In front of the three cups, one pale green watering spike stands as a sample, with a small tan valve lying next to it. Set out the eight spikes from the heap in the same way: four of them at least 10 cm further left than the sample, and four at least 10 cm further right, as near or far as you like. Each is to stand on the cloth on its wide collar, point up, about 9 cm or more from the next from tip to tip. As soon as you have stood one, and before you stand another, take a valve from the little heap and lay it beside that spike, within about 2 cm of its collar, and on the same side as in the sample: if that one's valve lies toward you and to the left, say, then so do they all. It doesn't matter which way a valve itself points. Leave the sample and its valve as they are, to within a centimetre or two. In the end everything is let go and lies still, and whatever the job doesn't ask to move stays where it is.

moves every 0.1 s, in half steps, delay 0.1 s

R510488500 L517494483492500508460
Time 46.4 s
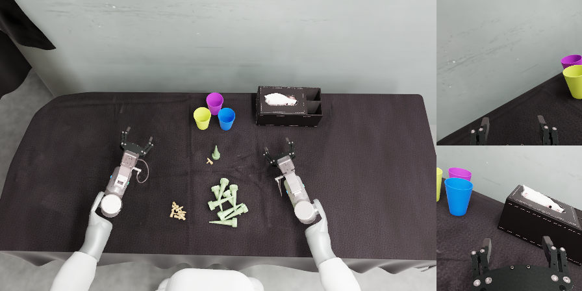C567 R554800387472511595591471530073e593773248 L435790391527507596590533472074e397768250

R520474497 L537488466485502517460
R524470497 L546484462481506523460
R520476497 L541492466477506527460
R518480497 L541496468475506529469
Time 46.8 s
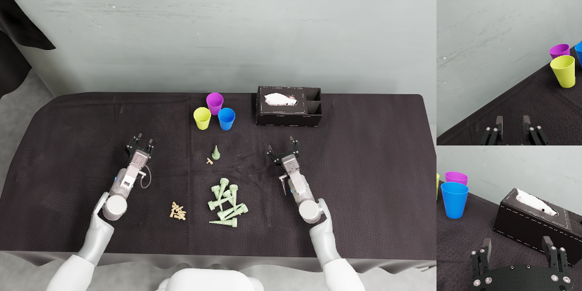C567 R557795387472511595591471530073e596771247 L441790385526523594585541467024e394765249

R518478499 L545494468475508529485
R516480499 L549494466475512529500
R514484497 L550494464475512527500
R518490499 L552494464475512527500
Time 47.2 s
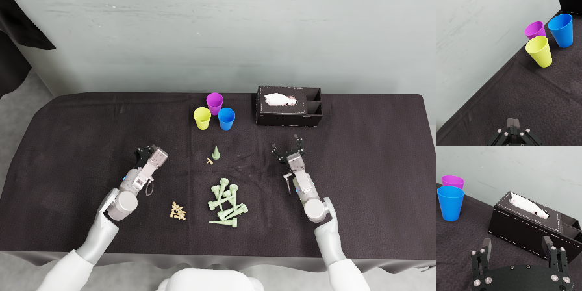C567 R560791387472511595591471530073e598769247 L449791378523546585573550453000e391762253

R522494501 L554494464475514525500
R522498501 L554496464475516525500
R520498499 L556498463477516525500
R518500499 L558498463475516523500
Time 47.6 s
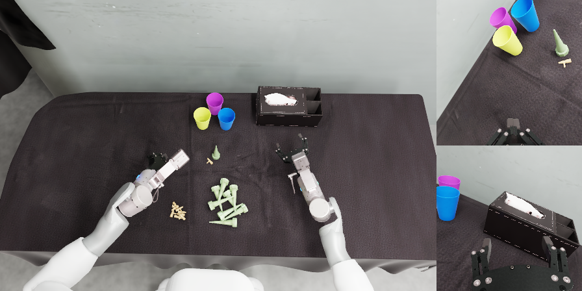C567 R563790387472511595591471530073e600768246 L460793368519569570556551435000e391756266

R518498501 L560498461475518523500
R516498501 L557496465475518523500
R514498501 L547500466475516527500e501302650
R514498501 L538506462469518533500e528302643
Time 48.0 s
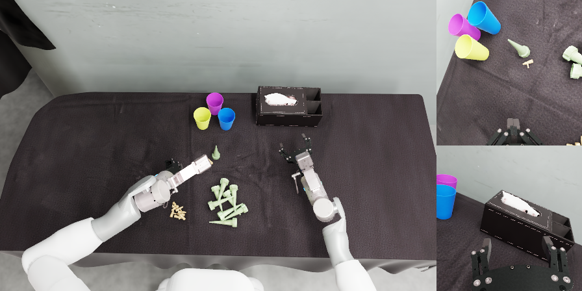C567 R566790387472511595591471530073e601768246 L472794361521580557544544422000e392744282

R516498501 L532508461466520538500e558308632
R516496501 L527502467468522537500e577332607
R514498499 L527494481473522531500e583372574
R512498499 L537500480475522521500
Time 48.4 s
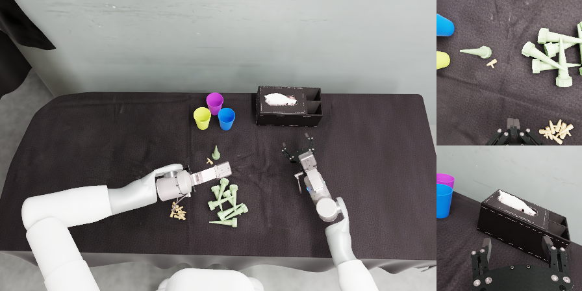C567 R569789387472511595591471530073e602767246 L482797350509595530522527406000e403714303

R510500500 L539506478473522517500
R508500500 L535506478473522515500e593412530
R506500500 L531504485475520513500e593420520
R506500500 L514500499486512511500
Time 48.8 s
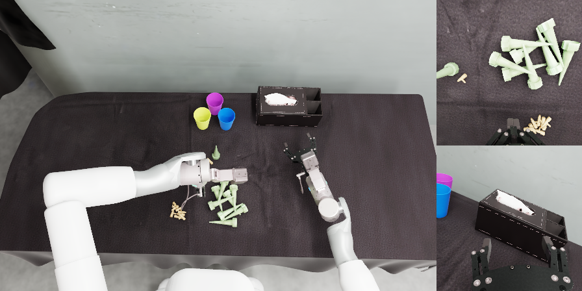C567 R570789387472511595591471530073e602767246 L489799344504599510506509401000e418701310

R506498500 L510506502494506506500
R504498500 L514512491496504502500
R504500500 L515512487496504500500e530484503
L514510489496502500500e530480501
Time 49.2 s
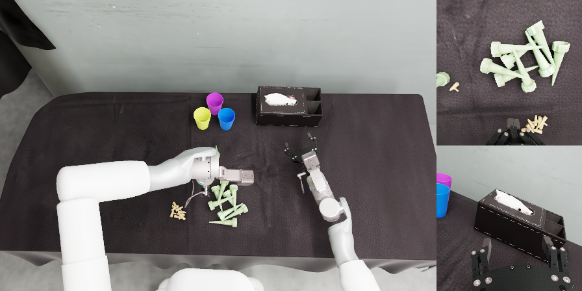C567 R570789387472511595591471530073e602766246 L492800342501600504501504400000e427696311

L508504500498502504500
R504500500 L510506498498502502500
L510506494496504500500
L510508492
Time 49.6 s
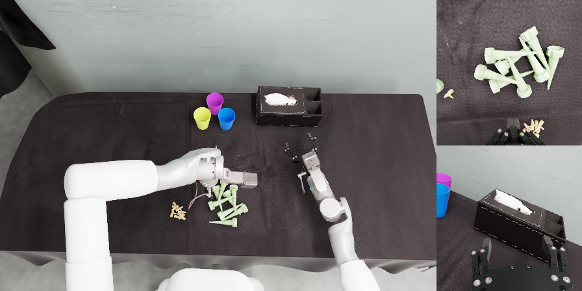C567 R571789387472511595591471530073e602766246 L495801341500600501499501400000e431694312

L506506496
L504502498e512492499
Le510490500
L498498504
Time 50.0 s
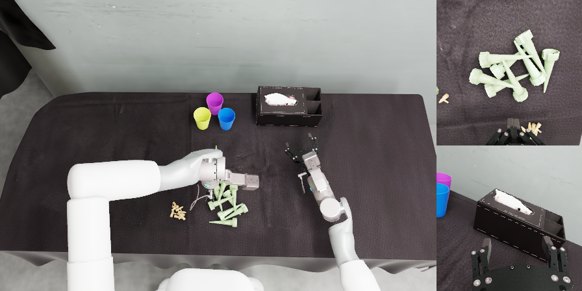C567 R571789387472511595591471530073e602766245 L496802340500600500498500400000e433694312

hold
hold
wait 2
L500530504
L498560506
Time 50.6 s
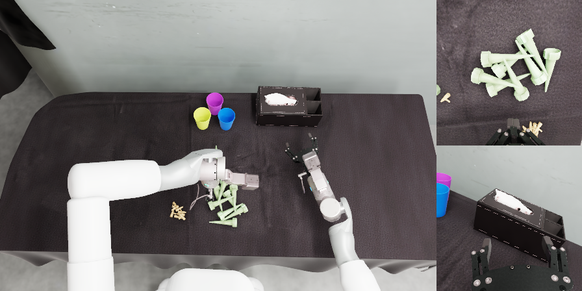C567 R571789387472511595591471530073e602766245 L496804341501600501498501400000e434695312

L496552500
L498552500
L500562508
L496550500
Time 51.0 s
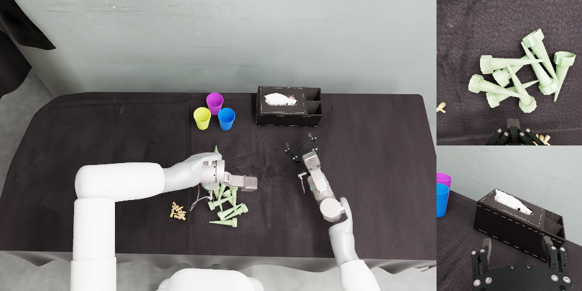C567 R571789387472511595591471530073e602766245 L496815342501600501498501400000e435701313

L498534498
L502528500e500534502
L500520490e492530500
L501508476
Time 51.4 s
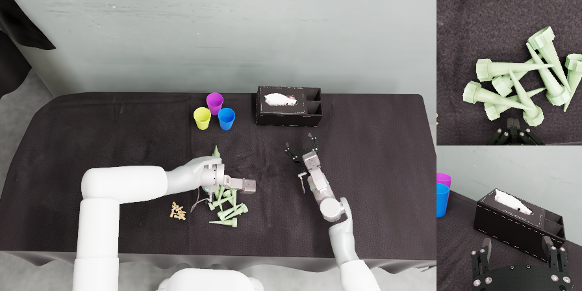C567 R571789387472511595591471530073e602766245 L495820342500600501498501400000e436706314

L501500476
L501500476
L499502478
L499502478
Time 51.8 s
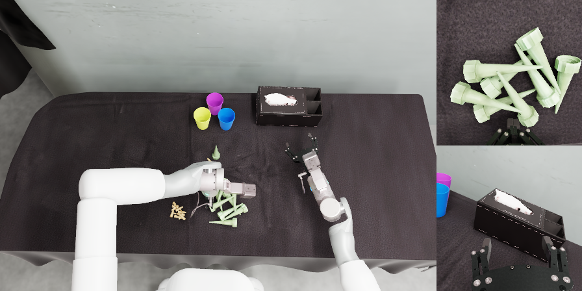C567 R571789387472511595591471530073e602766245 L495821338500600501498501400000e434708313

L499502478
L501500480
L500486490
L500472500
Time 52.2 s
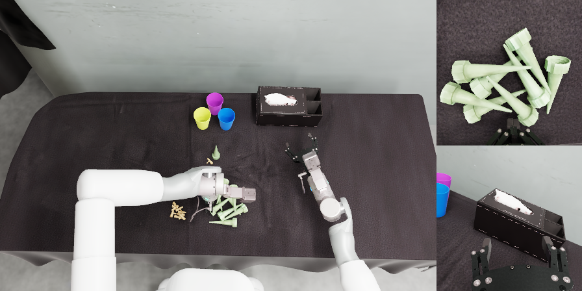C567 R571789387472511595591471530073e602766245 L495820335500600500498500400000e432708313

L506466506504484500500
L512466503508468498500e484506499
L524468495510464496500e486520499
L528468499512466495500
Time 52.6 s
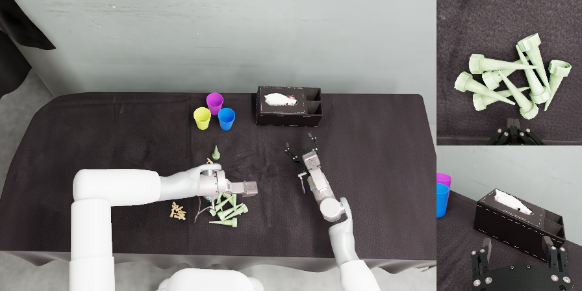C567 R571789387472511595591471530073e602766245 L497814336500600505514505401000e430708313

L538472496510466494500
L542474496508464492500
L540480498508470492500e532470505
L532486503508476494500e536456504
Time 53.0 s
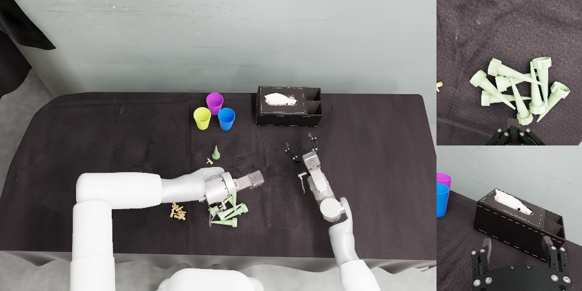C567 R571789387472511595591471530073e602766245 L504809336503599512540510409000e430712313

L516488509510482500500
L512494503506488498500
L512500501504490498500
L512506501502488498500
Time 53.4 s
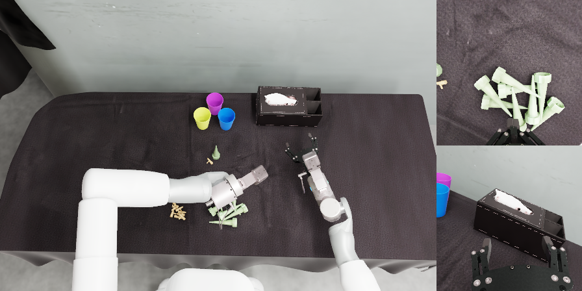C567 R571789387472511595591471530073e602766245 L508807337504598518551513415000e435707314

L514508501502488496500
L512510501504486496500
L510508500504488498500
L508506498e498528500
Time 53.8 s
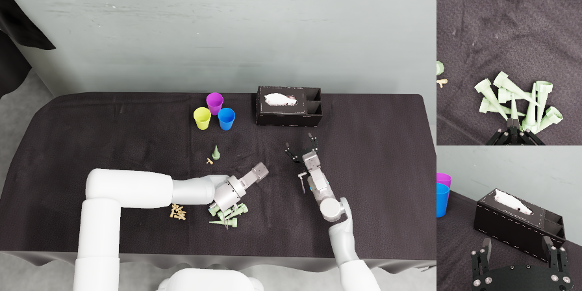C567 R571789387472511595591471530073e602766245 L510808338504598520560514421000e437709314

L502502498e494526498
L502502496
hold
hold
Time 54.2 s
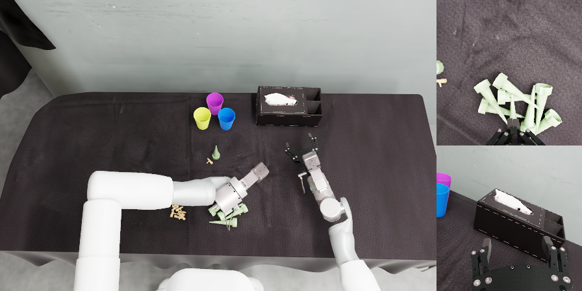C567 R571789387472511595591471530073e602766245 L511808338504598521561514422000e437712313

hold
L496520496494498506520
L492536494490498510520
L492532496492498508516
L494526498e500538496
L496524500e492542496
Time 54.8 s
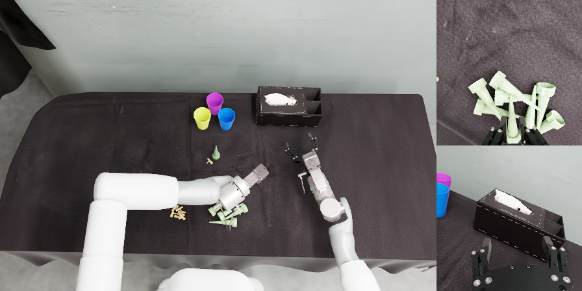C567 R571789387472511595591471530073e602766245 L509813337499599517561514422019e440715313

L498526498
L498520502
L498516502
L498516500
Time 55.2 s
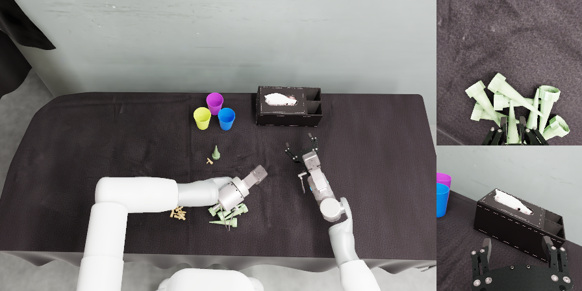C567 R571789387472511595591471530073e602766245 L509818337499599516561514422019e439721313

L498516500
L498518500e498524496
L500512500e496522496
L500506498
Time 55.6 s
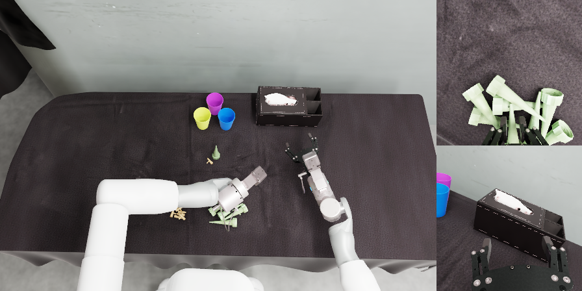C567 R571789387472511595591471530073e602766245 L509821337499599516561513422019e439723312

hold
L498500504
L498500504
hold
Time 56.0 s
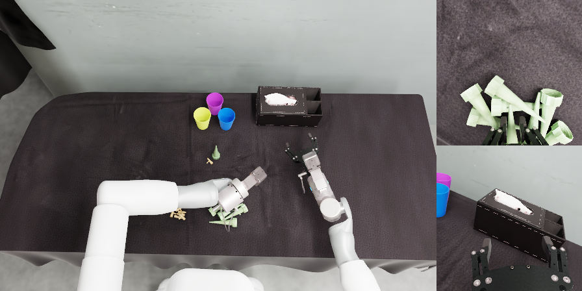C567 R571789387472511595591471530073e602766245 L509821337499599516561513422019e439724312

hold
L498500500500500500481
L498500500500500500481
L500500500500500500490
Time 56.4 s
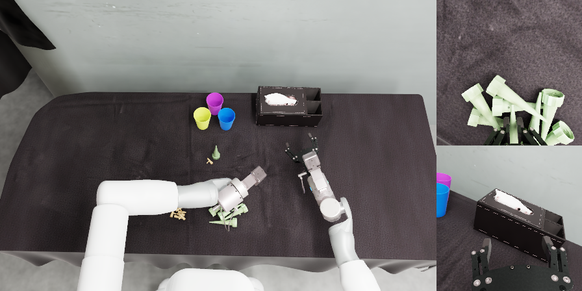C567 R571789387472511595591471530073e602766245 L508821338499599516561513422010e439723312

L502500498500500500491
L504470496500500500491
L508438492500500500491
L510420498
L508420498
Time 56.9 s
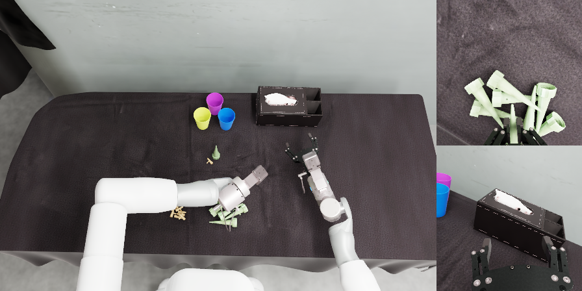C567 R571789387472511595591471530073e602766245 L510812336498599515561513422010e438719313

L504450500
L500480504
hold
hold
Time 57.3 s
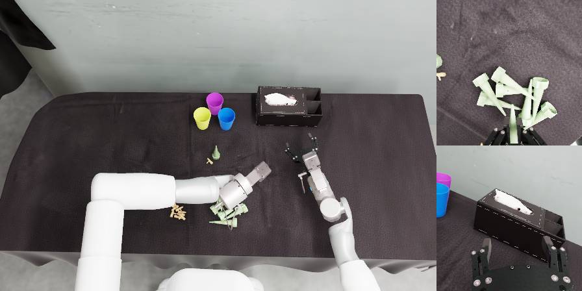C567 R571789387472511595591471530073e602766245 L510805336499599516561514422010e437715313

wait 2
L485490517506502490491
L471480533511504479491
L464484540515504469491
L467492533516504465491
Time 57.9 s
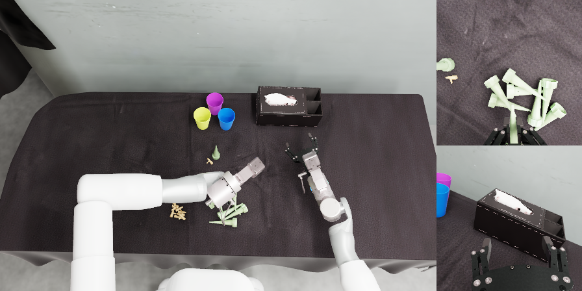C567 R571789387472511595591471530073e602766245 L506802343512596525560513421010e424716311

L463500530514504465491e390520463
L461500534514506465491e396512457
L454500540514506465491
L450504542514504465491
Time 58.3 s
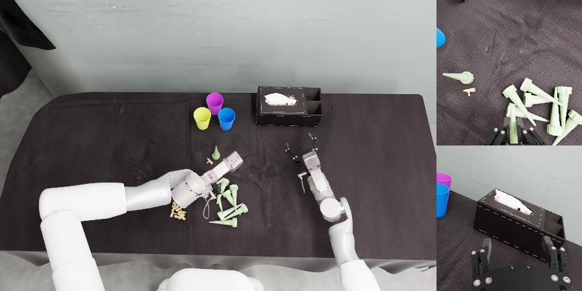C567 R571789387472511595591471530073e602766245 L499801351538586535558507419010e404719303

L448506546517504467491
L448508546517504467491
L444510551517504467491
L442510553517504467491
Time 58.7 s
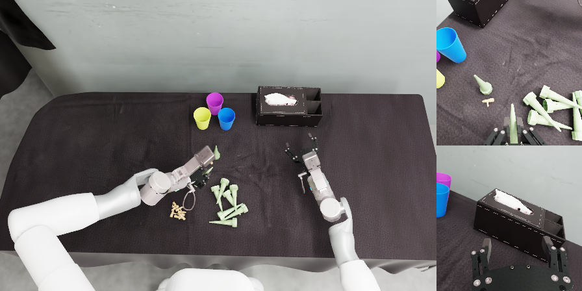C567 R571789387472511595591471530073e602766245 L491800361560568543555503417010e390722294

L442512551517504467491
L444514551517504467491
L446518548517504467491
L448518548517504467491
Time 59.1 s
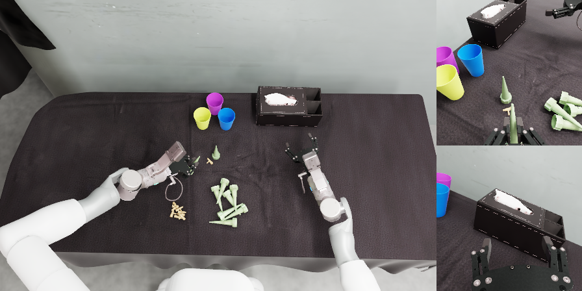C567 R571789387472511595591471530073e602766245 L481800371576544547552501415010e387728288

L454518544517504467491
L460518540517504469491e534570498
L475518523509502482491e526550499
L479520519506498490491
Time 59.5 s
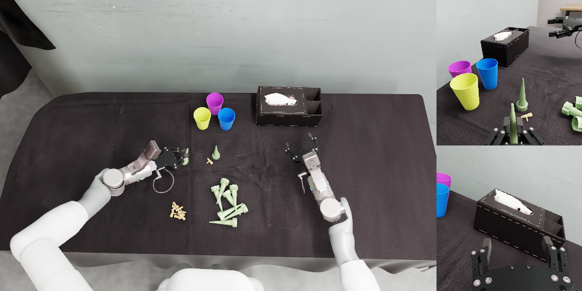C567 R571789387472511595591471530073e602766245 L474803378585523548549499413010e391737288

L485514519506500492491
L483516519504500492491
L487514515504500494491
L489512513504500494491
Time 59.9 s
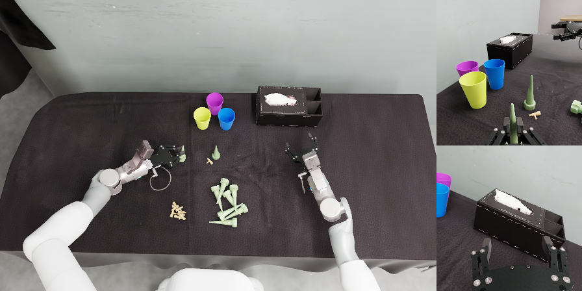C567 R571789387472511595591471530073e602766245 L471805381586517548549499413010e396743289

L490510510502502494491
L494506508
L496508504
L500512500
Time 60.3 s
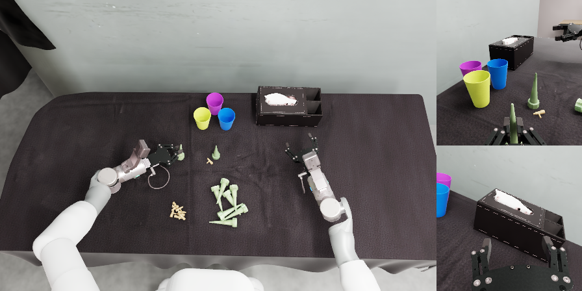C567 R571789387472511595591471530073e602766245 L470806383587514548548499412010e399746290

L500516498
L502510500
L500504500
hold
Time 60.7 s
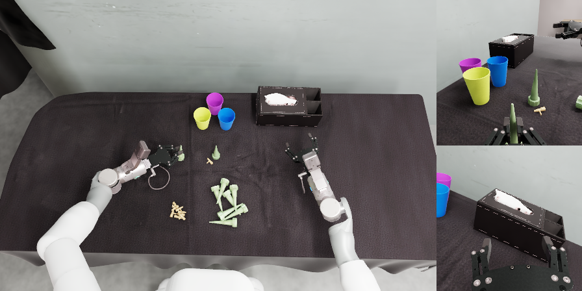C567 R571789387472511595591471530073e602766245 L470808383587514548548499412010e401747290

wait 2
L500500500502500500523
L500500500502500500523
L500500500500500500518
L500500500
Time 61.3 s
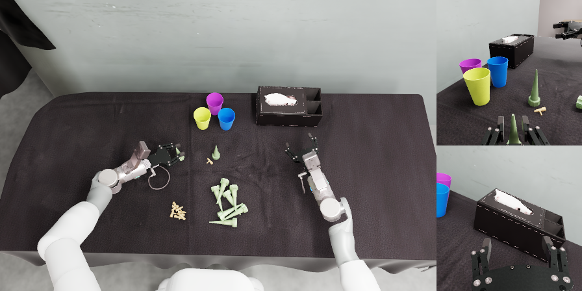C567 R571789387472511595591471530073e602766245 L470808383587514548548499412029e401747290

hold
hold
hold
L471468483
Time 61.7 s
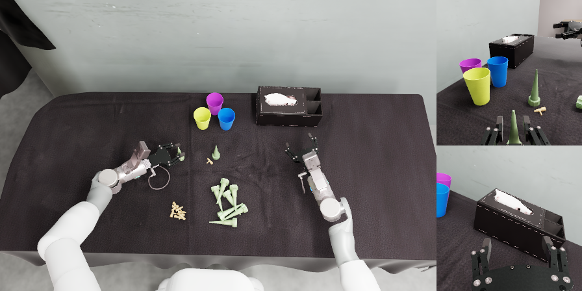C567 R571789387472511595591471530073e602766245 L470808383587514548548499412031e398745289

L445436468
L449448476505500518500
L483476483508504534500
L503484478508508536500
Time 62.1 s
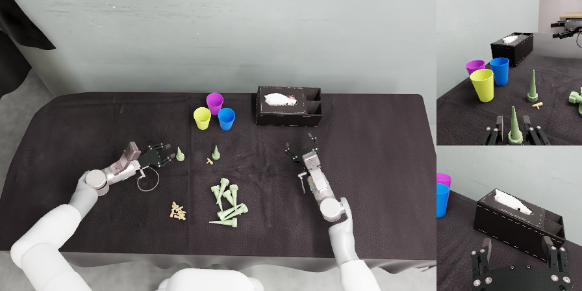C567 R571789387472511595591471530073e602766245 L462801378585524547547507412031e388736285

L503486476508508536500
L505492468508508538500
L506492462508510536500
L510494456506512536500
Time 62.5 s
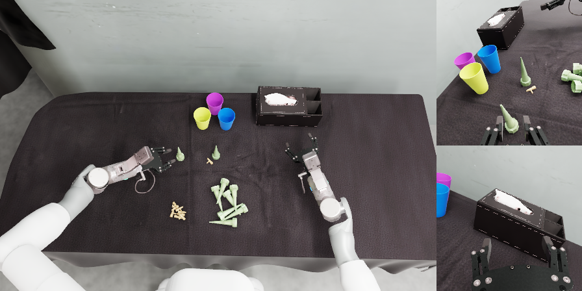C567 R571789387472511595591471530073e602766245 L463800371579544544537523410031e381726282

L510498454506512536500
L516498447506514534500e481476479
L515502443504516534500e485482481
L517502441504516534500
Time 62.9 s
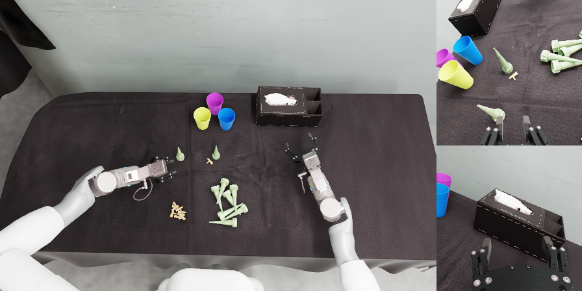C567 R571789387472511595591471530073e602766245 L465802361568563538520534408031e378720279

L517502439504518534500
L519506437502520534500
L519508437500520534500
L521508437499522532500
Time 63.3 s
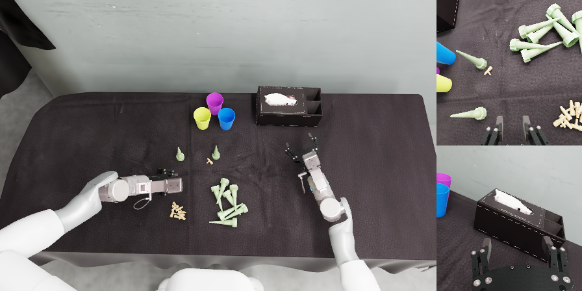C567 R571789387472511595591471530073e602766245 L467804350556576532502537407031e377717278

L521510437499522532500
L519512439497524532500
L521512439495524530500
L518514447495524530500
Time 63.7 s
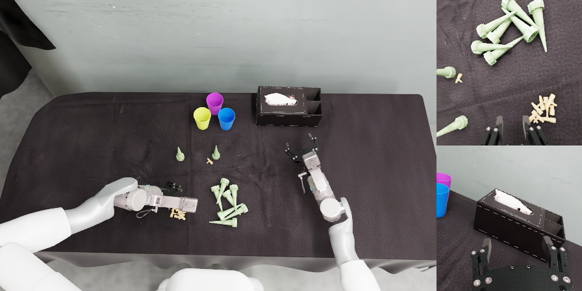C567 R571789387472511595591471530073e602766245 L470807337539590522476532408031e381713284

L518514451495524530500
L513508471497516518500
L511506475497516516500e523498525
L505510474495518520500e529498529
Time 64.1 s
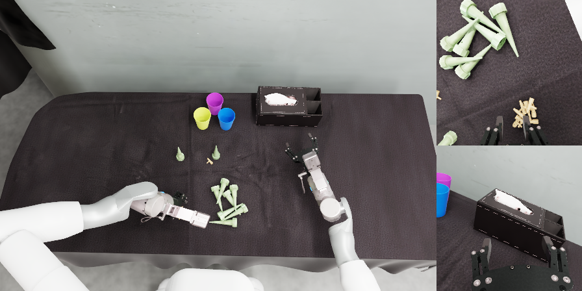C567 R571789387472511595591471530073e602766245 L472809330527595515461525411031e386711291

L511510475495516516500
L505510484495514516500
L501510488495514516500
L504508490497514516500
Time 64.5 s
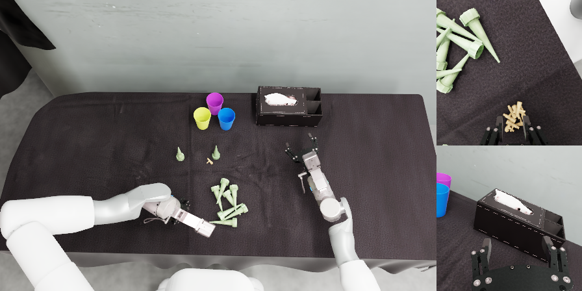C567 R571789387472511595591471530073e602766245 L474811324515599508447515416031e393710298

L502506492497512514500
L502508494493516516500
L500512496491520520500
L502510498493516516500
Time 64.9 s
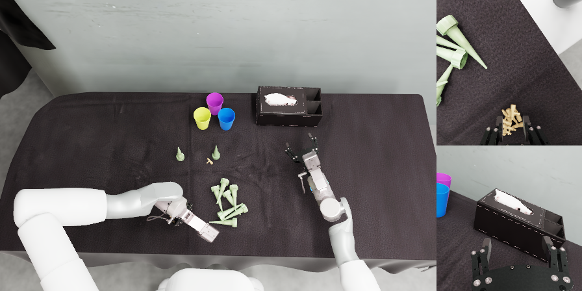C567 R571789387472511595591471530073e602766245 L474813322503600501437503423031e400708302

L500504502498508508500
hold
hold
hold
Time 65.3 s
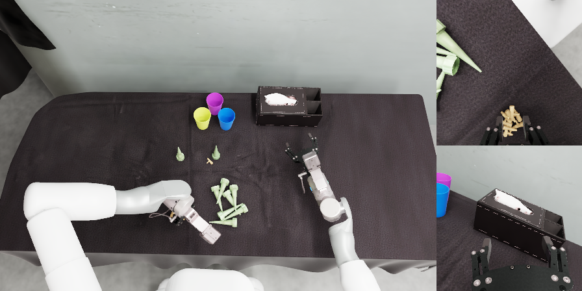C567 R571789387472511595591471530073e602766245 L474813322500600501434500425031e404707305

hold
L500518500500500500485
L500532500500500500485
L500536498498500500490
L502530498
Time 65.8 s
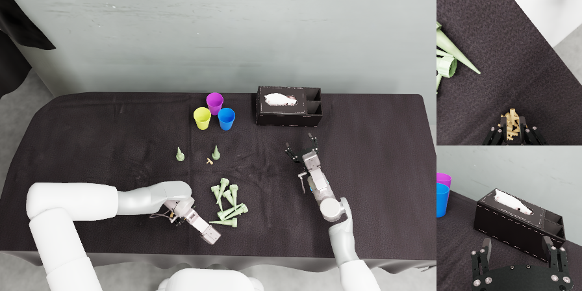C567 R571789387472511595591471530073e602766245 L474817322500600501434500425018e405709305

L502524500
L500520498
L500518500
L502518500500502500500
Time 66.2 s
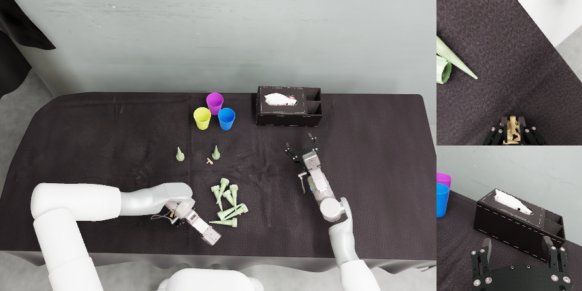C567 R571789387472511595591471530073e602766245 L474821322500600500434500425017e406712306

L502516500
L500516498
L500510500
L500506498
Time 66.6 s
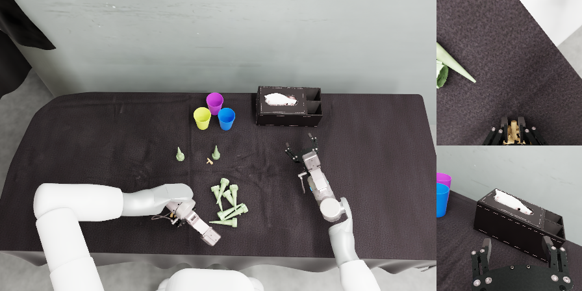C567 R571789387472511595591471530073e602766245 L474824323500600500434500425016e407713306

L500506498
L500506498
L500506498
L498506498
L498506498
L498506498
L498506498
L498506498
L498506498
L498506498
L498506498
L498508498500500500485
L498510498500500500485
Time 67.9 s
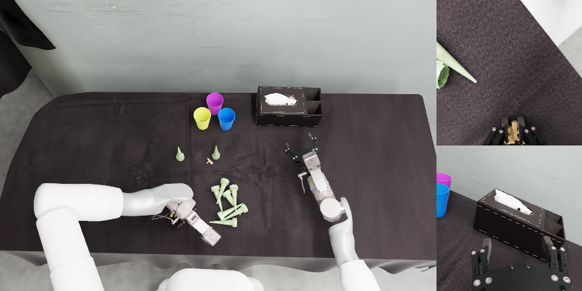C567 R571789387472511595591471530073e602766245 L474824323500600501433500425012e407713306

L498506496498500500493
L500506496498500500494
L498460496500500500494
L498414496
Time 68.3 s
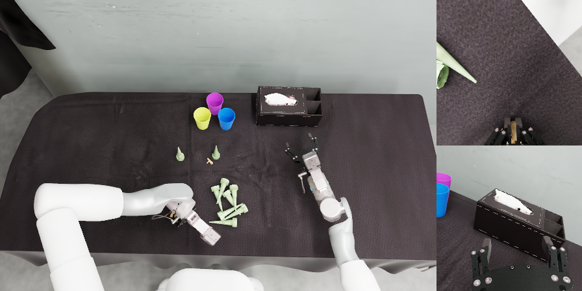C567 R571789387472511595591471530073e602766245 L474823322500600500433500425008e407712306

L504430504
L504472508
hold
hold
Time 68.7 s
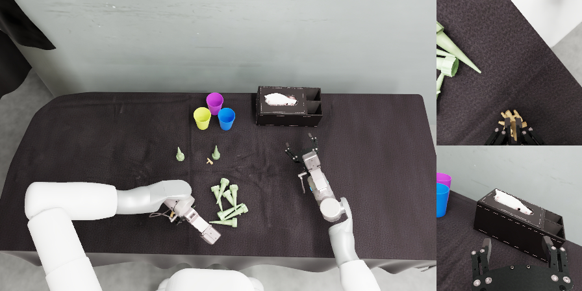C567 R571789387472511595591471530073e603766245 L474814322500600500433500425008e405707305

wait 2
R489496488496498492460 L495492528
R477494475491494486460 L489488557
R473490471493494486471 L485486569
R473498471489490478490 L487494563502514500494
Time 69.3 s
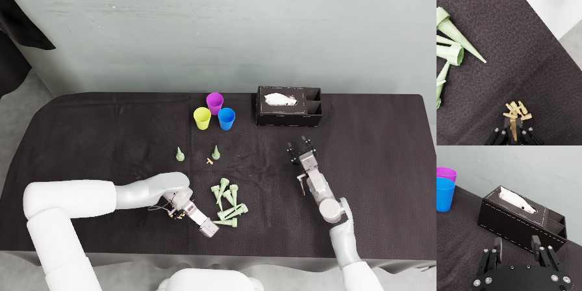C567 R568789384471516594589467533039e605764244 L472813329500600500433500426008e405706305

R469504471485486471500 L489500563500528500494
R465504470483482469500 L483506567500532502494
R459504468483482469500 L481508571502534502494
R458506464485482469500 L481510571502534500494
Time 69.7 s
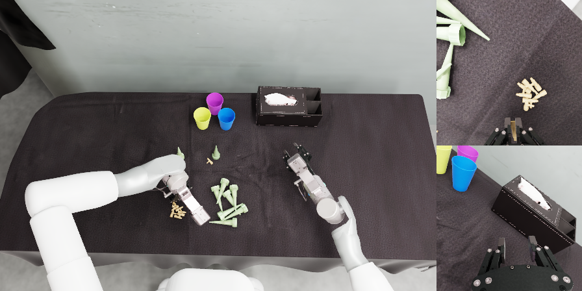C567 R562791377467536587575454547033e611757244 L469813343500600500417500444000e408705307

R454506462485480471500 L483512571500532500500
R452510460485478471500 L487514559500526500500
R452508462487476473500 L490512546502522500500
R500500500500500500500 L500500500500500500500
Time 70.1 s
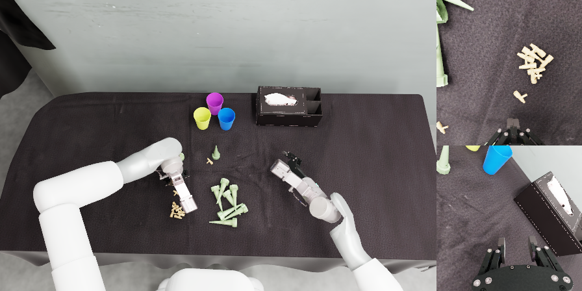C567 R553794369464552577556446563033e615752246 L466815354500600500408500462000e412706308

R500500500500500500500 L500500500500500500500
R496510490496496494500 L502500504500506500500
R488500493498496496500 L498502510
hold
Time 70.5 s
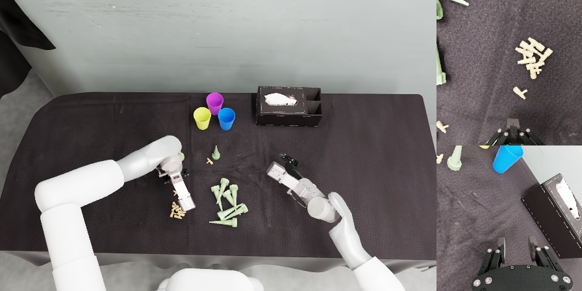C567 R553794369464553577556446563033e615751247 L466815354500600500408500462000e412706309

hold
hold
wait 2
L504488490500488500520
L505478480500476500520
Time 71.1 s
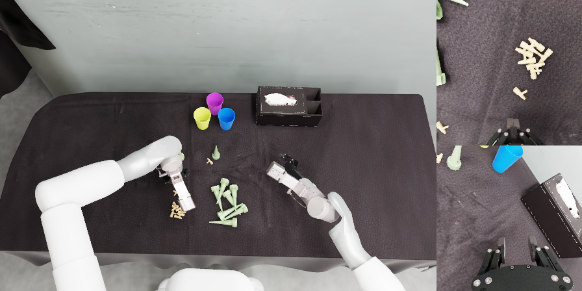C567 R553794369464553577556446563033e615751247 L466815354499600500409500458003e412706308

L507480478500468498516
L505488484500462498500
L503494484500462500500
L505498484500462500500
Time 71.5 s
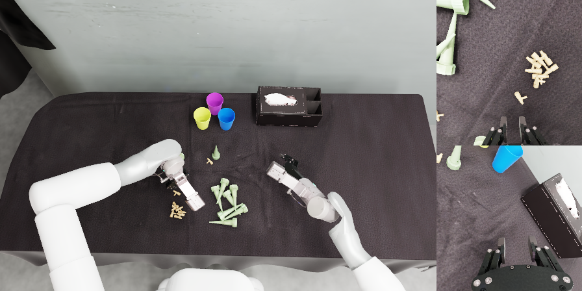C567 R553794369464553577556446563033e615751247 L467812351500600501423500436019e409705307

L507500482498462500500
L505500482498462498500
L505504484500472498500
L505508486500482500500
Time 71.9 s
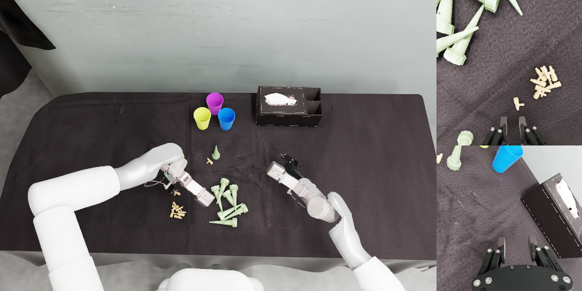C567 R553794369464553577556446563033e615751247 L468812348500600500441500420019e408706307

L505510486498486500500e504500502
L507510486498488498500
L502506490500492500500
L502502494
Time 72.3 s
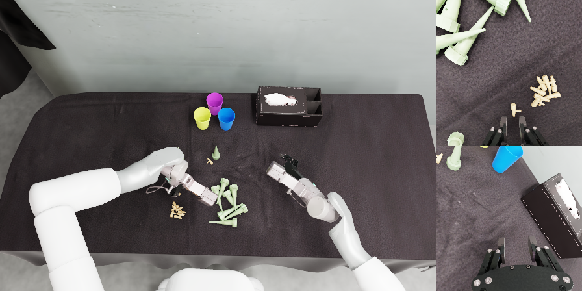C567 R553794369464553577556446563033e615751247 L468814345500600500450500414019e408707307

hold
hold
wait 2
L502518498
L502532498
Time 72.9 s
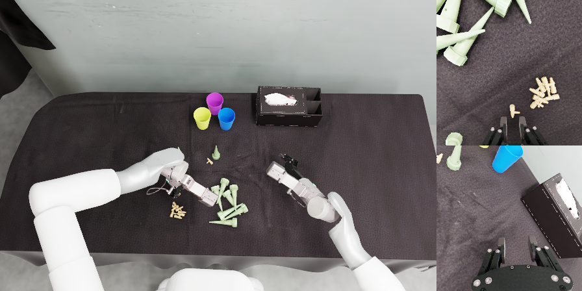C567 R553794369464553577556446563033e615751247 L469815345500600500450500413019e408708307

L500536498
L500528500
L500524500
L500520500
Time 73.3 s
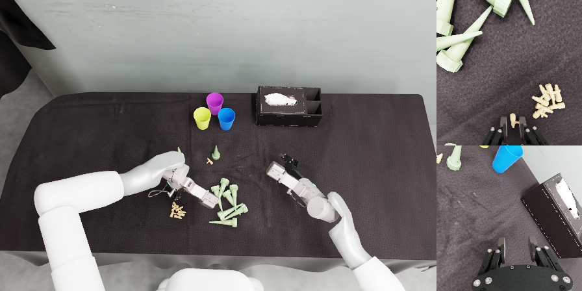C567 R553794369464553577556446563033e615751247 L469821345500600500450500413019e410711308

L500516500
L500516500
L500516500
L500516500
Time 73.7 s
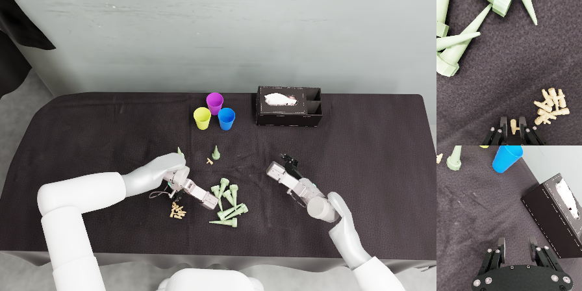C567 R553794369464553577556446563033e615751247 L469824345500600500450500413019e410713308

L500508500
L498504500
L498504500
L498504500
L498504500
L498504498
L498504498
L498504498
L498504498
L498504498
L498504498
L498504498
L498504498
L498506498500498500481
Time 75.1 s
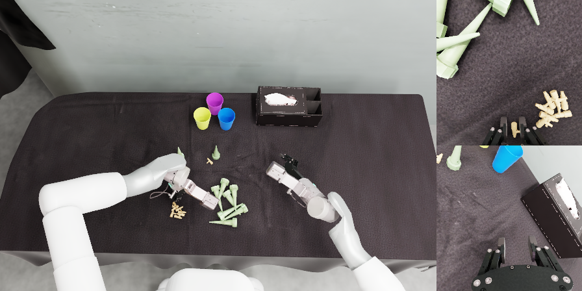C567 R553794369464553577556446563033e615751247 L469825345500600500450500413019e411714308

L498508498500498500481
L498504498500500500490
L498502500500500500494
L498458500500500500494
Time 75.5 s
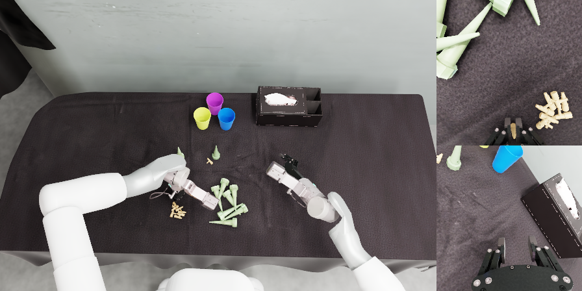C567 R553794369464553577556446563033e615751247 L469825345500600500451500413007e410713308

L498412500500500500494
L502428508
L502470508
hold
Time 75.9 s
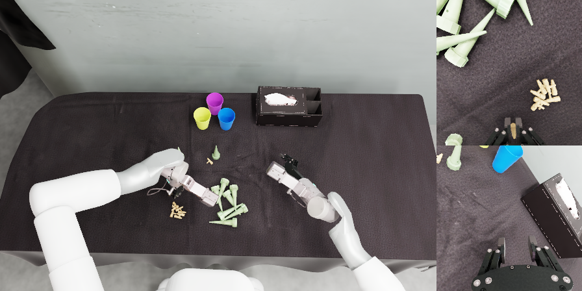C567 R553794369464553577556446563033e615751247 L469815345500600500451501413007e408708307

hold
hold
L498490508500516500494
L497484516500534500494
L492486536500538502494
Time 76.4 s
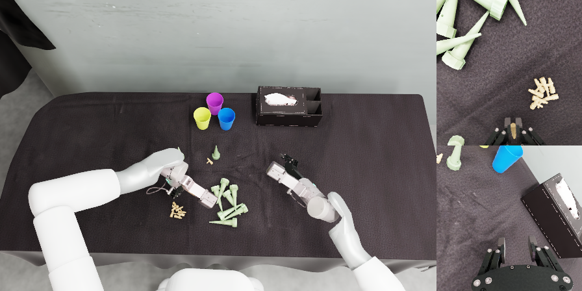C567 R553794369464553577556446563033e615751247 L469813346501600500440500420007e409707307

L488494549500538502494
L485506561502538500494
L483512567502538500494
L483520567500536500494
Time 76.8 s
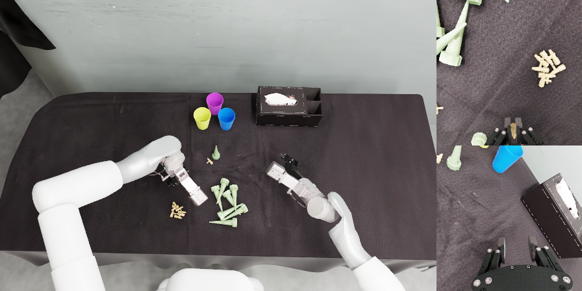C567 R553794369464553577556446563033e615751247 L467813355500600500422500437007e412706308

L487524565500534500494
L490518540502520502494
L493518530502520502494
L495520530500526500494
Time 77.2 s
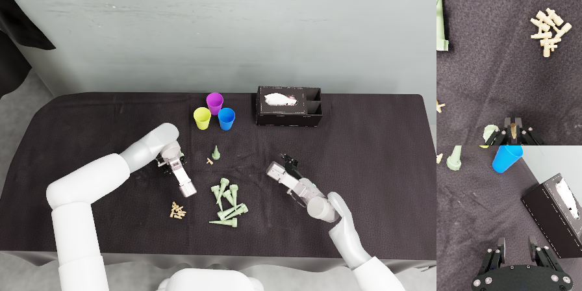C567 R553794369464553577556446563033e615751247 L464817365500600500411500455007e418710311

L493522532500522500494
L495514518500512500494
L499514512500514500494
L499516512500520500494
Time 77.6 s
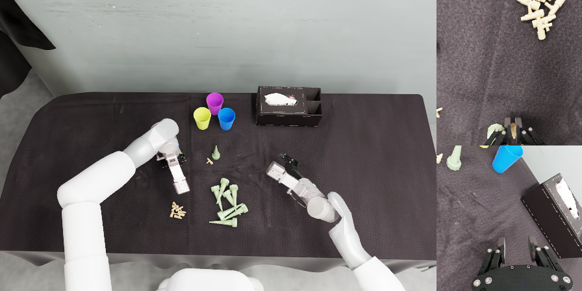C567 R553794369464553577556446563033e615751247 L463820370500600500405500468007e423713312

L498516510500518500494
L498514508500516500494
L500510504500510500494
L500510502
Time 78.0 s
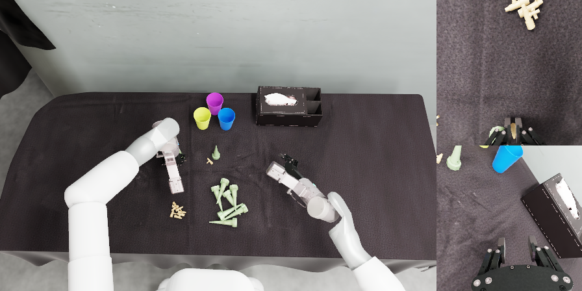C567 R553794369464553577556446563033e615751247 L463823372500600500402500481007e426716312

L500512500
L502516500
L502510500
L502504500
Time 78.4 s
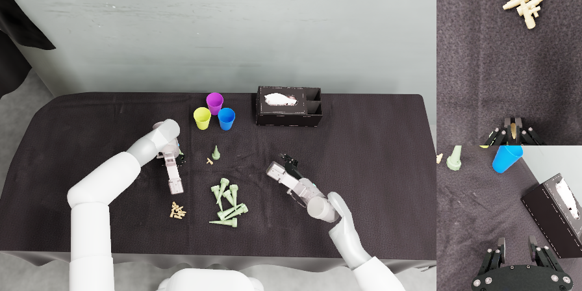C567 R553794369464553577556446563033e615751247 L463825372500600500402500481007e427717312

hold
hold
L500498500500500500514
L500496498500500500510
L500462500500500500507
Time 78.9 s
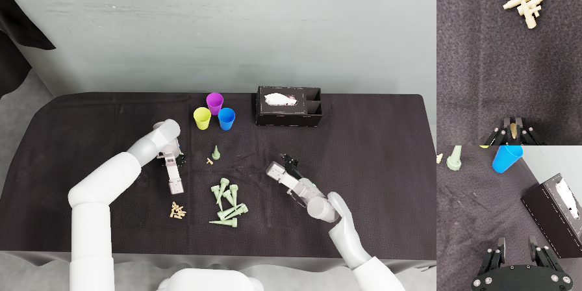C567 R553794369464553577556446563033e615751247 L463825372500600500402500481012e427717312

L502430498
L522426491510508498500
L543444474516516495500
L558464455518522493500
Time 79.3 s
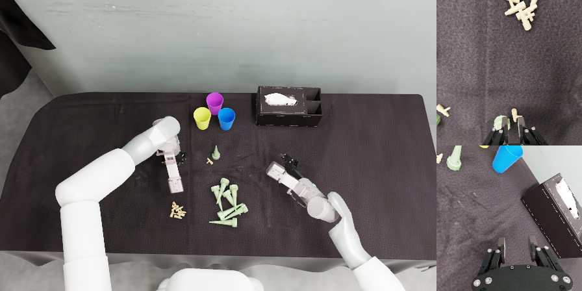C567 R553794369464553577556446563033e615751247 L467814369501600505401502486016e421708311

L558472455520522493500
L544482462514518495500e472486491
L544484464514516497500e480492493
L552484460518516497500
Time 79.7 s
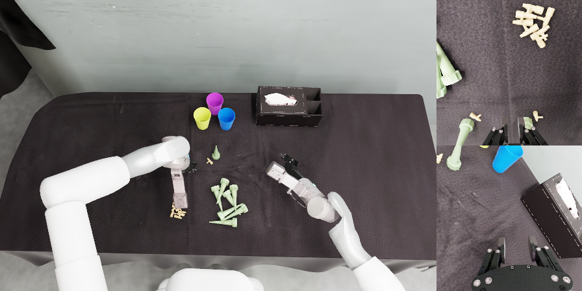C567 R553794369464553577556446563033e615751247 L475810363505599516400505498016e416703310

L552486456514518497500
L552486458516518497500
L556488459518518499500
L552490456514516499500
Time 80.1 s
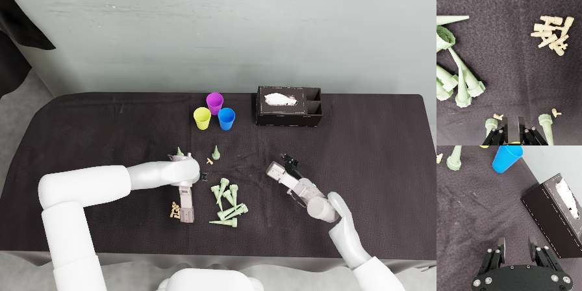C567 R553794369464553577556446563033e615751247 L487808354509595528401506513016e416701310

L548494458516516499500
L544496462518516501500
L540498462514516501500
L527498475510510502500
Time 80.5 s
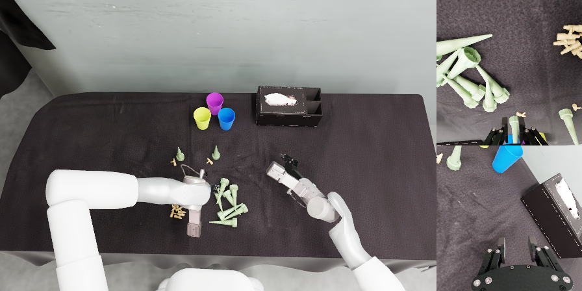C567 R553794369464553577556446563033e615751247 L496806347513592538403504524016e419701311

L519504481508506502500
L519506483506506502500
L517508483504506500500
L513506487504504500500e506514502
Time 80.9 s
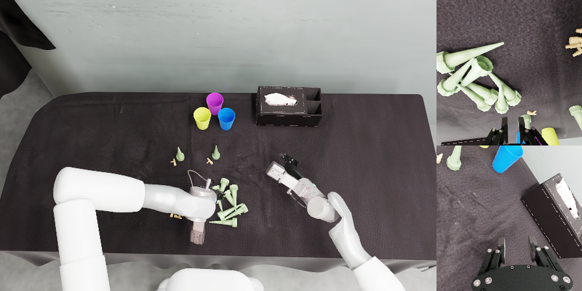C567 R553794369464553577556446563033e615751247 L500807344514590542404502528016e422702311

L511506487504504500500
L513504487
L512504489504502502500
L512504489504504502500
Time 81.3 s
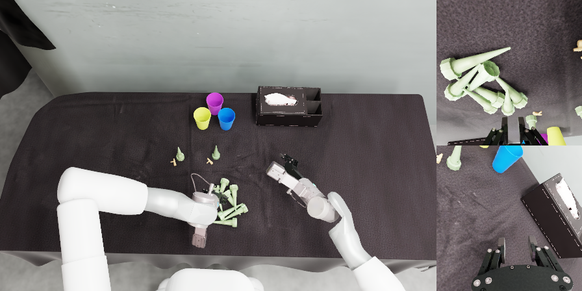C567 R553794369464553577556446563033e615751247 L502808342515588544405501530016e424703312

L510504490
L504502496
hold
hold
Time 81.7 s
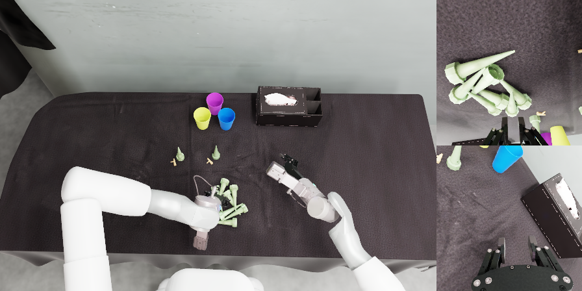C567 R553794369464553577556446563033e615751247 L503809341515588545405500532016e425704312

hold
L500516500500498500508
L500532500500500500508
L498536500500500500506
L498530500
L500522500
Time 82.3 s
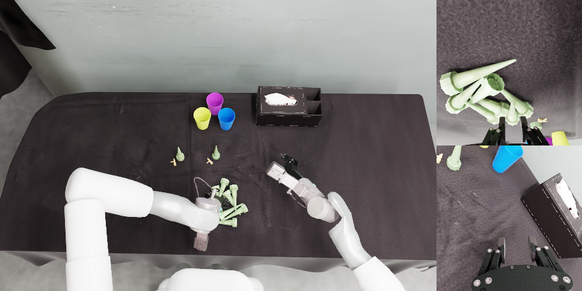C567 R553794369464553577556446563033e615751247 L503815341515588545405500532023e426708313

L500518500
L498516502e494522498
L498516500e494524498
L498516498
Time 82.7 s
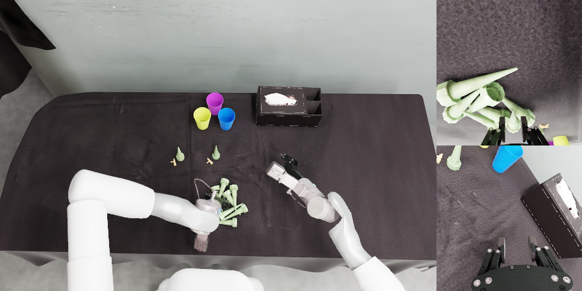C567 R553794369464553577556446563033e615751247 L503818341515588545405500532023e427711313

L500514500
L500508502
hold
hold
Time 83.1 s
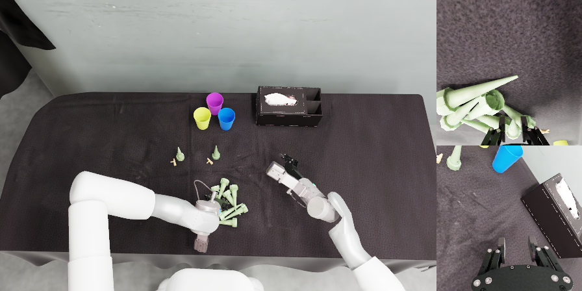C567 R553794369464553577556446563033e615751247 L503820341515588545405500531023e427713313

hold
L500500502500500500477
L500500502500500500477
L500500500500500500487
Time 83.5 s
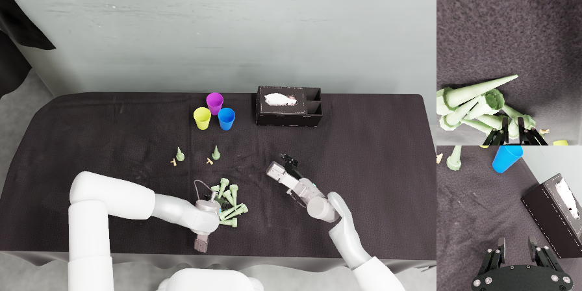C567 R553794369464553577556446563033e615751247 L503820341515588545405500531007e427712313

L500500500500500500494
L500470500500500500494
L500438500500500500494
L502418502
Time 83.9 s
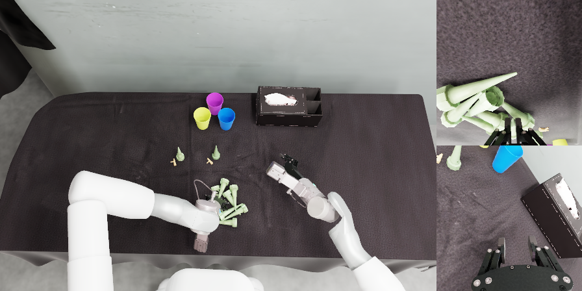C567 R553794369464553577556446563033e615751247 L503815340515588544405500531007e426710312

L502418504
L500450502
L500480504e490498496
Le494508498
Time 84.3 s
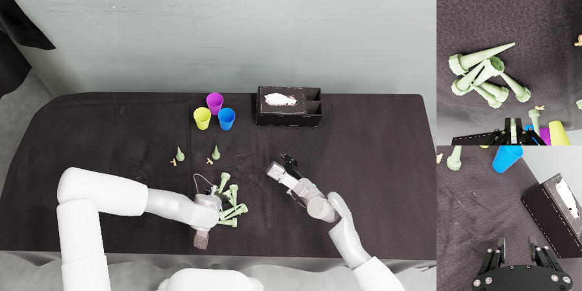C567 R553794369464553577556446563033e615751247 L503805341515588545405500531007e423704312

hold
hold
hold
L498494502498486492494
L496492502495472484494
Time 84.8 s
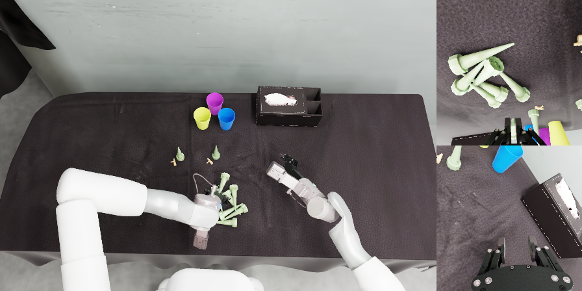C567 R553794369464553577556446563033e615751247 L503804341515588545404502528007e421705311

L492492504493466480494
L488494505493466478494
L484494509493468478494
L482494509491468478494
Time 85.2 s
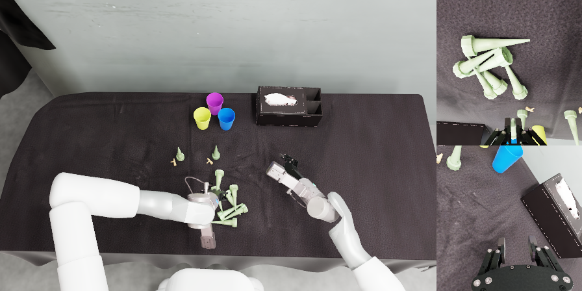C567 R553794369464553577556446563033e615751247 L501803343517588545402517504007e415709310

L479494515491468478494
L477494517493468476494
L471496519491468476494
L469496517491468476494
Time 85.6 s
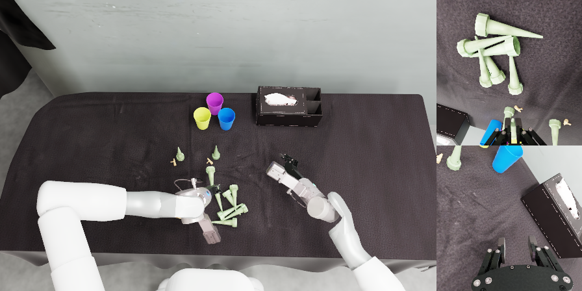C567 R553794369464553577556446563033e615751247 L496801346521587544407532480007e406713306

L465496524491468476494
L465498522489470474494
L461496528489470474494
L457498530489470474494
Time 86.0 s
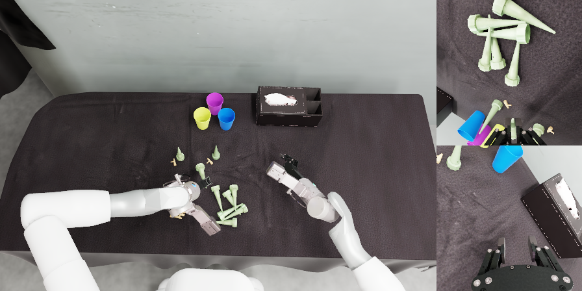C567 R553794369464553577556446563033e615751247 L490801350527586542421545459007e397717300

L455498532489470474494
L455500530487470475494
L455500532487472475494
L453500532487472475494
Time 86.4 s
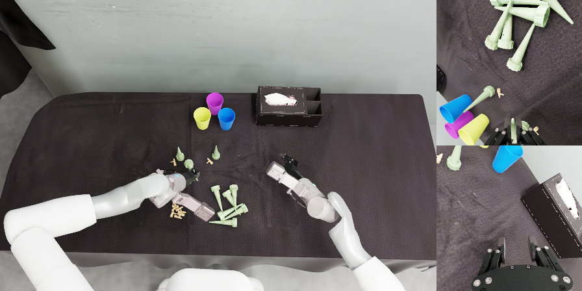C567 R553794369464553577556446563033e615751247 L482800356535584541441554440007e389720293

L451500532487472475494
L451500534485474475494
L453502534483474475494
L451502534485474475494
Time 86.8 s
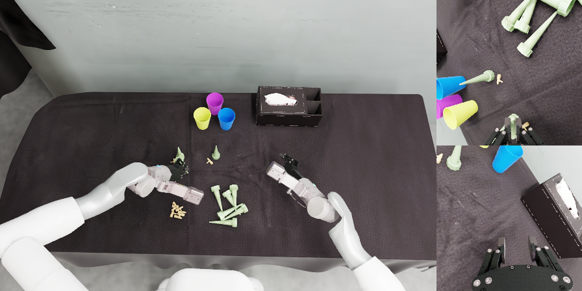C567 R553794369464553577556446563033e615751247 L473800362543582538463555425007e384722287

L453502532483476475494
L451504532481476475494
L453502534481476475494e493520482
L453506530481478475494e495522484
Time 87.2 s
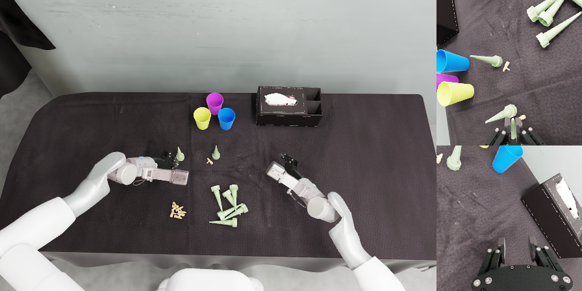C567 R553794369464553577556446563033e615751247 L465800368552577535487548414007e381724283

L457506528481480473494
L457506528479480473494
L457506528477480475494
L461506528477482475494
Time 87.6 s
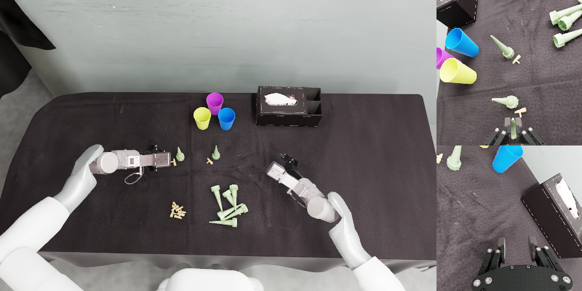C567 R553794369464553577556446563033e615751247 L458800372562572532505537407007e381727281

L465506526477482475494
L465508524475482475494
L469508521475486475494
L471508521475486475494
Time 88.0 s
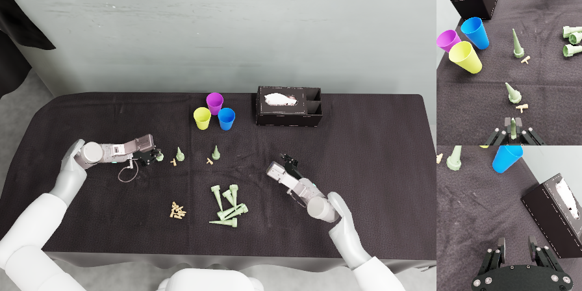C567 R553794369464553577556446563033e615751247 L452801377571565527521517404007e384730284

L473512521481490483494
L473516519490494490494
L479514517494496494494
L483512513494496494494
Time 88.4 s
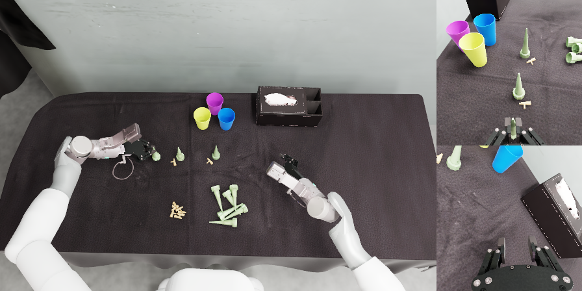C567 R553794369464553577556446563033e615751247 L446803380577559524528503404007e389734287

L486508511496498496494
L488508509498498496494
L494508506
L498514502
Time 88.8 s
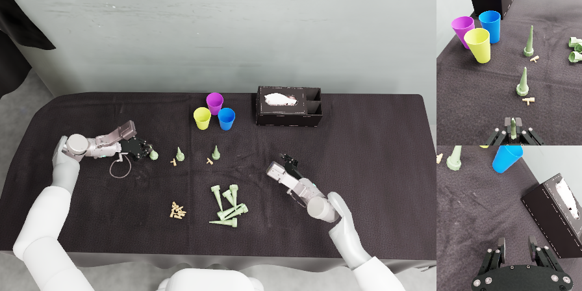C567 R553794369464553577556446563033e615751247 L444805382578558524529500404007e392735290

L500516500
L500510500
L500504500
hold
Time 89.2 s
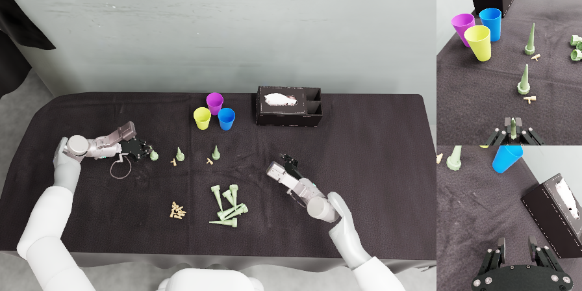C567 R553794369464553577556446563033e615751247 L444807382578558524529500404007e393736290

hold
L500502498498500500526
L500502498498500500526
L500502500500500500521
L500500500500500500505
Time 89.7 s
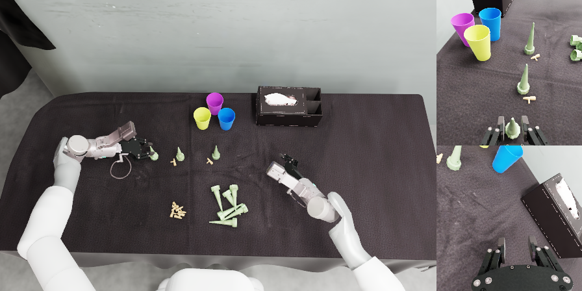C567 R553794369464553577556446563033e615751247 L444807382578558524529499404029e393736290

hold
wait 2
L470468491
L439434481
L453442476508506510500
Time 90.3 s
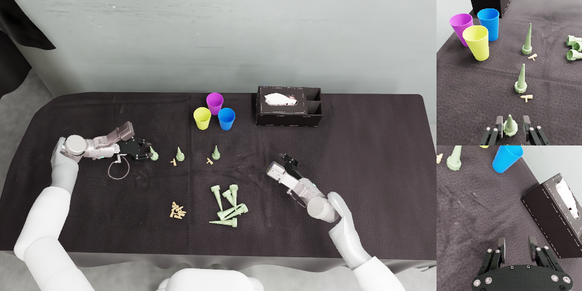C567 R553794369464553577556446563033e615751247 L438801380578558523529499404032e390734288

L495470468515514519500
L522492463517520523500
L519496467519522525500
L521500467519524525500
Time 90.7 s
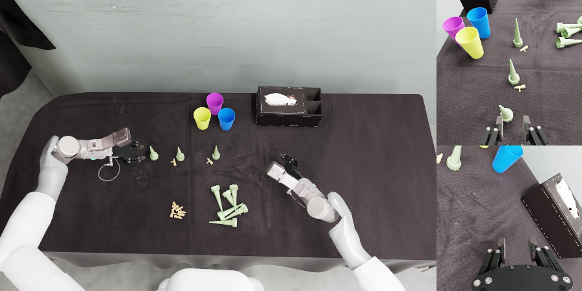C567 R553794369464553577556446563033e615751247 L438798374572566522519512402032e382728282

L525500467519526525500
L528504463517526525500
L528504463515526525500
L530506461515528525500
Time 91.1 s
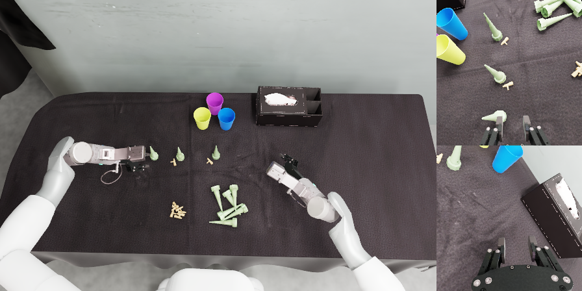C567 R553794369464553577556446563033e615751247 L443800366560578518494527404032e379724279

L530506461515528523500
L532510459513528523500
L532510459511530524500
L534510458511532524500
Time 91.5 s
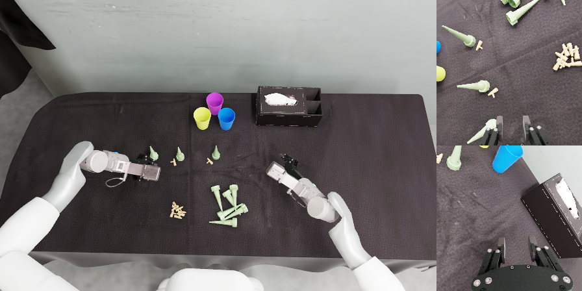C567 R553794369464553577556446563033e615751247 L448803358548586515470533410032e378722279

L534512460509532524500
L534514458507532524500
L534512460507532522500
L532512463507532522500
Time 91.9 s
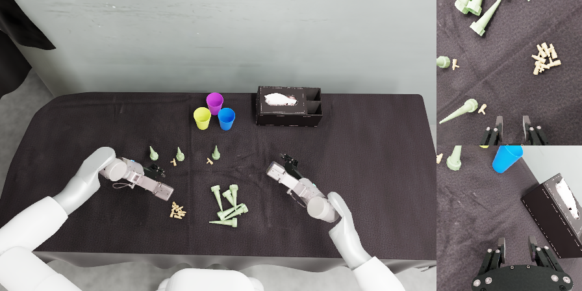C567 R553794369464553577556446563033e615751247 L453805351537592511448531420032e380721282

L530514465505534522500
L528514465503534522500
L527514469503534520500
L517508481503520512500
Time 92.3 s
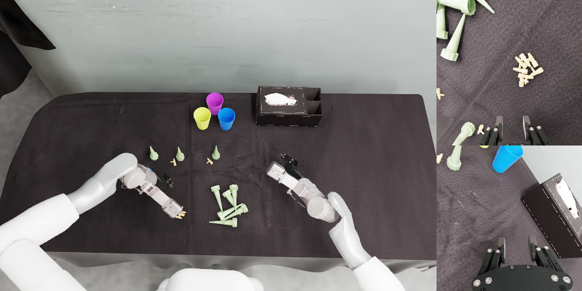C567 R553794369464553577556446563033e615751247 L459809344523597507424522438032e384721287

L513508485501520512500
L511510485501524516500
L515508485501522512500
L510508490499520512500
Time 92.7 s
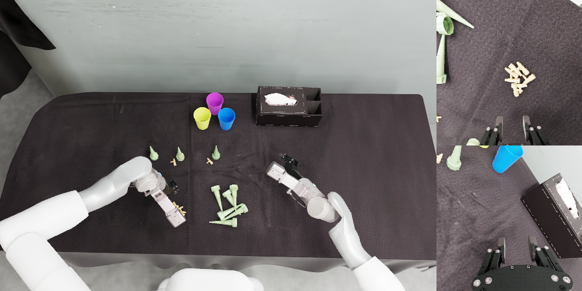C567 R553794369464553577556446563033e615751247 L462811341515599505415515450032e388720292

L508508492499522512500e525480529
L508508494499522512500e529474531
L502504498500514510500
L502506498499520512500
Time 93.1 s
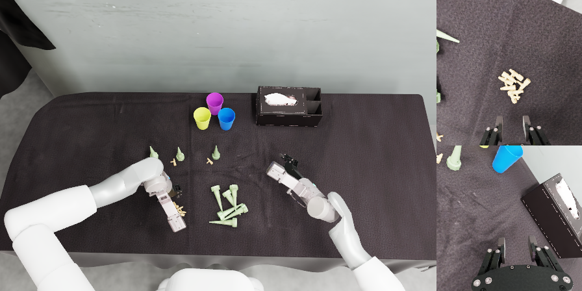C567 R553794369464553577556446563033e615751247 L463813339507600502408508462032e393717297

L502510496497530518500
L504506500499520512500e533476527
L502502502500506504500e515476513
L494498506
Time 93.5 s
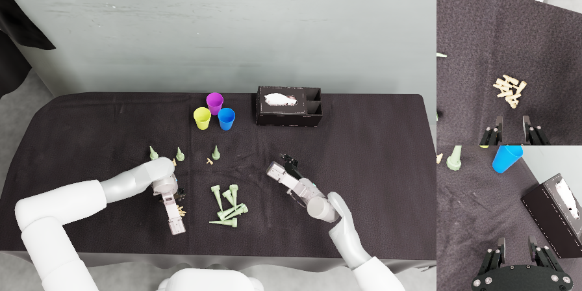C567 R553794369464553577556446563033e615751247 L464814338500600500403500474032e397716301

hold
hold
hold
hold
L500518500500500498486
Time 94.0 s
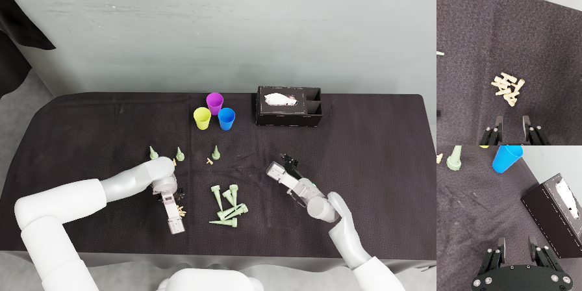C567 R553794369464553577556446563033e615751247 L463814338499600500403500474032e398715301

L500532500500500498486
L498538496498502502490
L500530498e514500509
L500524498e512494509
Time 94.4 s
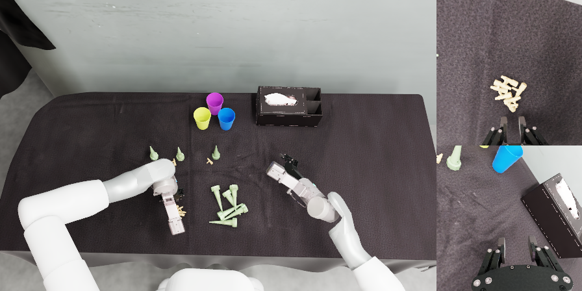C567 R553794369464553577556446563033e615751247 L464820338500600500403500474018e399716302

L498518500
L498516500
L500516500
L498516500
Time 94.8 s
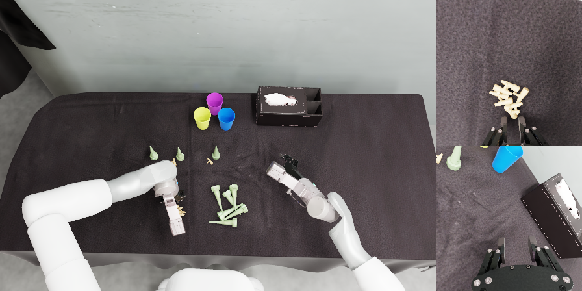C567 R553794369464553577556446563033e615751247 L463823338500600500403500475018e401716303

L500516500
L500510498
L500504498
hold
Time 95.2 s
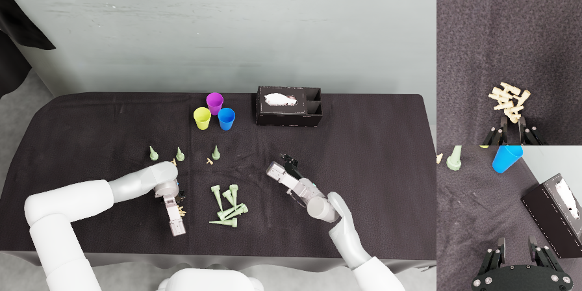C567 R553794369464553577556446563033e615751247 L463825339500600500403500475018e402717303

hold
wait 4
L498504498500500500483
L498506498500500500483
L500504500500500500492
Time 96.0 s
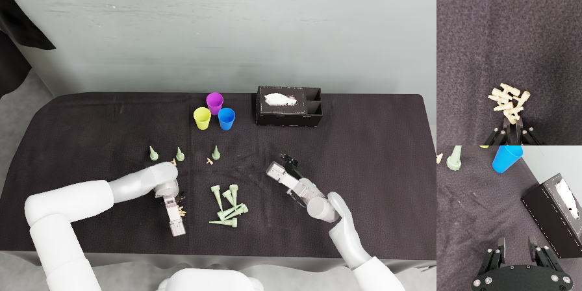C567 R553794369464553577556446563033e615751247 L463825338500600500403500475009e402717303

L500504500500500498493
L500458500500500498493
L498410498500500500493
L502424506
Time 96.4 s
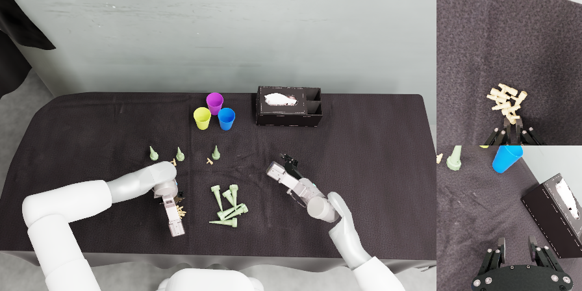C567 R553794369464553577556446563033e615751247 L463821337500600499403499474009e401716302

L504470508
hold
hold
hold
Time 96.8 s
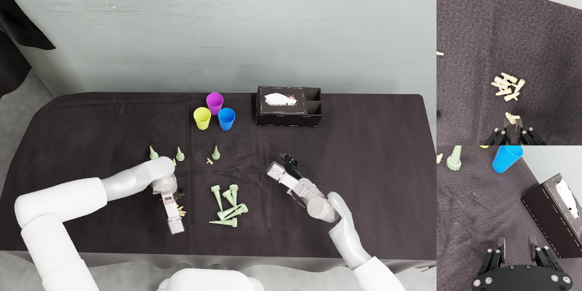C567 R553794369464553577556446563033e615750247 L463814338500600500403500475009e398712302

R500500500516474463500 L484474511500492500493
R500500500535450428500 L471450523500484500493
R504502500522466451500 L479460523502488500493
R504504498522466449500 L477478525502478500493
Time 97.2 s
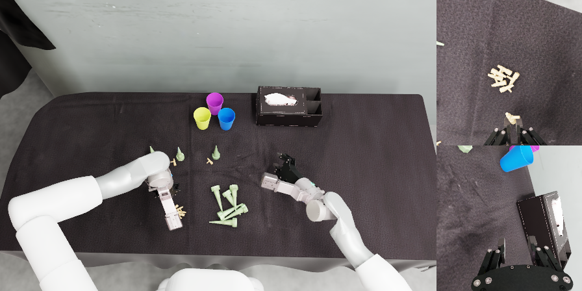C567 R552793369463552577525425562033e617746249 L460809340500600499405499469009e397710300

R504500500535450424500 L465486528500466500493e492472494
R502502498538442414500 L450488542502460500493e492470492
R502502500538442414500 L442492551504462502493
R500498494515456441500 L442500551502460500493
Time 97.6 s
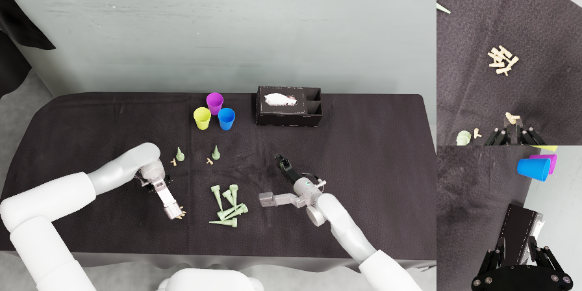C567 R552793369463552577452418533033e619741252 L451807347500600500416500445009e395706299

R495494488490472466500 L442504551500460500493
R500486498493486484500 L463504532500476500493
R490490492493486484500 L465508534500478500493e506492506
R479502477487478479500 L460514542500468500493e512494509
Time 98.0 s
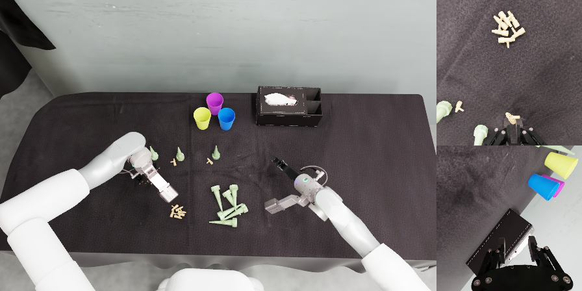C567 R552794366463564568434431529033e619739255 L443808354501600499429500429009e394707298

R481494487493484486500 L462508538502476502493
R475498485493482486500 L470512535502476500493
R465510470485476479500 L464522544500468500493
R452512464485470479500 L460530552500462502493
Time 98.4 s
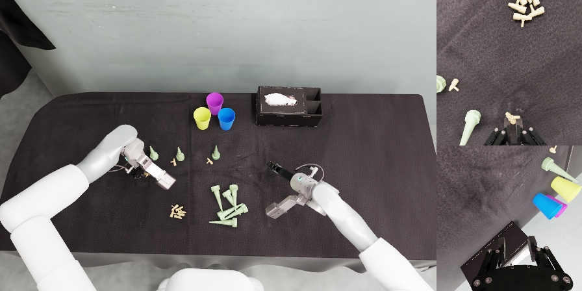C567 R546795361463574556421443524033e618739260 L435811363500600500446500416009e396708300

R448512462485470481500 L466532550500460500493
R448520458485470481500 L480536545500460500493
R444520458485468483500 L486538545502460500493e541528524
R444524458483466483500 L502536534502468500493
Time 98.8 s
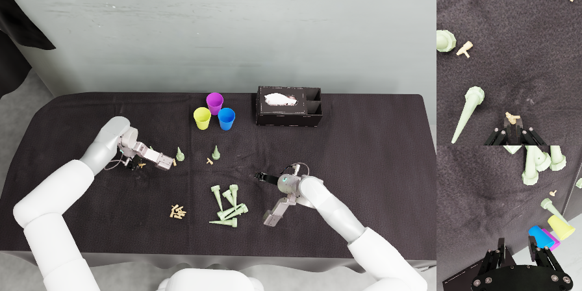C567 R536799352463585539411456510033e613742268 L431817372501600500472500404009e402714303

R446526460483466485500 L501530526500476502493
R467514479492482492500 L505518512500488500493
R473514481492482492500 L504512510500490500493
R473520475490478490500 L505510512500488500493
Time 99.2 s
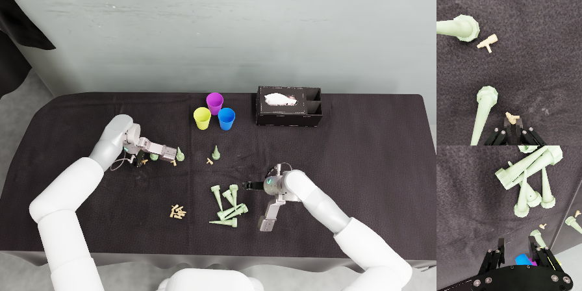C567 R529802347464590526407464499033e608744274 L431821375500600500482500402009e407717306

R471518479490480492500 L506510510500490500493
R479516485490480492500 L504510504
R483514487492480494500e483480533 L502508502
R483512489492484494500e487474531 L500506502
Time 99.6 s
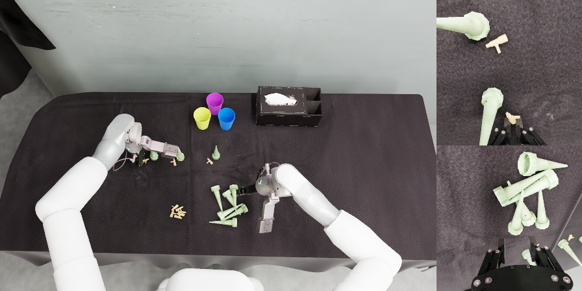C567 R523806342466593514406468487033e603745280 L432823376500600500487500401009e409719307

R492510492494486494500 L500504502
R494508496496490496500 L502504502
R494510496494490496500 L502504502
R494510494492486496500e485476527 L502504502
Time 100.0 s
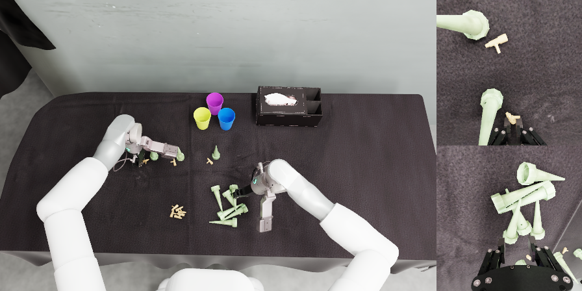C567 R521808340468595505407470479033e600741285 L432824376500600500488500401009e410719307

R494510496492482496500e483472531 L502504502
R498510498492482494500 L502504502e508494504
R496508498494490496500 Le506492504
hold
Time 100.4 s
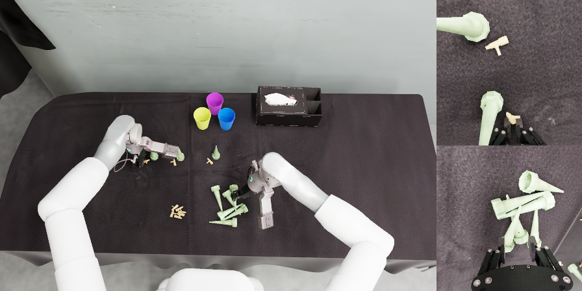C567 R520810339470595497409471471033e598738289 L432825376501600500488500401009e410719307

hold
hold
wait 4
R494522498 L500498500500500500514
R488540497 L500496500500500500510
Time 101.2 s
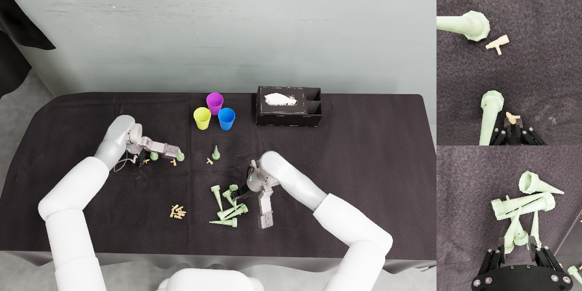C567 R520810340471596497409471470033e597739290 L432825376500600500488500401009e411719307

R488538493 L500496500500500500507
R492524496 L500484500
R494514500e500488506 L500474500
R494512498e502482508 L500472500
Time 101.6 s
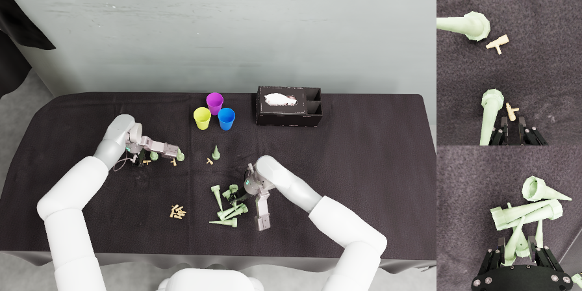C567 R518817339471596496409471470033e595742290 L432823376500600500488500401017e410718307

R500510502 L500476500
R502508502 L500480500
R498506502 L500482500
R496508500 L502484498
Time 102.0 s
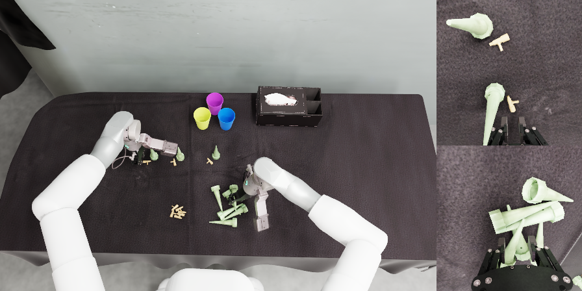C567 R518818339471596497409471470033e595740291 L432819377500600500488500401017e409715307

R496510498e502484506 L502482498
R498508498e502480508 L500484500
R504502504 L500490500
R502500504 Le504490502
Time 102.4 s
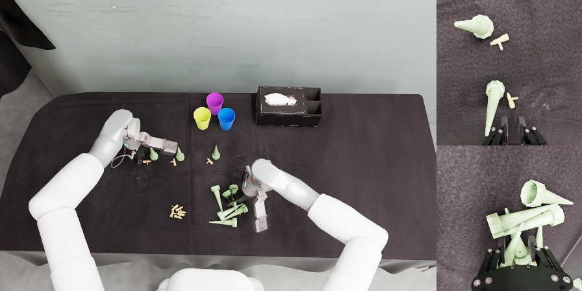C567 R517820338471596496409471470033e594738292 L432816377500600500488500401017e408713307

Le504490502
hold
hold
R500500500500500502468
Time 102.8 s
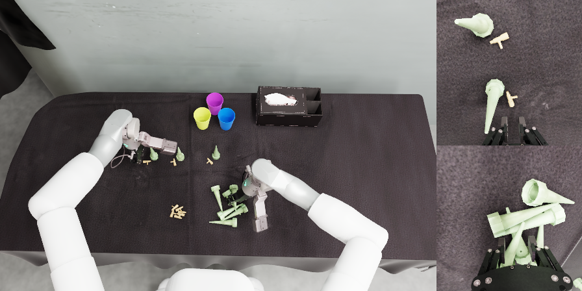C567 R517820339471596496409471470033e594738292 L432816376500600500488500401017e408712307

R502502500500500500468
R502502500500502500480
R500500500500500500491
R508470502500500500491
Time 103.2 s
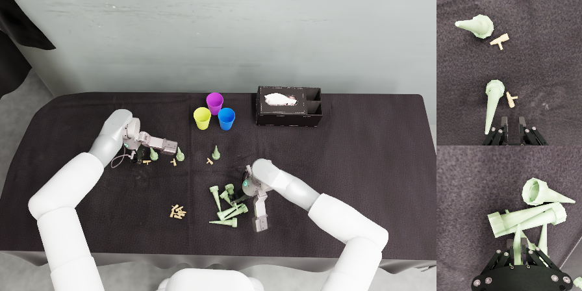C567 R517820339470595497409471471010e595736292 L432816376500600500488500401017e408712307

R518440503500500500491
R525424513e524442503
R523424513e522440503
R517454511
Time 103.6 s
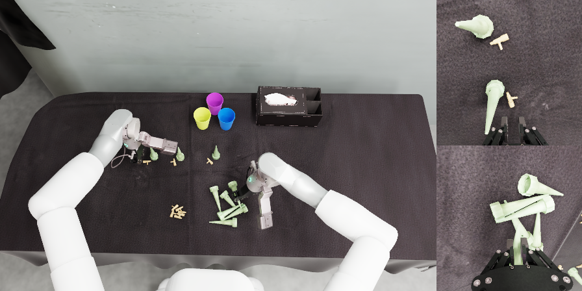C567 R520809339470595496409470471010e598731292 L432816376500600500488500401017e408712307

R508484506
hold
hold
hold
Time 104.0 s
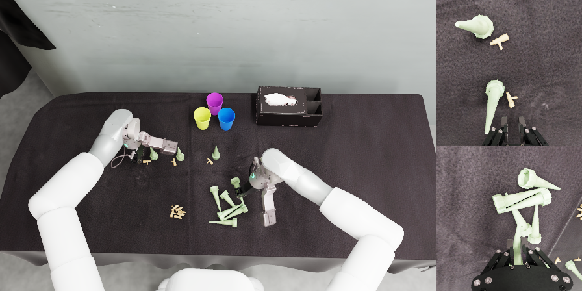C567 R521805340470595497409471471010e599727292 L432816376500600500488500401017e407711306

hold
R500500500486546499491 L500480506508500498500
R500500500472590497491 L501458512518500495500
R506502502468604493491 L497450514518500495500
R504502502468606495491 L498458510514500495500
R502500500468606495491 L499462512514500495500
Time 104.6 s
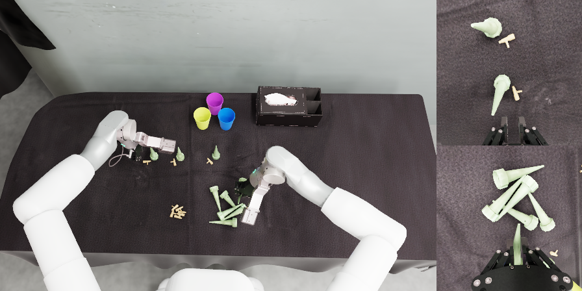C567 R521805340470595497410473535010e600726292 L432809378503600509488510401017e402707304

R502500498468606495491e506494498 L497464514512498495500
R498500498468604497491e504494498 L499468516510498498500
R504500502468604495491 L499472514510500498500
R502482508484570511491 L499474512508500498500
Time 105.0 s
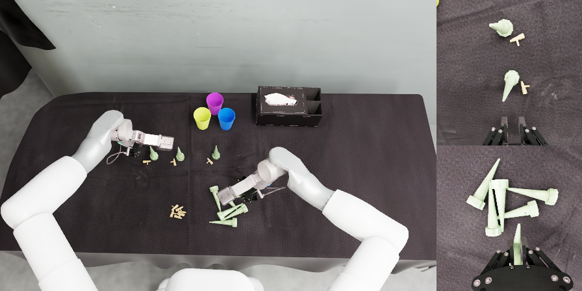C567 R522805340471596497473495596010e603726289 L432802381506598518488519402017e397704301

R499466512505534526491 L497476512508498498500
R505464524513524529491 L499478512508500498500
R505468532511524530491 L498482508506500498500
R508476542509524530491 L499484512506500498500
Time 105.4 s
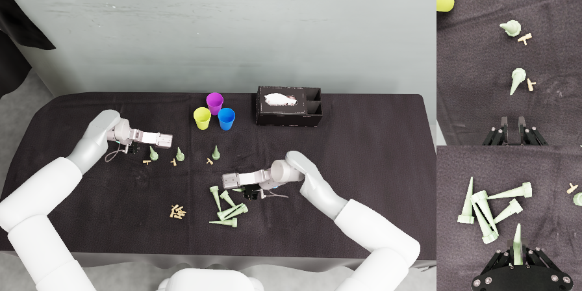C567 R521799344455589508493488599010e608729283 L432799383507597522488523403017e395702299

R510482550509524532491 L499488514506500498500
R513490557507522532491 L499490514506498498500
R515496561507522532491 L497492512506498500500
R517502565507522532491 L496492510
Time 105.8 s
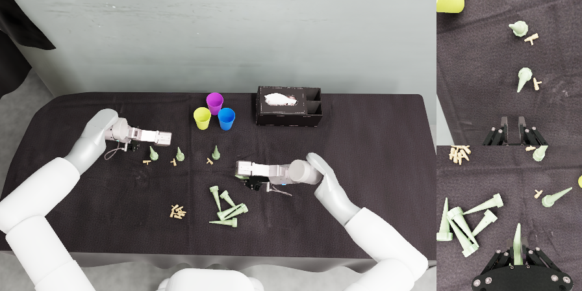C567 R522795354438576522512482598010e612732277 L432796385509596526489526404017e395702299

R517508565505522532491 L498492510504500500500
R517514567503520532491 L498492510504500498500
R511518564504518534491 L498494510
R513526559504518536491 L496494510504498498500
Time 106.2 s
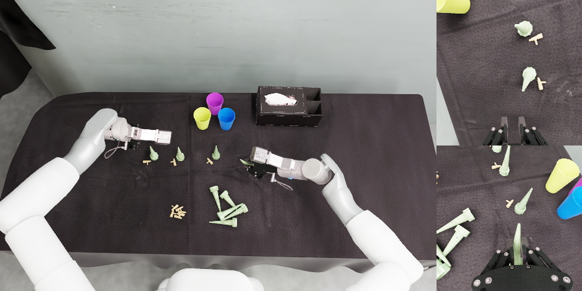C567 R525795369425555536532483593010e610739276 L433795387510596528489529405017e394702298

R510532556504518536491 L496494510506498500500
R510538548504516534491 L498496508
R506536536501514530491 L498496506502500500500
R505530522499510522491 L498496506
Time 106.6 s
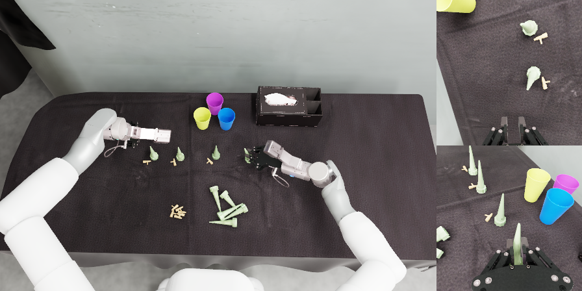C567 R527800379418534546545490589010e604747277 L433794388510595530489531406017e394702298

R503526512501508518491 L496496506502500498500
R500524510501506518491 L496496506
R498526504501504518491 L496496506502498500500
R498522506501506514491 L496498504
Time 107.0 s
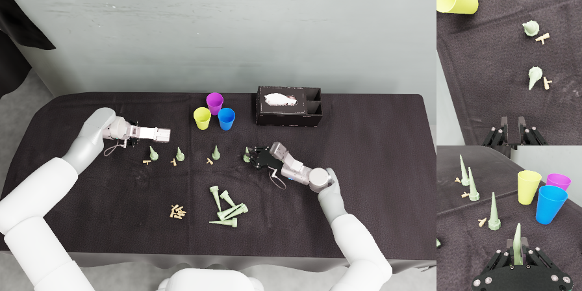C567 R527804381416523549549495587010e599753278 L433794389511595531489532406017e394702298

R500520504500506510491 L496498504
R500516502500502506491 L498498504502500500500
R498516500 L498498504
R498514502 L498496504
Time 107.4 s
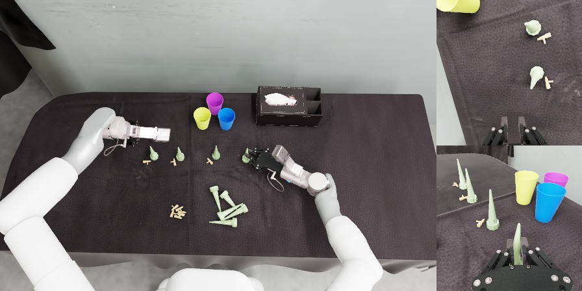C567 R527808381416519551551497586010e595756279 L432793389511594532489533406017e394702298

R498510500 L498498504
R498504500
hold
hold
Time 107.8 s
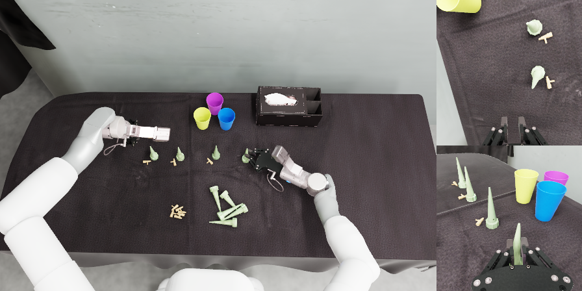C567 R527808381416519551551497586010e594757279 L432793390511594532490533406017e394701298

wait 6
R500502500498500500523 L513496475496510502521
R500502500498500500523 L526492451488520503521
R520480489500500500518 L530496447486524503514
R537456478 L522502459488522503500
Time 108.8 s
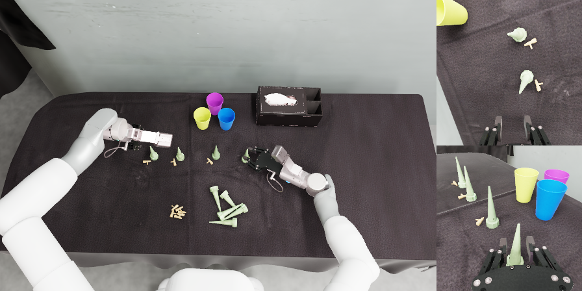C567 R527808381416519551551498586029e595756278 L436793384512596526480528406036e393700297

R551444476 L522508459488522503500
R531462485 L515504475492514502500
R521468485 L520508465490518500500
R521464481 L530514449486526501500
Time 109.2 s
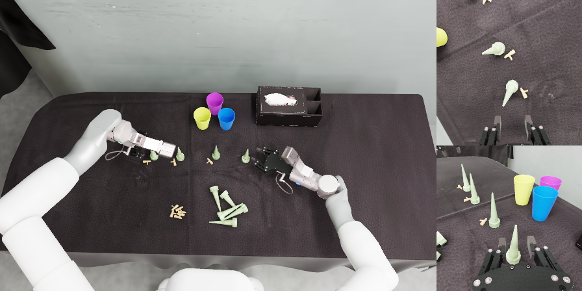C567 R534800376416519550551498586031e604752272 L440794376514598515466519408037e394699298

R523468487 L526514455488520501500
R518474489 L526514453488520499500
R513474487 L529518443486526499500
R514476491 L528518447488522499500
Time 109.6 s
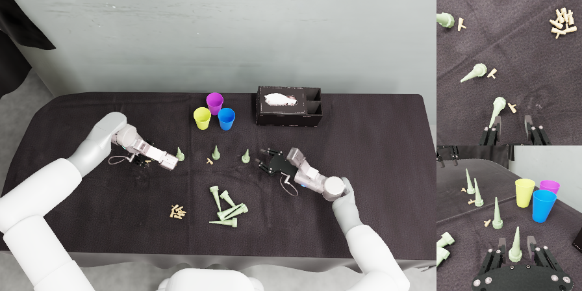C567 R537795373416519551551498586031e609749269 L446797365516599503450511414037e395699298

R516482489 L530520447488522499500
R517488485 L533522440486526497500
R517492487 L530522447488522497500
R516490489 L528522447488522497500
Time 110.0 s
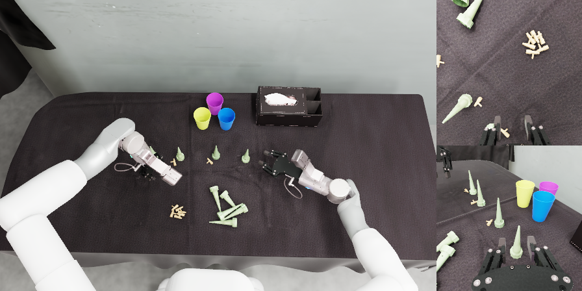C567 R540793370416519551551498586031e611747266 L452801355518598493437506422037e396701300

R516490489 L531526441484526495500
R512492491 L528522451486522497500
R512492489 L524522457488522495500
R512490489 L524522457488524493500
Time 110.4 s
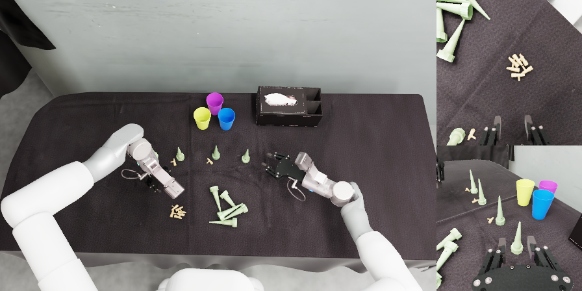C567 R542792368416519551551498586031e613745264 L458805345519596480425501434037e399703302

R512490491 L520522459488520495500e523502515
R508492494 L517520471492512496500e521496511
R506492496 L511518479496508498500
R506494498 L509516484498506498500
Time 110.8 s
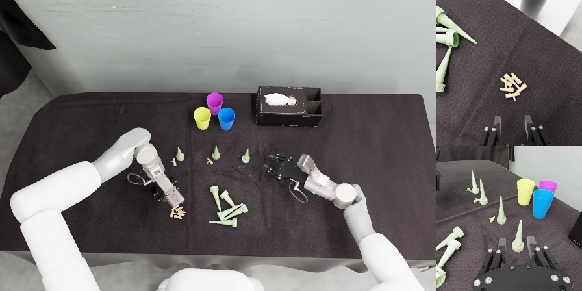C567 R543792366416519551551498586031e614744263 L461809338520594472418500442037e402704304

R506494500 L507514484498504498500
R504494500 L507512486498504498500
R504494500 L507510486
R504494498 L507510488498504498500
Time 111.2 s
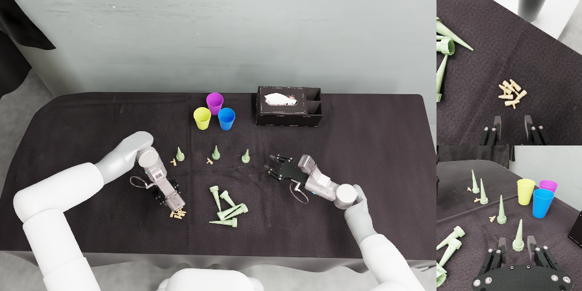C567 R544792366416519551551498586031e615744262 L463811336520594471417500445037e403705304

R506494500 L507510488
R504496500 L506510490498502498500
R502496500 L504506494
R502496500 L502502496
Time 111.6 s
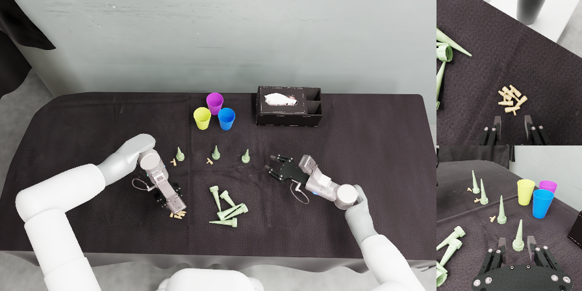C567 R544791366416519551551498586031e615744262 L464812334520593469416500446037e403706304

R502496500
R502496500
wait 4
L498518500
L500532500
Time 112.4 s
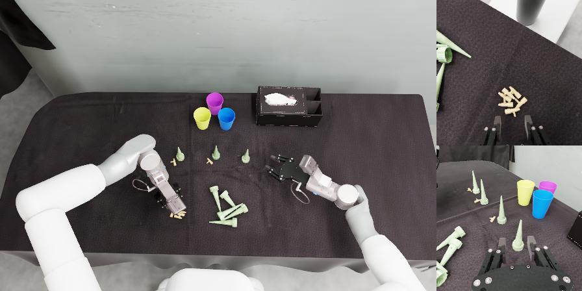C567 R544791366416519551551497586031e615743262 L464813334520593469416501446037e403707305

L498538498
L500530500
L500524500
L500520500
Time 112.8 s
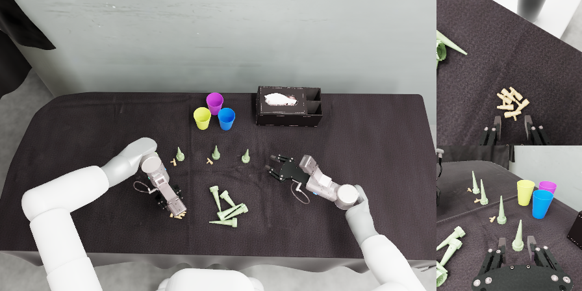C567 R544791366416519551551497586031e615743262 L464819334520593469416501446037e405710305

L500518498
L498516498
L500516500
L500516500
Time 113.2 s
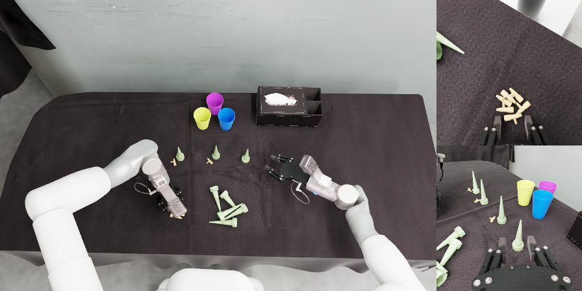C567 R544791366416519551551497586031e615743262 L464822334520593469416501446037e406712306

L500510500
L498504500
hold
hold
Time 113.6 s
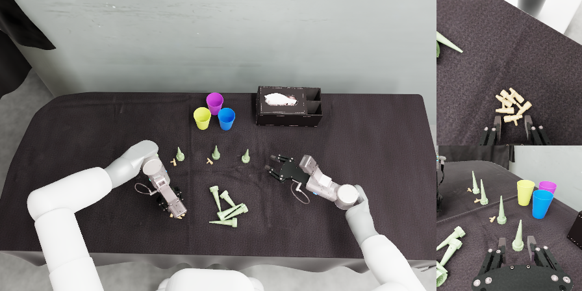C567 R544791366416519551551497586031e615743262 L464823334520593469416501446037e406713306

L500504498500500500463
L500504498500500500463
L500502500498500500474
L500502500498500502474
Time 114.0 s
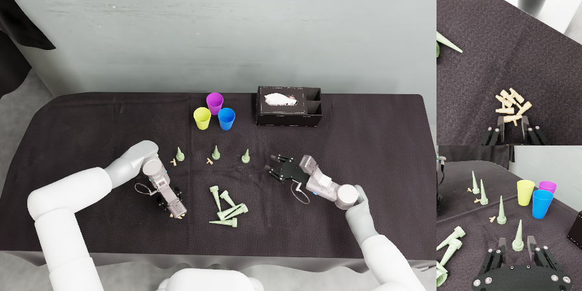C567 R544791366416519551551497586031e615743262 L464824334521593469416501446027e406712306

L500458500500500502474
L500412500
L502430506
L502472506
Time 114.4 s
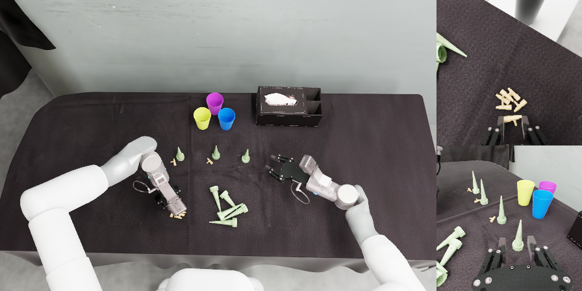C567 R544791366416519551551497586031e615743262 L464813334520593469416500446027e404708305

hold
hold
hold
L517490513502490500490
L537484526502478502490
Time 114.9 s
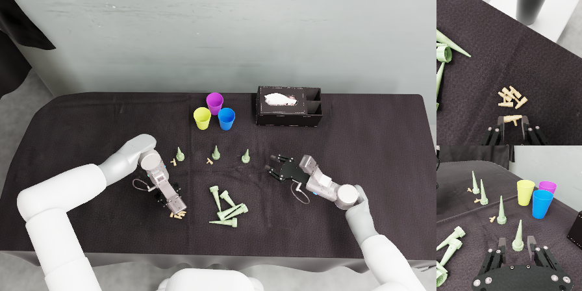C567 R544791366416519551551497586031e615743262 L464813334520593469416500445027e404706305

L545486530504470502490
L541492528506466502490
L541496526506464502490
L545498528504466502490
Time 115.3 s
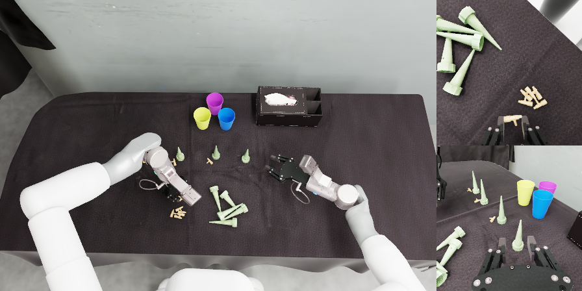C567 R544791366416519551551497586031e615743262 L473811341525594479434500425027e406706306

L549500530504466500490
L551502532504464498490
L554504534502464498490
L556504536502464498490
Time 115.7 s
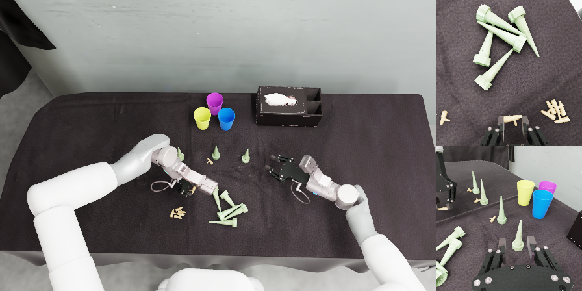C567 R544791366416519551551497586031e615743262 L481811346529595487453502412027e409707307

L558506537504464496490
L558506537502464496490
L558508535500464494490
L560508537502464494490
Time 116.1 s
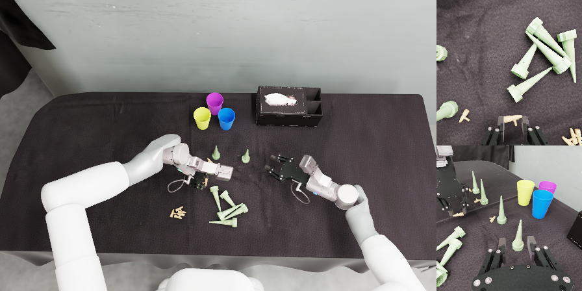C567 R544791366416519551551497586031e615743262 L492812354533594497478504402027e414712309

L556512536502464494490
L558510535500464492490
L556512534500464490490
L556512534500464490490e528554497
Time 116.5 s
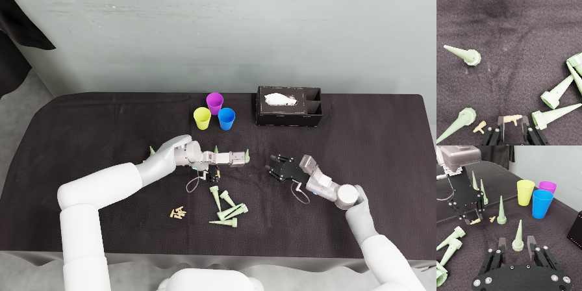C567 R544791366416519551551497586031e615743262 L505814363538592509508506401027e421720310

L551512530499464488490
L551512528497464486490
L545514526497464486490
L543514524497464486490
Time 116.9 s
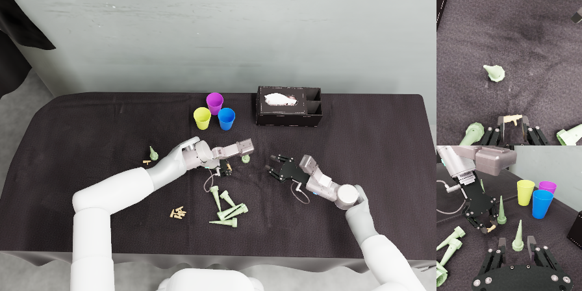C567 R544791366416519551551497586031e615743262 L514816370542589519534504406027e427729310

L525510511498480492490
L520512509498490496490
L521512515500492496490
L525514513500492496490
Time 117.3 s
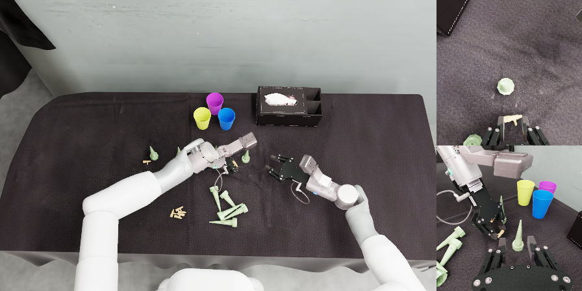C567 R544791366416519551551497586031e615743262 L519819373543587523545501411027e431734308

L519512511500494498490
L514510509500494498490
L514508509
L510504506
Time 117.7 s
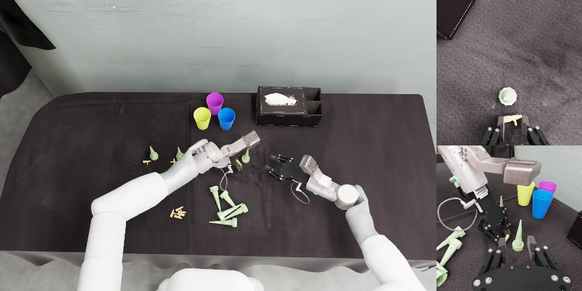C567 R544791366416519551551497586031e615743262 L521821374543587524548501412027e435736308

L506508502
L500512502
L500516500
L502510500
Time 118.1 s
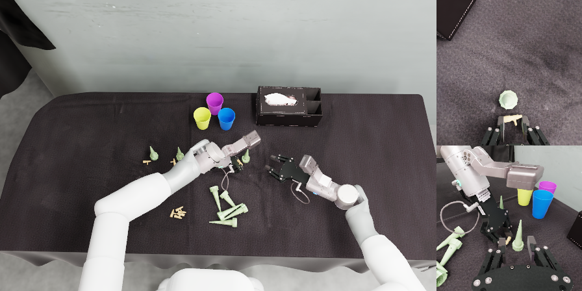C567 R544791366416519551551497586031e615743262 L522822375543587524548501412027e437737308

L502506498
hold
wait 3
L500498500500498498514
L500494500500498498510
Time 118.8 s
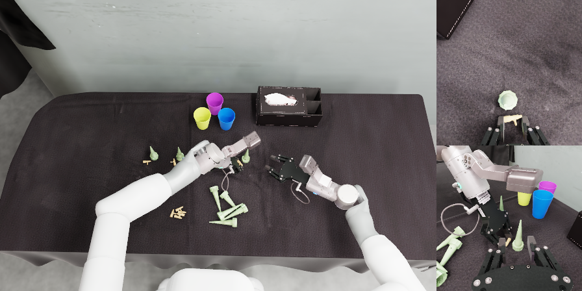C567 R544791366416519551551497586031e615743262 L522823375543587524548500413028e437737308

L500460500500500500507
L500430500
L502438504506514506500
L500466500513526515500
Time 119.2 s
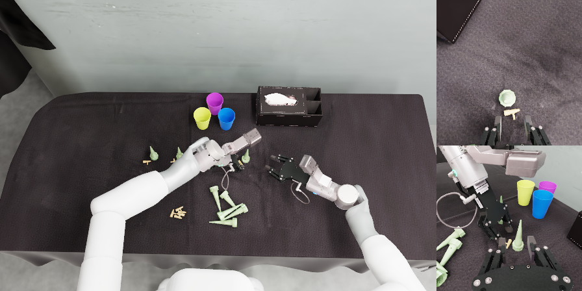C567 R544791366416519551551497586031e615743262 L522814374543587524545502411036e435733309

L494484490515532519500
L495484484513534519500
L489486480513534519500
L487486479513534519500
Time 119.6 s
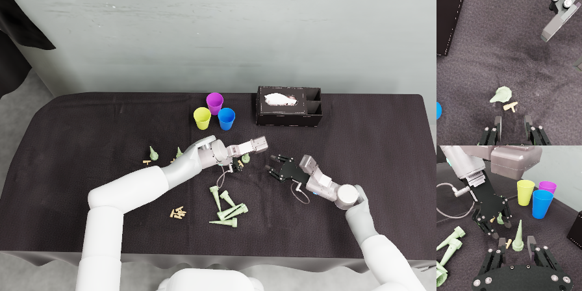C567 R544791366416519551551497586031e615743262 L521812372536590523525514404036e435726311

L487488471511534520500
L483488469511532520500e488470505
L482488465511534520500e486472503
L480492461509534520500
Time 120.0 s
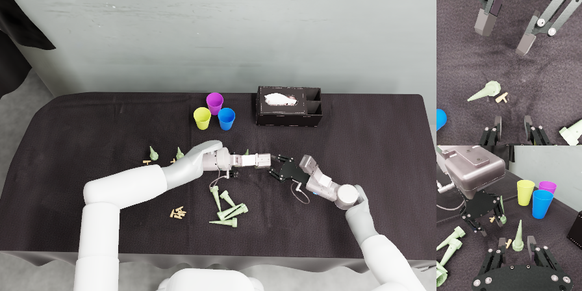C567 R544791366416519551551497586031e615743262 L517810365528593522495525403036e433718313

L480492459507534518500
L480492459507536518500
L478494459507536520500
L478496459507536520500
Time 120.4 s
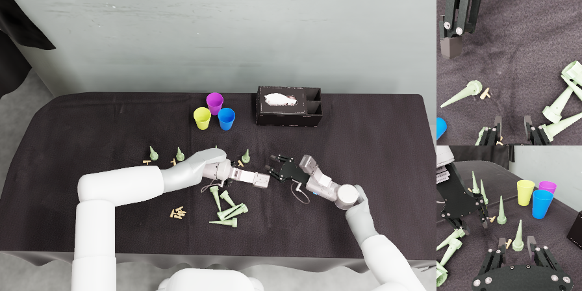C567 R544791366416519551551497586031e615743262 L513809358522595521471527408036e432712313

L480496457507536518500
L480498457505536518500
L480500459503536518500e502476500
L482500461503536518500e504480500
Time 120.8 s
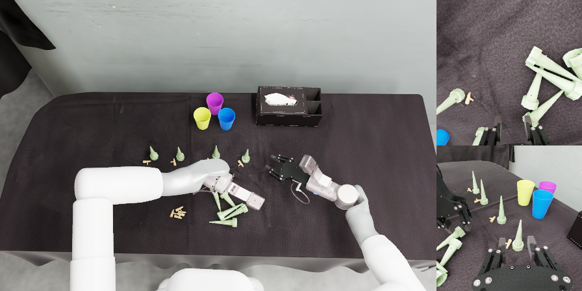C567 R544791366416519551551497586031e615743262 L509809349513597520442524422036e433704313

L484502461503534518500
L484502465503534518500
L491500478500522510500
L491502484500520510500
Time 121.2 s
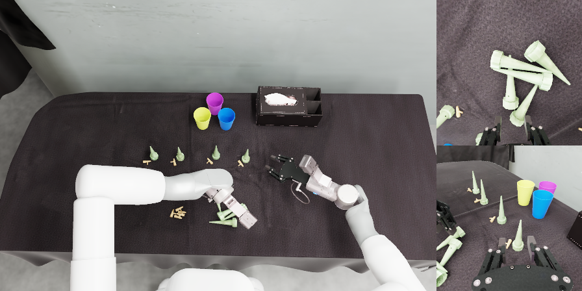C567 R544791366416519551551497586031e615743262 L506810342507598519425517436036e434700313

L491504482501524512500e504500500
L493504480498522510500e502506500
L497504482498520508500
L497504486498524510500
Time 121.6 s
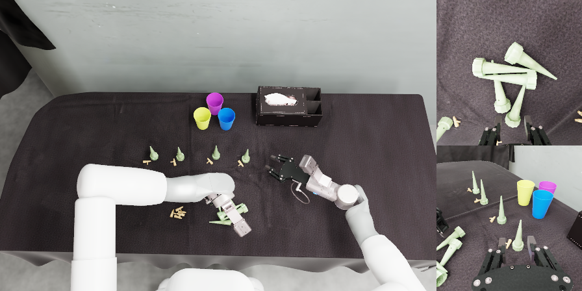C567 R544791366416519551551497586031e615743262 L504811339502598518415511449036e436700313

L495506486499524512500
L496508492499528514500e512510501
L496510496499534516500e512518501
L502508494496520508500
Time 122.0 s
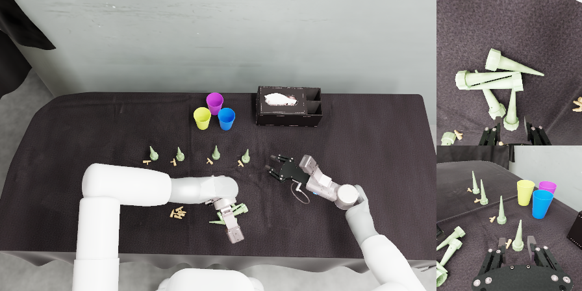C567 R544791366416519551551497586031e615743262 L502813337495598517405501469036e439700313

L504502496
hold
hold
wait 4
L500518500500500500484
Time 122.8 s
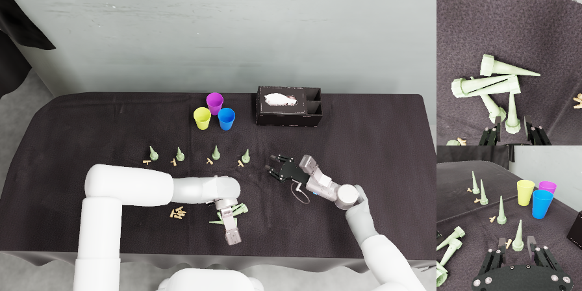C567 R544791366416519551551497586031e615743262 L503813337495598517404500471036e440701313

L500532500500500500484
L498536500500500500490
L498530500e490542502
L498524502e486542501
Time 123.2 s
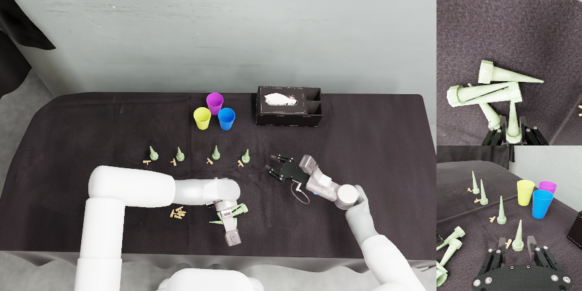C567 R544791366416519551551497586031e615743262 L503819337495598517404500472021e440705313

L500522496
L500516500
L498514502
L498516502e492526498
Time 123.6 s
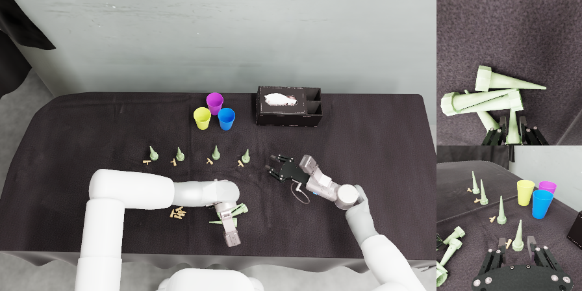C567 R544791366416519551551497586031e615743262 L503822337495599516404500471021e439711314

L500516500e490530498
L500510496
hold
hold
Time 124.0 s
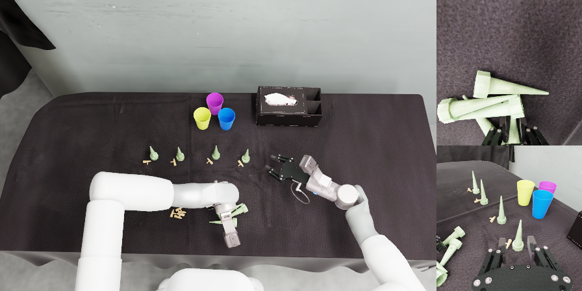C567 R544791366416519551551497586031e615743262 L503824336495599516404500471021e438714313

hold
L498500502500500500480
L498502502500500500480
L500502502500500500489
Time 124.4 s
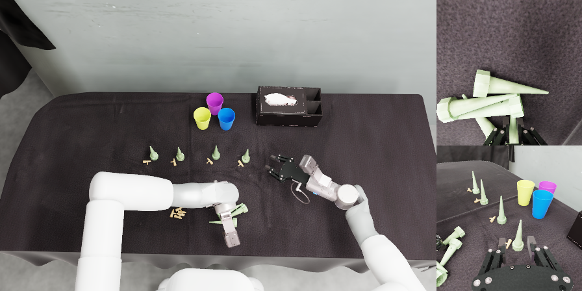C567 R544791366416519551551497586031e615743262 L503824336495599516404500471011e438714313

L500500500500500500491
L500470500500500500491
L500438500500500500491
L502418504
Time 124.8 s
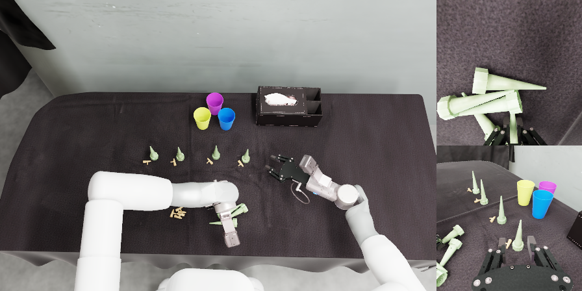C567 R544791366416519551551497586031e615743262 L502819336495599516404500471010e436711313

L502418504e478456499
L502450504
L502482502
hold
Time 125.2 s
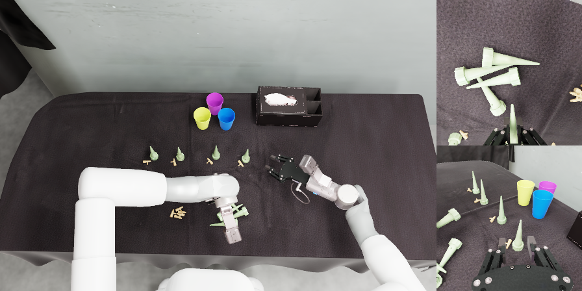C567 R544791366416519551551497586031e615743262 L503809337495598517404500471010e433705313

hold
hold
L498496500506488490491
L496494502511476481491
L490492504513472477491
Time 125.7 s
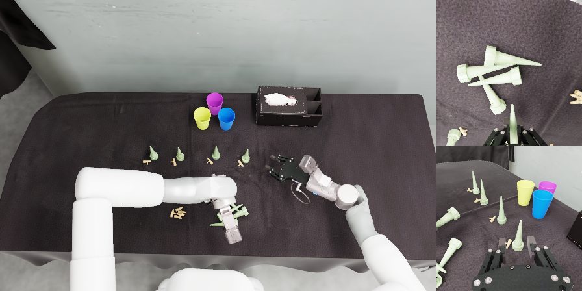C567 R544791366416519551551497586031e615743262 L502808338500598521408508463010e429706313

L488492505511472475491
L480494509509472476491
L476494511509472476491
L471494513509472474491
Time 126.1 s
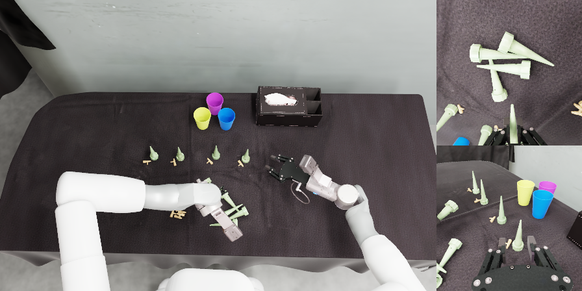C567 R544791366416519551551497586031e615743262 L499806340512595530420527446010e417709310

L469496513509472472491
L463498516507472472491
L459498518505472472491
L455496522503472470491
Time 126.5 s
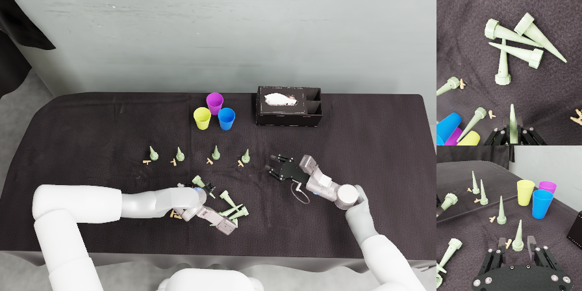C567 R544791366416519551551497586031e615743262 L492805344524589539439545435010e402715303

L451498522503472470491
L449498524503474470491
L447500524501476470491
L443500529501476468491
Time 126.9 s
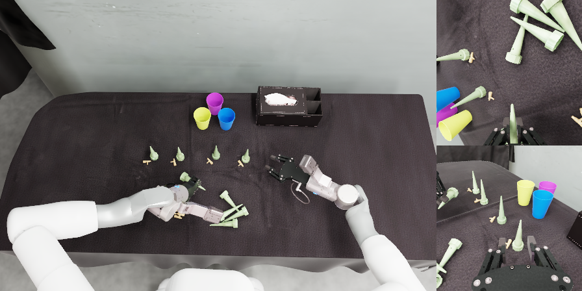C567 R544791366416519551551497586031e615743262 L483804350536581546463557427010e388721292

L441500529501474468491
L435502531499474468491
L435502533499476468491
L432502537499478468491
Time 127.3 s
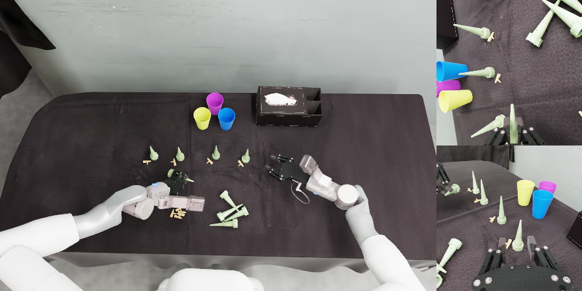C567 R544791366416519551551497586031e615743262 L473803355545573551487562423010e380724281

L433504535497478468491
L430504535495478468491
L432504535496480466491
L430504537496482466491
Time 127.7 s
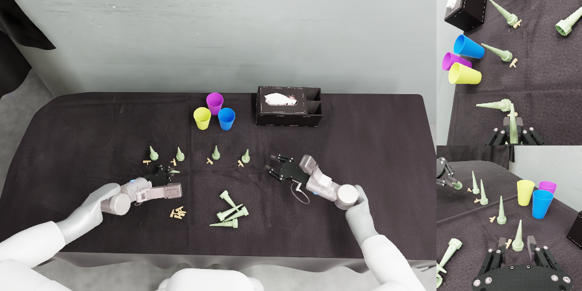C567 R544791366416519551551497586031e615743262 L460802362556560557517560421010e375725272

L432506535494482466491
L432506537492482466491
L433508535492484466491
L435508533492486466491
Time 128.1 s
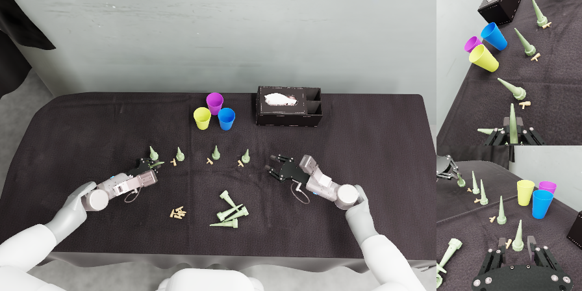C567 R544791366416519551551497586031e615743262 L448802369563547562540548422010e374727269

L439508531492488466491e508530498
L441508531490490466491e512534503
L443510531490490464491
L447510528490490464491
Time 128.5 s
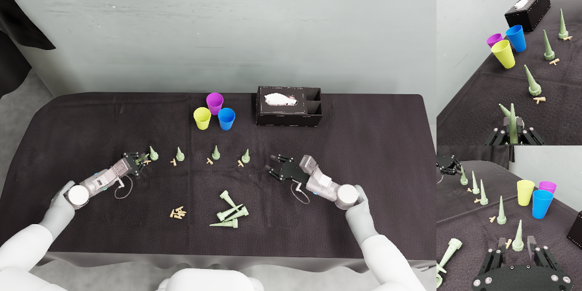C567 R544791366416519551551497586031e615743262 L438802374569535563554532423010e376731269

L451512526490492464491
L455512524490494464491
L457514524488494464491
L459516522491496478491
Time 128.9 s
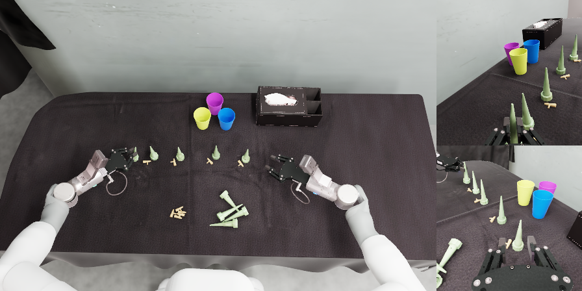C567 R544791366416519551551497586031e615743262 L428803380574518564564507424010e382740274

L465518520496498490491
L471514517498498494491
L477512513500498496491
L480510511500498496491
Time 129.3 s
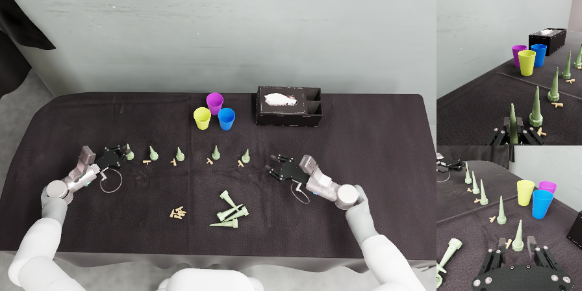C567 R544791366416519551551497586031e615743262 L422805383575515564565502424010e388745278

L484508509
L490508506498498498491
L494510504
L498514502
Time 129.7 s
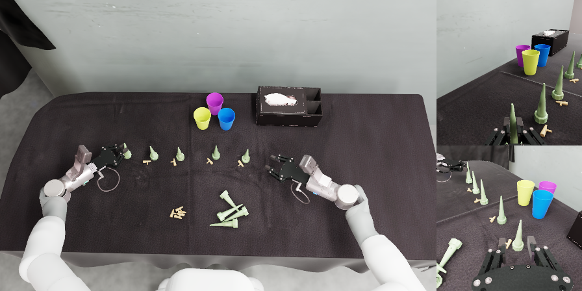C567 R544791366416519551551497586031e615743262 L420806384575514565565500424010e391748280

L500518500
L500512500
L500506500
hold
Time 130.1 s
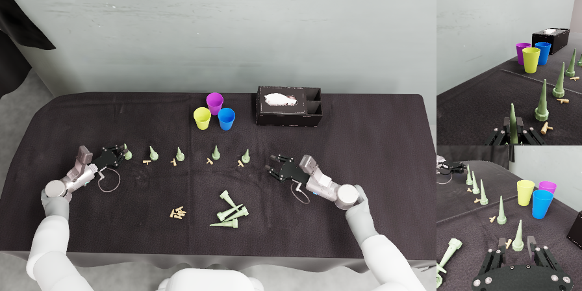C567 R544791366416519551551497586031e615743262 L420808384575514565566500424010e394750281

hold
L498502500500500500523
L498502500500500500523
L500502500500500500519
L500500500500500500505
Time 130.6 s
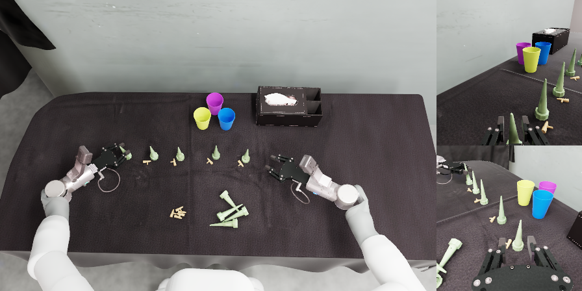C567 R544791366416519551551497586031e615743262 L420809384575514565566500424029e394750281

hold
hold
hold
L475468479
L452434458
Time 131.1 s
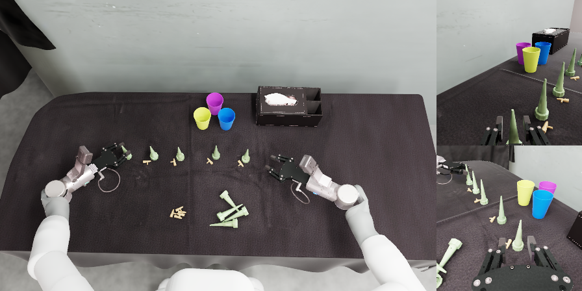C567 R544791366416519551551497586031e615743262 L420806383575514565565500424032e390747278

L470446447499500512500
L514474447497504522500
L538490454495508528500
L530494465494508534500
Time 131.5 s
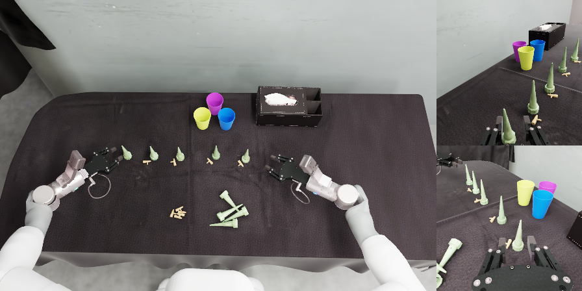C567 R544791366416519551551497586031e615743262 L416800375573524564565507424032e377735268

L531494469494508536500
L533494467496508536500
L536496464496510534500
L538498462496512534500
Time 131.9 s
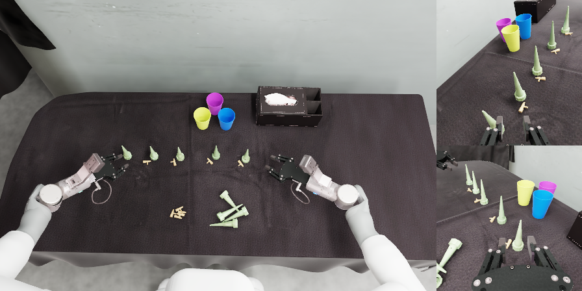C567 R544791366416519551551497586031e615743262 L423801367566548558556521420032e371724261

L540498462494514534500
L544500460494514534500
L544500462493514532500
L546502458491516532500
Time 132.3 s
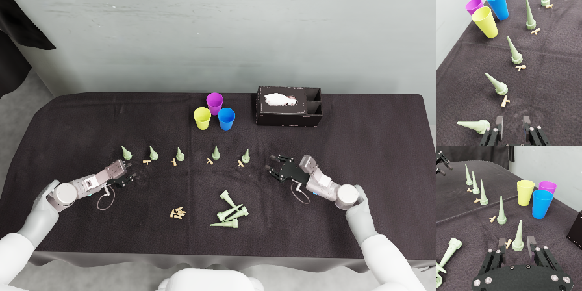C567 R544791366416519551551497586031e615743262 L431803359556567549541529414032e369720259

L546502458491516532500
L550502458491518532500
L550504458489520531500
L550504460489520531500
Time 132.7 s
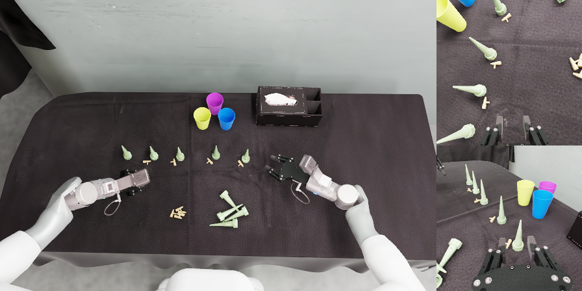C567 R544791366416519551551497586031e615743262 L439805350543582537523530407032e370719262

L548506460489520531500
L550506460487522529500
L546508462487522529500e526518553
L544508464487522529500e531516559
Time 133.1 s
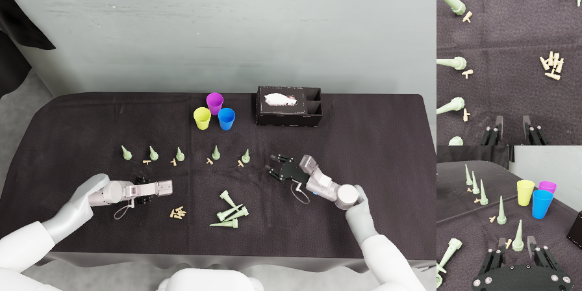C567 R544791366416519551551497586031e615743262 L446807342527593524503524403032e374720271

L546508464483522525500
L541508466483522527500
L533510475483522527500
L531510477483522525500
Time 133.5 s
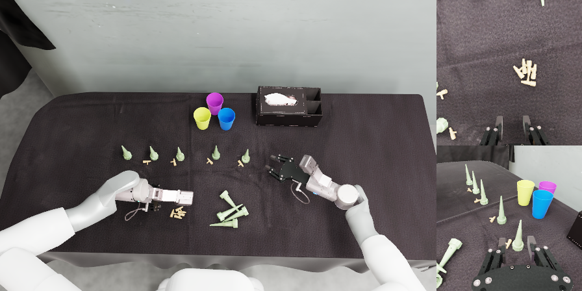C567 R544791366416519551551497586031e615743262 L454809334511599508484510402032e381721283

L518504489491512514500
L514506491496506508500
L510512490498504506500
L513512487496504504500
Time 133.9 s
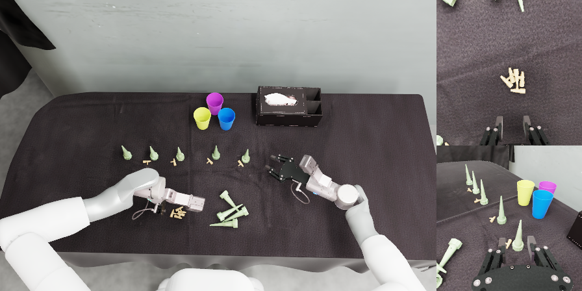C567 R544791366416519551551497586031e615743262 L458811331504600503477504403032e387720291

L510510490496502504500e517490517
L508510492498502504500e515486517
L506506496500504504500
L506506494498502504500
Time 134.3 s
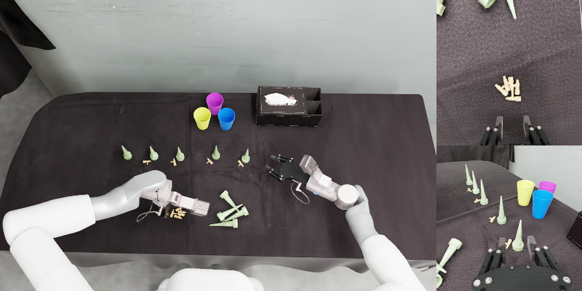C567 R544791366416519551551497586031e615743262 L460812329502600501475502403032e390719294

L508508494498502504500
L504504496
hold
hold
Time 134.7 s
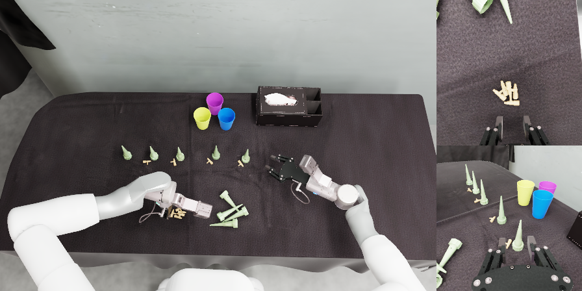C567 R544791366416519551551497586031e615743262 L461813328500600500474500403032e392720296

hold
L498518500500500500505
L498532502500500500505
L498538500
L500530498
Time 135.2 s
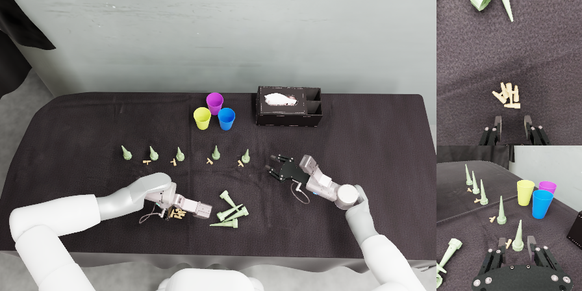C567 R544791366416519551551497586031e615743262 L461817329500600500474501403036e392721296

L500524498
L500520500
L500518500
L502516500
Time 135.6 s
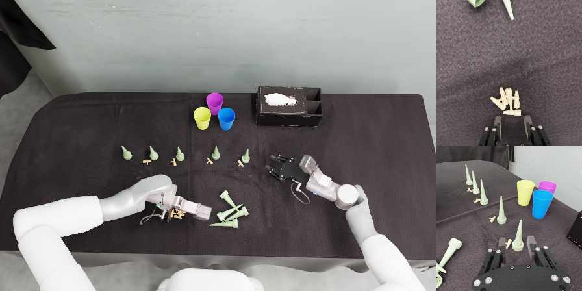C567 R544791366416519551551497586031e615743262 L461822329500600500474500403036e393724296

L502516500
L500516500
L500510500
L500504500
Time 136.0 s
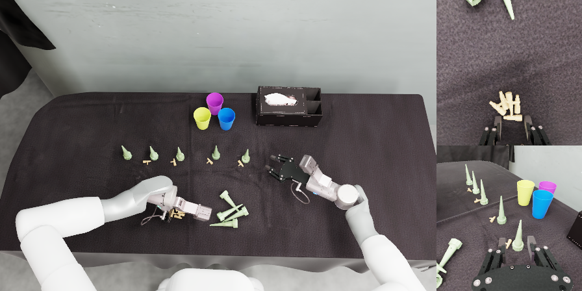C567 R544791366416519551551497586031e615743262 L461824329500600500474500403036e394725296

hold
hold
L500504500498500500464
L500506500498500500464
L500504498500500500475
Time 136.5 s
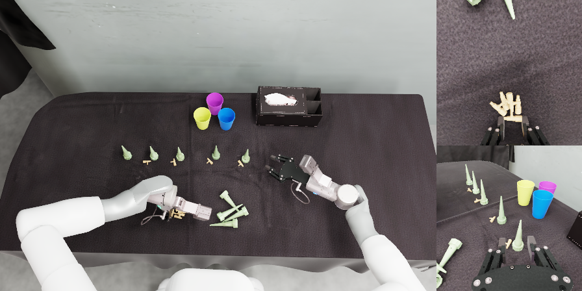C567 R544791366416519551551497586031e615743262 L461824329500600500474500403027e394725296

L500504498500500500475
L500458498500500500475
L500412498
L502428506
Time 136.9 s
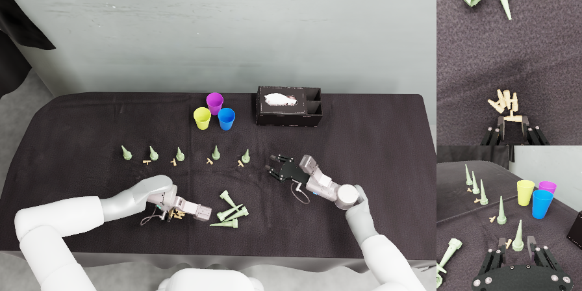C567 R544791366416519551551497586031e615743262 L461817328500600499474499403027e393723296

L502472508
hold
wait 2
R491498488500500492495 L483480515
R481496477499500484495 L465464532
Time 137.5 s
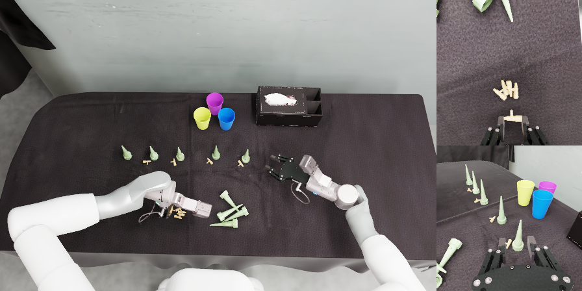C567 R544791365417521551552496585030e616742261 L460813329500600499474499404027e391718295

R475494469499498482500 L456454544
R470498465499496472500 L450468548502488500490
R466504463496496464500 L446482554502478500490e490472492
R460504460496494462500 L450494548500468500490e496480496
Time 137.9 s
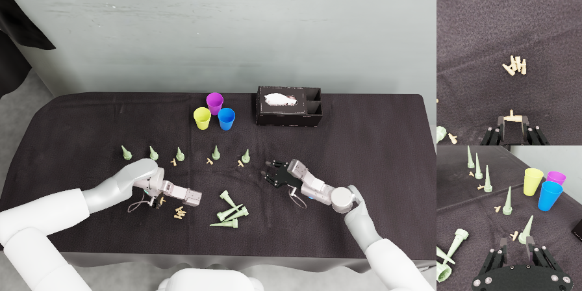C567 R539792359422539550549488586027e619737258 L451806337501600499481499402027e388714293

R456506458498494462500 L454496546502464502490
R452508456498492462500 L458500540500460502490
R450510452496492464500 L460500540500460500490
R448510450494490464500 L460504540502462500490
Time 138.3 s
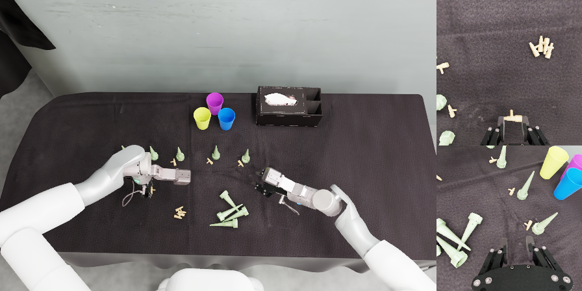C567 R532795351433558546542479588027e621733258 L443806344500600499505499400027e387713292

R442512449494488464500 L458506540502460500490
R440512449494488464500 L458508540500460500490
R440514449492488466500 L456508542500460500490
R457506468495490482500 L475506525500476500490
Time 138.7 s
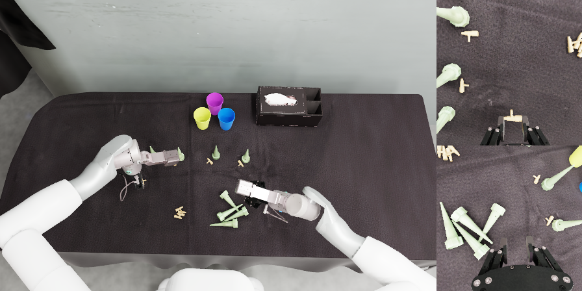C567 R522800340451579538528473592027e617735265 L433807353500600499536499407027e387715292

R459508470495490480500 L475506523500476500490e506500506
R460520462493490468500 L469510531500468500490e508504508
R440516449490484466500 L454510542502462502490
R444518452490482466500 L460514538502462500490
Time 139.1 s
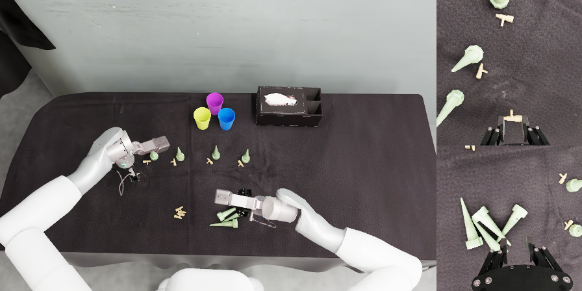C567 R515804332466589530517474595027e609737278 L427809359500600500555500416027e389718293

R448518458488482466500 L462516536500460500490
R454520462488484466500 L463518534500460500490
R461518470488484466500 L462522538500464500490
R477518481490482458500e375360604 L458526540500470500490
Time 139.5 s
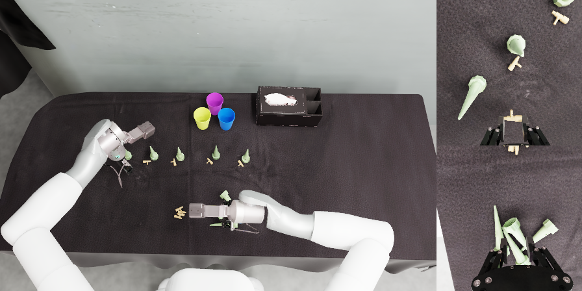C567 R504808322482597516502484599027e594729295 L419812366500600500575500434027e392722295

R492508502499488472500e411404560 L471516527500484502490
R494502510501492484500 L479522519
R498506500495494486500 L483530519
R492506494493494486500 L477534517e523498517
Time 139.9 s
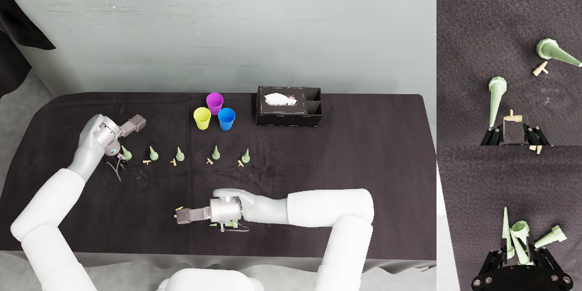C567 R503810320497599511492488599027e579713306 L414816371500600500580500440027e396724298

R496504498495496488500e453458514 L481528515e521496517
R496504498498496492500e456454510 L479518515
R498500506502496494500 L486514511
R498502504500496494500 L492514508
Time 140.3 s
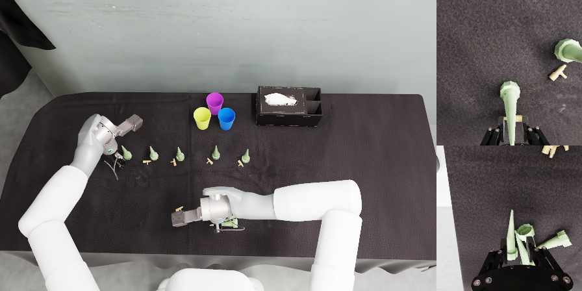C567 R502811320502600509490492599027e571708308 L411820373500600500580500440027e399724300

R498502500498498494500e466468504 L492512506
R496504498493494488500e440454505 L496514504
R498506502491490480500 L498516502
R498508504491488478500 L500518500
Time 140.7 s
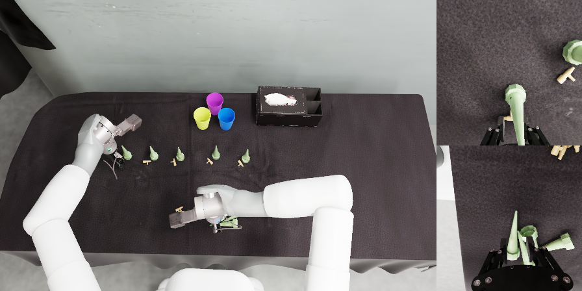C567 R501812318510599503485499599027e562702309 L410823374500600500580500440027e401725301

R498506506495494488500 L498510500
R498502506 L500504500
Re490492498
Re490492498
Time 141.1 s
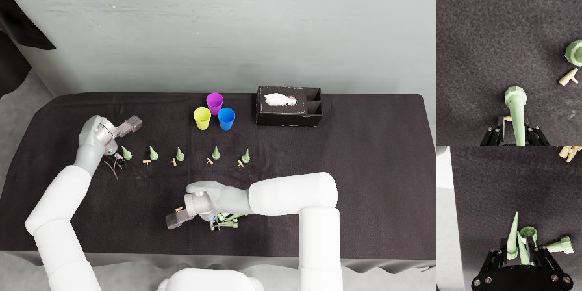C567 R501813318515599500483502599027e554699309 L410824374499600500580500440027e401726301

R500498504
hold
hold
hold
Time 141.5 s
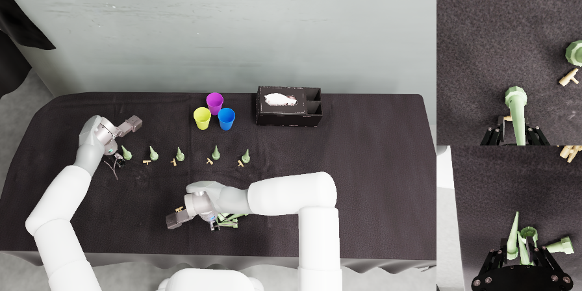C567 R501813319515599501483502598027e553699309 L410824374499600500580500440027e401726301

R500524500500500498491 L500500500500500500514
R500544500500500498491 L500498500500500500510
R502544498500500500495 L500496500500500500507
R502530498 L498484500
R500522498 L498474500
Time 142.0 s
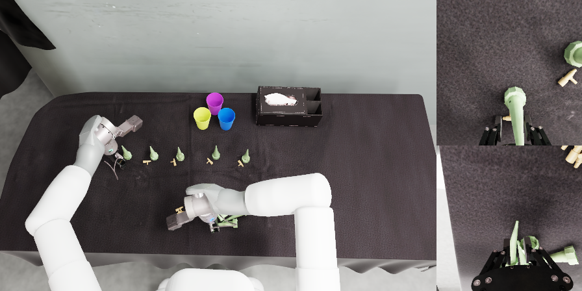C567 R501820319516599502483501599019e552703309 L411824374500600499580500440035e401725301

R500516500 L498470502
R500514500 L498474502
R500512500 L498480502
R500510498 L496482502
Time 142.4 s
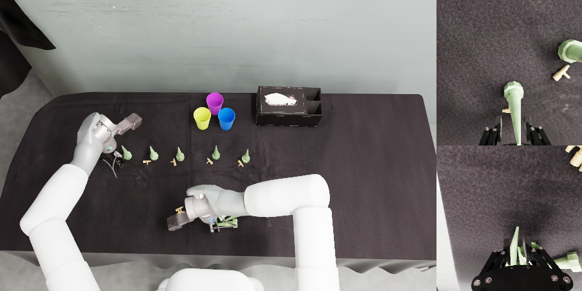C567 R501822319516599501483501599019e552705310 L411819374500600500580500440035e399723300

R500510500 L496482500
R500510500 L496480500e496476502
R500508500 L498484502e498476504
R500506498 L492488504
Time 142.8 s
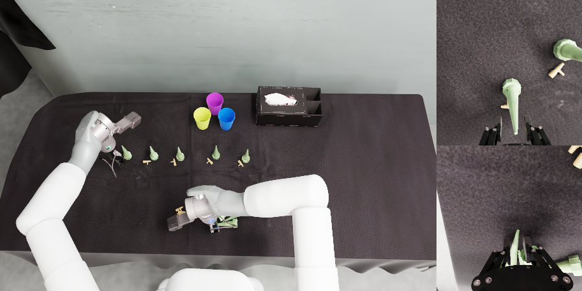C567 R501824319516599501483501599019e552706310 L411817374500600499580499440035e398721300

Re504510502 L498494504
L500496502
L498496502
L498496502
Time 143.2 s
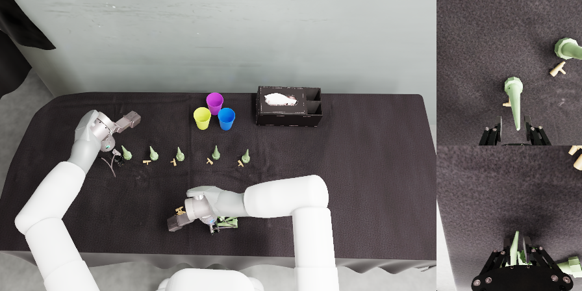C567 R501824319516599502483501598019e552707310 L410816374500600500580500440035e398719301

hold
hold
R502500500498500500482
R502502500500500500482
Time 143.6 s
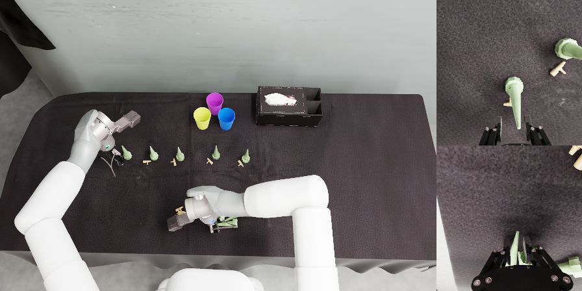C567 R501824318516599501483502598010e552707310 L410816374499600500580500440035e398719301

R500500504502500500491
R500500502500500500494
R500468500500500500494
R498436502500500500494
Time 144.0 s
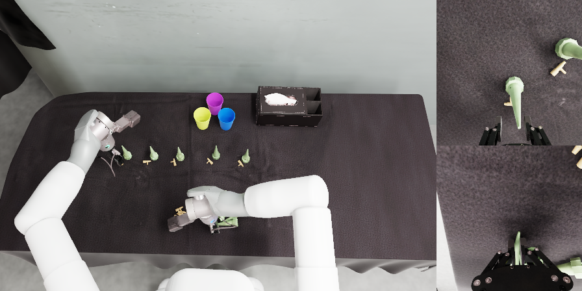C567 R501824319516599501483502599007e552706310 L410815374499600500580500440035e398719301

R496418506
R498418508
R498450506
R498482504
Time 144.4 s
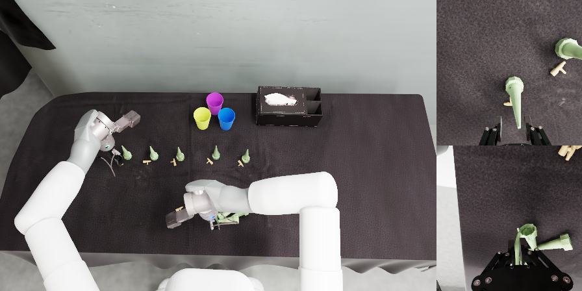C567 R501809320516599501483502599007e555697308 L410815374499600500580500440035e398719300

hold
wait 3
R515488519506504506494 L500490500504500498500
R530476537515508513494 L502478500508500496500
R532478541519512521494 L500474502508500498500
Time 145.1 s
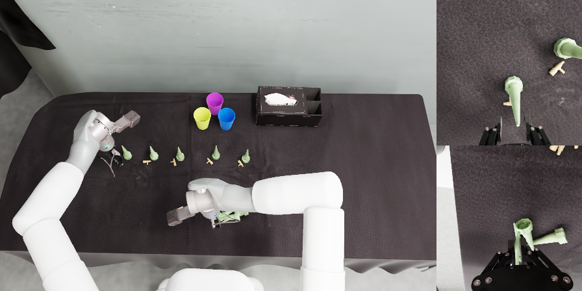C567 R503808322513599504484498599007e559696308 L410814374500600501580501440035e397719300

R527486531521516525494e589496484 L502476502506500498500
R529492527521516527494e587498478 L502474502508500498500
R534492535521514527494 L500470502510500498500
R536494536519516529494 L500468502512500495500
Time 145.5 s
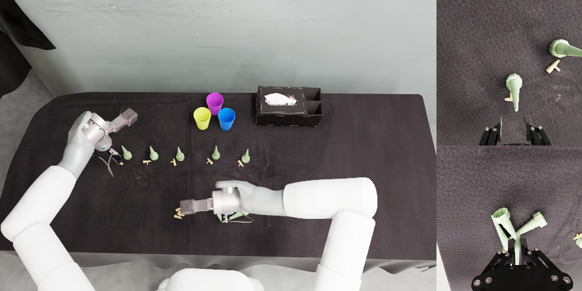C567 R509804331494597522498478598007e579696303 L410809374502600508580503440035e391716295

R538496536517516529494 L502470502512500495500e471480475
R540496536517516529494 L500476500510498496500e477478479
R542496540517516531494 L498480500510500498500
R542498540515516531494 L498482502510500500500
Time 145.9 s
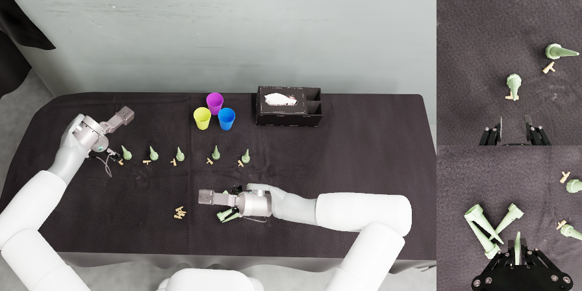C567 R515802339478591535513467594007e595700296 L410804375505599514580504441035e387714291

R546500542513516531494 L502480502508500498500
R546500544514514533494 L502484500506500498500
R548502546514514533494e561548435 L498486500506500498500
R550502548514514533494e551552438 L500486500508500498500e489482488
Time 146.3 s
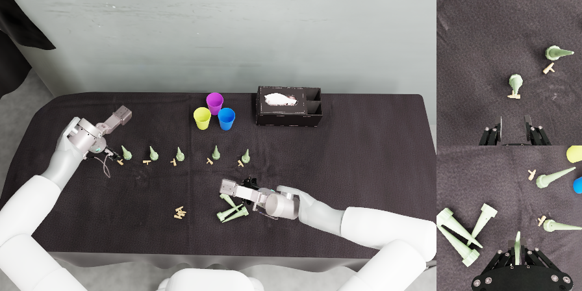C567 R524801349460577549532461587007e610707283 L410800375507598520580507441035e383713288

R548502546512512536494 L500486502508500498500e489480488
R548504548510512534494 L496486502506502500500
R550504548510512534494 L500488502506500500500
R546504548510510536494 L500490500506500500500
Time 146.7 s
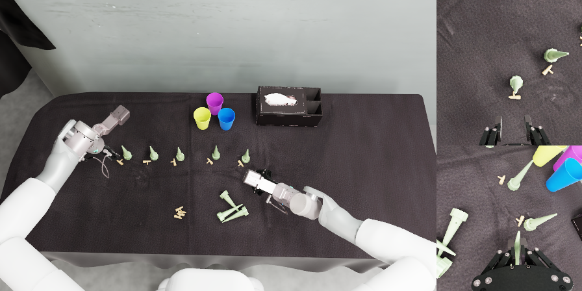C567 R531800358447562558546464581007e616714275 L410798375508597524580508441035e381711286

R548506546510508536494 L502490500
R546508544510506536494 L500492500504500498500
R544510542510506534494 L500490502
R538510538508504534494 L498490500504500498500e496484492
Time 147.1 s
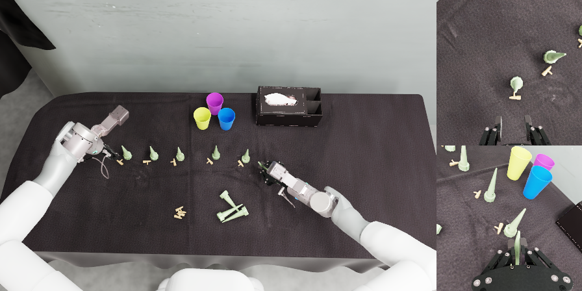C567 R540799369435539566560473575007e616721274 L410796375509596527580509441035e380710284

R534510537508502536494e479556515 L500490502506500498500e496482492
R532512535508502536494e473564517 L496490502
R529514531508502536494 L498492500504500500500
R525518527505500524494 L500494500
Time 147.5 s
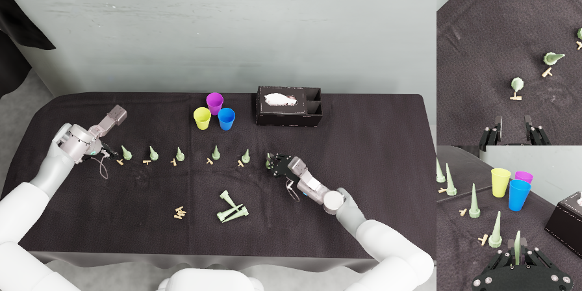C567 R546799375429518568567485573007e612730277 L410795375510595530580510441035e379708282

R521522523503500512494 L500496502
R517514521502500508494 L502496502
R511510516502498506494 L502496502
R509508514 L502496502502500500500
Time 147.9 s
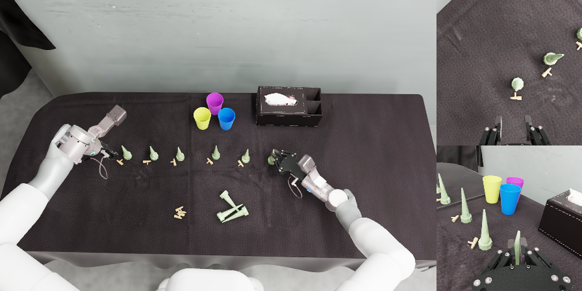C567 R550802380428510568568491573007e607738280 L410794375510595530580510441035e378708282

R507508512502500504494
R502504508 Le500484500
R498510500 L500498500e500482500
R498512500 L496496502504500502500
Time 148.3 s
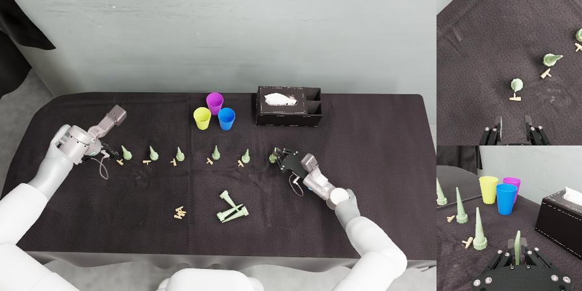C567 R552803382428508569568491573007e604742281 L410794375510595531581510442035e378707282

R496516498 L500496502
R496510500
R496502500
R496502498
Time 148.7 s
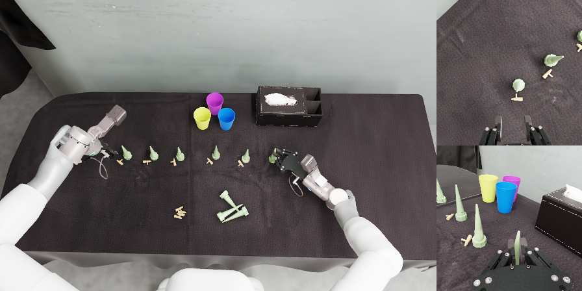C567 R552805382428507569568491573007e603743282 L410793375510594532581511442035e378707281

R496502498
R496502498
R496502498
hold
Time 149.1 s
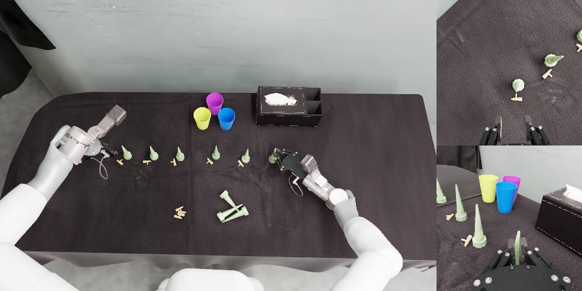C567 R552805382428507569568491573007e602743282 L410793375510594532581511442035e378706281

hold
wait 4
R500502498500498500526
R500502498500498500526
R502500502500502500520
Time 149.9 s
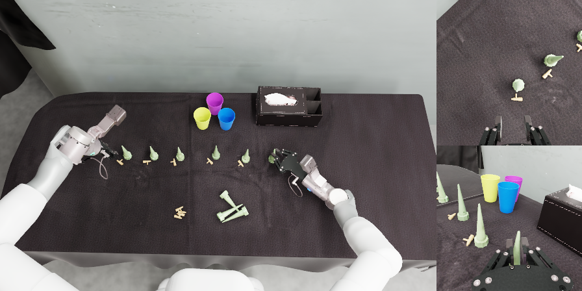C567 R551805381427508568567491574019e602744282 L410793375510594532581511442035e378706281

R504496504500502500505
R504496502
R504498502
R504498504
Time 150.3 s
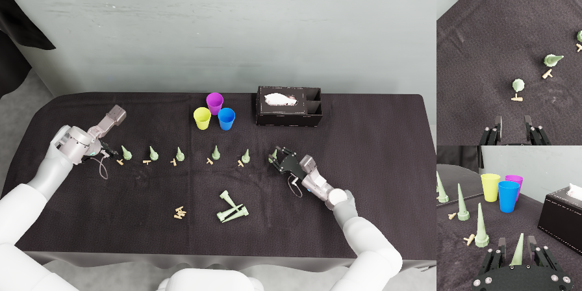C567 R551805381427508568567492573032e604742281 L410793375510594532581511442035e378706281

R527464481
R548432458
R514446453
R458476460
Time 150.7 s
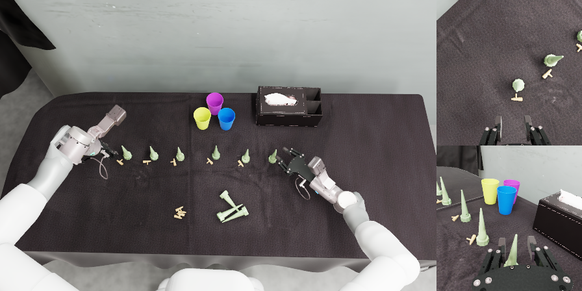C567 R557798377428508569568491573032e610737277 L410793375510594532581511442035e378706281

R426492457
R457494474
R455498474494500498500e511496483
R445504472492502494500e513494483
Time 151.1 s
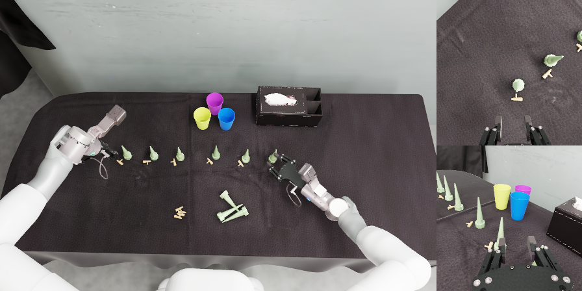C567 R546796370428510569568491573032e614732274 L410793375510594532581511442035e378706281

R437500469492500496500
R437504469482502491500
R435504469473504483500
R451494476483500489500
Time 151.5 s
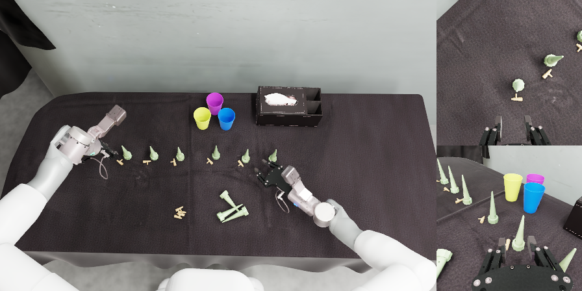C567 R535798365431522569569495572032e616730272 L410793375510594532581511442035e378706281

R451494478484502491500
R445508474475506483500
R445498474481502489500
R443494475483502489500
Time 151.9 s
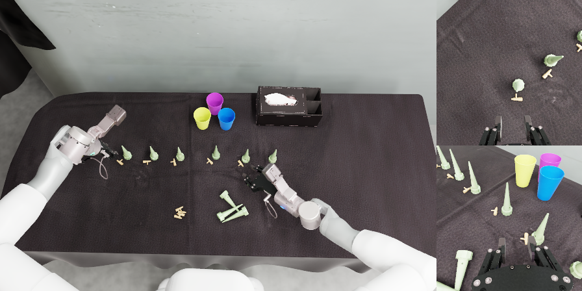C567 R524799360436540566571499570032e616726273 L410793375510594532581511442035e378706281

R439506473477506485500
R437496475481500489500
R437498475481502489500
R435504475477506483500e470512539
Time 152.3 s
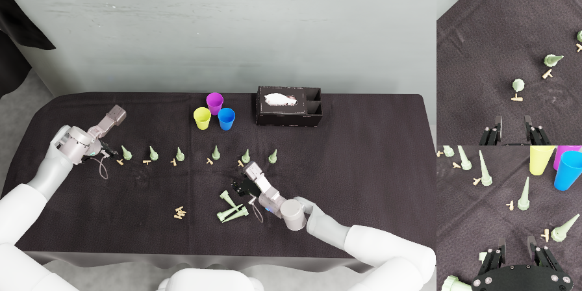C567 R516802356445557561575502566032e613725278 L410793375510594532581511442035e378706281

R435498473483500489500e470514535
R437498475483502489500
R437510471477508483500
R437498477483502489500
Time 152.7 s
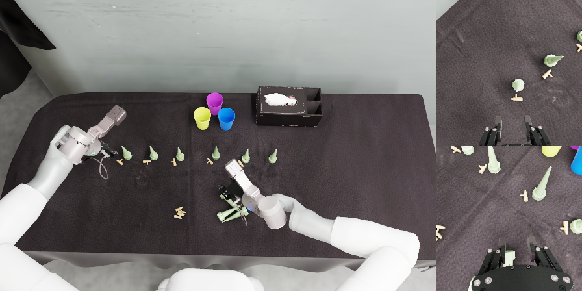C567 R504803350455572553579503562032e605727287 L410793375510594532581511442035e378706281

R439500477483502487500
R441508477479508481500
R441500479485504487500
R443502481483506487500
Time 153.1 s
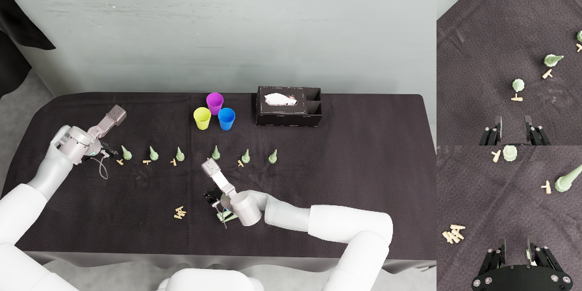C567 R495805345464582545581503558032e594728296 L410793375510594532581511442035e378706281

R441510477477510479500e406516544
R447500484485504487500e429514531
R445504482490502492500
R447514478490504490500
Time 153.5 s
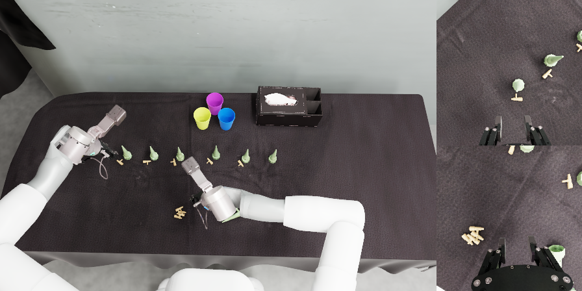C567 R485806342477591536585501553032e578730304 L410793375510594532581511442035e378706281

R441512475490502492500
R453512480496502496500
R459514484
R465516484
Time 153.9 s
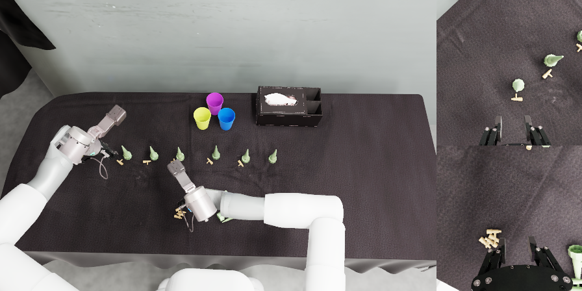C567 R476808338481593532586500552032e568732306 L410793375510594532581511442035e378706281

R473514487
R479510489
R482508491
R484508493
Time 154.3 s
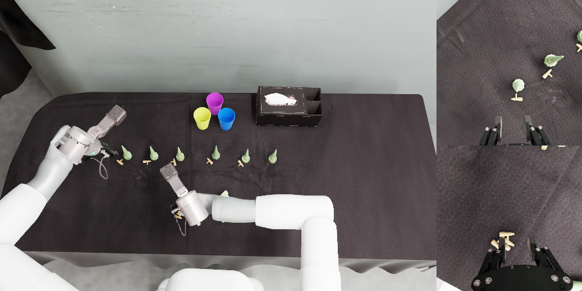C567 R471810336481593532586500552032e563734306 L410793375510594532581511442035e378706281

R486508493e484494503
R486508493e484494503
R486506495
R490504494
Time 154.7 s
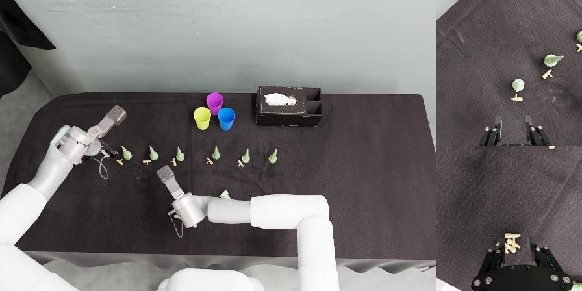C567 R468812335481593532586500552032e560733307 L410793375510594532581511442035e378706281

R496504496
R498502496
hold
R498502498
R498502498
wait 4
R500518500500500500505
R502532502500500500505
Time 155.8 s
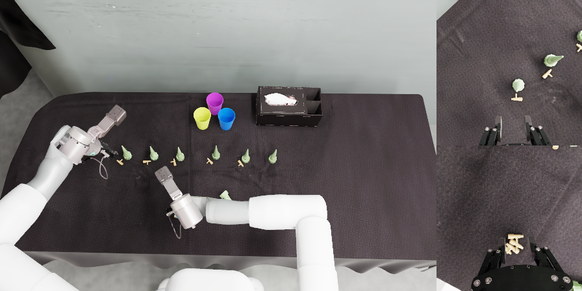C567 R467812334481593532585500552033e559734307 L410793375510594532581511442035e378706281

R504538500
R502530500
R502520500
R500516500
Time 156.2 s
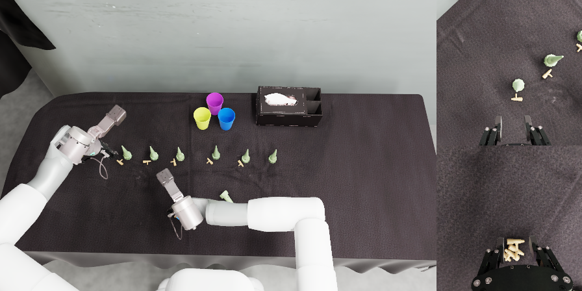C567 R468819335481593532585500552036e558736306 L410793375510594532581511442035e378706281

R500514500
R500516498
R500516498
R500516500
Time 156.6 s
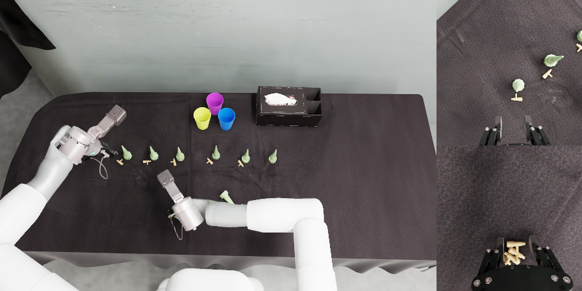C567 R468822335481593532585500552036e558738305 L410793375510594532581511442035e378706281

R500512500
R500506500
hold
hold
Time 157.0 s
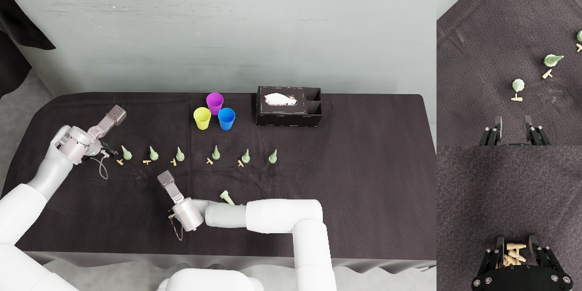C567 R468823335481593532585500552036e558739305 L410793375510594532581511442035e378706281

hold
R500502498498500500464
R500502498498500500464
R500502500500500500475
R500502500500500500475
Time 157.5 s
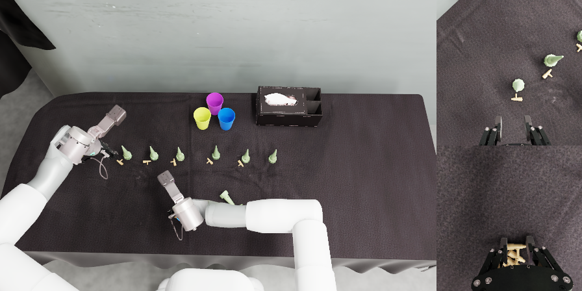C567 R468823335481593532586500552027e558738305 L410793375510594532581511442035e378706281

R500456500500500500475
R502412498
R498426508
R498470510
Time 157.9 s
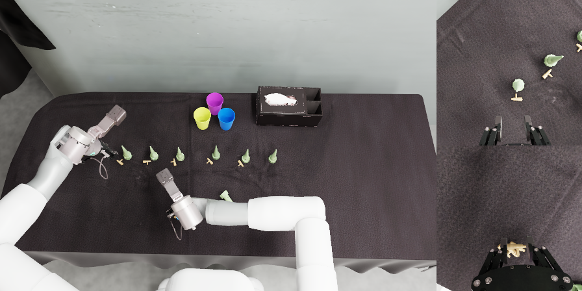C567 R468815334481593531586500552027e559735306 L410793375510594532581511442035e378706281

R502496504
R502496504
R502496504
R502496504
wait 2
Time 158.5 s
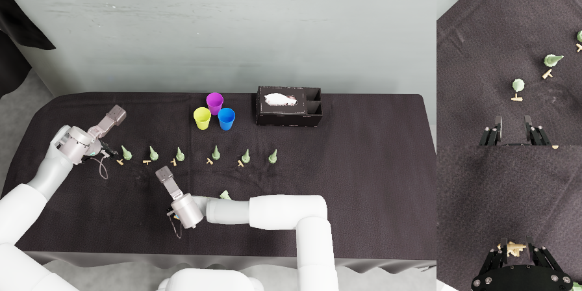C567 R468813335481593532586500552027e562733307 L410793375510594532581511442035e378706281

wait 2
R531476517
R562452533
R572456545502498498490
R566476539500492498490
R553490530500492498490
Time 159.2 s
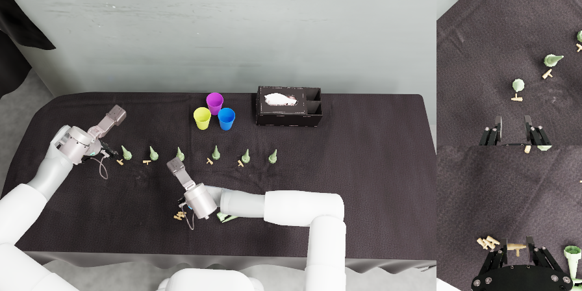C567 R480806341481593531584499555027e570728306 L410793375510594532581511442035e378706281

R549494528500484492490
R545498522497470488490
R551500530497466488490
R557502531497468488490
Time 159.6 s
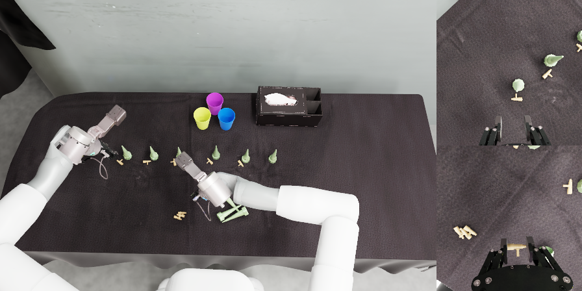C567 R489805346481595526571495570027e577724306 L410793375510594532581511442035e378706281

R557504531497468486490
R557504531495466488490
R557504529496466490490e508440502
R561506531495468488490e498420504
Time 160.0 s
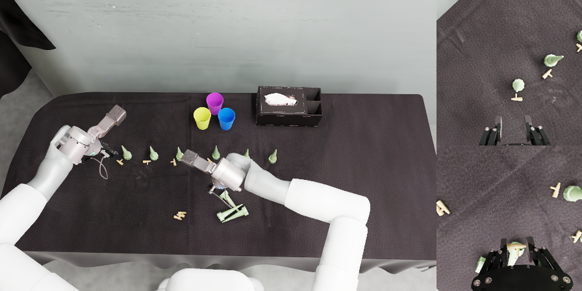C567 R498806350482596519553493584027e580719305 L410793375510594532581511442035e378706281

R564504537499466486490
R560504535497466488490
R559506531496464490490
R562508533498464492490
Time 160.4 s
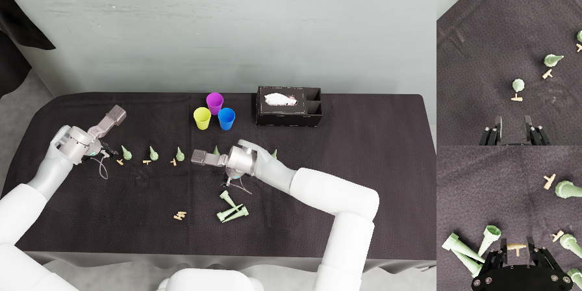C567 R511807357485598511526493596027e578706306 L410793375510594532581511442035e378706281

R560510533498464492490
R557512531496464492490
R555512530496464492490
R555514528496464492490
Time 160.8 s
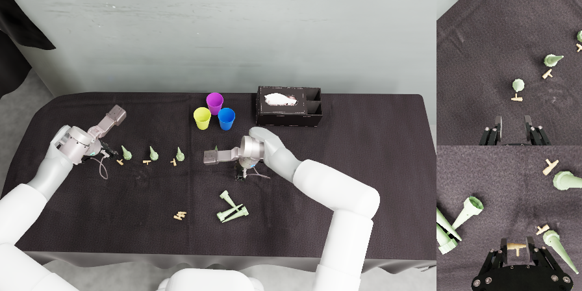C567 R522809363487599505499495600027e576703306 L410793375510594532581511442035e378706281

R551514526494464494490e494530506
R549518526494464494490e496542506
R551524526494476498490
R557528529496484500490
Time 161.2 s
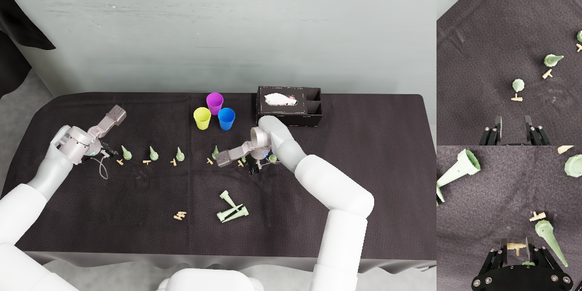C567 R531811367490599499477499597027e574707307 L410793375510594532581511442035e378706281

R545522522498490498490
R535528514
R527532513
R529534511e498538500
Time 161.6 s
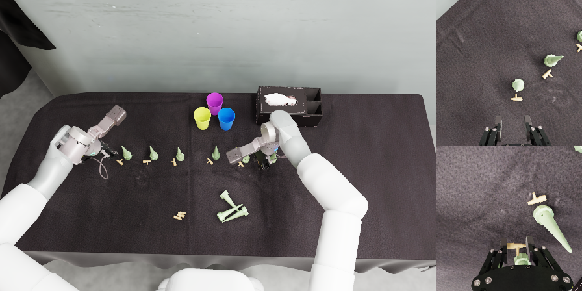C567 R539815372490599497471500596027e573713308 L410793375510594532581511442035e378706281

R522528507e498534498
R510522504
R514516503
R510514504
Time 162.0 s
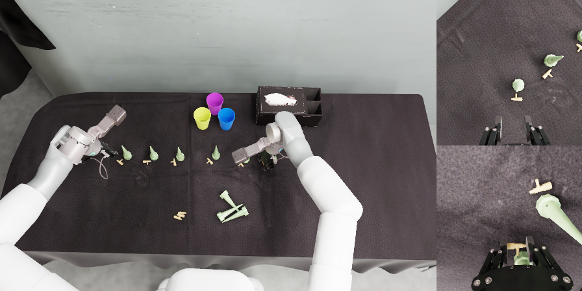C567 R544820374490599497471500596027e572719308 L410793375510594532581511442035e378706281

R506512502
R502514500
R500516498
R498518498
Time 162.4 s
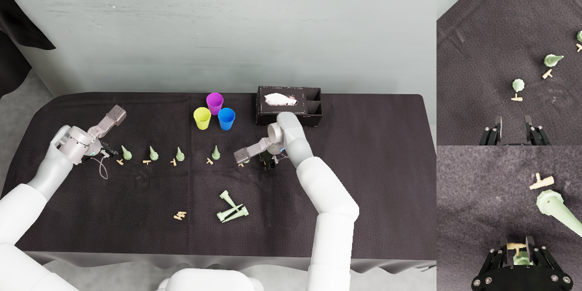C567 R545822375490599497471500596027e571721308 L410793375510594532581511442035e378706281

R498512498
R498506498
R498504496
R498504496
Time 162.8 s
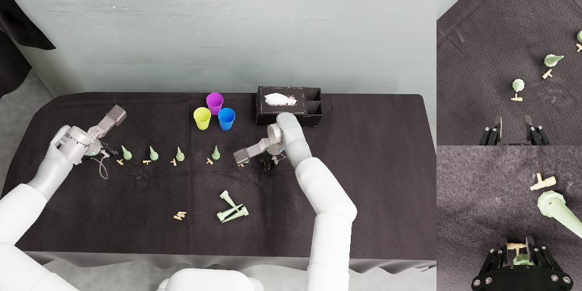C567 R545824375490599497471500596027e570722308 L410793375510594532581511442035e378706281

R498504496
R500504496
R500504498
R500504498
R500504498
R500504496
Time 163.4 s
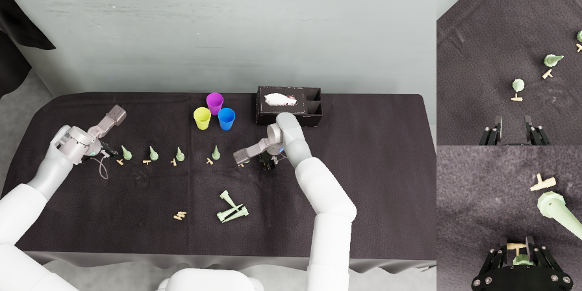C567 R545824375490599497471500596027e570722308 L410793375510594532581511442035e378706281

R500504496
R500504496
R500504498
R500500498500500500514
R500498496500500500510
R500464496500500500508
R502432500
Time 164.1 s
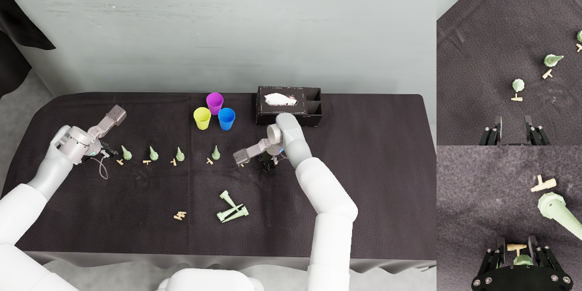C567 R545822373490599496471501596035e572720307 L410793375510594532581511442035e378706281

R490430490500488500500
R473450475498476502500
R466472463496466500500
R473480467498462500500
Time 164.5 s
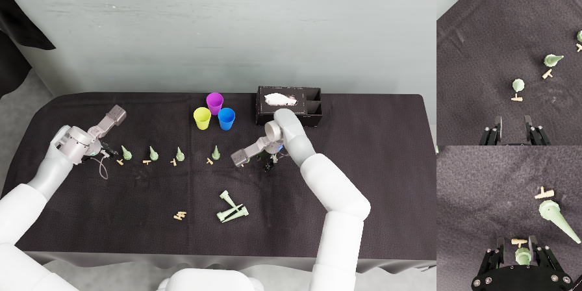C567 R540812369490599494457501590035e575712307 L410793375510594532581511442035e378706281

R468484463498460500500
R466486459496460502500
R462486456496460502500
R460488454496458502500
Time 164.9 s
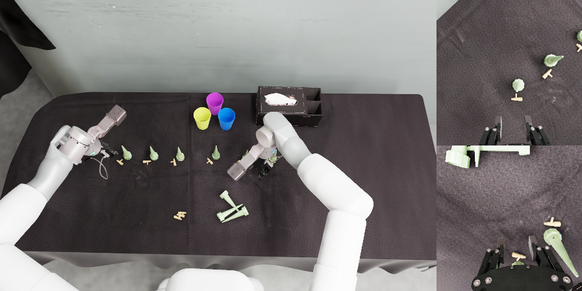C567 R534810361492599489433503575035e575709307 L410793375510594532581511442035e378706281

R456488452496458504500
R456490452496460504500
R454492452496460504500
R452492452496460504500
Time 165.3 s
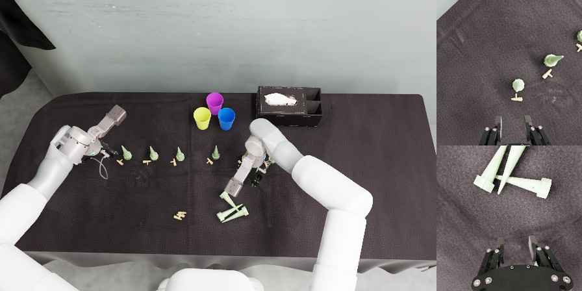C567 R525809351493598483414503552035e573706307 L410793375510594532581511442035e378706281

R454494454496460506500
R456494454496460506500
R460496456496460506500
R462498460496462508500
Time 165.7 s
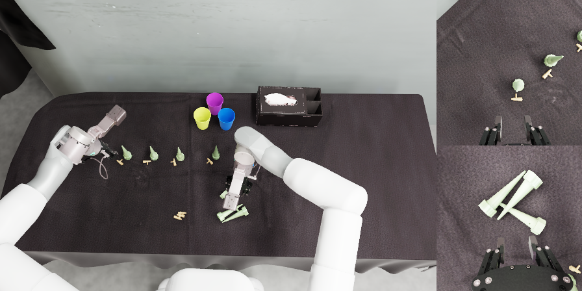C567 R517809341494597478403500525035e570705308 L410793375510594532581511442035e378706281

R477498477498476504500
R481500481498478504500
R481502479496474506500
R479502477496476506500
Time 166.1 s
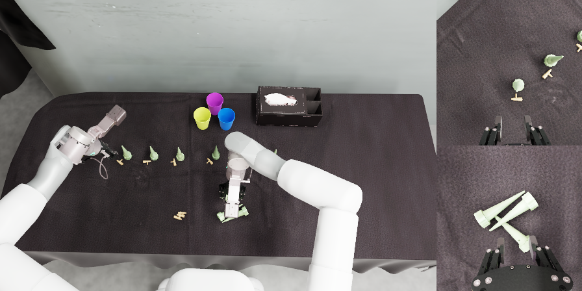C567 R512809336495597475400496507035e568706308 L410793375510594532581511442035e378706281

R483502483498476504500
R487502487498478504500
R487504489496480504500
R492504492498482504500
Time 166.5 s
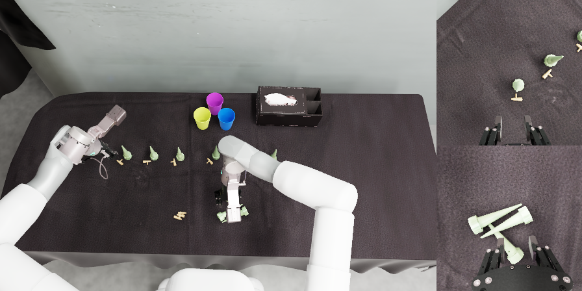C567 R510810332496596472401493491035e566707309 L410793375510594532581511442035e378706281

R492504492498478506500
R494506492496472508500
R494506494496476506500
R494502498499444518500
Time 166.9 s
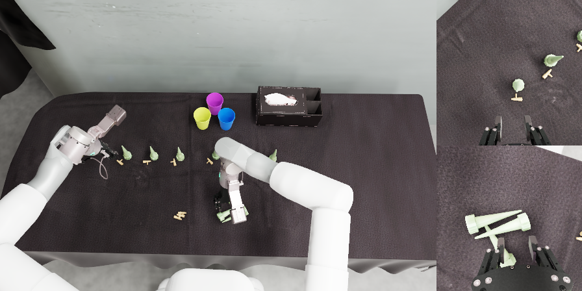C567 R509811331497595470403489476035e565709309 L410793375510594532581511442035e378706281

R504496506503410530500
R496498496499440522500e450434500
R512494497503412524500e470450501
R520490495503378532500e472448499
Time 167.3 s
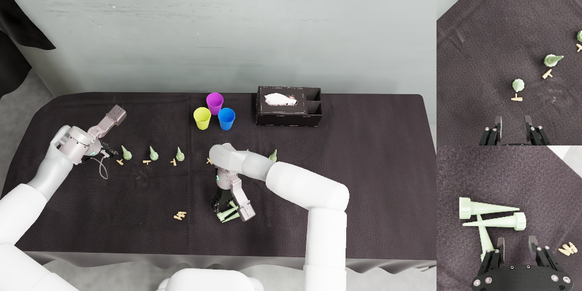C567 R506813332493596472421478443035e562709309 L410793375510594532581511442035e378706281

R519488487502350538500e478454497
R525486479500324542500e482456497
R536484464498300542500e490462496
R552482454498284538500e500472496
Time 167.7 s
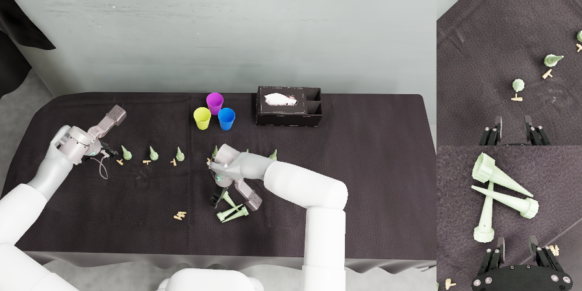C567 R500813337484596479462474411035e560704309 L410793375510594532581511442035e378706281

R566484447495322520500e502480498
R570488453494374504500
R553492474496434496500
R518496497500484496500e504502500
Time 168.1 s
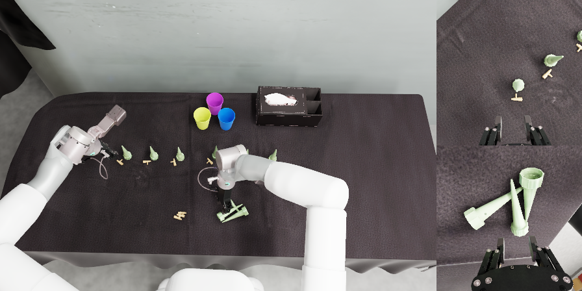C567 R508811330496595469537472411035e560702309 L410793375510594532581511442035e378706281

R500498504e508508502
hold
R500498506
R502498506
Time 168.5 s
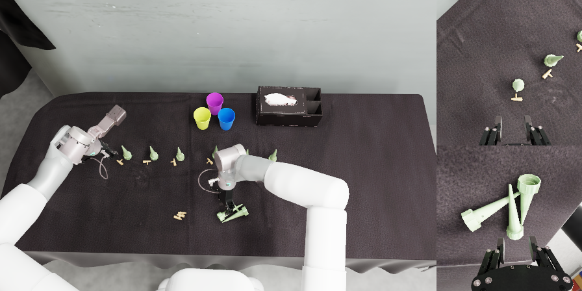C567 R508811330497595469538472412035e560702309 L410793375510594532581511442035e378706281

R502498504
hold
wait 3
R500516496500500500493
R502530492500500502493
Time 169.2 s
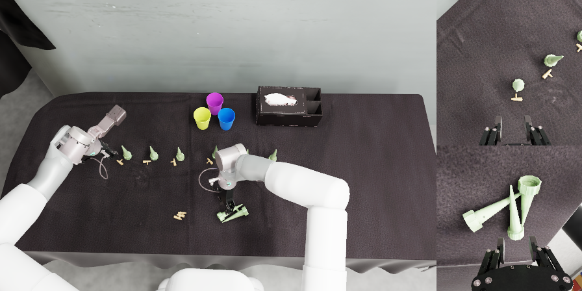C567 R508812331497595470538473411034e560703309 L410793375510594532581511442035e378706281

R503536488498500500495
R506530490
R504524494e510526502
R502520494e512522501
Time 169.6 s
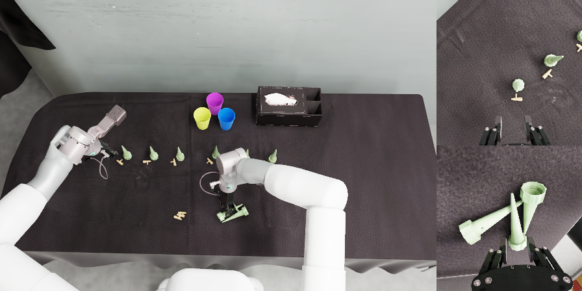C567 R509818330497595470538473411029e561706309 L410793375510594532581511442035e378706281

R498516490
R500516494
R502516496
R502514496
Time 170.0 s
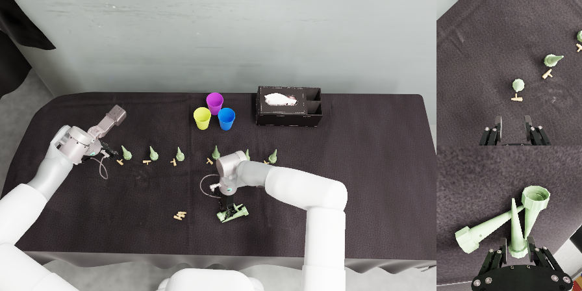C567 R509821328496595469537472411029e562709310 L410793375510594532581511442035e378706281

R502510496
R500504498
hold
hold
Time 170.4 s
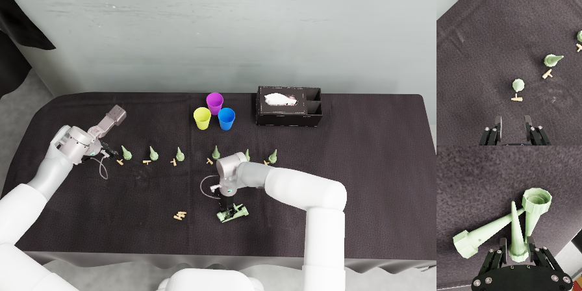C567 R509822328496595469537472411029e562710310 L410793375510594532581511442035e378706281

R500502498500500502472
R500502498500500502472
R502502498498500500484
R500502498498500500484
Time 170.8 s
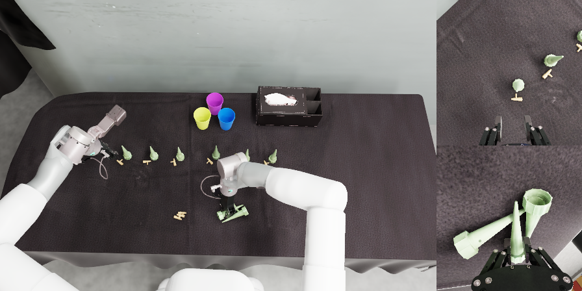C567 R510822328496595469537473411018e562709310 L410793375510594532581511442035e378706281

R496472506500500500484
R493442514
R489422523
R491420524
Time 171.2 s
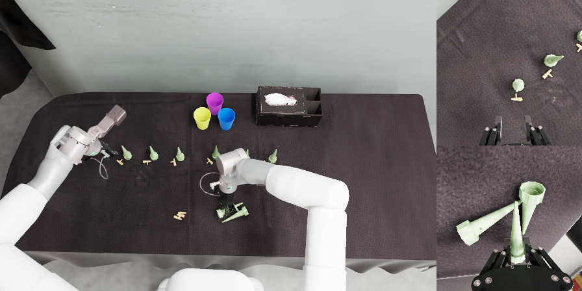C567 R509815329496595468538472412018e562706309 L410793375510594532581511442035e378706281

R495452516
R498482508
hold
hold
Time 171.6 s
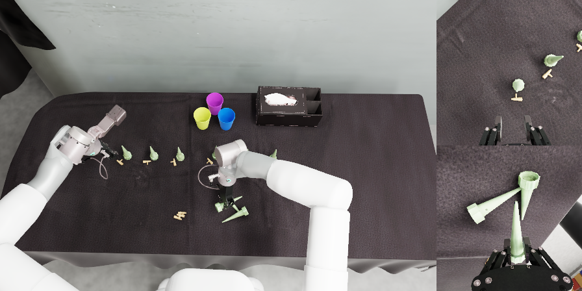C567 R508807332496595469537472411018e564701308 L410793375510594532581511442035e378706281

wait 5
R502490504506516504490
R504480506512530505490
R512476509512536505490
R515478511512536507490
R523482517512536509490
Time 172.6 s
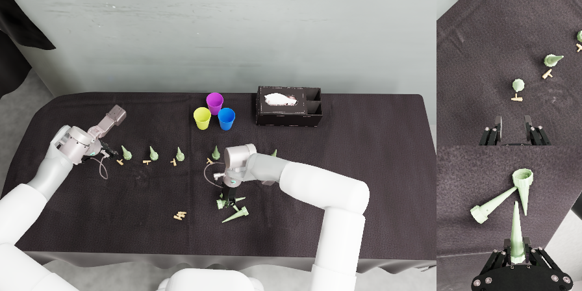C567 R510803334486597479515481403018e574699306 L410793375510594532581511442035e378706281

R529484519510536510490
R535486522508536510490
R537488526509536512490
R523494517494568502490
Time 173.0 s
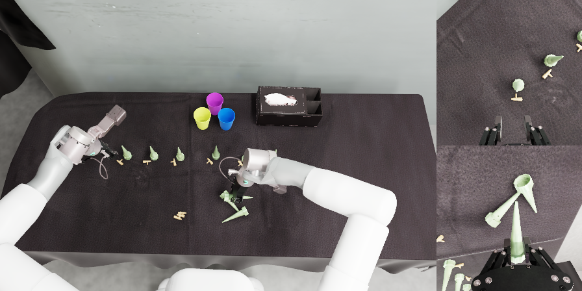C567 R516800339475596492490489401018e586701301 L410793375510594532581511442035e378706281

R508500504478598495490
R498502496470604493490
R500504498470606493490
R502504498468616491490e480456507
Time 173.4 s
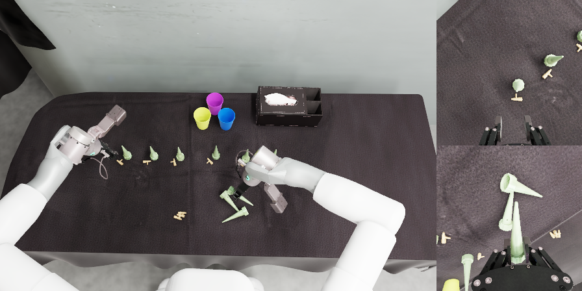C567 R517800339473596493438477425017e592707299 L410793375510594532581511442035e378706281

R508504498461636486490e472432507
R520504501453654480490e474432505
R530506499447672476490e482448501
R538508492439682475490e492466498
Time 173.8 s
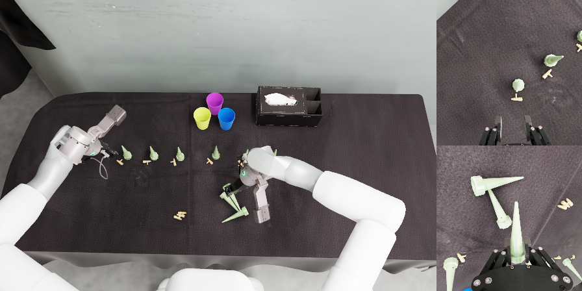C567 R512799341467594496410467471017e591703299 L410793375510594532581511442035e378706281

R539508480433684475490e502482496
R555506484445648486490
R566502495466604500490
R565502523496552508490
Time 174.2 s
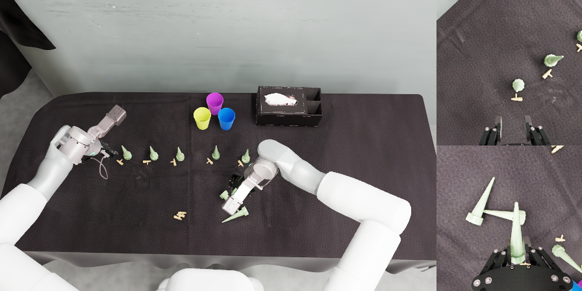C567 R520799342469595498430479568017e594701296 L410793375510594532581511442035e378706281

R556500536505538514490
R560502535503538516490
R562504537503538516490
R564508537501536516490
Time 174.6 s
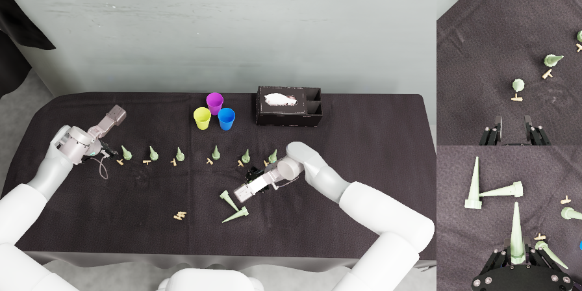C567 R530799349461591509450470581017e604703289 L410793375510594532581511442035e378706281

R564510539501536518490
R566512541501536520490
R566512539501534520490
R541510524501520512490
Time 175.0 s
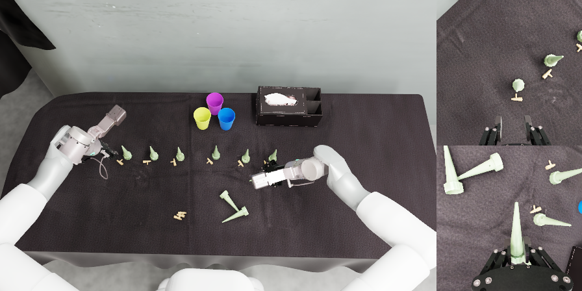C567 R542800357452585521476464590017e611707282 L410793375510594532581511442035e378706281

R539510524499520512490
R548510534499528520490
R568518541497534522490e517536477
R566520537497532522490
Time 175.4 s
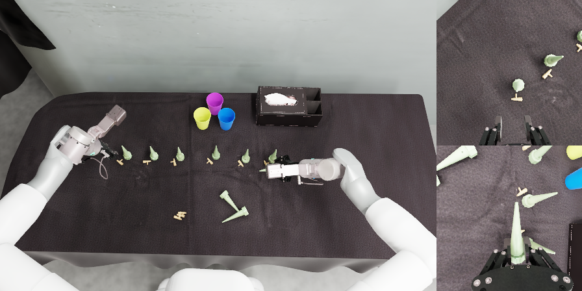C567 R550801364446579530497463593017e614711279 L410793375510594532581511442035e378706281

R560520535497532524490
R560522535495530526490
R558526533495528526490
R555528532495528526490
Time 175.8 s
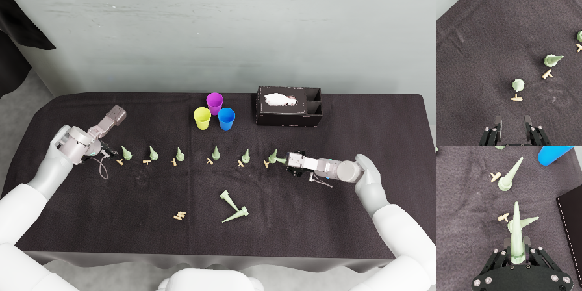C567 R563804373439567542528468591017e615719277 L410793375510594532581511442035e378706281

R545530526493526526490
R543530524493526526490
R535530520493524528490
R533532517493522530490
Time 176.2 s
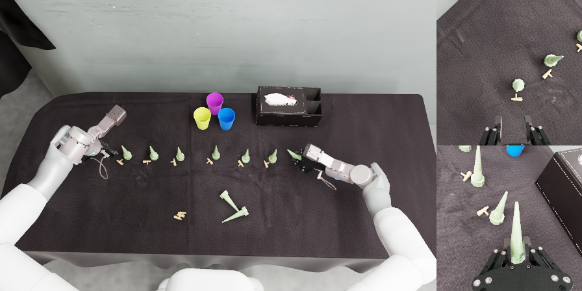C567 R572807379435555553550479584017e613726278 L410793375510594532581511442035e378706281

R518526507495512516490
R514528503495512516490
R510520510495514524490
R510526504495512518490
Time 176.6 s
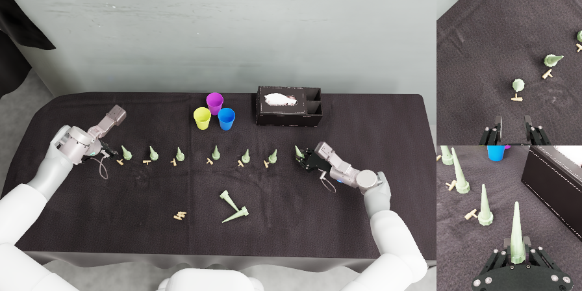C567 R576810381433545559562491578017e610733279 L410793375510594532581511442035e378706281

R504524500495510516490
R500520500495510520490
R502524500495510520490
R500518498497506512490
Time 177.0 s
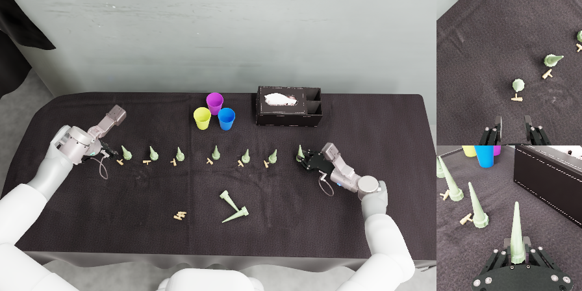C567 R577813382432537563568502573017e607739280 L410793375510594532581511442035e378706281

R498518496
R496516498
R496520498
R496514498
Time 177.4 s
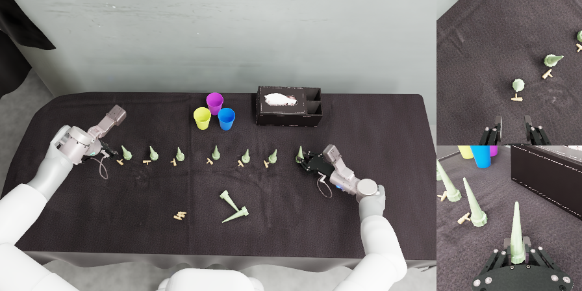C567 R577816382432536563569503572017e605742280 L410793375510594532581511442035e378706281

R496508498
R496508496
R496508496
R496508494
R496508494
R496508494
R498506496
R498506496
R498506496
R498506496
R498506496
R498506496
R498506496
R498506496
R498506496
R498506496498500500520
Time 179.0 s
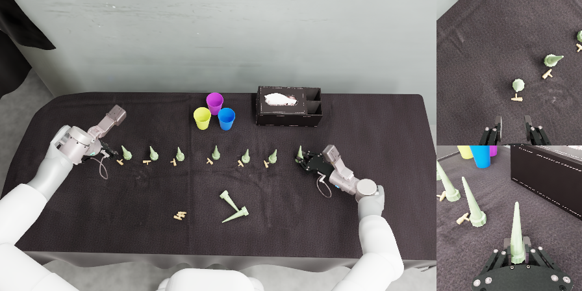C567 R577816383432536564569503572017e604743281 L410793375510594532581511442035e378706281

R498506496498500500520
R498504496498500500516
R500494504
R502494504
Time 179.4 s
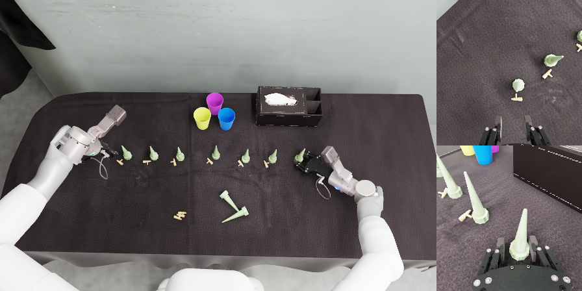C567 R576818381431537563569504573035e604743281 L410793375510594532581511442035e378706281

R504496504
R504496502
R527464479
R548434456
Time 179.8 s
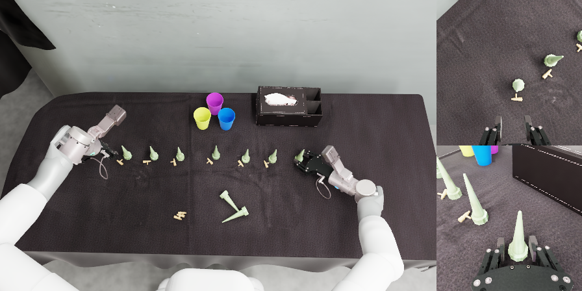C567 R577816381431537563569504573035e605741279 L410793375510594532581511442035e378706281

R520428451500498496500
R464440452500496492500
R428456457497490484500
R430472463495488476500
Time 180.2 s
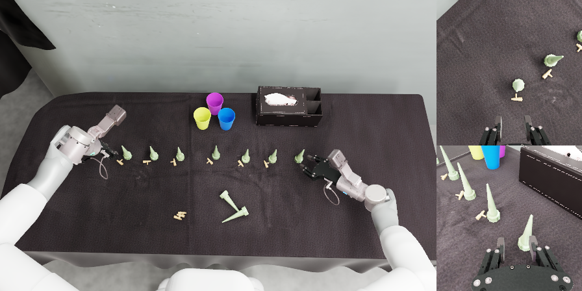C567 R577806371433542561568501573035e617729269 L410793375510594532581511442035e378706281

R447478478497492482500
R447482478499492484500
R439488473497490480500
R435486473495488482500
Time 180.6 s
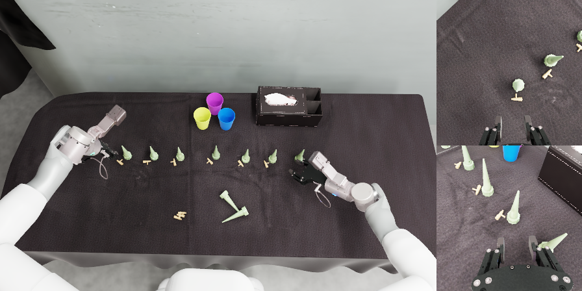C567 R565803365438556555562492578035e621722264 L410793375510594532581511442035e378706281

R435486475495490484500
R433490473497490482500
R429490471497488484500e500500502
R427490471495488484500e496504508
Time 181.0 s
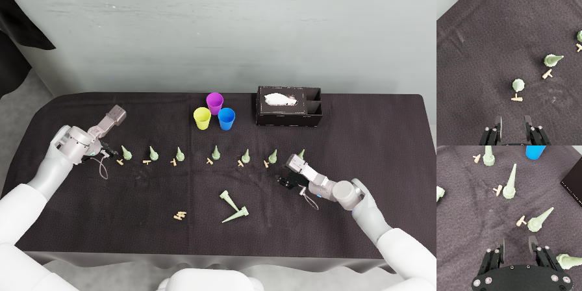C567 R554802360442564550556488582035e621719264 L410793375510594532581511442035e378706281

R425492471495490484500
R421492472495488486500
R423492473495486486500
R423492473497488484500
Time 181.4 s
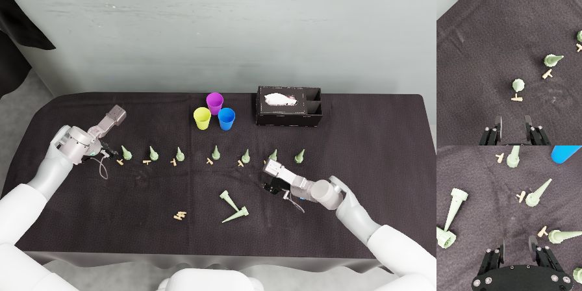C567 R539802354448574542548485587035e619720268 L410793375510594532581511442035e378706281

R423494473497488486500
R423494471495486486500
R425496473493486486500
R423494473495486486500
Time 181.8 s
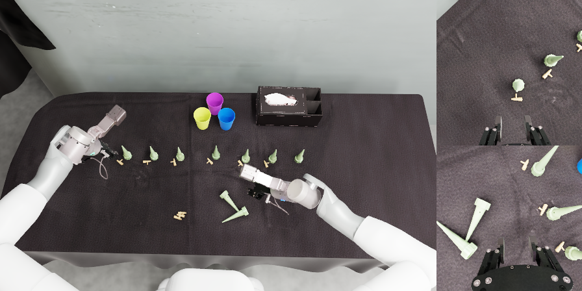C567 R526802348453581535539484591035e614720277 L410793375510594532581511442035e378706281

R423496473495488486500
R421498472495486488500e454514554
R423498473495486488500e450516552
R425502471491486486500
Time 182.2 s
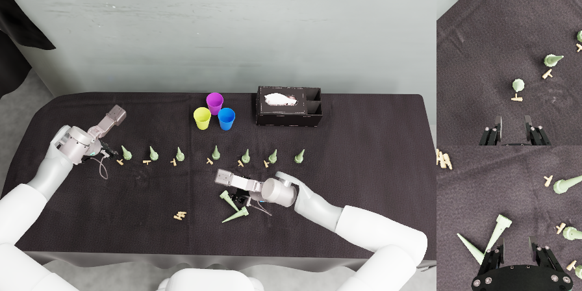C567 R512802343460587528530483594035e606720287 L410793375510594532581511442035e378706281

R423502471491486486500
R425502473493486488500
R425502475493486488500
R427504475493486486500
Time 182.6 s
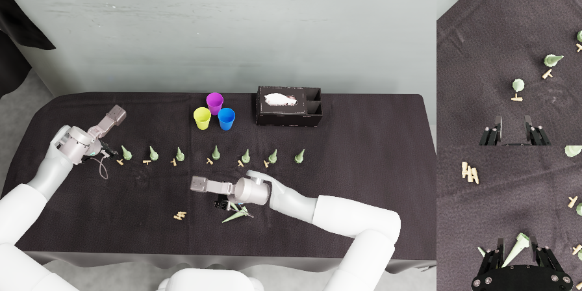C567 R499803338466592520521486597035e595721297 L410793375510594532581511442035e378706281

R427502475493486486500
R427506475491484486500e406468544
R427508475489484484500e396456541
R437508481493484484500
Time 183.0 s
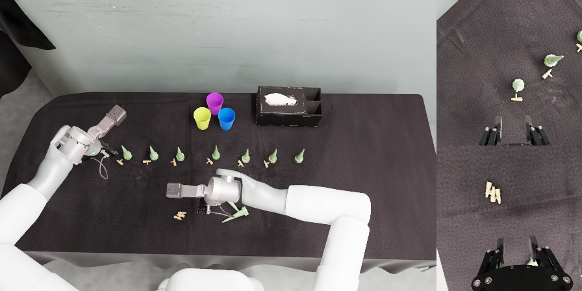C567 R485804333473596511510491599035e578718305 L410793375510594532581511442035e378706281

R439510479491482484500
R441514479487482483500
R445512484491484486500e398466507
R458514492498492494500e430482501
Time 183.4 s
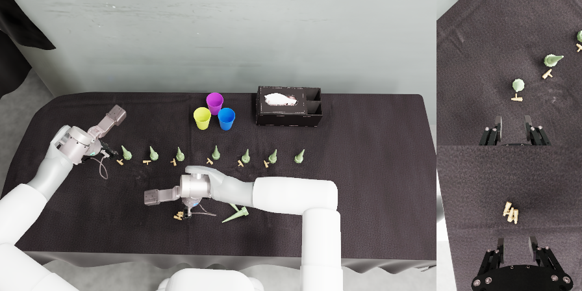C567 R472807327484599500496500600035e557713310 L410793375510594532581511442035e378706281

R470518493
R474520491
R477518487
R481514489498498498500
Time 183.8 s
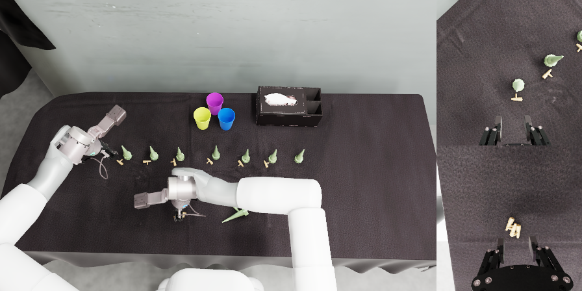C567 R467810326485599500495499600035e549712310 L410793375510594532581511442035e378706281

R486510493
R486510493
R486510493
R486510493
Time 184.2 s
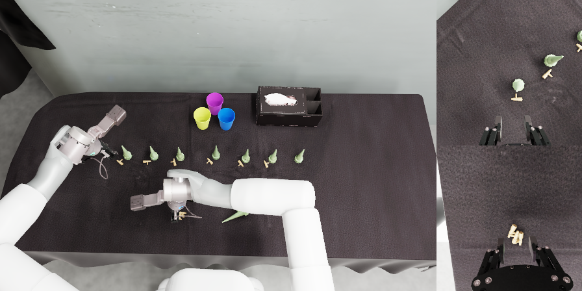C567 R465812326486599499495500600035e546713310 L410793375510594532581511442035e378706281

R490510494
R494506494
R496502496
R498502498
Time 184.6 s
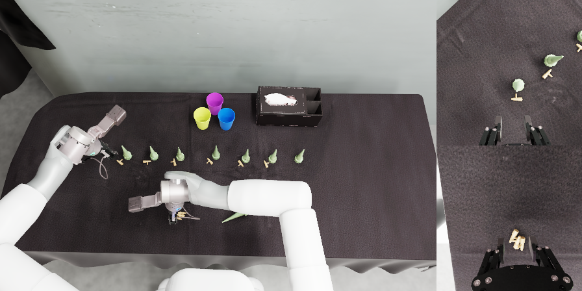C567 R463813325486599499495500600035e544715309 L410793375510594532581511442035e378706281

R498502496
R498502496
R498500496
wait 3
R500518500500500500482
R502532502500500500482
R504538502500500500488
R502530504
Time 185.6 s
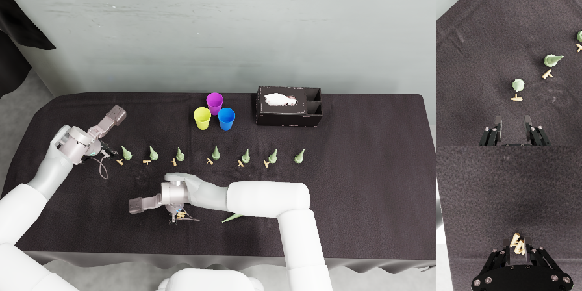C567 R463817325486599499494500600019e544717309 L410793375510594532581511442035e378706281

R500520502
R500516502
R500516502
R500516502
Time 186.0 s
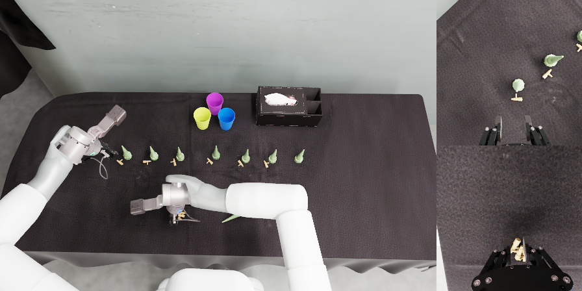C567 R464821325486599499494500600018e543720309 L410793375510594532581511442035e378706281

R500516502
R500516502
R500514502
R500508502
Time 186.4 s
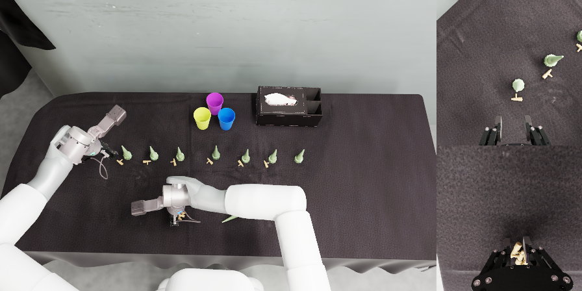C567 R464824325486599499494500600018e542721309 L410793375510594532581511442035e378706281

Re504510500
hold
hold
hold
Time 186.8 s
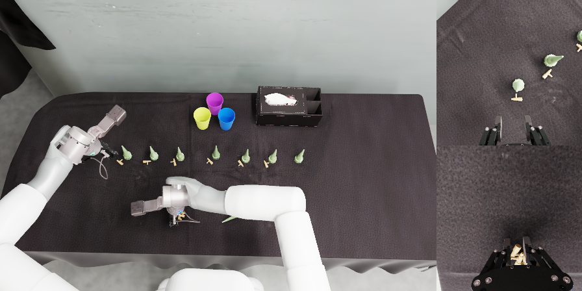C567 R463824325486599500494500600018e542722308 L410793375510594532581511442035e378706281

hold
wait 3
R502502500500500500483
R502504500500500500483
R500502502500500500492
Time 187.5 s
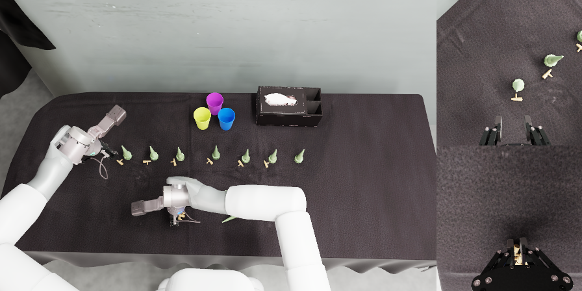C567 R463825325486599499494500600008e543722308 L410793375510594532581511442035e378706281

R500500502500500500494
R500456502500500500494
R500410502500500500494
R496426506
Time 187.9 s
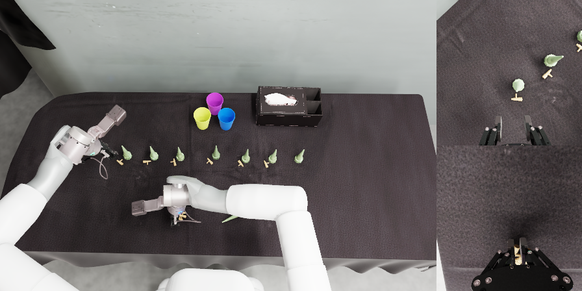C567 R464817324487599498495501600008e544720309 L410793375510594532581511442035e378706281

R496470506
R498496500
R498496500
R498496500
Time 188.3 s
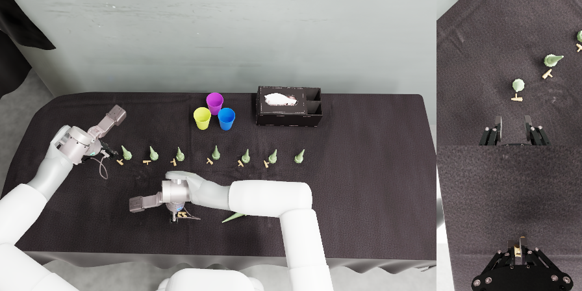C567 R464814325486599499495500600008e545716309 L410793375510594532581511442035e378706281

R498496500
hold
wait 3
R524484507 L500500500500500500493
R549468516 L500500500500500500493
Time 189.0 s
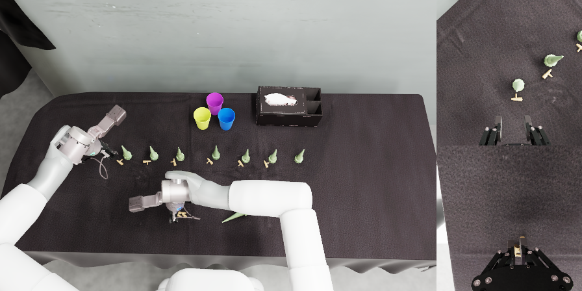C567 R464813325486599499494501600008e546715309 L410793375510594532581511442034e378706281

R557462523 L500500500500500500495
R559474523
R567486525
R573490527
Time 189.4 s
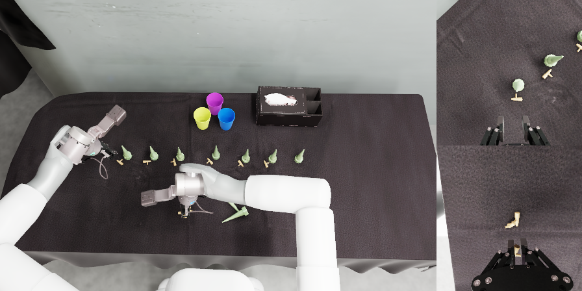C567 R475807329486599498494501600008e555710310 L410793375510594532581511442029e378706281

R545494518
R545498516502494498494 L527498487502504496500e498490494
R557500517502486498494 L555494474502508492500e493492488
R575498529504484496494 L569492469504510490500
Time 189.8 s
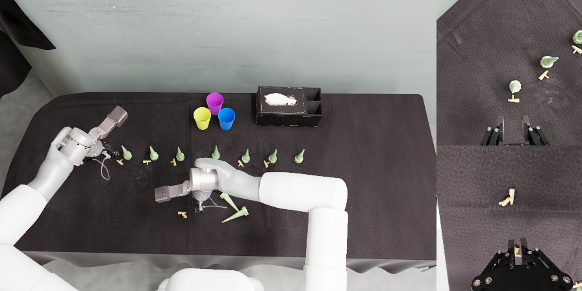C567 R487806333486599498490500599008e564705309 L416793373514594533579509440029e377706280

R573498529504484496494 L569496471505510488500
R571500527504486496494 L571504467505512488500
R569502525502486496494 L569508467503514488500
R549502516502490496494 L547506476502510490500
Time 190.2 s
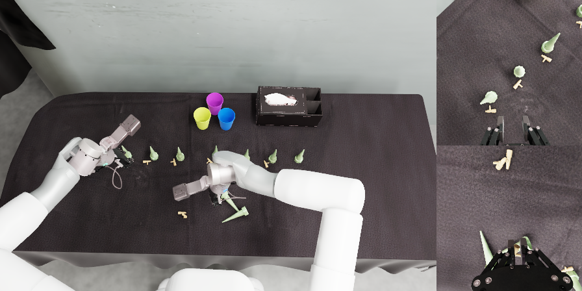C567 R499806337488599499479499598008e570700307 L428792368523591535576506435029e376707278

R549502518502490496494 L547506476504508490500
R555502520502486496494 L559508473506508490500
R567504527502486496494 L571512467504512490500
R549504520502490498494 L551508476502508492500
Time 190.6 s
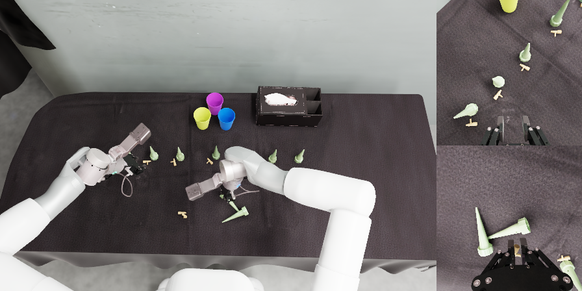C567 R511806341491600499469498595008e575698305 L440794362533588536571502430029e375708276

R551504520502492498494e532510493 L549508476504508492500
R559506521502488496494e536514490 L561508473506508492500
R563508523500486498494 L571512467504510490500
R545506516500490498494 L553508476502508492500
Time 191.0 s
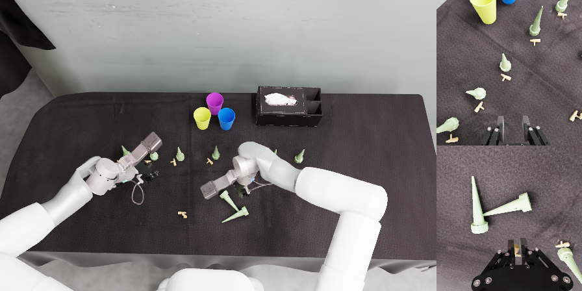C567 R522807345493600500460498592008e580698304 L452795357540584537567500426029e375710277

R549506520500492498494 L549510476504506492500
R557508523500486498494e530518491 L561510473506508492500
R569510529502486496494e536524488 L572514463504510490500
R545508516500492498494 L551510474502508494500e504522506
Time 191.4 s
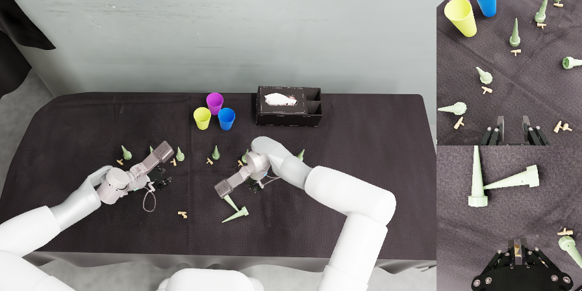C567 R533808350495600500452498588008e584700302 L463797353546580538563499423029e376713278

R543508516500492498494 L549512474502506494500e506526506
R553510524500486498494 L561512473504508490500
R567514527500486496494 L574514463504510490500
R549512518500490496494e520522493 L549510474504506494500
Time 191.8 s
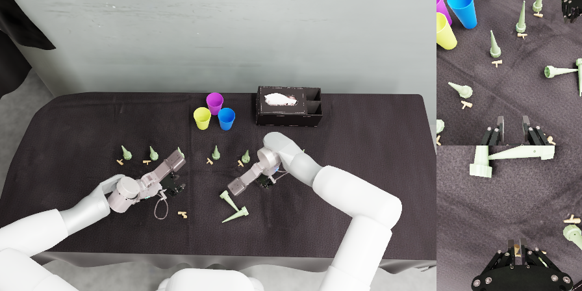C567 R542809354497600500444498583008e588702301 L474799348552577537560498420029e378717280

R549514518500490496494e518526493 L551512472504508492500
R549516522500486498494 L559514473506508492500
R561516527500484496494 L572518463504510490500
R545512520500488498494 L551512472504506492500
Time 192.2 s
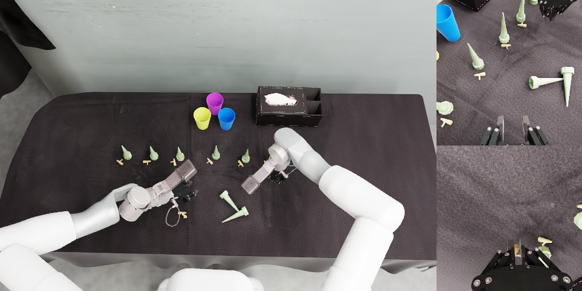C567 R551811358499600500437500578008e590705300 L484800344558572537556498417029e380720283

R545516522 L549514474504506492500
R551522528 L559514471506508492500
R563526531e502536500 L570518465506510490500
R545520522e502530500 L549514474504508492500e518534507
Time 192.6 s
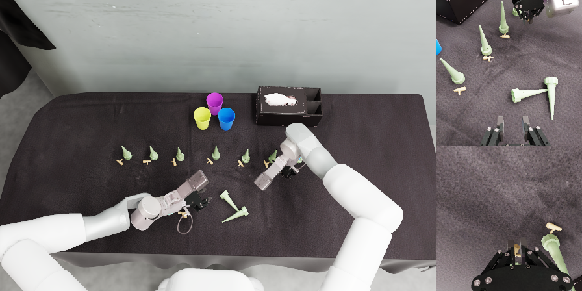C567 R562815364500600500434500575008e589709301 L497803338565566537551498414029e385726286

R529526525 L547516474504508492500e518536505
R528536537 L557518473507508488500
R528540541 L565518469507510488500
R519532529 L545518474504506492500
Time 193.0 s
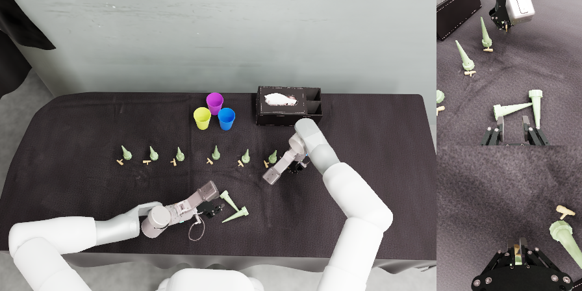C567 R567820370499600500434500575008e587715302 L506805334571560536546499411029e388731288

R507520514 L537516482502504496500
R500512502 L531518485502502498500
R498508500 L531516485
R498508500 L525516485500502498500
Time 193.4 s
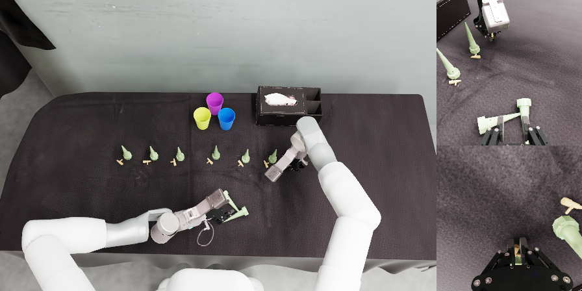C567 R569823372500600500435500576008e583719304 L514808330574557536544500410029e393736291

R498508500 L522512489
R498506498 L516510493502502498500
R498506498 L514508493
R500506500 L512508493
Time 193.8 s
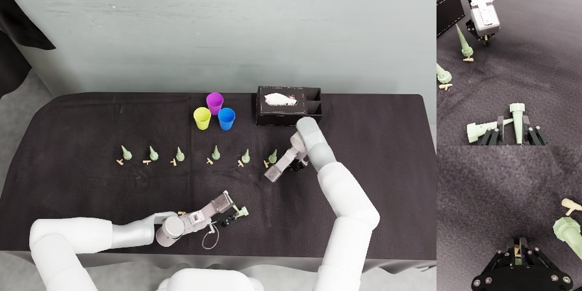C567 R569824372500600500435500576008e582720304 L517810328575555535543500410029e396739292

R500506500 L514508493
R500504500 L514508493
R498504498 L508506496500500498500
R498504498 L504502498
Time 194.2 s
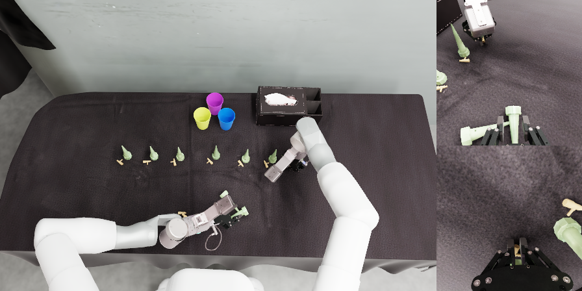C567 R569824372500600500435500576008e582720304 L520811327576555536543500410029e398740292

hold
hold
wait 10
R500500498500500500514 L492516496
R500498498500500500510 L486532493
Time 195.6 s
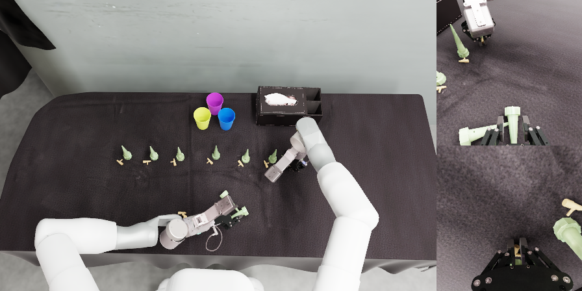C567 R569824373500600500434500575008e582720304 L520811327576554535542500409029e398741292

R500498498500500500507 L486528493
R502486498 L494524498
R502476498 L498522502
R506468504 L498524500
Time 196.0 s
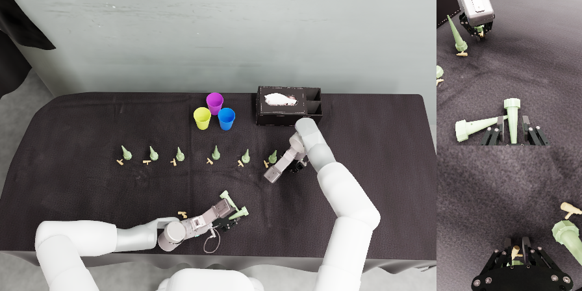C567 R568823372499600500434500575016e583719304 L518817326576554535543500410029e398742291

R506472504 L500520500
R504476504 L500516500
R504478504 L500514498
R504478504 L500514500
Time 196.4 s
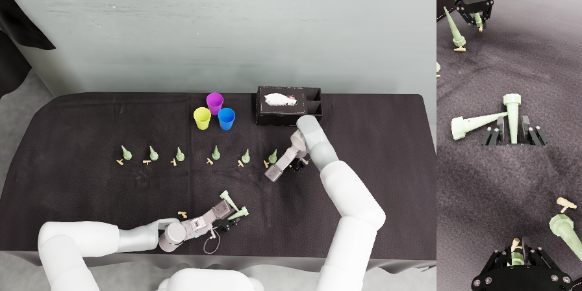C567 R568819372500600500434500575016e584717303 L518820326576555535543500410029e399744291

R504478504 L500514500
R504480504 L500512500
R504488504 L500506500
R504492504
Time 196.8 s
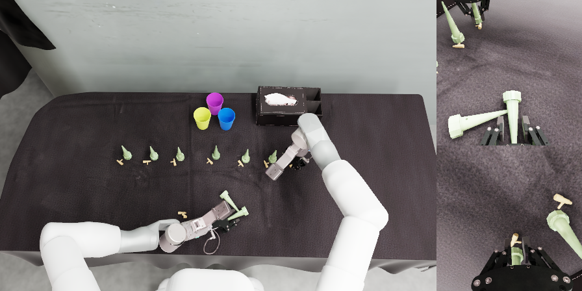C567 R568817372500600500434500575016e585715303 L518823326576555535543499410029e400745291

R502494502
R502494502
R504494504
R506494504
R504496504
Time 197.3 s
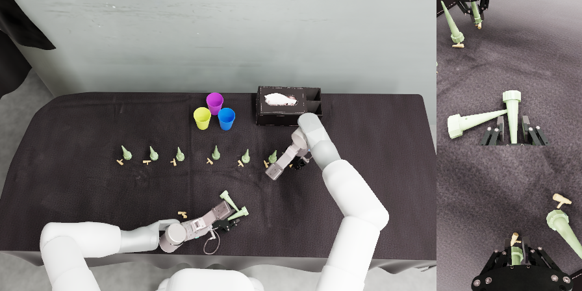C567 R569816372500600500434500575016e585715303 L518823326576555535543499410029e400745291

hold
hold
hold
L500500500500502500472
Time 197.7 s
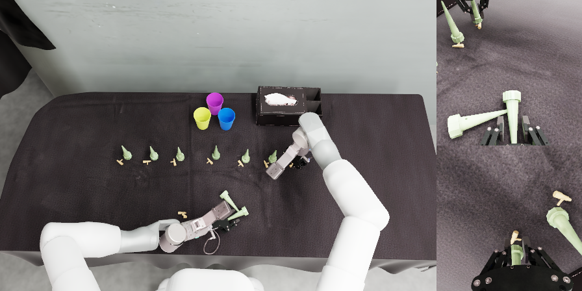C567 R569816372500600500434500575016e585715303 L518823326576555535543499410029e400745291

L500500500500502500472
L500500502502500500483
L500500500500500500488
L500470498500500500488
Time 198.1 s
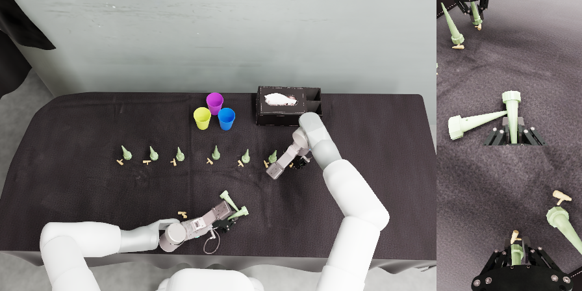C567 R569816372500600500434500575016e585715303 L518822327576554535542500409013e399744291

L500440498500500500488
L502418502
L500416504
L500448502
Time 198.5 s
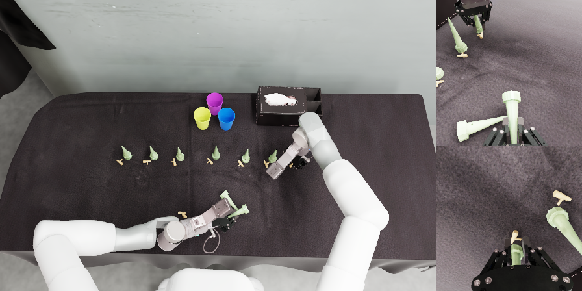C567 R569816372500600500434500575016e585715303 L518810326576555535542499409013e397740291

L502478504
hold
hold
R500488500504500500500 L476490509506502508490
R500476500508500502500 L453482518515504513490
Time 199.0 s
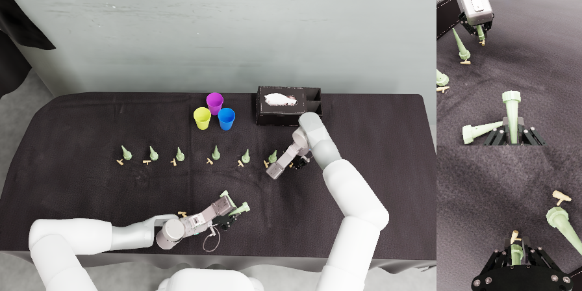C567 R568815372500600501434499575016e586714302 L517807327575555535542502409013e394737291

R502472502508502502500 L451484522523506521490
R506478500506502502500 L461492516525508527490
R504476500508500502500 L465494514525508529490
R506470500510500502500 L461494516523508529490
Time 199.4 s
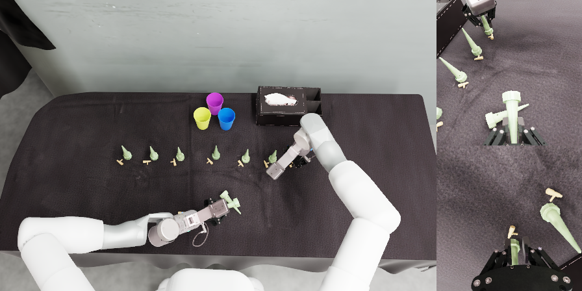C567 R568810372498600506434494575016e591710300 L508805331566562542535525409013e391731291

R504472502510500504500 L459496516523510529490
R504478502508500504500 L455496518523510531490
R504486500506502502500 L453498518521512531490
R502488500506502500500 L453496520521512531490
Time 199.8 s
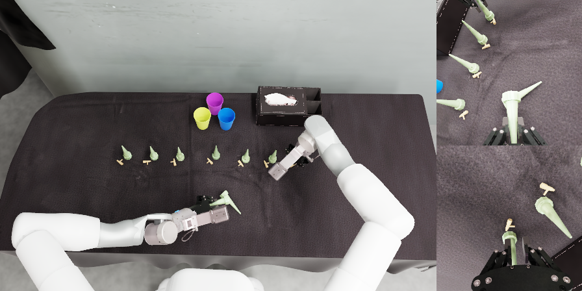C567 R568806373496599512435489575016e595706297 L499805334556568548520545413013e390725293

R502486500508500502500 L447498520520512533490e492474500
R504482500508500502500 L447498518518512533490e492474498
R506482500508502502500 L445498520518512533490
R502482502508500502500e523498481 L447500520518512533490
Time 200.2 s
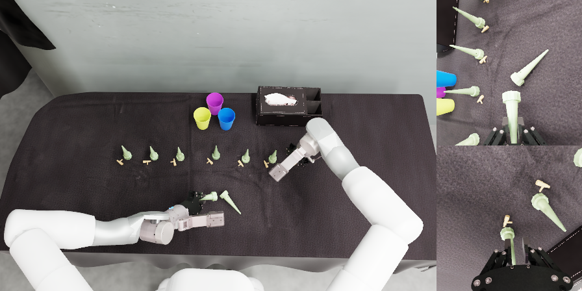C567 R568803373495599516435485574016e598704295 L489805338545572553503558419013e389720293

R504484500508500502500 L443500523516514533490
R502486500506502504500 L443502521514514533490
R502486500506500504500 L441500525514514535490
R502484502508500502500 L443502523512514536490
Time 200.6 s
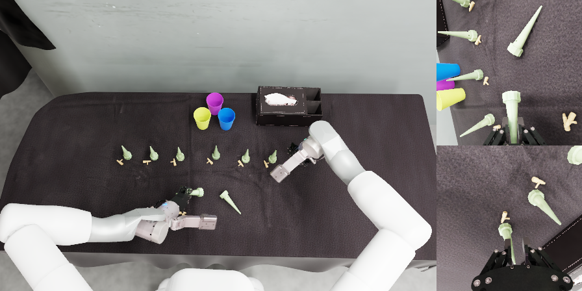C567 R568800373493598521435480573016e602704291 L476805343530576558477564427013e390711295

R502486502508502502500 L443500525512514536490e504468504
R500488502506502502500 L441502525510514538490e504472502
R502488502506500502500 L441504523508514536490
R502488502506500502500 L441502525508514536490
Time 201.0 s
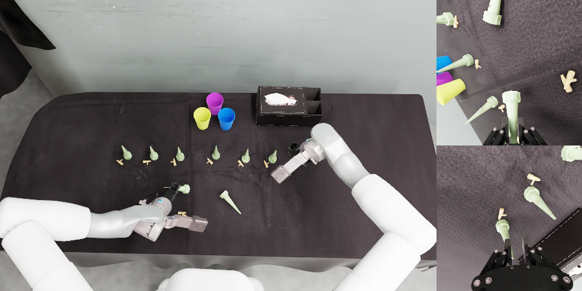C567 R568797373492596525435476572016e604703289 L464806347517578560453560435013e392704296

R502490500 L441502525508514538490
R502492502504500502500 L443502527506514538490e514476507
R502492502 L445502524504516538490e510484506
R502492500504502502500 L445504522504514536490
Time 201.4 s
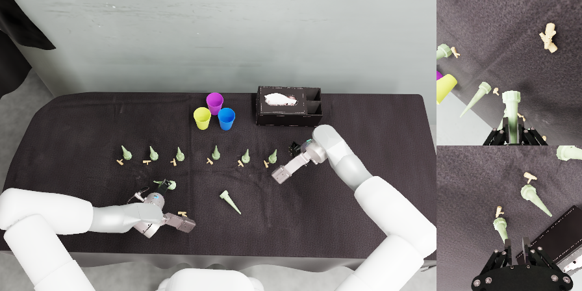C567 R568796373492596527435474572016e605702288 L454807351504578562434549443013e396698299

R502492500 L449504520502514536490
R502494502504500500500 L451504520500514538490
R502494502 L453506520500514538490
R502494502504500502500 L457508518498514536490e502512504
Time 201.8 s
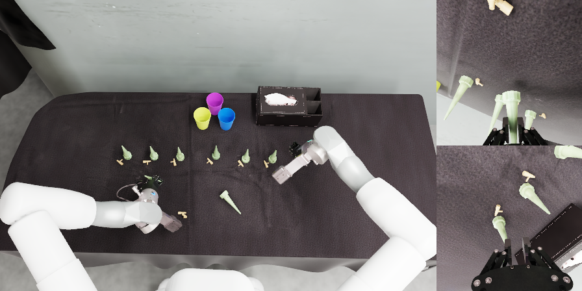C567 R568795373491595529435472571016e607702286 L443807356488576564416527452013e400695301

R504494502 L458510512496514536490
R502494502504502500500 L463508514494512536490
R500494502 L465512514495508524490
L469512513499504512490e482522493
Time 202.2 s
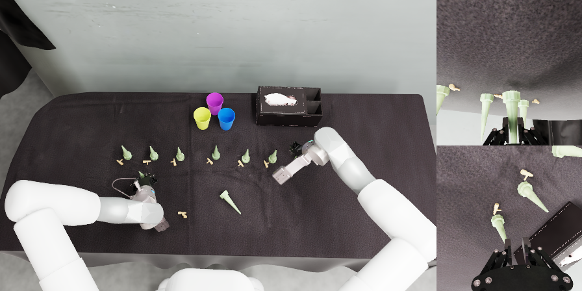C567 R568794373491595531435471571016e607702286 L436809358477575563409506459013e401697302

L468514507498502508490e471526487
L476512507
L482510507498500504490
L484506507
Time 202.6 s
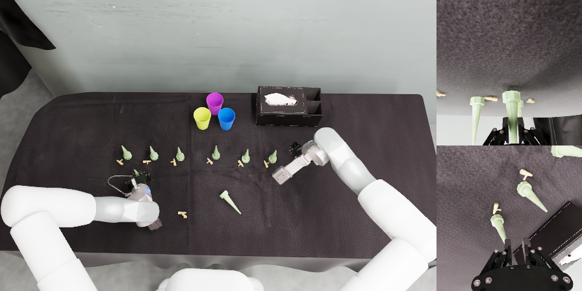C567 R568794373491595531436471571016e607702285 L430811360474574562408501460013e397701300

L488506503e473528485
R502498500502500502500 L494510500e469538481
R502496500 L496518496
L500518498
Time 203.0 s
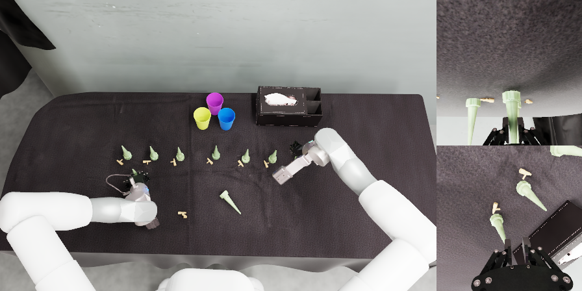C567 R569793373491594532436470570016e608702285 L429812361473574562408500461013e394704298

L500510500e490522492
Le490518492
L498502498
hold
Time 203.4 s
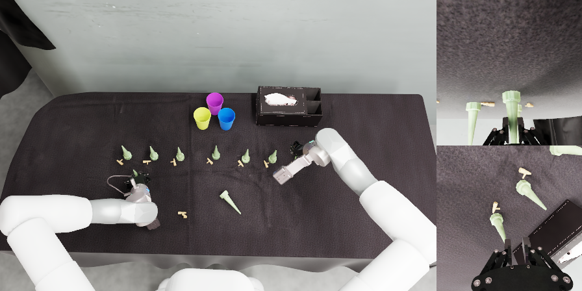C567 R569793373491594532436469570016e608702285 L429814361474574562408500461013e393707298

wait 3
L498500500500500502520
L498500500500500502520
L500500500500500500516
hold
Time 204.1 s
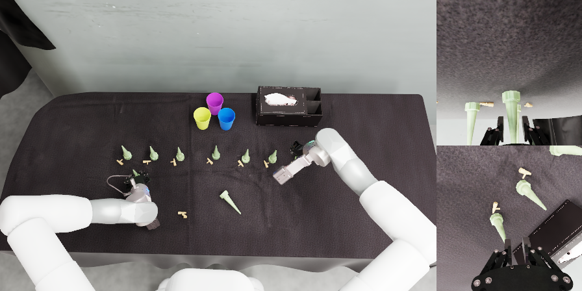C567 R569793373490594532436469570016e608702285 L429814361473574562408500461031e393707298

hold
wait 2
L515468469
L527436441
L528446451495492488500e465492468
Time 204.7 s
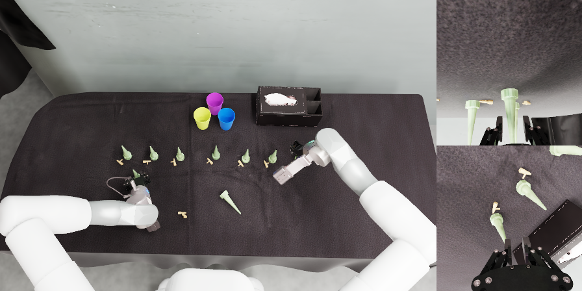C567 R569793373490594532436469570016e608702285 L430810357472574562408499460031e392706296

L519472475493480476500e458516462
L517488483491472470500
L527492481491472472500
L535494478491472474500
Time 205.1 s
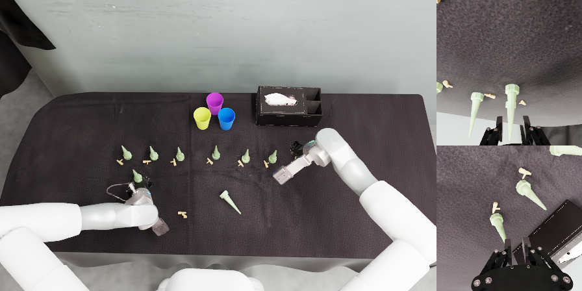C567 R569793373490594532436469570016e608702285 L436805350477582552417512445031e386707291

L539496472489472474500
L543500470489472476500
L545502470489470476500
L551506468487470479500e517508517
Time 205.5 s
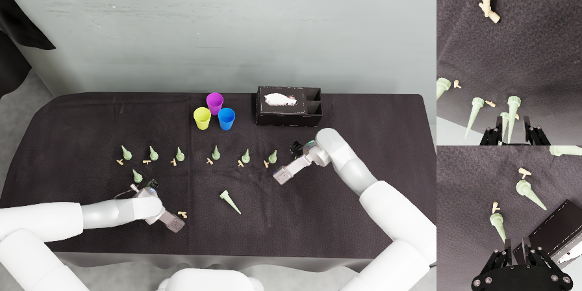C567 R569793373490594532436469570016e608702285 L442805345481589542432519430031e386709291

L551508468487470479500e521508519
L551506474489472480500
L549510472487470483500
L549512470485468483500
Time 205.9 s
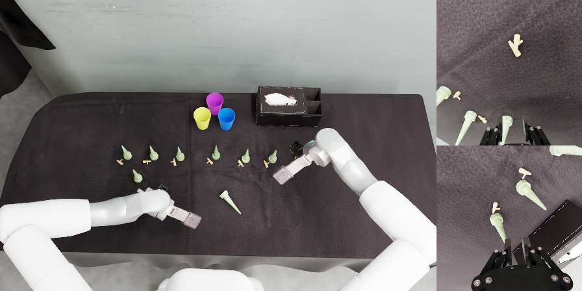C567 R569793373490594532436469570016e608702285 L453807337487595528455520413031e390713295

L547514472485468483500
L529508485492482490500
L523510487492482492500
L525512483490476490500
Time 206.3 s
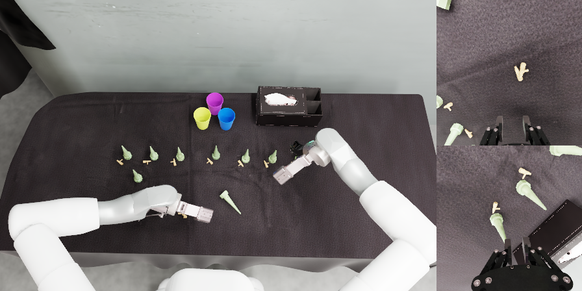C567 R569793373490594532436469570016e608702285 L460809333492598518472515405031e393719296

L523510485490480490500
L519510487490482492500e510514506
L516510491492480494500e510512506
L512508495494482494500
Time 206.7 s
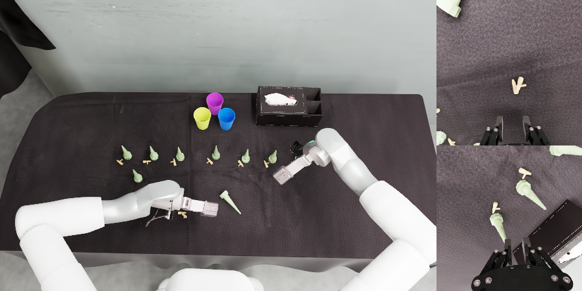C567 R569793373490594532436469570016e608702285 L464811330495599510487510401031e394723297

L512508493492486494500
L510510494490482494500
L508512494488478495500
L506514496488476495500
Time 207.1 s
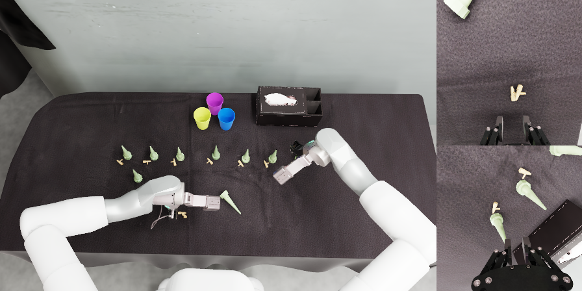C567 R569793373490594532436469570016e608702285 L467813328499600502500502400031e396725297

L500506502496486498500e509468516
L492498510
L498498502
hold
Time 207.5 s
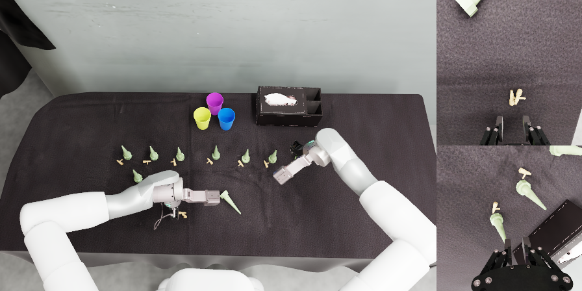C567 R569793373490594532436469570016e608702285 L467814328500600500506500400031e397723299

hold
L500518500500500500485
L500532500500502500485
L498536498498502502490
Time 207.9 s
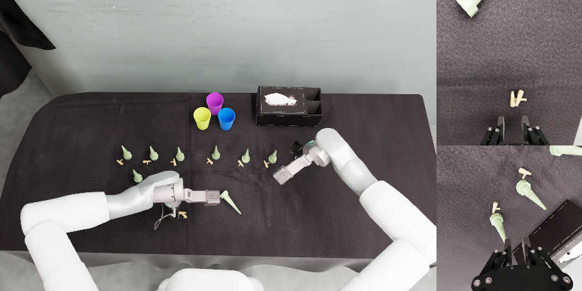C567 R569793373490594532436469570016e608702285 L467816329500600501506501400023e397723299

L498530498
L500524500
L500520498
L500518500e506492506
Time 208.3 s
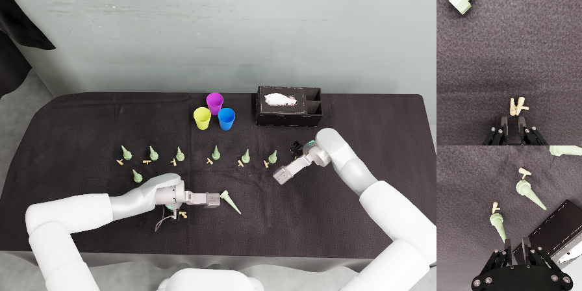C567 R569793373490594532436469570016e608702285 L467821328499600500505500400017e398726299

L500518500e506488508
L498514504
L498514500
L500510498
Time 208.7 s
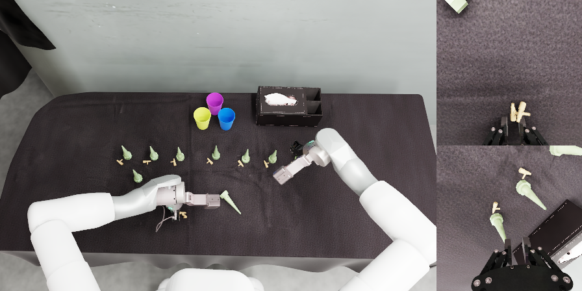C567 R569793373490594532436469570016e608702285 L467824329499600500505500400017e400725300

L500504498
hold
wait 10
L500506498500500500484
L500508498500500500484
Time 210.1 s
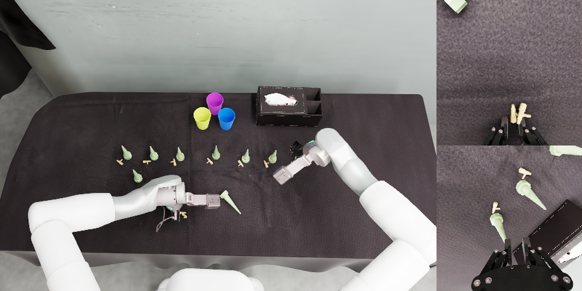C567 R569793373490594532436469570016e608702285 L467825329499600500505500400013e400726300

L500506498498500500492
L500504498498502500494
L500458498500502500494
L500412498500500500494
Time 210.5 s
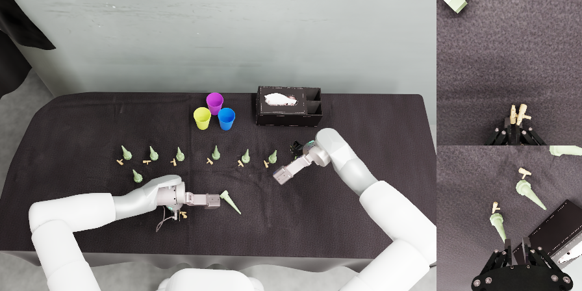C567 R569793373490594532436469570016e608702285 L467824328499600499505499400007e400725300

L502428506
L502470510e496472502
L498496500e500486502
L500496502
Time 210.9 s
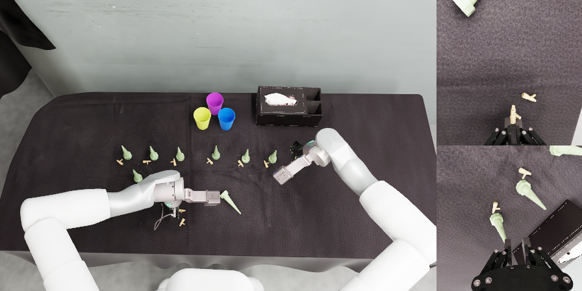C567 R569793373490594532436469570016e608702285 L467815328499600499506499400007e398719300

hold
hold
hold
hold
R488496493502506504520 L478480511
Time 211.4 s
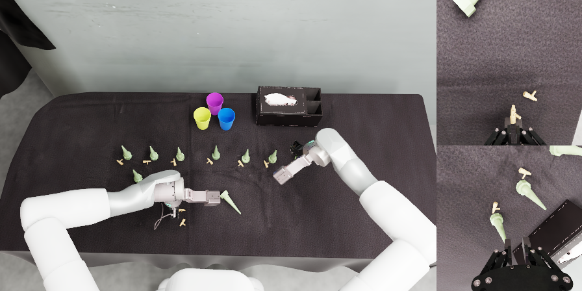C567 R569793373490594532436469570016e609702284 L467814328499600500505500400007e397717300

R475494485502512510520 L459460522
R467492481503514512513 L449452530
R469496483505520518500 L443468533502486500494
R467500483505526524500 L435484535502474500494
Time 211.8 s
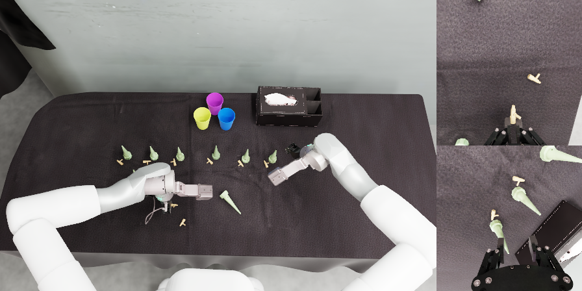C567 R563792370486592536447462576035e611702282 L458807333500600500508500400007e393711298

R481504487503518514500 L455496524500480500494e483482487
R475506485501518514500 L457500526500476500494e487486489
R465506484503526522500 L443502533502468502494
R477508485501516516500 L453502526502476502494
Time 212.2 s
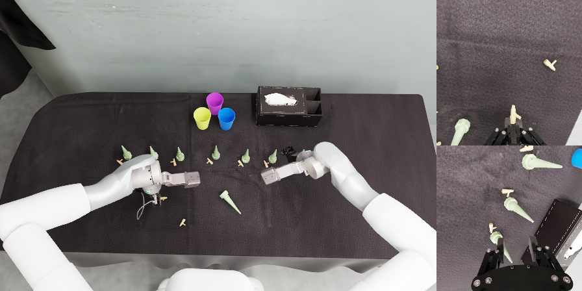C567 R559792368481590540463456582035e613704279 L450806337500600499524499403007e390709295

R477510483499514516500 L457508522500476500494
R465508482501524522500 L447512528500468498494
R473510483501518516500 L453510522500476500494e492494490
R471512479499516516500 L455514520500476500494e496492494
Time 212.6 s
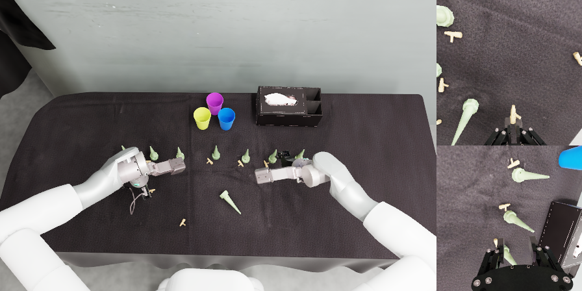C567 R553793365475586544481451585035e615707276 L440808342500600500542500409007e386711292

R463510480499522522500 L443516531502468502494
R471510481499514516500 L453514524500476502494
R471514479499516518500 L467516516498482500494
R461514478499524526500 L469518517500482500494
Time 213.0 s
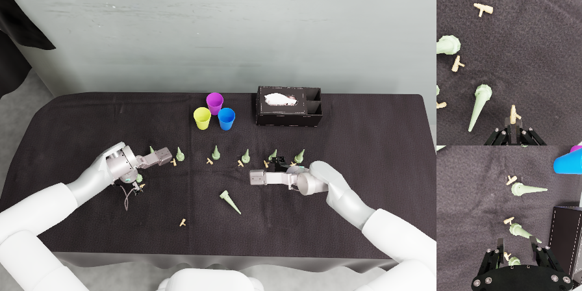C567 R547795362470583547498450587035e617711274 L432810346500600500556500417007e385711290

R451520468495526528500 L465518518500482500494e502494502
R451522468495524528500 L471516513500484500494e504486506
R451522468495524530500e503540488 L469520517502492502494
R452524466493524530500 L473528513
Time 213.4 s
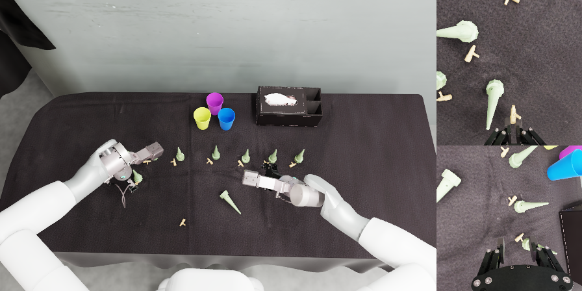C567 R537797357462576553524453585035e618716272 L426814349500600500565500424007e386711291

R452524466493524530500 L478528509
R453524468493522530500 L482526507
R453524468491520530500 L484524507e513490513
R453524470491520532500 L482524507e513488513
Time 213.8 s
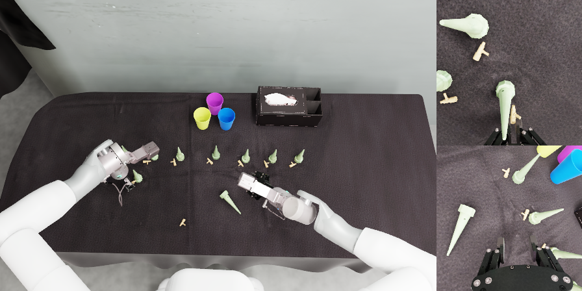C567 R527801351455568557551467579035e618723270 L423820351501600499565499424007e387712292

R455522470491520532500 L480518511
R457524470489520533500 L484516507
R459524474489518533500 L492516502
R463522476489516533500 L496514500
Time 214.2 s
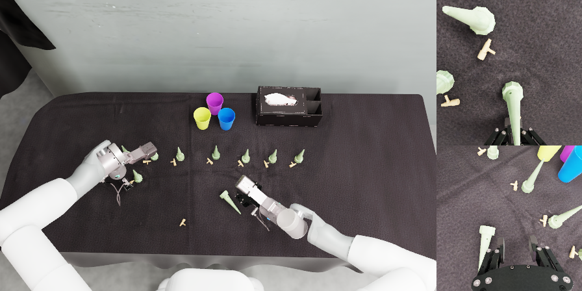C567 R518804347448560561568486572035e617729270 L420823353500600500565500424007e389711294

R479518485493510518500 L498510500
R485518489496504508500 L498506500e508490508
R484514493498504506500 L498504500e508488508
R484518491496502506500 L494502504
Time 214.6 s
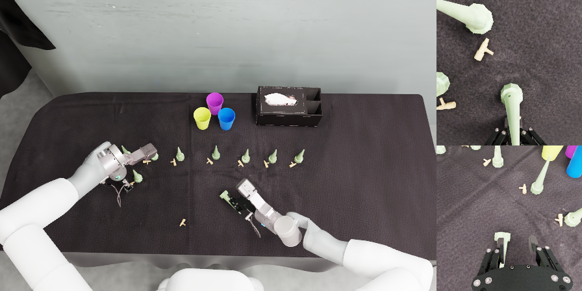C567 R515807345445556562573495569035e616733270 L420824352500600499565499424007e389711294

R486516491496502506500 L496502504
R488514491 L498502502
R488514491498502502500 L498504500
R488514491498502504500 L498504500
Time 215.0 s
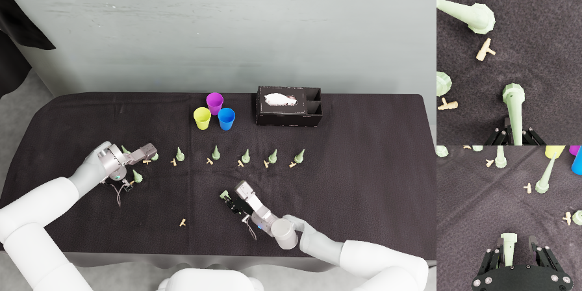C567 R512809343444555562573498568035e614735271 L420824353500600500565500424007e390710295

R488514491
R494512492
R496506496
R498504498
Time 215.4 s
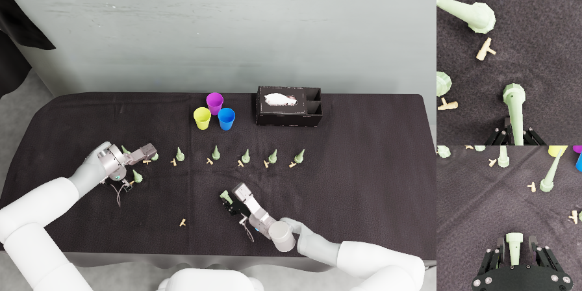C567 R511810342444555562574499567035e614736272 L420825353500600500565500424007e390711295

R498504498
hold
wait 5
R500524500 L500498500500500500514
R500544502 L500496500500500500510
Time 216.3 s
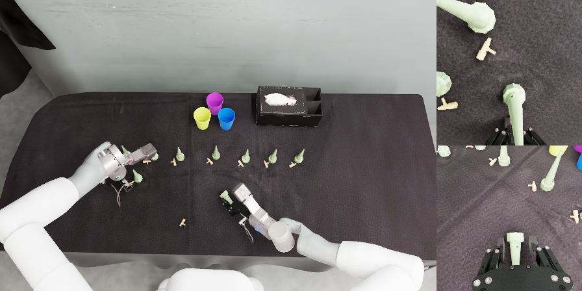C567 R511811342444555562574499567035e613737272 L420825353500600500565500424008e390711295

R502546498498500500500 L500496500500500500507
R500530498 L500484500
R500520498 L500474500
R498514498 L500470500
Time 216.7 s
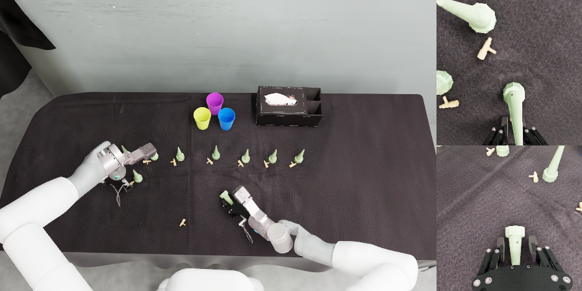C567 R511819343444555562574499567035e611740273 L420822353500600500565500424016e389709294

R498512498 L500476500
R498510498 L500480498
R500508498 L500482498
R500508500 L500484498e502482502
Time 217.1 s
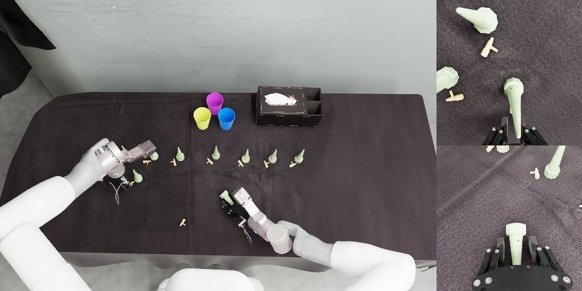C567 R511821342444555562574499567035e610741273 L420818353500600500565500424016e389707294

R498508500 L500484500e502480502
R498506498 L498484502
R498504498 L500490500
hold
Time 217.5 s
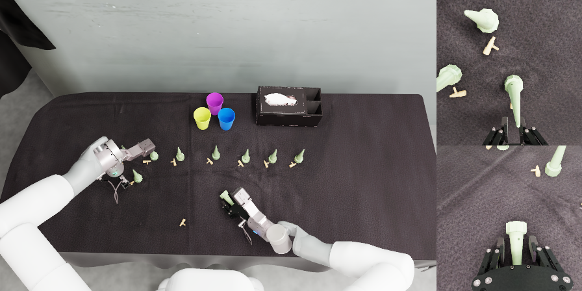C567 R511822342444555562574499567035e610741274 L420816353500600500565500424016e389705294

hold
hold
R498500500498500500465
R498500500498500500465
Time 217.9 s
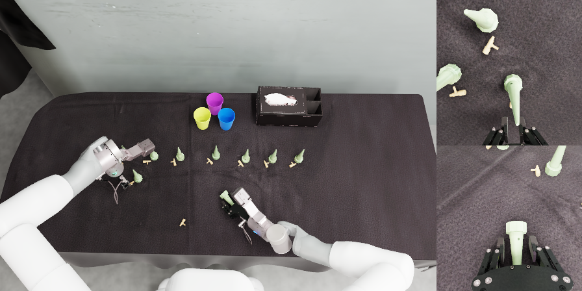C567 R511822342444555562574500567029e610741274 L420816353500600500565500424016e389704294

R500498500500500500477
R500498502500500500485
R500468502500500500485
R500436502500500500485
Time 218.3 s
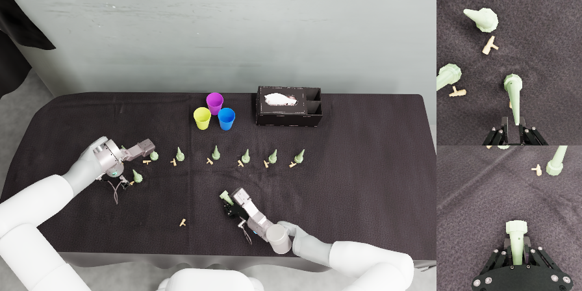C567 R510821342444556561574500567017e611740273 L420816353500600500565500424016e388704293

R502416504
R502416504
R502450504
R502480504
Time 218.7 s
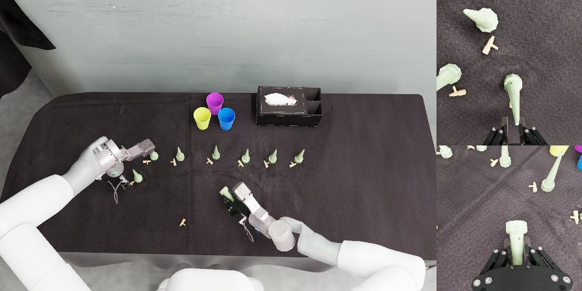C567 R510807342444555562574500568017e614735272 L420816353500600500565500424016e388704293

R504500502
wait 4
R502500500527476471490 L500488502504500500500
R502500500553448442490 L502478502508500498500
R498502496561438431490 L502474502508500496500
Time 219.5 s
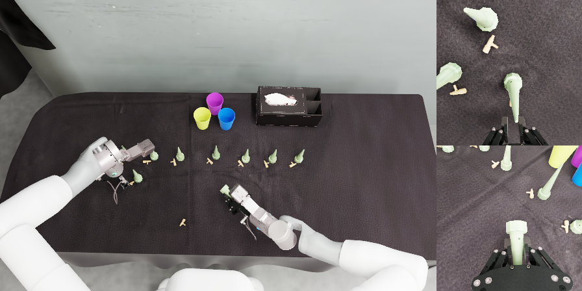C567 R511806343444555563558471577017e614733273 L420814353500600502565502424016e387704292

R498500498561438431490 L502476502506500498500
R500498498538462446490 L502474504510500498500
R504492500518486461490 L502468504512500495500
R504488500515492467490 L502468502512500495500
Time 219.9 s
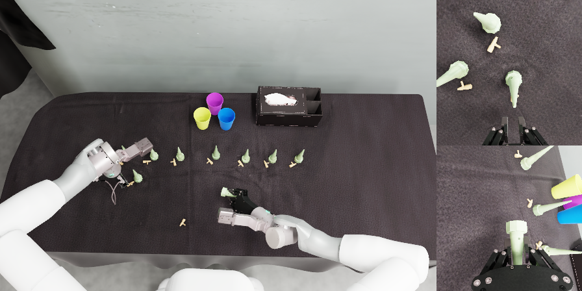C567 R513806343450558564516433573017e613728277 L419809352502600508565504425016e383702287

R508490502513492467490e491492514 L502470504512500495500
R516494503510490465490 L504474502510500496500
R520494507510490465490 L502478504510500496500
R528496509508492466490 L502480504510500496500
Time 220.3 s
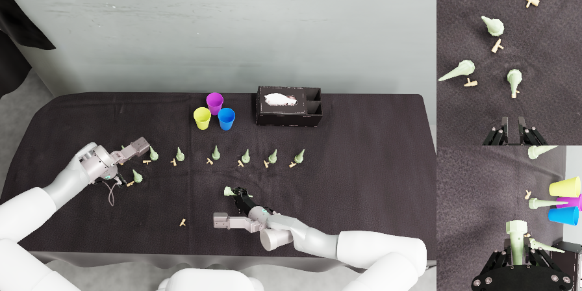C567 R517805345462564567494426567017e611724280 L420804353505599515566508425016e379701282

R532498509508490466490 L502480504510500498500
R537498512508490464490 L502482504508500498500e491490484
R541502512506490464490 L502484504508500498500
R543502514504488464490 L500484504508500498500
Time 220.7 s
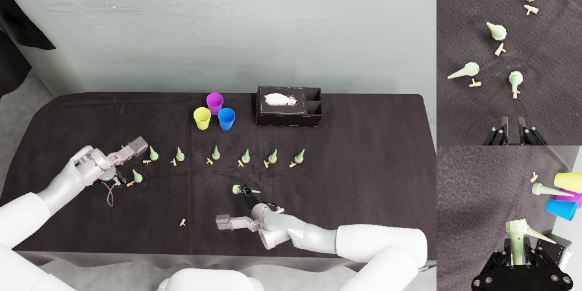C567 R525805347474568568471427562017e609718284 L420800353506598520566511426016e377700278

R549504516504490462490 L502484502508500498500
R551504520504490462490 L500486502506500498500
R551506518502488464490e488474511 L502488502506500498500
R555508520500488462490e492480506 L502488504506500498500
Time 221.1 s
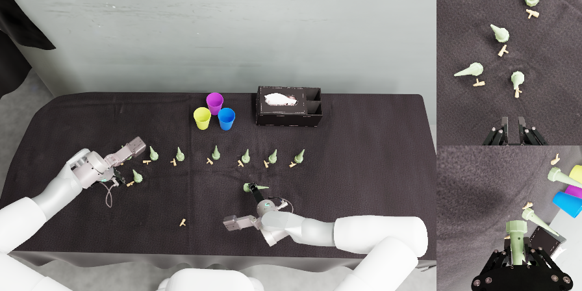C567 R534806350486572568450435558017e606711288 L420798353507597524566513426016e375700276

R555512516498490464490 L502488502506500498500
R553510518498490464490 L500488504506500498500
R553510518498488462490 L502490504
R551510518496488462490e486488511 L502492504504500498500
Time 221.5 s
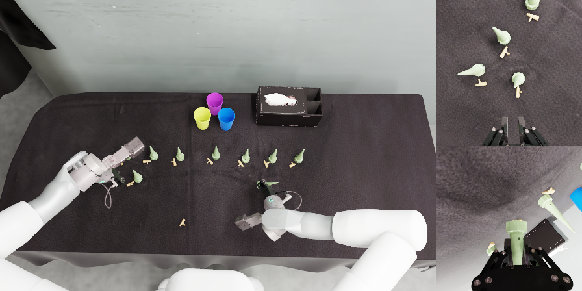C567 R546808353502574567429454553017e603706291 L420796353509596527566514426016e374700273

R551512516494488462490e492500506 L502492504
R549514514492490466490 L500494502504500500500
R545514514492488464490 L500494504
R543512516492488464490 L500494502504500498500
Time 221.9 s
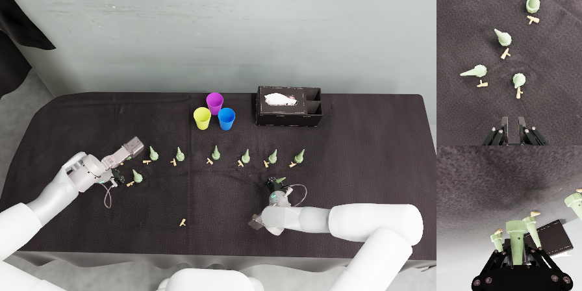C567 R557811356516575564416476548017e599704294 L420795353509595528566515427016e373700272

R539512514490488464490e483508515 L500492504
R535516512493490474490e502526502 L502492502504500498500
R526522505495496486490 L502494502
R524520501496500490490 L502496502
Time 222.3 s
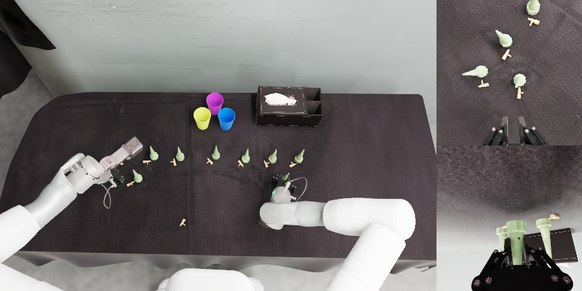C567 R563813359525574562410494544017e597705296 L420794353510595530566516427016e373700271

R518516503496498492490e514526493 L502496504
R514512503498498494490e521532487 L500496504504500500500
R514514499498500496490 L500496502
R506514498 L502496502
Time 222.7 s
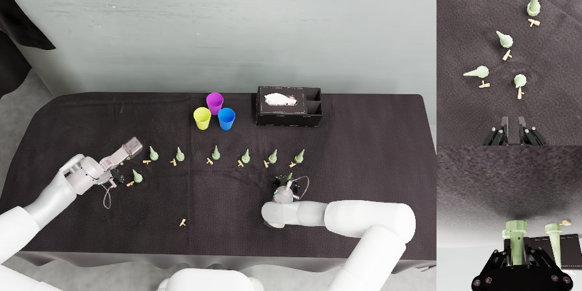C567 R566815360528574562410499543017e598709295 L420794353510595531566517427016e372701270

R502516500e514532489 L502494502
R500518498e517540487 L500494502
R502516494
R502508496
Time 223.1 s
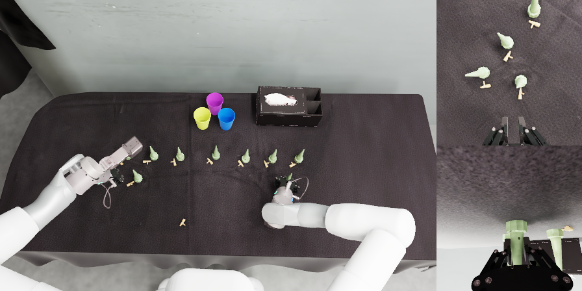C567 R566817360528573562409499542017e600713293 L420793353510594532566517427016e372700270

R502506496
R502506496
R502506496
R502506496
R502506496
R502506496
R502506494
R502506494
R502506494
R502506496
R502504496
R502504494498500500520
R502504494498500500520
R502504496498500500516
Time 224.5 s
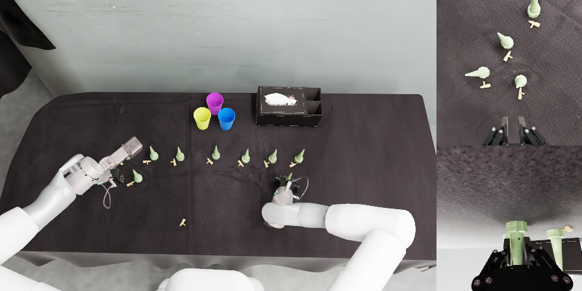C567 R567818360528574562409499542025e600714293 L420793353510594532566517427016e372700270

hold
hold
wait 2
R485466473
R471434443
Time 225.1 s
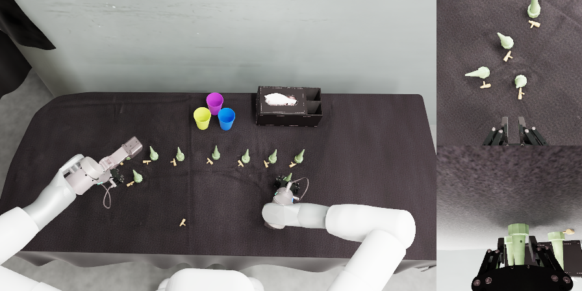C567 R566817358528574561409500542035e601713293 L420793353510594532566517427016e372700270

R448444448496500504500
R436470465490500506500e494500506
R429480475490500506500e483506515
R427490475486502509500
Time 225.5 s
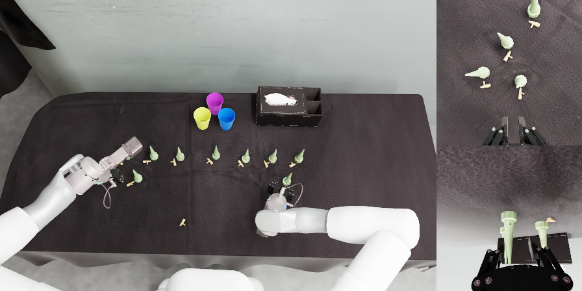C567 R556808349527578556410500544035e600710293 L420793353510594532566517427016e372700270

R423494477484502511500
R425494479484500511500
R451496488490500506500e467478522
R451498488490500506500e459472526
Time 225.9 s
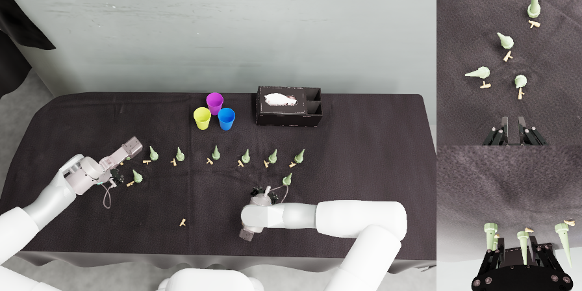C567 R543808344522585548411498545035e595710297 L420793353510594532566517427016e372700270

R441494489490502506500
R427494483488502507500
R447498488492500504500
R447500486490500506500e457480520
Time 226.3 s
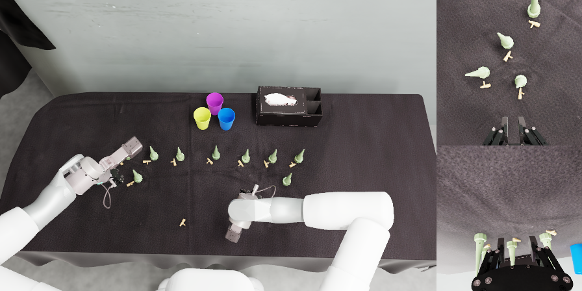C567 R531807341519589541411498546035e586707302 L420793353510594532566517427016e372700270

R439502481486502507500e447476522
R427494489490500506500
R450498492494500504500
R449502486492500504500
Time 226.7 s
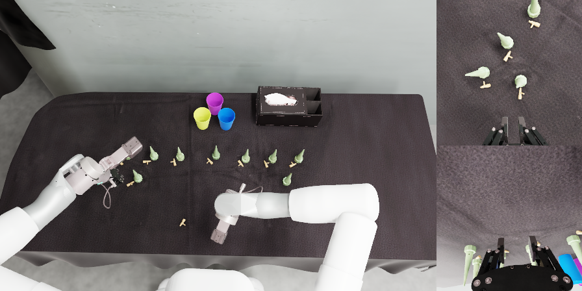C567 R519807338515593533412497548035e578705306 L420793353510594532566517427016e372700270

R439504479486502507500e449490514
R425502477486502509500e439486517
R452498494494500502500
R450502490492500504500
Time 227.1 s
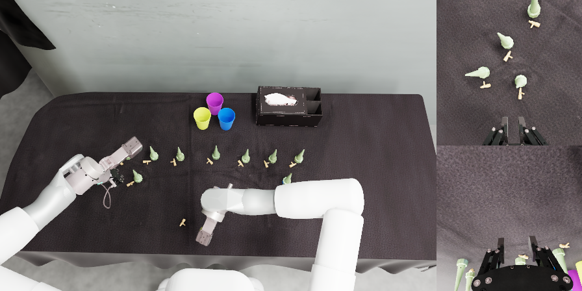C567 R509808334512596525413498549035e570705308 L420793353510594532566517427016e372700270

R437504481486502507500
R425504477484502507500e446506508
R447504484490502504500e456494506
R450504490490500506500
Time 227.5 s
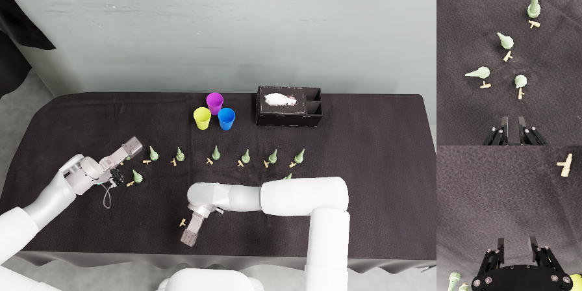C567 R497809330508598516414498551035e563707309 L420793353510594532566517427016e372700270

R441508485486502507500
R431508481484502507500
R449506482488502505500
R461508488492502504500
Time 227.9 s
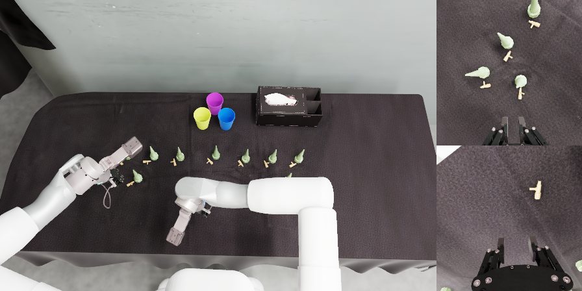C567 R485810327503600506415499553035e555710310 L420793353510594532566517427016e372700270

R465510488494500504500
R467512487494500502500e470504499
R471510489e472500499
R480508497498500500500
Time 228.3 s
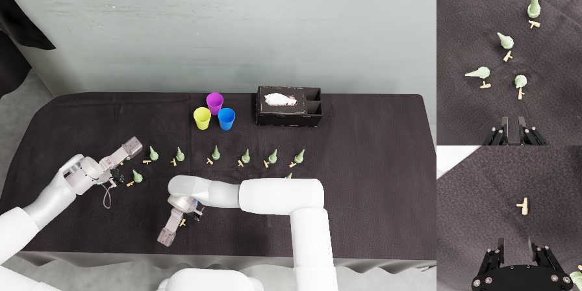C567 R479812325501600503415500553035e550712310 L420793353510594532566517427016e372700270

R484506495
R484506493496500502500
R484504493
R484504495
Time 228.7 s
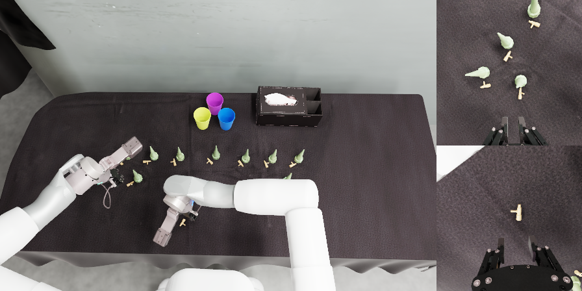C567 R476813325500600501416500553035e547713310 L420793353510594532566517427016e372700270

R484504493496500500500
R490504492
R496502496
hold
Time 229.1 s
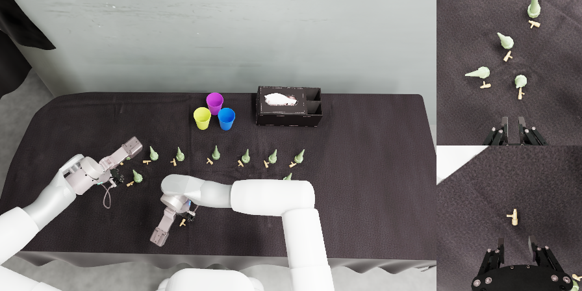C567 R474813324500600500416500554035e546714310 L420793353510594532566517427016e372700270

hold
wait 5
R500518500500500500482
R502534502500500500482
R504538502502500500488
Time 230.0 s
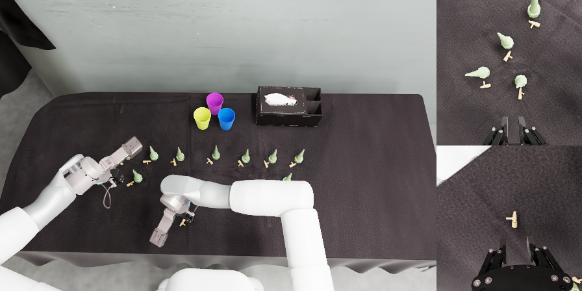C567 R474816324500600499416500553019e545715309 L420793353510594532566517427016e372700270

R502530502
R502524500
R502520502
R502518502
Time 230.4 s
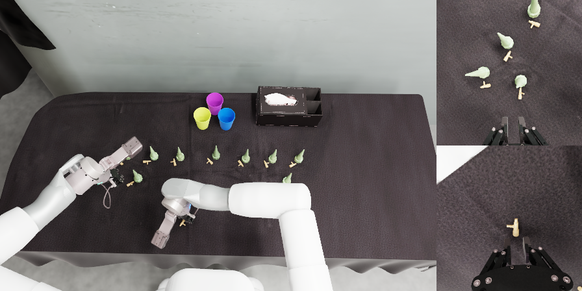C567 R474821324500600500416500554017e544718309 L420793353510594532566517427016e372700270

R500516502
R502516502
R502518504e502522498
R502512502e502518498
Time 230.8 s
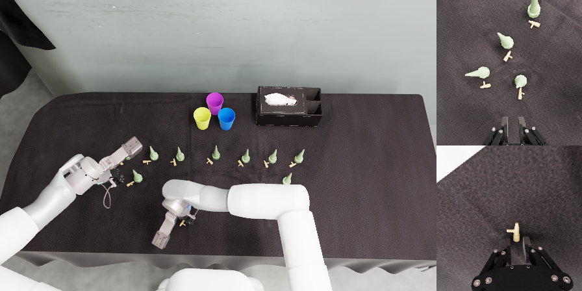C567 R474824324500600501415500553017e544720309 L420793353510594532566517427016e372700270

R500506498
R502506500
R502506500
R502506498
R504506498
R504506498
R502506498
R502506500
R502506500
R502506498
R504506498
R504506498
R502508498500498500484
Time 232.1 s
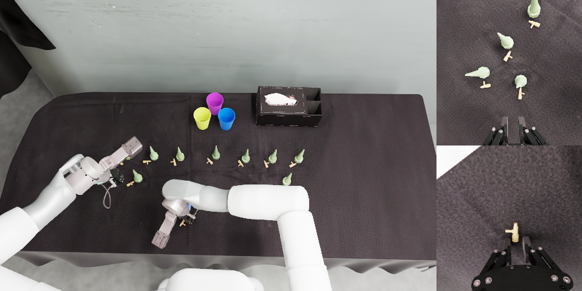C567 R474824324500600500415500553017e544722309 L420793353510594532566517427016e372700270

R502510500500498500484
R504508502500500500492
R502506502500500500495
R504460502500500500495
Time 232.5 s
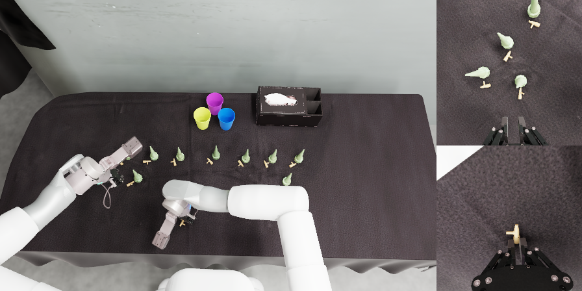C567 R474824324499600500415500553007e544721309 L420793353510594532566517427016e372700270

R504414502500500498495
R498428508
R496472508
R504498502
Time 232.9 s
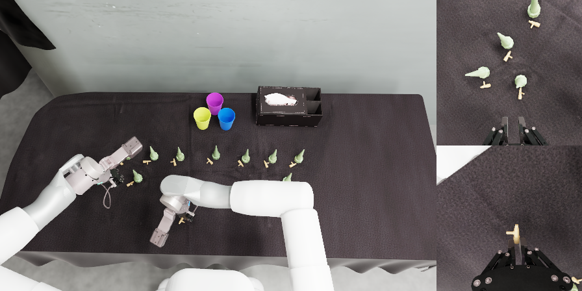C567 R474814324500600499415500552007e546716310 L420793353510594532566517427016e372700270

R504498504
R502498504
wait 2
R525492511500492500495
R547484518500482500495
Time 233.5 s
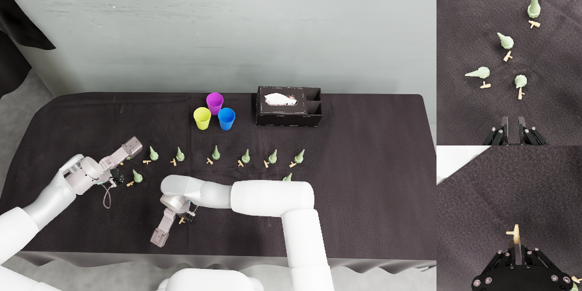C567 R475813324500600499414500551007e548715310 L420793353510594532566517427016e372700270

R555486522502472500495
R547494516502464500495
R547500516500462500495
R549500518500462500495
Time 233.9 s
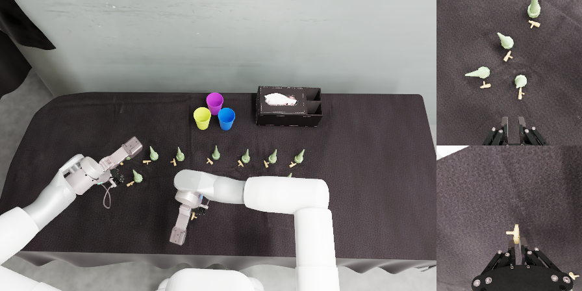C567 R485811328500600500404500529007e555711310 L420793353510594532566517427016e372700270

R555500520500464500495
R557502519500464500495e532474497
R561504521500464500495e534474494
R563502523500462500495
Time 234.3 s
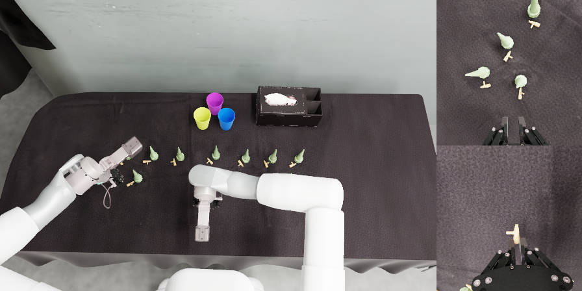C567 R495812332500600500400500505007e562708309 L420793353510594532566517427016e372700270

R565504523500464500495
R565504521500464500495
R567506521500464500495
R567506521500464500495
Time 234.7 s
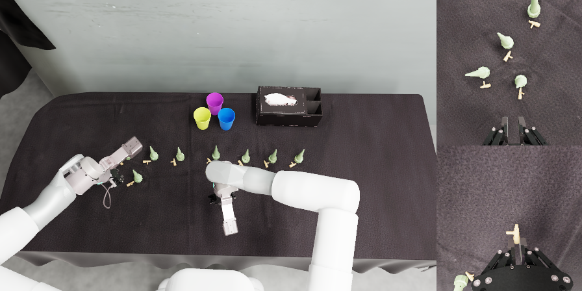C567 R508812337500600500403500478007e569705308 L420793353510594532566517427016e372700270

R569508521498464498495
R567508519498464500495
R567508521498464500495
R565510517498466500495
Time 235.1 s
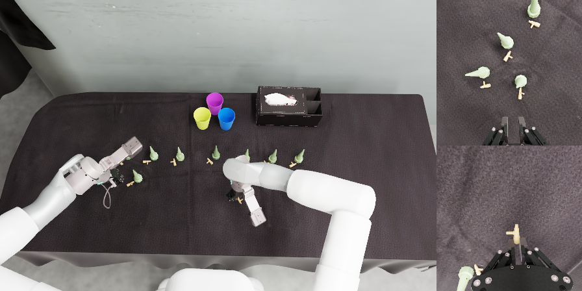C567 R523814342500600500415500448007e579706305 L420793353510594532566517427016e372700270

R561510519498466500495
R561510517498464502494
R559510515498466502494
R557512511498466500495e506470494
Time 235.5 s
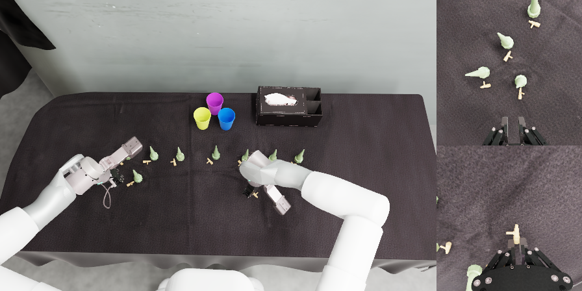C567 R535816347500600501432500427007e585708303 L420793353510594532566517427016e372700270

R555512514498466500494e492456500
R561506521500462496495
R555508518500464496494
R547510514500464498494
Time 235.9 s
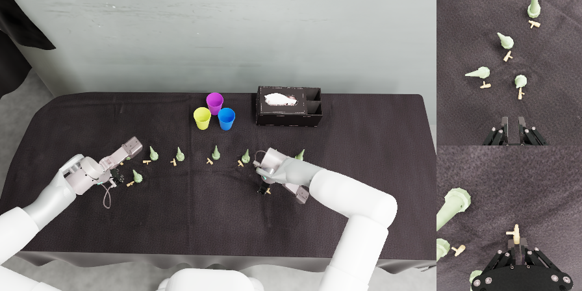C567 R546818350499600500453500412007e587704302 L420793353510594532566517427016e372700270

R543514512500476498494e518514493
R537514510500488498494e524528491
R524516503498496502494
R518514503498496502494
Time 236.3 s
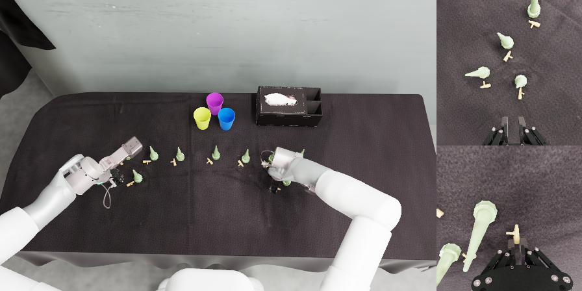C567 R553820353500600500465500406007e589705301 L420793353510594532566517427016e372700270

R518510503
R516510501498496498494e516524493
R512508501e518528491
R500512498
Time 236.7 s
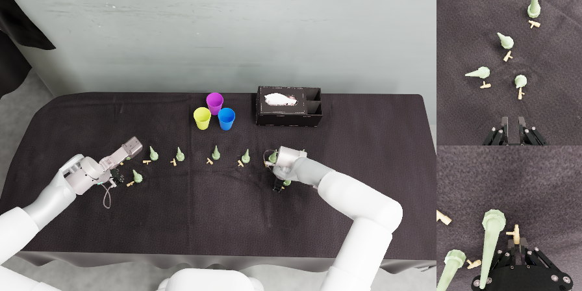C567 R556822354500600500468500405007e590708300 L420793353510594532566517427016e372700270

R500514498
R500516498
R498512498
R496506498
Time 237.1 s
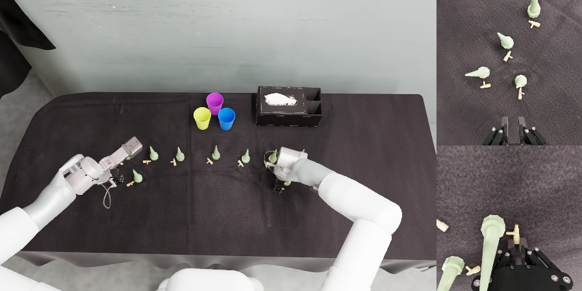C567 R556824354500600499467500406007e591710300 L420793353510594532566517427016e372700270

R498502498
R498502498
R498502498
R498502498
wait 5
R500500498500500500514
R500496498500500500510
R500462498500500500507
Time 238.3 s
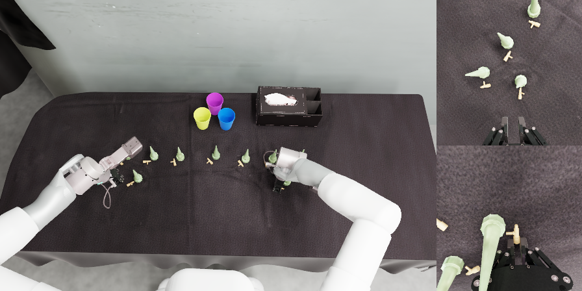C567 R556824353500600499468499405016e591709300 L420793353510594532566517427016e372700270

R502428502
R504398510
R506388508
R506382508
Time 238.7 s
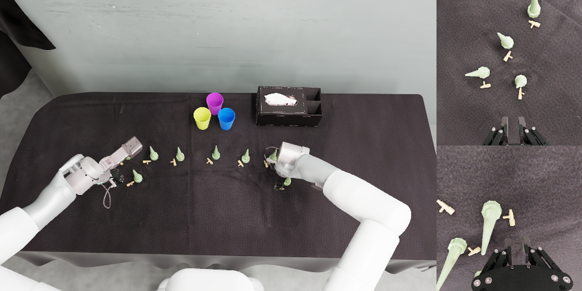C567 R555810353500600498468498405016e593703298 L420793353510594532566517427016e372700270

R506384508
R504428508
R504472508
R506496500
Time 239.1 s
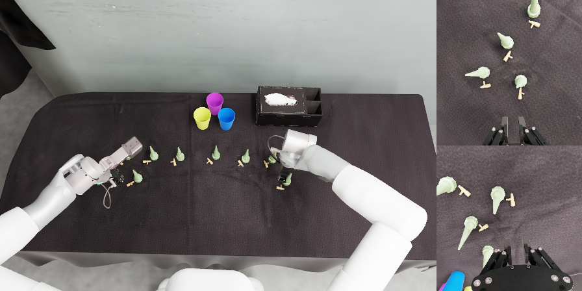C567 R555794354500600500468500405016e594693294 L420793353510594532566517427016e372700270

R506496500
R504496502
R504496502
R504496502
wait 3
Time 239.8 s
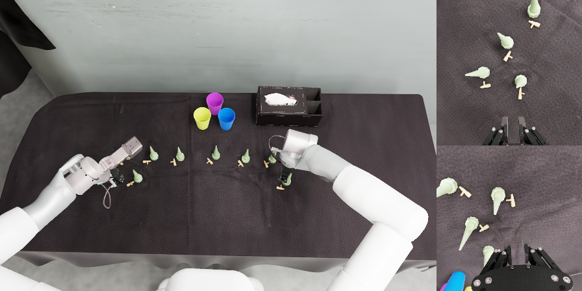C567 R556793354500600500468500405016e595693294 L420793353510594532566517427016e372700270

hold
hold
hold
hold
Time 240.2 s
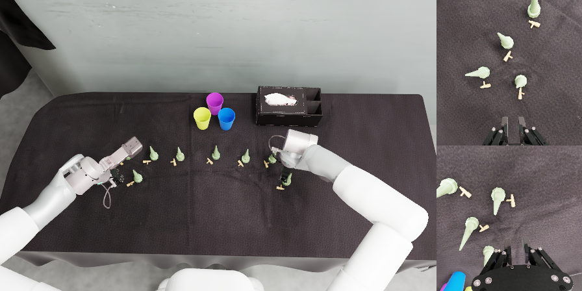C567 R556793354500600500467500405016e595692294 L420793353510594532566517427016e372700270

hold
hold
hold
hold
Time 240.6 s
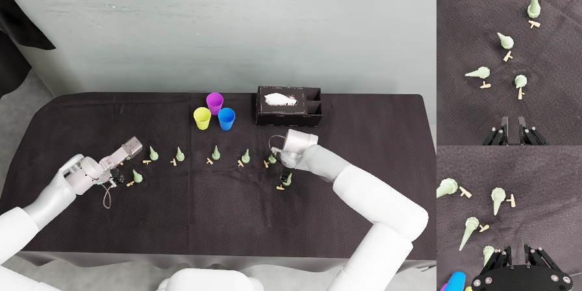C567 R556793354500600500467500405016e595692294 L420793353510594532566517427016e372700270

hold
hold
hold
hold
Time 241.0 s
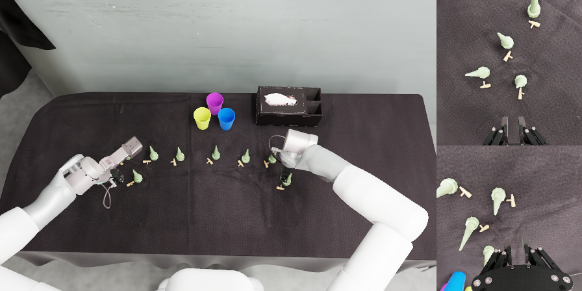C567 R556793354500600500467500405016e595692294 L420793353510594532566517427016e372700270

done
